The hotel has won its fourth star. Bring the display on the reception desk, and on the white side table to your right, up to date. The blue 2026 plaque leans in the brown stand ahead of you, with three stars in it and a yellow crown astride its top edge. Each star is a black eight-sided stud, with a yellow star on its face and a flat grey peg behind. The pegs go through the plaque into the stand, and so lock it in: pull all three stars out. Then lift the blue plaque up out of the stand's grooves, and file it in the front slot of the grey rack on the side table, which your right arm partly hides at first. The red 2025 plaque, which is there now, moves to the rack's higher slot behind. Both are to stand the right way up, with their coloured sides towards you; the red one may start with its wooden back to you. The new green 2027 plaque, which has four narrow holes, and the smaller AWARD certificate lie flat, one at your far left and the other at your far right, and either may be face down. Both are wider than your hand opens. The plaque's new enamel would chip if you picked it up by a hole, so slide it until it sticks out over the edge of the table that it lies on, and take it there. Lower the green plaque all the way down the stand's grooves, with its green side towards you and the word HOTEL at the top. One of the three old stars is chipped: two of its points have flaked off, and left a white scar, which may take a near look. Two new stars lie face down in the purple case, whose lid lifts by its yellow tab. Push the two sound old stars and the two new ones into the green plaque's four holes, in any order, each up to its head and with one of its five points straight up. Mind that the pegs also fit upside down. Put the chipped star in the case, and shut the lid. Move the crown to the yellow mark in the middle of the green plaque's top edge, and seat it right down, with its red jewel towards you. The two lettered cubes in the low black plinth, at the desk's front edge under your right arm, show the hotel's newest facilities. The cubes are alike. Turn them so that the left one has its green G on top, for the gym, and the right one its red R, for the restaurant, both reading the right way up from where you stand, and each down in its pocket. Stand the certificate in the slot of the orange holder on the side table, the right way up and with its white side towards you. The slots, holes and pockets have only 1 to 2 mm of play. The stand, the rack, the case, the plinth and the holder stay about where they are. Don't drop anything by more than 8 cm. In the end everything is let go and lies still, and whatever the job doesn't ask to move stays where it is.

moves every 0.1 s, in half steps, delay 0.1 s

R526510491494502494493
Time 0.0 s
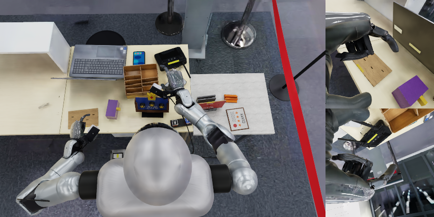C570 R499772394449570550492439579090e563759308 L406794337557565551531540414083e364756249

R553520479487504489493
R571528475485504485500
R549522484490502490500
R549520484490504490500e535516474
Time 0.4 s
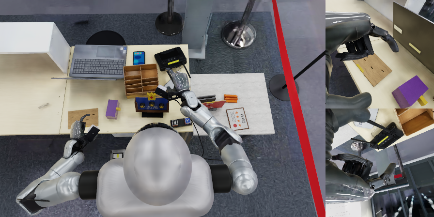C570 R507775391455577545490446583086e572761305 L406794337557565551531540414083e364756249

R559524477485504487500e538516468
R569530475483506487500
R549522484490504490500
R547518484490504490500
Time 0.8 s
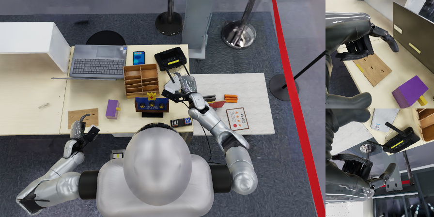C570 R518780387463584538488454588086e580763300 L406794337557565551531540414083e364756249

R557522477485504489500
R569526475483504487500e538508468
R549520484490504490500e519510471
R545520482490504490500
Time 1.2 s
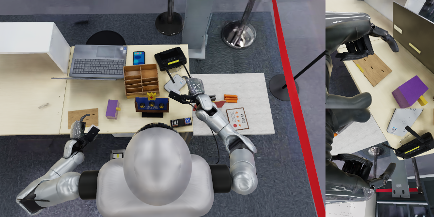C570 R529783383470590531487464592086e587764296 L406794337557565551531540414083e364756249

R555524475485502487500
R569524477485504485500
R547518484490504490500e515506475
R547518484490504490495e509510474
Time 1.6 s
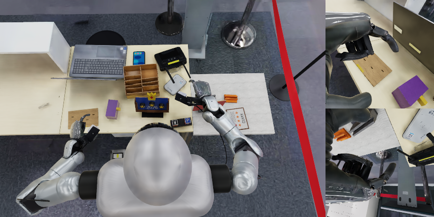C570 R539787379479595524486473595085e593763292 L406794337557565551531540414083e364756249

R551524473486504491495
R557524475485504489500
R559522479487504489482
R557520479487504487482e517502477
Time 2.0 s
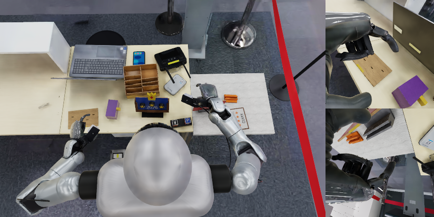C570 R549791375486598515487483598075e597764288 L406794337557565551531540414083e364756249

R537514486492502492494e501508480
R525514485492502496483
R529516483490502492483
R535514486492502492493
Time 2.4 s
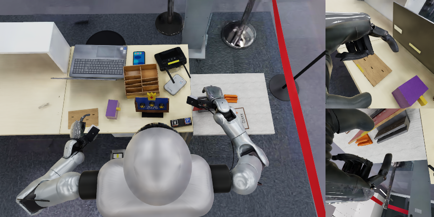C570 R556794372491599510488489599051e599764285 L406794337557565551531540414083e364756249

R522506493496502496500e495508488
R518506493496502496483e489512487
R511508489494500498483
R514508491496500496494
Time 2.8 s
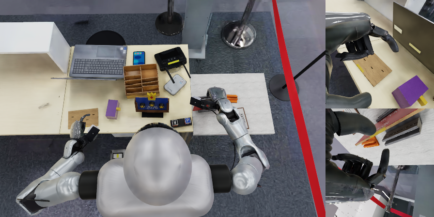C570 R562796371496600505489494599033e599765283 L406794337557565551531540414083e364756249

R514506493496500496500
R514506493e492508490
R516506495498502498500e487510489
R508508492496502498500
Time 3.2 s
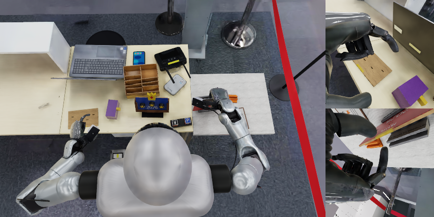C570 R566797369499600503490497599026e600765281 L406794337557565551531540414083e364756249

R506506494
R504502498
hold
hold
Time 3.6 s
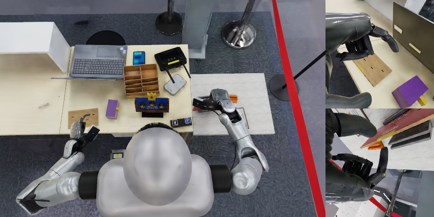C570 R566798368500600501490499599026e599765281 L406794337557565551531540414083e364756249

hold
R500512504
R498524508
R496520508
R494514506
R494514506
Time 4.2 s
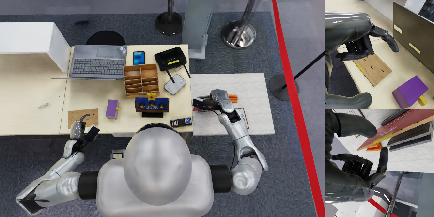C570 R567801370500600501490499600026e598766281 L406794337557565551531540414083e364756249

R494516504e482510501
R494510502e482510501
R494512500
R496516498
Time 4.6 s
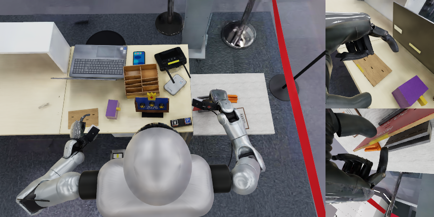C570 R567804370500600501490499599026e596767281 L406794337557565551531540414083e364756249

R498516500
R496512498
R496506498498498500476
R496502500498498500476
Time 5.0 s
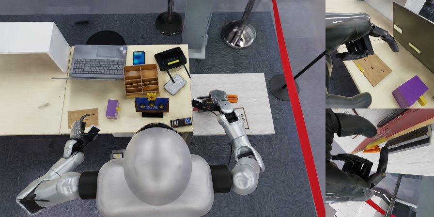C570 R567806370500600501490499599015e595767281 L406794337557565551531540414083e364756249

hold
hold
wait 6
R500488500
R500474500
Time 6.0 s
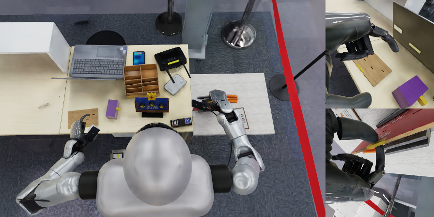C570 R566806370500600500489500599004e595767281 L406794337557565551531540414083e364756249

R502464500
R504460500
R503442518
R500422534
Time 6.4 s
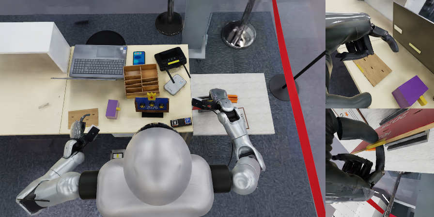C570 R565801370500600499489501599004e596767282 L406794337557565551531540414083e364756249

R498440546e482492541
R496474542e478496533
R494494532
R497494526
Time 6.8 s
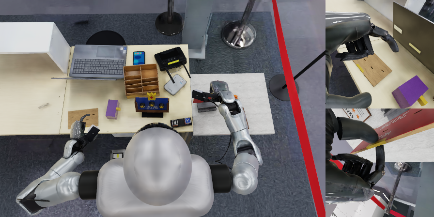C570 R565791377500600499489501599004e594765289 L406794337557565551531540414083e364756249

R499492522
R499494518
R499496518
R499496518
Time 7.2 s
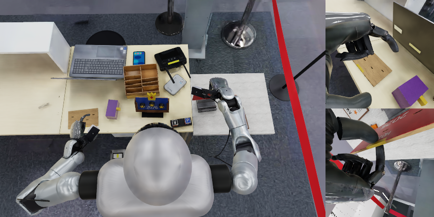C570 R565790381500600500489500599004e592763293 L406794337557565551531540414083e364756249

R499496516
R499496514
R498496508
R500496504
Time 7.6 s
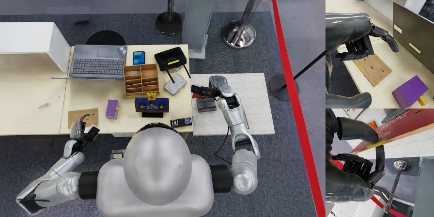C570 R564790384500600500489500599004e591763295 L406794337557565551531540414083e364756249

hold
hold
R502504502500498500500
R504510502498496502500
R506510502
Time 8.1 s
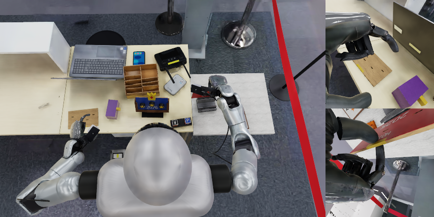C570 R564790384499600500488500599004e591762295 L406794337557565551531540414083e364756249

R508508502498498500500
R504510500
R504508500498498500500
R504506500
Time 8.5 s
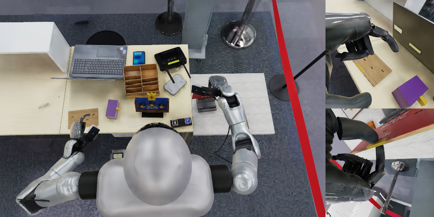C570 R564793384498600498486502599004e592762296 L406794337557565551531540414083e364756249

R504504502
R504504500
R502506500
R502508500
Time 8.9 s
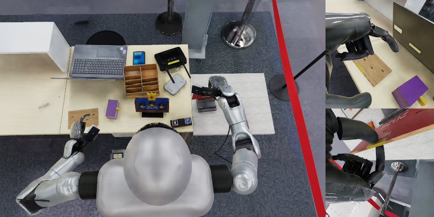C570 R565793385498600498486502599004e592762296 L406794337557565551531540414083e364756249

R502510500
R502510500
R502512498
R500514498
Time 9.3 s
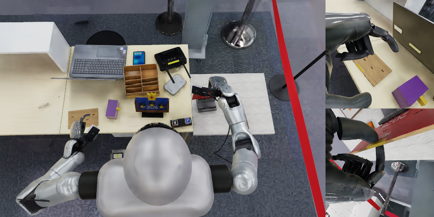C570 R565795385499600498486502599004e592762296 L406794337557565551531540414083e364756249

R500516498
R500516498
R500518498
R500510498
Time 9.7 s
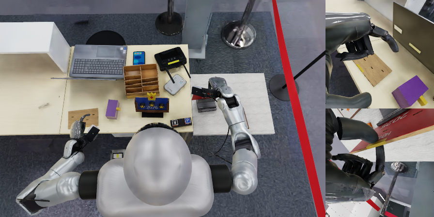C570 R565798385499600498486502599004e591762296 L406794337557565551531540414083e364756249

R500504498
hold
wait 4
R500506498
R500508498
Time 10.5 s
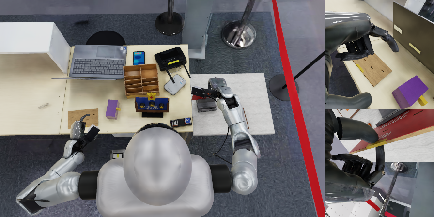C570 R565798385498600498486502599004e591762296 L406794337557565551531540414083e364756249

R500510498
R502512498
R500500500500500500500
R500500500
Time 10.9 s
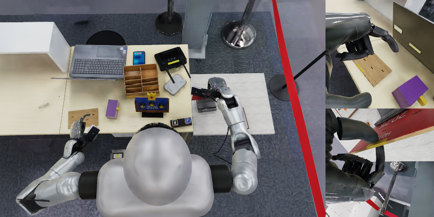C570 R565798385498600499485501599004e591762296 L406794337557565551531540414083e364756249

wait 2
R500502500500500500515
R500502500500500500515
R500502500500500500507
hold
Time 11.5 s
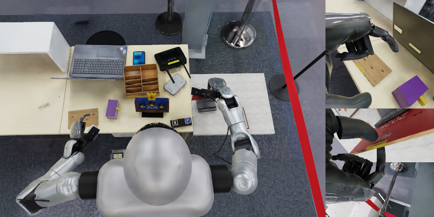C570 R565799385498600498486501599009e591762296 L406794337557565551531540414083e364756249

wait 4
R500478500500500500507
R500458500500500500507
R496446496502500502508
R490446490500498502506
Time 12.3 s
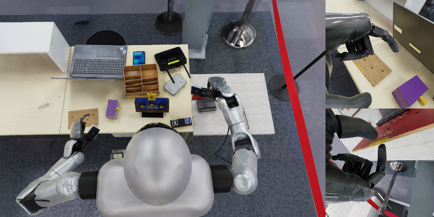C570 R564794384498600498485501599015e591762295 L406794337557565551531540414083e364756249

R469468473500496502510
R454488462500494504509
R460502466498494504505
R460510466498494504508
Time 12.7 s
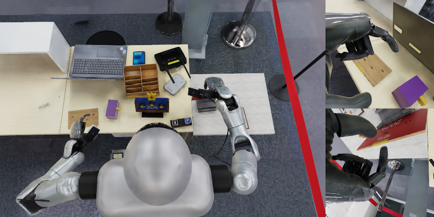C570 R557788379496600499482501598024e591764293 L406794337557565551531540414083e364756249

R450514458498492506508
R464512470498494504506
R466516470498494504508
R456522464498494504507
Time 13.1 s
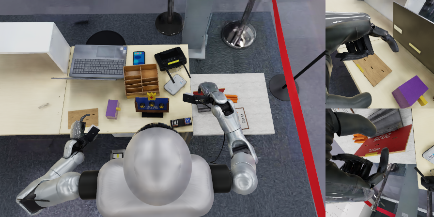C570 R550790374493600498478501597030e589766290 L406794337557565551531540414083e364756249

R460522466498494504500
R462522468498496504507
R456530464498494504507e472520469
R462526468498494504500e475518473
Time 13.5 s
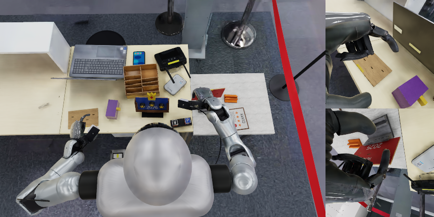C570 R542794367491600497473500596037e586769285 L406794337557565551531540414083e364756249

R462528468498496506500
R458536466500494504500
R450544458498492504500
R471528473496496502500
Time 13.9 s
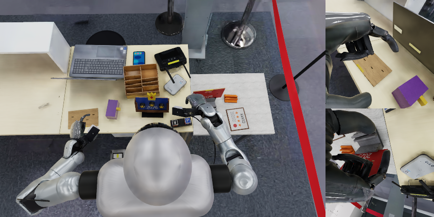C570 R533800360488599497469499595039e582772280 L406794337557565551531540414083e364756249

R473530475496496504500
R467542472500494504500
R460548464498494504500
R475532475
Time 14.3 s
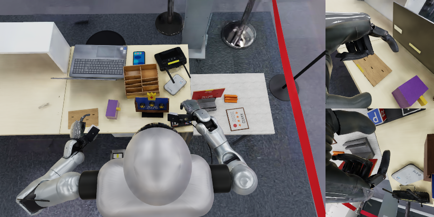C570 R526808355486599496466499594039e580774276 L406794337557565551531540414083e364756249

R481526483498498502500
R483528485
R481528483498496502500
R485522487
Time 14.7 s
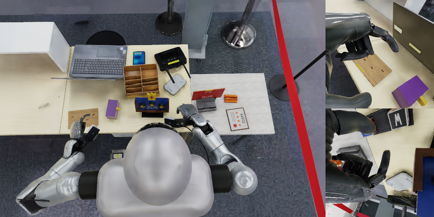C570 R523813352485599495464499593039e578775274 L406794337557565551531540414083e364756249

R490518490
R492516490
R492514490
R492512492498498500500
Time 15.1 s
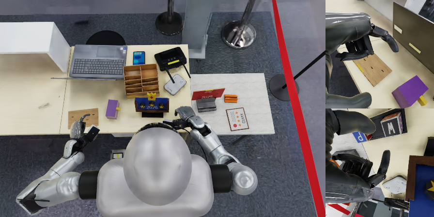C570 R520816349484599495463499593039e576775273 L406794337557565551531540414083e364756249

R492512492
R494512494
R496506496
R500504498
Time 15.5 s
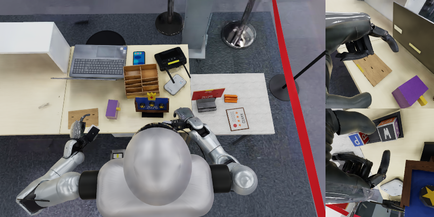C570 R518819348484598494462500593039e575775273 L406794337557565551531540414083e364756249

hold
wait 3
R496512498500498502500
R492522498
R492522496
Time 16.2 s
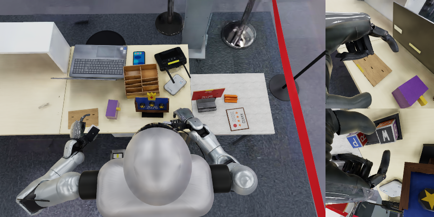C570 R518820348483598494462499592039e575775273 L406794337557565551531540414083e364756249

R492514498
R494512500
R496512500
R496512500
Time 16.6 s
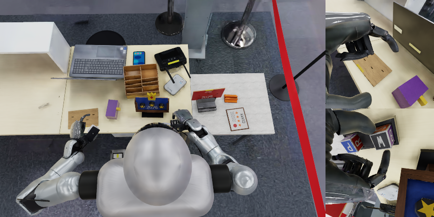C570 R517824347483598493461500592039e573775273 L406794337557565551531540414083e364756249

R496514500
R496512500
R498504500502500500460
R498500502502500500460
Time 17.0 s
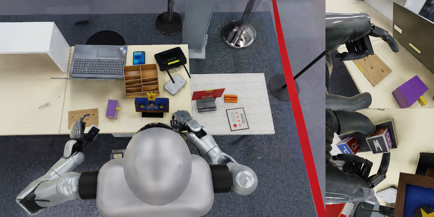C570 R516827347483598494461499592036e573775273 L406794337557565551531540414083e364756249

R498500500500500500471
R498498500500500500471
R498498500500500500471
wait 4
R500486500
R500474502
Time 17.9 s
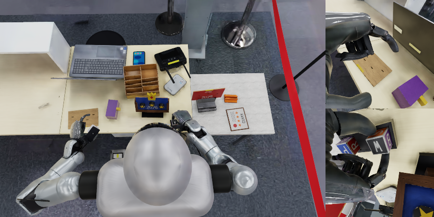C570 R516827347483598494461499592034e572775273 L406794337557565551531540414083e364756249

R512464501502498494490
R524460501503496488490
R540462504509492478490
R552466505513490469490
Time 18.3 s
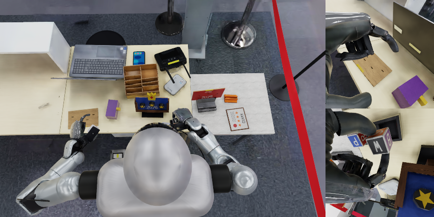C570 R517819347487599495460500591034e575775273 L406794337557565551531540414083e364756249

R559472509512490465490
R559480509512490465490
R559486509514490465490
R561490509512488465490
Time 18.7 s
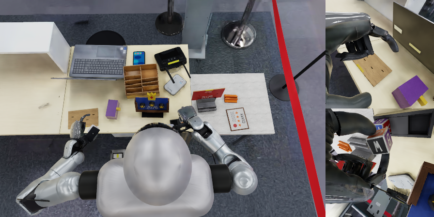C570 R528813348513599504452503588034e584773276 L406794337557565551531540414083e364756249

R559496509512488465490e553474525
R559498509512490465490e553472529
R563502511512490465490
R563504511514488465490
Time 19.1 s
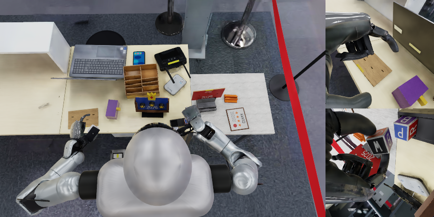C570 R538813349535592515446508584034e593769280 L406794337557565551531540414083e364756249

R560512507512488465490
R558518507512490465490e537470526
R560524507512490465490e534468530
R563524513512490465490
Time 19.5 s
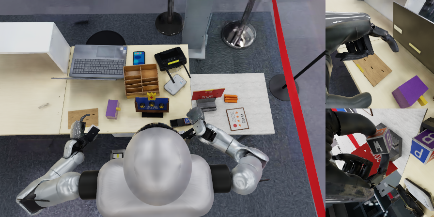C570 R549816350554580527441514580034e599764283 L406794337557565551531540414083e364756249

R541514510507494478490
R530518507505496484490
R532522506507494482490e509486520
R532526502505496482490e507484522
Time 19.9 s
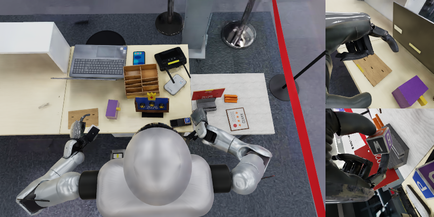C570 R556820351565568534439519577034e602762286 L406794337557565551531540414083e364756249

R528514509505496486490
R516508507504498492490
R512510503
R508514502
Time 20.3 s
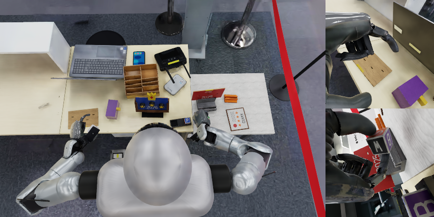C570 R560823352569562537439522576034e602760288 L406794337557565551531540414083e364756249

R504516502
R504516500502500498490
R504514500
R504516498
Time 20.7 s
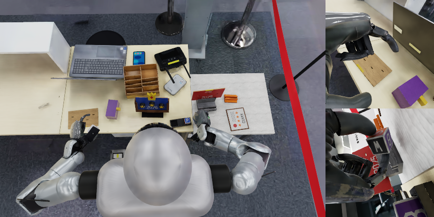C570 R561826352570561538439522576034e601761288 L406794337557565551531540414083e364756249

R504510500
R502506500
hold
hold
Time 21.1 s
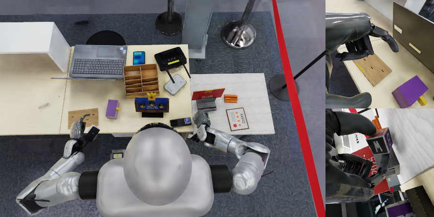C570 R561828352570561538439522576034e600761288 L406794337557565551531540414083e364756249

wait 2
R502500500500500498514
R502500500500500498513
R502500500500500500509
hold
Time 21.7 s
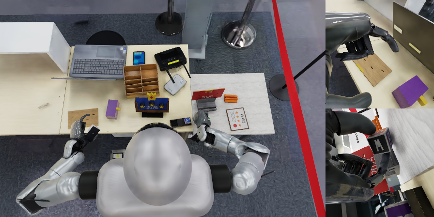C570 R561828352570560538439522576036e600761288 L406794337557565551531540414083e364756249

hold
hold
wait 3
R494478496
R488456495
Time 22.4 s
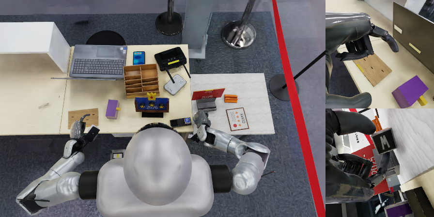C570 R561827352570560538439522576037e601761288 L406794337557565551531540414083e364756249

R492462496495502514500
R498478500489506527500
R506490502485508531500
R506498502486508533500
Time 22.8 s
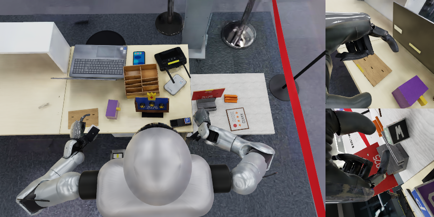C570 R559821351563571533439519577037e605759287 L406794337557565551531540414083e364756249

R508500502486508533500
R508500502484508533500
R508500502486508533500
R508500502486508533500
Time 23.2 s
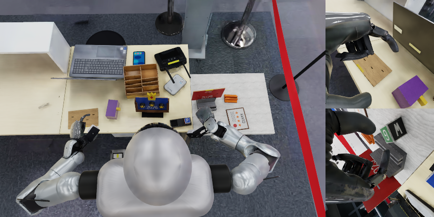C570 R560821352544588521439512579037e608757285 L406794337557565551531540414083e364756249

R508504500484508533500
R508502504486510533500
R508502502486510533500
R506502502486508533500
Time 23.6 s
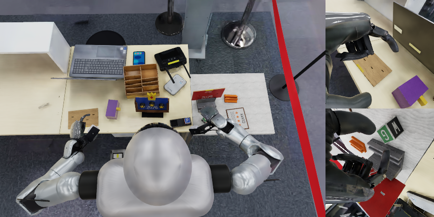C570 R561821352521597508442506581037e610756284 L406794337557565551531540414083e364756249

R506502502484508533500
R506502502484508533500
R506502502486508533500
R504502502486508533500
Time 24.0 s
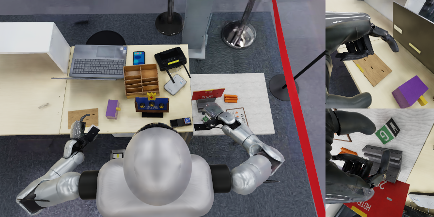C570 R562821352496600496446501584037e611756283 L406794337557565551531540414083e364756249

R500502500491506518500
R498502500498502506500
hold
hold
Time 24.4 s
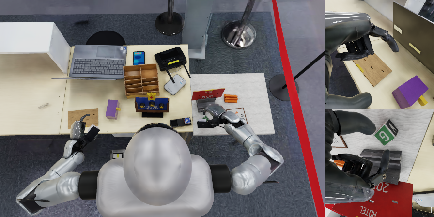C570 R562821352485599491448500586037e610757283 L406794337557565551531540414083e364756249

hold
hold
hold
hold
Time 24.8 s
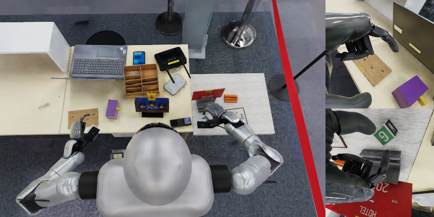C570 R562821352485598491448499586037e610757283 L406794337557565551531540414083e364756249

hold
R500504502500494500500
R500508502500488500500
R500508504500486500500
R498508504500486500500
R498508504502486498500
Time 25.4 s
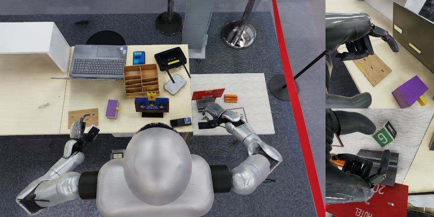C570 R562822352484598490443499582037e609757284 L406794337557565551531540414083e364756249

R498508504502486500500
R498512504500488500500
R498514504500488498500
R498508502500492500500
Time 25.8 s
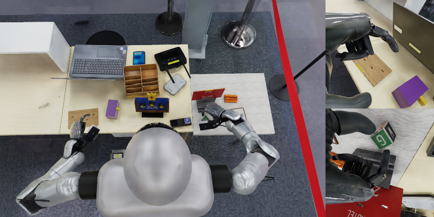C570 R562825352486598488434499575037e607757288 L406794337557565551531540414083e364756249

R498508502
R498512500
R496514500
R496514500
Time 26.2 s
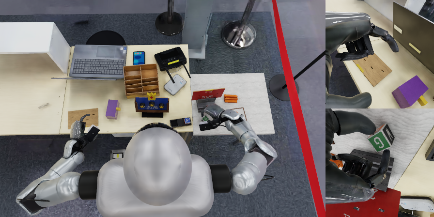C570 R562827353486598488433499574037e605758289 L406794337557565551531540414083e364756249

R498508500
R498502500502498500460
R500500500502498498460
R500500500500500498474e504492506
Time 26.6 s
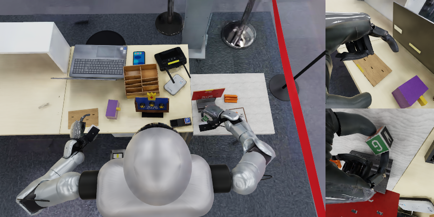C570 R561829353485598488432499574031e604758289 L406794337557565551531540414083e364756249

R500500500500500500474
R504500502500498498474
hold
hold
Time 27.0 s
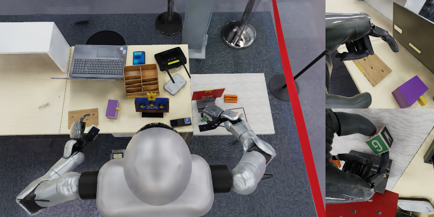C570 R561829352486598488432499573031e604758290 L406794337557565551531540414083e364756249

hold
hold
hold
R498474500
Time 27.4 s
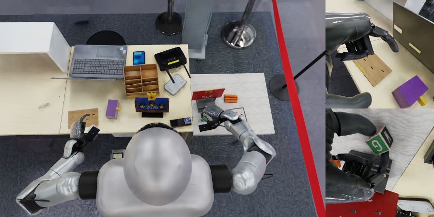C570 R561829353486598488432499573031e604757290 L406794337557565551531540414083e364756249

R496448498500502500490
R468436494502514500490
R439438489500526500490
R423456484500526502490
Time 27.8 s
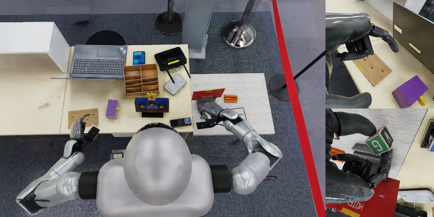C570 R557819353486598490439499579031e609755287 L406794337557565551531540414083e364756249

R427472486500524500490
R433482485498520502490
R429488487500520504490
R425496488500524502490
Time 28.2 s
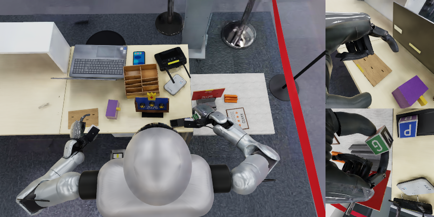C570 R545813351485599492452500588031e607758284 L406794337557565551531540414083e364756249

R429498487498518502490
R429506487498518502490
R429514489500520502490
R429516487500518504490
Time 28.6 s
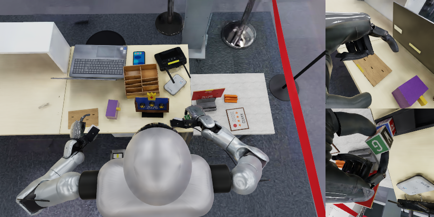C570 R532814350485599495469500595031e597765283 L406794337557565551531540414083e364756249

R458508492500510502490e445532471
R466512494500508502490e446530465
R465520490498510504490
R463520490498508504490
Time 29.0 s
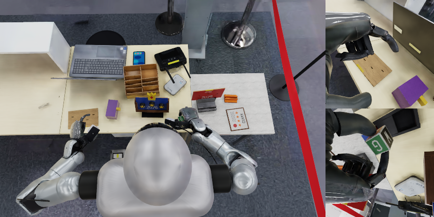C570 R525816349484599498477499597031e587771279 L406794337557565551531540414083e364756249

R474514495500508502490
R478510495e455518472
R480508495498504500490e452518466
R477510489496506502490
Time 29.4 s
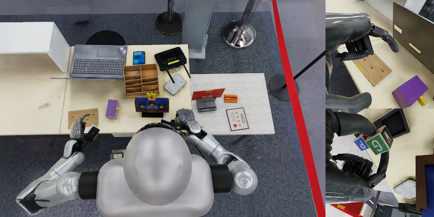C570 R520819349484599499482498598031e580774276 L406794337557565551531540414083e364756249

R480510493
R486508499500504502490
R486506499e461508476
R490502498e465508476
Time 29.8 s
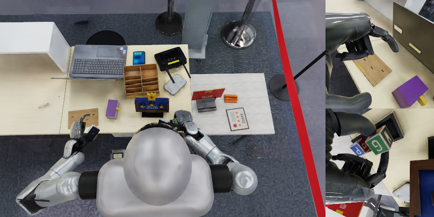C570 R517821348484599499486499599031e574775273 L406794337557565551531540414083e364756249

R488502491
R496500496
hold
hold
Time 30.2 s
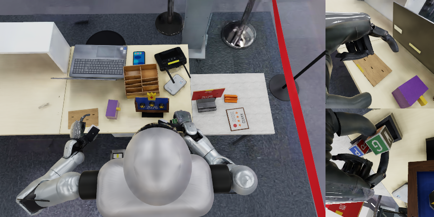C570 R516822347483599498486500599031e571776271 L406794337557565551531540414083e364756249

R496504498500502500490
R496510498500504502490
R496512498
R498510498e471504479
R498506500e469504477
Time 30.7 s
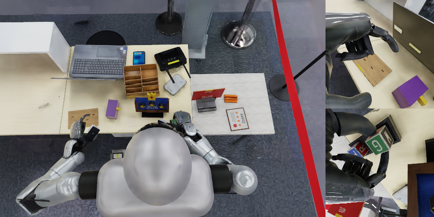C570 R516823347483598499488499599031e569776270 L406794337557565551531540414083e364756249

R494508494
R496506496
R500508500
R498508500e486500493
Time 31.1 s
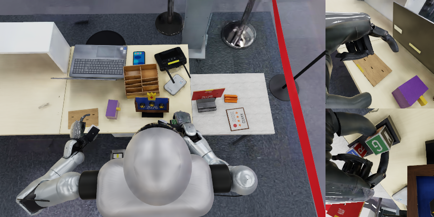C570 R516825347482598498488500599031e566777268 L406794337557565551531540414083e364756249

R498510500e484500493
R496514496
R500510498
hold
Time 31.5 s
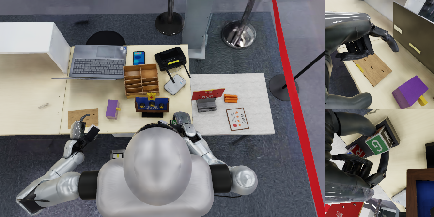C570 R516827347482598498488499599031e564777267 L406794337557565551531540414083e364756249

hold
hold
R500502500500500500515
R500502500500500500515
R500502500500500500512
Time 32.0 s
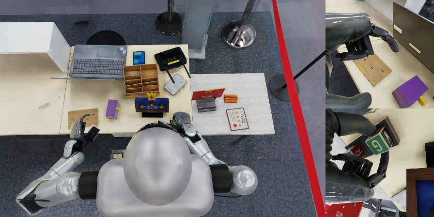C570 R516827347482598499488499599033e563777267 L406794337557565551531540414083e364756249

hold
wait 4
R500484500
R502468500
R504460500500500500505
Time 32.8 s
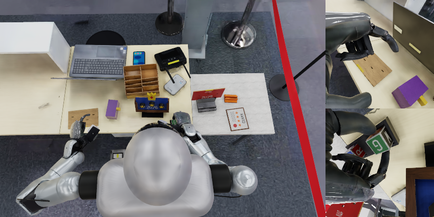C570 R515825347482598498488499599035e564777267 L406794337557565551531540414083e364756249

R508460500500500500505
R534474504502500492500
R556492507501500484500e520500493
R559500509501502484500e518500493
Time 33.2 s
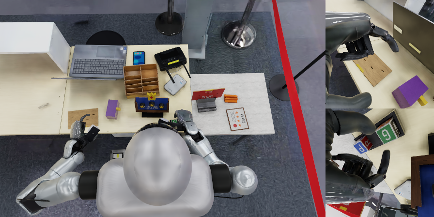C570 R519819348485599499487499599038e566777266 L406794337557565551531540414083e364756249

R542500506501502488500
R536500504502500490500
R532500504502500492500
R526500505502500492500
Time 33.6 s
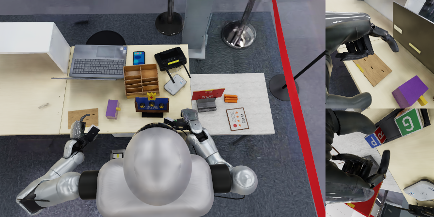C570 R527819349493600499488500599038e569777265 L406794337557565551531540414083e364756249

R522500503500500494500
R518498503500500496500
R518498503502500496500
R516498503502500496500
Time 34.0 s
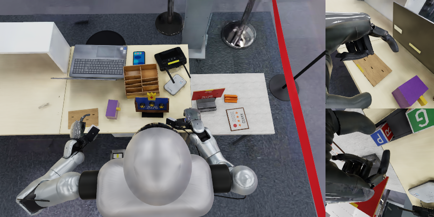C570 R532819349497600500488500599038e571777265 L406794337557565551531540414083e364756249

R516498503502500494500
R512498503
R506498502
hold
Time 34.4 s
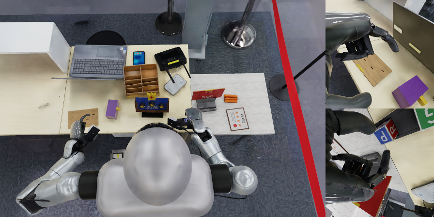C570 R534819350500600500488500599038e573776265 L406794337557565551531540414083e364756249

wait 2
R504512502
R504522502500498502500
R502524500
R502516500
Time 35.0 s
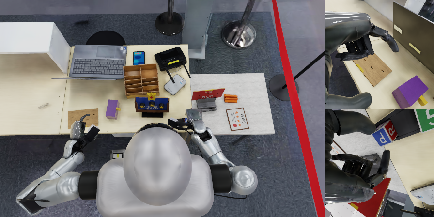C570 R534821350500600501487499599038e573776266 L406794337557565551531540414083e364756249

R500514500
R500514500
R500514500
R498514502
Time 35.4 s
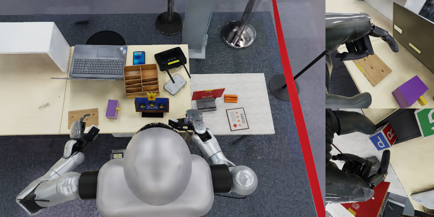C570 R535825350500600500487500599038e573776266 L406794337557565551531540414083e364756249

R496512502
R496504500500498500460
R496500500500498502460
R498500500502500502474
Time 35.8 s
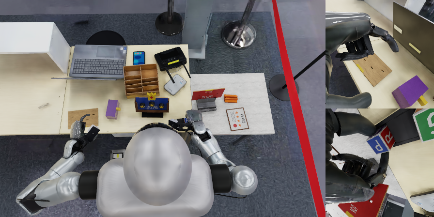C570 R535827350500600500487500599031e573776266 L406794337557565551531540414083e364756249

R498500500502500500474
R498500500500500500474
hold
hold
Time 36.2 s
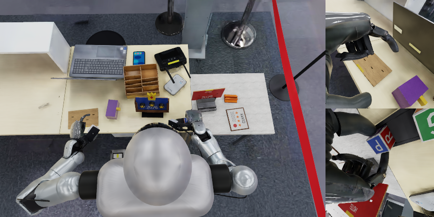C570 R535827350499600501487499599031e573776266 L406794337557565551531540414083e364756249

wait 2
R500488500
R500474500
R506466498500496500490
R516464497500492500490
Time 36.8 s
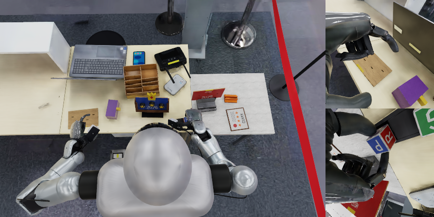C570 R534823350499600501486499599031e574776266 L406794337557565551531540414083e364756249

R540474494502478500490
R558486489504468498490
R575504484502468494490
R573512482500470496490
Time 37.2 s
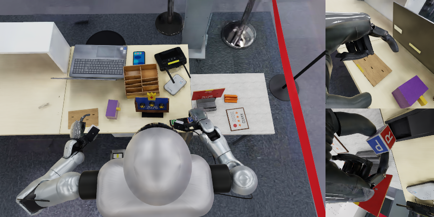C570 R541818348498600502469498595031e584774265 L406794337557565551531540414083e364756249

R551512487500480496490
R542518490500486496490
R534520490500486498490
R538522490498488498490
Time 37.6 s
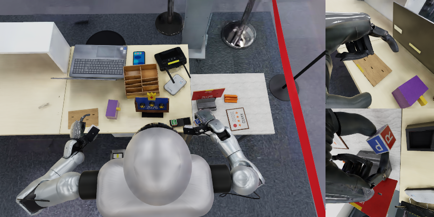C570 R550821346498600502455498589031e594771265 L406794337557565551531540414083e364756249

R530518491498490498490
R524514495500492498490
R514508497
R508510498
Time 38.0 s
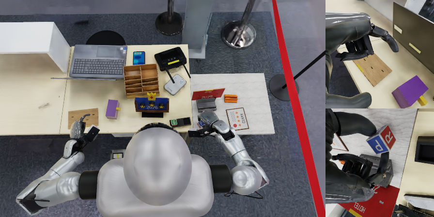C570 R555824344499600501450499586031e598769266 L406794337557565551531540414083e364756249

R504512498
R502514498e504498508
R500514500500498500490e502498510
R506514502
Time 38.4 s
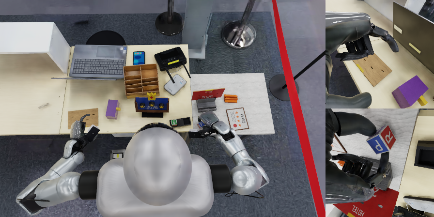C570 R556827344499600501449499586031e598769266 L406794337557565551531540414083e364756249

R504508502
hold
hold
hold
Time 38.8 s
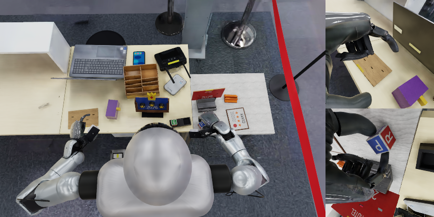C570 R556828344499600501449499586031e598769267 L406794337557565551531540414083e364756249

hold
R500500500500498500516
R500500500500498500516
R502500500500500498513
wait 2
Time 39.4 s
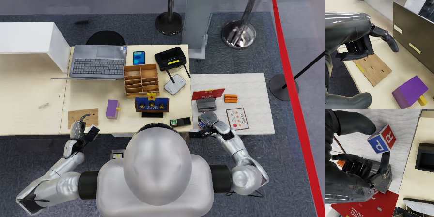C570 R556828344499600501448499586037e598769267 L406794337557565551531540414083e364756249

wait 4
R500480500
R500458500
R498454498504500490500
R498460494507500478500
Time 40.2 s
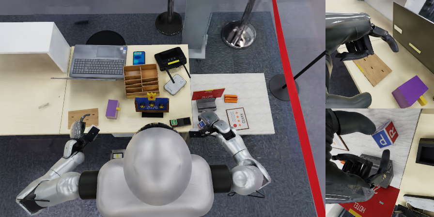C570 R556823344501600501448500586037e599768266 L406794337557565551531540414083e364756249

R492478492513500471500
R492494494516498467500
R488504491517498469500
R486506493519498471500e503496514
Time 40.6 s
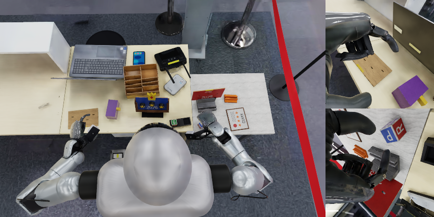C570 R556819343521597509449503586037e600768265 L406794337557565551531540414083e364756249

R486512495517498479500e509494520
R494510502517498483500
R498512502515500485500
R492512498511500487500e499498516
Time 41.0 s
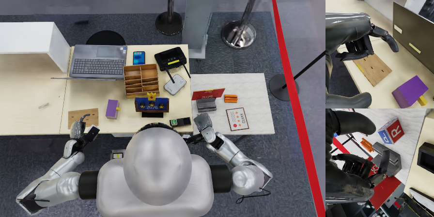C570 R554822342539589523448500586037e601767267 L406794337557565551531540414083e364756249

R492508496506500494500e505496518
R500500506
R502498504
hold
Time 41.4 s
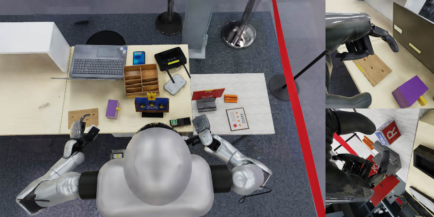C570 R553823342542587527448499585037e600767269 L406794337557565551531540414083e364756249

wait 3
R504510506
R506520508500502500500
R506522508
R500514506e499498516
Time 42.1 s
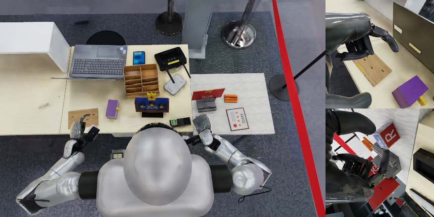C570 R554825343543587526449499586037e600767270 L406794337557565551531540414083e364756249

R502510506e503496518
R506510508502502498500
R508512506
R504512504
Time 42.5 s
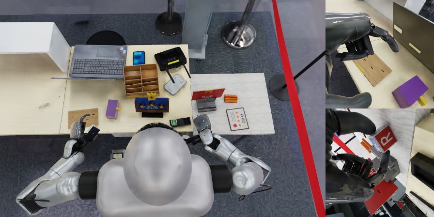C570 R555828344543586526450499586037e600767272 L406794337557565551531540414083e364756249

R502508504
R498504502500498500460e503496512
R496500500500498500460e504496510
R502498502500500500473
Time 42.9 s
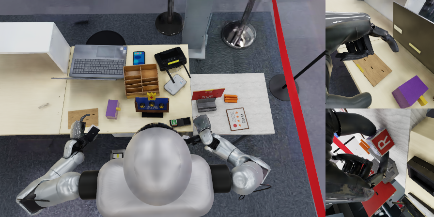C570 R555830344543586526449499586031e600767273 L406794337557565551531540414083e364756249

R502500502500502500474
R500500502500500500474
hold
hold
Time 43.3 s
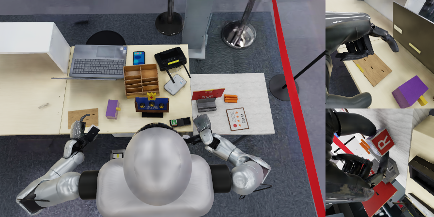C570 R555829344543586526450499586031e600767273 L406794337557565551531540414083e364756249

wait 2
R500476500498500502490
R500452500498500504490
R504466500493500516490
R504492498483500527490
R506502498481500529490
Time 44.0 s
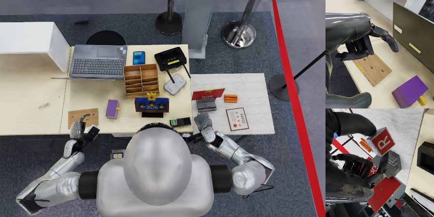C570 R554824344535591521449499586031e603765273 L406794337557565551531540414083e364756249

R506500500483500529490
R508500500481500529490
R506502500481500529490
R506502502483500529490
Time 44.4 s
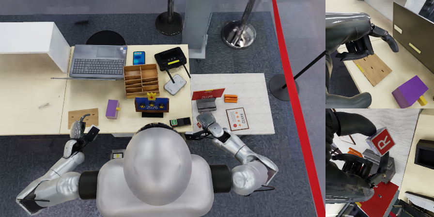C570 R554824344516598510449500586031e606763273 L406794337557565551531540414083e364756249

R504500502483500529490
R506500502481502529490
R506500502481502529490
R506500502483500529490
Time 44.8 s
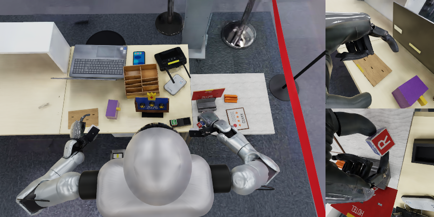C570 R554824343491599494449500586031e607762274 L406794337557565551531540414083e364756249

R502500502483500529490
R502500504483502529490
R500500502483500531490
R500500502481500531490
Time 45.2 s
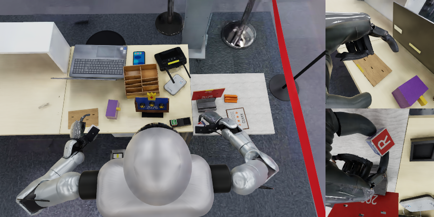C570 R555824343469593482448500586031e606762276 L406794337557565551531540414083e364756249

R498502502481500529490
R498506504489502519490
R498512504496502506490
R498512502
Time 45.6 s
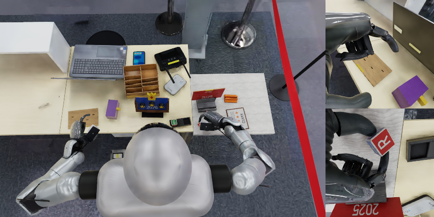C570 R555825343455585473448500586031e604763279 L406794337557565551531540414083e364756249

R498512502500500502490
R498514502500500504490
R498512500
R498506500
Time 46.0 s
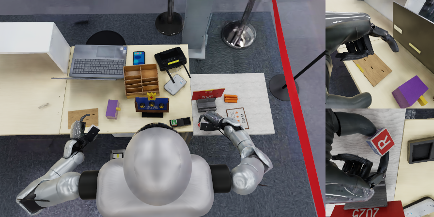C570 R555828343453584472449500586031e601764280 L406794337557565551531540414083e364756249

Re502496508
Re504494508
R504498504
R504498504
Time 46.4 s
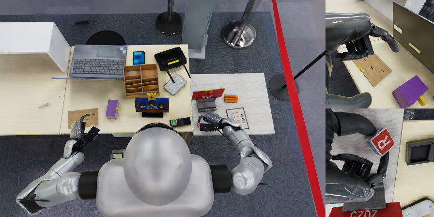C570 R554829343453584472448499586031e601764281 L406794337557565551531540414083e364756249

hold
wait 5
R500500500498500500516
R500500500498500500516
R500500500500500500511
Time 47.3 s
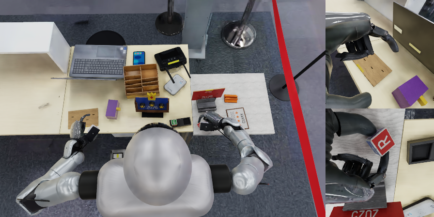C570 R555828343453584472449500586033e601764281 L406794337557565551531540414083e364756249

hold
hold
hold
hold
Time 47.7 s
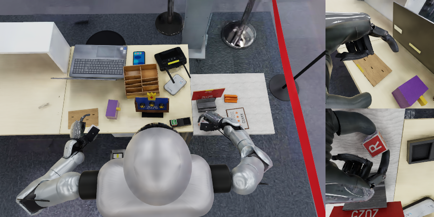C570 R555828343453584472449500586036e602763281 L406794337557565551531540414083e364756249

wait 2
R502480502500500500505
R506458504500500500505
R508452504506502490500
R506456502511502477500
R502468496515502471500
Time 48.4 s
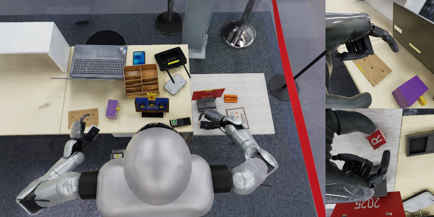C570 R555821344457587475450500586039e606761279 L406794337557565551531540414083e364756249

R502478496519504469500
R498486494519504469500
R496490494516504467500
R494494496516504467500
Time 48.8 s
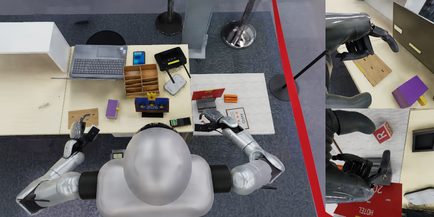C570 R555817344478597487453501588039e611759275 L406794337557565551531540414083e364756249

R494498496517504469500
R494502496517504469500
R492504494517504469500
R488508495517504471500
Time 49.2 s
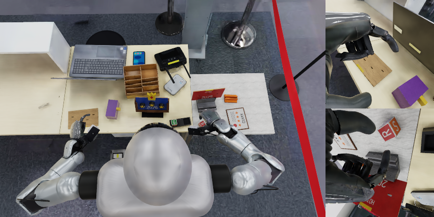C570 R556817344503600500457501590039e610759274 L406794337557565551531540414083e364756249

R488512497515504471500
R488508497509502484500
R490508498508500490500
R494510500507502486500e471524481
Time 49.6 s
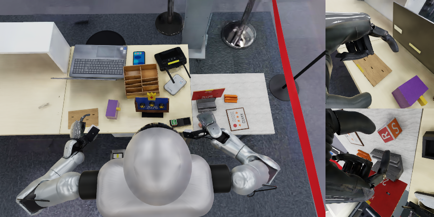C570 R554819343520597509459500591039e607762273 L406794337557565551531540414083e364756249

R492514498507504484500e463530476
R488516495507504488500
R492510496504502494500
R496502498
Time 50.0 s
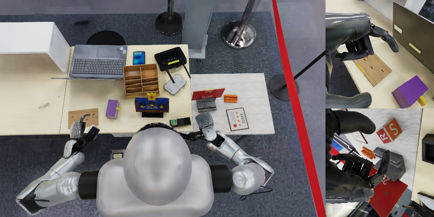C570 R554821343531594514461499592039e602766270 L406794337557565551531540414083e364756249

hold
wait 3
R502512504
R506520508500504500500
R508520510
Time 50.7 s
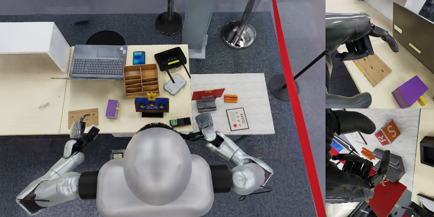C570 R554823343531594514461499592039e601767270 L406794337557565551531540414083e364756249

R504514508502504500500e479512489
R504512506e481512487
R500516498
R502514502
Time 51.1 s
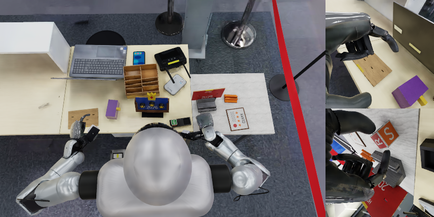C570 R556826344532594514463499593039e599768269 L406794337557565551531540414083e364756249

R504514504
R502510504
R500504502500500500460
R498500502500500500460
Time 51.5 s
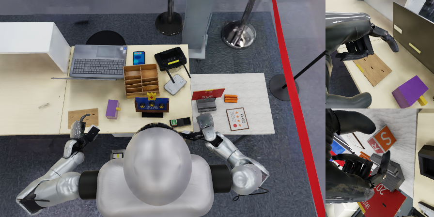C570 R556829344532594513464499593039e598769269 L406794337557565551531540414083e364756249

R498500502500500500473
R500500502500500500473
R500498502500500500473
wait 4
R498476502500498500490
R498452502500496500490
R492466504502482500490
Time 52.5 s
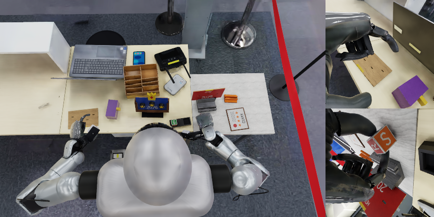C570 R556827345532594513463500593031e598768269 L406794337557565551531540414083e364756249

R484490505502468500490
R482500507500464498490
R486498509500466498490
R484498509502466498490
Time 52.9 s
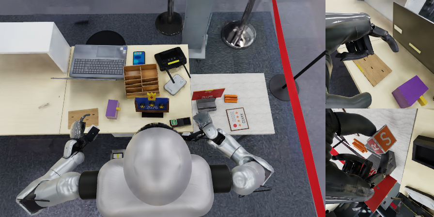C570 R551823345527594520443499582031e602765273 L406794337557565551531540414083e364756249

R484498509502466498490
R482498509500466498490e514478543
R485498511502466498490e512476545
R487496515502466498490
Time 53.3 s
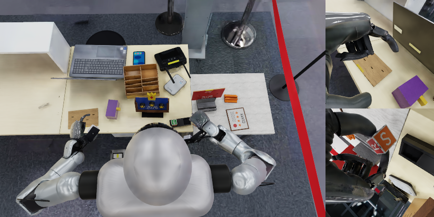C570 R547823346521594526424499565031e604762279 L406794337557565551531540414083e364756249

R485498513502466500490
R481498511502466500490
R478498509500466500490
R477496511500466500490e492480546
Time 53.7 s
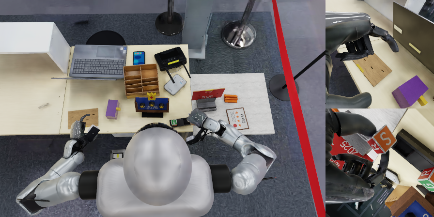C570 R544822347515594530412499547031e605760285 L406794337557565551531540414083e364756249

R479498511502466500490e490480549
R489496513502480498490
R489496511502484500490
R484500503500478500490
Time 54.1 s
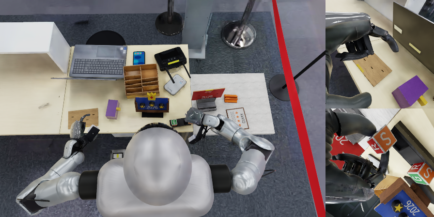C570 R540822349508594533403499525031e602757294 L406794337557565551531540414083e364756249

R486500505500478500490
R484498507502480500490
R484498507502480500490
R482498505500478500490e481488531
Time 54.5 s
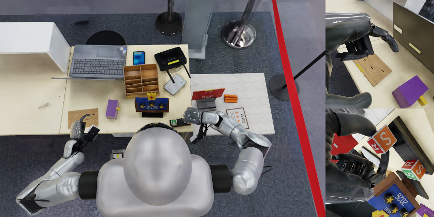C570 R537822350503594534400499510031e600756298 L406794337557565551531540414083e364756249

R488500505500486500490e487488525
R496496506
hold
hold
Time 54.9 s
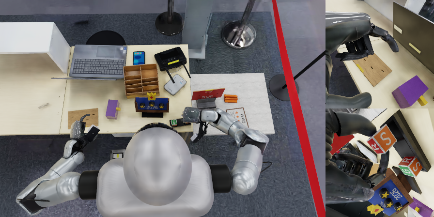C570 R535822350500594535400499502031e597755301 L406794337557565551531540414083e364756249

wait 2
R498504498498498500490
R496508498
R494510500498498504490
R492510498
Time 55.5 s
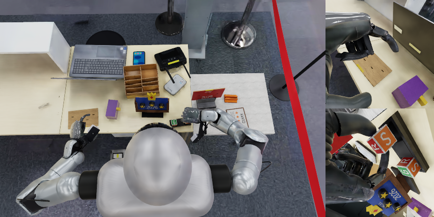C570 R535823350499594534400499500031e597755301 L406794337557565551531540414083e364756249

R494508498
R496504498
R498506498
R498508498
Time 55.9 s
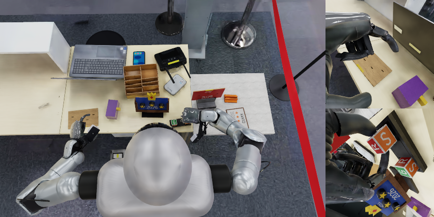C570 R534824350498594533400498500031e595756302 L406794337557565551531540414083e364756249

R498510498
R498510500
R498512498
R498514498
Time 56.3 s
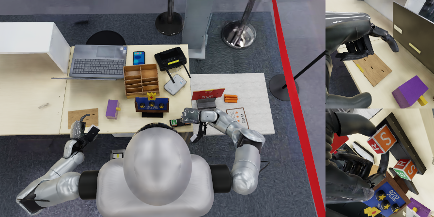C570 R534825350498594533400498500031e594756302 L406794337557565551531540414083e364756249

R500510498
R498506498
R498502498
hold
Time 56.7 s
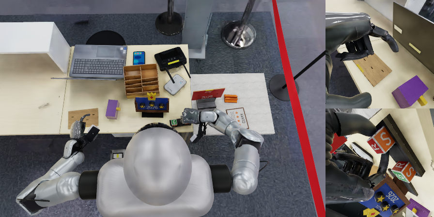C570 R534827350498594533400497500031e593757302 L406794337557565551531540414083e365756249

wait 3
L504500502e502502502
L516504509504506502500e506510510
L537506518506516504500e515520521
L558506531510522506500e524530533
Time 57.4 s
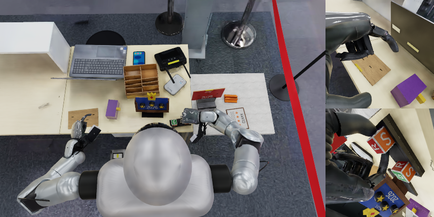C570 R534827350498594533400497500031e593757302 L407794338558565550529541414083e365757249

L578504540514528507500e532538548
L597500549516536509500e541540564
L613496557521542511500e548540578
L627490560523548515500e555534593
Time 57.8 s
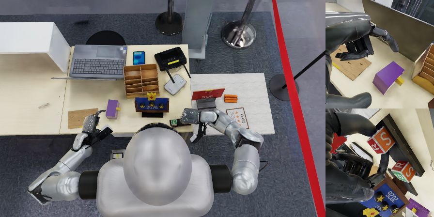C570 R534827350498594533400497500031e593757302 L422797343563566541506548413083e371763258

L639482561525554519500e559524607
L643474559527556523500e564512617
L645470555529560529500e568496623
L637466551530562535500e570480627
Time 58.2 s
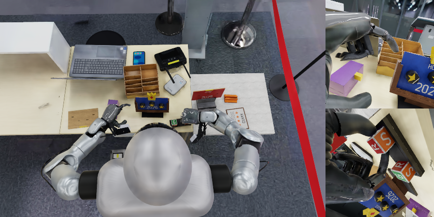C570 R534827350498594533400497500031e593757302 L453798353565572522460558429083e383767280

L623464550530560541500e572464625
L607462549530556545500e572448619
L587460550530552547500e571436611
L565458553530546551500e567426597
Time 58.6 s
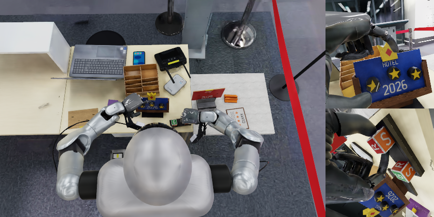C570 R534827350498594533400497500031e593757302 L475796360546588512419547466083e397761303

L547456554530538551500e562422583
L533454554528530547500e555424567
L519454551524522541500e549430552
L510458544522516535500e540440540
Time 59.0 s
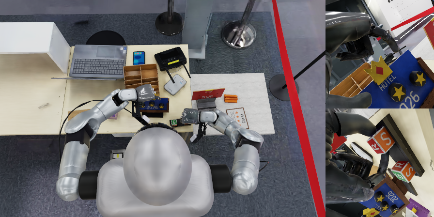C570 R534827350498594533400497500031e593757302 L482790369516597520402517496083e408747318

L506466534517512527500e529454527
L503476522509506516500e519472515
L502486510504502506500e508486508
L502496502
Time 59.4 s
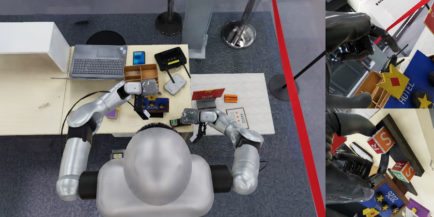C570 R534827350498594533400497500031e593757302 L483785374502596528400501503083e413739323

hold
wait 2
L502498500500500500487
L502498500500500500487
L502500500500500500494
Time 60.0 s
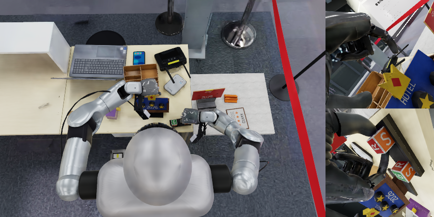C570 R534827350498594533400497500031e593757302 L483785375501596529400500503076e413739324

hold
hold
hold
L500500500500500500487
L500500500500500500487
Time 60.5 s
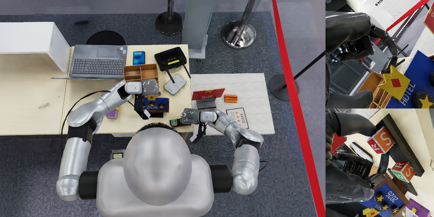C570 R534827350498594533400497500031e593757302 L483785375502596529400500504069e414739324

L500500500500500500495
hold
hold
hold
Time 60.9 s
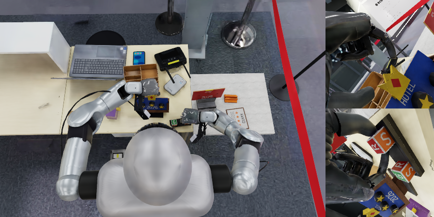C570 R534827350498594533400497500031e593757302 L483785375502596529400500504060e414739324

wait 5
R500500500500498500514
R500500500500498500514
R500500500500500500510
hold
hold
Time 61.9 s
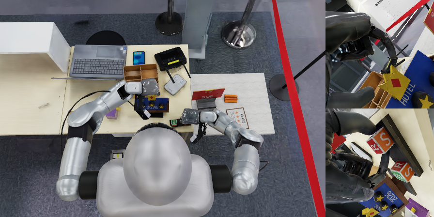C570 R534827350498594533400498499035e593757302 L483785375502596529400500504060e414739324

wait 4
R502484498
R502468498
R506460498500500500505
R508456500502500502505
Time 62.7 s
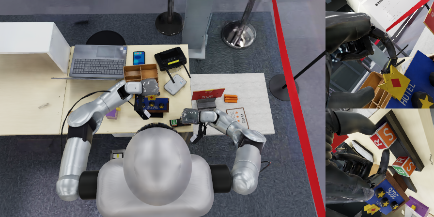C570 R534823349497594533400498499036e596755301 L483785375502596529400500504060e414739324

R532446498510504508500
R558438497519508511500
R576440492521510511500
R578442492521508513500
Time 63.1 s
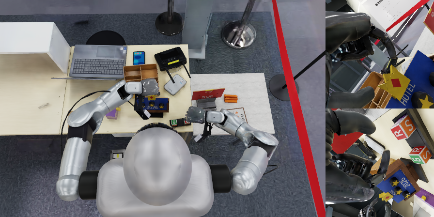C570 R540811349492591542400491501038e607751297 L483785375502596529400500504060e414739324

R550468494512504507500
R522494497
hold
hold
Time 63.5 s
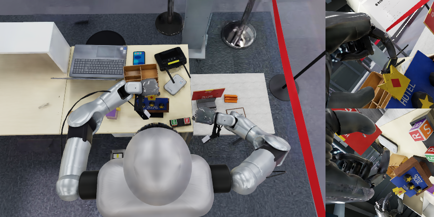C570 R548805348489587549401486503038e615747292 L483785375502596529400500504060e414739324

hold
L500512502
L500520504502500502500
L502524502502502502500
L502518502e513524489
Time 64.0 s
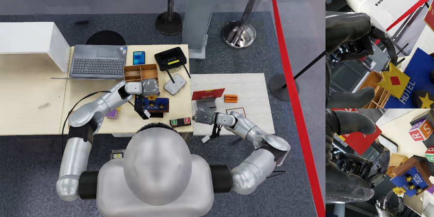C570 R548805348489587549401486503038e615747292 L483786375501595530400500503060e415739323

L502516500e511524489
L504522494
L502516498
L500512502
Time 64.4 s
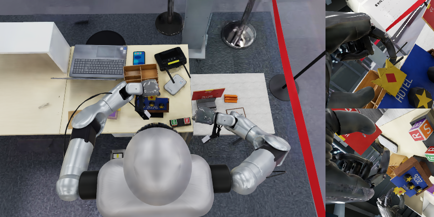C570 R548805348489587549401486503038e615747292 L483790376501595530400500504060e417742322

L500512500502500500500
L500512500
L500510498
L500506498498500502460
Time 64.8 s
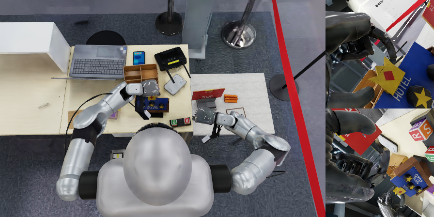C570 R548805348489587549401486503038e615747292 L483791377502595531400500504060e418743322

L500504498498500502460
L500502500500500500462
L498502498500500500462
L498502498500500500462
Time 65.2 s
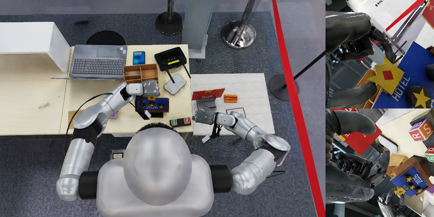C570 R548805348489587549401486503038e615747292 L484791377501595531400500504042e419743322

hold
hold
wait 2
L498490506
L500480510
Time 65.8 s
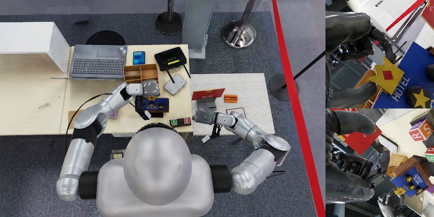C570 R548805348489587549401486503038e615747292 L484791376501595531400500504042e418743322

L501470514
L505464514
L509458488504506496490
L514452459506512492490
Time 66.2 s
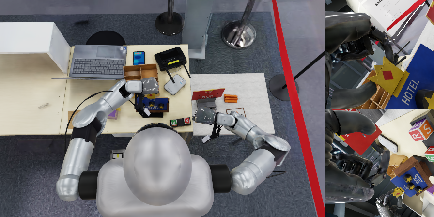C570 R548805348489587549401486503038e615747292 L483787377501595531400500504042e417741323

L509460445508512490490
L501472442506510490490
L501478444506510490490
L500486468504506494490
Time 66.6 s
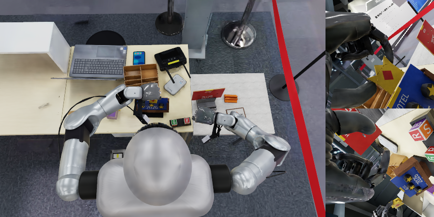C570 R548805348489587549401486503038e615747292 L486780368509593535401505513042e409742322

L501488474502506496490
L505486474504506494490
L505486474504506494490
L501490478
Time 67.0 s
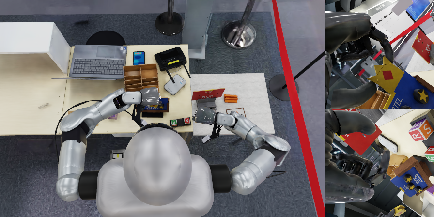C570 R548805348489587549401486503038e615747292 L487777361515592536402509518042e404743320

L501490482502502496490
L503492486
L502494490502502498490
L502492492
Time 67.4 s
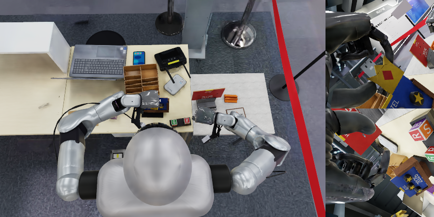C570 R548805348489587549401486503038e615747292 L487776357518591537403511520042e402744319

L502492492502502498490
L504494492e500510494
L504494492502502498490e500510494
L504498490
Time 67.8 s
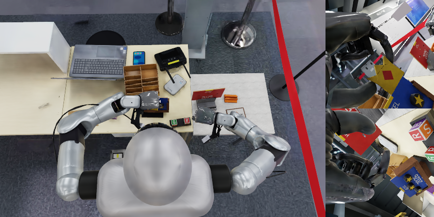C570 R548805348489587549401486503038e615747292 L487775355519590538403511521042e401745318

L502498494
hold
hold
hold
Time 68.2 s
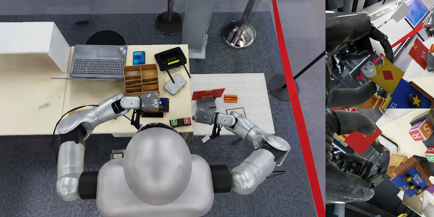C570 R548805348489587549401486503038e615747292 L487775354520590538403512522042e401746318

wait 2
L498502502500498498490e500502498
L488518509500488498490e492510490
L473540515498476498490e483522481
L455564516498466500490e474534467
L439582515498456500490e466542456
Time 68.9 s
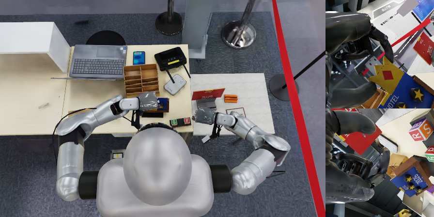C570 R548805348489587549401486503038e615747292 L484779357516590540401513510042e398749315

L420596510500450502490e459544448
L404604503502446506490e455544438
L389608489502444510490e453542432
L381606476503446514490e452536428
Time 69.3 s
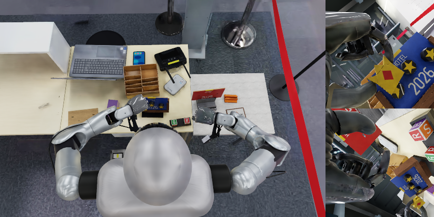C570 R548805348489587549401486503038e615747292 L468797360498589546404512474042e391757305

L374600464507448518490e454530426
L376588454509452518490e456524426
L383574446507460518490e461516430
L395560445507466520490e465510438
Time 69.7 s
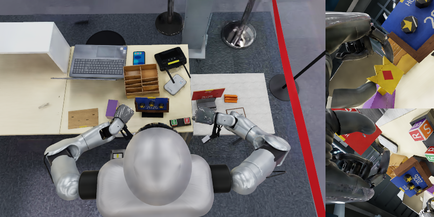C570 R548805348489587549401486503038e615747292 L443814354471583547419506441042e382762291

L412542452509472518490e472506449
L434528461507480512490e478502461
L461518472502490508490e487500477
L485508487e494500490
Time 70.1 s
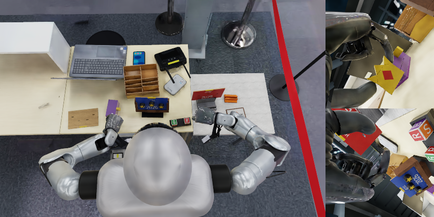C570 R548805348489587549401486503038e615747292 L427822346455577546430502428042e377763282

L496502496
hold
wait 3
L502506500
L502512500
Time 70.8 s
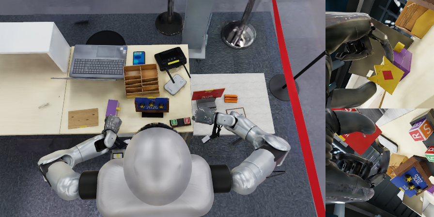C570 R548805348489587549401486503038e615747292 L426822345453576545431501428042e376763281

L502514500
L504508500e509514486
L504506500e509514484
L506516492
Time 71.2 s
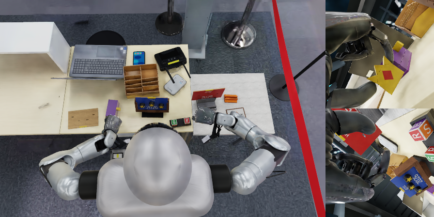C570 R548805348489587549401486503038e615747292 L425824346453575546431501428042e377764280

L504514496
L502510502
L504506502
L504504500
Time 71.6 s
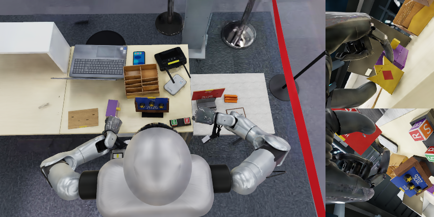C570 R548805348489587549401486503038e615747292 L425826345453576545431501428042e378766279

L504502500
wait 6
L500500500500500500522
L500500500500500500522
L500500500500500500517
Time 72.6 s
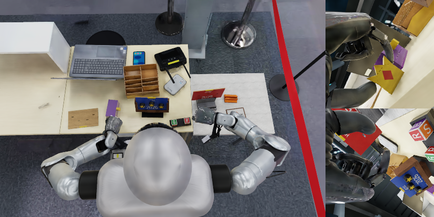C570 R548805348489587549401486503038e615747292 L426826345453576545431501428047e379766279

L500500500500500500505
hold
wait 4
L508482492
L517464483
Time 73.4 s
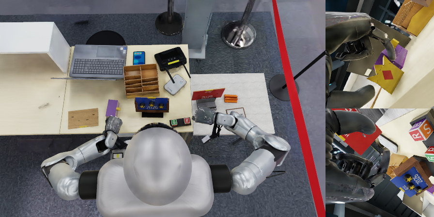C570 R548805348489587549401486503038e615747292 L426826345453576545431501428054e379766279

L525454485500504498500
L527452489500508500500
L539460510498520500500
L551470530498532500500
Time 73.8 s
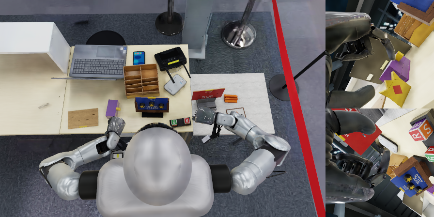C570 R548805348489587549401486503038e615747292 L431819342455577546429501429054e377765279

L532478531502520500500
L536476530504522500500
L550476532500532500500
L533478528502520500500
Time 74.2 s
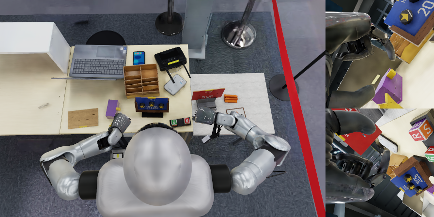C570 R548805348489587549401486503038e615747292 L441814346466578553415499447054e379763286

L534476532502520500500
L550478532498532500500
L538476530502522498500
L538474532504522498500
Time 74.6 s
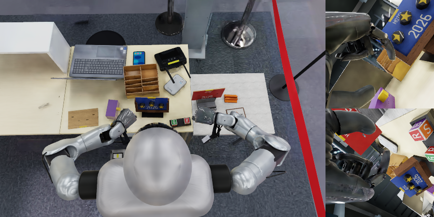C570 R548805348489587549401486503038e615747292 L450811351477579557407499463054e381760293

L550478532500532500500
L535478528502520500500
L533478526502518500491
L537482524500524500491
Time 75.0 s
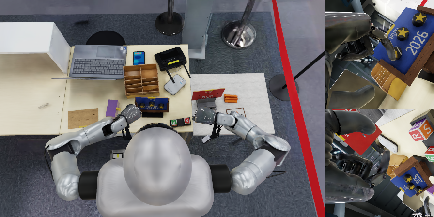C570 R548805348489587549401486503038e615747292 L457808356487579560402500479054e385758299

L539476528500522500500
L523484517500512500500
L519488515502510498492
L519492513500512500492
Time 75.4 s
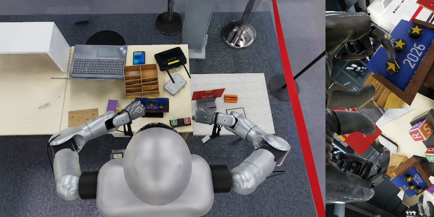C570 R548805348489587549401486503038e615747292 L463805359495580560400500492049e389756304

L521490513500510500500
L519488511500508500500
L512492509500508500500
L510492510500506500500
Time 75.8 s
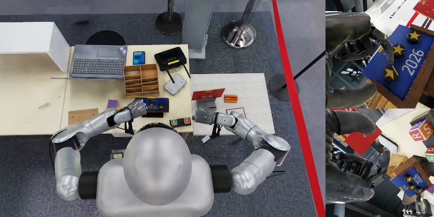C570 R548805348489587549401486503038e615747292 L467804361499580560400500499043e392755307

L508494508500506500500
L510494506502506500500
L508496506500504500500
L508494506500506500500
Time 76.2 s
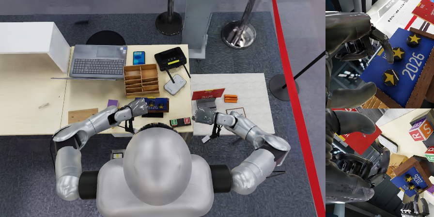C570 R548805348489587549401486503038e615747292 L468803362502580560400500503043e393754308

L504496506
L502496504
hold
Le502506496
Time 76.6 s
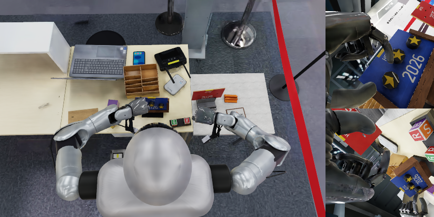C570 R548805348489587549401486503038e615747292 L469803363503580560400500505043e394754309

L500510508
L501520512500504500500
L501520514
L503512512502504500500
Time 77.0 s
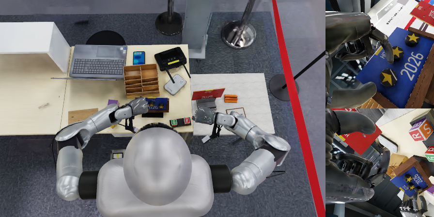C570 R548805348489587549401486503038e615747292 L469804364504580560400501506043e395755309

L502508510
L500508510
L500508508
L502506508
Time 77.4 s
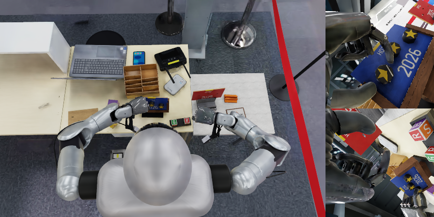C570 R548805348489587549401486503038e615747292 L469807366505580560400501508043e398755310

L502506508
L500506508
L498506506
L498504504500500500460
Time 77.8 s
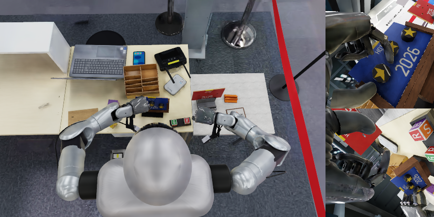C570 R548805348489587549401486503038e615747292 L470808367506580560400501508043e400756310

L498502504500500500460
L498498502500500500475
L498498502500500500475
L498498502500500500475
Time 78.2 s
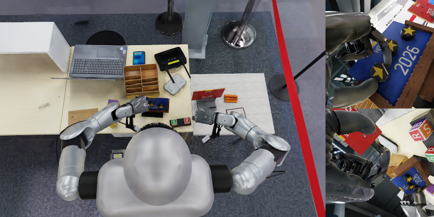C570 R548805348489587549401486503038e615747292 L470809367506580560400501508029e400756310

hold
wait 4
L500498496
L500496490
L499496484
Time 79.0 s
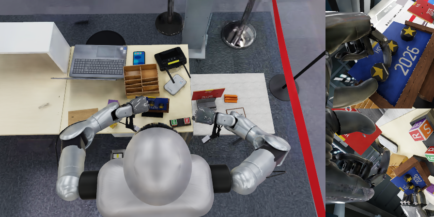C570 R548805348489587549401486503038e615747292 L470809367506580560400501508029e400756310

L497494482
L497494478
L497492474
L497492470
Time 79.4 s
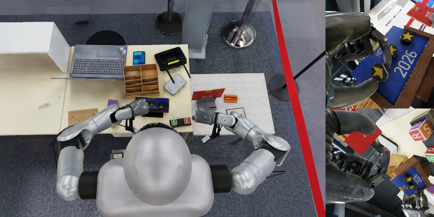C570 R548805348489587549401486503038e615747292 L469807364506580560400501508029e397756309

L494494466
L482512455496498502490
L471530445490496502490
L467538446488494503490
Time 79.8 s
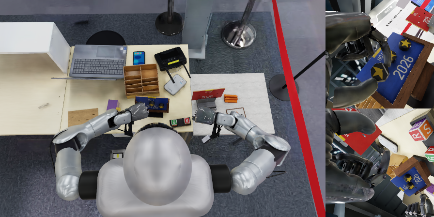C570 R548805348489587549401486503038e615747292 L468807356506580559400501508029e392757305

L458546466486494501490
L449554482484492501490
L443558491482490503490
L454548508484494503490
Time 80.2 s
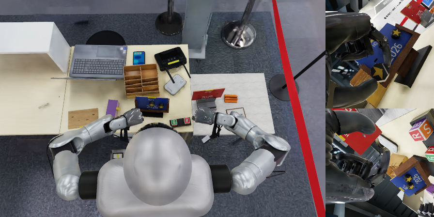C570 R548805348489587549401486503038e615747292 L460815350503586551400502503029e388759301

L461536526490494500490e514512495
L473524531494494500490e518512499
L485526515492498500490
L491520512494498500490
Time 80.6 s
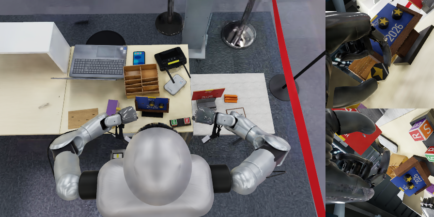C570 R548805348489587549401486503038e615747292 L452822355500589545400501499029e389760300

L495510512
L500508508
L500512506498500498490
L502512504
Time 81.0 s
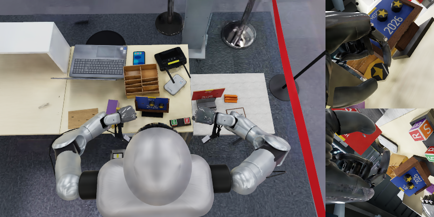C570 R548805348489587549401486503039e615747292 L450825357499590544400500498029e391761301

L502510504
L504508502
L502510502
L502510502
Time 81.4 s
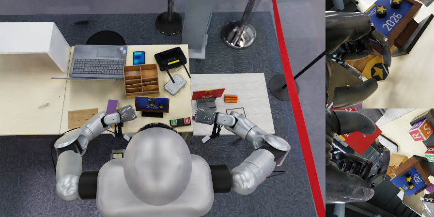C570 R548805348489587549401486503039e615747292 L450827358500590543400501498029e393761301

L502510500
L504506500
L504502498
L504502498
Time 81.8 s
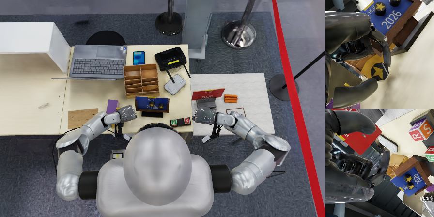C570 R548805348489587549401486503039e615747292 L449829358500590543400501497029e394762301

hold
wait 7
L500504500
L500504500500500500504
hold
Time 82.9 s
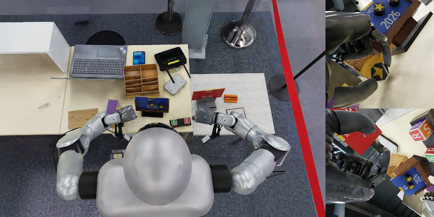C570 R548805348489587549401486503039e615747292 L450829358500590543400501498029e395762302

hold
hold
hold
L500500500500500500514
L500500500500500500511
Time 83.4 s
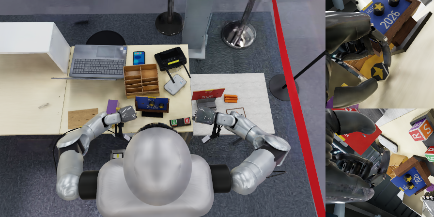C570 R548805348489587549401486503039e615747292 L450829358500590543400501498029e395762302

hold
hold
hold
L500492498500500500512
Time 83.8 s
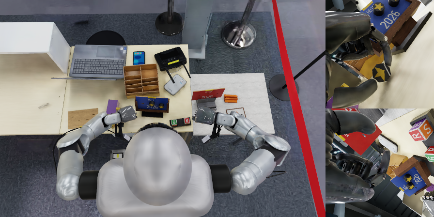C570 R548805348489587549401486503039e615747292 L450829358500590543400501498032e395762301

L500484498500500500512
L498466496502500500507
L494450496
L518432507504500500500
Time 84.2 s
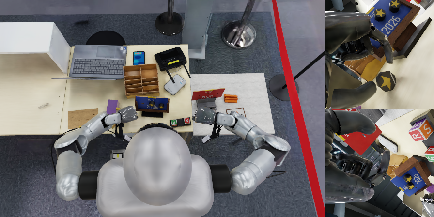C570 R548805348489587549401486503039e615747292 L451825356501590543400501499041e392761301

L543422520508502502500
L571420525514506499500
L585422528516506497500
L587434524516506497500
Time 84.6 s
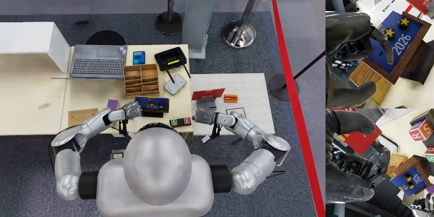C570 R548805348489587549401486503039e615747292 L461811359500588548400500500041e391758304

L585442520516508497500
L567460511512506497496
L548476506508504500500
L532486504506502500500
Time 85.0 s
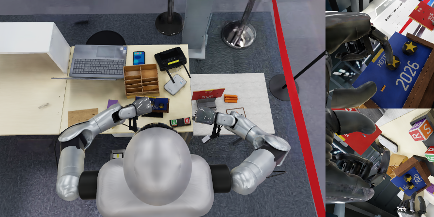C570 R548805348489587549401486503039e615747292 L474802362503583555400501504041e399757309

L526488505
L520492505504502500500e511488513
L516492503e509488514
L512488509504500500500
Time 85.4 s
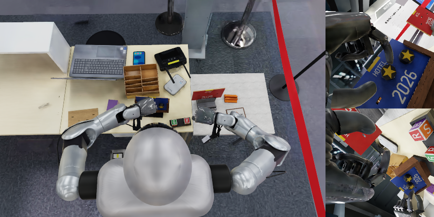C570 R548805348489587549401486503039e615747292 L480801362504582557400501506041e402756311

L510490506
L510492504504500500500
L510494504
L510494504
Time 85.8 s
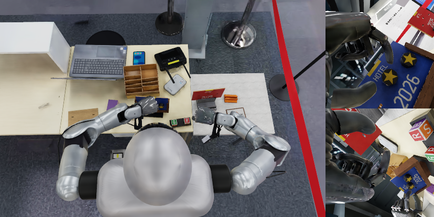C570 R548805348489587549401486503039e615747292 L482800363504581559400501506041e404755312

L506496504
L502496504
hold
hold
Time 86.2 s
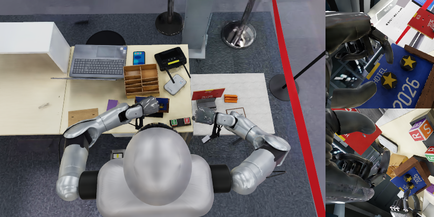C570 R548805348489587549401486503039e615747292 L483800363504580559400501506041e405755312

hold
L501508512502502500500
L501516518
L501516518500502500500
L503510512
L502508510
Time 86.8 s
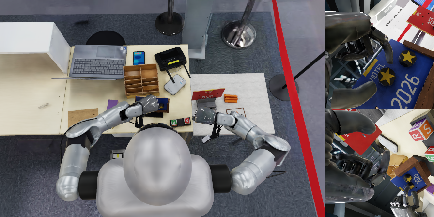C570 R548805348489587549401486503039e615747292 L483802366505580560400501508041e407755313

L502508508
L502508506
L502508504
L502508506
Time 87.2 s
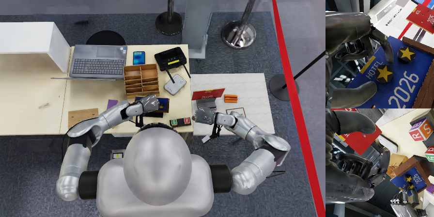C570 R548805348489587549401486503039e615747292 L483804368505580560400501508041e409755313

L502508506
L502506504
L502502502500502498461
L500500500500502500461
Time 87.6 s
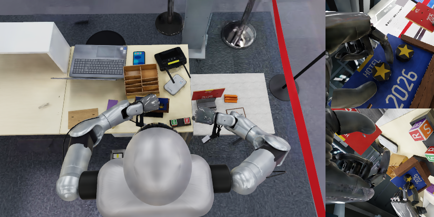C570 R548805348489587549401486503039e615747292 L483805369506580560400501508035e411755313

L500500500498500500475
L500500500498500500475
L500500500500500500475
hold
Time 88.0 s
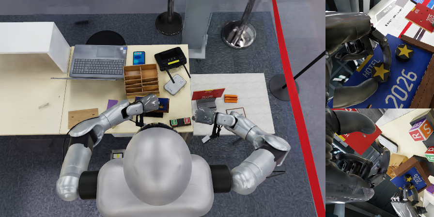C570 R548805348489587549401486503039e615747292 L483805369506580559400501508029e411755313

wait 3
L500498494
L500496490
L497496486
L495496482
L495494478
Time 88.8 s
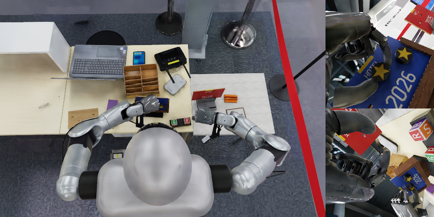C570 R548805348489587549401486503039e615747292 L484805366506580559400501508029e409756313

L495494476
L495494472
L495492470
L470510467496488500490
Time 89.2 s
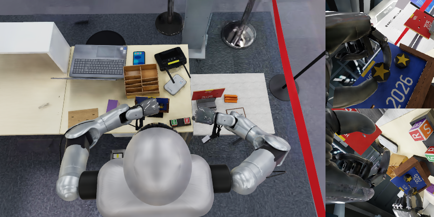C570 R548805348489587549401486503039e615747292 L484802361506580560400502509029e405757311

L446528467492476498490
L457526478494484500490
L457528482492484500490
L447532481492474498490
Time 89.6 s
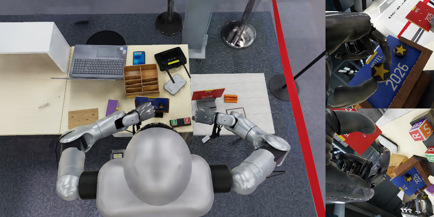C570 R548805348489587549401486503039e615747292 L477806356500582557400502497029e398759306

L447536481492476500490
L447538477490478500490
L443536479490474498490
L449534478492478498490
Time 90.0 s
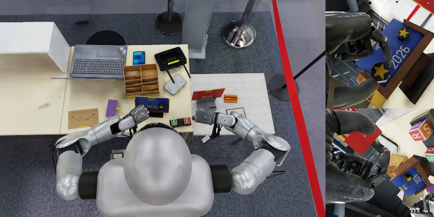C570 R548805348489587549401486503039e615747292 L467812353492585552402503480029e393762300

L449534478492478498490
L443538477490474498490
L449536478490478500490
L455532480492480500490
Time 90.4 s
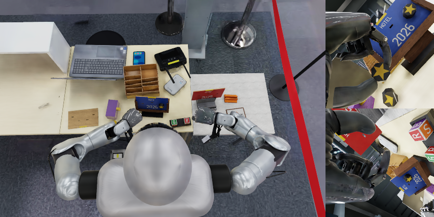C570 R548805348489587549401486503039e615747292 L457818349485588545407503464029e388764293

L459526484494480500490
L461526482494484500490e483500483
L469520485494488500490e485498489
L476514491496490500490
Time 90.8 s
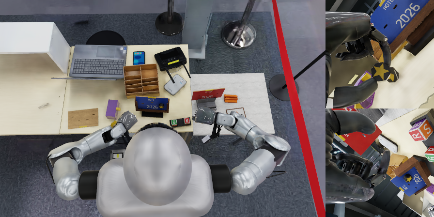C570 R548805348489587549401486503039e615747292 L450822347480590540412502453029e385765289

L486514495498494500490
L492518496
L494516498
L498512498500498500490
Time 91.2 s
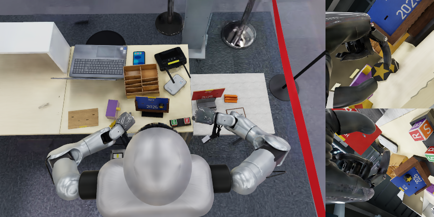C570 R548805348489587549401486503039e615747292 L447826346478590537414500449029e384766288

L500512496
L500512496
L498512496
L498510498500498500490
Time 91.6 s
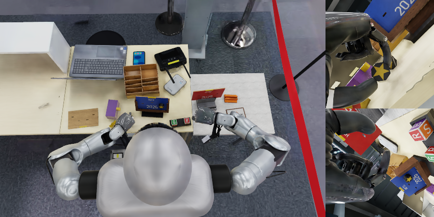C570 R548805348489587549401486503039e615747292 L446828346478590537414501449029e385766287

L500506498
L502502498
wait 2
L502504500
L502506500
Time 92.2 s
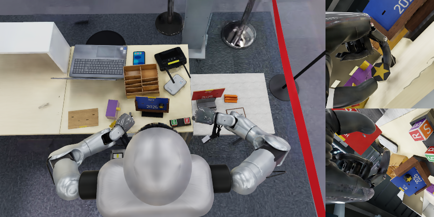C570 R548805348489587549401486503039e615747292 L446829345478590537415500448029e385767287

L500504500
hold
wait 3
L500502498500500500514
L500500498500500500505
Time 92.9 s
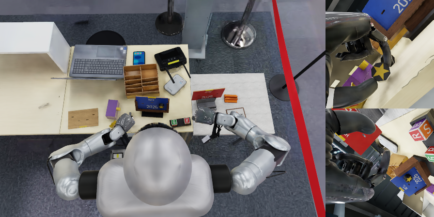C570 R548805348489587549401486503039e615747292 L446829345478590537415501448029e386767287

hold
hold
hold
hold
L500500500500500500516
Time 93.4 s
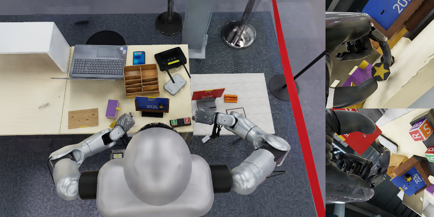C570 R548805348489587549401486503039e615747292 L446829345478590537415501448029e386767287

L500500500500500500516
L500500500500500500509
hold
hold
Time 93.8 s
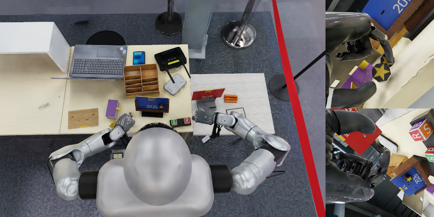C570 R548805348489587549401486503039e615747292 L446829345478590537415501448041e386767287

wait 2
L502482498
L502464496
L515458489
L527458485
L537476480500500498496
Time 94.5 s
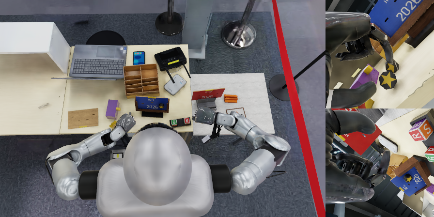C570 R548805348489587549401486503039e615747292 L448824344477590537415500448041e384766287

L535492482
L531500482
L527498485
L521500489
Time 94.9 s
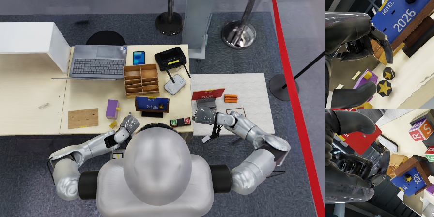C570 R548805348489587549401486503039e615747292 L454821340478590537415500448041e386767286

L520500491
L516500493
L514500493
L512500493
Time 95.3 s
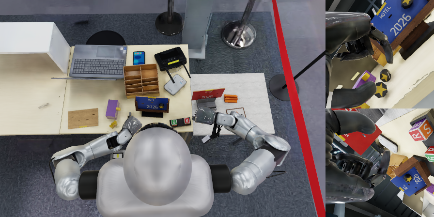C570 R548805348489587549401486503039e615747292 L457821338478590537415500448041e388768286

L512500493
L512498493
L510498496
L506500498
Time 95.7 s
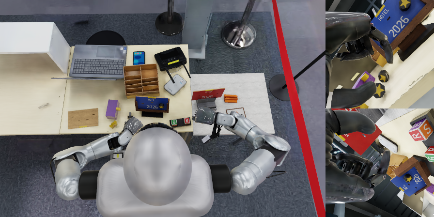C570 R548805348489587549401486503039e615747292 L459821337478590537415500448041e389769286

hold
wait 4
L514498509502504500500e508500510
L546490530504518496500e528496533
L585472560510534494500e551488564
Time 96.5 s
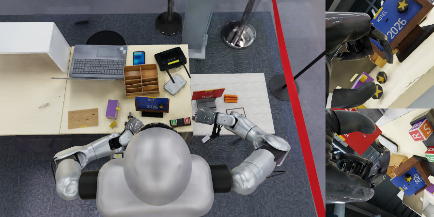C570 R548805348489587549401486503039e615747292 L461821338480590538413501451041e391769288

L612452585518546493500e572474589
L627434592522554497500e587458600
L623420590524556505500e593446598
L608416579524552509500e588438584
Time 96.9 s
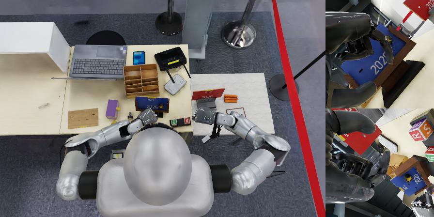C570 R548805348489587549401486503039e615747292 L479816349494588548403506478041e402765301

L583426562522542509500e571442565
L550448540516526507500e546460540
L523474519508512504500e521480517
L506492506
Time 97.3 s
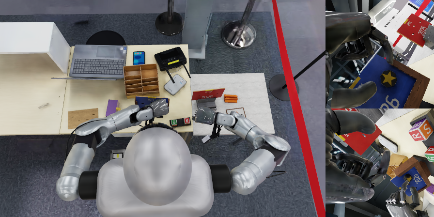C570 R548805348489587549401486503039e615747292 L496803361506580560400500509041e416755314

hold
hold
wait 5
L500508506
L500516510
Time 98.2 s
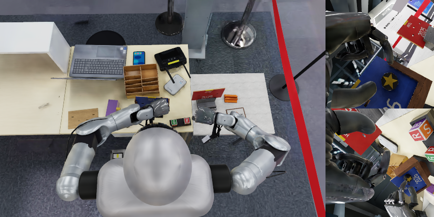C570 R548805348489587549401486503039e615747292 L496803361506579560401500510041e417754314

L500520508502498500500
L502514504
L502512502
L502510504
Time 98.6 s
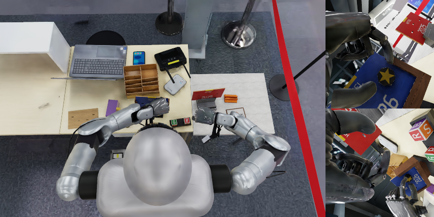C570 R548805348489587549401486503039e615747292 L496806364506579561400500510041e419755314

L502510504
L502510504
L502510504
L502510502
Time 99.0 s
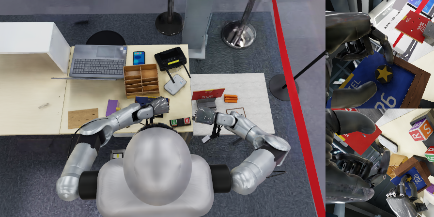C570 R548805348489587549401486503039e615747292 L496807365506579561400500509041e421755314

L502506500500500500460
L502504498500500500460
L500502498500500500475
L500502498500500500475
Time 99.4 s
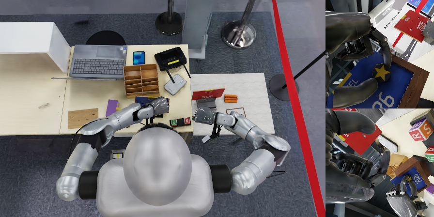C570 R548805348489587549401486503039e615747292 L497808365506578562400500510029e422755314

L500502498500500500475
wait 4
L500500494
L500498490
L497498484
L495496482
L495494478
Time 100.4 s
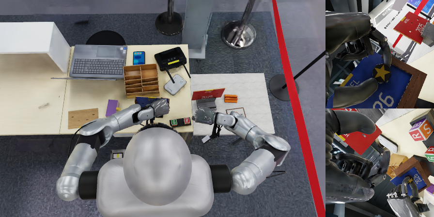C570 R548805348489587549401486503039e615747292 L497808364506578562400500510029e421755314

L495492476
L495492472
L495490470
L475494473496486498490
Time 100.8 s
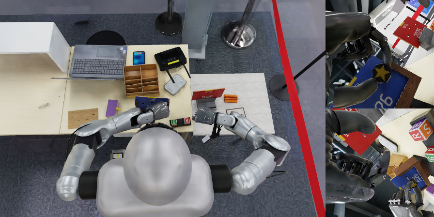C570 R548805348489587549401486503039e615747292 L497806357506579562401500510029e415757312

L459498478490472496490
L449512480488466497490
L447522483488466499490
L447534481486464499490
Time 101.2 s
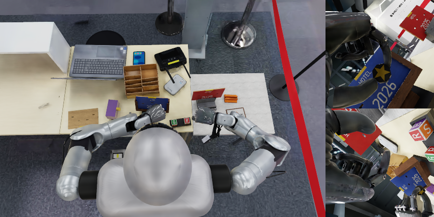C570 R548805348489587549401486503039e615747292 L491805353498581558400502494029e409760309

L447538483486464497490
L449546478486464497490
L449550480488466497490
L469534485492480498490
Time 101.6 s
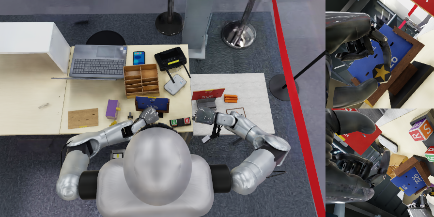C570 R548805348489587549401486503039e615747292 L480813349485587547406502466029e404766301

L473534489492484500490
L474534495494482498490
L474536491494482498490
L480530493494486500490
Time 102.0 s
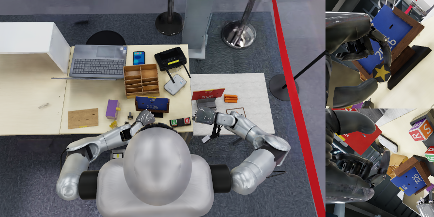C570 R548805348489587549401486503039e615747292 L475819347481589542410502456029e403769296

L486520497496490500490
L492516500498494500490
L496514500
L498512502
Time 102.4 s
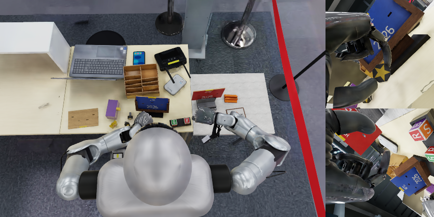C570 R548805348489587549401486503039e615747292 L472825346478590538414500449029e403770294

L500510502500498498490
L500508502
L500508502
L500508502
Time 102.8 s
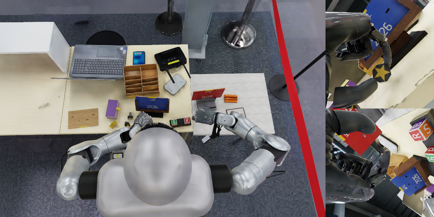C570 R548805348489587549401486503039e615747292 L471827346478590537414500449029e404771293

L500508502500498500490
L500504502
hold
hold
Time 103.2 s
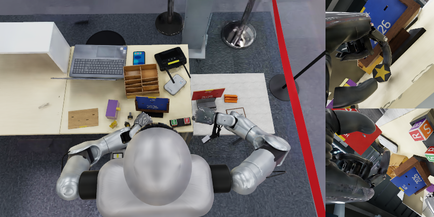C570 R548805348489587549401486503039e615747292 L471829346478590537414500448029e405771293

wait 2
R504488506490510506500 L502500502500498500521
R511474513481520513500 L500500502500498500521
R513470517479524513500 L500500500500500500515
R511470519479524513500
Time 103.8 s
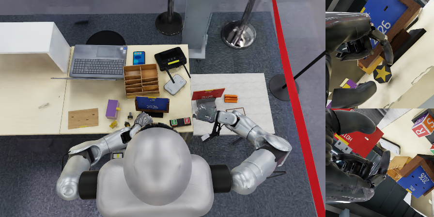C570 R549802349488590541403481514039e616746291 L471828346478590537415500448040e405771293

R505472518479524515500 L500482498
R501474518479524515500 L502462494
R497478518477524515500 L488446497504502498500
R493480518479524515500 L472442499506504498500
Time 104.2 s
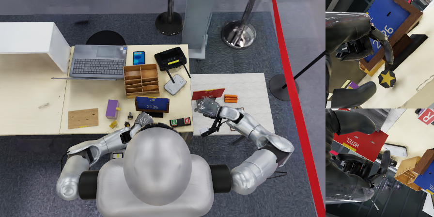C570 R549797353484595528410475535039e617744291 L472823345478590537414501448041e402770293

R491482516483520513500 L448450503508504500500
R489486513483516513500 L436456503512506499500
R489488511485516513500 L432462505512506501500
R487490511487516511500 L432462505510506502500
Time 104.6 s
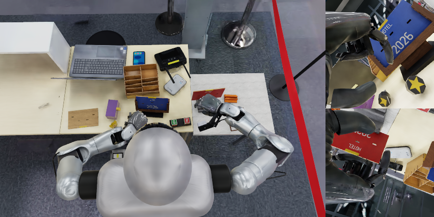C570 R549794356479596518418473550040e616745291 L466814344482589543413505452041e393768292

R484490509485516511500 L432458505512506499500
R484490509485514511500 L434462505512506499500
R485492511485514511500 L432462503510506502500
R485492511485516511500 L432460503512506501500
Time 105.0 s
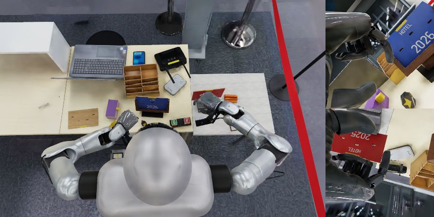C570 R546792358473596509428473564040e615746292 L453805345486585551410511458041e379761289

R483492511487516511500 L434460505512506499500
R479492511483518513500 L458480502506502502500
R473492513479522517500 L480494503
R469492514479522517500 L496498500
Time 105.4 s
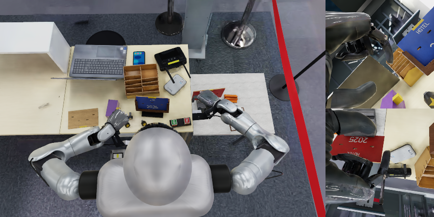C570 R543790361465594502440477576040e613748293 L443799345488582556409513461041e370755286

R469494512477522515500
R471494511481520515496
R472496509485516513500
R467498512483518513500
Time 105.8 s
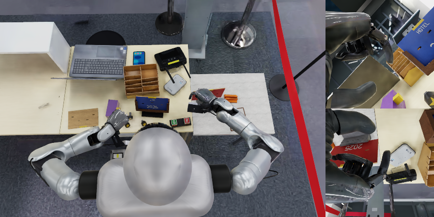C570 R539789364456590495454483587040e610751294 L443799345488582556409513461041e370755286

R463498514479522515500
R463500512481520515494
R468500510483516513494
R465500512481518515500
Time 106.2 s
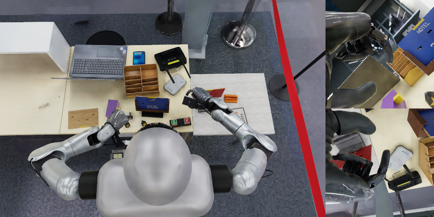C570 R532789367446584489470493595035e603755295 L443799345488582556409513461041e370755286

R457502514479522515500
R456504510481520515494
R460502508485516515494
R457506512483518515500
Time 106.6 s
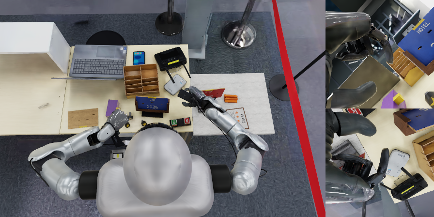C570 R526789369438577487483503599031e597758297 L443799345487582556409513461041e370755286

R449508515479522515500
R442508511479522515500
R446506509481518515500
R454506506485514513500
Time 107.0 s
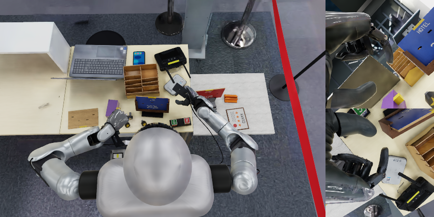C570 R517792372428568487499517598028e587762298 L443799345487582556409513461041e370755286

R462506506489510511500
R468506506490508508500e477498513
R476504505492508506500e483496513
R482500505496506502500
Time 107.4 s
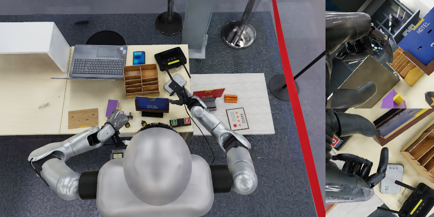C570 R510793373422562488505526596028e580763300 L443799345487582556409513461041e370755286

R484500503496504502500
R484500503496504504500
R486500503496504504500
R488502503
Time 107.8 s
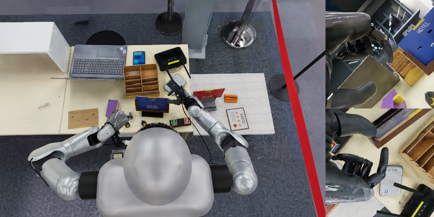C570 R507794374421560489508528596028e578763301 L443799345487582556409513461041e370755286

R488502503496504502500e497492512
R490500502e499490514
R496498504
R502498504
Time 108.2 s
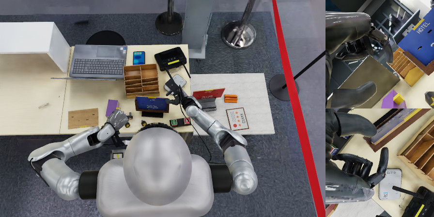C570 R505794374420559489510531595028e576762302 L443799345487582556409513461041e370755286

hold
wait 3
R490508498
R482514499
R476514497
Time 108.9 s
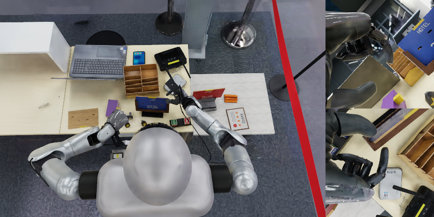C570 R505795375420559489510531595028e576762303 L443799345487582556409513461041e370755286

R480510497498500502500
R484508497
R486508497e494494508
R486508497e494492510
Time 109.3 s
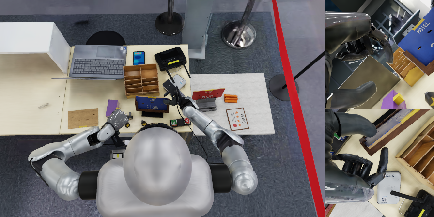C570 R501797374419558489510532594028e573763303 L443799345487582556409513461041e370755286

R488506501
R490506500
R490504498500500500474
R494500500500500500474
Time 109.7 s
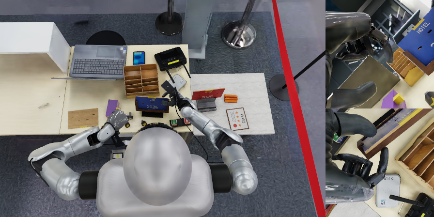C570 R500799374420558489510532594028e572762304 L443799345487582556409513461041e370755286

hold
hold
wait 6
R502496500
R502494502500500502500
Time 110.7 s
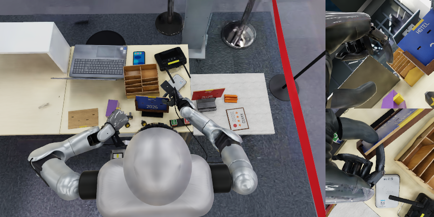C570 R499799374420558489510532594004e571762304 L443799345487582556409513461041e370755286

R504488504
R504484506
R504486508
R502486508500502502500
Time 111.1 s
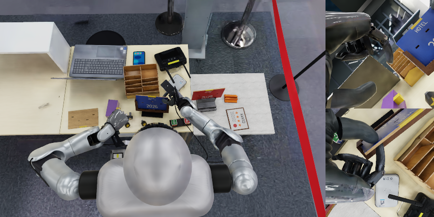C570 R499797374419558489510532594004e572761304 L443799345487582556409513461041e370755286

R504482508
R504484508
R504484508e513488513
R504482508e513486515
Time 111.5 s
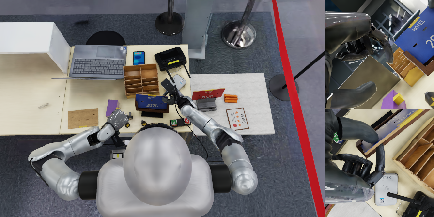C570 R499795375419557489510532594004e572761305 L443799345487582556409513461041e370755286

R500500500500500500500
R500500500
hold
hold
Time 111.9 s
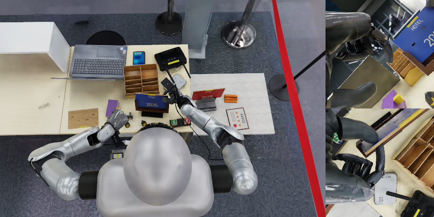C570 R499794375419557489510532594004e573760307 L443799345487582556409513461041e370755286

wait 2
R504504500
R506508500502500502500
R508510500
R508510500502502502500
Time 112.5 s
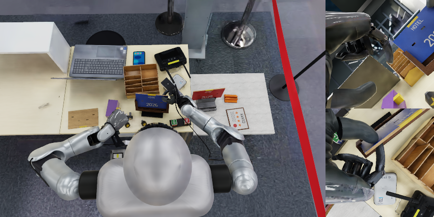C570 R499794375418556489510532594004e573760306 L443799345487582556409513461041e370755286

R508502502
R506494504
R506492506
R504488508
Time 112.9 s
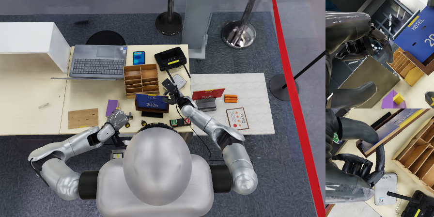C570 R500794375418556490510532594004e573760306 L443799345487582556409513461041e370755286

R504484510e511486513
R504482510e511486513
R505480512
R504482510
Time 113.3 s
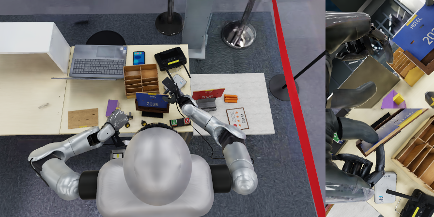C570 R500792376418556489510532594004e575758308 L443799345487582556409513461041e370755286

R504484508
R504484508
R504484508500502502500
R504488508
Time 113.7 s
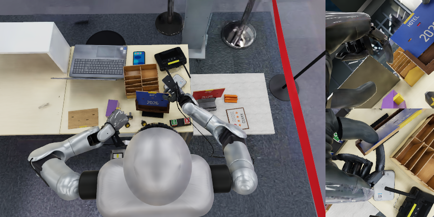C570 R500789377417556490510532594004e575757309 L443799345487582556409513461041e370755286

R502488506e509486512
R502484508e511484513
R504482510
R504486508
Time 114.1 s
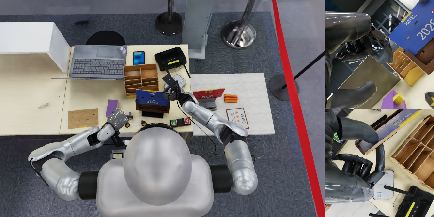C570 R500787378417555490510532594004e576755311 L443799345487582556409513461042e370755286

R504488506
R502488506
R502486508
R504484508
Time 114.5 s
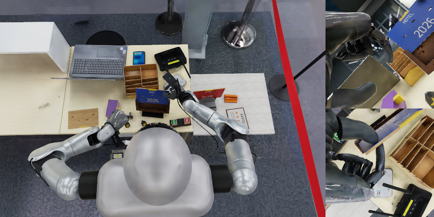C570 R500784378417555490510532594004e577753312 L443799345487582556409513461042e370755286

R504486506
R504486506502500502500e504494504
R504486508e504494504
R504490506
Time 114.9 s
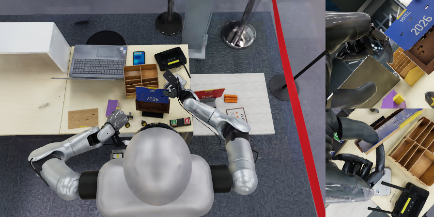C570 R501781379417554490510532594004e578751314 L443799345487582556409513461042e370755286

R502488506
R502486506
R504486508
R504492506
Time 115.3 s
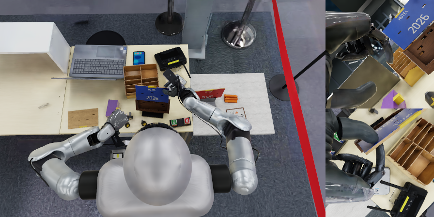C570 R501779380416554490509532594004e579749316 L443799345487582556409513461042e370755286

R504498504
hold
hold
R517494475504500500500
R532488450506498500500
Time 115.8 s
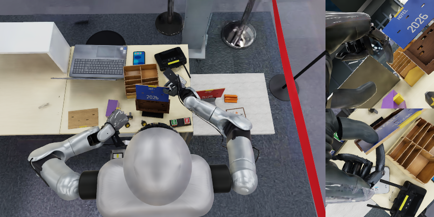C570 R501779380416554490510532594004e579748316 L443799345487582556409513461042e370755286

R530494464
R545506480504498498500
R557514477508496498500
R573524472508496498500
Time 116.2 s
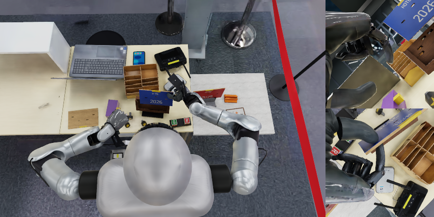C570 R507777372416554490507528596004e590747313 L443799345487582556409513461042e370755286

R549518482e538524458
R549518488504498498500e534526454
R557520481506496500500
R575526478508496498500
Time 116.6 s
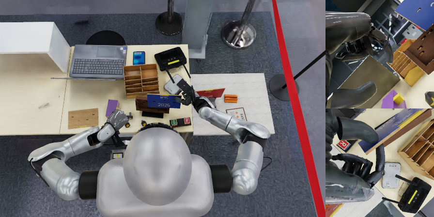C570 R518780368417555490504523597004e599749306 L443799345487582556409513461042e370755286

R551516487506498498500
R552518491504498498500
R560516491508494500500e534502462
R578524490508496498500e540498456
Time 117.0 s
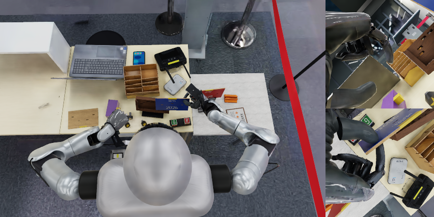C570 R529783366418556490500518598004e607748300 L443799345487582556409513461042e370755286

R552522491
R552520495504498498500
R562516497508496500500
R580524498508496496500
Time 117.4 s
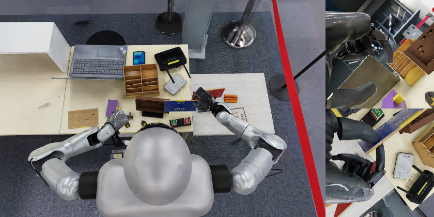C570 R540786364418556490497513599004e612748294 L443799345487582556409513461042e370755286

R552518499506498498500
R550516504506498498500
R560518503508496500500
R578522506508496498500
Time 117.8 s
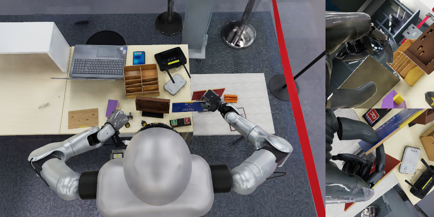C570 R551789364419557491494508600004e616745291 L443799345487582556409513461042e370755286

R550516504
R549514510504498498500
R559516513508496500500
R569518517510496498500
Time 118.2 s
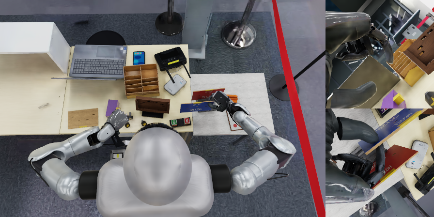C570 R562793365419558491491504600004e618744290 L443799345487582556409513461042e370755286

R547512510506496498500
R535510512504498498500
R531508515504498500500
R529508517504498500500
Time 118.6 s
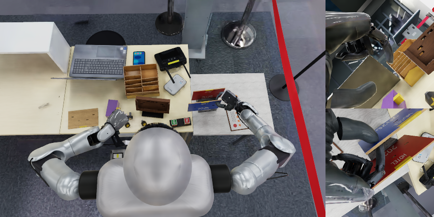C570 R573796368420560491489500599004e617744291 L443799345487582556409513461042e370755286

R523506513
R516504509504498500500
R514504507
R510506508
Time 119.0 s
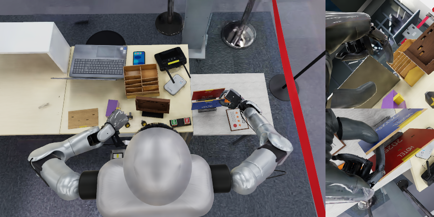C570 R578797370420560492488497599004e616744293 L443799345487582556409513461042e370755286

R510504508502498500500
R510504506
R510504506502498500500e488512503
R506504504e490514498
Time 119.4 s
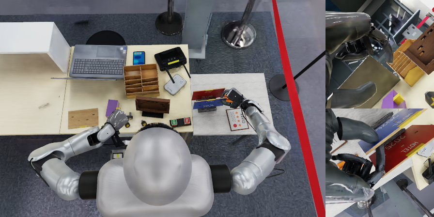C570 R580797372420560492487496599004e614745294 L443799345487582556409513461042e370755286

hold
R498504496
hold
hold
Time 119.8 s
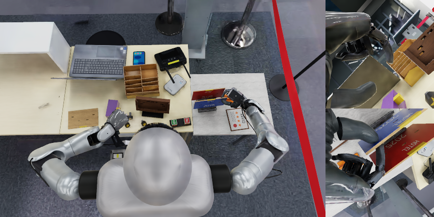C570 R581798372420560492487496599004e613747294 L443799345487582556409513461042e370755286

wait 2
R500506498
R498512498502502500500
R498512500
R496512498
R498514498502502500500
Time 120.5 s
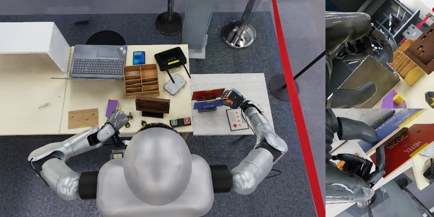C570 R581799372420560493487495599004e612748294 L443799345487582556409513461042e370755286

R498512498
R498508498
R498504500
R498506502
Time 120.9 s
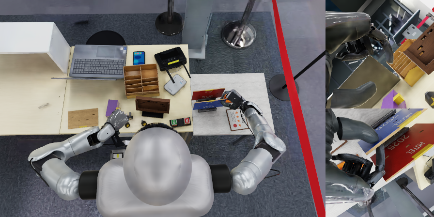C570 R580801371420560494488494599004e611749294 L443799345487582556409513461042e370755286

R498508500
R498508500
R498508500
R498508502e488514499
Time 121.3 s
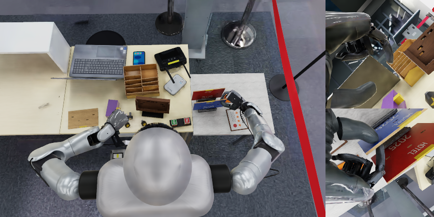C570 R581803371420560494488494599004e610750295 L443799345487582556409513461042e370755286

R498508502e486514499
R498512500
R498516498
R498516500
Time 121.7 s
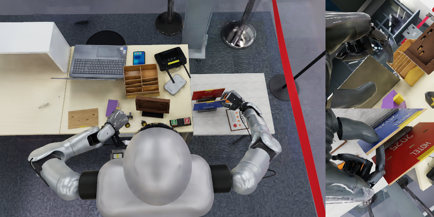C570 R581805371420560494488494599003e608751295 L443799345487582556409513461042e370755286

R496516500
R496510500
R494506498
R496502498
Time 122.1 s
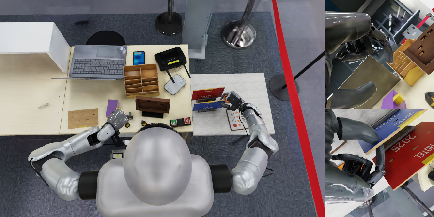C570 R581807372420560495489494599003e605752297 L443799345487582556409513461042e370755286

hold
hold
hold
R500506500
R500508500
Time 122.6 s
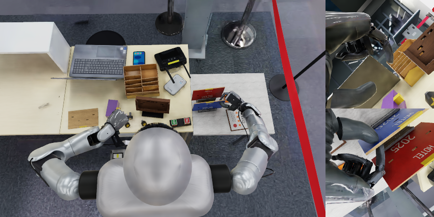C570 R580807372420560494488494599003e605752297 L443799345487582556409513461042e370755286

R500510500
R500500500
R500500500500500500500
hold
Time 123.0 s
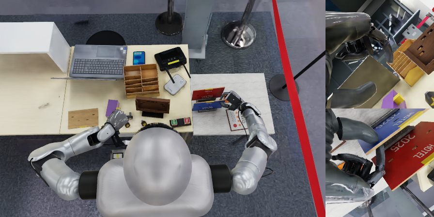C570 R580807372420560494488493599003e604753298 L443799345487582556409513461042e370755286

hold
hold
hold
R500502500500500500515 L476510509494486494500
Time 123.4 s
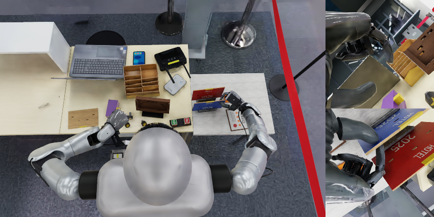C570 R581807372420560495488493599003e604753297 L443799345487582556409513461042e370755286

R500502500500500500515 L451520516488474491500
R500502500500500500508 L437530517486468491500
L439530513486468491500
R506482502500500500506 L441530513484468491500
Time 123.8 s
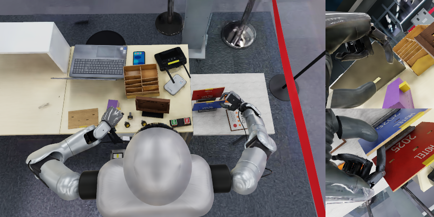C570 R581807372420560495488493599010e604753297 L434802349484587547418515444042e368755284

R512466501500500500506 L441528515484468491500
R522456501502500500508 L439528515486468491500
R522458501500500500506 L439528515486468491500
R516474501 L439530515486468491500
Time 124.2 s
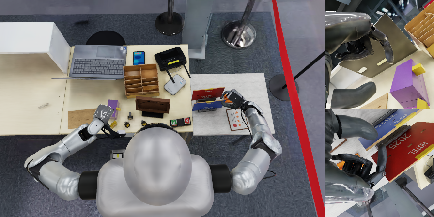C570 R582802372420559494488493599015e608751295 L423806352481592536432514428042e367755281

R510490500 L441528515486468491500
R504498500 L441528515486468491500
R502496502 L443528517485468489500e510516490
R502496502 L445528517485468489500e514518491
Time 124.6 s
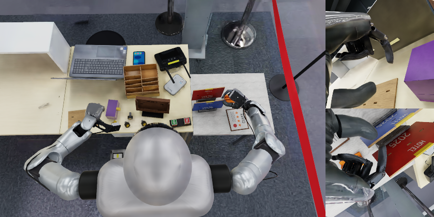C570 R583799372420559494488494599016e611750293 L408811357481596520455510411042e367755280

R504496502 L452534508481468489500
L450530510483468489500
L447526517485468489500
L445526519485468489500
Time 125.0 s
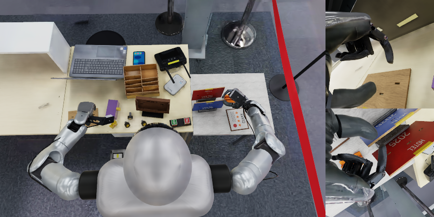C570 R583799372420559494488494599016e611750293 L397817360486599505478502402042e370758280

L447524523487468489500
Re496508494 L475514513494482492500
Re496510494 L479512511494486494500
R496502500 L473514513492482492500
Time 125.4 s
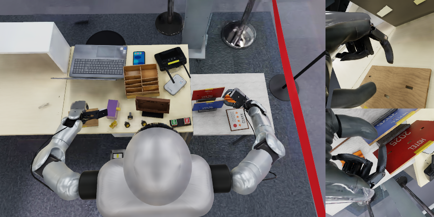C570 R584798372420560494488493599016e611750293 L387821363491600496495496400042e372759282

R496502500 L469512516492480492500
L489506511496490494500
L490506508498492496496
L486508507496490494500
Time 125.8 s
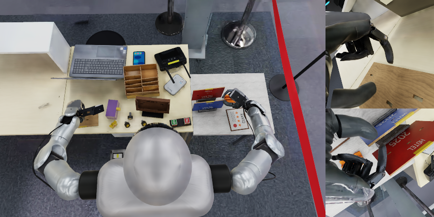C570 R584799372420559494488493599016e610751293 L382823365496599490506490401042e374759285

L486508507496490494500
L492506508496492496500
L494504506498494498500
L496502506498496496500
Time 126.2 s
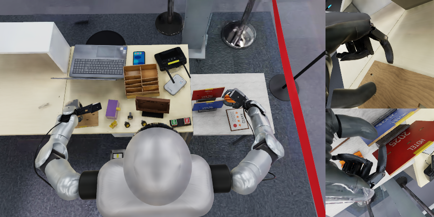C570 R584799372420559494488493599016e610751293 L378825366499599487513487402042e375759287

L496504504498496496500
L496504506498494498500e512508505
L496504506498494498500e512508505
L504508500
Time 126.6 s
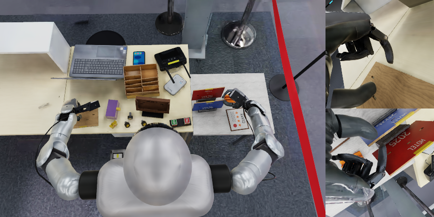C570 R584799372420559494488493599016e610751293 L376825367501599486517486402042e376759289

L504506500
L504502500
L504500500
hold
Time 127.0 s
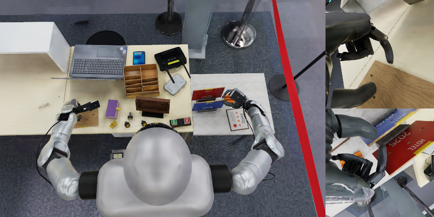C570 R584799372420559494488493599016e610751293 L376825367501599485517485403042e377760289

hold
hold
L502506502
L502508502
L504508504
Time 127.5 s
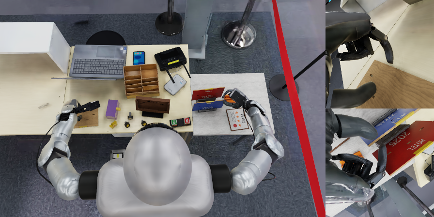C570 R584799372420559494488493599017e610751293 L376826367502599485517485403042e377760289

L504506506
L504506506
L504506506502502498500
L504508506
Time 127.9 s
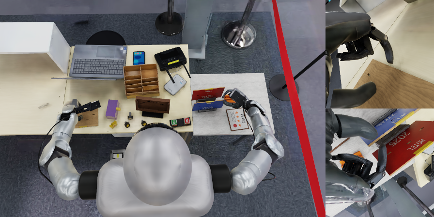C570 R584799372420559494488493599017e610751293 L376828367502599485517485403042e379760290

L502506504
L502504504
L502504502
L502504502
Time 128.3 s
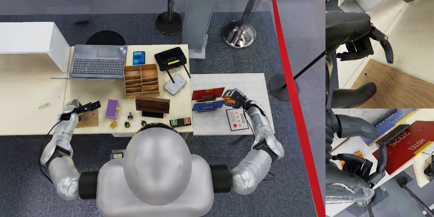C570 R584799372420559494488493599017e610751293 L376829368503599485517485403042e380760291

L502504502
L502504502
L502504502
L502504502
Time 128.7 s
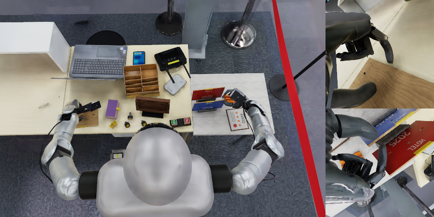C570 R584799372420559494488493599017e610751293 L376830368503599485517485403042e380761292

L502504502
L502504502
L500500500
hold
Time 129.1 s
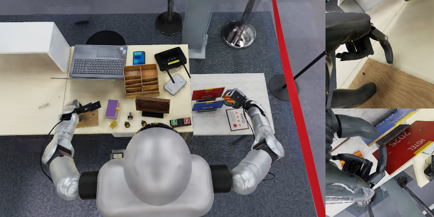C570 R584799372420559494488493599017e610751293 L376830368503599486517485403041e381761292

hold
hold
hold
L500502496
L500506492
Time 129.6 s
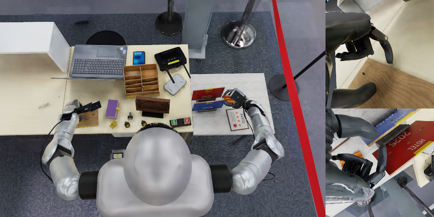C570 R584799372420559494488493599017e610751293 L377830368503599485516485402041e381761292

L499508484
L501508478
L503510470
L502510464
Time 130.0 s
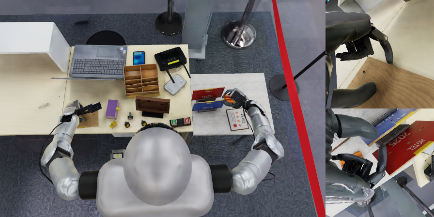C570 R584799372420559494488493599017e610751293 L377831366502599487516487402041e380761289

L502508462
L500508460
L500512460
L500512460
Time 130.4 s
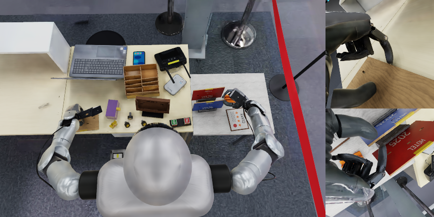C570 R584799372420559494488493599017e610751293 L378831361503599487516487402041e377762284

L500510462
L500508464
L501508470
L499508478
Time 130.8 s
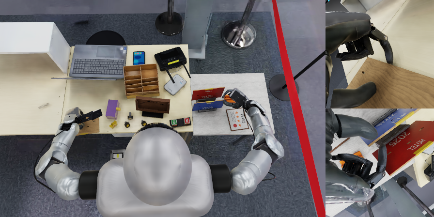C570 R584799372420559494488493599017e610751293 L379831356503599487516487402041e374762279

L499506482
L499506482
L499506482
L499506482
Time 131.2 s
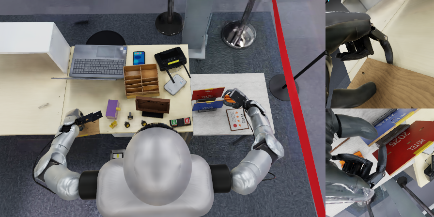C570 R584799372420559494488493599017e610751293 L379830354503599487516487402041e373762277

L499506482e505510482
L499506482e505510482
L509510488
L510506494
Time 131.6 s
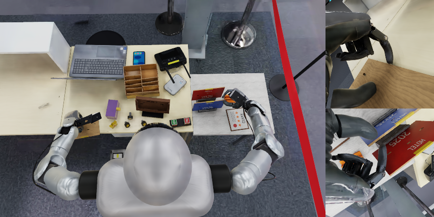C570 R584799372420559494488493599017e610751293 L378830351502599486517486402041e373763274

L508504496
L508504496
L500500500500500500500
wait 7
L502478504
L500458506
L494456490502490492500
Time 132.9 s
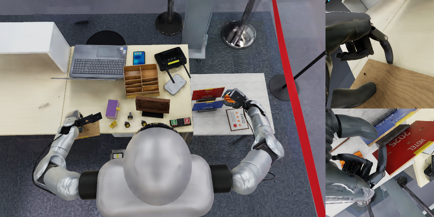C570 R584799372420559494488493599017e610751293 L379828351502599486516486402041e372763273

L492468466501480484500
L495488446499474480500
L497500438499472478500e501510432
L497506438499472478500e509514431
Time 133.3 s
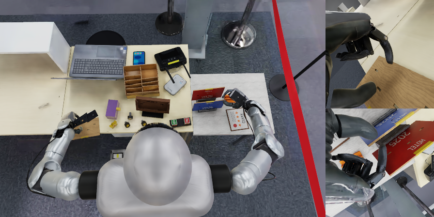C570 R584799372420559494488493599017e610751293 L378821346517598490530485406041e369761265

L509512435497472474500
L507510442499472474500
L503508448499472476500
L504508452499472474500
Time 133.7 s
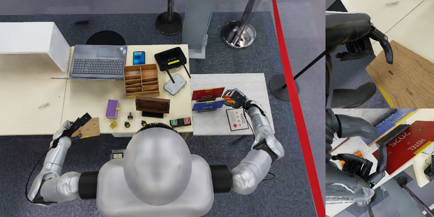C570 R584799372420559494488493599017e610751293 L378821336536593496545479413041e371763253

L504506456499472474500e528514451
L504508460499472476500e532516452
L512512459501472472500
L506508464501470474500
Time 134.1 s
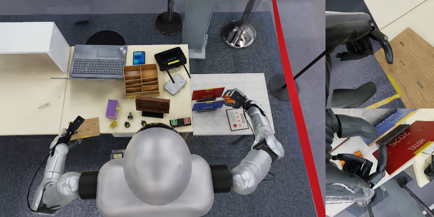C570 R584799372420559494488493599017e610751293 L378821329550587505556472422041e374765245

L504506466499470474500
L506508468501472474500
L505508470501472474500
L505508474501470474500
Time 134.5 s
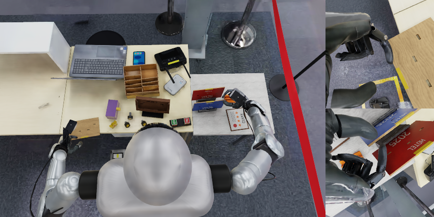C570 R584799372420559494488493599017e610751293 L378822323563576518565461435041e379766238

L503506476501470474500
L505506478501470474500e515498477
L505508478501470474500e509496480
L501508480499472476500
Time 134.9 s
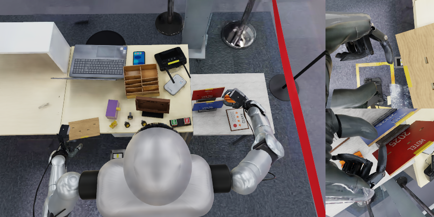C570 R584799372420559494488493599017e610751293 L378822319570562534570449449041e384767233

L499506482501472476500
L501508486501472474500
L503510486501470474500e501494488
L502508490501472476500e494490490
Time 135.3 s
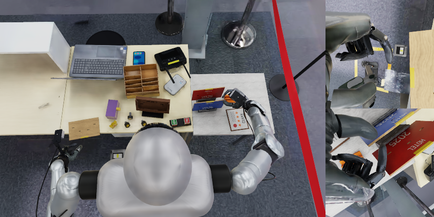C570 R584799372420559494488493599017e610751293 L379824315572546552567435465041e388768229

L497506488499478482500
L496506492501476480500
L502510494501472476500e506500496
L504512496501470474495e498498496
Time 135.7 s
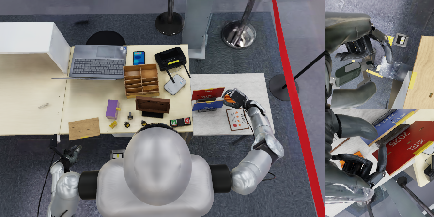C570 R584799372420559494488493599017e610751293 L379825314567534565562425476041e389767228

L498508496501474478495
L496506498501476480495
L500508502501474478500
L502508506503472476500e500502504
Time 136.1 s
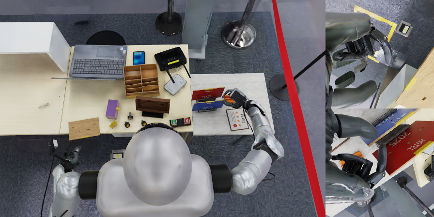C570 R584799372420559494488493599017e610751293 L378826313558524578552416487036e391768227

L502508508503472474500e494500506
L494508506501476480500
L496508508501476480500
L503508512503474476500e507508512
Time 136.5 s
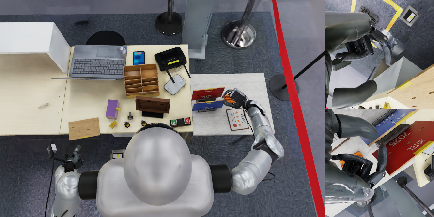C570 R584799372420559494488493599017e610751293 L378828313545514588539408495035e392769228

L503510516503472476500e507510514
L497510520501472478500
L497508524503472476500
L503510528505474474495
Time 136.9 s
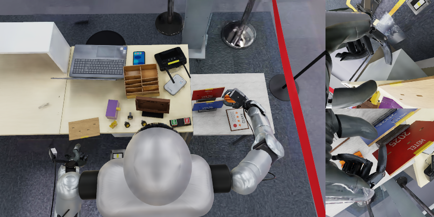C570 R584799372420559494488493599017e610751293 L378830315530508595525403500035e394771230

L503510526503476478495
L503508524503480482500
L503506520503486486500
L503504516502490490500
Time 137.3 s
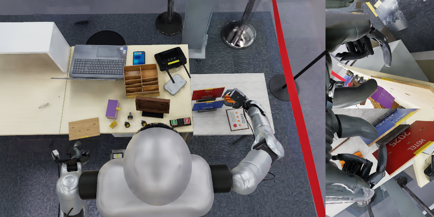C570 R584799372420559494488493599017e610751293 L377833320513502599509400501031e400775235

L503502516502490492500e527512519
L501502514502490492500e529512519
L507504516502490490500
L505504514502492490500
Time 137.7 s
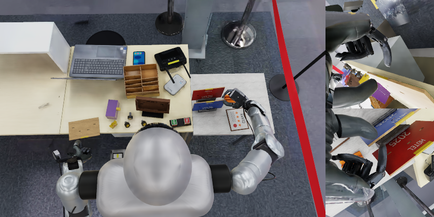C570 R584799372420559494488493599017e610751293 L377833322507502600504400501031e404776237

L503502512502494492500
L502500506
L502498504
hold
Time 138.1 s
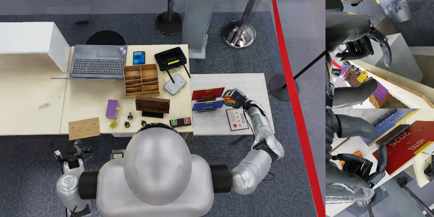C570 R584799372420559494488493599017e610751293 L378834323503501600500400501031e405777239

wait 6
L501500514
L503500524
L503498526
L501500514
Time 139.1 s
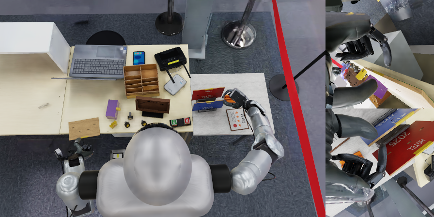C570 R584799372420559494488493599017e610751293 L378834326502501600499400501031e405778241

L501500512
L501500512
L501500514
L500502510500502504500
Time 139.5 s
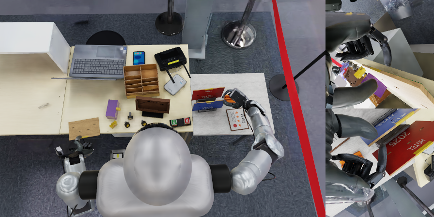C570 R584799372420559494488493599017e610751293 L378834329502500600499400501031e405778244

L500500510
L500500510e509504512
L498500510e509504514
L502500508
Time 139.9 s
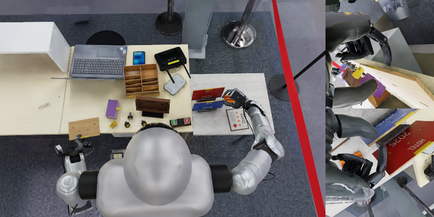C570 R584799372420559494488493599017e610751293 L378834331503501600501400501031e406779245

L502500502500500500471
L500502500498500500471
hold
hold
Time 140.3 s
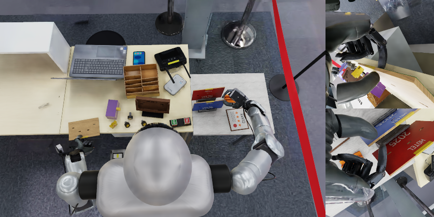C570 R584799372420559494488493599017e610751293 L379834331503501600500400501004e406779246

hold
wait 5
L500478492
L499456486
L504436492506502504499
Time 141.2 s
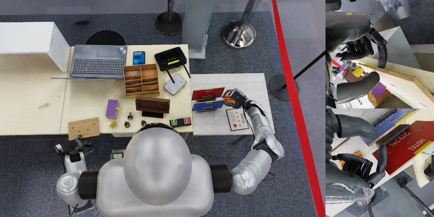C570 R584799372420559494488493599017e610751293 L379831331503501600500400501004e407779245

L510428498512504505499
L517418511520508507499
L521418521524510509499
L521414527526510509499
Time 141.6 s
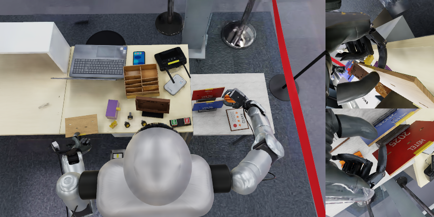C570 R584799372420559494488493599017e610751293 L380817332506493600503400493004e407778240

L523414527524510509499
L515448515514506505499
L506484504e492496494
Le492496494
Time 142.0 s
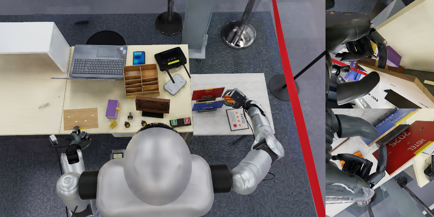C570 R584799372420559494488493599017e610751293 L384802337513478597508403477004e407777238

hold
hold
L500498502502500502499e500500500
L504494510504502506499e500502504
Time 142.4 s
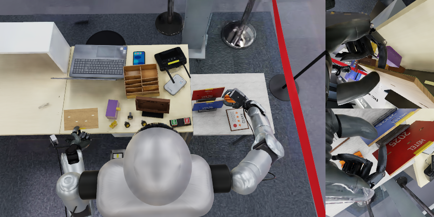C570 R584799372420559494488493599017e610751293 L384802337513478597508403477004e406777238

L511486519504504510499e501504512
L518478533509506516499e499506520
L524466545515508521499e499508528
L531456555517512527499e500508534
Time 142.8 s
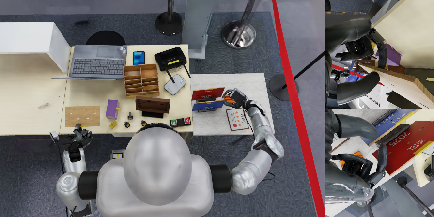C570 R584799372420559494488493599017e610751293 L387799341519475595516405472004e406778241

L537448562520512531499e500510542
L543436568526514533499e500508548
L551422570530516537499e501508552
L562410571534516542499e501506556
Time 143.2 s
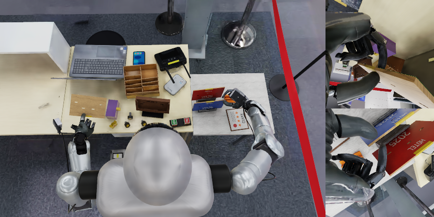C570 R584799372420559494488493599017e610751293 L396789353535468588533416457004e407779249

L571398569540516544499e499504562
L581386564544518548499e499502566
L591376556548518550499e499500570
L602368545554520549499e500496572
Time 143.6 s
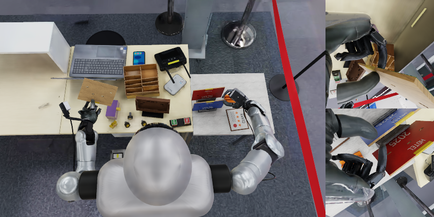C570 R584799372420559494488493599017e610751293 L413769366558462572550447432004e407780260

L612364531559522553499e500492574
L621366516563522555499e500488576
L628370498565522555499e500484576
L631378480567522555499e500480576
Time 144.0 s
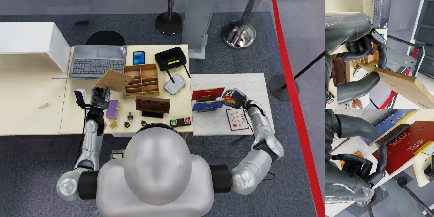C570 R584799372420559494488493599017e610751293 L438743370582466545548501412004e407778274

L634388463571524555499e500474576
L636404447573526557499e500470576
L631424436573524557499e500466574
L625446428573524557499e499464570
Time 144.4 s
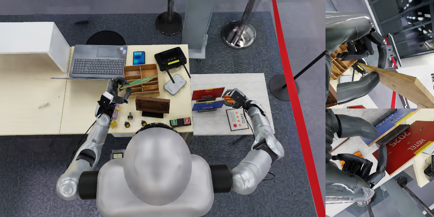C570 R584799372420559494488493599017e610751293 L467724360598489516519559421004e407774288

L616470422573524557499e499460568
L604490421571524557499e499456564
L591510428569522559499e499454562
L577526434567520557499e499452558
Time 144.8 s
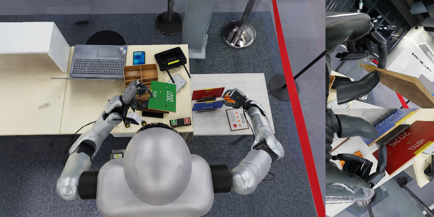C570 R584799372420559494488493599017e610751293 L491722343596528502475589461004e407766301

L563540443565520555499e499450554
L546548458563518553499e498450550
L533554470561514553499e498450546
L519558483557512551499e498450540
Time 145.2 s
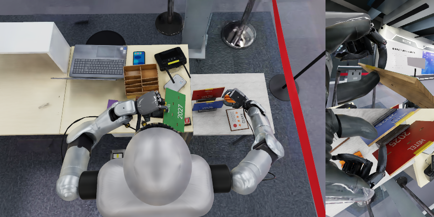C570 R584799372420559494488493599017e610751293 L504732332578562511438578507004e407757311

L508556494552510548499e498452536
L500554504548508544499e498454532
L493548512544506542499e497456528
L489540519542504538499e497458524
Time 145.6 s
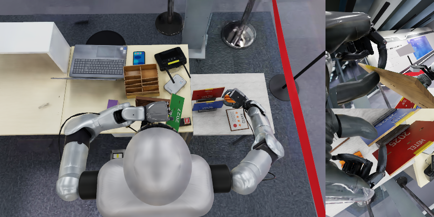C570 R584799372420559494488493599017e610751293 L506744329558576529419549533004e407749317

L485534523538502532499e497462520
L485528523531502529499e497468516
L483522523525500525499e499472514
L487514519519500519499e498478510
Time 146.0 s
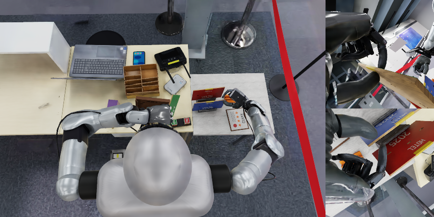C570 R584799372420559494488493599017e610751293 L503753334538578550412514544004e406742321

L491508514515500513499e498484508
L494504510510500508499e498490504
L496502506e498494502
hold
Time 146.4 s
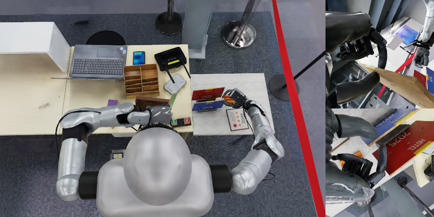C570 R584799372420559494488493599017e610751293 L502755336532575557411503545004e406739323

hold
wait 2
R470464495500488498500
R439428491500476498500
R431414487500472496500
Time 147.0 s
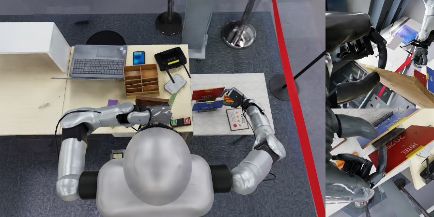C570 R578794371420560489482494598017e612750292 L501755336532575558411503545004e406739323

R431416489500472496500
R429416489500470496500
R428416492500470498500
R424418494502468498505
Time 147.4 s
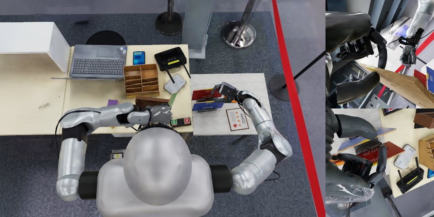C570 R565780369425561474464496593018e615745293 L501755336531575558411503545004e406739323

R420420494502468498505
R416418492500468498505
R413418490500468498500
R412420492502466498500
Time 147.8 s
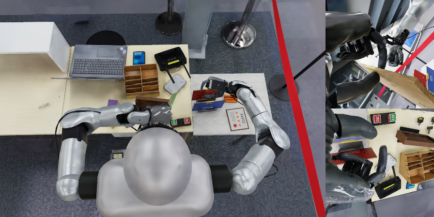C570 R547763366436562455441499581020e612740302 L501755336531575558411503545004e406739323

R407422490502464498500
R404422493502464498500
R401424491500464498500
R399426489500464498500
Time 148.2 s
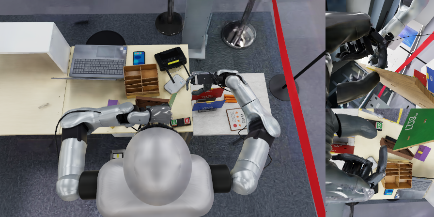C570 R531750364449563441425501566021e603736313 L501755336531575558411503545004e406739323

R397430487500462498500
R436456493500476500500
R474482499502492502500
hold
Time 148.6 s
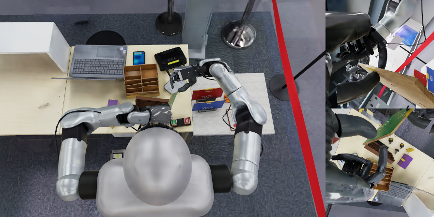C570 R514738362465563431412502547021e588729324 L501755336531575558411502545004e406739323

hold
hold
R492508490502500498500
R483512483
R483512481502500498500
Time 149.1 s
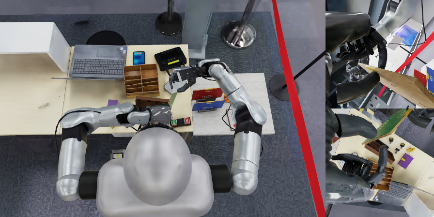C570 R512739361465564431412502547021e588729324 L501755336531575558411502545004e406739323

R489510487
R495508488
R498510490
R498510490
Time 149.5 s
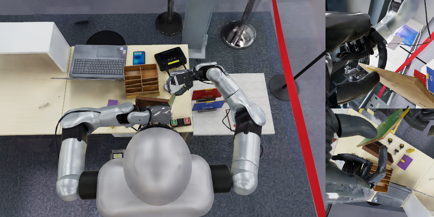C570 R510741358466565432412503547021e588731323 L501755336531575558411502545004e406739323

R496510490
R496510490
R498508492
R500504496500500498476
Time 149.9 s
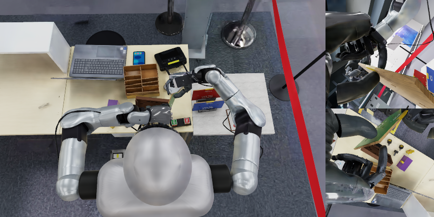C570 R509742356466565432412503547021e588733322 L501755336531575558411502545004e406739323

R502500500500500498476
hold
hold
hold
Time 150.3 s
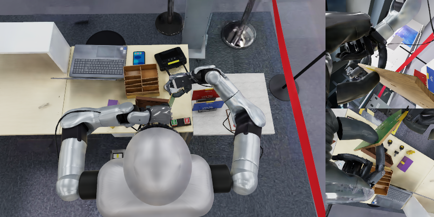C570 R509743356466565432412504547004e589733322 L501755336531575558411502545004e406739323

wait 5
L500500498498500500525
L500500498498500500525
L500500500500500500515
L500500500500500500505
hold
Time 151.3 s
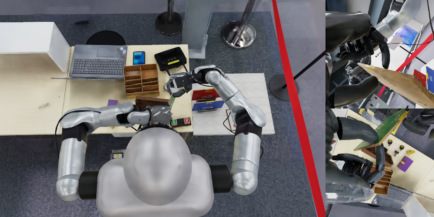C570 R509743356466565432412504547004e589733322 L501755336531576558411503545020e406738323

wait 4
L491474480
L480448459
L485460473
L494486494
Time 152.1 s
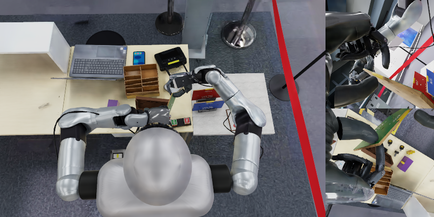C570 R509743356466565432412504547004e589733322 L499750331531576557411503545021e405737323

hold
hold
hold
R498510506496510504500 L470498505502500498500
R497520512492520506500 L440500509504502496500
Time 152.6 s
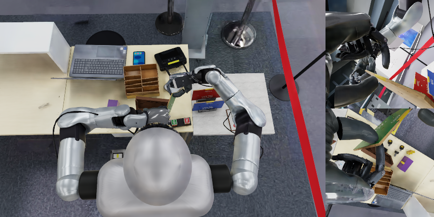C570 R509743356465565432413503548004e589734322 L498749331532575558411503546021e403737323

R499524512490522506500 L427504516504502496500
R501522514490522506500 L425512516504500496500
R501522514488522507500 L423516516504500496500e420490466
R501522512488522507500 L425518514e422488464
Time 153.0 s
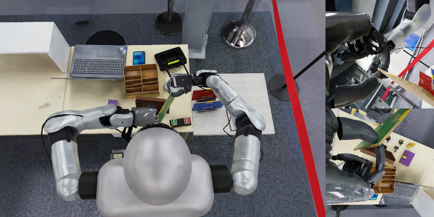C570 R508747359452559435421503561004e590739319 L485749333537572559413505549021e389737318

R499522512490522508500 L425520518504498498500
R499524514490524508500 L427524516504502496500
R499524512490522506500 L427528514502500496500
R501522512490522506500 L427532516502498498500
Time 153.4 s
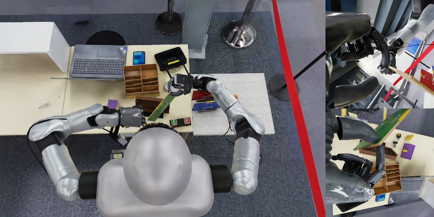C570 R508751362439552440431503572004e591744315 L473752334540569560414506551021e377735311

R499522514490524506500 L429536513502500498500
R499524512490522506500 L431536513502500498500
R498522510488520509500 L432540511502500498500
R497520512488522509500 L434544511502500496500
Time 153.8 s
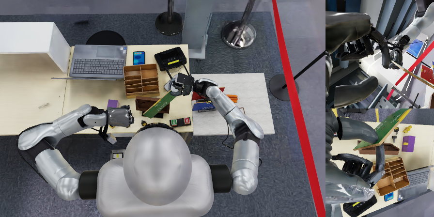C570 R508756366427545449445506584004e591749311 L458758337544566561415508553021e367735301

R495522512490522506500 L436546509502500498500
R495526514488526509500 L462530506
R495530518487532511500 L486514503
R493532516487532511500
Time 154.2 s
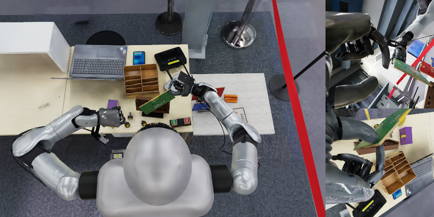C570 R507761370415537461462510592004e589755307 L449765339545565562416508553021e363736295

R491532516487532511500
R491532516485532511500 Le502510494
R491532516485532511500 Le502510494
R494520508492518506500e490508494 L502504496
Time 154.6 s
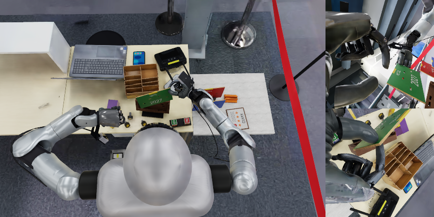C570 R506768374406527480485518597004e584761302 L448765339545564562415508553021e363736295

R494518506492516506500e492504498
R501516516492522506500
R495518512490520506500
R494512504494510504500
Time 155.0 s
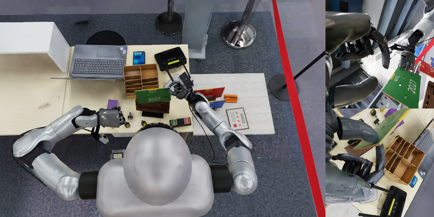C570 R506772377403522493498523597004e581763300 L448765339545565562415508553021e363737295

R496508504496508502500
R498508508496510502500
R496508506496510504500
R498508506496510504500
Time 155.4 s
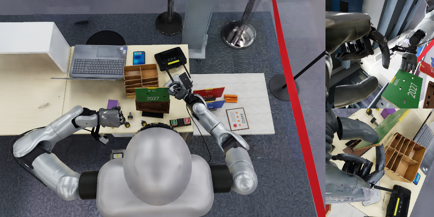C570 R505774378402520498504526596004e579764299 L448765339545565562415508553021e363737294

R498508506496508502500
R498506506498508502500
R498506506498508502500
R498504502498506502500
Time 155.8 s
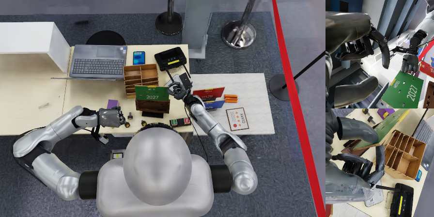C570 R505776379402518505510529595004e576765298 L448765339545565562415508553021e363737294

hold
hold
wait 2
R502504498
R504510496502504500500
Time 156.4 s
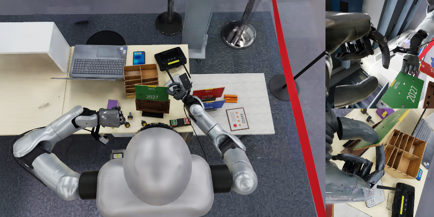C570 R505776379402517507512530595004e575766298 L448765339545565562416508553021e363737294

R504512494
R502512494502504500500
R504512494
R502512494502502500500
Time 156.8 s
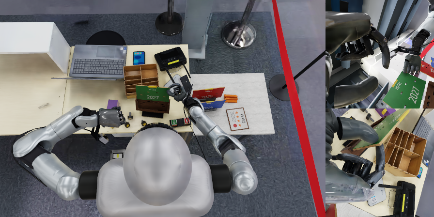C570 R506778379402518510514528595004e575767296 L448765339545565562415508553021e363737294

R502510496e489510485
R500508496e487510487
R498512494
R498516494
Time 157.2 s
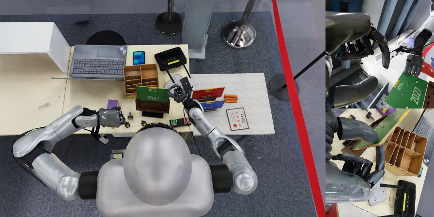C570 R506780378402517511515527595004e574768294 L448765339545565562415508553021e363737294

R500514496
R500512496
R500514496
R500516496
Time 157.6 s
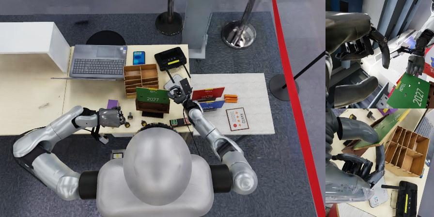C570 R506782377402517511515527595004e573769293 L448765339545565562416508553021e363737294

R500518496e487508489
R500518494e487508487
R498516494
R498514494
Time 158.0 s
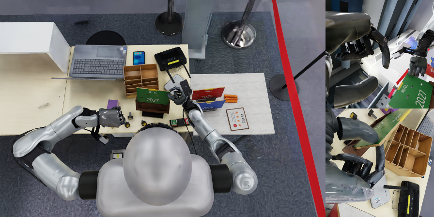C570 R506785377402517511515527595004e572770291 L448765339545565562416508553021e363737294

R498514494
R498514494
R498514494
R498514494
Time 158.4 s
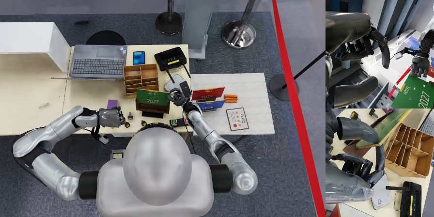C570 R506787376402517511515527595004e571770291 L448765339545565562416508553021e363737294

R498514494
R498514494
R498516494
R498514494
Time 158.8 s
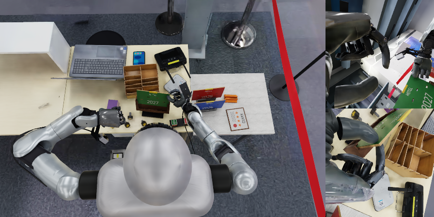C570 R506790375402517511515527595004e571770290 L448765339545565562416508553021e363737294

R500514494
R500514494e490506490
R498514494e490506490
R498516494
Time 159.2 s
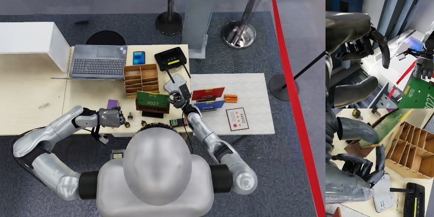C570 R506791374402518511515526595004e570771289 L448765339545565562416508553021e363737294

R498516494
R498514494
R498518492
R500500500500500500500
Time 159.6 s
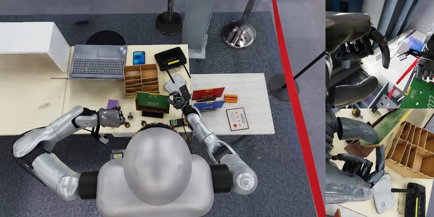C570 R506793374402517511516526595004e569771288 L448765339545565562416508553021e363737294

hold
hold
hold
hold
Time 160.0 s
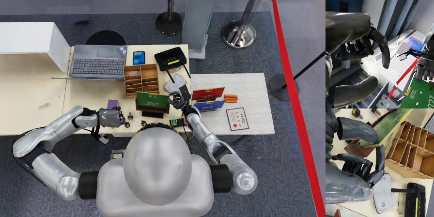C570 R506793374402517512516526595004e568771288 L448765339545565562416508553021e363737294

R500508498
R500514496
R500516494
R499520488492500498500
R503522480488498497500
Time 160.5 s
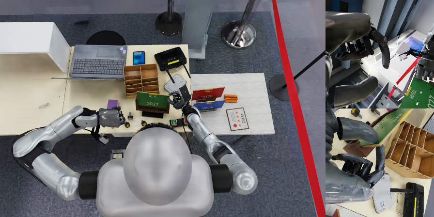C570 R506793374402516512515524596004e568771288 L448765339545565562416508553021e363737294

R507522476490498498500
R507526478494500498500
R505532482494500496500
R500500500500500500500
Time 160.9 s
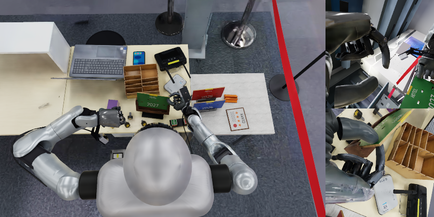C570 R506793372402516511515526595004e569772287 L448765339545565562416508553021e363737294

R500500500
R500504498
R500504498
hold
R500502500500498496500
R498500500
R498500500502498494500
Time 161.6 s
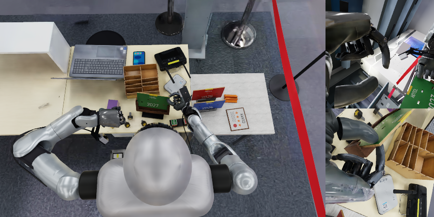C570 R506793372402517511515526595004e570772287 L448765339545565562416508553021e363737294

R496498500
R496498500500498496500
R496496500500498496500
R496496500502498496500
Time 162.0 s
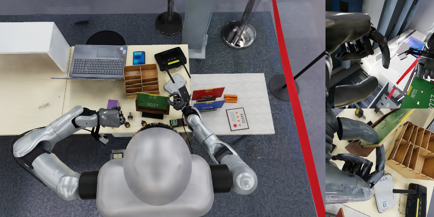C570 R506793372403520510515526595003e570772287 L448765339545565562416508553021e363737294

R496496500
R498496500
hold
R498496500
R498498502
R498498502
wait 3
R498498500
R498498500500498498500
R498496502
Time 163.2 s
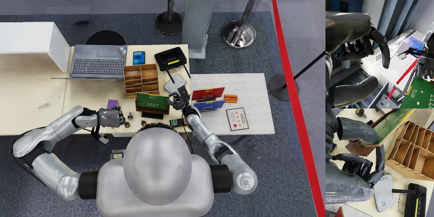C570 R505793372403522509515525596003e570771288 L448765339545565562416508553021e363737294

R498498502502498496500
R500498500
R500500500500498496500
hold
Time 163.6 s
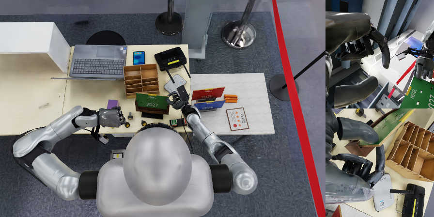C570 R505792373403523509514524596003e570771289 L448765339545565562416508553021e363737294

R502502500500498496500
R502508498
R502512498
R500514496
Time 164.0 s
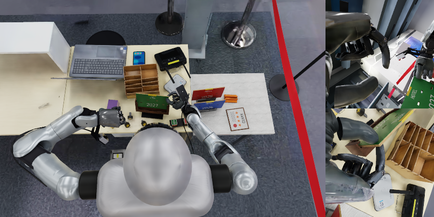C570 R504792373403525507513523596003e570771289 L448765339545565562416508553021e363737294

R500514496
R500516496
R500516496
R500516494
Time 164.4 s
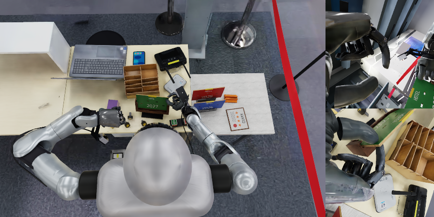C570 R504795372403525507513523596003e570771289 L448765339545565562416508553021e363737294

R500516494
R500518494
R500518494
R500512496
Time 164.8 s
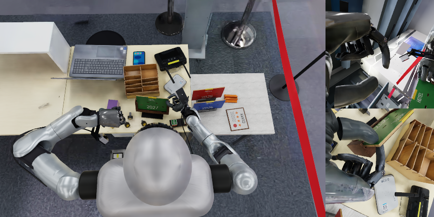C570 R504798371403525507513523596003e569771288 L448765339545565562416508553022e363737294

R500506498
R500504500
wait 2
R500502500500500498516
R500502500500500498516
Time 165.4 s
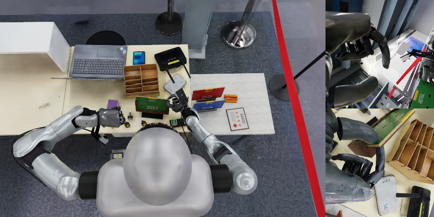C570 R504798371403525507513523596004e569771288 L448765339545565562416508553022e363737294

R500502500500500500508
hold
hold
hold
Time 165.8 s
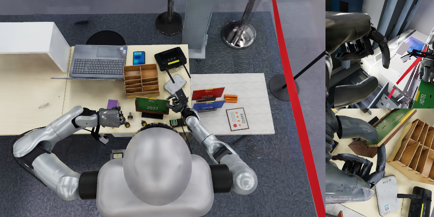C570 R504799371404526507513523596011e570771288 L448765339545565562416508553022e363737294

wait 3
R522492499500500500507
R542486498500500500507
R562486489500500494508
R565484481500498490506
R565482469499496484507
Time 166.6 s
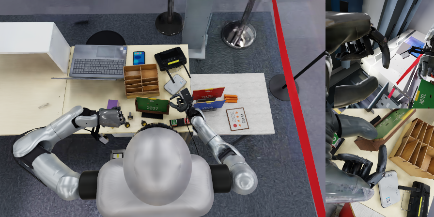C570 R512795369404526507513523596018e577771285 L448765339545565562416508553022e363737294

R560482457499496480505
R558480451499496478500
R538492468499496486500
R543494472499496484500
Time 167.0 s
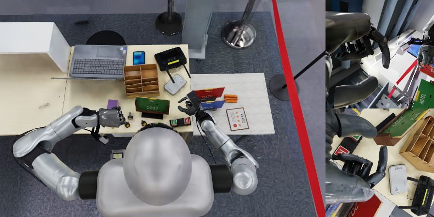C570 R522790362407538504513522597022e590770280 L448765339545565562416508553022e363737294

R554490465499496478500
R564490461499496474500
R568494465499494472506
R571496469499494472506e576452492
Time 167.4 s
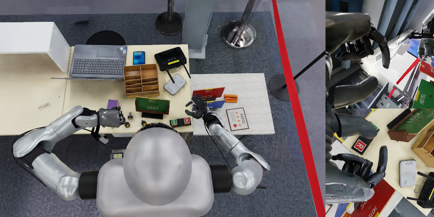C570 R532788355414550501513521597022e601765276 L448765339545565562416508553022e363737294

R555500477499496478500e560458497
R559502481499494476506
R567502479499494474506
R551502485499496480500
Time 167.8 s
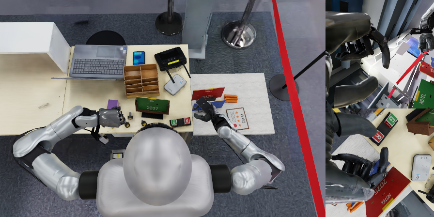C570 R544787350423564497512520597027e612758275 L448765339545565562416508553022e363737294

R551508487499496478500
R563510485499494472500
R565510487499494474500e544446502
R566512491499494474505e540446504
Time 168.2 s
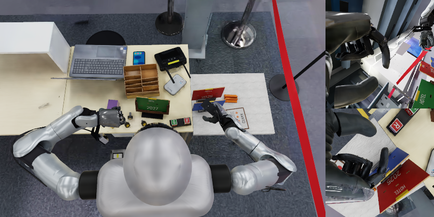C570 R554789347434575493511519598028e620750273 L448765339545565562416508553022e363737294

R572514496501494470505
R552510499501496480500
R550514500499496480506
R562522501499494474506
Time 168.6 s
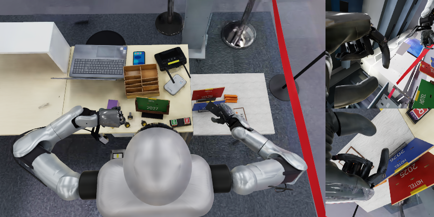C570 R566791346447584491510517598032e625742274 L448765339545565562416508553022e363737294

R550516504499498480500
R548518506499498482500
R559526509499494476500
R565528511499494474500
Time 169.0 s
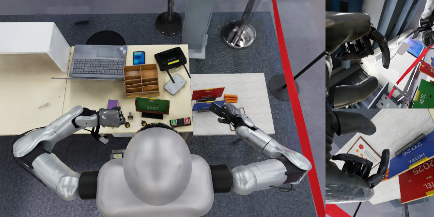C570 R576795347461591489510516598035e627739274 L448765339545565562416508553022e363737294

R561528515499496474500
R561532517499496474500
R561534519499494476500
R557538523499494478500
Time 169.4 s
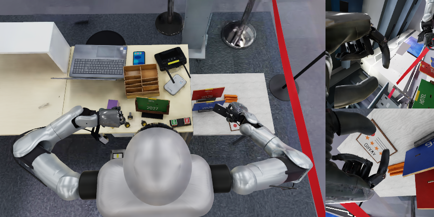C570 R589802350479597487509515598035e627738275 L448765339545565562416508553022e363737294

R555540527499496476500
R551540528499496478500
R529524519499496488500
R527526521499496488500
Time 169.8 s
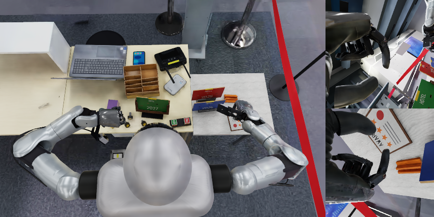C570 R599809355494599486508515599035e625740279 L448765339545565562416508553022e363737294

R538538530499496484500
R540542532499498482500
R523526523499498488500
R515522521500498492500
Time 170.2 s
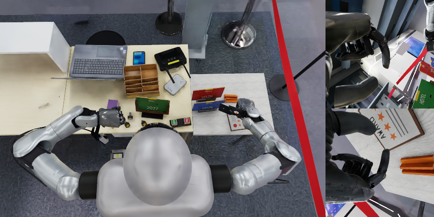C570 R607816360506599485507515599035e621744283 L448765339545565562416508553022e363737294

R519524521500498492500
R517522519500498492500
R513516515502498494500
R511514513502498494500
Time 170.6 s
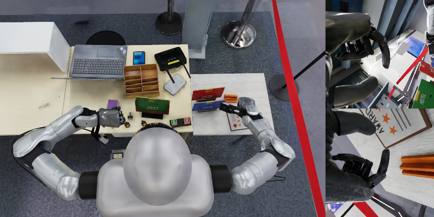C570 R611821364511598485506515599035e617746287 L448765339545565562416508553022e363737294

R508512510
R506510510500498496500
R506508510
R506508510500500496500
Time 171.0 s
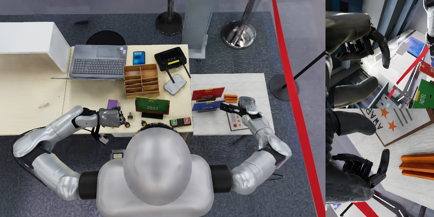C570 R613823366514598485506514599035e615748289 L448765339545565562416508553022e363737294

R508510508
R504506506
hold
hold
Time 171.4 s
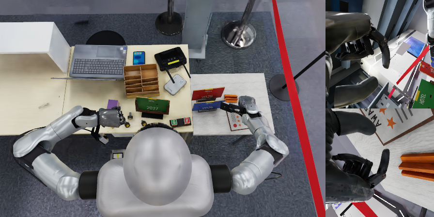C570 R614825367516598485506514599035e613749291 L448765339545565562416508553022e363737294

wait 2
R500506500
R498512500
R498512500
R498512500
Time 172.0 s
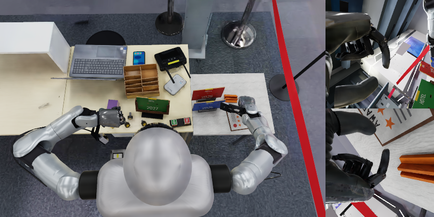C570 R614826367516598485506514599035e613749292 L448765339545565562416508553022e363737294

R498512500
R496512500
R498508500
R498506500
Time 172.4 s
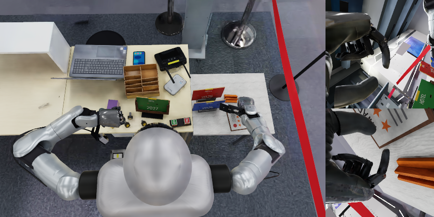C570 R614828367516598485506514599035e611750292 L448765339545565562416508553022e363737294

R500504500
R500504502
R500504502
R498504500
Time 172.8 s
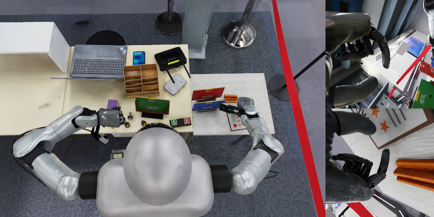C570 R614829367516598485506514599035e610751293 L448765339545565562416508553022e363737294

R498504500
R500506500
R500506500
R500504500
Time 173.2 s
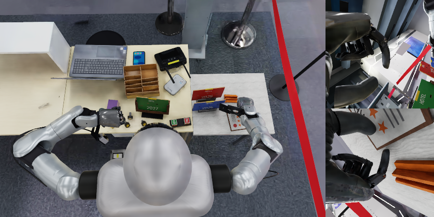C570 R613830367516598485506514599035e609751293 L448765339545565562416508553022e363737294

R500504500
R500504500
R500500500
hold
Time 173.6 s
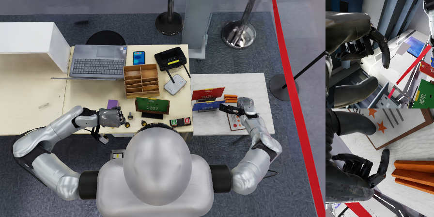C570 R614831367516598485506514599035e609752294 L448765339545565562416508553022e363737294

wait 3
R502502496
R500506492
R499506484
R499506478
R499506470
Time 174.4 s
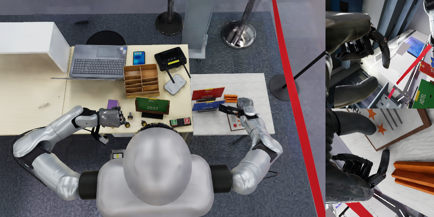C570 R613831366516598486506513599035e609752292 L448765339545565562416508553022e363737294

R496504466
R498504464
R498504464
R498504466
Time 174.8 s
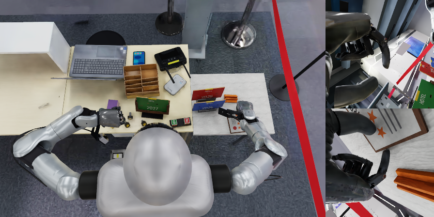C570 R612830362516598486506513599036e613751288 L448765339545565562416508553022e363737294

R499504472
R501502476
R501502484
R501504484
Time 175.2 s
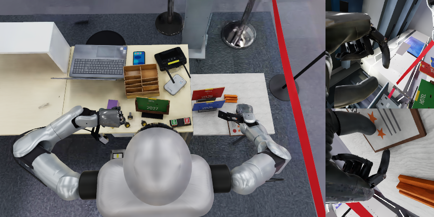C570 R611830357516598486506513599036e615750284 L448765339545565562416508553022e363737294

R499504484
R499504480
R499506480
R501506486
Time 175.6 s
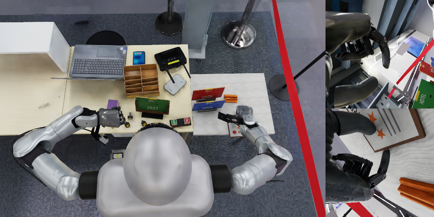C570 R611830355516598486506513599036e616750283 L448765339545565562416508553022e363737294

R502506490
R502506492
R502504492
R500500500500500500500
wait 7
R500478504
R500458508
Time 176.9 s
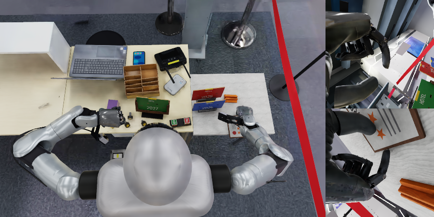C570 R610830354516598486506513599036e618749282 L448765339545565562416508553022e363737294

R504456492502508510500
R507464474505516520500
R510482451503518526500
R509492445503520528500
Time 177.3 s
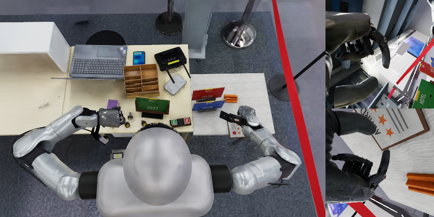C570 R610823350504599487511513599036e622745277 L448765339545565562416508553022e363737294

R507498444503522528500
R505498446503522528500
R506498450503520528500
R506500454501520528500
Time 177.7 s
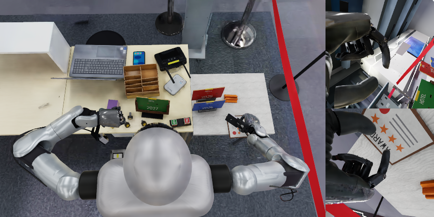C570 R610822340481598491524514596036e626742269 L448765339545565562416508553022e363737294

R504500458501522528500
R504500462501524528500
R502500464501524528500
R502500466501522528500e498504462
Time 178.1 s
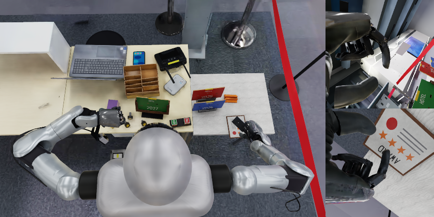C570 R611822332459591497537519591036e628740263 L448765339545565562416508553022e363737294

R502502466501522528500e496506460
R498506462499524530500
R498506466497524528500
R501502472499524528500
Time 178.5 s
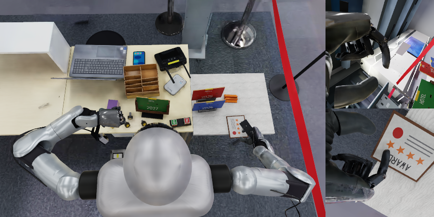C570 R611822325441580506547528584036e628740256 L448765339545565562416508553022e363737294

R499504474499524528500
R499506474499526528500
R499504476499526528500e486514463
R499506476497526526500e484516463
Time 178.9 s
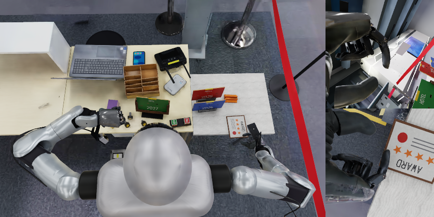C570 R611822321428566518554538575036e627741251 L448765339545565562416508553022e363737294

R499508476497526528500
R499506478497526528500
R501504482499526526500
R499506484499526526500
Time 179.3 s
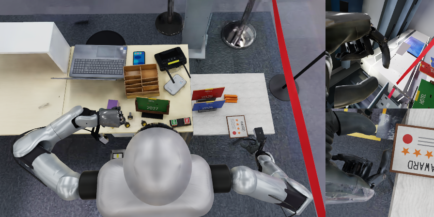C570 R611823317421553530558550565036e624743246 L448765339545565562416508553022e363737294

R499506486497528526500
R499506486497528526500
R499506488497524524500
R500506490497522522500
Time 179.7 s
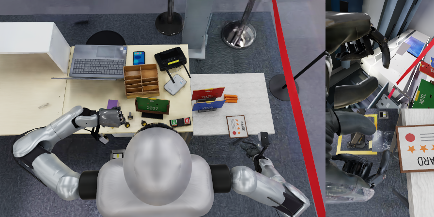C570 R611824314419538545558562553036e622745242 L448765339545565562416508553022e363737294

R500506494497524524500
R500506492497526526500
R500506494497528526500
R500508494497528526500e465526472
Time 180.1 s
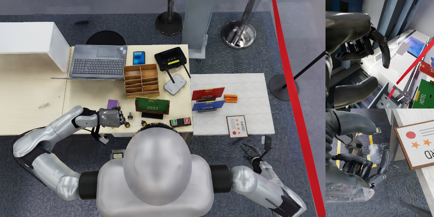C570 R611825312423523560553575540036e618748238 L448765339545565562416508553022e363737294

R500508496499526524494e458530470
R498510494499524522494
R498508498497526524500
R500508500497528524500e455528478
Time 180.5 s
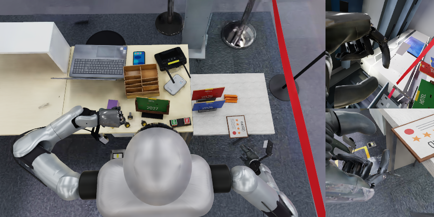C570 R611827311430513571547583531036e612752234 L448765339545565562416508553022e363737294

R498508502497528524500e445534479
R494510502497530526500
R498508506499528524500
R498506510499524522500
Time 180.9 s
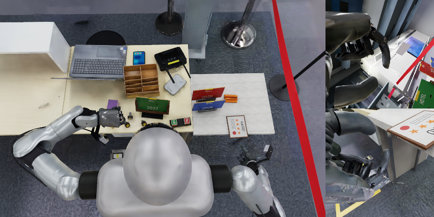C570 R611829311446503584535592519035e603758230 L448765339545565562416508553022e363737294

R498508510499526522500e444534497
R501508512499530524500e432540499
R495512514499534526500
R495512520499530526500
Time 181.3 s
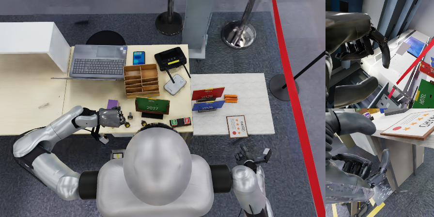C570 R611831312463497593522597512035e594763230 L448765339545565562416508553022e363737294

R497510522499528522500
R499508522501524518500e443532523
R497508518501520516500e439530523
R495510516501520516500
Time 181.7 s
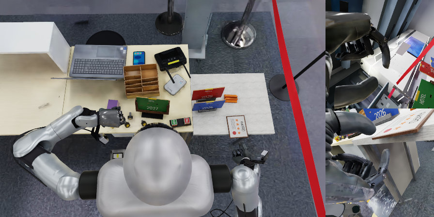C570 R611832316479494598511599509035e587768233 L448765339545565562416508553022e363737294

R497508516501516514500
R499506516501516514500
R499506516501516512500e463516524
R498502510500510506500e469512518
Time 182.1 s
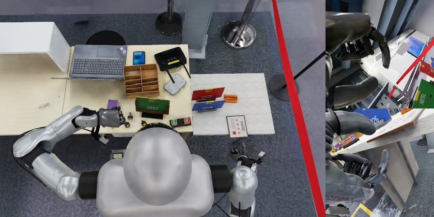C570 R610834318493492599501600508035e581771237 L448765339545565562416508553022e363737294

R496500506500504504500
hold
hold
hold
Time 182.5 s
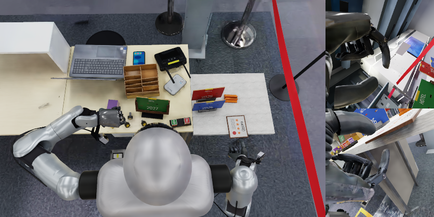C570 R610835319496492600499600508035e578772238 L448765339545565562416508553022e363737294

R501498512
R499498524
R499498520
R501500516502502500500
R501502516e487508519
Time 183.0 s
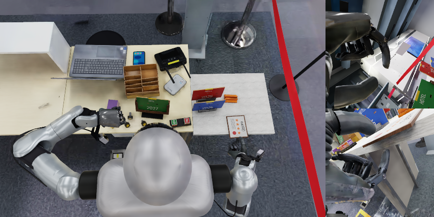C570 R609834322496492600499600508035e578773241 L448765339545565562416508553022e363737294

R499500518e485508519
R495498512
R496500510
R499500512
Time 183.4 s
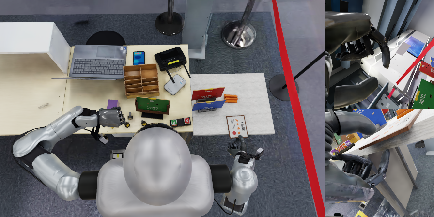C570 R609834325497491600499600509035e576774244 L448765339545565562416508553022e363737294

R499500516
R499500514
R498500508500500498467
R498498506502500498468
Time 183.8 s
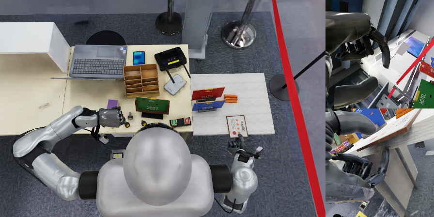C570 R609835327497492600499600508034e576774245 L448765339545565562416508553022e363737294

hold
hold
hold
hold
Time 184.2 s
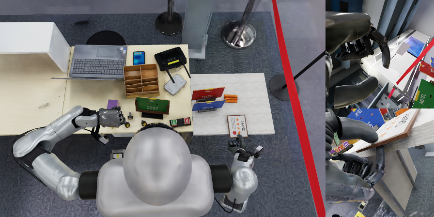C570 R609834328497491600500600509004e576774245 L448765339545565562416508553022e363737295

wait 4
R500474494 L524466493494502490500
R499448486 L549430486489506481500
R474434501508490498500 L565414483489510477500
R447432519516480497500 L571418483487512479500
R426436536522474499500 L579426480483516479500
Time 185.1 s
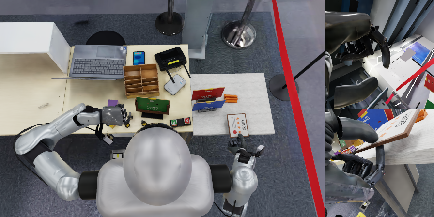C570 R605824328493488599500599512004e575773240 L458753336555564554420524554022e366737299

R420440540524472497500 L583430478483518479500
R428450536520474497500 L575448480485516483500
R439458529518478499500e514496495 L567464483485514487500
R445460525516482499500e518496497 L563472483485514489500
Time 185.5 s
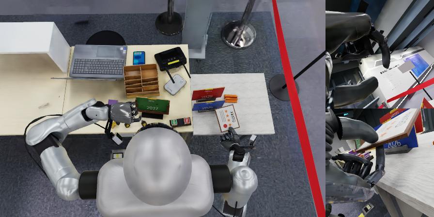C570 R592814335476475594498597525004e573773238 L471741332567562540429540558022e374737308

R469474516510488498500 L539482488492510492500e529494525
R467474516510488500500 L516492495e511490511
R453464518514484499500 L502494504
R441456523518480499500 L500496502
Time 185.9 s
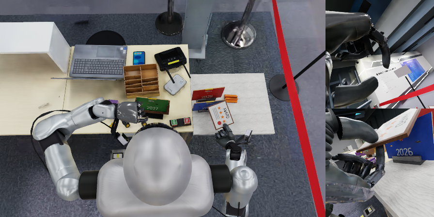C570 R581808339465466588494594534004e575773238 L479738330573561531435547559022e380738312

R465472516512488499500
R465472514512488499500e518498503
R451464514514484499500e522498505
R443458515516480499500
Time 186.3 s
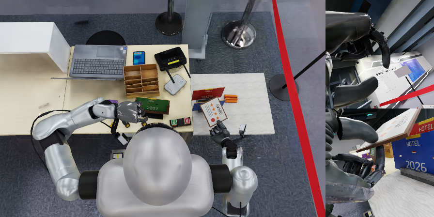C570 R571802342457459580490590542004e576773239 L479738330573561532435547559022e381737313

R467472512512488499500
R464472510512488499500
R448464511516484499500
R438458511518482499500
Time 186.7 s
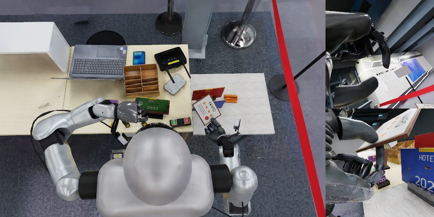C570 R564797344450453573487587547004e577773240 L479738330573561532435547559023e381737313

R462472508512490499500e521500511
R462472504512488501500e525498511
R450466502514482499500
R440458505518480501500
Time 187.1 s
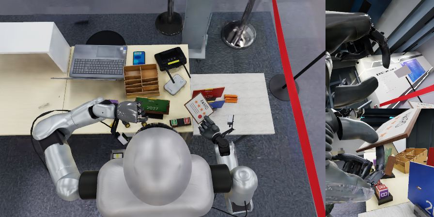C570 R552790345442446561480582554004e579773243 L479738330573561532435547559023e381737313

R464472504512488501500
R464474502512488501500
R448466499516482501500e515500519
R438462497516480503500e517502525
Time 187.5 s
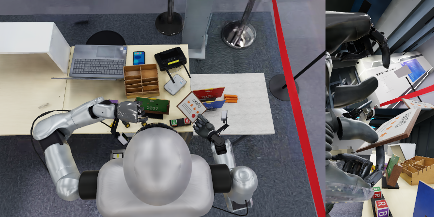C570 R542784345437440549473576559004e579774246 L479738330573561532435547559023e381737313

R444462495518480503500
R442460493518480503500
R446466493516482503500
R443466489516480505500
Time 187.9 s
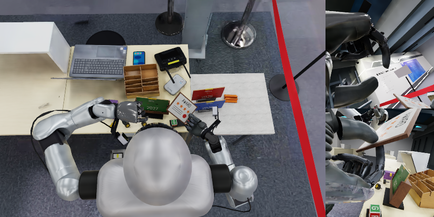C570 R530777344433433532463568564004e581775250 L479738330573561532435547559023e381737313

R439466485518478505500e512502533
R447470487516480503500e516500535
R455474486516480501500
R455474486516480503500
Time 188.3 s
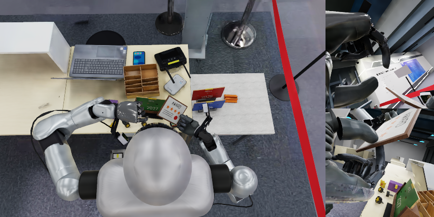C570 R519771341432429514452559565004e581775256 L479738330573561532435547559023e381737313

R459478488514482503500
R474484493508490504500
R478488493506490504500e511498525
R478488491508488504500e515496527
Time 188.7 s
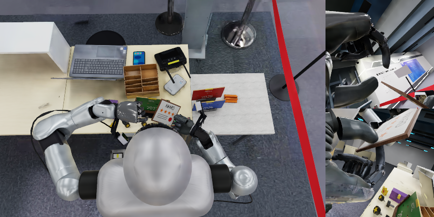C570 R512768339432427502444553564004e580776259 L479738330573561532435547559023e381737313

R484490495508490502500
R486492497506494502500
R488494495504494502500
R490494494504494502500
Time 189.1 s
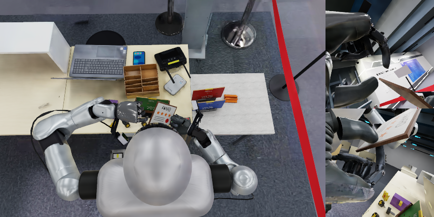C570 R508766337434425494439549562004e581775264 L479738330573561532435547559023e381737313

R490494496504496502500e509496516
R490494496504496502500e511496517
R494494498
R496494498504496500500
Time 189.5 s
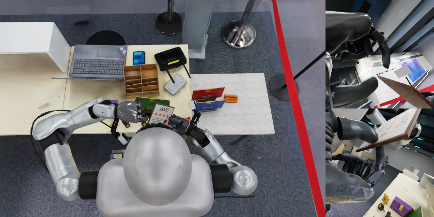C570 R505765336435425490436547561004e582775266 L479738330573561532435547559023e381737313

R496496498
hold
hold
hold
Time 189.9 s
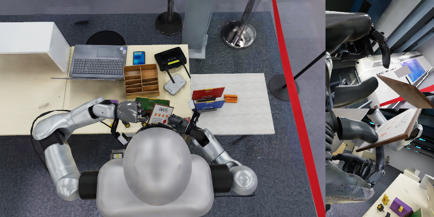C570 R505765336435425489436546561004e582775267 L479738330573561532435547559023e381737313

hold
L512508503500498500500
L522516507498496500500
L526518505
L520514501
L516512501
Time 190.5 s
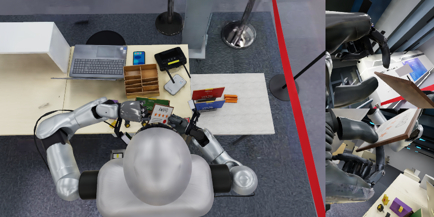C570 R505765336435425488436546561004e582775267 L483740331572561533434548558023e383739314

L514512501
L512512501
L510510502
L510510500
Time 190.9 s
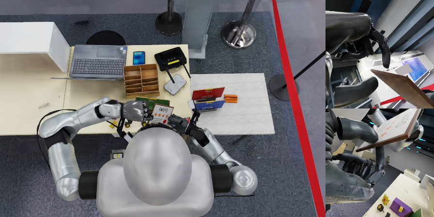C570 R505765336435425488436546561004e582775267 L485741332572561533434548558023e386740315

L510510500
L508510500498498500500
L506508500
L504506498500500502475
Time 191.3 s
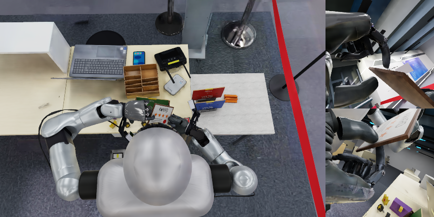C570 R505765336435425488436546561004e582775267 L486742333572561533433548557023e387740315

L504504498500502502475
L502504498500502500494
hold
hold
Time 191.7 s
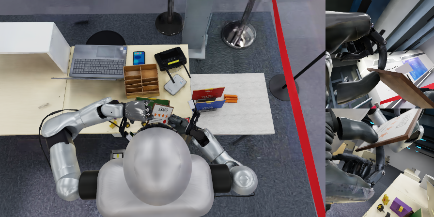C570 R505765336435425488436546561004e582775267 L487743333572561533433548557004e387741315

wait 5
R500500500500500500526
R500500500500500500526
R500500500500500500516
hold
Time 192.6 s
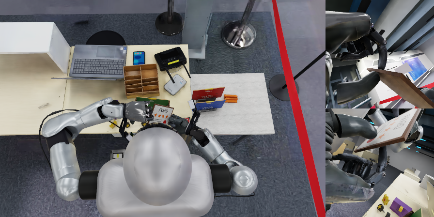C570 R505765336435425488436546561019e582775267 L487743332572561533434548557004e387741315

hold
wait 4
R510510502
R516518503
R518524505
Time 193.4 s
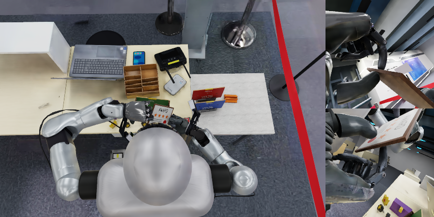C570 R505765336435425488435546561021e582775267 L487743332572561533434548557004e387741315

R516520503
R514516503
R512514503
R512514503
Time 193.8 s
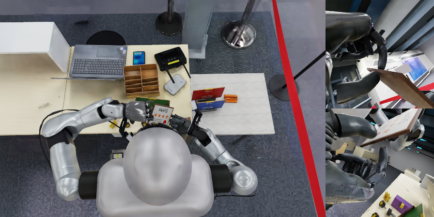C570 R508768337435425488435546561021e583774267 L487743332572561533434548557004e387741315

R512514503
R512514503
R508508504
R504504502
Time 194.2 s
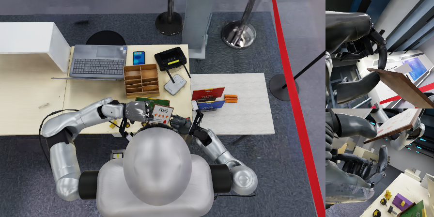C570 R510771337435425488435546560021e584774267 L487743332572561533434548557004e387741315

hold
hold
R518510509510494498500
R535520516520486497500
R543524522524486493500
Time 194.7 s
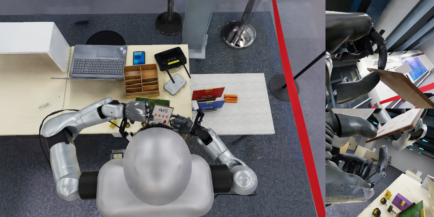C570 R511772337436425484434544561021e585774268 L487743332572561533434548557004e387741315

R541524522524486493500
R537522520524486493500
R531518519520488495500e513480553
R525514517516490495500e510480548
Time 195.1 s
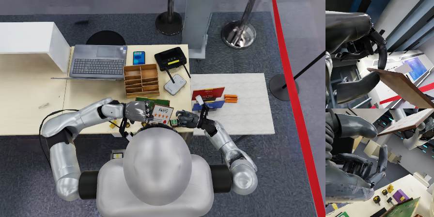C570 R520777341436432463428535560021e587771279 L487743332572561533434548557004e387741315

R517508513508496496500
R512506509506496498500
R512508505508494498500
R510508508510496498500
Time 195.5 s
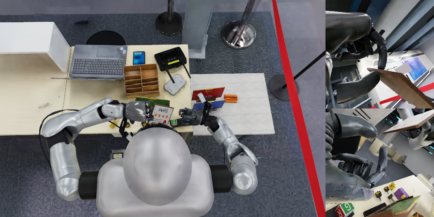C570 R523778343437436456426533559021e588769285 L487743332572561533434548557004e387741315

R508506508508496498500
R510506508506496498500e501488526
R510506508508494498500e501486528
R510506506506496498500
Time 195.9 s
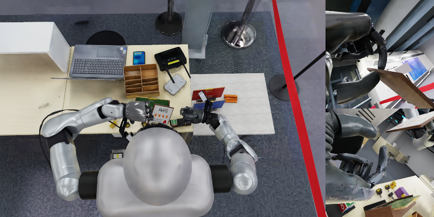C570 R525780344438439451424530558021e588767289 L487743332572561533434548557004e387741315

R504500506
hold
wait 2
R508490506508494494500 L522520503498498508500
R519478511513488487500 L544542506499496514500
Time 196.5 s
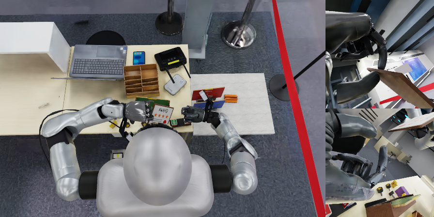C570 R527780345438441448424529558021e588766291 L487743332572561533434548557004e387741315

R529470517517488485500 L556548501499498516500
R521480511510494492500 L538526496498500508500
R513476511513490487500 L516506495e518518497
R511468513521484479500e532456540 L504500498e508518494
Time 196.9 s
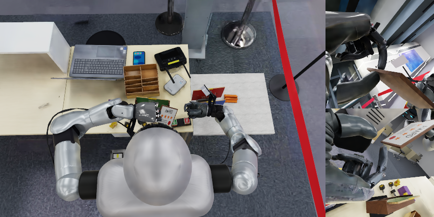C570 R530776347438450439422530555021e591762295 L495751334565568534428542555004e395742318

R509456520527484477500e536446546 L504506494
R505460518527486475500 L502504496
R495462514527486475500
R489464511527486475500
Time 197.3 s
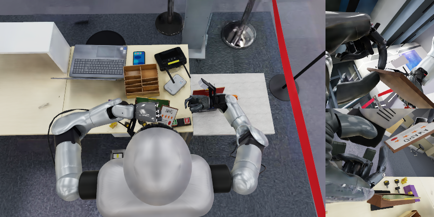C570 R530768349440474424421535551021e597753304 L495751334565568534428542555004e396744317

R481466511527488475500e516450537
R472470509527490475500e514446539
R467468512527490475500
R462470510525490477500
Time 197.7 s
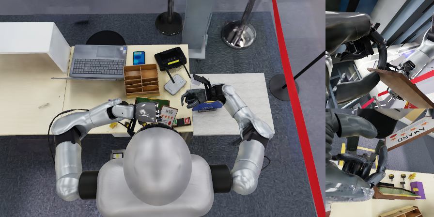C570 R525762351444499417424540551021e599744310 L495751334565568534428542555004e396744317

R472482505517494485500
R474488501512496491500e499468522
R474494501508498492500e499464522
R478488505510498492500
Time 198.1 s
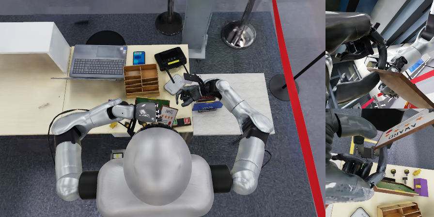C570 R519759352449514415426542552021e597739315 L495751333565568534428542555004e396744317

R482488505508498494500
R484494501506498494500
R486496499504498496500
R488498499504498496500
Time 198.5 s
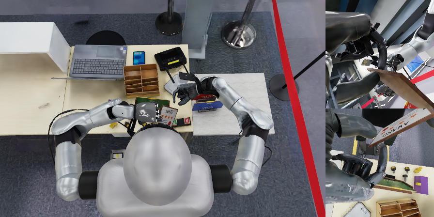C570 R516758353450520416427543554021e596736317 L495751333565568534428542555004e396744317

R488498501e496486508
R490496500504500498500e498484508
R490494502504500498500
R492496500504498498500
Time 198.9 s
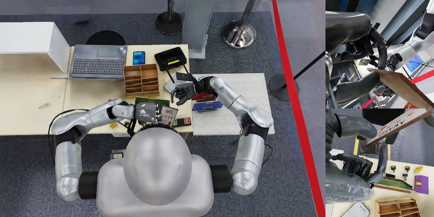C570 R513757353451523416428543554021e596734319 L495751333565568534428542555004e396744317

R496500500
hold
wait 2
R491504488
R485506481502500498500
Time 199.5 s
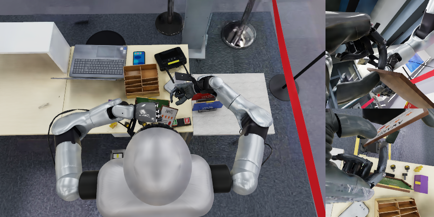C570 R512757353452525416428543554021e595733319 L495751333565568534428542555004e396744317

R487506479
R493506484
R495506488
R495506488
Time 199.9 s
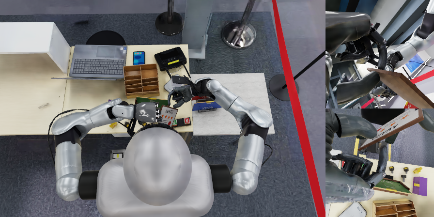C570 R509757349452526416428543554021e595734319 L495751333565568534428542555004e396744317

R495506488
R495508488
R495508486
R498504492
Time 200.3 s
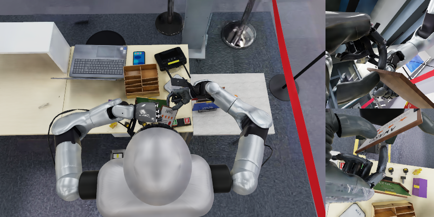C570 R508758347452526416428543554021e596735318 L495751333565568534428542555004e396744317

R502502498500502498476
R502502500500502500476
hold
hold
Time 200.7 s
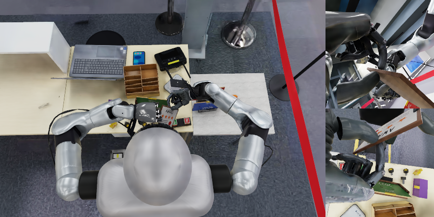C570 R507758346452526416428543555004e596735318 L495751333565568534428542555004e396744317

hold
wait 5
L500500500500500500525
L500500500500500500525
L500500500500500500516
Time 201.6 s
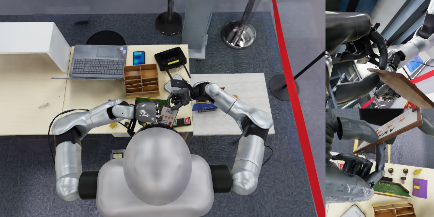C570 R508759346452526416428543555004e596736317 L495751333566568534428542555013e396744317

L500500500500500500505
hold
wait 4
L477476487
L455452476
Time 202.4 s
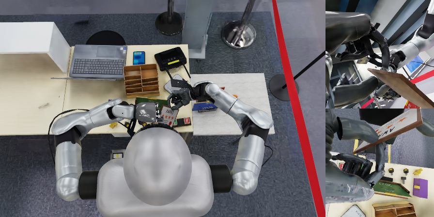C570 R508759346452526417428543555004e596736317 L495751333566568534428542555021e396744317

L463464488
L484492501
hold
hold
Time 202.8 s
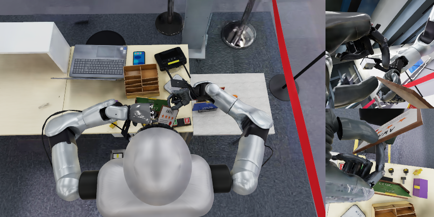C570 R508759346452526416428543555004e596736317 L490745330566568534428542555021e390742316

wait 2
R528500509506504494500
R557502519511508487500
R575502526515512485500
R549500518510508492500
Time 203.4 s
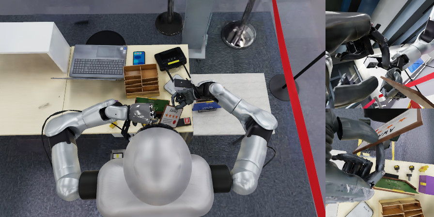C570 R514759348451533419432544559004e600734316 L490745331566568534428542555021e390742316

R549498518508508492500
R561500521511508489500
R575500526515510487500
R549498516510508492500
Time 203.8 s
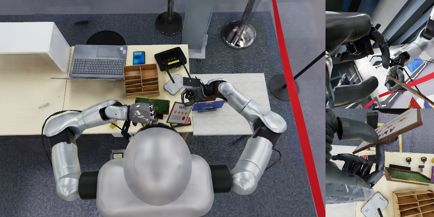C570 R526760352449543425439544566004e607730313 L490745330566568534428542555021e390742316

R547498516510508492500
R561500519511508489500
R573498524513510487500
R549498518510508492500
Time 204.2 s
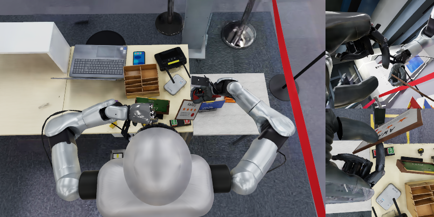C570 R537760355449552432446543573004e613727309 L490745330566568534428542555021e390742316

R547498516510508492500
R559500519511508489500
R573498524513510487500
R549498516510508492500
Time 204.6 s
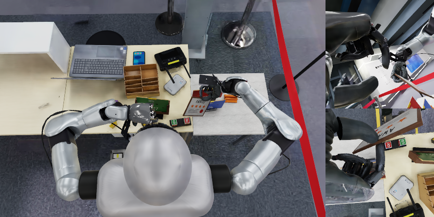C570 R548760359450561439453541579004e617724305 L490745330566568534428542555021e390742316

R549498516510508492500
R559500519511508489500
R573500524513510487500
R549498516510506494500
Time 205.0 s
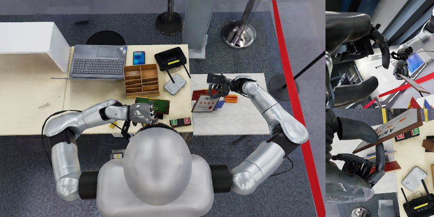C570 R559761363452569446461538584004e621722302 L490745330566568534428542555021e390742316

R549498514510508494500
R561500519511510489500
R573500524513512487500
R547498516510506492500
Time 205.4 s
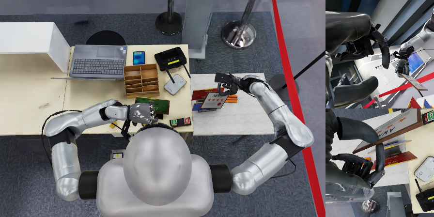C570 R570761366454577455468533589004e624720299 L490745330566568534428542555021e390742316

R547498514510506492500
R559498519511508489500
R573498522513512487500
R547498516510508492500
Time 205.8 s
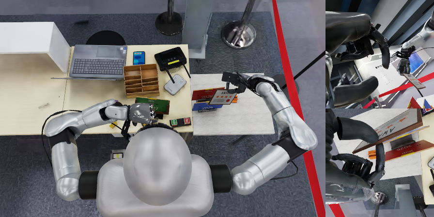C570 R581761370459583463475529592004e626718296 L490745330566568534428542555021e390742316

R547498514510508492500
R561498519513508489500
R575500522513512487500
R547498516508508494500
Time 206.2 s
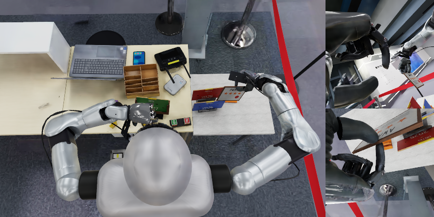C570 R592761374463589472482523596004e627717294 L490745330566568534428542555021e390742316

R545502516510506492500
R557508521513508487500
R569512523515512487500
R555534523515512485500
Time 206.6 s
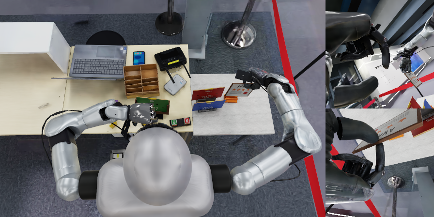C570 R603762378469593482489515598004e627717293 L490745330566568534428542555021e390742316

R539554522513512485500
R523560519511508487500
R509564516510506490500
R497572514508506492500e480546509
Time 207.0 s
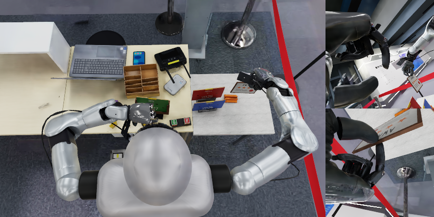C570 R611771383478597495498505600004e626721294 L490745330566568534428542555021e390742316

R491572512508506492500e479548511
R486570509506504496500
R486562505502502496500
R486550505502502498500
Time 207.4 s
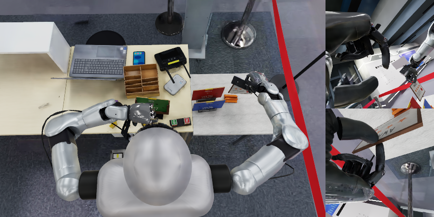C570 R611783386483599501502499600004e623728296 L490745330566568534428542555021e390742316

R490538502
R492530500
R492526500500500498500
R490522500
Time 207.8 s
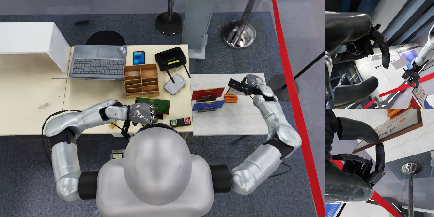C570 R609791387484599502503498600004e620732298 L490745330566568534428542555021e390742316

R492518498
R494516498
R496516500
R494516500
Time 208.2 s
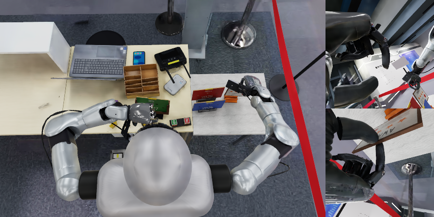C570 R608795387485599502504498600004e618734299 L490745330566568534428542555021e390742316

R494514500
R496508498
hold
hold
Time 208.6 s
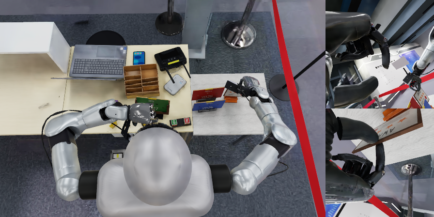C570 R607797387485599502504498600004e617736300 L490745330566568534428542555021e390742316

hold
R498506498502498500500
R494512498502496502500
R496510498
R494510498502496502500
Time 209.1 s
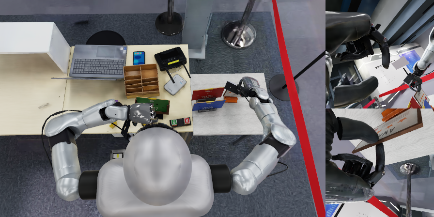C570 R606798387484599503502497600004e616736300 L490745330566568534428542555021e390742316

R494512498
R494510498
R496506500
R500504500
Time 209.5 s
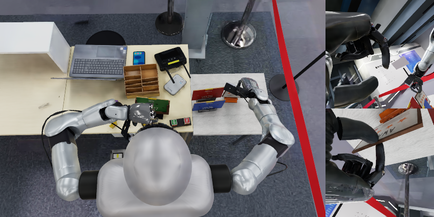C570 R605800386483599504501496600004e615738300 L490745330566568534428542555021e390742316

R500506500
R500508500
R498508500
R498510500
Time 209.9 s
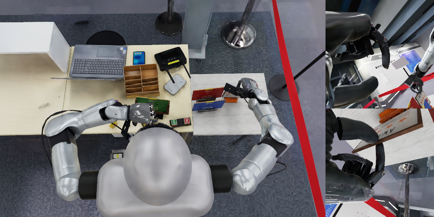C570 R605801386483599504501496600004e615738300 L490745330566568534428542555021e390742316

R498510500
R498510498
R498512500
R500514500
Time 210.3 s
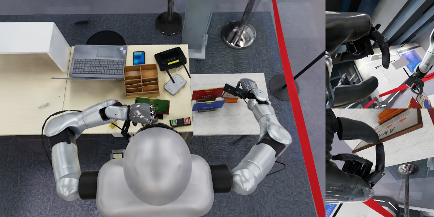C570 R605803386483599504501496600004e614739301 L490745330566568534428542555021e390742316

R498516500
R498516498
R498510498
R500506498
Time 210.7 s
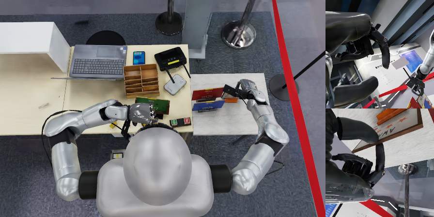C570 R605805387483599504501496600003e612740302 L490745330566568534428542555021e390742316

R500500500
hold
hold
hold
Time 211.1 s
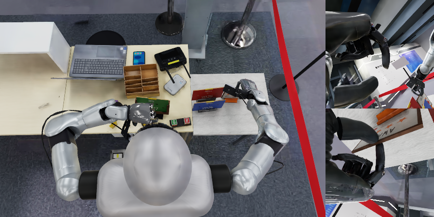C570 R605805387483598504500496600003e612740302 L490745330566568534428542555021e389742315

hold
R500502500500500500515 L486526505496490504500
R500500500502500500515 L472552507492480510500
R500500500502500500507 L468558508492480510500
L468556508492478510506
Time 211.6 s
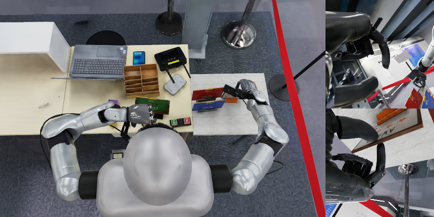C570 R605805387483599504500496600009e612741302 L486751332560571537422540548021e387743313

L466562508490476510506
L468558506492480508500e482538461
R502486500500500500506 L466560506492480510505e486542457
R502470500500500500506 L468568502489478511500
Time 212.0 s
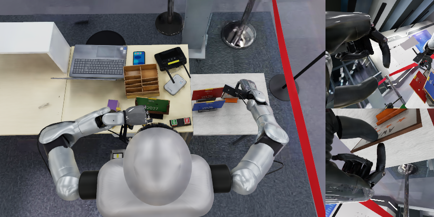C570 R605805387483599504500496600011e612740302 L480762334548576543413536533025e382748307

R506466500 L470560503490478508500
R508464502500500500506 L468558506492478510500
R506462502500502500506 L466564506491478512500
R504464502 L470558503490480510500e492526466
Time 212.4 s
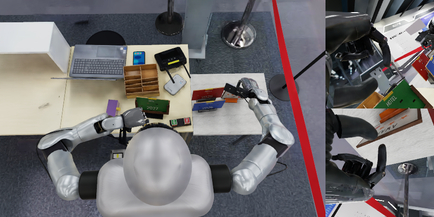C570 R605799386484599504500496600016e616737300 L474774336535582545407531517026e379752301

R504480500 L468560506492480510506e494528464
R504492502 L468568502490478510506
L470560503490478508500
L470560503490478508500
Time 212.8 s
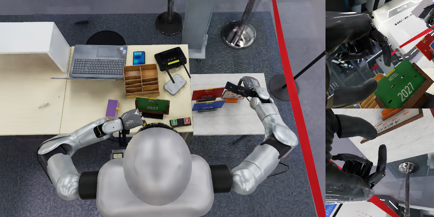C570 R606796386484599504500496600017e618735299 L468785337523586545403525500029e378756295

L466564506492478510500
L468560504492480510500
L470558503490480510506
L468564506491478512506
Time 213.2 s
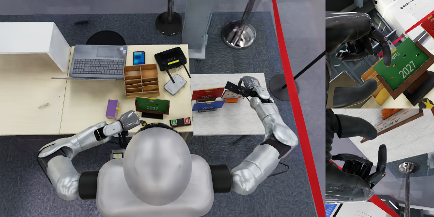C570 R606796387484599504501496600017e618735299 L462795339511589544403519486030e378758292

L472558503492480510500
L474558503492480508505
L474558503492478508505
L476554503492480508500
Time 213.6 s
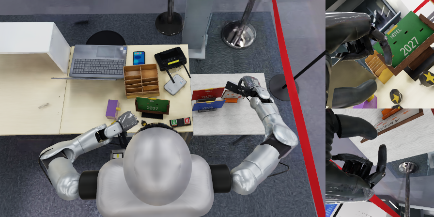C570 R606796387484599504501496600017e618735299 L455807341498592540405511470034e378761289

L490532500496490504500
L492526500496492504500
L490526502496490504500
L490526502496490504500
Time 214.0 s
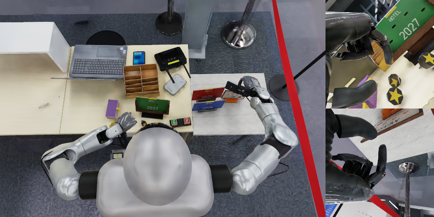C570 R606796387484599504501496600017e618735299 L451815342489593536408505461035e380763287

L494522500496492502500
L496518500498494502500
L496514500498494502500
L498512500
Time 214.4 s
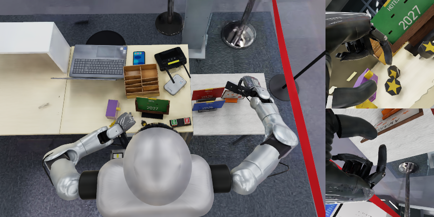C570 R606796387484599504501496600017e618735299 L449819342485593534411501455035e381764287

L498510500498496500500
L500510500
L500510500498496500500
L500510500
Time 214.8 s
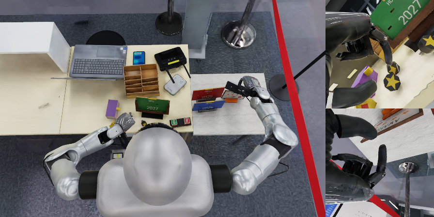C570 R606796387484599504501496600017e618735299 L447821343482593532412500452035e382765286

L500506500
hold
hold
hold
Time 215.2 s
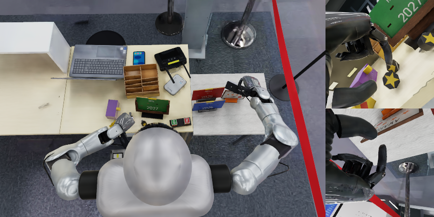C570 R606796387484599504501496600017e618735299 L447822343482593532413500451036e382765286

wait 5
L498512502500498502500
L496520506
L498522506500498500500
L500516504
L500512502
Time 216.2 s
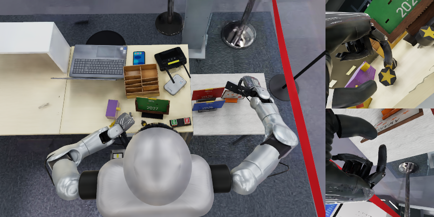C570 R606796387484599504501496600017e618735299 L447826344481593531413499450036e384766286

L498510502
L498510502
L498510502
L500510502
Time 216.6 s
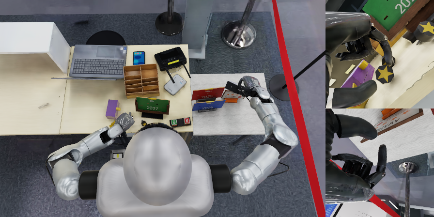C570 R606796387484599504501496600017e618735299 L446827345481593531414500449036e385766286

L500510502
L500506500
L500504500502500500462
L500502500502500500462
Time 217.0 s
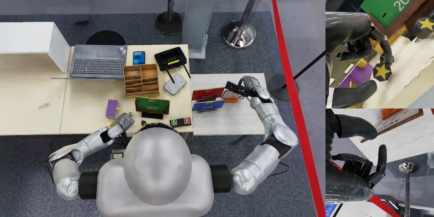C570 R606796387484599504501496600017e618735299 L446829345482593531414500450032e386767287

L500502498500500500475
L500502498500500502475
L500502498500500502475
hold
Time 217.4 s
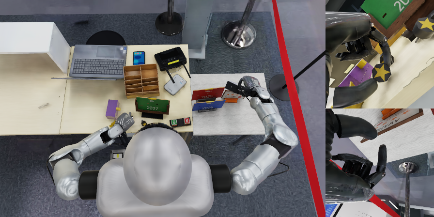C570 R606796387484599504501496600017e618735299 L446829345482593532414500449029e386767286

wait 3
L502474500500502500490
L504448500500504500490
L515434517506518500490
L524432533510528502490
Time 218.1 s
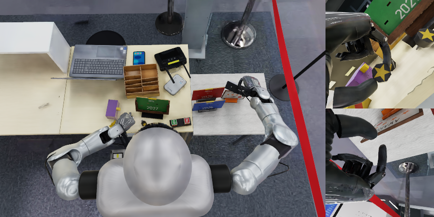C570 R606796387484599504501496600017e618735299 L448824344483593532412500453029e384765287

L532438538514532501490
L536446538514534501490
L538456538514536501490
L538462538514534499490
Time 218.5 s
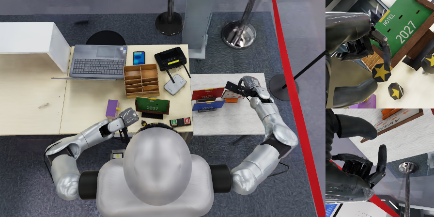C570 R606796387484599504501496600017e618735299 L454814349491591541403501476029e384761294

L523474527508518500490
L521480525508516502490
L525486523508522502490
L527484525508522500490
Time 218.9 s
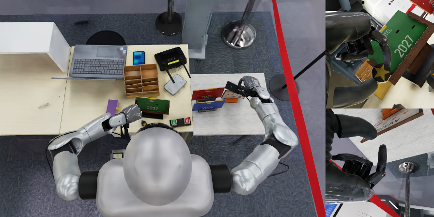C570 R606796387484599504501496600017e618735299 L460810354498588547400501492029e387759300

L517486517506512500490
L513492513506510500490
L513496511504512500490
L513496513504510500490
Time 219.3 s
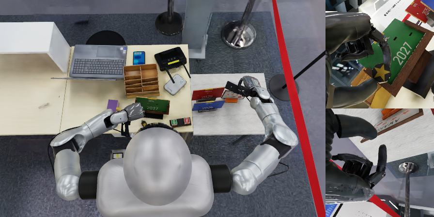C570 R606796387484599504501496600017e618735299 L463809356502587550400501502029e390758303

L513494513504508500490
L510496510504508500490
L510496510504508500490
L510496510504508500490
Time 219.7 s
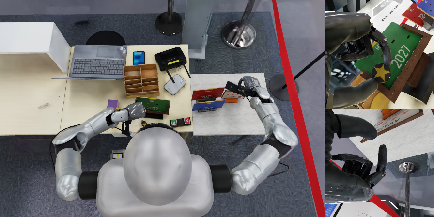C570 R606796387484599504501496600017e618735299 L465809357506586551400501509029e392757305

L511494511504508500490
L506494508
L502494506
L502496504
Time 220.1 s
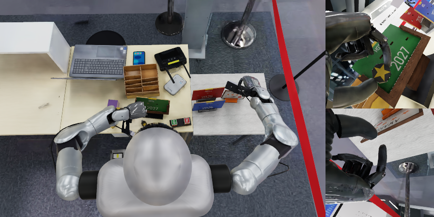C570 R606796387484599504501496600017e618735299 L466809358508585552401501513029e394757307

L502496504
L500496504
L500496504
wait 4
L504500502500498500490
L508500502500496502490
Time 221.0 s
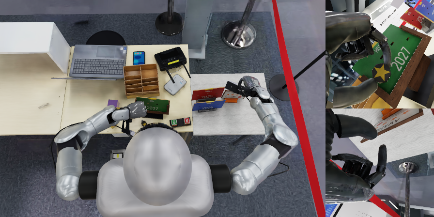C570 R606796387484599504501496600017e618735299 L466809359508585553401501513029e394757307

L506500502
L504498500
L502500502
hold
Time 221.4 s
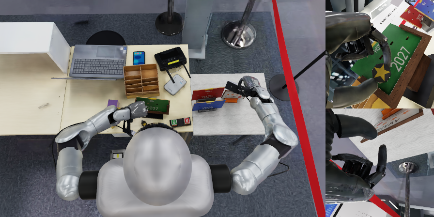C570 R606796387484599504501496600017e618735299 L467809359506585553401500512029e395757307

L502500504
L500500504
L500500506
L500502506
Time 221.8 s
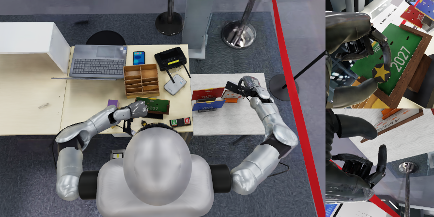C570 R606796387484599504501496600017e618735299 L467809360506585553401500512029e395757307

L502502504
L502500504
L502500504
L500500506
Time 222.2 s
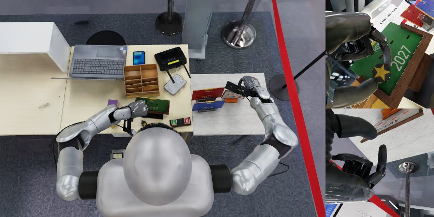C570 R606796387484599504501496600017e618735299 L467810361506585553401500512029e396757308

L502502506
L502502506
hold
hold
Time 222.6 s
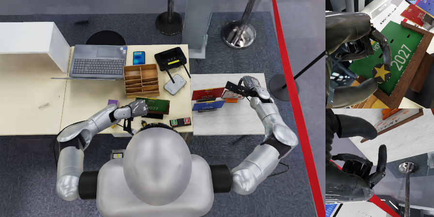C570 R606796387484599504501496600017e618735299 L468810362506584553401500512029e397757308

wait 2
L500500504
L500502508
L500502508
L502502508
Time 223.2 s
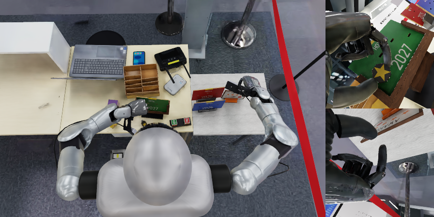C570 R606796387484599504501496600017e618735299 L468810363506585553401500512029e398757309

L502502510
L502502510
L502502504
hold
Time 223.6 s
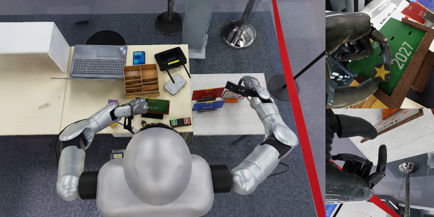C570 R606796387484599504501496600017e618735299 L468811364506585553401500512029e399756309

hold
hold
L500500500500500498514
L500500500500500498514
L500500500500500500510
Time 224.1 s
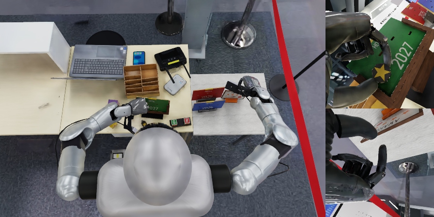C570 R606796387484599504501496600018e618735299 L468811364506585553401500512029e400756309

hold
hold
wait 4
L498496490
L497490482
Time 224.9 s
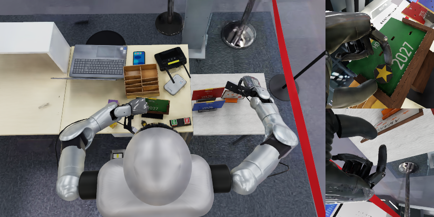C570 R606796387484599504501496600018e618735299 L468810364507585553401500512034e399756309

L493492482
L492498490
L492500492
L492498490
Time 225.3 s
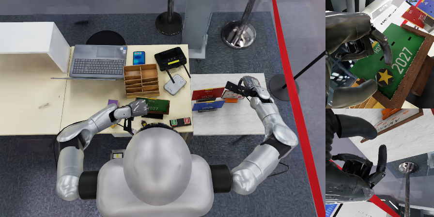C570 R606796387484599504501496600018e618735299 L468809361507585553401501512034e397757308

L494498490
L494498490
L494498490
L494500490
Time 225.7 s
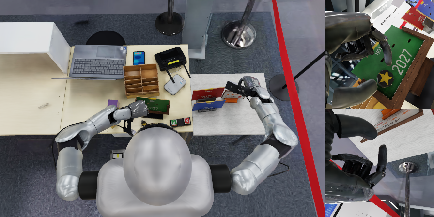C570 R606796387484599504501496600018e618735299 L468807359507585553401501512034e395757307

L494500492
L494502496
L494502500
L494502500
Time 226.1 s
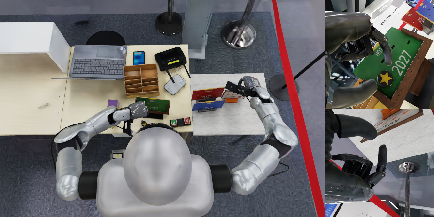C570 R606796387484599504501496600018e618735299 L468807358507585553401501512034e394757307

L496502500
L496502500
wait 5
L502504502502498494493
L506506506503498488493
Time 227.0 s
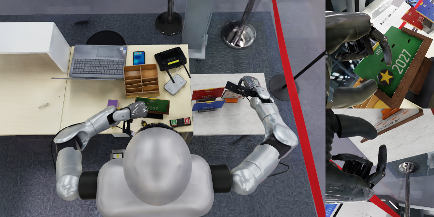C570 R606796387484599504501496600018e618735299 L467807358507584553401501512034e394757306

L506508506503496486488
L510504506505496486489
L510506504505498486486
L510506504503498488490
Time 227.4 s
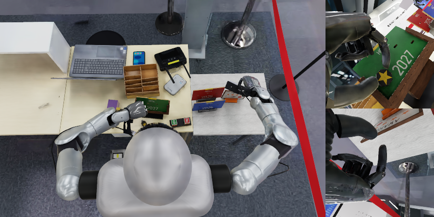C570 R606796387484599504501496600018e618735299 L468809360514581557401510509019e394759305

L508504502502498492500
L510502504504498490491
L510502506505498488491
L508502504502498492500
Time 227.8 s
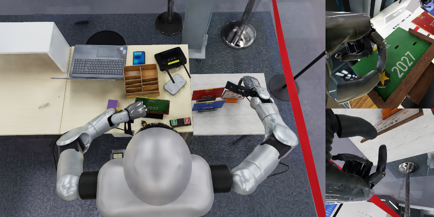C570 R606796387484599504501496600018e618735299 L469810360519578559402517508000e396760304

L506500500
L504498500
L504498500
L504498502
L504496502
L502498502
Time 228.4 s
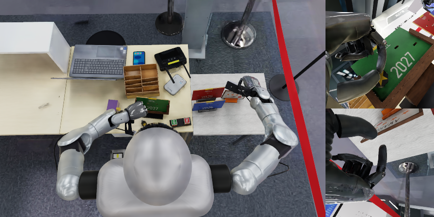C570 R606796387484599504501496600018e618735299 L470810360520578559402519508000e397761304

L502498500
hold
L500500504
L500502508
L502502510
L502500508
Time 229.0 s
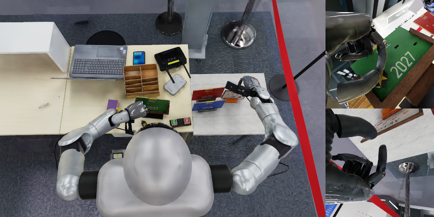C570 R606796387484599504501496600018e618735299 L470810361520578559402519507000e397761304

L502500508
L500502510
L502502510
L502500508
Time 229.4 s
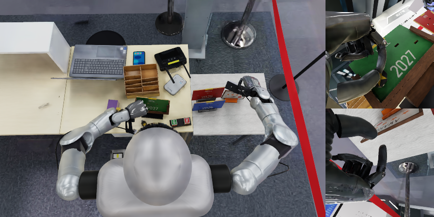C570 R606796387484599504501496600018e618735299 L470811363520578559402520507000e399761305

L502500508
L500500510
L502500510
L502500508
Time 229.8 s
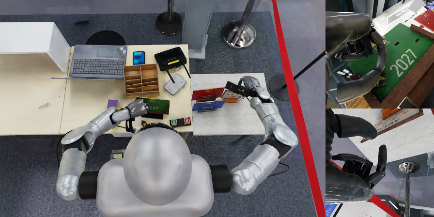C570 R606796387484599504501496600018e618735299 L471811364520578559402520508000e400761305

hold
hold
hold
hold
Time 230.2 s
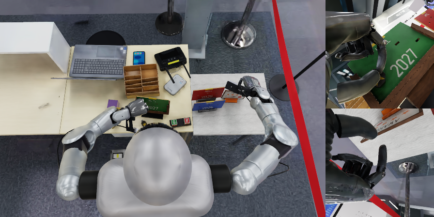C570 R606796387484599504501496600018e618735299 L471811365520578559402520508000e401761305

L497494476500498500500
L494488450498496500500
L489508448490486504514
L490526460484474507509
L498530464482472507512
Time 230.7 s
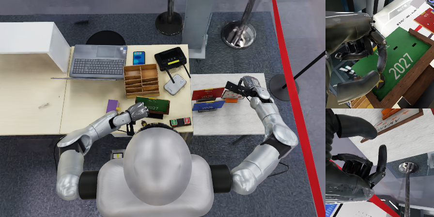C570 R606796387484599504501496600018e618735299 L471810359516579559402519502001e396762302

L502528464482472505509
L502528466482472505514
L506528464482474505512e507514486
L508524466484476505516e510512490
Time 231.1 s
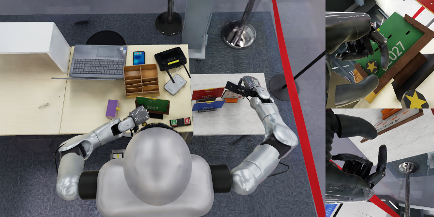C570 R606796387484599504501496600018e618735299 L470816352498587549404512476017e396766297

L507518474486480505512
L507516478488484503507
L505510486494492500500
L505508486496492500511
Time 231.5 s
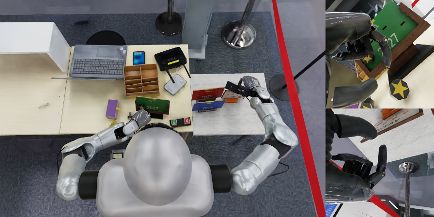C570 R606796387484599504501496600018e618735299 L471820348490591540408506462028e398768295

L501508488494490502511
L505508486494492500507
L503506488496492500500
L503506488496492500500
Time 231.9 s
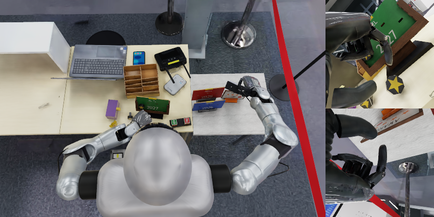C570 R606796387484599504501496600018e618735299 L471821346486592536410504456037e400769294

L503508488494494500500
L504508490494494502500
L502504494
L502500496
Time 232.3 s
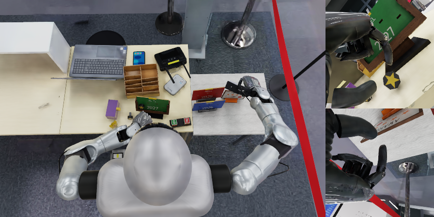C570 R606796387484599504501496600018e618735299 L472822344483593533412501452037e401770293

hold
hold
L498512502
L498522506
L498522506500498502500
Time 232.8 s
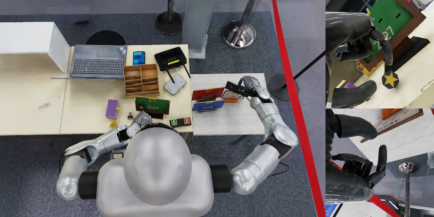C570 R606796387484599504501496600018e618735299 L471824345483593532412501452037e401770292

L500516502
L502512502
L500512502
L500510502
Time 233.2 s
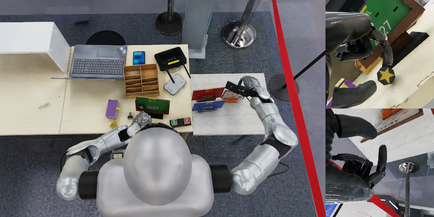C570 R606796387484599504501496600018e618735299 L471827346483593532413501451037e403771293

L500510500
L500510500
L500510502
L500508500
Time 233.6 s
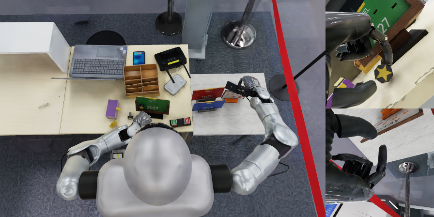C570 R606796387484599504501496600018e618735299 L471829347483593532413501451037e404771293

L500504498500500502460
L502502498500500502460
L502500498500502500475
L502500498500502500475
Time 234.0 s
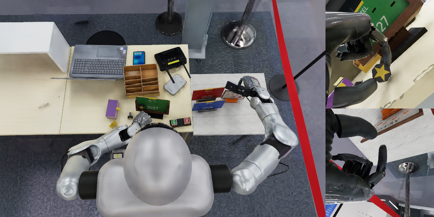C570 R606796387484599504501496600018e618735299 L471829347482593532413500450029e404771293

L500502500500500500475
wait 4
L500474500500502500490
L500448502500504500490
L503428516506516500490
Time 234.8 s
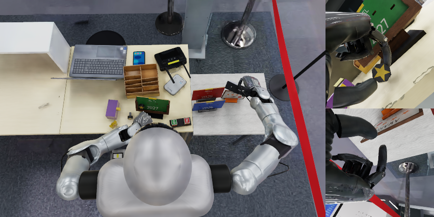C570 R606796387484599504501496600018e618735299 L472826346482593532412500452029e403770294

L503424528510528502490
L504430534512534503490
L504436536514534503490
L504446534514534501490
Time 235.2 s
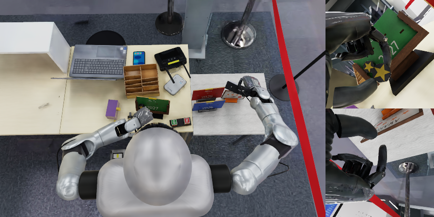C570 R606796387484599504501496600018e618735299 L473813349489591539404501471029e399765300

L506452534512534501490
L504460536512534503490
L506464536512534501490
L503476528510524502490
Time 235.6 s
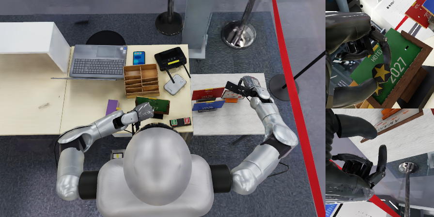C570 R606796387484599504501496600018e618735299 L475805355500588548400502496029e397758307

L505486518506516502490
L507494512504512502490
L507494512504512500490
L504494510504514500490
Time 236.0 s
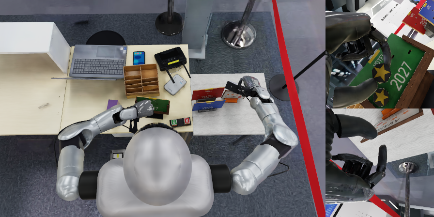C570 R606796387484599504501496600018e618735299 L476803358504586551400500507029e398755310

L504494510504510500490
L504494506
L502496502
hold
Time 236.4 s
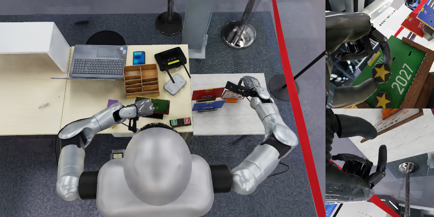C570 R606796387484599504501496600018e618735299 L476803359508585552401501513029e399754311

hold
L502498504
L504498508
L504498510502502498490
L504498506
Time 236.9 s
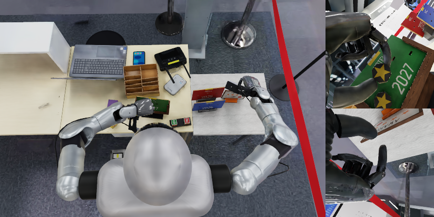C570 R606796387484599504501496600018e618735299 L476803360507585552401500514029e400754311

L502498504
L502498502
hold
L502498504
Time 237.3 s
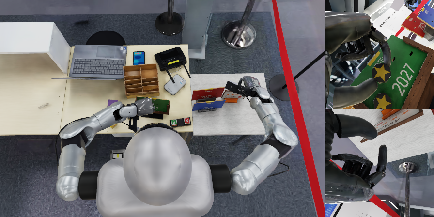C570 R606796387484599504501496600018e618735299 L477803361509585553401501514029e400754312

L502498504
L502498504
L502500506
L502500506
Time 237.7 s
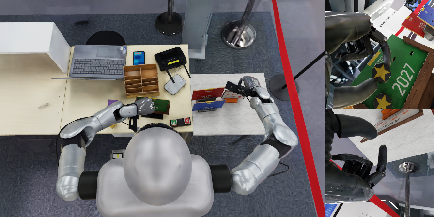C570 R606796387484599504501496600018e618735299 L477803362509585553401501515029e401754312

L502500506
L502498506
L502498506
L502500506
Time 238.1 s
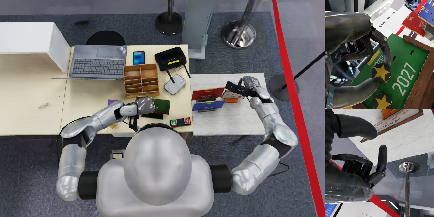C570 R606796387484599504501496600018e618735299 L477803363509585553401501515029e402754312

L502500506
L500500506
hold
hold
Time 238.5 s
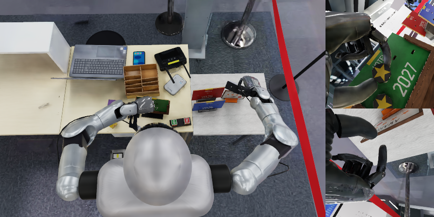C570 R606796387484599504501496600018e618735299 L477803364509584553401501515029e403754313

hold
hold
L502500504
L502502508
L502502510
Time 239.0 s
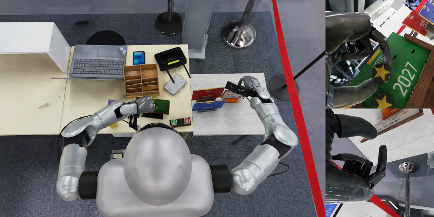C570 R606796387484599504501496600018e618735299 L477804364509585553401501515029e403754313

L502502506
L502502506
L502502508
L502502510
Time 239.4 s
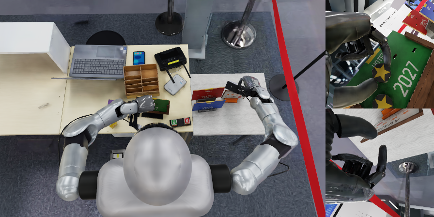C570 R606796387484599504501496600018e618735299 L478804366509585553401501515029e405753313

L502502508
L502502508
L502502508
L502502508
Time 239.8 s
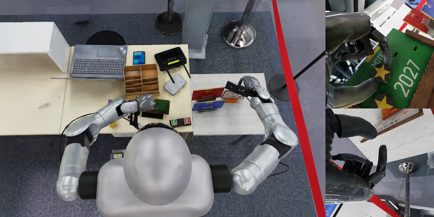C570 R606796387484599504501496600018e618735299 L478805367509585553401501515029e406753314

L502502506
hold
hold
hold
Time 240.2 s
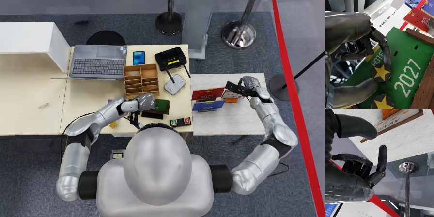C570 R606796387484599504501496600018e618735299 L478805368509585553401501515029e408753314

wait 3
L500500500500500500514
L500500500500500500514
L500500500500500500510
hold
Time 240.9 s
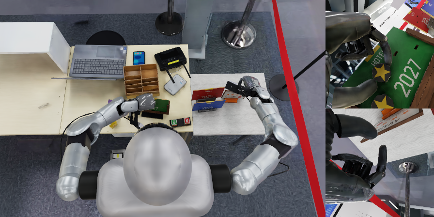C570 R606796387484599504501496600018e618735299 L478805368509585553401501515033e407753314

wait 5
L498494490
L497490482
L493494482
L491500488
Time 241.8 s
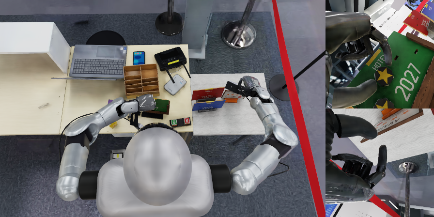C570 R606796387484599504501496600018e618735299 L479803367509584553401501515033e406753314

L492500490
L494500490
L494500490
L494500490
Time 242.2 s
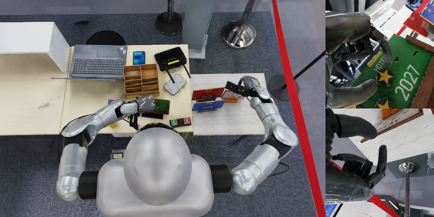C570 R606796387484599504501496600018e618735299 L478802365509584553401502515034e404753313

L494500490
L494500490
L494502492
L494504494
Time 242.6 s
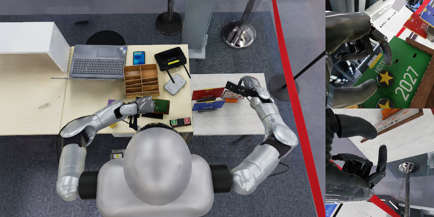C570 R606796387484599504501496600018e618735299 L478801363509584553401502515034e402753313

L496504498
L496504498
L496504498
L496504498
hold
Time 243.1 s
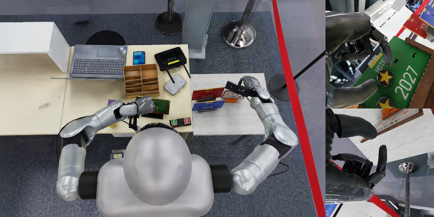C570 R606796387484599504501496600018e618735299 L477801362509584553401501515034e401753312

hold
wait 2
L504504502500500500490
L508508504500502500490
L508504502
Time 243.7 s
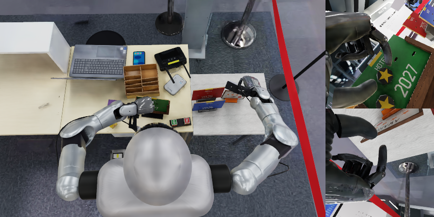C570 R606796387484599504501496600018e618735299 L477802363509585553401501515031e401753312

L510502500500502500486
L510504502500502500486
L512504501500502500495
L512504499500502502488
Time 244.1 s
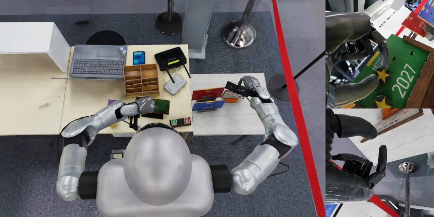C570 R606796387484599504501496600018e618735299 L478803363509584553401501515014e403754313

L512504499500504500487
L510504502
L506502502
L506498500
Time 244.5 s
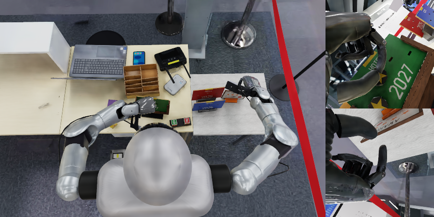C570 R606796387484599504501496600018e618735299 L479804363509585553401501516000e405754313

L504498500
L504498500
hold
hold
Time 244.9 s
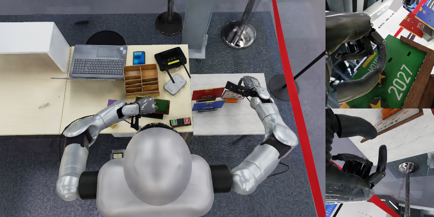C570 R606796387484599504501496600018e618735299 L480804363509585552401501517000e405754313

L502500504
L502502508
L502502510
L502500508
L502500508
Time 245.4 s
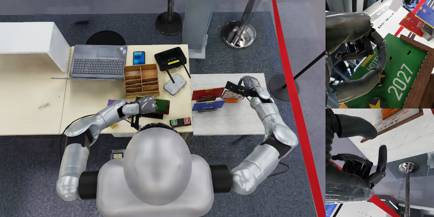C570 R606796387484599504501496600019e618735299 L480805364509585553401500517000e407754314

L502500508
L502500510
L502500508
L500500504
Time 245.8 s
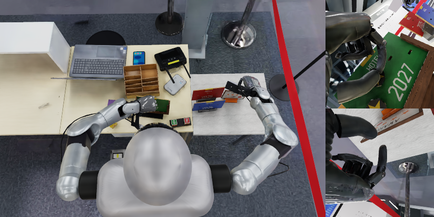C570 R606796387484599504501496600019e618735299 L480805366510585553402501517000e408754314

L500500500
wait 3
L491490476500494500500
L482480451498488502500
L466486452496476502500
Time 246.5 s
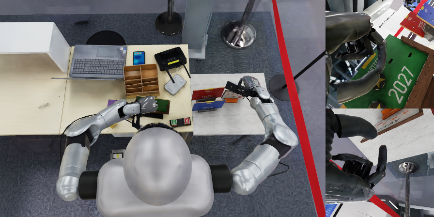C570 R606796387484599504501496600019e618735299 L481803363508585553401500514000e405754313

L456492468498466500500
L455498474496462500500
L457504478494462502500
L459510484496462502500
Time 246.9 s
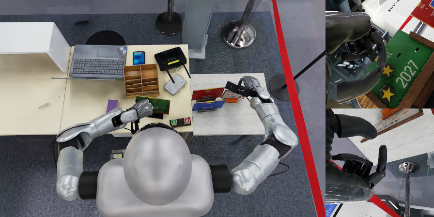C570 R606796387484599504501496600019e618735299 L474801357497585552400500493000e396756308

L461512486496464500500
L461516490494462500500
L464518492494462500500
L466522494496464500500
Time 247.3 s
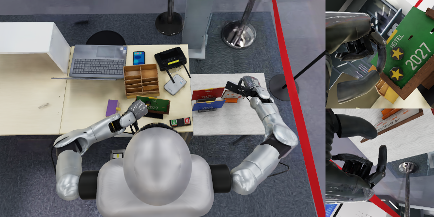C570 R606796387484599504501496600019e618735299 L465802356480586546407499462000e393761302

L464526498496464500500
L464530502494462500500e503514484
L468532504494462500500e509512488
L467530512496464500500
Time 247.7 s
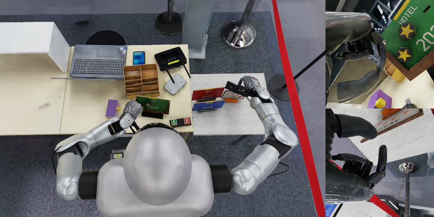C570 R606796387484599504501496600019e618735299 L457807357468587537422497438000e393765297

L469534512496464500500
L469540514496462500500
L471544515494462500500
L473546519494464500500
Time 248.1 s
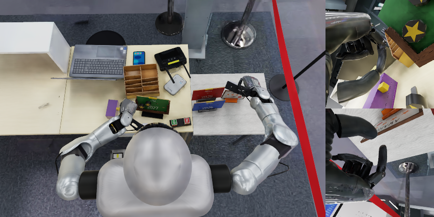C570 R606796387484599504501496600019e618735299 L449813361458587525442496419000e398768295

L479542519496470498500
L489532515498478498500
L491526512498484500500e536512494
L493522514498486500500e534510494
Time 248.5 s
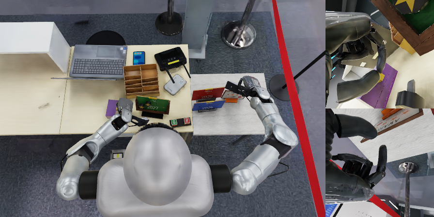C570 R606796387484599504501496600019e618735299 L443820366454588514460494409000e404770294

L500524506496490498500
L500518506498492498500
L496512508500492500500
L498508510500494500500
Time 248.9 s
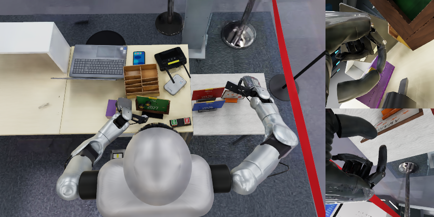C570 R606796387484599504501496600019e618735299 L442824367453588510466493406000e409771294

L500504508500496498500
L498504508500496498500
L496506508500494500500
L498504508
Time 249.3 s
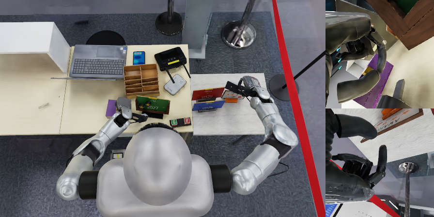C570 R606796387484599504501496600019e618735299 L441826369453588507471492405000e411771295

L502502506500496498500
hold
hold
hold
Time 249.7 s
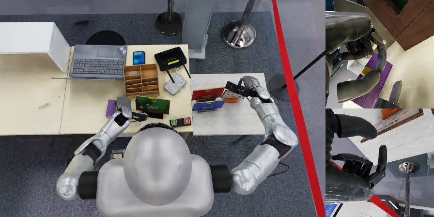C570 R606796387484599504501496600019e618735299 L440827369453588506473492404000e412771295

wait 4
L480508503
L462514504
L458494502500500500500
L466470502500500498500
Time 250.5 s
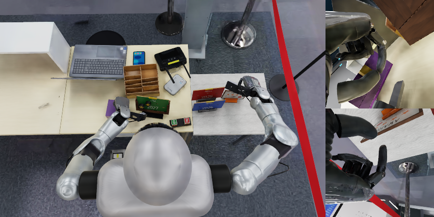C570 R606796387484599504501496600019e618735299 L438828370454589507473493404000e411771295

L468458502500500492500
L464456502497500488500
L460462500497500486500
L458470500497500484500
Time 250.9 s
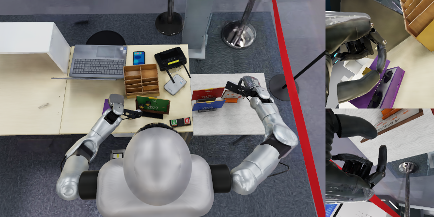C570 R606796387484599504501496600019e618735299 L433819371462592506472494404000e402770294

L456478500497500482500
L454482500497500484500e471500479
L450486500497500484500e473500481
L454494496495500484500
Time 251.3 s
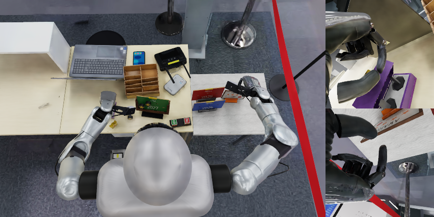C570 R606796387484599504501496600019e618735299 L425813373475597505471498404000e395769292

L446498499495500484500
L438502501495500486500
L456506498496498494500
L460508498498498496500
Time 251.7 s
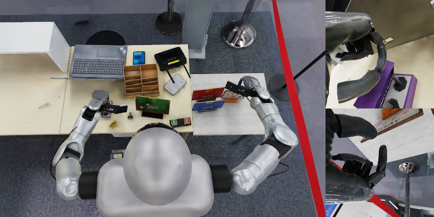C570 R606796387484599504501496600019e618735299 L417811373487599503470499405000e389767290

L464508500498500492500
L468508498
L496486494
L524458493
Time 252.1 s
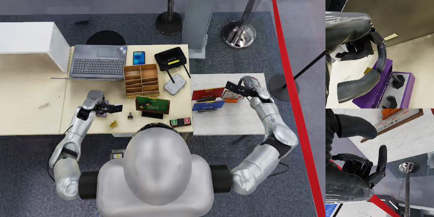C570 R606796387484599504501496600019e618735299 L412811374491600502471499404000e386766289

L520466497
L506490498
hold
hold
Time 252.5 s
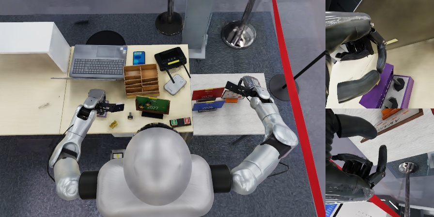C570 R606796387484599504501496600019e618735299 L415806373491600502471499404000e386766289

L494500498500496502514
L490500498500494506508
L492500498502494508507
L492500498502494508505
L492500496500492506509
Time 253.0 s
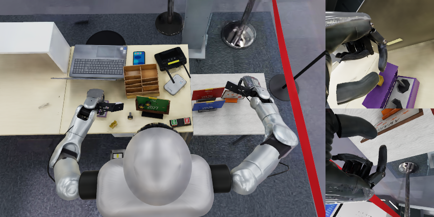C570 R606796387484599504501496600019e618735299 L413806373487599503475499403006e386766289

L492500496502492506508
L494500498502494508511
L492500498500494508508
L492498498502494506511
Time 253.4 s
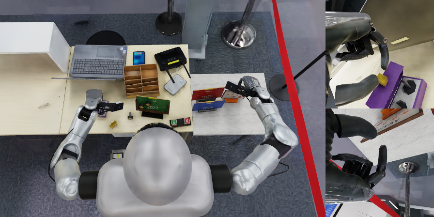C570 R606796387484599504501496600019e618735299 L411806373482598503481499402015e387767288

L492498498502494506509
L492500496502492508511
L492500498502492508509
L492508498500494506506
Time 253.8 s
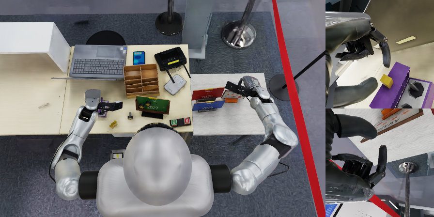C570 R606796387484599504501496600019e618735299 L409805373477597504486500401025e387767288

L492514498500496504500e518512493
L492520498e520514491
L504526494
L502522496
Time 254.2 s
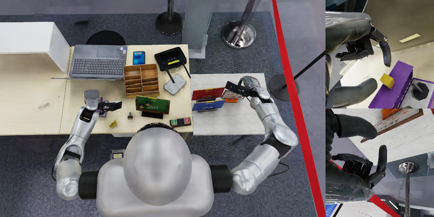C570 R606796387484599504501496600019e618735299 L406807373474596504489501401029e390769287

L500512498
L498510498
L500510498
L500512498
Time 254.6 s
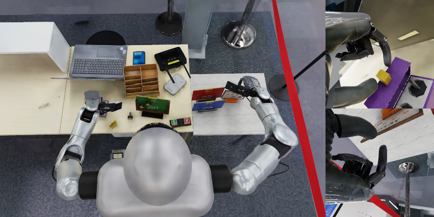C570 R606796387484599504501496600019e618735299 L406809373474597504489501401029e390769287

L500514498
L500514498
L500510498
L502506498500500500468
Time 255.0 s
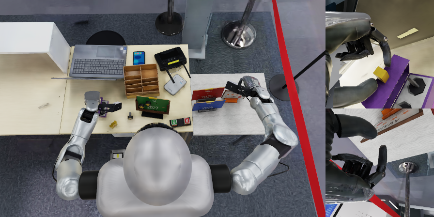C570 R606796387484599504501496600019e618735299 L405811374474597504489501401029e391769287

L502504498500500500468
L502504498498500500491
L502504498498502500490
L502504498498502502490
hold
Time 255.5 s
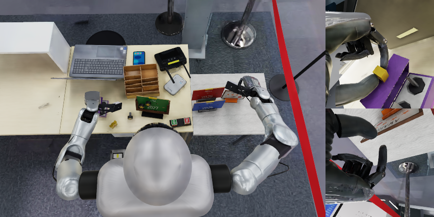C570 R606796387484599504501496600019e618735299 L406811374474597504489501401013e391770287

hold
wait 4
L504500498
L508500498
L510500498
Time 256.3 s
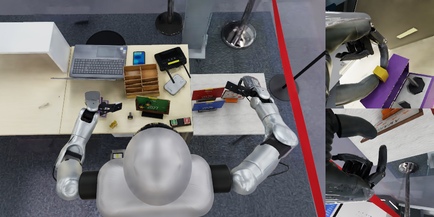C570 R606796387484599504501496600019e618735299 L406811374474596504489501401013e391770287

L512500497
L514500497
L514500497
L512500497
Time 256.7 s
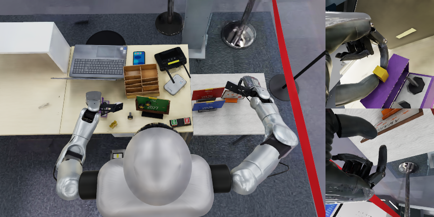C570 R606796387484599504501496600019e618735299 L407811373473596503489500401013e392770287

L512500497
L514500497
L516500497
L514500497
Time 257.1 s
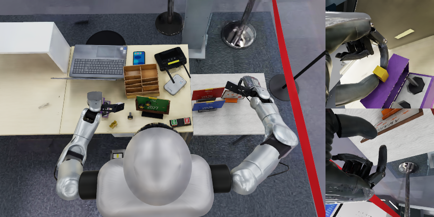C570 R606796387484599504501496600019e618735299 L409811373473596503489500401013e392770287

L512500497
L512500497
L514500497
L514500497
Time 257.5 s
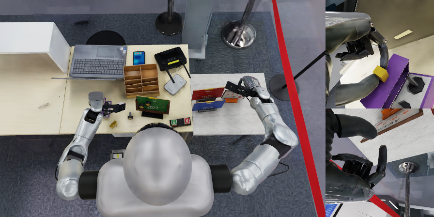C570 R606796387484599504501496600019e618735299 L411811373473596503489500401013e393771287

L514500497
L514500497
L514500497
L512500497
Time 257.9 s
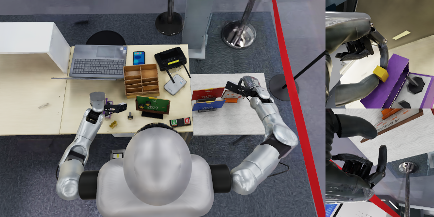C570 R606796387484599504501496600019e618735299 L413811372473596503489500401013e395771287

L512500497
L514500497
L514500497
L514500497
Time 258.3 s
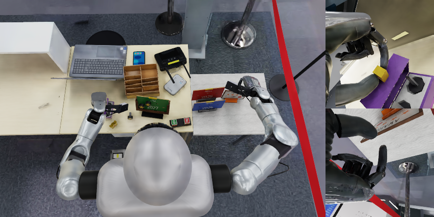C570 R606796387484599504501496600019e618735299 L414811372473596503489500401013e395771287

L512500497
L514500497
L514500497e516506495
L514500499
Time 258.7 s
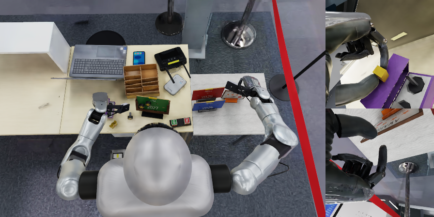C570 R606796387484599504501496600019e618735299 L416812372473596503489500401013e397772286

L516500497
L514500497
L512500497
L512500497
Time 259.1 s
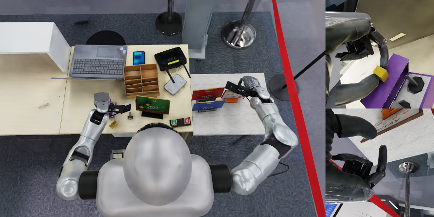C570 R606796387484599504501496600019e618735299 L418812371473596503489500401013e399773286

L512500497
L514500497
L514500497
L514500497
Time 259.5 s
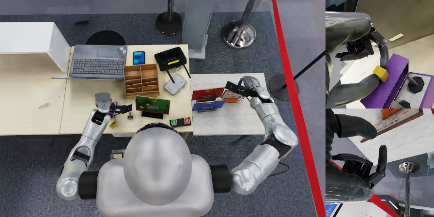C570 R606796387484599504501496600019e618735299 L420812371473596503489500401013e400773286

L508500498
L506500500
hold
hold
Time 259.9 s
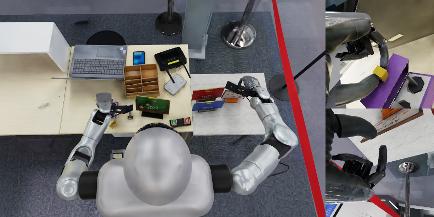C570 R606796387484599504501496600019e618735299 L421812371473596503489500401013e400773286

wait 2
L500498500500500496490
L496496500500500490490
L492498500499500486490
L486498501499500486490
L484498501499498488490
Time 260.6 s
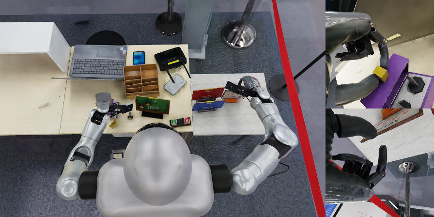C570 R606796387484599504501496600019e618735299 L421811371481598503488500401013e400773286

L486498501500498492490
L486498501500500490490
L484498501499500488490
L482498501499498486490
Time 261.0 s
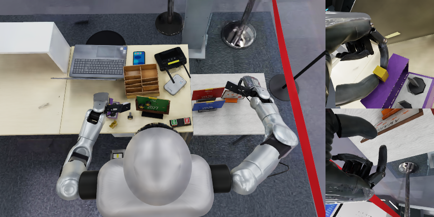C570 R606796387484599504501496600019e618735299 L420811371489599502488501401013e398773285

L480498503499498486490
L482498503499498488490
L482498503499498488490
L482498503499498486490
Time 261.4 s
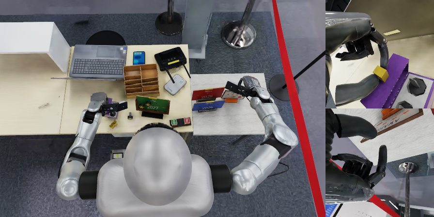C570 R606796387484599504501496600019e618735299 L418811371498600501488501401013e397773285

L480498503499500486490
L482498501499500488490
L480498503497498488490
L480498503497498488490
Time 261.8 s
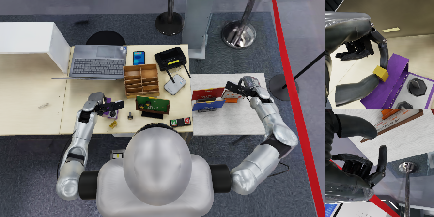C570 R606796387484599504501496600019e618735299 L416811371510599499488500401013e395772284

L480500503499498488490
L484500503500498492490
L484498503500498492490
L484500503500498490490
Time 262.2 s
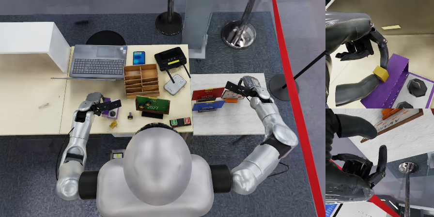C570 R606796387484599504501496600019e618735299 L415811371518598498488500401013e394772284

L482500503499498488490
L482500503499498486490
L482500503499500486490
L482500503499500488490
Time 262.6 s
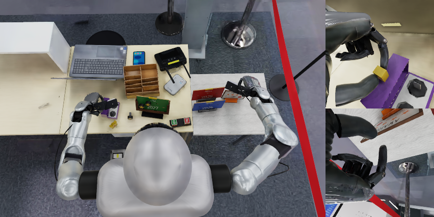C570 R606796387484599504501496600019e618735299 L413811372528596497488501401013e393771285

L480500503497498488490
L480500503497498488490
L480500503499498488490
L480502505499498488490
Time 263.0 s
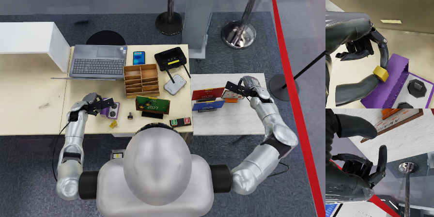C570 R606796387484599504501496600019e618735299 L411812372538593496488500401013e392770286

L480502505499498486490
L482500505499498486490
L482502503499498488490
L482502503499498488490
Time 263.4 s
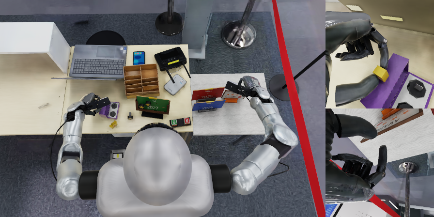C570 R606796387484599504501496600019e618735299 L409813372547588495488500401013e391769287

L482502503497498488490
L482502503497498488490
L484500505500498494490
L488498505
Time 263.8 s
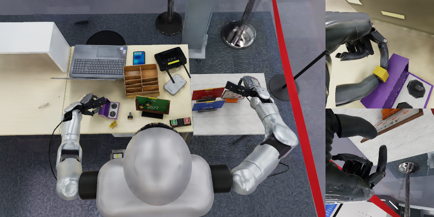C570 R606796387484599504501496600019e618735299 L408814372555583493488500401013e391768289

L490496502
L490496502
L490498502
L492498502
L494498502
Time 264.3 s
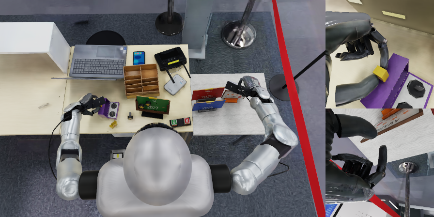C570 R606796387484599504501496600019e618735299 L407814372555583493488500401013e390768289

L496498502
hold
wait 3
L500498500500500500520
L500498500500500500520
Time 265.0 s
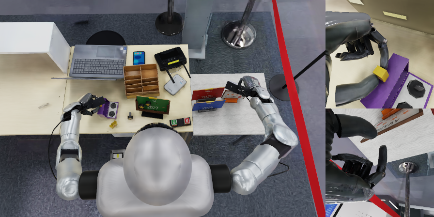C570 R606796387484599504501496600019e618735299 L407814372555583494489500401013e390768289

L500500500500500500512
hold
hold
hold
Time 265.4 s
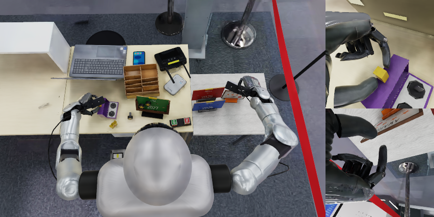C570 R606796387484599504501496600019e618735299 L406813373555583494489500401024e390768289

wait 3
L490480500
L478458501
L486458499505502514500
L504472492505504528500
L523490485506506534500
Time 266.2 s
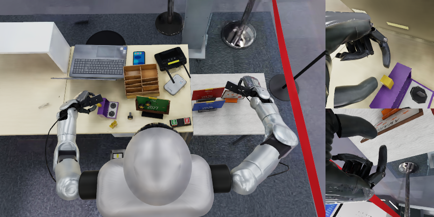C570 R606796387484599504501496600019e618735299 L404806373549587495489501401024e388768287

L527500483508506536500
L531508480508508536500
L531510482508508534500
L533512484508506534500
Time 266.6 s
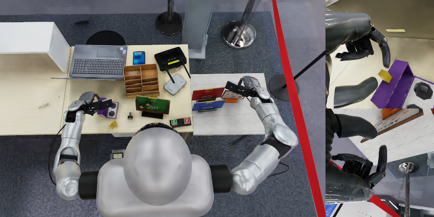C570 R606796387484599504501496600019e618735299 L409806370525597498484503401024e388770283

L533514484508506534500
L533516486506506532500
L531516486506506532500
L531518486508506532500
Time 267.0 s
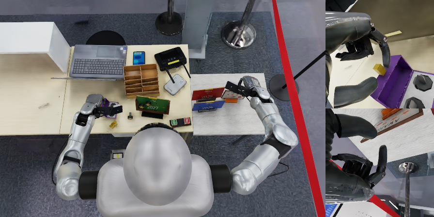C570 R606796387484599504501496600019e618735299 L415809367499600503479503402024e390772281

L531520486507506530500
L529524487505506528496
L527522489505506526500
L520516493503504518500
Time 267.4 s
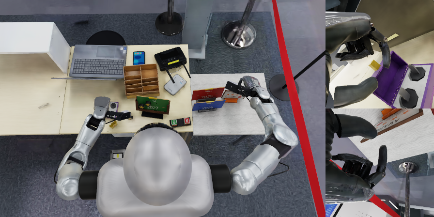C570 R606796387484599504501496600019e618735299 L420813365477597508474502403024e393773280

L516514495503502512500
L514514495503502512500e498496508
L514512495502502510500e496494510
L502506502502500510500
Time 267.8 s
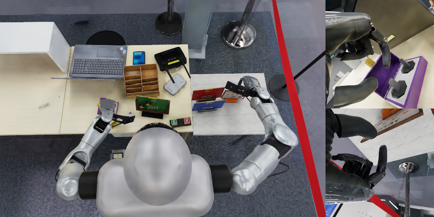C570 R606796387484599504501496600019e618735299 L424817363467594510472501404024e395773281

L502504502502500508500
L506506500502502506500
L508506498502502506500
L508506498502502508500
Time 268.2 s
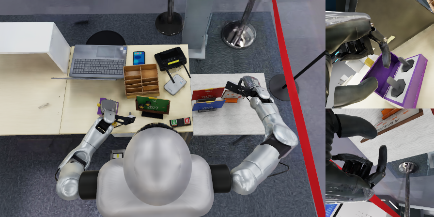C570 R606796387484599504501496600019e618735299 L424818363462592512471501404024e395773282

L508506498
L506502500
hold
hold
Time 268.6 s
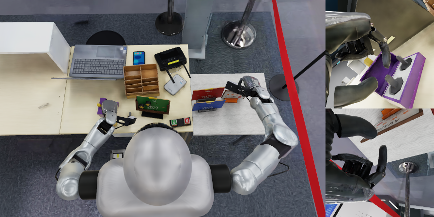C570 R606796387484599504501496600019e618735299 L425819363459590513471501404024e396774282

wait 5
L496510502
L492520504
L492522504
L494516502498500500500
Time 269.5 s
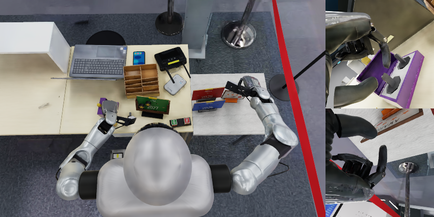C570 R606796387484599504501496600019e618735299 L424821363459590513471501404024e396774282

L496512502
L496510502e492494510
L498508502e490492510
L488506505
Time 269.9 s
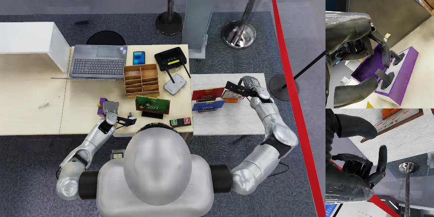C570 R606796387484599504501496600019e618735299 L424824363460591513470500405024e396773283

L488508503
L490510500
L492506500
L496504500498500500477
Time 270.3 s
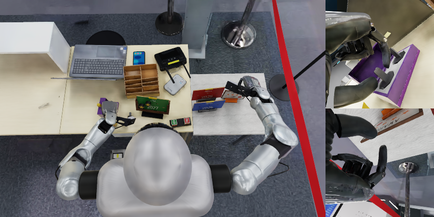C570 R606796387484599504501496600019e618735299 L423825364459591513471501404024e396773284

L498502500498500500477
L498500500500500500493
L498500498500500500493
L498502498500500500493
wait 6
L500488500
L500478500
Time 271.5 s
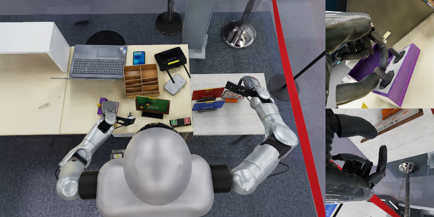C570 R606796387484599504501496600019e618735299 L422825364459590513471500404010e395772284

L500468502
L500466502
L510458500
L520452499
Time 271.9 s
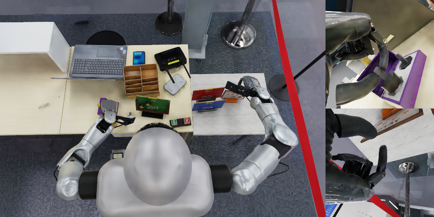C570 R606796387484599504501496600019e618735299 L423819364459590512471500404010e394772284

L516468501
L506488504
L500496504
L502496504
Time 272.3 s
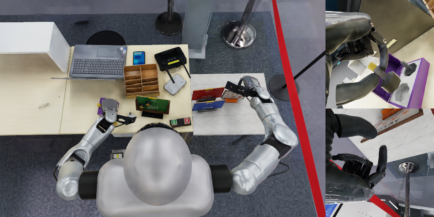C570 R606796387484599504501496600019e618735299 L425815363459590512470500404010e393772284

L502496504
L502496504
L500496502
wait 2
L514476501491504486493
L530454501485506473493
L532440506487508471493
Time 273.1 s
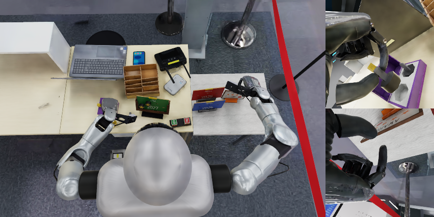C570 R606796387484599504501496600019e618735299 L427812363466594508469497405010e394772285

L532442502485508471493
L532442502485508471493e513498515
L536440504484508469493e517498517
L542442500484510469493
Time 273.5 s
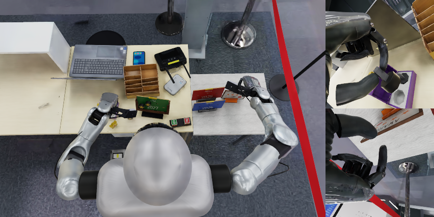C570 R606796387484599504501496600019e618735299 L432801364484599499465494407010e394770288

L540440504486510469493
L538440504484508469493
L540440502484508469493
L540440502484510469493
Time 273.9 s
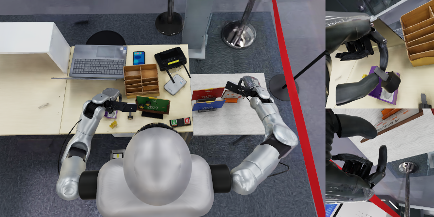C570 R606796387484599504501496600019e618735299 L441788364510598485457491410010e398769293

L540440502484510469493
L540440504484508469493e516482533
L542440504484508469493e514480533
L534440506485508471493
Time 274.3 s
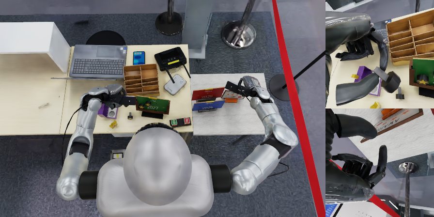C570 R606796387484599504501496600019e618735299 L449778363529592474450491414010e402767299

L538438504484508469493
L542440502484508469493
L544440500484508469493e525482527
L542438502484508469493e517478527
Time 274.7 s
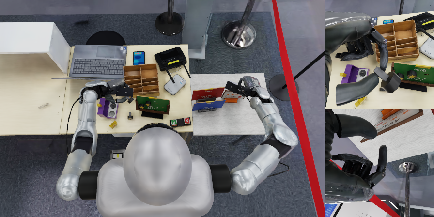C570 R606796387484599504501496600020e618735299 L456764364548578459443493418010e409763305

L536440504485506471493
L538438504484506469493
L544438500484508467493
L542440500484508469493e507480520
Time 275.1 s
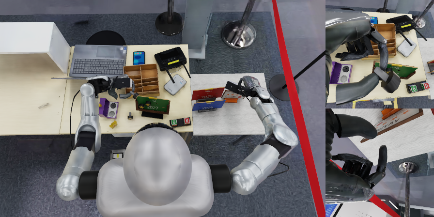C570 R606796387484599504501496600020e618735299 L464752364562559449438497422010e414759310

L542440500484508469493e489478519
L528442507485504471493
L528442507485502471493
L524466501491502482493e498488510
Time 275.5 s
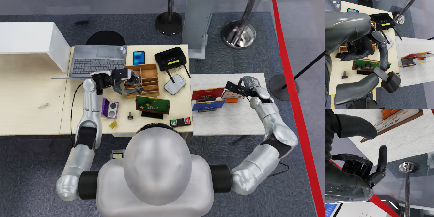C570 R606796387484599504501496600020e618735299 L472739364571537440434503425010e415756313

L508492500e492494504
L494500502
L496500502
hold
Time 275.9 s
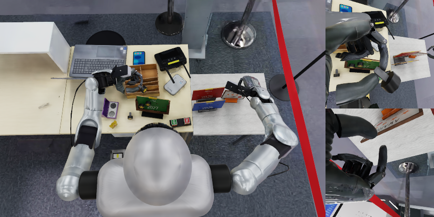C570 R606796387484599504501496600020e618735299 L474736364572532438434505425010e415755314

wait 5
L504502498500502500493e500498502
L516506493500506498493e498496504
L529510485498512498493e498494506
L537518478498518498493e498490508
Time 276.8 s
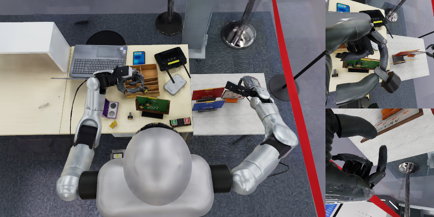C570 R606796387484599504501496600020e618735299 L477737363570531436431505427010e414754314

L541524474498520494493e496488508
L541532472496520494493e496488508
L537540470494520496493e494486510
L529546471494520498493e494484510
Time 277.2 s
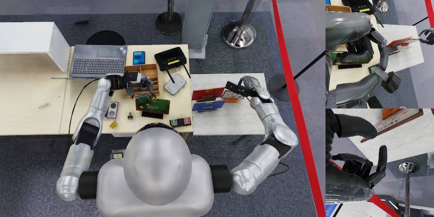C570 R606796387484599504501496600020e618735299 L486743357560527425421506439010e414752316

L519552473494518498493e494484510
L509552476492516498493e492486508
L499550480494512498493e492488508
L493544486496508500493e492490506
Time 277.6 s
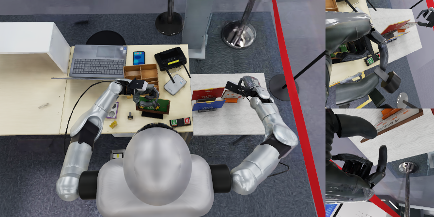C570 R606796387484599504501496600020e618735299 L490754350550521416413504450010e413750317

L489540489496508500493e494490506
L490530492498506500493e496492504
L492516498e496496502
L496504500e498498502
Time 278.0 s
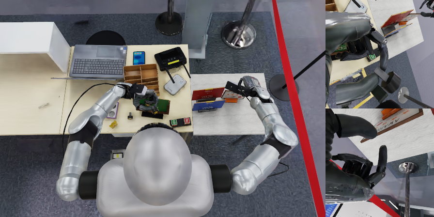C570 R606796387484599504501496600020e618735299 L488762347545519413411504454010e412748318

hold
hold
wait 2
R477492481506488498505
R454484462510478496505
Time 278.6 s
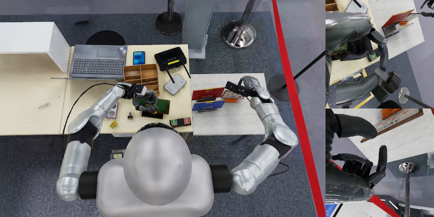C570 R605795386484599505499495600020e618735298 L488762348545519413411503454010e412748319

R456486454510478494500
R460484456510480494500
R454484454512478493500
R456484458510478494500
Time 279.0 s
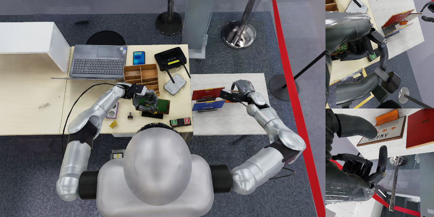C570 R594791378486598511482487598021e623733292 L488762348545519413411503454010e412748319

R456486460510478494507
R450480462512476491507e511500475
R469490473506486496500e507506482
R469492473506486498500
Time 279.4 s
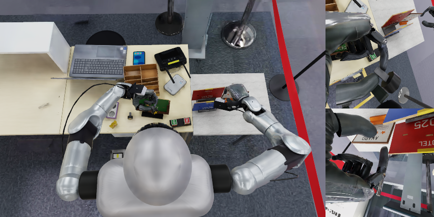C570 R585787372489598517467481592025e626731288 L488762348545519413411503454010e412748319

R454486466512478493500
R452484468512478493500
R454484470510480494506
R448480468512476493506
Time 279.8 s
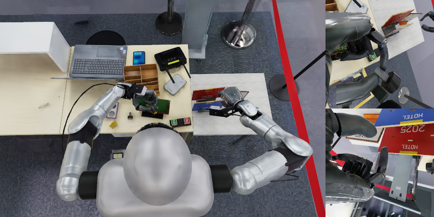C570 R575784365490597522453475585026e627731286 L488762348545519413411503454010e412748319

R442478467512474493500
R442478467514474493500
R453482474512478495500
R453482476510480496507e496512496
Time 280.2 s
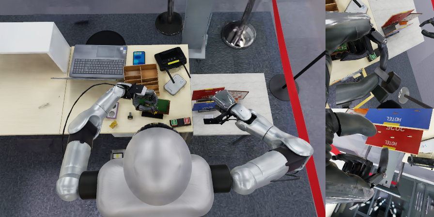C570 R563780359490595529437471572029e627731286 L488762348545519413411503454010e412748319

R445478473512476493507e494514498
R436480467512472493500
R436480469512472493500
R449482478510478496500
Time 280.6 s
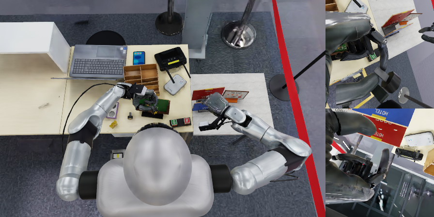C570 R553776353489593535424469557033e626733287 L488762348545519413411503454010e412748319

R449480480512478495507
R443478479514476495507
R435476475514472495500
R433476475514472493500
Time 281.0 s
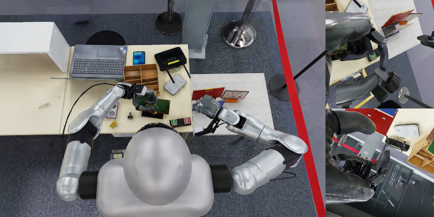C570 R543773349487590541416468543038e624734289 L488762348545519413411503454010e412748319

R447478483510478496500
R445478483510478496500e477522519
R439478481514474493500e471524523
R445480483510478498500
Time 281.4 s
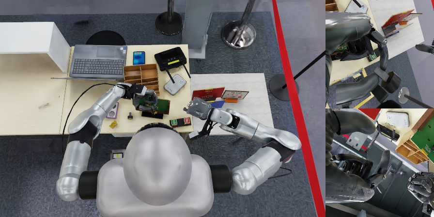C570 R530768344483587546407470522038e620737295 L488762348545519413411503454010e412748319

R445480485512478495500
R437476483514472493500
R447478485512476497500
R447476489512478497500
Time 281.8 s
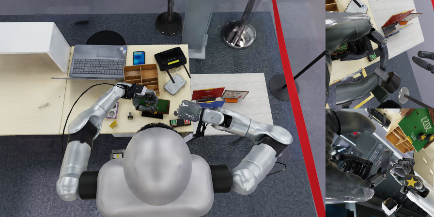C570 R519765341478584550404473504038e613739301 L488762348545519413411503454010e412748319

R437478487514474493500e454516536
R445478491512478495500e457518528
R445478491510478498500
R448480493512478495500
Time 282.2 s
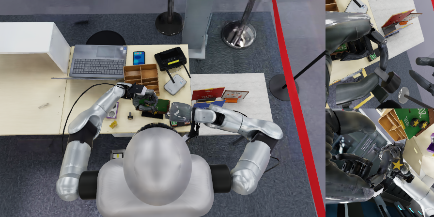C570 R509761339473581552404477486038e606741307 L488762348545519413411503454010e412748319

R448478495512480495500
R470488497506488498500
R476490499506490498500
R474492497506488496500
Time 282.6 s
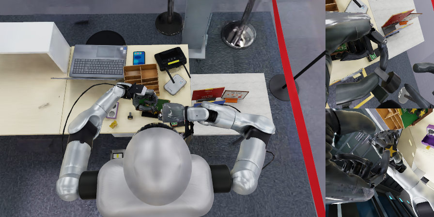C570 R501758338469578554405481474038e599740313 L488762348545519413411503454010e412748319

R472488497506488498500
R478490499506492498500
R482494499504494498500
R484494499502494498500
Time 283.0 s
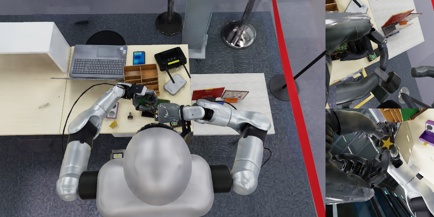C570 R497756337467577555407484467038e595739316 L488762348545519413411503454010e412748319

R486494499504492498500
R486494499504492500500
R486496501504494500500
R492498500
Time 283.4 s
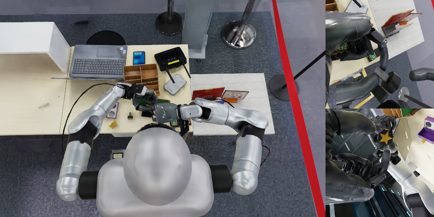C570 R494755337465576554408485462038e593738318 L488762348545519413411503454010e412748319

hold
hold
hold
R494508504
R489514511
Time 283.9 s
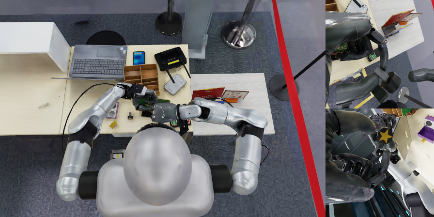C570 R493755337465576555409486461038e592738318 L488762348545519413411503454010e412748319

R489516511498498502500
R490512506
R494510504
R494510504
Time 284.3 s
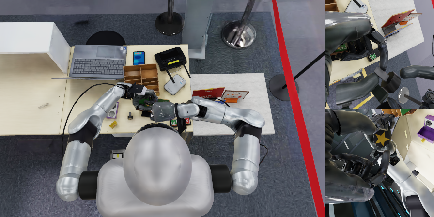C570 R491757339464576554409485460038e589739319 L488762348545519413411503454010e412748319

R494512506
R494514508
R494510504
R498506500500500500460
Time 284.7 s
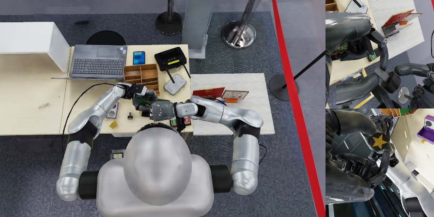C570 R490759341464576554409485460038e588740319 L488762348545519413411503454010e412748319

R500502500500500500460
R500502500500500500476
R500500500500500500476
R500500500500500500476
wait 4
L500500500498500500517
L500500500498500500517
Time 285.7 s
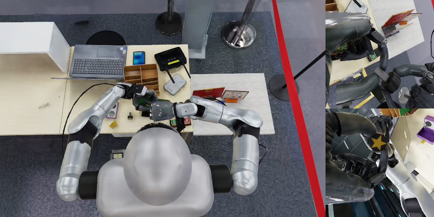C570 R490760341464576554409485460029e588740319 L488762348545519413411503454010e411748319

L500500500500500500510
hold
hold
hold
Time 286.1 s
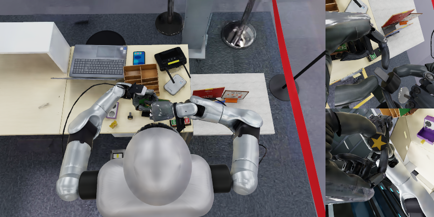C570 R490760341464576554409485460029e588740319 L488762348545519413411503454018e412748319

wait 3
L495498512
L489496521
L491492522
L495492518
L495494514
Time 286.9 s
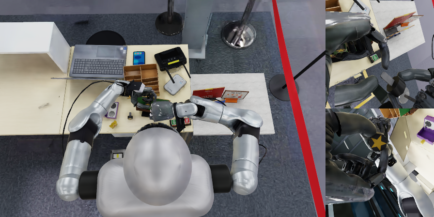C570 R490760341464576554409485460029e588740319 L485762351546519413411503454018e413745320

L497496512
L496496510
L498496508
L498496508
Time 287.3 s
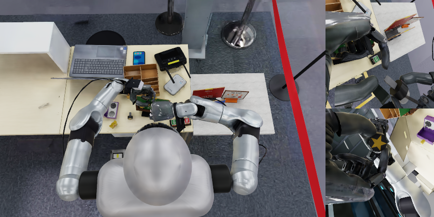C570 R490760341464576554409485460029e588740319 L484761354546519413411503454018e414743321

L498496508
L498496506
hold
hold
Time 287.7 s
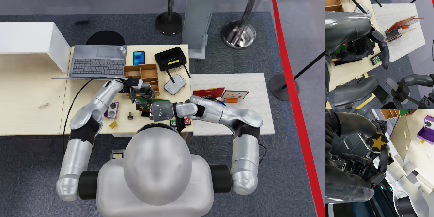C570 R490760341464576554409485460029e588740319 L483761355546519413411503454018e415742322

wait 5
R504526506498510498490 L472504497502494504500
R509552514498518496490 L442506497504490510500
R513570515498520494490 L416512498505484512500
R510542510498512496490 L442510501502488508500
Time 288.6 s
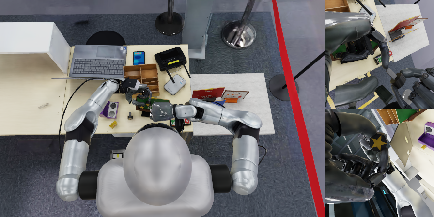C570 R490766343469576557406486468029e588743317 L478760354548523415413501451018e407744320

R510542508496512496490 L444512499502490508500
R513554515498518494490 L436508497504488510500
R515568515498522492490 L420510498505484512500
R513566515498520494490 L416512496505482512505
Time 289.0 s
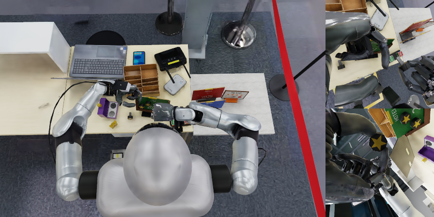C570 R493776346479578559403489479029e588746314 L466762354552529420417497445018e394745316

R511566513496520494490 L416512496505482512505
R511566513496520494490 L416512496505484514500
R504540506498512496490 L446508499502490508500
R506542508498512496490 L478504499
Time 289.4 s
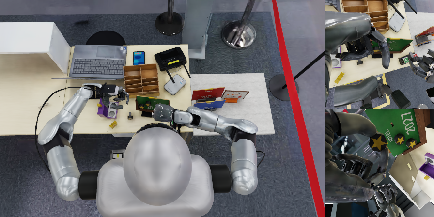C570 R495789349490580560401493493029e586751311 L452763353557536426423493437021e382745309

R509554514498518496490
R511562511498518494490
R504538504498510496490
R504530504498508498490
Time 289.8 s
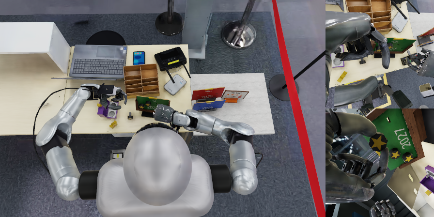C570 R497798352499580560400496504029e584755309 L450764353558537427424493436021e380745308

R504530508500510498490
R504532506498510498490
R502524504498508498490
R502520504500506498490
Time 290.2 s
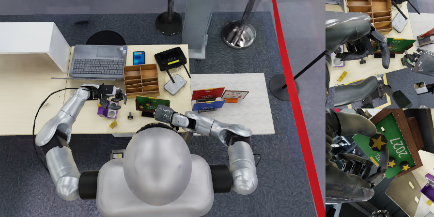C570 R498804353504581559401497510029e582756308 L450764353558536427424493436021e380745308

R502516504
R502512502500504498490
R500510502
R500510502500504500490
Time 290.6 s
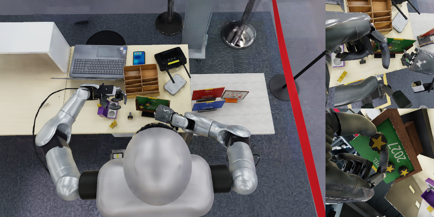C570 R499807354507581559401498513029e581757307 L450764353558536427424493436021e380745308

R502510502
R502510500498502498490
R500508502
hold
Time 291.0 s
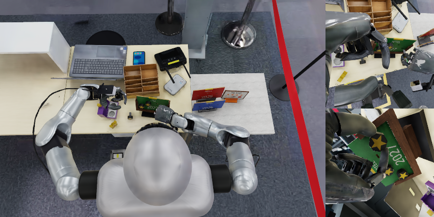C570 R499809354508581558401499515029e580758307 L450764353558536427424493436021e380745308

hold
hold
hold
R496500502
R494502504502496502490
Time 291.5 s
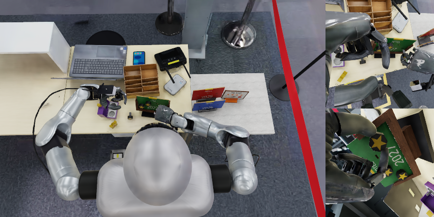C570 R499809354509581558401500516029e579758307 L450764353558536427424493436021e380745308

R496500504
hold
R500500504
R500500504
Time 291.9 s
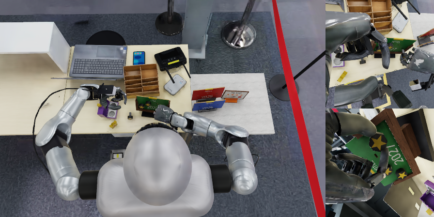C570 R498809355507581558401498514029e579758307 L450764353558536427424493436021e380745308

R500500504
R500500504
R500502506
R500502506
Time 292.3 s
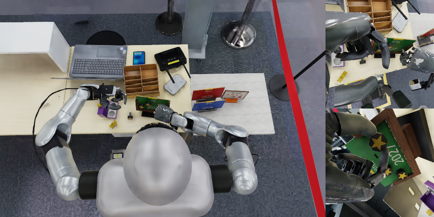C570 R498810356507581558401499514029e578758307 L450764353558536427424493436021e380745308

R500502506
R500500506e498492510
R500500506e498492510
R502500508
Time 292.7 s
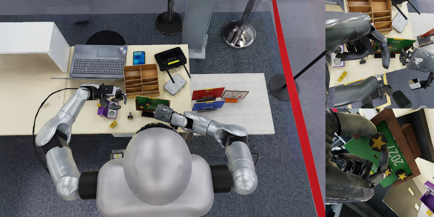C570 R498810356507581558401499514029e578757308 L450764353558536427424493436021e380745308

R502502508
R500502506
R502502504
R500500500
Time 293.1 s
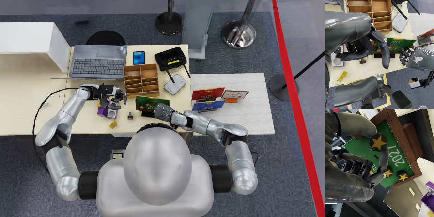C570 R498810357507581559401499513029e578757309 L450764353558536427424493436021e380745308

hold
hold
hold
R500502506
R503504512
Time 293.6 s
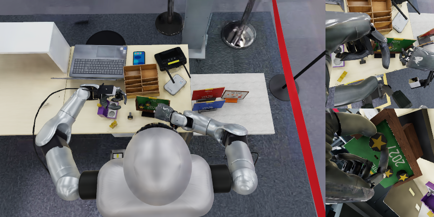C570 R498810357507581559401499514029e578757309 L450764353558536427424493436021e380745308

R500500500
R500500500
hold
R502502502
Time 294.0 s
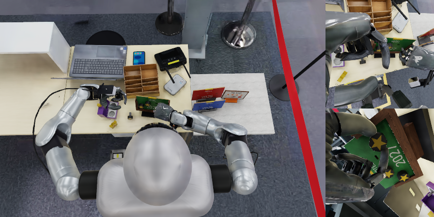C570 R498810358507581559401499514029e577757309 L450764353558536427424493436021e380745308

hold
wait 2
R500498500498498500490
hold
R500498500498498500490
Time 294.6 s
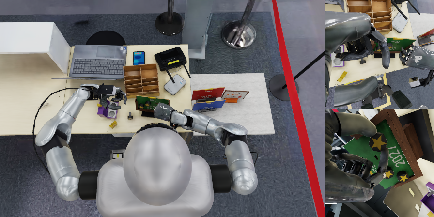C570 R498810358507581558401499513029e577756309 L450764353558536427424493436021e380745308

hold
R500498500496498500490
hold
hold
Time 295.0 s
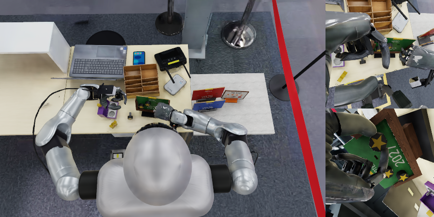C570 R498810358506582557401499512029e577756309 L450764353558536427424493436021e380745308

hold
hold
hold
hold
R500500502
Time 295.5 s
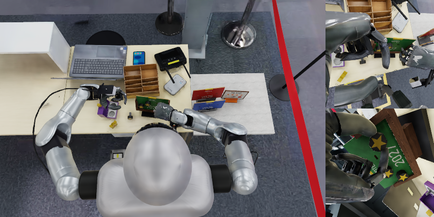C570 R498810358506582557401499512029e577756310 L450764353558536427424493436021e380745308

R500500504
R500502506
R500502504
R500500504
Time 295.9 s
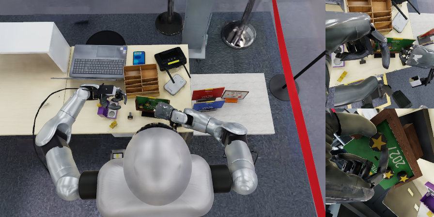C570 R498810359506582557401499512029e577756310 L450764353558536427424493436021e380745308

R498500506
R498502506
R498502506
R500502506
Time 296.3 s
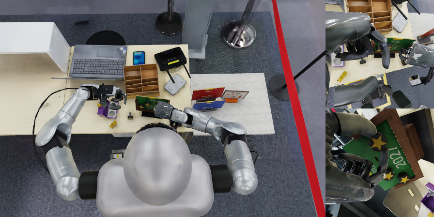C570 R499810360506582556401499512029e576756310 L450764353558536427424493436021e380745308

R500502506
hold
hold
hold
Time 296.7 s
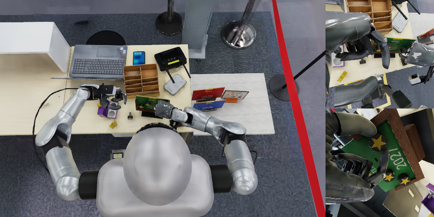C570 R499811361506582557401499512029e576756310 L450764353558536427424493436021e380745308

hold
R500500504502500500490
R500502506504500500490
R500502504
hold
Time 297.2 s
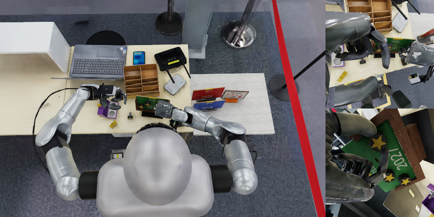C570 R499811362506582557401499512029e575756310 L450764353558536427424493436021e380745308

hold
hold
R500500500502500500515
R500500500500500500515
R500500500500500500510
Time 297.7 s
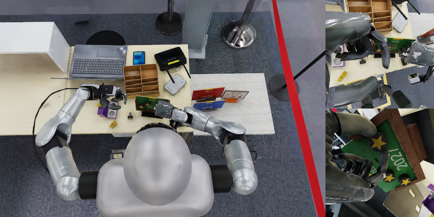C570 R499811362506581558401499512031e575756310 L450764353558536427424493436021e380745308

hold
hold
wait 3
R500496490
R497492482
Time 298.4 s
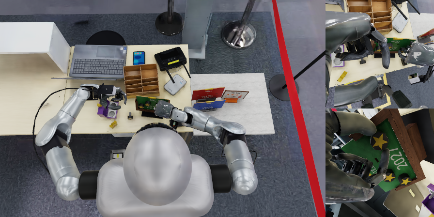C570 R498811361506581558401499512033e575756310 L450764353558536427424493436021e380745308

R499492480
R502498490
R502498492
R501496488
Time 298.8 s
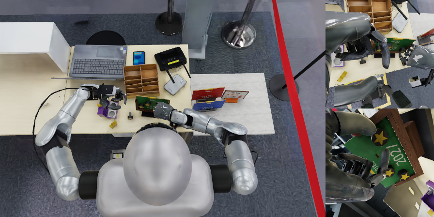C570 R498809359506581558401499512033e577756310 L450764353558536427424493436021e380745308

R501496486
R501496486
R501496488
R502498494
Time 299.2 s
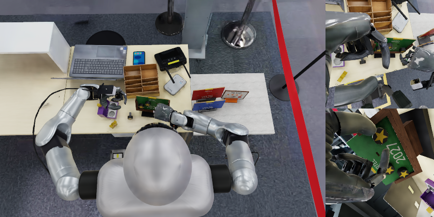C570 R498808356506581558401499512033e579756309 L450764353558536427424493436021e380745308

hold
hold
hold
R496504502500500500490
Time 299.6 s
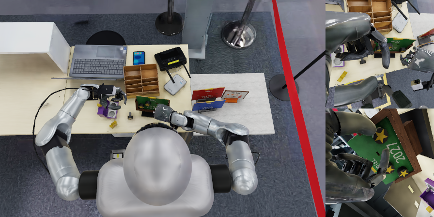C570 R498808356506581558401499512033e579756309 L450764353558536427424493436021e380745308

R492508506500502500490
R488508507500502500484
R486506507500500502487
R486506507500500502482
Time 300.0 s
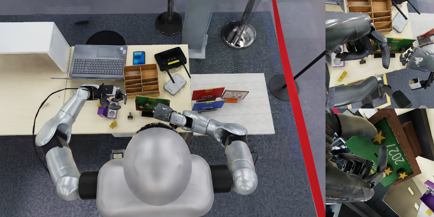C570 R497809357507581558401499513020e577756309 L450764353558536427424493436021e380745308

R486506509500502502488
R490502504
R494498500
hold
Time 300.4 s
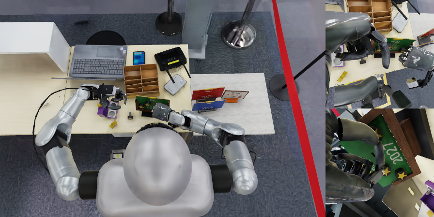C570 R495810358507581558401498514000e575757309 L450764353558536427424493436021e380745308

hold
R498500506
R498502510
R501502514
R499502514
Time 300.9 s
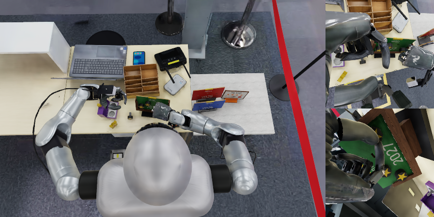C570 R496811359507581558401498514000e574757309 L450764353558536427424493436021e380745308

R499502514
R499502512
R500500508
R498498504
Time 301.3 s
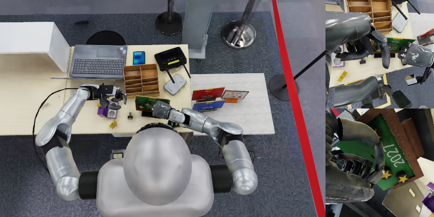C570 R496812361506581558401498514000e573756310 L450764353558536427424493436021e380745308

R500498502
R500498502
hold
R497492478 L492518508509496514500
R494484454 L485536517517492527500
R496492464 L479542519522492531500
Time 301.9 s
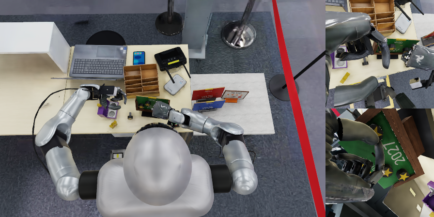C570 R495810360507581558401498514000e573756310 L450765353558540429425492434021e380744308

R501502488 L479540519521492529500
R504502500 L481542517521492529500
L481542517522492531500
L481542517522492531500
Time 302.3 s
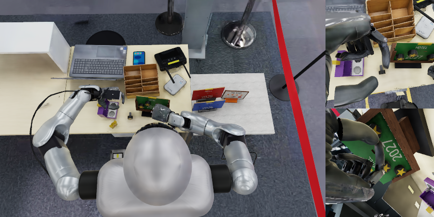C570 R494809356506581558401498514000e575757309 L445776358549565442433486427021e378744307

L481542517522492531500
L481542517521492529500
L483544515521492529500
L483546515522492531500
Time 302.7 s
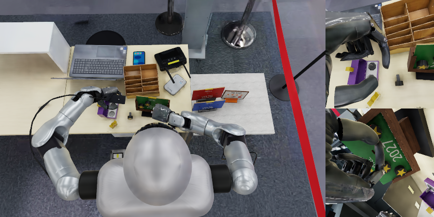C570 R495809356506581558401498514000e575757309 L441784362535583457441484421021e377744306

L483544515519492529500
L485542515519492529500
L487544515521492529500
L489544515521494529500
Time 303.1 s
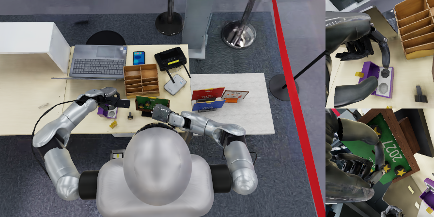C570 R495809356506581558401498514000e576757309 L436794366517595473451485414021e377745305

L489546513519494529500
L491544514519492529500e524534493
L489546515519492529500e529540489
L492554508517494529500
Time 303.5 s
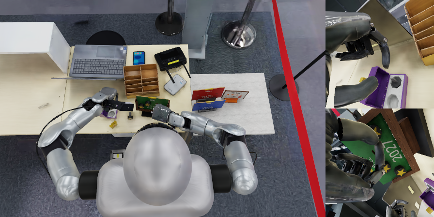C570 R495809356506581558401498514000e576757309 L432802370496599490459489409021e380749304

L492552508519494529500
L500528506511496515500
L500524504509496512500e525532487
L494528510513496517500e531536484
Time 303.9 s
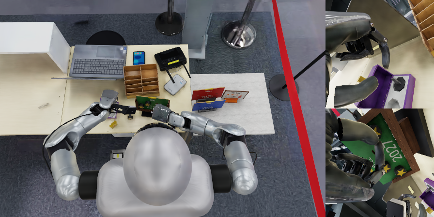C570 R495809356506581558401498514000e576757309 L429809373479598502465494407021e385754303

L500542498509496518500
L506524498504498510500
L504514502504498508500
L500514504506498510500e521522489
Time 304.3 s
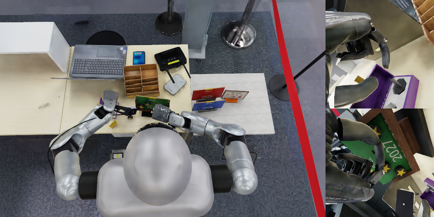C570 R495809356506581558401498514000e576757309 L428814374470595507468496405021e389759302

L500516504506498508500e525526485
L506522496502500504500
L506516498502500504500
L502510502502500506500
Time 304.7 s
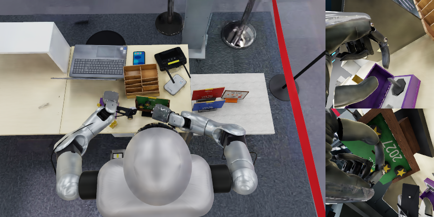C570 R495809356506581558401498514000e576757309 L427817375464593510470499405021e392762300

L502510502502500506500e521520487
L502508502504498506500e525524483
L510516492
L510512494
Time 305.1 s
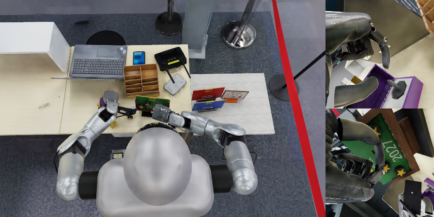C570 R495809356506581558401498514000e576757309 L426817377460590513471501404021e395765298

hold
hold
hold
hold
hold
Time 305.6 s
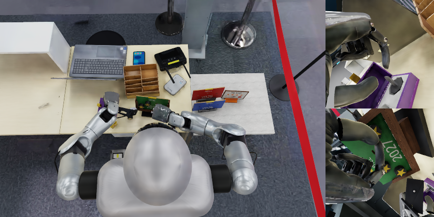C570 R495809356506581558401498514000e576757309 L426819376459591513471500404021e396765298

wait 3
L494510502
L490518504
L490520504
L494516504
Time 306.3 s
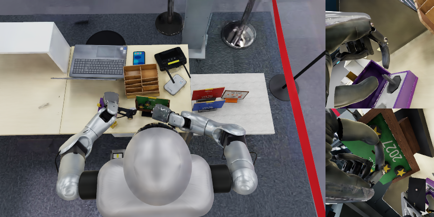C570 R495809356506581558401498514000e576757309 L425821376460591513471501404021e397766298

L496510504e516512491
L498508502e517514489
L504518492
L500516494
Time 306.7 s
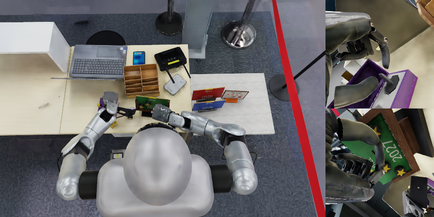C570 R495809356506581558401498514000e576757309 L424823378459590513471501404021e399767297

L496510500
L496510502
L498506502
L500500502500502500476
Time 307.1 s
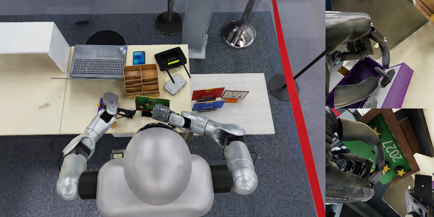C570 R495809356506581558401498514000e576757309 L423826377460591512471500404022e400767297

L502498502500502500476
L500498500500500502494
hold
hold
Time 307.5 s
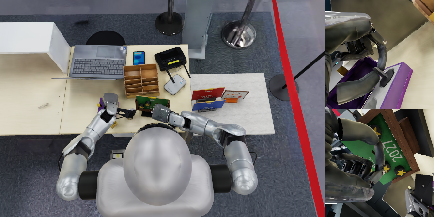C570 R495809356506581558401498514000e576757309 L423826377460591512471500404003e400767297

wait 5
L500488500
L500478500
L500470502
L498468500
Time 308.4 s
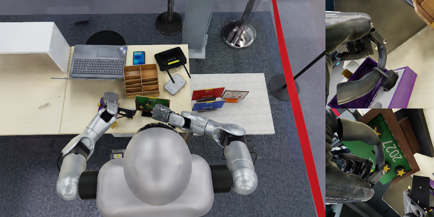C570 R495809356506581558401498514000e576757309 L424823377459590513470500405003e399767297

L508460500
L516454499
L512472499e504506492
L502490502e506508492
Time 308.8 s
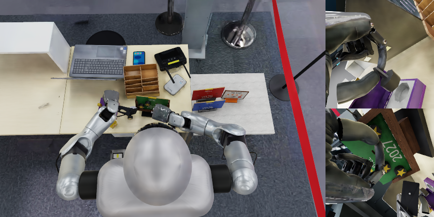C570 R495809356506581558401498514000e576757309 L426815377459590513471500404003e397767297

L504508492
L504506494
L502504498
hold
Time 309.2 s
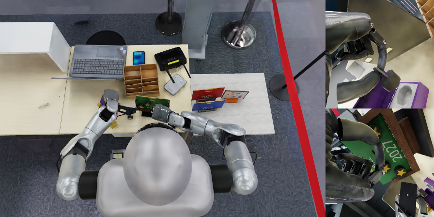C570 R495809356506581558401498514000e576757309 L426814377459590513471500404003e397767296

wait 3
L514480491497508484500
L525460481495514470500
L521452479494516468500
L517458477492516468500
L519456477492514468500
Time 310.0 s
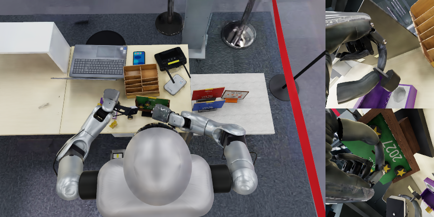C570 R495809356506581558401498514000e576757309 L433807374480597512461504408003e393767293

L521456477492514468500
L523456477492516466500
L521456477492516468500
L521456477492516468500
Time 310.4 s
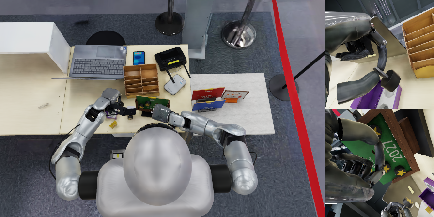C570 R495809356506581558401498514000e576757309 L438797369507600507453509412003e389766291

L525456477492516466500
L525458479494516466500
L525458479494516468500
L525456479492516468500
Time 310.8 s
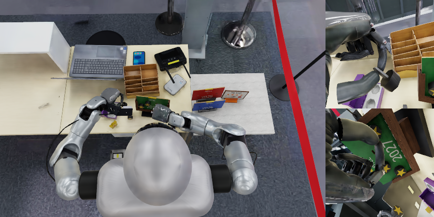C570 R495809356506581558401498514000e576757309 L444787364532595500446518418002e387766290

L525456477492516466500
L527456479492516466500
L529456479492516466500
L531454478492516466500
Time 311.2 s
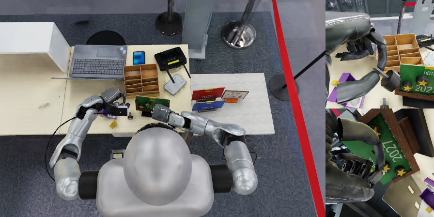C570 R495809356506581558401498514000e576757309 L450778360554584490442528423002e387766289

L531456478492516466500
L531456478492516466500
L531456478492516466500
L531456476492516466500
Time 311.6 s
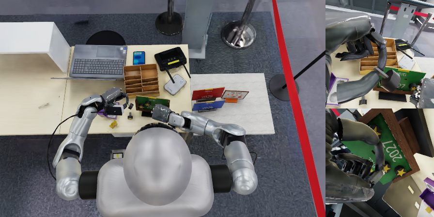C570 R495809356506581558401498514000e576757309 L456768355571567479442539428002e390767290

L531456476492516466500
L531456478492518464500
L533454478492518464500
L533454480492516464500
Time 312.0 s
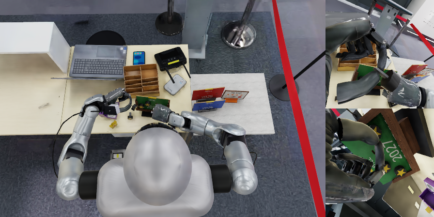C570 R495809356506581558401498514000e576757309 L462759351582546466444549433002e395769290

L533452478492516464500
L533454478492516466500
L533454478492518464500
L531452478492518464500
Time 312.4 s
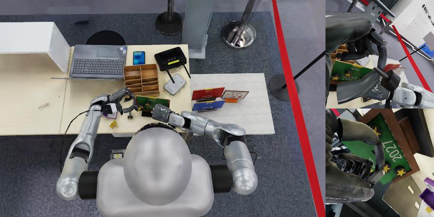C570 R495809356506581558401498514000e576757309 L468749346586523455451559436002e402771291

L533452476492516464500
L521472485497510478500
L508492496498504494500e504498504
hold
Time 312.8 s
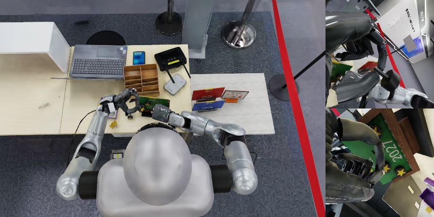C570 R495809356506581558401498514000e576757309 L473742343584505446457566438002e408772291

hold
hold
hold
R524464491497492512514
R545426482493486526509
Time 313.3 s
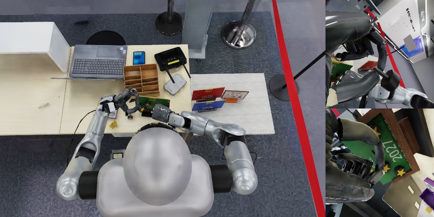C570 R495809356506581558401498514000e576757309 L473742343584505446457565438002e408772292

R552430491495488524512
R538452496499492516510
R523440489495490520507
R521420483493486528500
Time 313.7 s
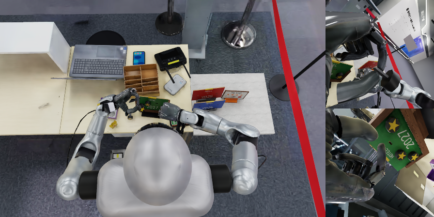C570 R502795352485583554402480504012e590754307 L473742343584505446456565438002e407772292

R517428489495488524511e535496482
R512448491497490518510e521502483
R503456486495492518514
R501456488497492516511
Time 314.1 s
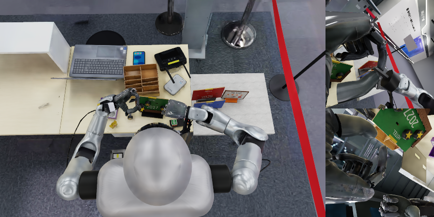C570 R504781349466581548407463496022e596752305 L473742343584505446456565438002e407772292

R495440486495488522508
R489424481493486528505
R487428485495488524510
R487440487497488520509
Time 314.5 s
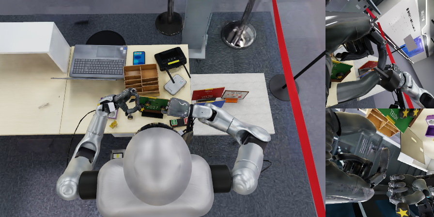C570 R503769345449576541415448491032e598751304 L473742343584505446456565438002e407772292

R475430485495486524506
R463414480493484530500
R449406474496482534500
R441406475494482534500
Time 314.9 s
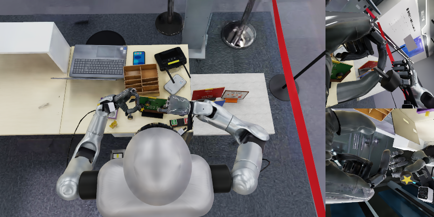C570 R498754342432566532427433486038e595751306 L473742343584505446456565438002e407772292

R429410475494482532500
R423414476495484530500
R451448484497490518500
R482478493500496506500
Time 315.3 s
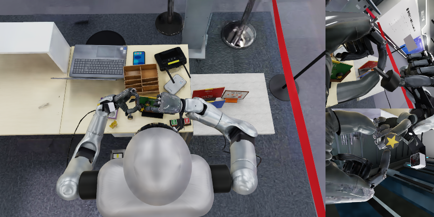C570 R485738337417552521445419482038e585752311 L473742343584505446456565438002e407772292

R498496500
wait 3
R486502503
R476504505498498500500
R474504503
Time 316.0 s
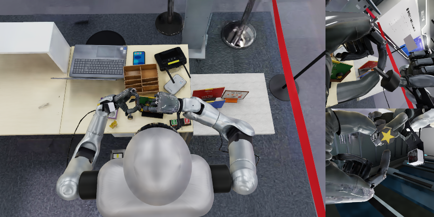C570 R482737337416551521446418482038e582752312 L473742343584505446456565438002e407772292

R482502501
R486504501
R486506501
R486508501
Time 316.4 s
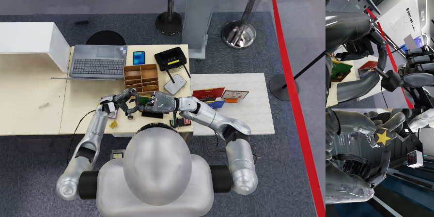C570 R479738338416551520446418482038e578753312 L473742343584505446456565438002e407772292

R486508501
R488506501
R492504500500498502460
R496502500500498502460
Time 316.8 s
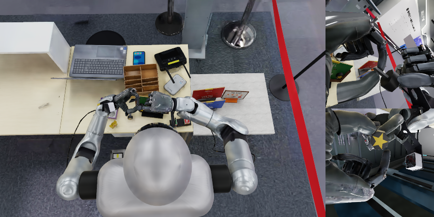C570 R476739338416551520446418482033e576753313 L473742343584505446457565438002e407772292

R498500500500500500476
R500500498500500500476
R500500498500500500476
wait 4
L502500500500500500524
L502500500500500500524
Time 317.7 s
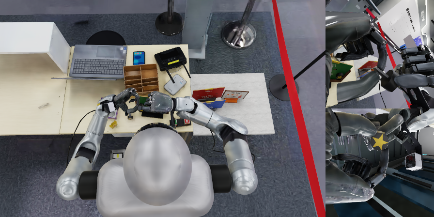C570 R476739338416550520446418481029e576753313 L473742343584505446457565438004e407772292

L500500500500500500515
hold
hold
hold
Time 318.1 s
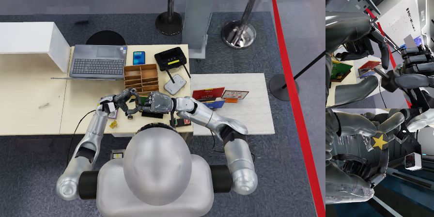C570 R476739338416550519447418481029e576753313 L473742343584505446456565438018e407772292

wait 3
L488500507
L479498513
L475498517
L481498513
L485500511
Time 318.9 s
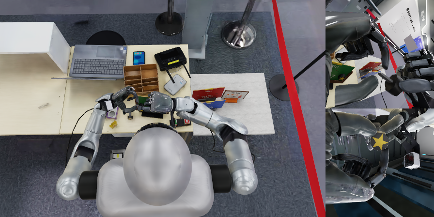C570 R476739338416550519447418481029e576753313 L470742345584505446456565438018e406771293

L486500509
L486498507
L488498507
L488500507
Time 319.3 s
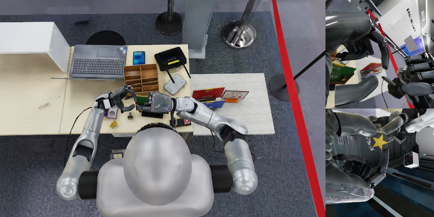C570 R476739338416550519446418481029e576753313 L468741347584505446456565438018e405770294

L488500507
L490498506
L494498504
L496500502
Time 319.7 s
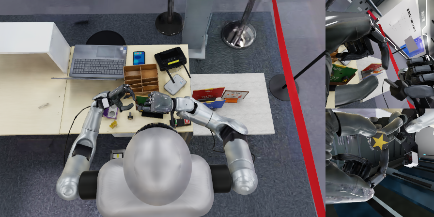C570 R476739338416550519446418481029e576753313 L466741348584505446456565438018e404770295

hold
hold
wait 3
R504528510503506488490 L472512495494498504500
R511556519507514476490 L445522491486496509500
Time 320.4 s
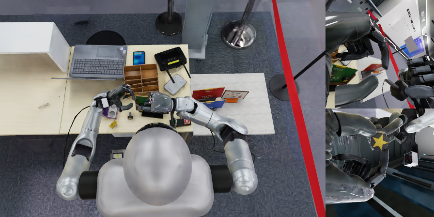C570 R476740338417551520445419481029e576753313 L465741348584505446456565437018e403770294

R513546517505512480490 L454524492486496509500
R513544515505510482490 L456528492487496511505
R513556519507514476490 L443530489483496513505
R511544517505510482490 L454526492487496511500
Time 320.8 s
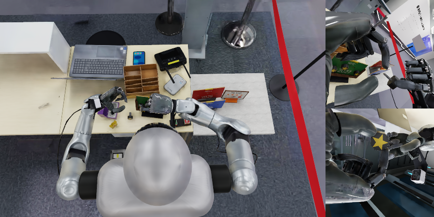C570 R478751342428563530431429484029e579753312 L455745347585505448454556431020e396770290

R513544517505510482490 L480516495494498504500
R513556521509514474490 L498504496
R511544515507512480490
R511542515505510482490
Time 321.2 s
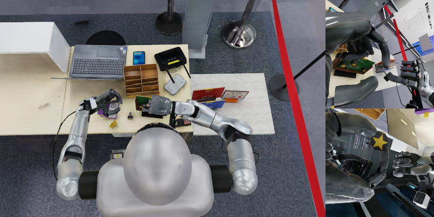C570 R480761345442572538420442487029e581753312 L450748346586505449454551428020e392770287

R513558521507514476490
R511544517505510482490
R511542515505510482490
R513556521509514474490e492512492 Le512506499
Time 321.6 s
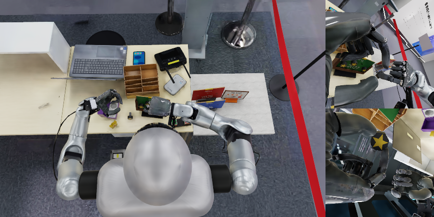C570 R482770348454577544412453491029e581753312 L450748346586505449454551428021e392770287

R509544516505510480490e492512490 Le512506499
R505542512503510484490 L506502500
R509556520509514476490
R507544512505510482490
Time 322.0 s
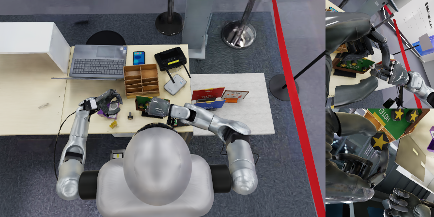C570 R485780352471581552405468497029e579754311 L450748345586505449454551428021e393771286

R505540512505508484490
R507546516507512480490
R507544514505510482490
R500522506502504492490
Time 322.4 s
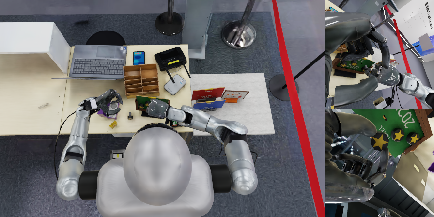C570 R487792356490581558401484505029e576755311 L451748346586505449454551428021e394771287

R500518506502504492490
R502522508504506490490
R502520506504506492490
R500516504502504494490
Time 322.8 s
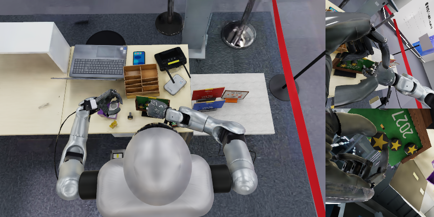C570 R488797358498580560401491509029e574755311 L451748346586505449454551428021e394771287

R500514504502502494490e492492508
R500510504502502494490e492492510 Le512506497
R500504506 Le512506497
R498506506502502498490
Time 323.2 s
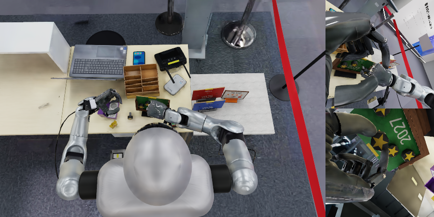C570 R489800358503580560401495511029e573754312 L450748346586506449454552428021e395771287

R498508504502504496490
R498506502
R498504502502500498490
hold
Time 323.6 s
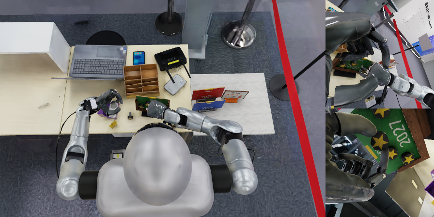C570 R489802359506579561401498513029e572755312 L451748346586505449454552428021e395771287

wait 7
R502500502
R502500504
R504502504
R502502502
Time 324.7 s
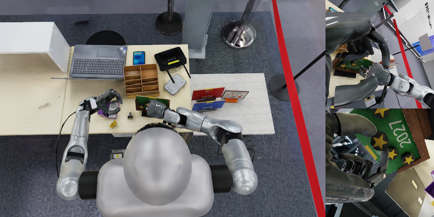C570 R489802359506579561401498512029e572754312 L451748346586505449454551428021e395771286

R502502502
R502502504
R500500504
R500500504
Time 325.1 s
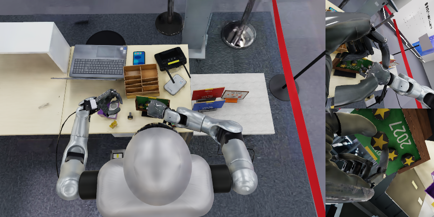C570 R489802360506579561401498512029e571754312 L451748346586505449454551428021e395771286

R500500504
R500502504
R500502504
R500502504
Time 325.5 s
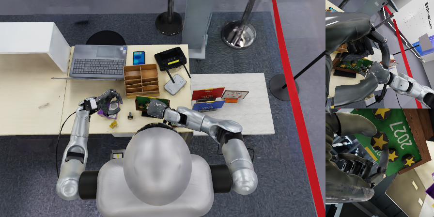C570 R489802361506579562401498512029e571754312 L451748346586505449454551428021e395771286

R500500506
R500500506
R500500506
R500502506
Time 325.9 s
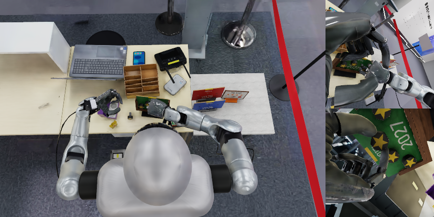C570 R489803362506578562401498512029e571754313 L451748346586505449454551428021e395771286

hold
hold
hold
hold
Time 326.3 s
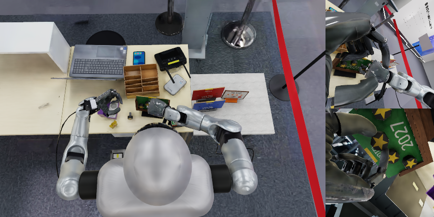C570 R489803362506579562401498512029e570754313 L451748346586505449454551428021e395771286

R500502504500498502490
R500504510
R502504510
R500502510
R501504512
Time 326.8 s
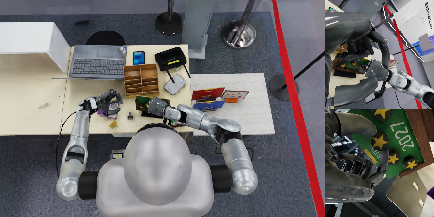C570 R490803364505578562401497511029e570754313 L451748346586505449454551428021e395771286

R500502510
R500504510
R501504512
R500504510
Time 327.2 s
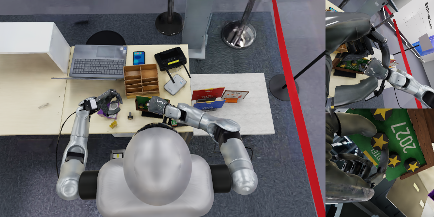C570 R490804366505578562401497511029e568753314 L451748346586505449454551428021e395771286

hold
R500500500
hold
hold
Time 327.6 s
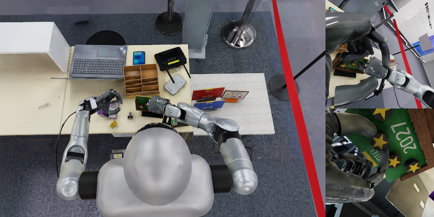C570 R490804367505579562401497511029e568753314 L451748346586505449454551428021e395771286

hold
R500500500500500500515
R500500500500500500515
R500500500500500500513
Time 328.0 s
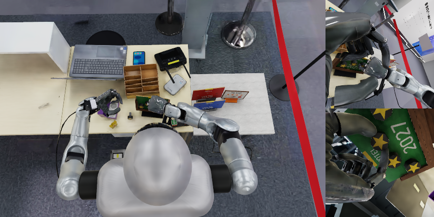C570 R490804367505579562401497511029e568753314 L451748346586505449454551428021e395771286

hold
hold
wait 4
R500496490
R497492482
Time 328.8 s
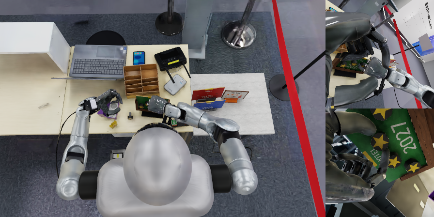C570 R490804367505579562401497511034e568753314 L451748346586505449454551428021e395771286

R501494482
R502498490
R502498492
R501496488
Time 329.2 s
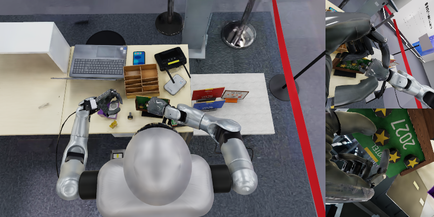C570 R489802364505579562401497511034e570753313 L451748346586505449454551428021e395771286

R501496486
R501498486
R501498488
R502500494
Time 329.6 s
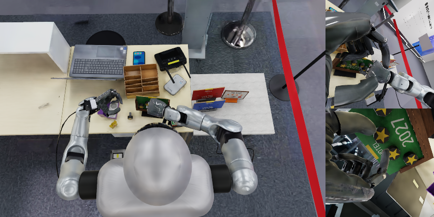C570 R489801361505579562401497511034e571754313 L451748346586505449454551428021e395771286

hold
hold
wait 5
R526488493498498504500 L500514490511500511506
R551474485494498508500 L499530482523500521506
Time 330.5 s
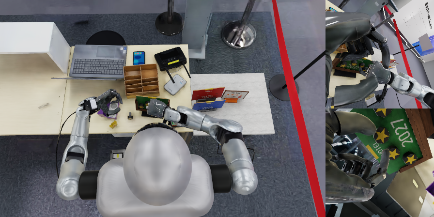C570 R489801361505579562401497511034e571754313 L451748346586505449454551428021e395771286

R548482492494500506500 L497522484517500515500
R550484504496500506500 L495518488513500513500
R558478505494498508500 L499524488519500515500
R569476513494500508500 L497526488519500517500
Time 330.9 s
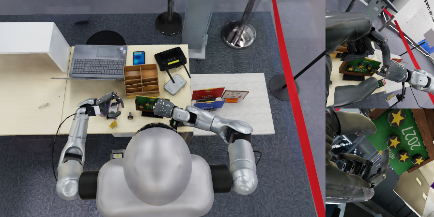C570 R499796359499581559401491510034e583753311 L451753343584524451447555435024e392771285

R571476513494500508500 L497524488517500515506
R571474513494500510500 L498524490517500515506
R569476513494500508500 L498524492515500515500
R569476513494500508500 L498526494517500515500e466482502
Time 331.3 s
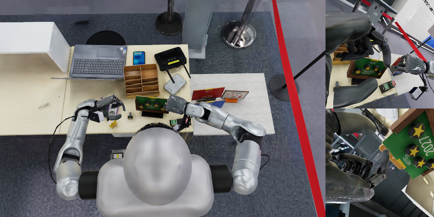C570 R512791361492583555402485509034e595749308 L451759341581539455441556442027e389770284

R571472513494498510500e547488476 L498528492519502517500e462478502
R569474513494498508500e543488476 L490526496521500519500
R567478509494500508495 L494524498519500515505
R569476509494500510495 L498524496517500515505
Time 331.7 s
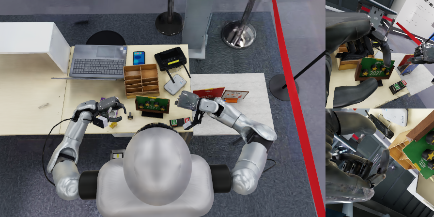C570 R525786363486585551403478508034e604746304 L451765339575553461434556450028e384767284

R571476511494500510500 L496522498517500515500
R571478511494500508494 L496524498519500515500e470478505
R571476511494500508494 L494528500521500517500
R567476513494500508500e530464495 L492528502521500519500
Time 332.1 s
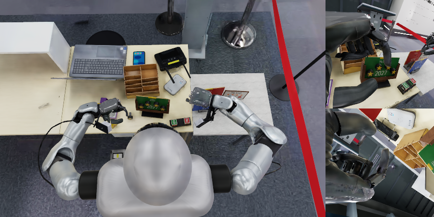C570 R539781364479586547404472508030e611742301 L451771339569565469428555456030e380764285

R541484510e518470503 L496532500521500519506
R516492507 L498536500523500519506e476476509
R500494502 L498542502525500521500e473472511
L489540511529498527500
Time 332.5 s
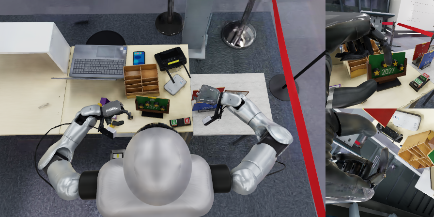C570 R545779365477586545405470509029e614738301 L452779338559578480421550465033e377762285

L492540510527500525506
L496540506525502521506
L498544508527500523500e491484512
L500548508527500523500e491482516
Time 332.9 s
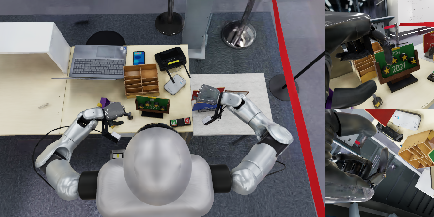C570 R545779365476586545405469509029e614738301 L451789339544590496413542474036e376760286

L491546520531498525500
L493548520529498525500
L499552516527500525500
L503554516529502525500e511500515
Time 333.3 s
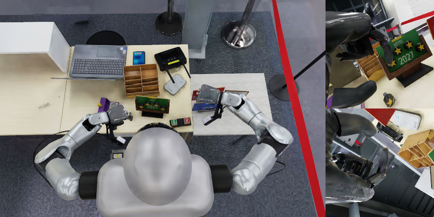C570 R545779365476586545405469509029e614738301 L450800342527595517406530481037e376759288

L505554518529502523500e513500517
L501550526529500523500
L501548526525500523500
L505544520521500519500
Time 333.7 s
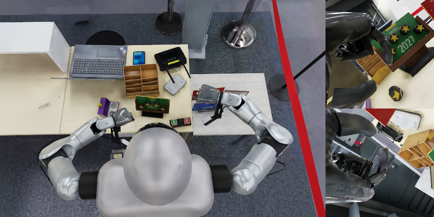C570 R545779365476586545405469509029e614738301 L450812346509593536402515486037e379760291

L505534518519500513500
L505528514514502509500
L504524510510502510500e513498515
L504520508508500508500e511496517
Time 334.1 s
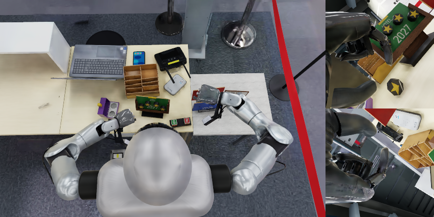C570 R545778365476586545405469509029e614738301 L450818350501588547401508488037e383762292

L501510516508500506500
L501508512506500504500
L502508506504500504500
L502506504504500504500
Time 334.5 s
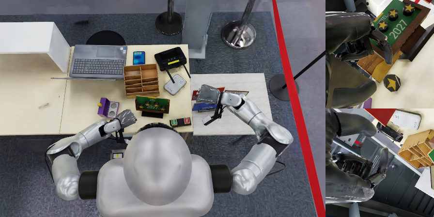C570 R545778365476586545405469509029e614738301 L450822351497586551401503488037e385762294

L502508506504500504500
L500508506504502504500
L502508504504502502500
L502502504
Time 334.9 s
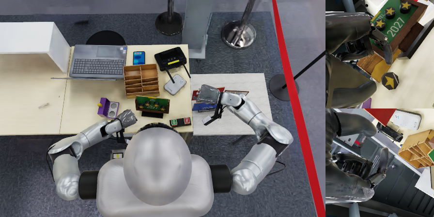C570 R545778365476586545405469509029e614738301 L450824352494584554401501488037e386763294

hold
hold
hold
L500508508
L499518512500502502500
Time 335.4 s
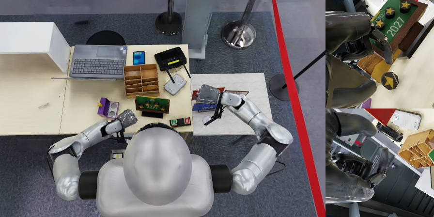C570 R545778365476586545405469509029e614738301 L450825353494584554401501488037e387763295

L499518512
L501510512500502502500
L500510510
L502508508
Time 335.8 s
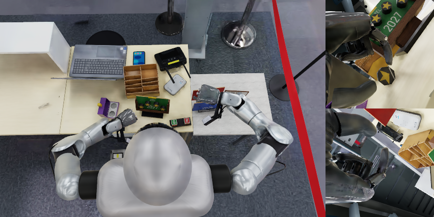C570 R545778365476586545405469509029e614738301 L450828355494584554401500489037e389763296

L502508506
L500508504
L500508504
L500508506
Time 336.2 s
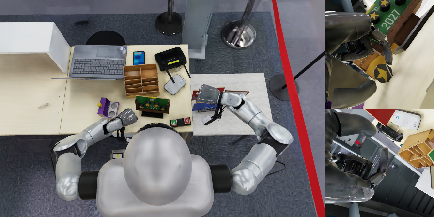C570 R545778365476586545405469509029e614738301 L450830356494584554401499489037e391763297

L500504506
L500502502502502500461
L502500500500502500461
L500498502500500500475
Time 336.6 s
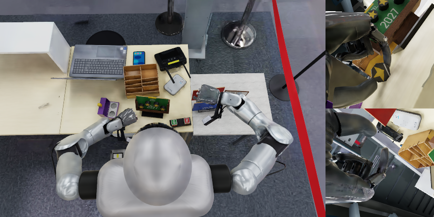C570 R545778365476586545405469509028e614738301 L450831356494584555401500490029e392763298

L500498502500500500475
L500500500500500500475
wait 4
L496476500498498500490
L494452500496496500490
L476458505490486500490
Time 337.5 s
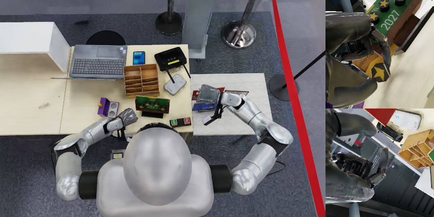C570 R545778365476586545405469509028e614738301 L450828356494584553401500489029e391763298

L460478506484476501490
L456488502480472501490
L460492500478472501490
L460494500478472501490
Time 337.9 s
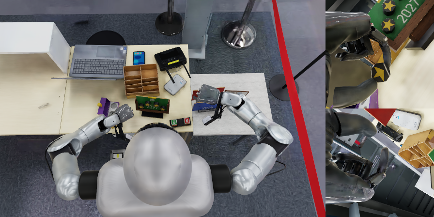C570 R545778365476586545405469509028e614738301 L444822357486590541404497473029e385760297

L462492500478472499490
L462492500478474499490
L460494500478474501490
L474496499488484501490
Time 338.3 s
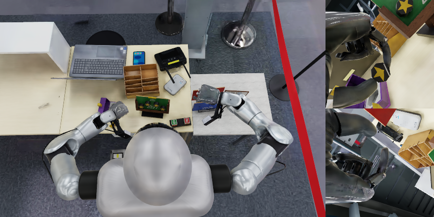C570 R545778365476586545405469509028e614738301 L438821358480595525410493457029e383759296

L480496499490486500490
L476494499488484501490
L474494501488484501490
L484498501494490500490
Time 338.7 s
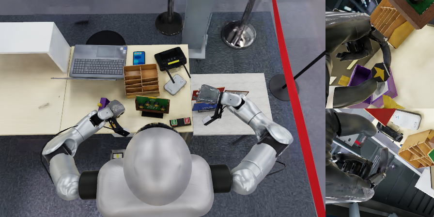C570 R545778365476586545405469509028e614738301 L433819358478597511417487446029e381758296

L488498503494492500490
L486496501492490500490
L486496503494490500490
L486496503496492500490
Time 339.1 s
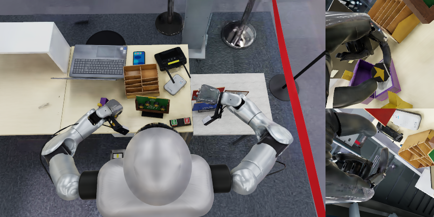C570 R545778365476586545405469509028e614738301 L430819358477597504420484442029e381758296

L486498501494492500490
L486498501494492500490
L488496503496492500490
L490498502
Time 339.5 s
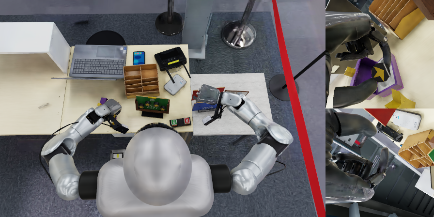C570 R545778365476586545405469509028e614738301 L429818358477597499424482438029e380758296

L494500502
L496500500
L496500500
L496500500
L496500500
hold
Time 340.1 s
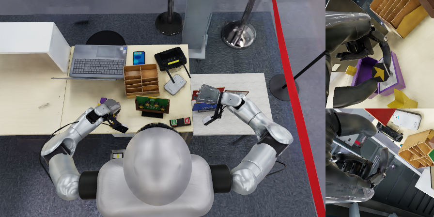C570 R545778365476586545405469509028e614738301 L428818358477597498424481437029e380758296

hold
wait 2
L498502502498502500490
L496506504496502500490
L498506506
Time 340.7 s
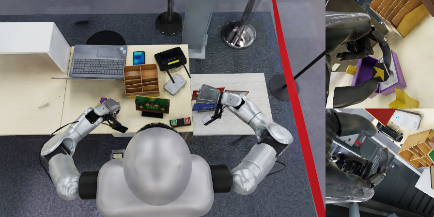C570 R545778365476586545405469509028e614738301 L427819358477597498425480437029e380757296

L502504506496502498490
L502506504496504496490
L502504506
L502506504498502500490
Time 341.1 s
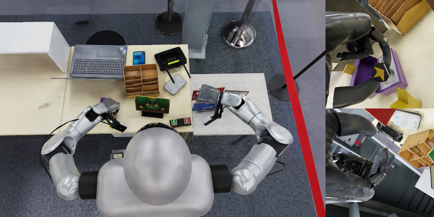C570 R545778365476586545405469509028e614738301 L426820359478597496424480438029e381757297

L502508504496504498490
L502508504
L502508504
L504508502
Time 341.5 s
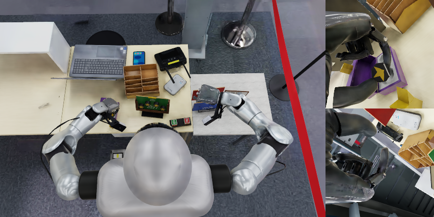C570 R545778365476586545405469509028e614738301 L425821360479597494423479440029e382757298

L504510502498502500490
L506506500
L506506502
L504508502
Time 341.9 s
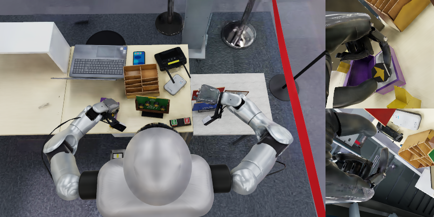C570 R545778365476586545405469509028e614738301 L425823360479597493423479440029e383758298

L504508500
L506504500
L506502498
L504502498
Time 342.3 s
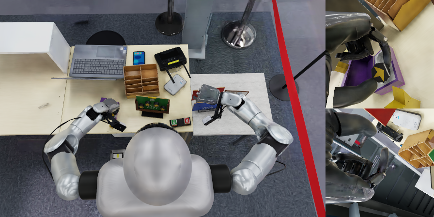C570 R545778365476586545405469509028e614738301 L425824360479597493423479440029e384758299

L504502498
L504502498
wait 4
L500502500
L500504500
L500504500500500500514
L500502500500500500510
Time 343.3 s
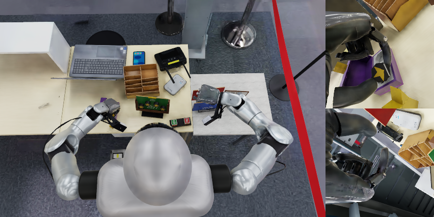C570 R545778365476586545405469509028e614738301 L426824360479597493422479440029e384758299

L500500500500500500507
hold
hold
hold
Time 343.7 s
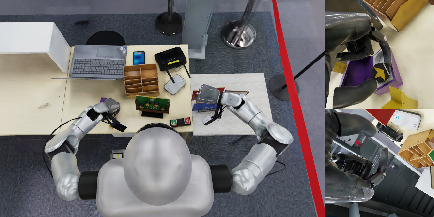C570 R545778365476586545405469509028e614738301 L426824360479597493422479441031e384758299

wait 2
L506486500
L512470497
L512462499
L508460504
L502474506
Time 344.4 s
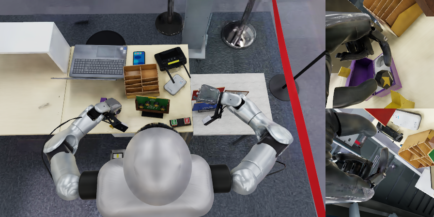C570 R545778365476586545405469509028e614738301 L429820359479597493422479441031e383757299

L496488506
L494496504
L496498502
L496498504
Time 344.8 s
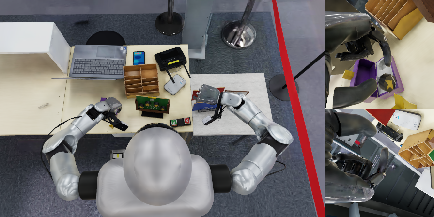C570 R545778365476586545405469509028e614738301 L429817359479597493422479441031e382757299

L496498504
L498498502
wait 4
L498500500504496500500
L498502498508492502500
L500506492508492502500
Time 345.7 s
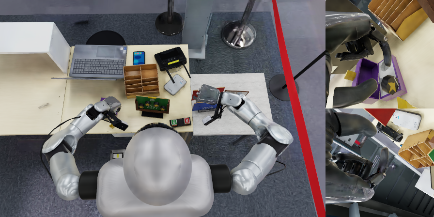C570 R545778365476586545405469509028e614738301 L429817360479598495424480439031e382757298

L500506494510492502500
L498506496510492502505
L498504494510492502505
L498504494510492502500
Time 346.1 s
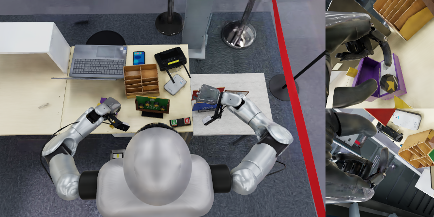C570 R545778365476586545405469509028e614738301 L428818360478597501428484433032e381758295

L500506494510492502500
L500506494510492502500
L500504494512492501500
L498504494512492501505
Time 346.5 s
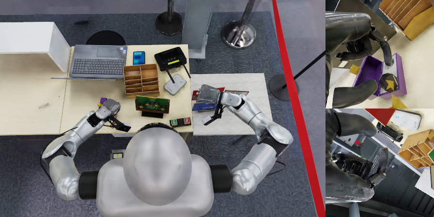C570 R545778365476586545405469509028e614738301 L428818359476597507432488428032e381760292

L500506494510492502505
L500506494510492502505
L500504494510492502500
L502504494510492502500
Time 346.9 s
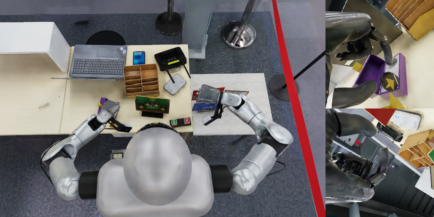C570 R545778365476586545405469509028e614738301 L428819359474596513436493423036e380762290

L502504496510492502500
L500508496510492500500
L502512498510494500500
L500516498
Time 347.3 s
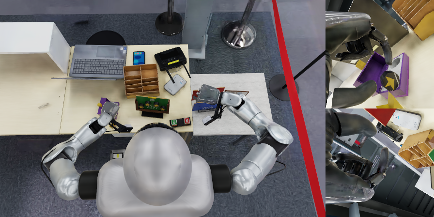C570 R545778365476586545405469509028e614738301 L427820359473594518441499419036e381763287

L500516498
L500514500
L504510500
L504508500
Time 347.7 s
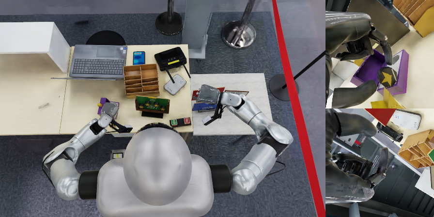C570 R545778365476586545405469509028e614738301 L426822359472594519442500419036e381764287

L504510500
L502510500
L502510500
L504508500
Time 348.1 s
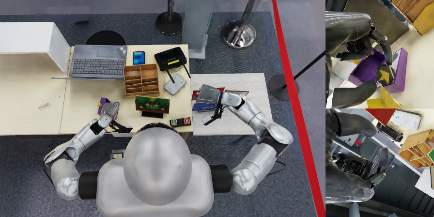C570 R545778365476586545405469509028e614738301 L425824359472594519442500419036e382765287

L504506498500500500461
L506502498500500500461
L504502498500500500475
L504500498500500500475
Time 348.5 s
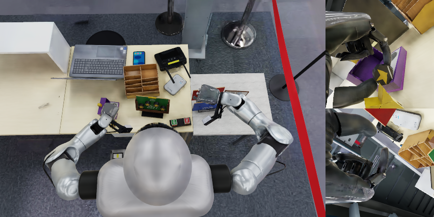C570 R545778365476586545405469509028e614738301 L425825359472594519442499418029e382765287

L504500498500500500475
L504502498
hold
hold
hold
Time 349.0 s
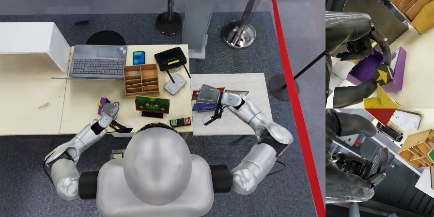C570 R545778365476586545405469509028e614738301 L426825359472594519442500418029e383765287

hold
L500496500
L500492500
L498490502
L494494504500502502490
L492496506500504506490
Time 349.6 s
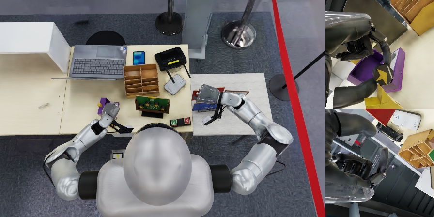C570 R545778365476586545405469509028e614738301 L427824359472594519441499419029e383765287

L492494508500504506490
L492494510500504506490
L492494510502504506490
L492494510502504506490
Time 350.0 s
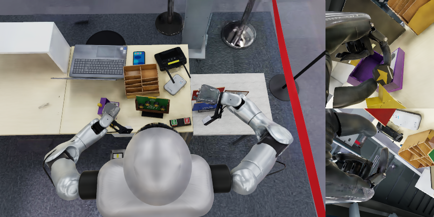C570 R545778365476586545405469509028e614738301 L426824359469593519439496421029e382764288

L492496508
L490496508500502504490
L492496508500504506490
L492494510500504506490
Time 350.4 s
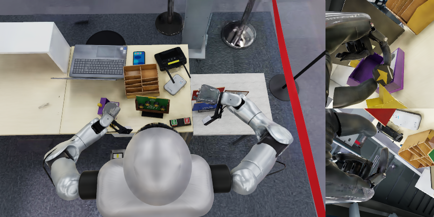C570 R545778365476586545405469509028e614738301 L426824359468593520437495422029e382764289

L492494510500504506490
L492494510500504506490
L492494510502504506490
L494494510502502506490
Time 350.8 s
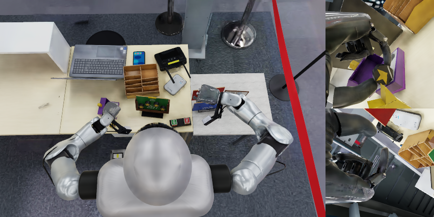C570 R545778365476586545405469509028e614738301 L426824360465591520435491425029e382763290

L494496508500502504490
L494494508500504504490
L494494510500504506490
L494494510500504506490
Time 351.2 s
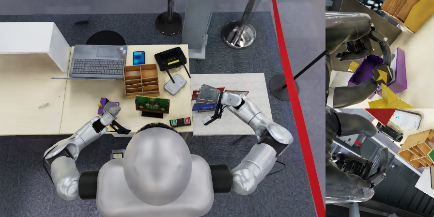C570 R545778365476586545405469509028e614738301 L425824360462590521433489427029e382762291

L494494510502504504490
L496494510502504504490
L496496508500504506490
L496494508500504506490
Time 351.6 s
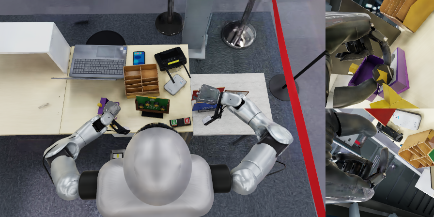C570 R545778365476586545405469509028e614738301 L424824361460589522431487429029e382762292

L496494510
L496494510502504504490
L496494510500504506490
L498494510500504504490
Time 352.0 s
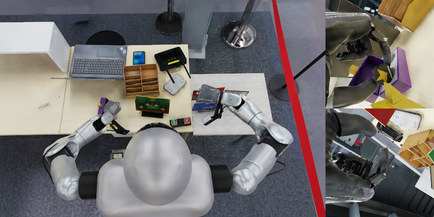C570 R545778365476586545405469509028e614738301 L424824362457587523430483431029e382761293

L498494510502504504490
L496494508502504504490
L496494508500504504490
L496494510500504506490
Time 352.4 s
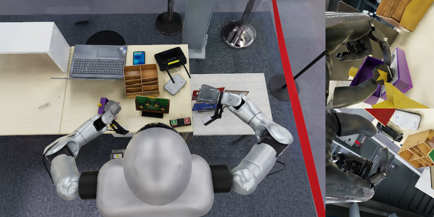C570 R545778365476586545405469509028e614738301 L424824362455586524428481433029e383760294

L496494510500504506490
L498494510500504504490
L496494510502504504490
L496494510502504504490
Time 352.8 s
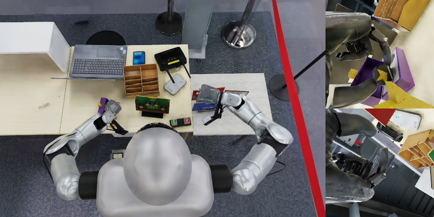C570 R545778365476586545405469509028e614738301 L423824363453585525427478436029e383760296

L496496508500504504490
L496496508500504506490
L498500508
L500502508
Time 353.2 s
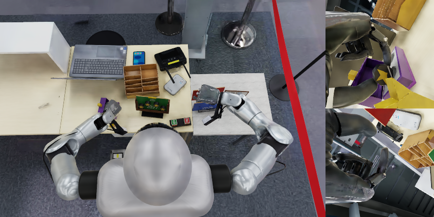C570 R545778365476586545405469509028e614738301 L423824363451583526426475438029e383759296

L500502506
L500504506
L498506506
L500504504
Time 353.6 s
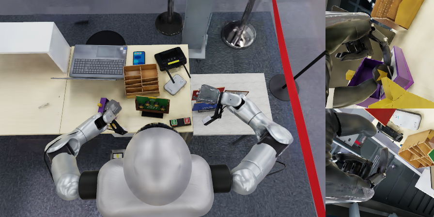C570 R545778365476586545405469509028e614738301 L423826364450583526426475438029e384760297

hold
hold
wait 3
L500498502500500500514
L498498502500500500509
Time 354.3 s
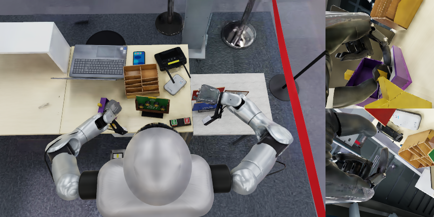C570 R545778365476586545405469509028e614738301 L423826364450583526426475438029e385760297

L498498502500500500505
hold
L500484500
L502468500
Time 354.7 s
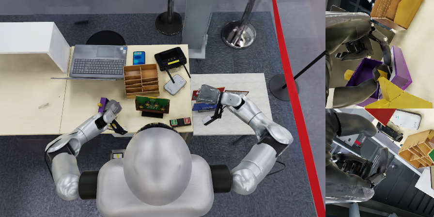C570 R545778365476586545405469509028e614738301 L423826364450583526426475438030e384760297

L500458502
L496458502
L494474502
L494490502
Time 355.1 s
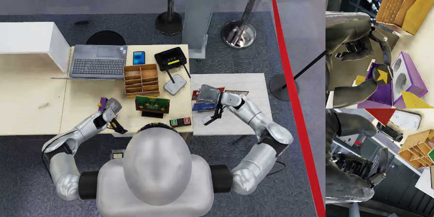C570 R545778365476586545405469509028e614738301 L424819364450583526425475438030e382758297

L496498500
hold
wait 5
L498504500
L498508502
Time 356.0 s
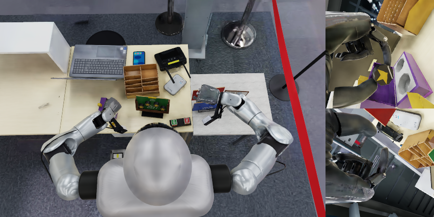C570 R545778365476586545405469509028e614738301 L423818364450583526426475438030e381757297

L498512502500498500500
L502510500
L504510498
L504512500
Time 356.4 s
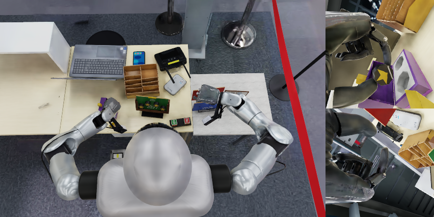C570 R545778365476586545405469509028e614738301 L422819364450583526426475437030e382758297

L502512500500498498500
L504510498
L504512498
L504512498
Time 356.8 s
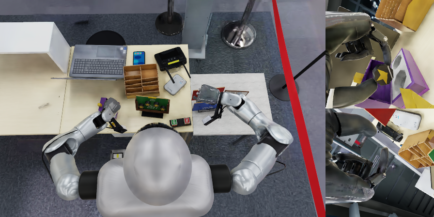C570 R545778365476586545405469509028e614738301 L422821365450583525427475437030e382758297

L504512498
L504510498500498500500
L504510498
L506512498
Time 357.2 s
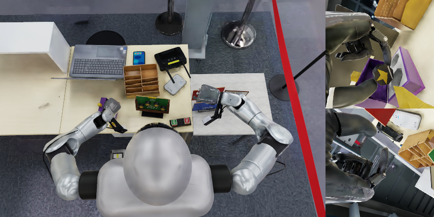C570 R545778365476586545405469509028e614738301 L422822365450583525427476436030e383759297

L504512500
L504512498
L504512498
L506512498
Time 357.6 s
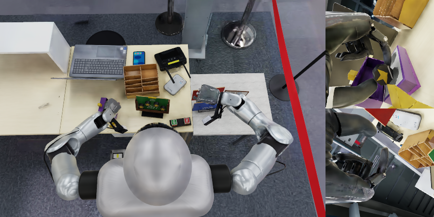C570 R545778365476586545405469509028e614738301 L422824365450583524428476436030e384759297

L506508498
L506506496
L504504496
L504504496
L504504498
L504504498
hold
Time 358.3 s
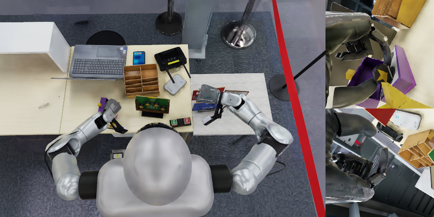C570 R545778365476586545405469509028e614738301 L422825365450583524427476436030e385760297

hold
hold
hold
L500500500500500500509
L500500500500500500509
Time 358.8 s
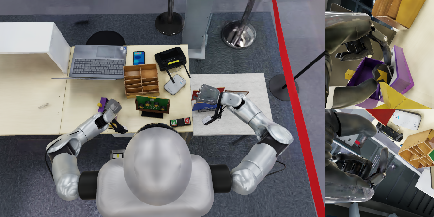C570 R545778365476586545405469509028e614738301 L423826365450583525427476436030e385760297

L500500500500500500506
hold
hold
hold
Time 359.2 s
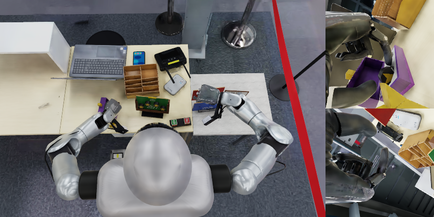C570 R545778365476586545405469509028e614738301 L423826365450583525427476436035e385760297

L500500500
L500498500
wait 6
L500484500
L500468500
L498448504498498496500
L494436506498494492500
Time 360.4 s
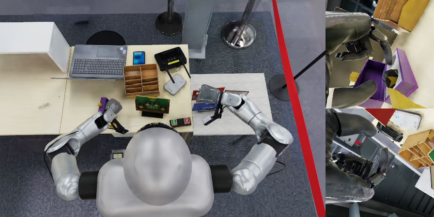C570 R545778365476586545405469509028e614738301 L424822364451584524427475436036e383759297

L485440511495488480500
L476450509491482472500
L470462509491480472500
L474470505491480470500
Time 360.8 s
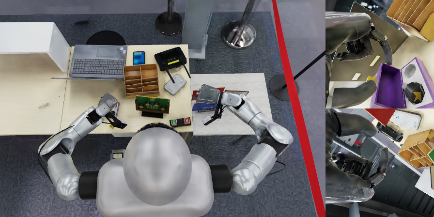C570 R545778365476586545405469509028e614738301 L422810366463592516430484430036e378756296

L476476505489480471500
L476480505489482471500
L476482505489482471500
L474486505489480471500
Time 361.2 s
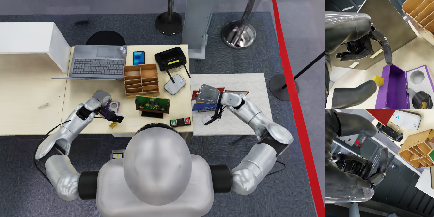C570 R545778365476586545405469509028e614738301 L419805368484599505438493422036e376755294

L474488505489480471500
L476492505489480471500
L478494505491482472500
L480498503491484474500
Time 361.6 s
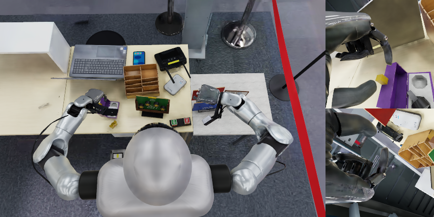C570 R545778365476586545405469509028e614738301 L415802369506600496449500414036e374755292

L478500503491482472500
L478500505489482471500
L482504505489482471496e498500500
L486504507491484472500
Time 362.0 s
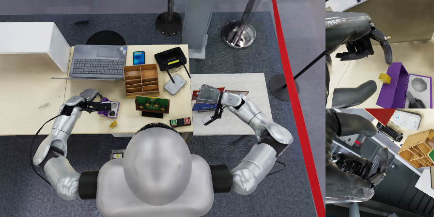C570 R545778365476586545405469509028e614738301 L411802370527596491461503408036e374756291

L482504507493484476500
L482504509493484474500
L486514505491484472500
L486516507491484474500
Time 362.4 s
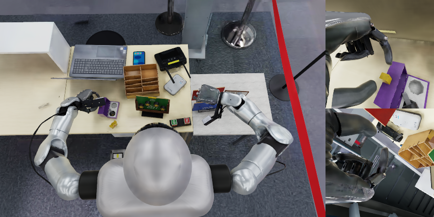C570 R545778365476586545405469509028e614738301 L408803372544589490471503404036e375757291

L492512504493488480500
L494508504495492484500
L496508504497494486500
L496506504497494488500
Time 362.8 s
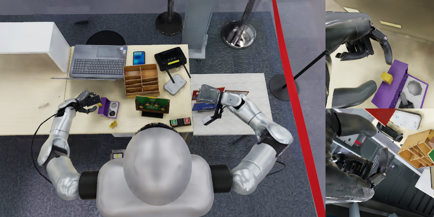C570 R545778365476586545405469509028e614738301 L405806372558581490481501402036e377758291

L498502506498494490500
L496502506498494490500
L496502504498494490500
L496502504500496492500
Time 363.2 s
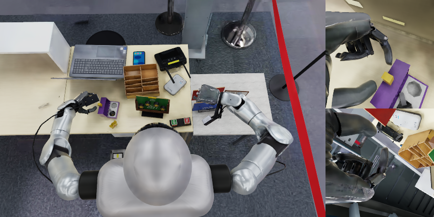C570 R545778365476586545405469509028e614738301 L404808373563577490485500401036e379759292

hold
L500496504
L502494504
L500494504
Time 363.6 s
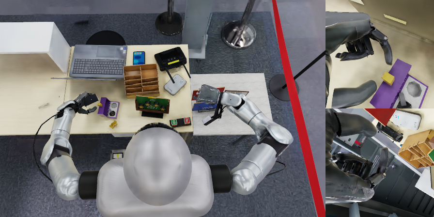C570 R545778365476586545405469509028e614738301 L404808373566575491486500401036e380759293

L500496502
hold
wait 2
L506508500
L512516499
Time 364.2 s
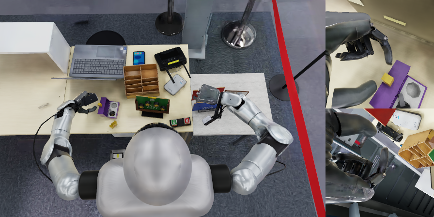C570 R545778365476586545405469509028e614738301 L404808373566575492487501401036e380759293

L514520499
L512516497
L510510498
L510510498
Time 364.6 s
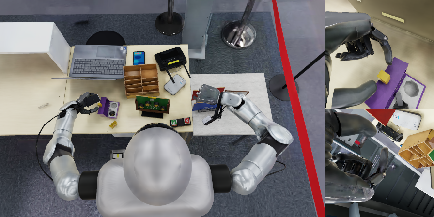C570 R545778365476586545405469509028e614738301 L406810373566574492487501401036e382760294

L510512498
L508512496
L508512496
L506512496
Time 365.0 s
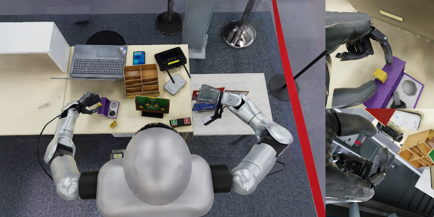C570 R545778365476586545405469509027e614738301 L407812374566575492487501401036e383761294

L506508496498502500465
L502506498498500500465
L502504498498500500491
L502504498498500500491
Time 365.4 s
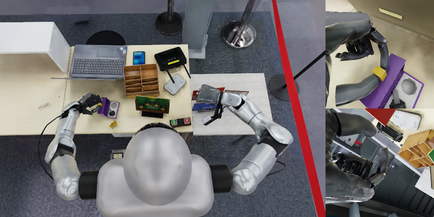C570 R545778365476586545405469509027e614738301 L408813373566574492487501401013e383761294

L502504498498500502491
hold
hold
hold
hold
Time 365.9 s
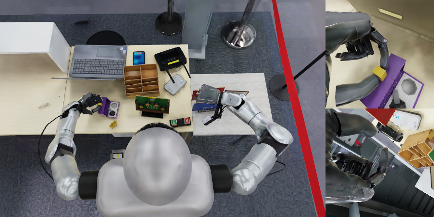C570 R545778365476586545405469509027e614738301 L408813373566575492487501401013e383761294

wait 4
L502500498500500504491
L506500498500500510491
L506500496503500514491
L504498496503500514491
L502498494501500514490
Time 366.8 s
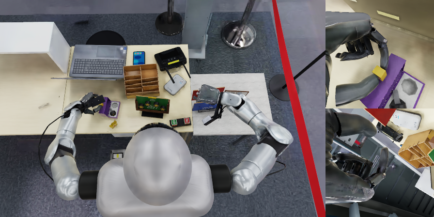C570 R545778365476586545405469509027e614738301 L410812373561579493487501401013e383762293

L502498496501502514490
L502498496501502514490
L504498496503500514490
L504500496503500514490
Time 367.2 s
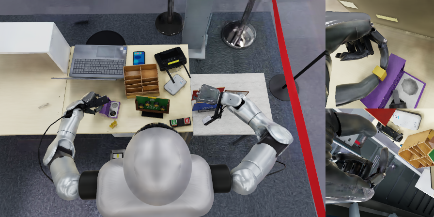C570 R545778365476586545405469509027e614738301 L411811373554584493486501401013e382762291

L504500496501500516490
L502500496501500512490
L502500496500500510490
L502500496501500514490
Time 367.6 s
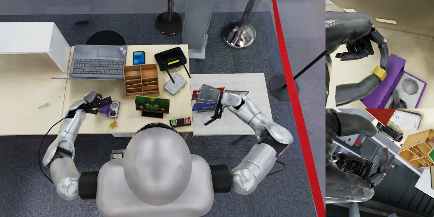C570 R545778365476586545405469509027e614738301 L413811373546589494486501401013e381762290

L504500496503500516490
L504500496503500516490
L500502496500498510490
L502502496500498510490
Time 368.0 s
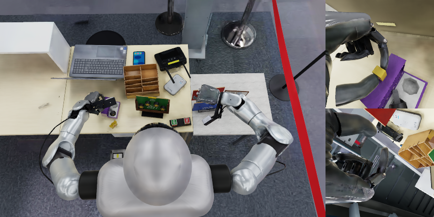C570 R545778365476586545405469509027e614738301 L415810373538593496486501401013e381762289

L504502496501500514490
L506502496501500516490
L506502498501500516490
L502502498500500510490
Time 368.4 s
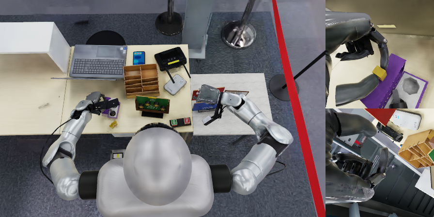C570 R545778365476586545405469509027e614738301 L416810372530595497486501401013e381763289

L502502498500500510490
L504502498501500514490
L506502498501500516490
L506502496501500516490
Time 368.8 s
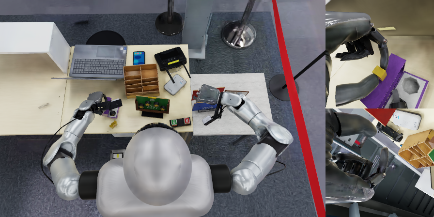C570 R545778365476586545405469509027e614738301 L418810372522598498486501401013e382763289

L504502498500500510490
L504504498500500510490
L506504498501500514490
L508504498501500516490
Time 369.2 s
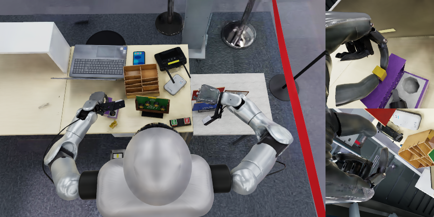C570 R545778365476586545405469509027e614738301 L419810372514599499486501401013e383763290

L508504496501500516490
L504504496500500510490e516512493
L504504498500500510490e518516493
L512506495501498512490
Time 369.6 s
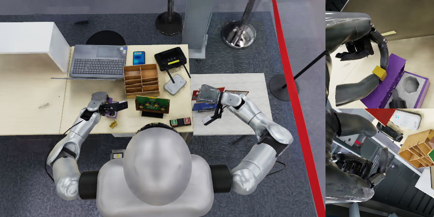C570 R545778365476586545405469509027e614738301 L420810372502600501486501401013e385765290

L516504495501500512490
L514504495501502512490
L510504496500502508490
L510504496500500506506e524518491
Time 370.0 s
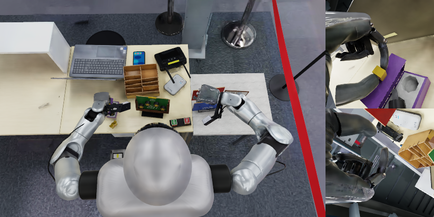C570 R545778365476586545405469509027e614738301 L422811371493600502486501401013e388766290

L512506495500500506500e529522489
L520508493500500504500
L520506495500502504500
L512504495
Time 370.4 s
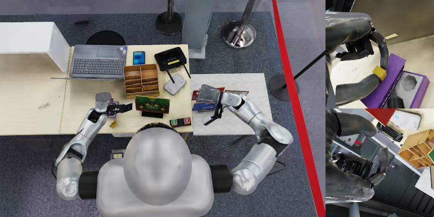C570 R545778365476586545405469509027e614738301 L423811371487599503487502401013e392769289

L512506495498502500514e526516491
L512506495e529518489
L520508493498500500494
L514504497500500500490
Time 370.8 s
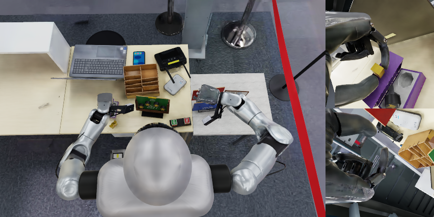C570 R545778365476586545405469509027e614738301 L425813370485599502486500401017e396771288

L506500502
L506502502e522512491
L508502502e527514489
L518506497500500500500
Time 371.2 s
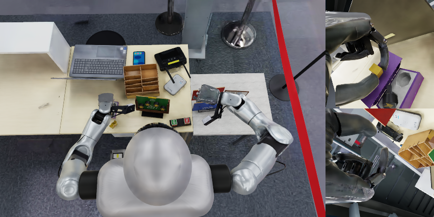C570 R545778365476586545405469509027e614738301 L426813371484599503486501401014e398772287

L516506497
L508504498
L508504500
L508504500e518508493
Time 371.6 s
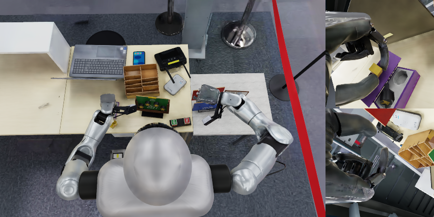C570 R545778365476586545405469509027e614738301 L428814370483599503486500401014e401773287

L508504500e520508493
L512506497
L510504498
L506504500
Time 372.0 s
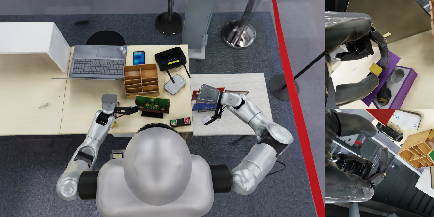C570 R545778365476586545405469509027e614738301 L429815370483599503487500401014e404774286

L506506500
L508506500
L508506500
L506504500
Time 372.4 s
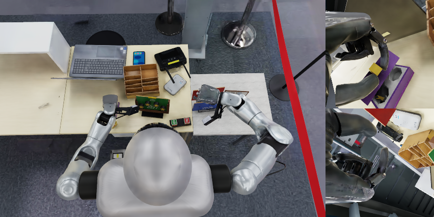C570 R545778365476586545405469509027e614738301 L431817370483599503486500401014e405775286

L506504500
L506506500
L506506500
L506506500
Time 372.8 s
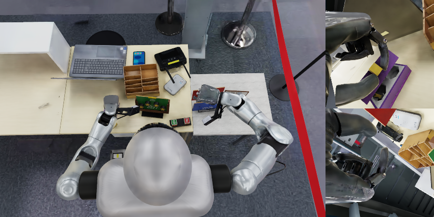C570 R545778365476586545405469509027e614738301 L432818369483599503486500401014e406775286

L506504502
L506506502
L506506502
L506506502502500502500
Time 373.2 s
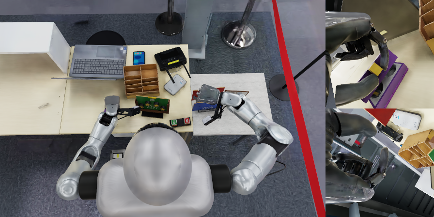C570 R545778365476586545405469509027e614738301 L433820369483599502486500401014e407775286

L506506502
L504502502
L504502502
L504506502
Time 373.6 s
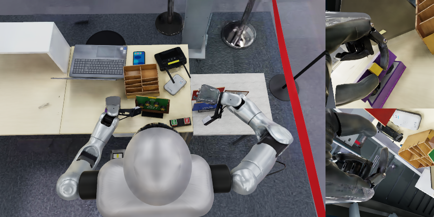C570 R545778365476586545405469509027e614738301 L434821369482598503486500401014e408775286

L504506502
L504506502
L504504502
L504504502
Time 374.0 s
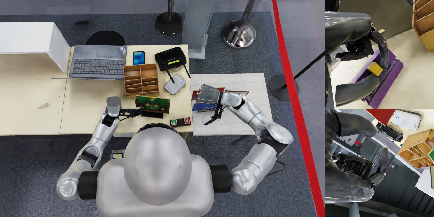C570 R545778365476586545405469509027e614738301 L434822369482598503486501401014e408775286

L504504502
L502504502
hold
hold
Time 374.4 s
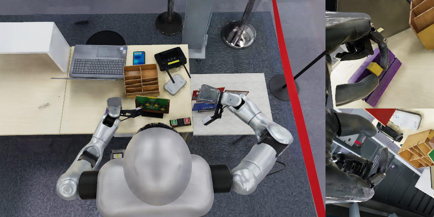C570 R545778365476586545405469509027e614738301 L435824369482598503487501401013e409775286

L500498504
L500498504
L500498502
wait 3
L500502502
hold
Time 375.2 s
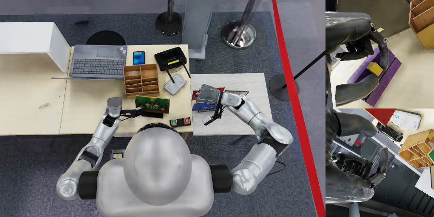C570 R545778365476586545405469509027e614738301 L435824369482598503486501401013e409775286

L500504500
L502506500
L502508498
L500506498
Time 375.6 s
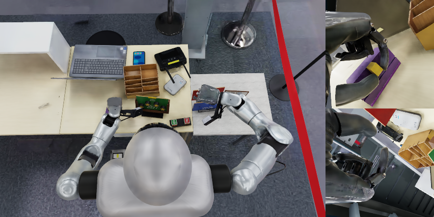C570 R545778365476586545405469509027e614738301 L435824369483598504487501401013e409775286

L500506498
L500504498
hold
hold
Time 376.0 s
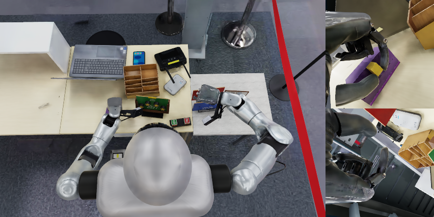C570 R545778365476586545405469509027e614738301 L435825369483598504486501401013e409775286

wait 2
L500506498498500500507
L500508500498500500507
L500500500500500500517
L500494498500500500517
L500468498500502502511
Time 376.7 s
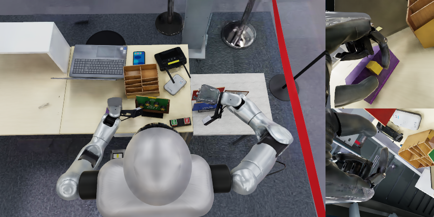C570 R545778365476586545405469509027e614738301 L435825369483598503486501401023e409775287

L496446496500502502505
L491440484506510508508
L487446471509518516508
L484466463509520518510
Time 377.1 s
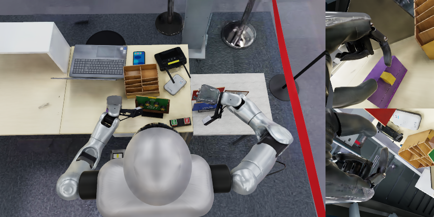C570 R545778365476586545405469509027e614738301 L436816368481598505482502402031e407775285

L482476465509520518508
L482488463507520518510
L484490465507520518507
L484496465507520518509
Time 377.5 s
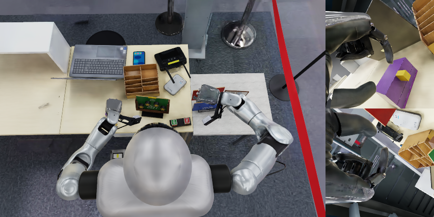C570 R545778365476586545405469509027e614738301 L434810360469594516465505406042e397774280

L484500465509520518508e443480491
L484506465509520518510e444476493
L475506473509520520508
L478514469511522521505
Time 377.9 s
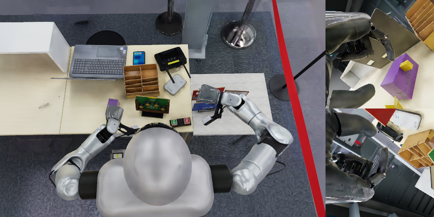C570 R545778365476586545405469509027e614738301 L433811352461588526451504413051e387772277

L484524463511524519500
L487522471505516514500e466480500
L487520479502510510500e472480509
L486512495506508510500
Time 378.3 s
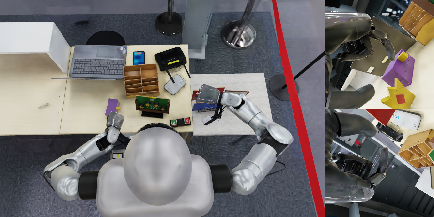C570 R545778365476586545405469509027e614738301 L431815345456582537438502421052e381769275

L488514493504508508500
L492512492504506506500
L494512492504506506500
L496512492502504504500e490490510
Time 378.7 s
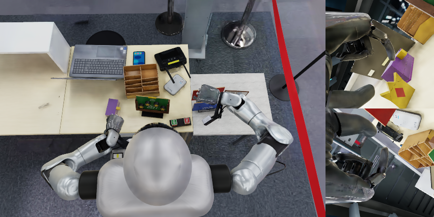C570 R545778365476586545405469509027e614738301 L430818344454579542434502425052e379767276

L496510492500502502500e491490512
L492502502504502504500
L494502500504504504500
L496506496
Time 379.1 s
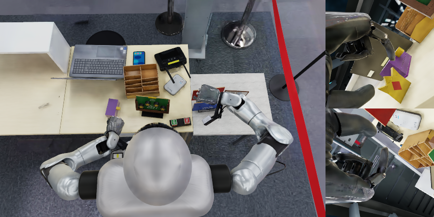C570 R545778365476586545405469509027e614738301 L430820342454577544432501427052e378766277

L494504498
L496502498
hold
hold
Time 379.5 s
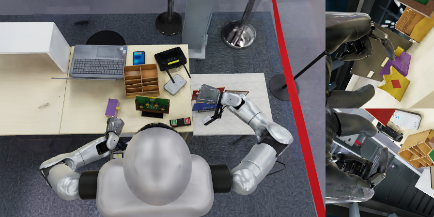C570 R545778365476586545405469509027e614738301 L429821342454576545431501427053e378766277

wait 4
L494510506500502502500
L490518510
L491516512498502500500
L497510512
L498508510
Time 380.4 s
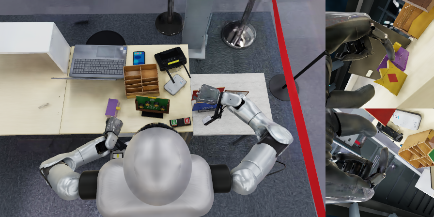C570 R545778365476586545405469509027e614738301 L427824343453576545430500428053e378766277

L498508508
L500506506
L500506506
L500506508
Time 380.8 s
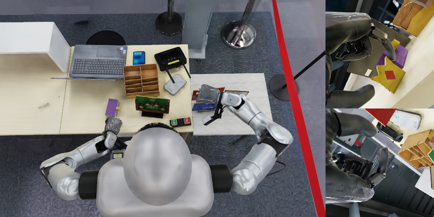C570 R545778365476586545405469509027e614738301 L426825344453576545430500428053e378766278

L500506508
L502504506
L502502504500502500460
L504500502500502500460
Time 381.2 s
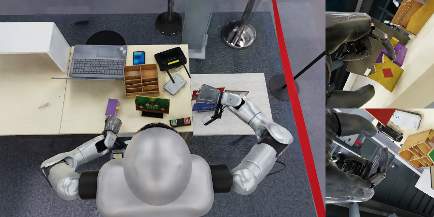C570 R545778365476586545405469509027e614738301 L425827345453576545430500428053e379766278

L504498502500500500463
L502498502500500498463
L502498502500500498463
hold
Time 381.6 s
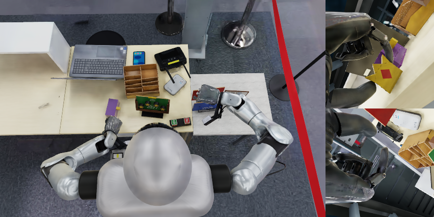C570 R545778365476586545405469509027e614738301 L425827345454576545430500429040e378766278

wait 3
L504472502500502500490
L506444504500504500490
L519434511500514496490
L531440515498524492490
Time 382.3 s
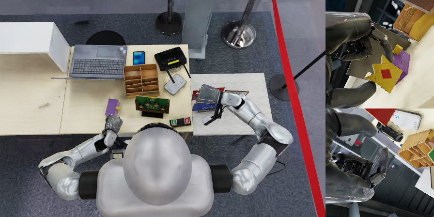C570 R545778365476586545405469509027e614738301 L427822345455577545429500430040e377765279

L539444518498528492490
L543446520498528492490
L545446520498530492490
L545446520500530490490e494470542
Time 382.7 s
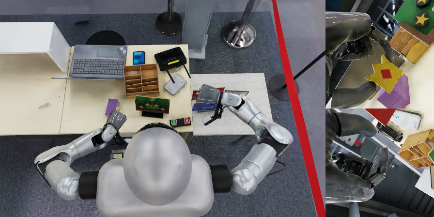C570 R545778365476586545405469509027e614738301 L437809348471581550415503447040e374760284

L523466515500516494490e495478530
L501482514
L496498502
hold
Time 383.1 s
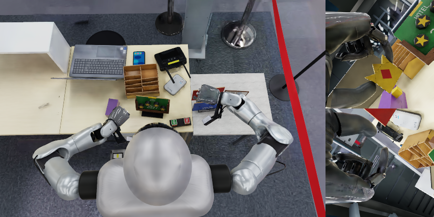C570 R545778365476586545405469509027e614738301 L442804350480583553410506456040e374757289

hold
L506500506500502500490e504500506
L525496521496508498490e517500525
L554488539490518496490e536496550
L581470558488526497490e556488575
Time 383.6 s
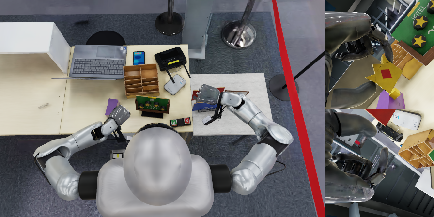C570 R545778365476586545405469509027e614738301 L444804352482584550409504459040e376756293

L599448569488532495490e570476591
L614426573488538495490e583460600
L617406568490542496490e589446598
L613392559494542498490e590434590
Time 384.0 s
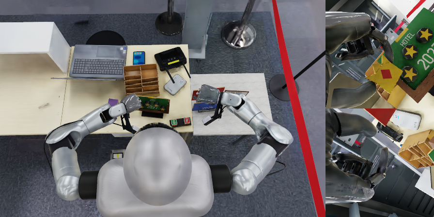C570 R545778365476586545405469509027e614738301 L462796364494591542402502482040e389750309

L602390545496540500490e586426576
L588398530498536502490e577428560
L569416519500526502490e562440541
L545444510502516502490e539462524
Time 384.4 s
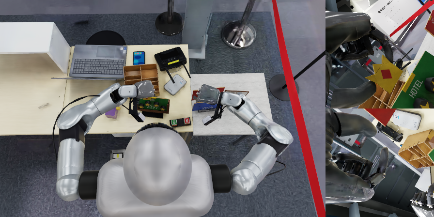C570 R545778365476586545405469509027e614738301 L478779371503593537400501506040e403739322

L520474505502508500490e518484509
L508494502
hold
L504500498
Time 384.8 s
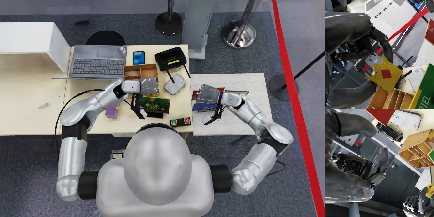C570 R545778365476586545405469509027e614738301 L483772372505593537401500513040e408734325

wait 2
L502522508
L503540514
L503546512
L504528506
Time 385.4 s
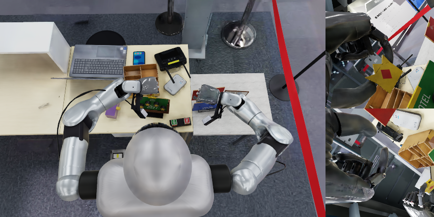C570 R545778365476586545405469509027e614738301 L483776374506592538401501513040e410735325

L504522504e518520493
L502524506e520522493
L504530502
L504522502
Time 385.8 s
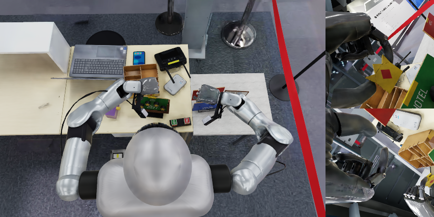C570 R545778365476586545405469509027e614738301 L484781376506593537401501513040e414739324

L504514504
L502512502
L502512502
L500512502
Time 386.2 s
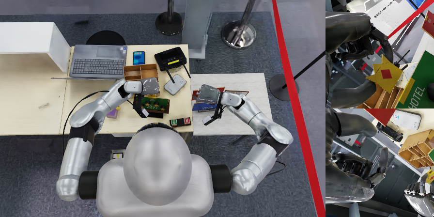C570 R545778365476586545405469509027e614738301 L484784377506593537401501513040e416740323

L500512502
L502512500
L502510498
L502506498
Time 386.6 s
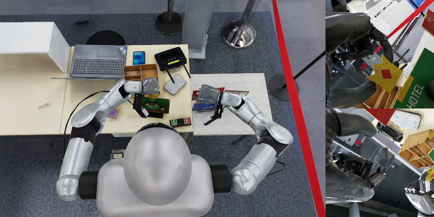C570 R545778365476586545405469509027e614738301 L484785378506593537401501513040e417740323

hold
hold
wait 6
L500504500500498502490
L502508500
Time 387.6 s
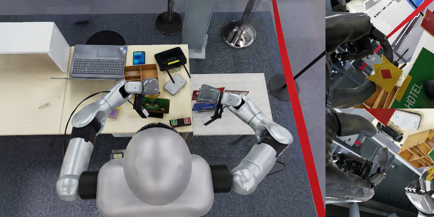C570 R545778365476586545405469509027e614738301 L484786378506593537401501513040e418740323

L502510500500496500490
L504510500
L502506498
hold
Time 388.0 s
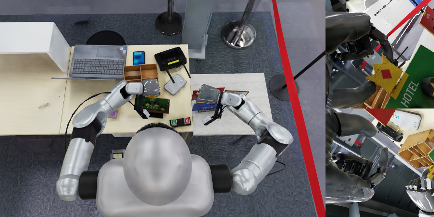C570 R545778365476586545405469509027e614738301 L485788378504593537401500511040e418741323

L500502500
L498506500
L498508498
L498508498
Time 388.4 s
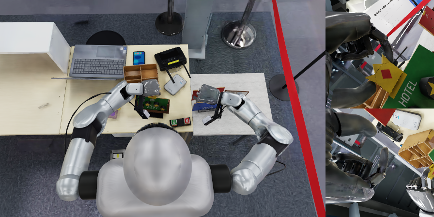C570 R545778365476586545405469509027e614738301 L485789377504593537401500511040e418741322

L498508498
L498508498
L498510498
L498510498
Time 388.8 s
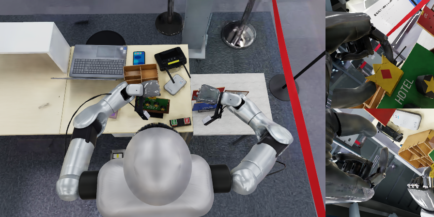C570 R545778365476586545405469509027e614738301 L485790377505593537401500511040e418742322

L498510498
L500510498
L500508498
L500506498
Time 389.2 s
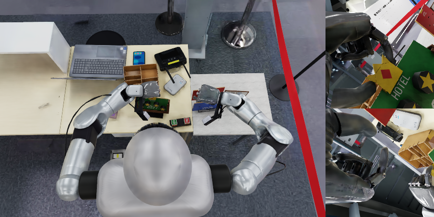C570 R545778365476586545405469509027e614738301 L484792376504593537401500511040e419743322

hold
hold
hold
L500502498500500502523
L500502498500500502523
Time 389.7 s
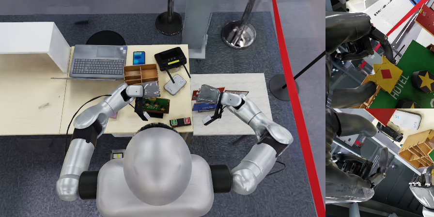C570 R545778365476586545405469509027e614738301 L484792376504593537401500511040e419743322

L500502500500500500519
L500498502500500500505
hold
hold
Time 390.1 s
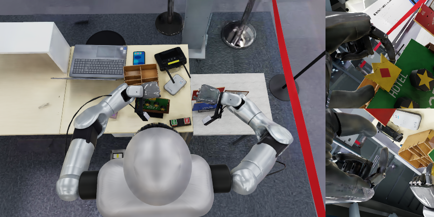C570 R545778365476586545405469509027e614738301 L484793376504593537401499511054e419743321

hold
hold
hold
L500480492
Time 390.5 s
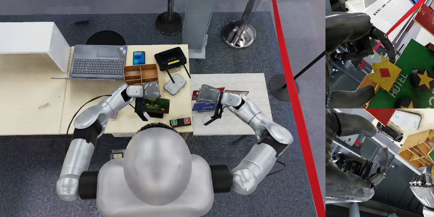C570 R545778365476586545405469509027e614738301 L484793376503593537401499511054e418743322

L499462484
L493452486
L489454489
L492472496
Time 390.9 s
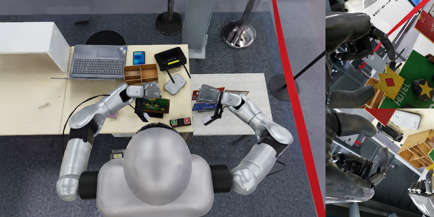C570 R545778365476586545405469509027e614738301 L485786372504593537401499512054e414742322

L492490502
L494500504
L496500502
L496500502
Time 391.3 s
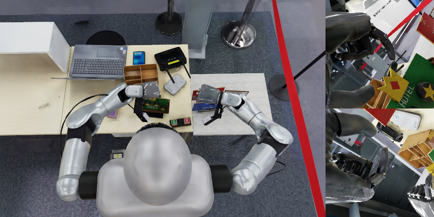C570 R545778365476586545405469509027e614738301 L485783372503593537401499512054e412741322

L496500502
hold
hold
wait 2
R500500500500500500517 L472498495506500498500
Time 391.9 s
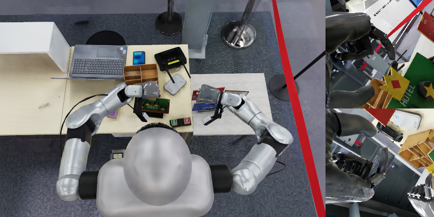C570 R545778365476586545405469509027e614738301 L484783372503593537401499511054e410741322

R500500500500500500517 L441494491512502495500
R500500500500500500509 L426500492512500497500
R500500500500500500520 L422502492510500498500
R500500500500500500519 L421500490512502495500
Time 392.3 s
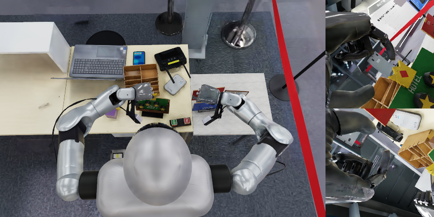C570 R545778365476586545405469509042e614738301 L475781370507590544401502513054e400742319

R500500500500500500511 L424500492512500497500
L423502490510500498500
L427500490510502498500
L429502489510500500500
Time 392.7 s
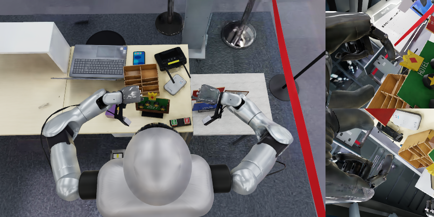C570 R545778365476586545405469509054e614738301 L463780368511586551401504515054e388742315

L454502494506498500500
L462502494504500500500
L466500494506502498500
L466502496
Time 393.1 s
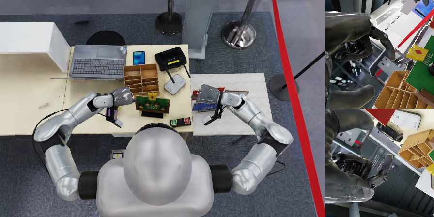C570 R545778365476586545405469509054e614738301 L453780367513582555401505516054e380741310

L472504495504500500500
L478502495
L482502495
L486502497502500500500
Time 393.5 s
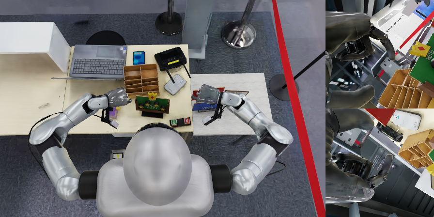C570 R545778365476586545405469509054e614738301 L447780366514580558402505517054e376740307

L488502497
L488504497
L488502497502500500500
L488502497
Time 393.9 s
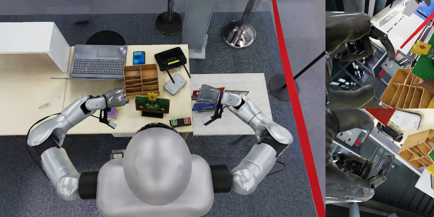C570 R545778365476586545405469509054e614738301 L445779366514580559402505517054e374740306

L492502498
L496502498
hold
hold
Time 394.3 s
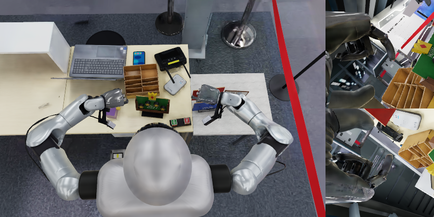C570 R545778365476586545405469509054e614738301 L444779366514579559402505517054e373740305

hold
hold
hold
hold
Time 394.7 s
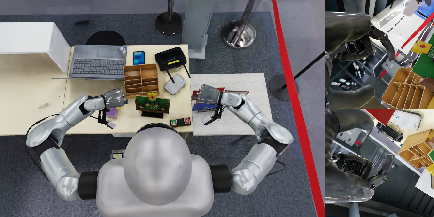C570 R545778365476586545405469509054e614738301 L443779365514579559402505517054e373740305

hold
hold
hold
hold
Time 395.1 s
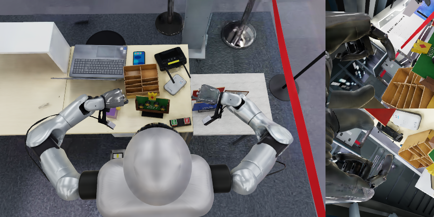C570 R545778365476586545405469509054e614738301 L443779365514579559402505517054e373740305

hold
hold
hold
hold
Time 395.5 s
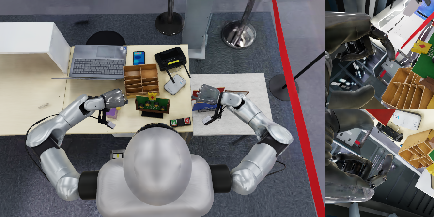C570 R545778365476586545405469509054e614738301 L443779365514579559402505517054e373740305

done
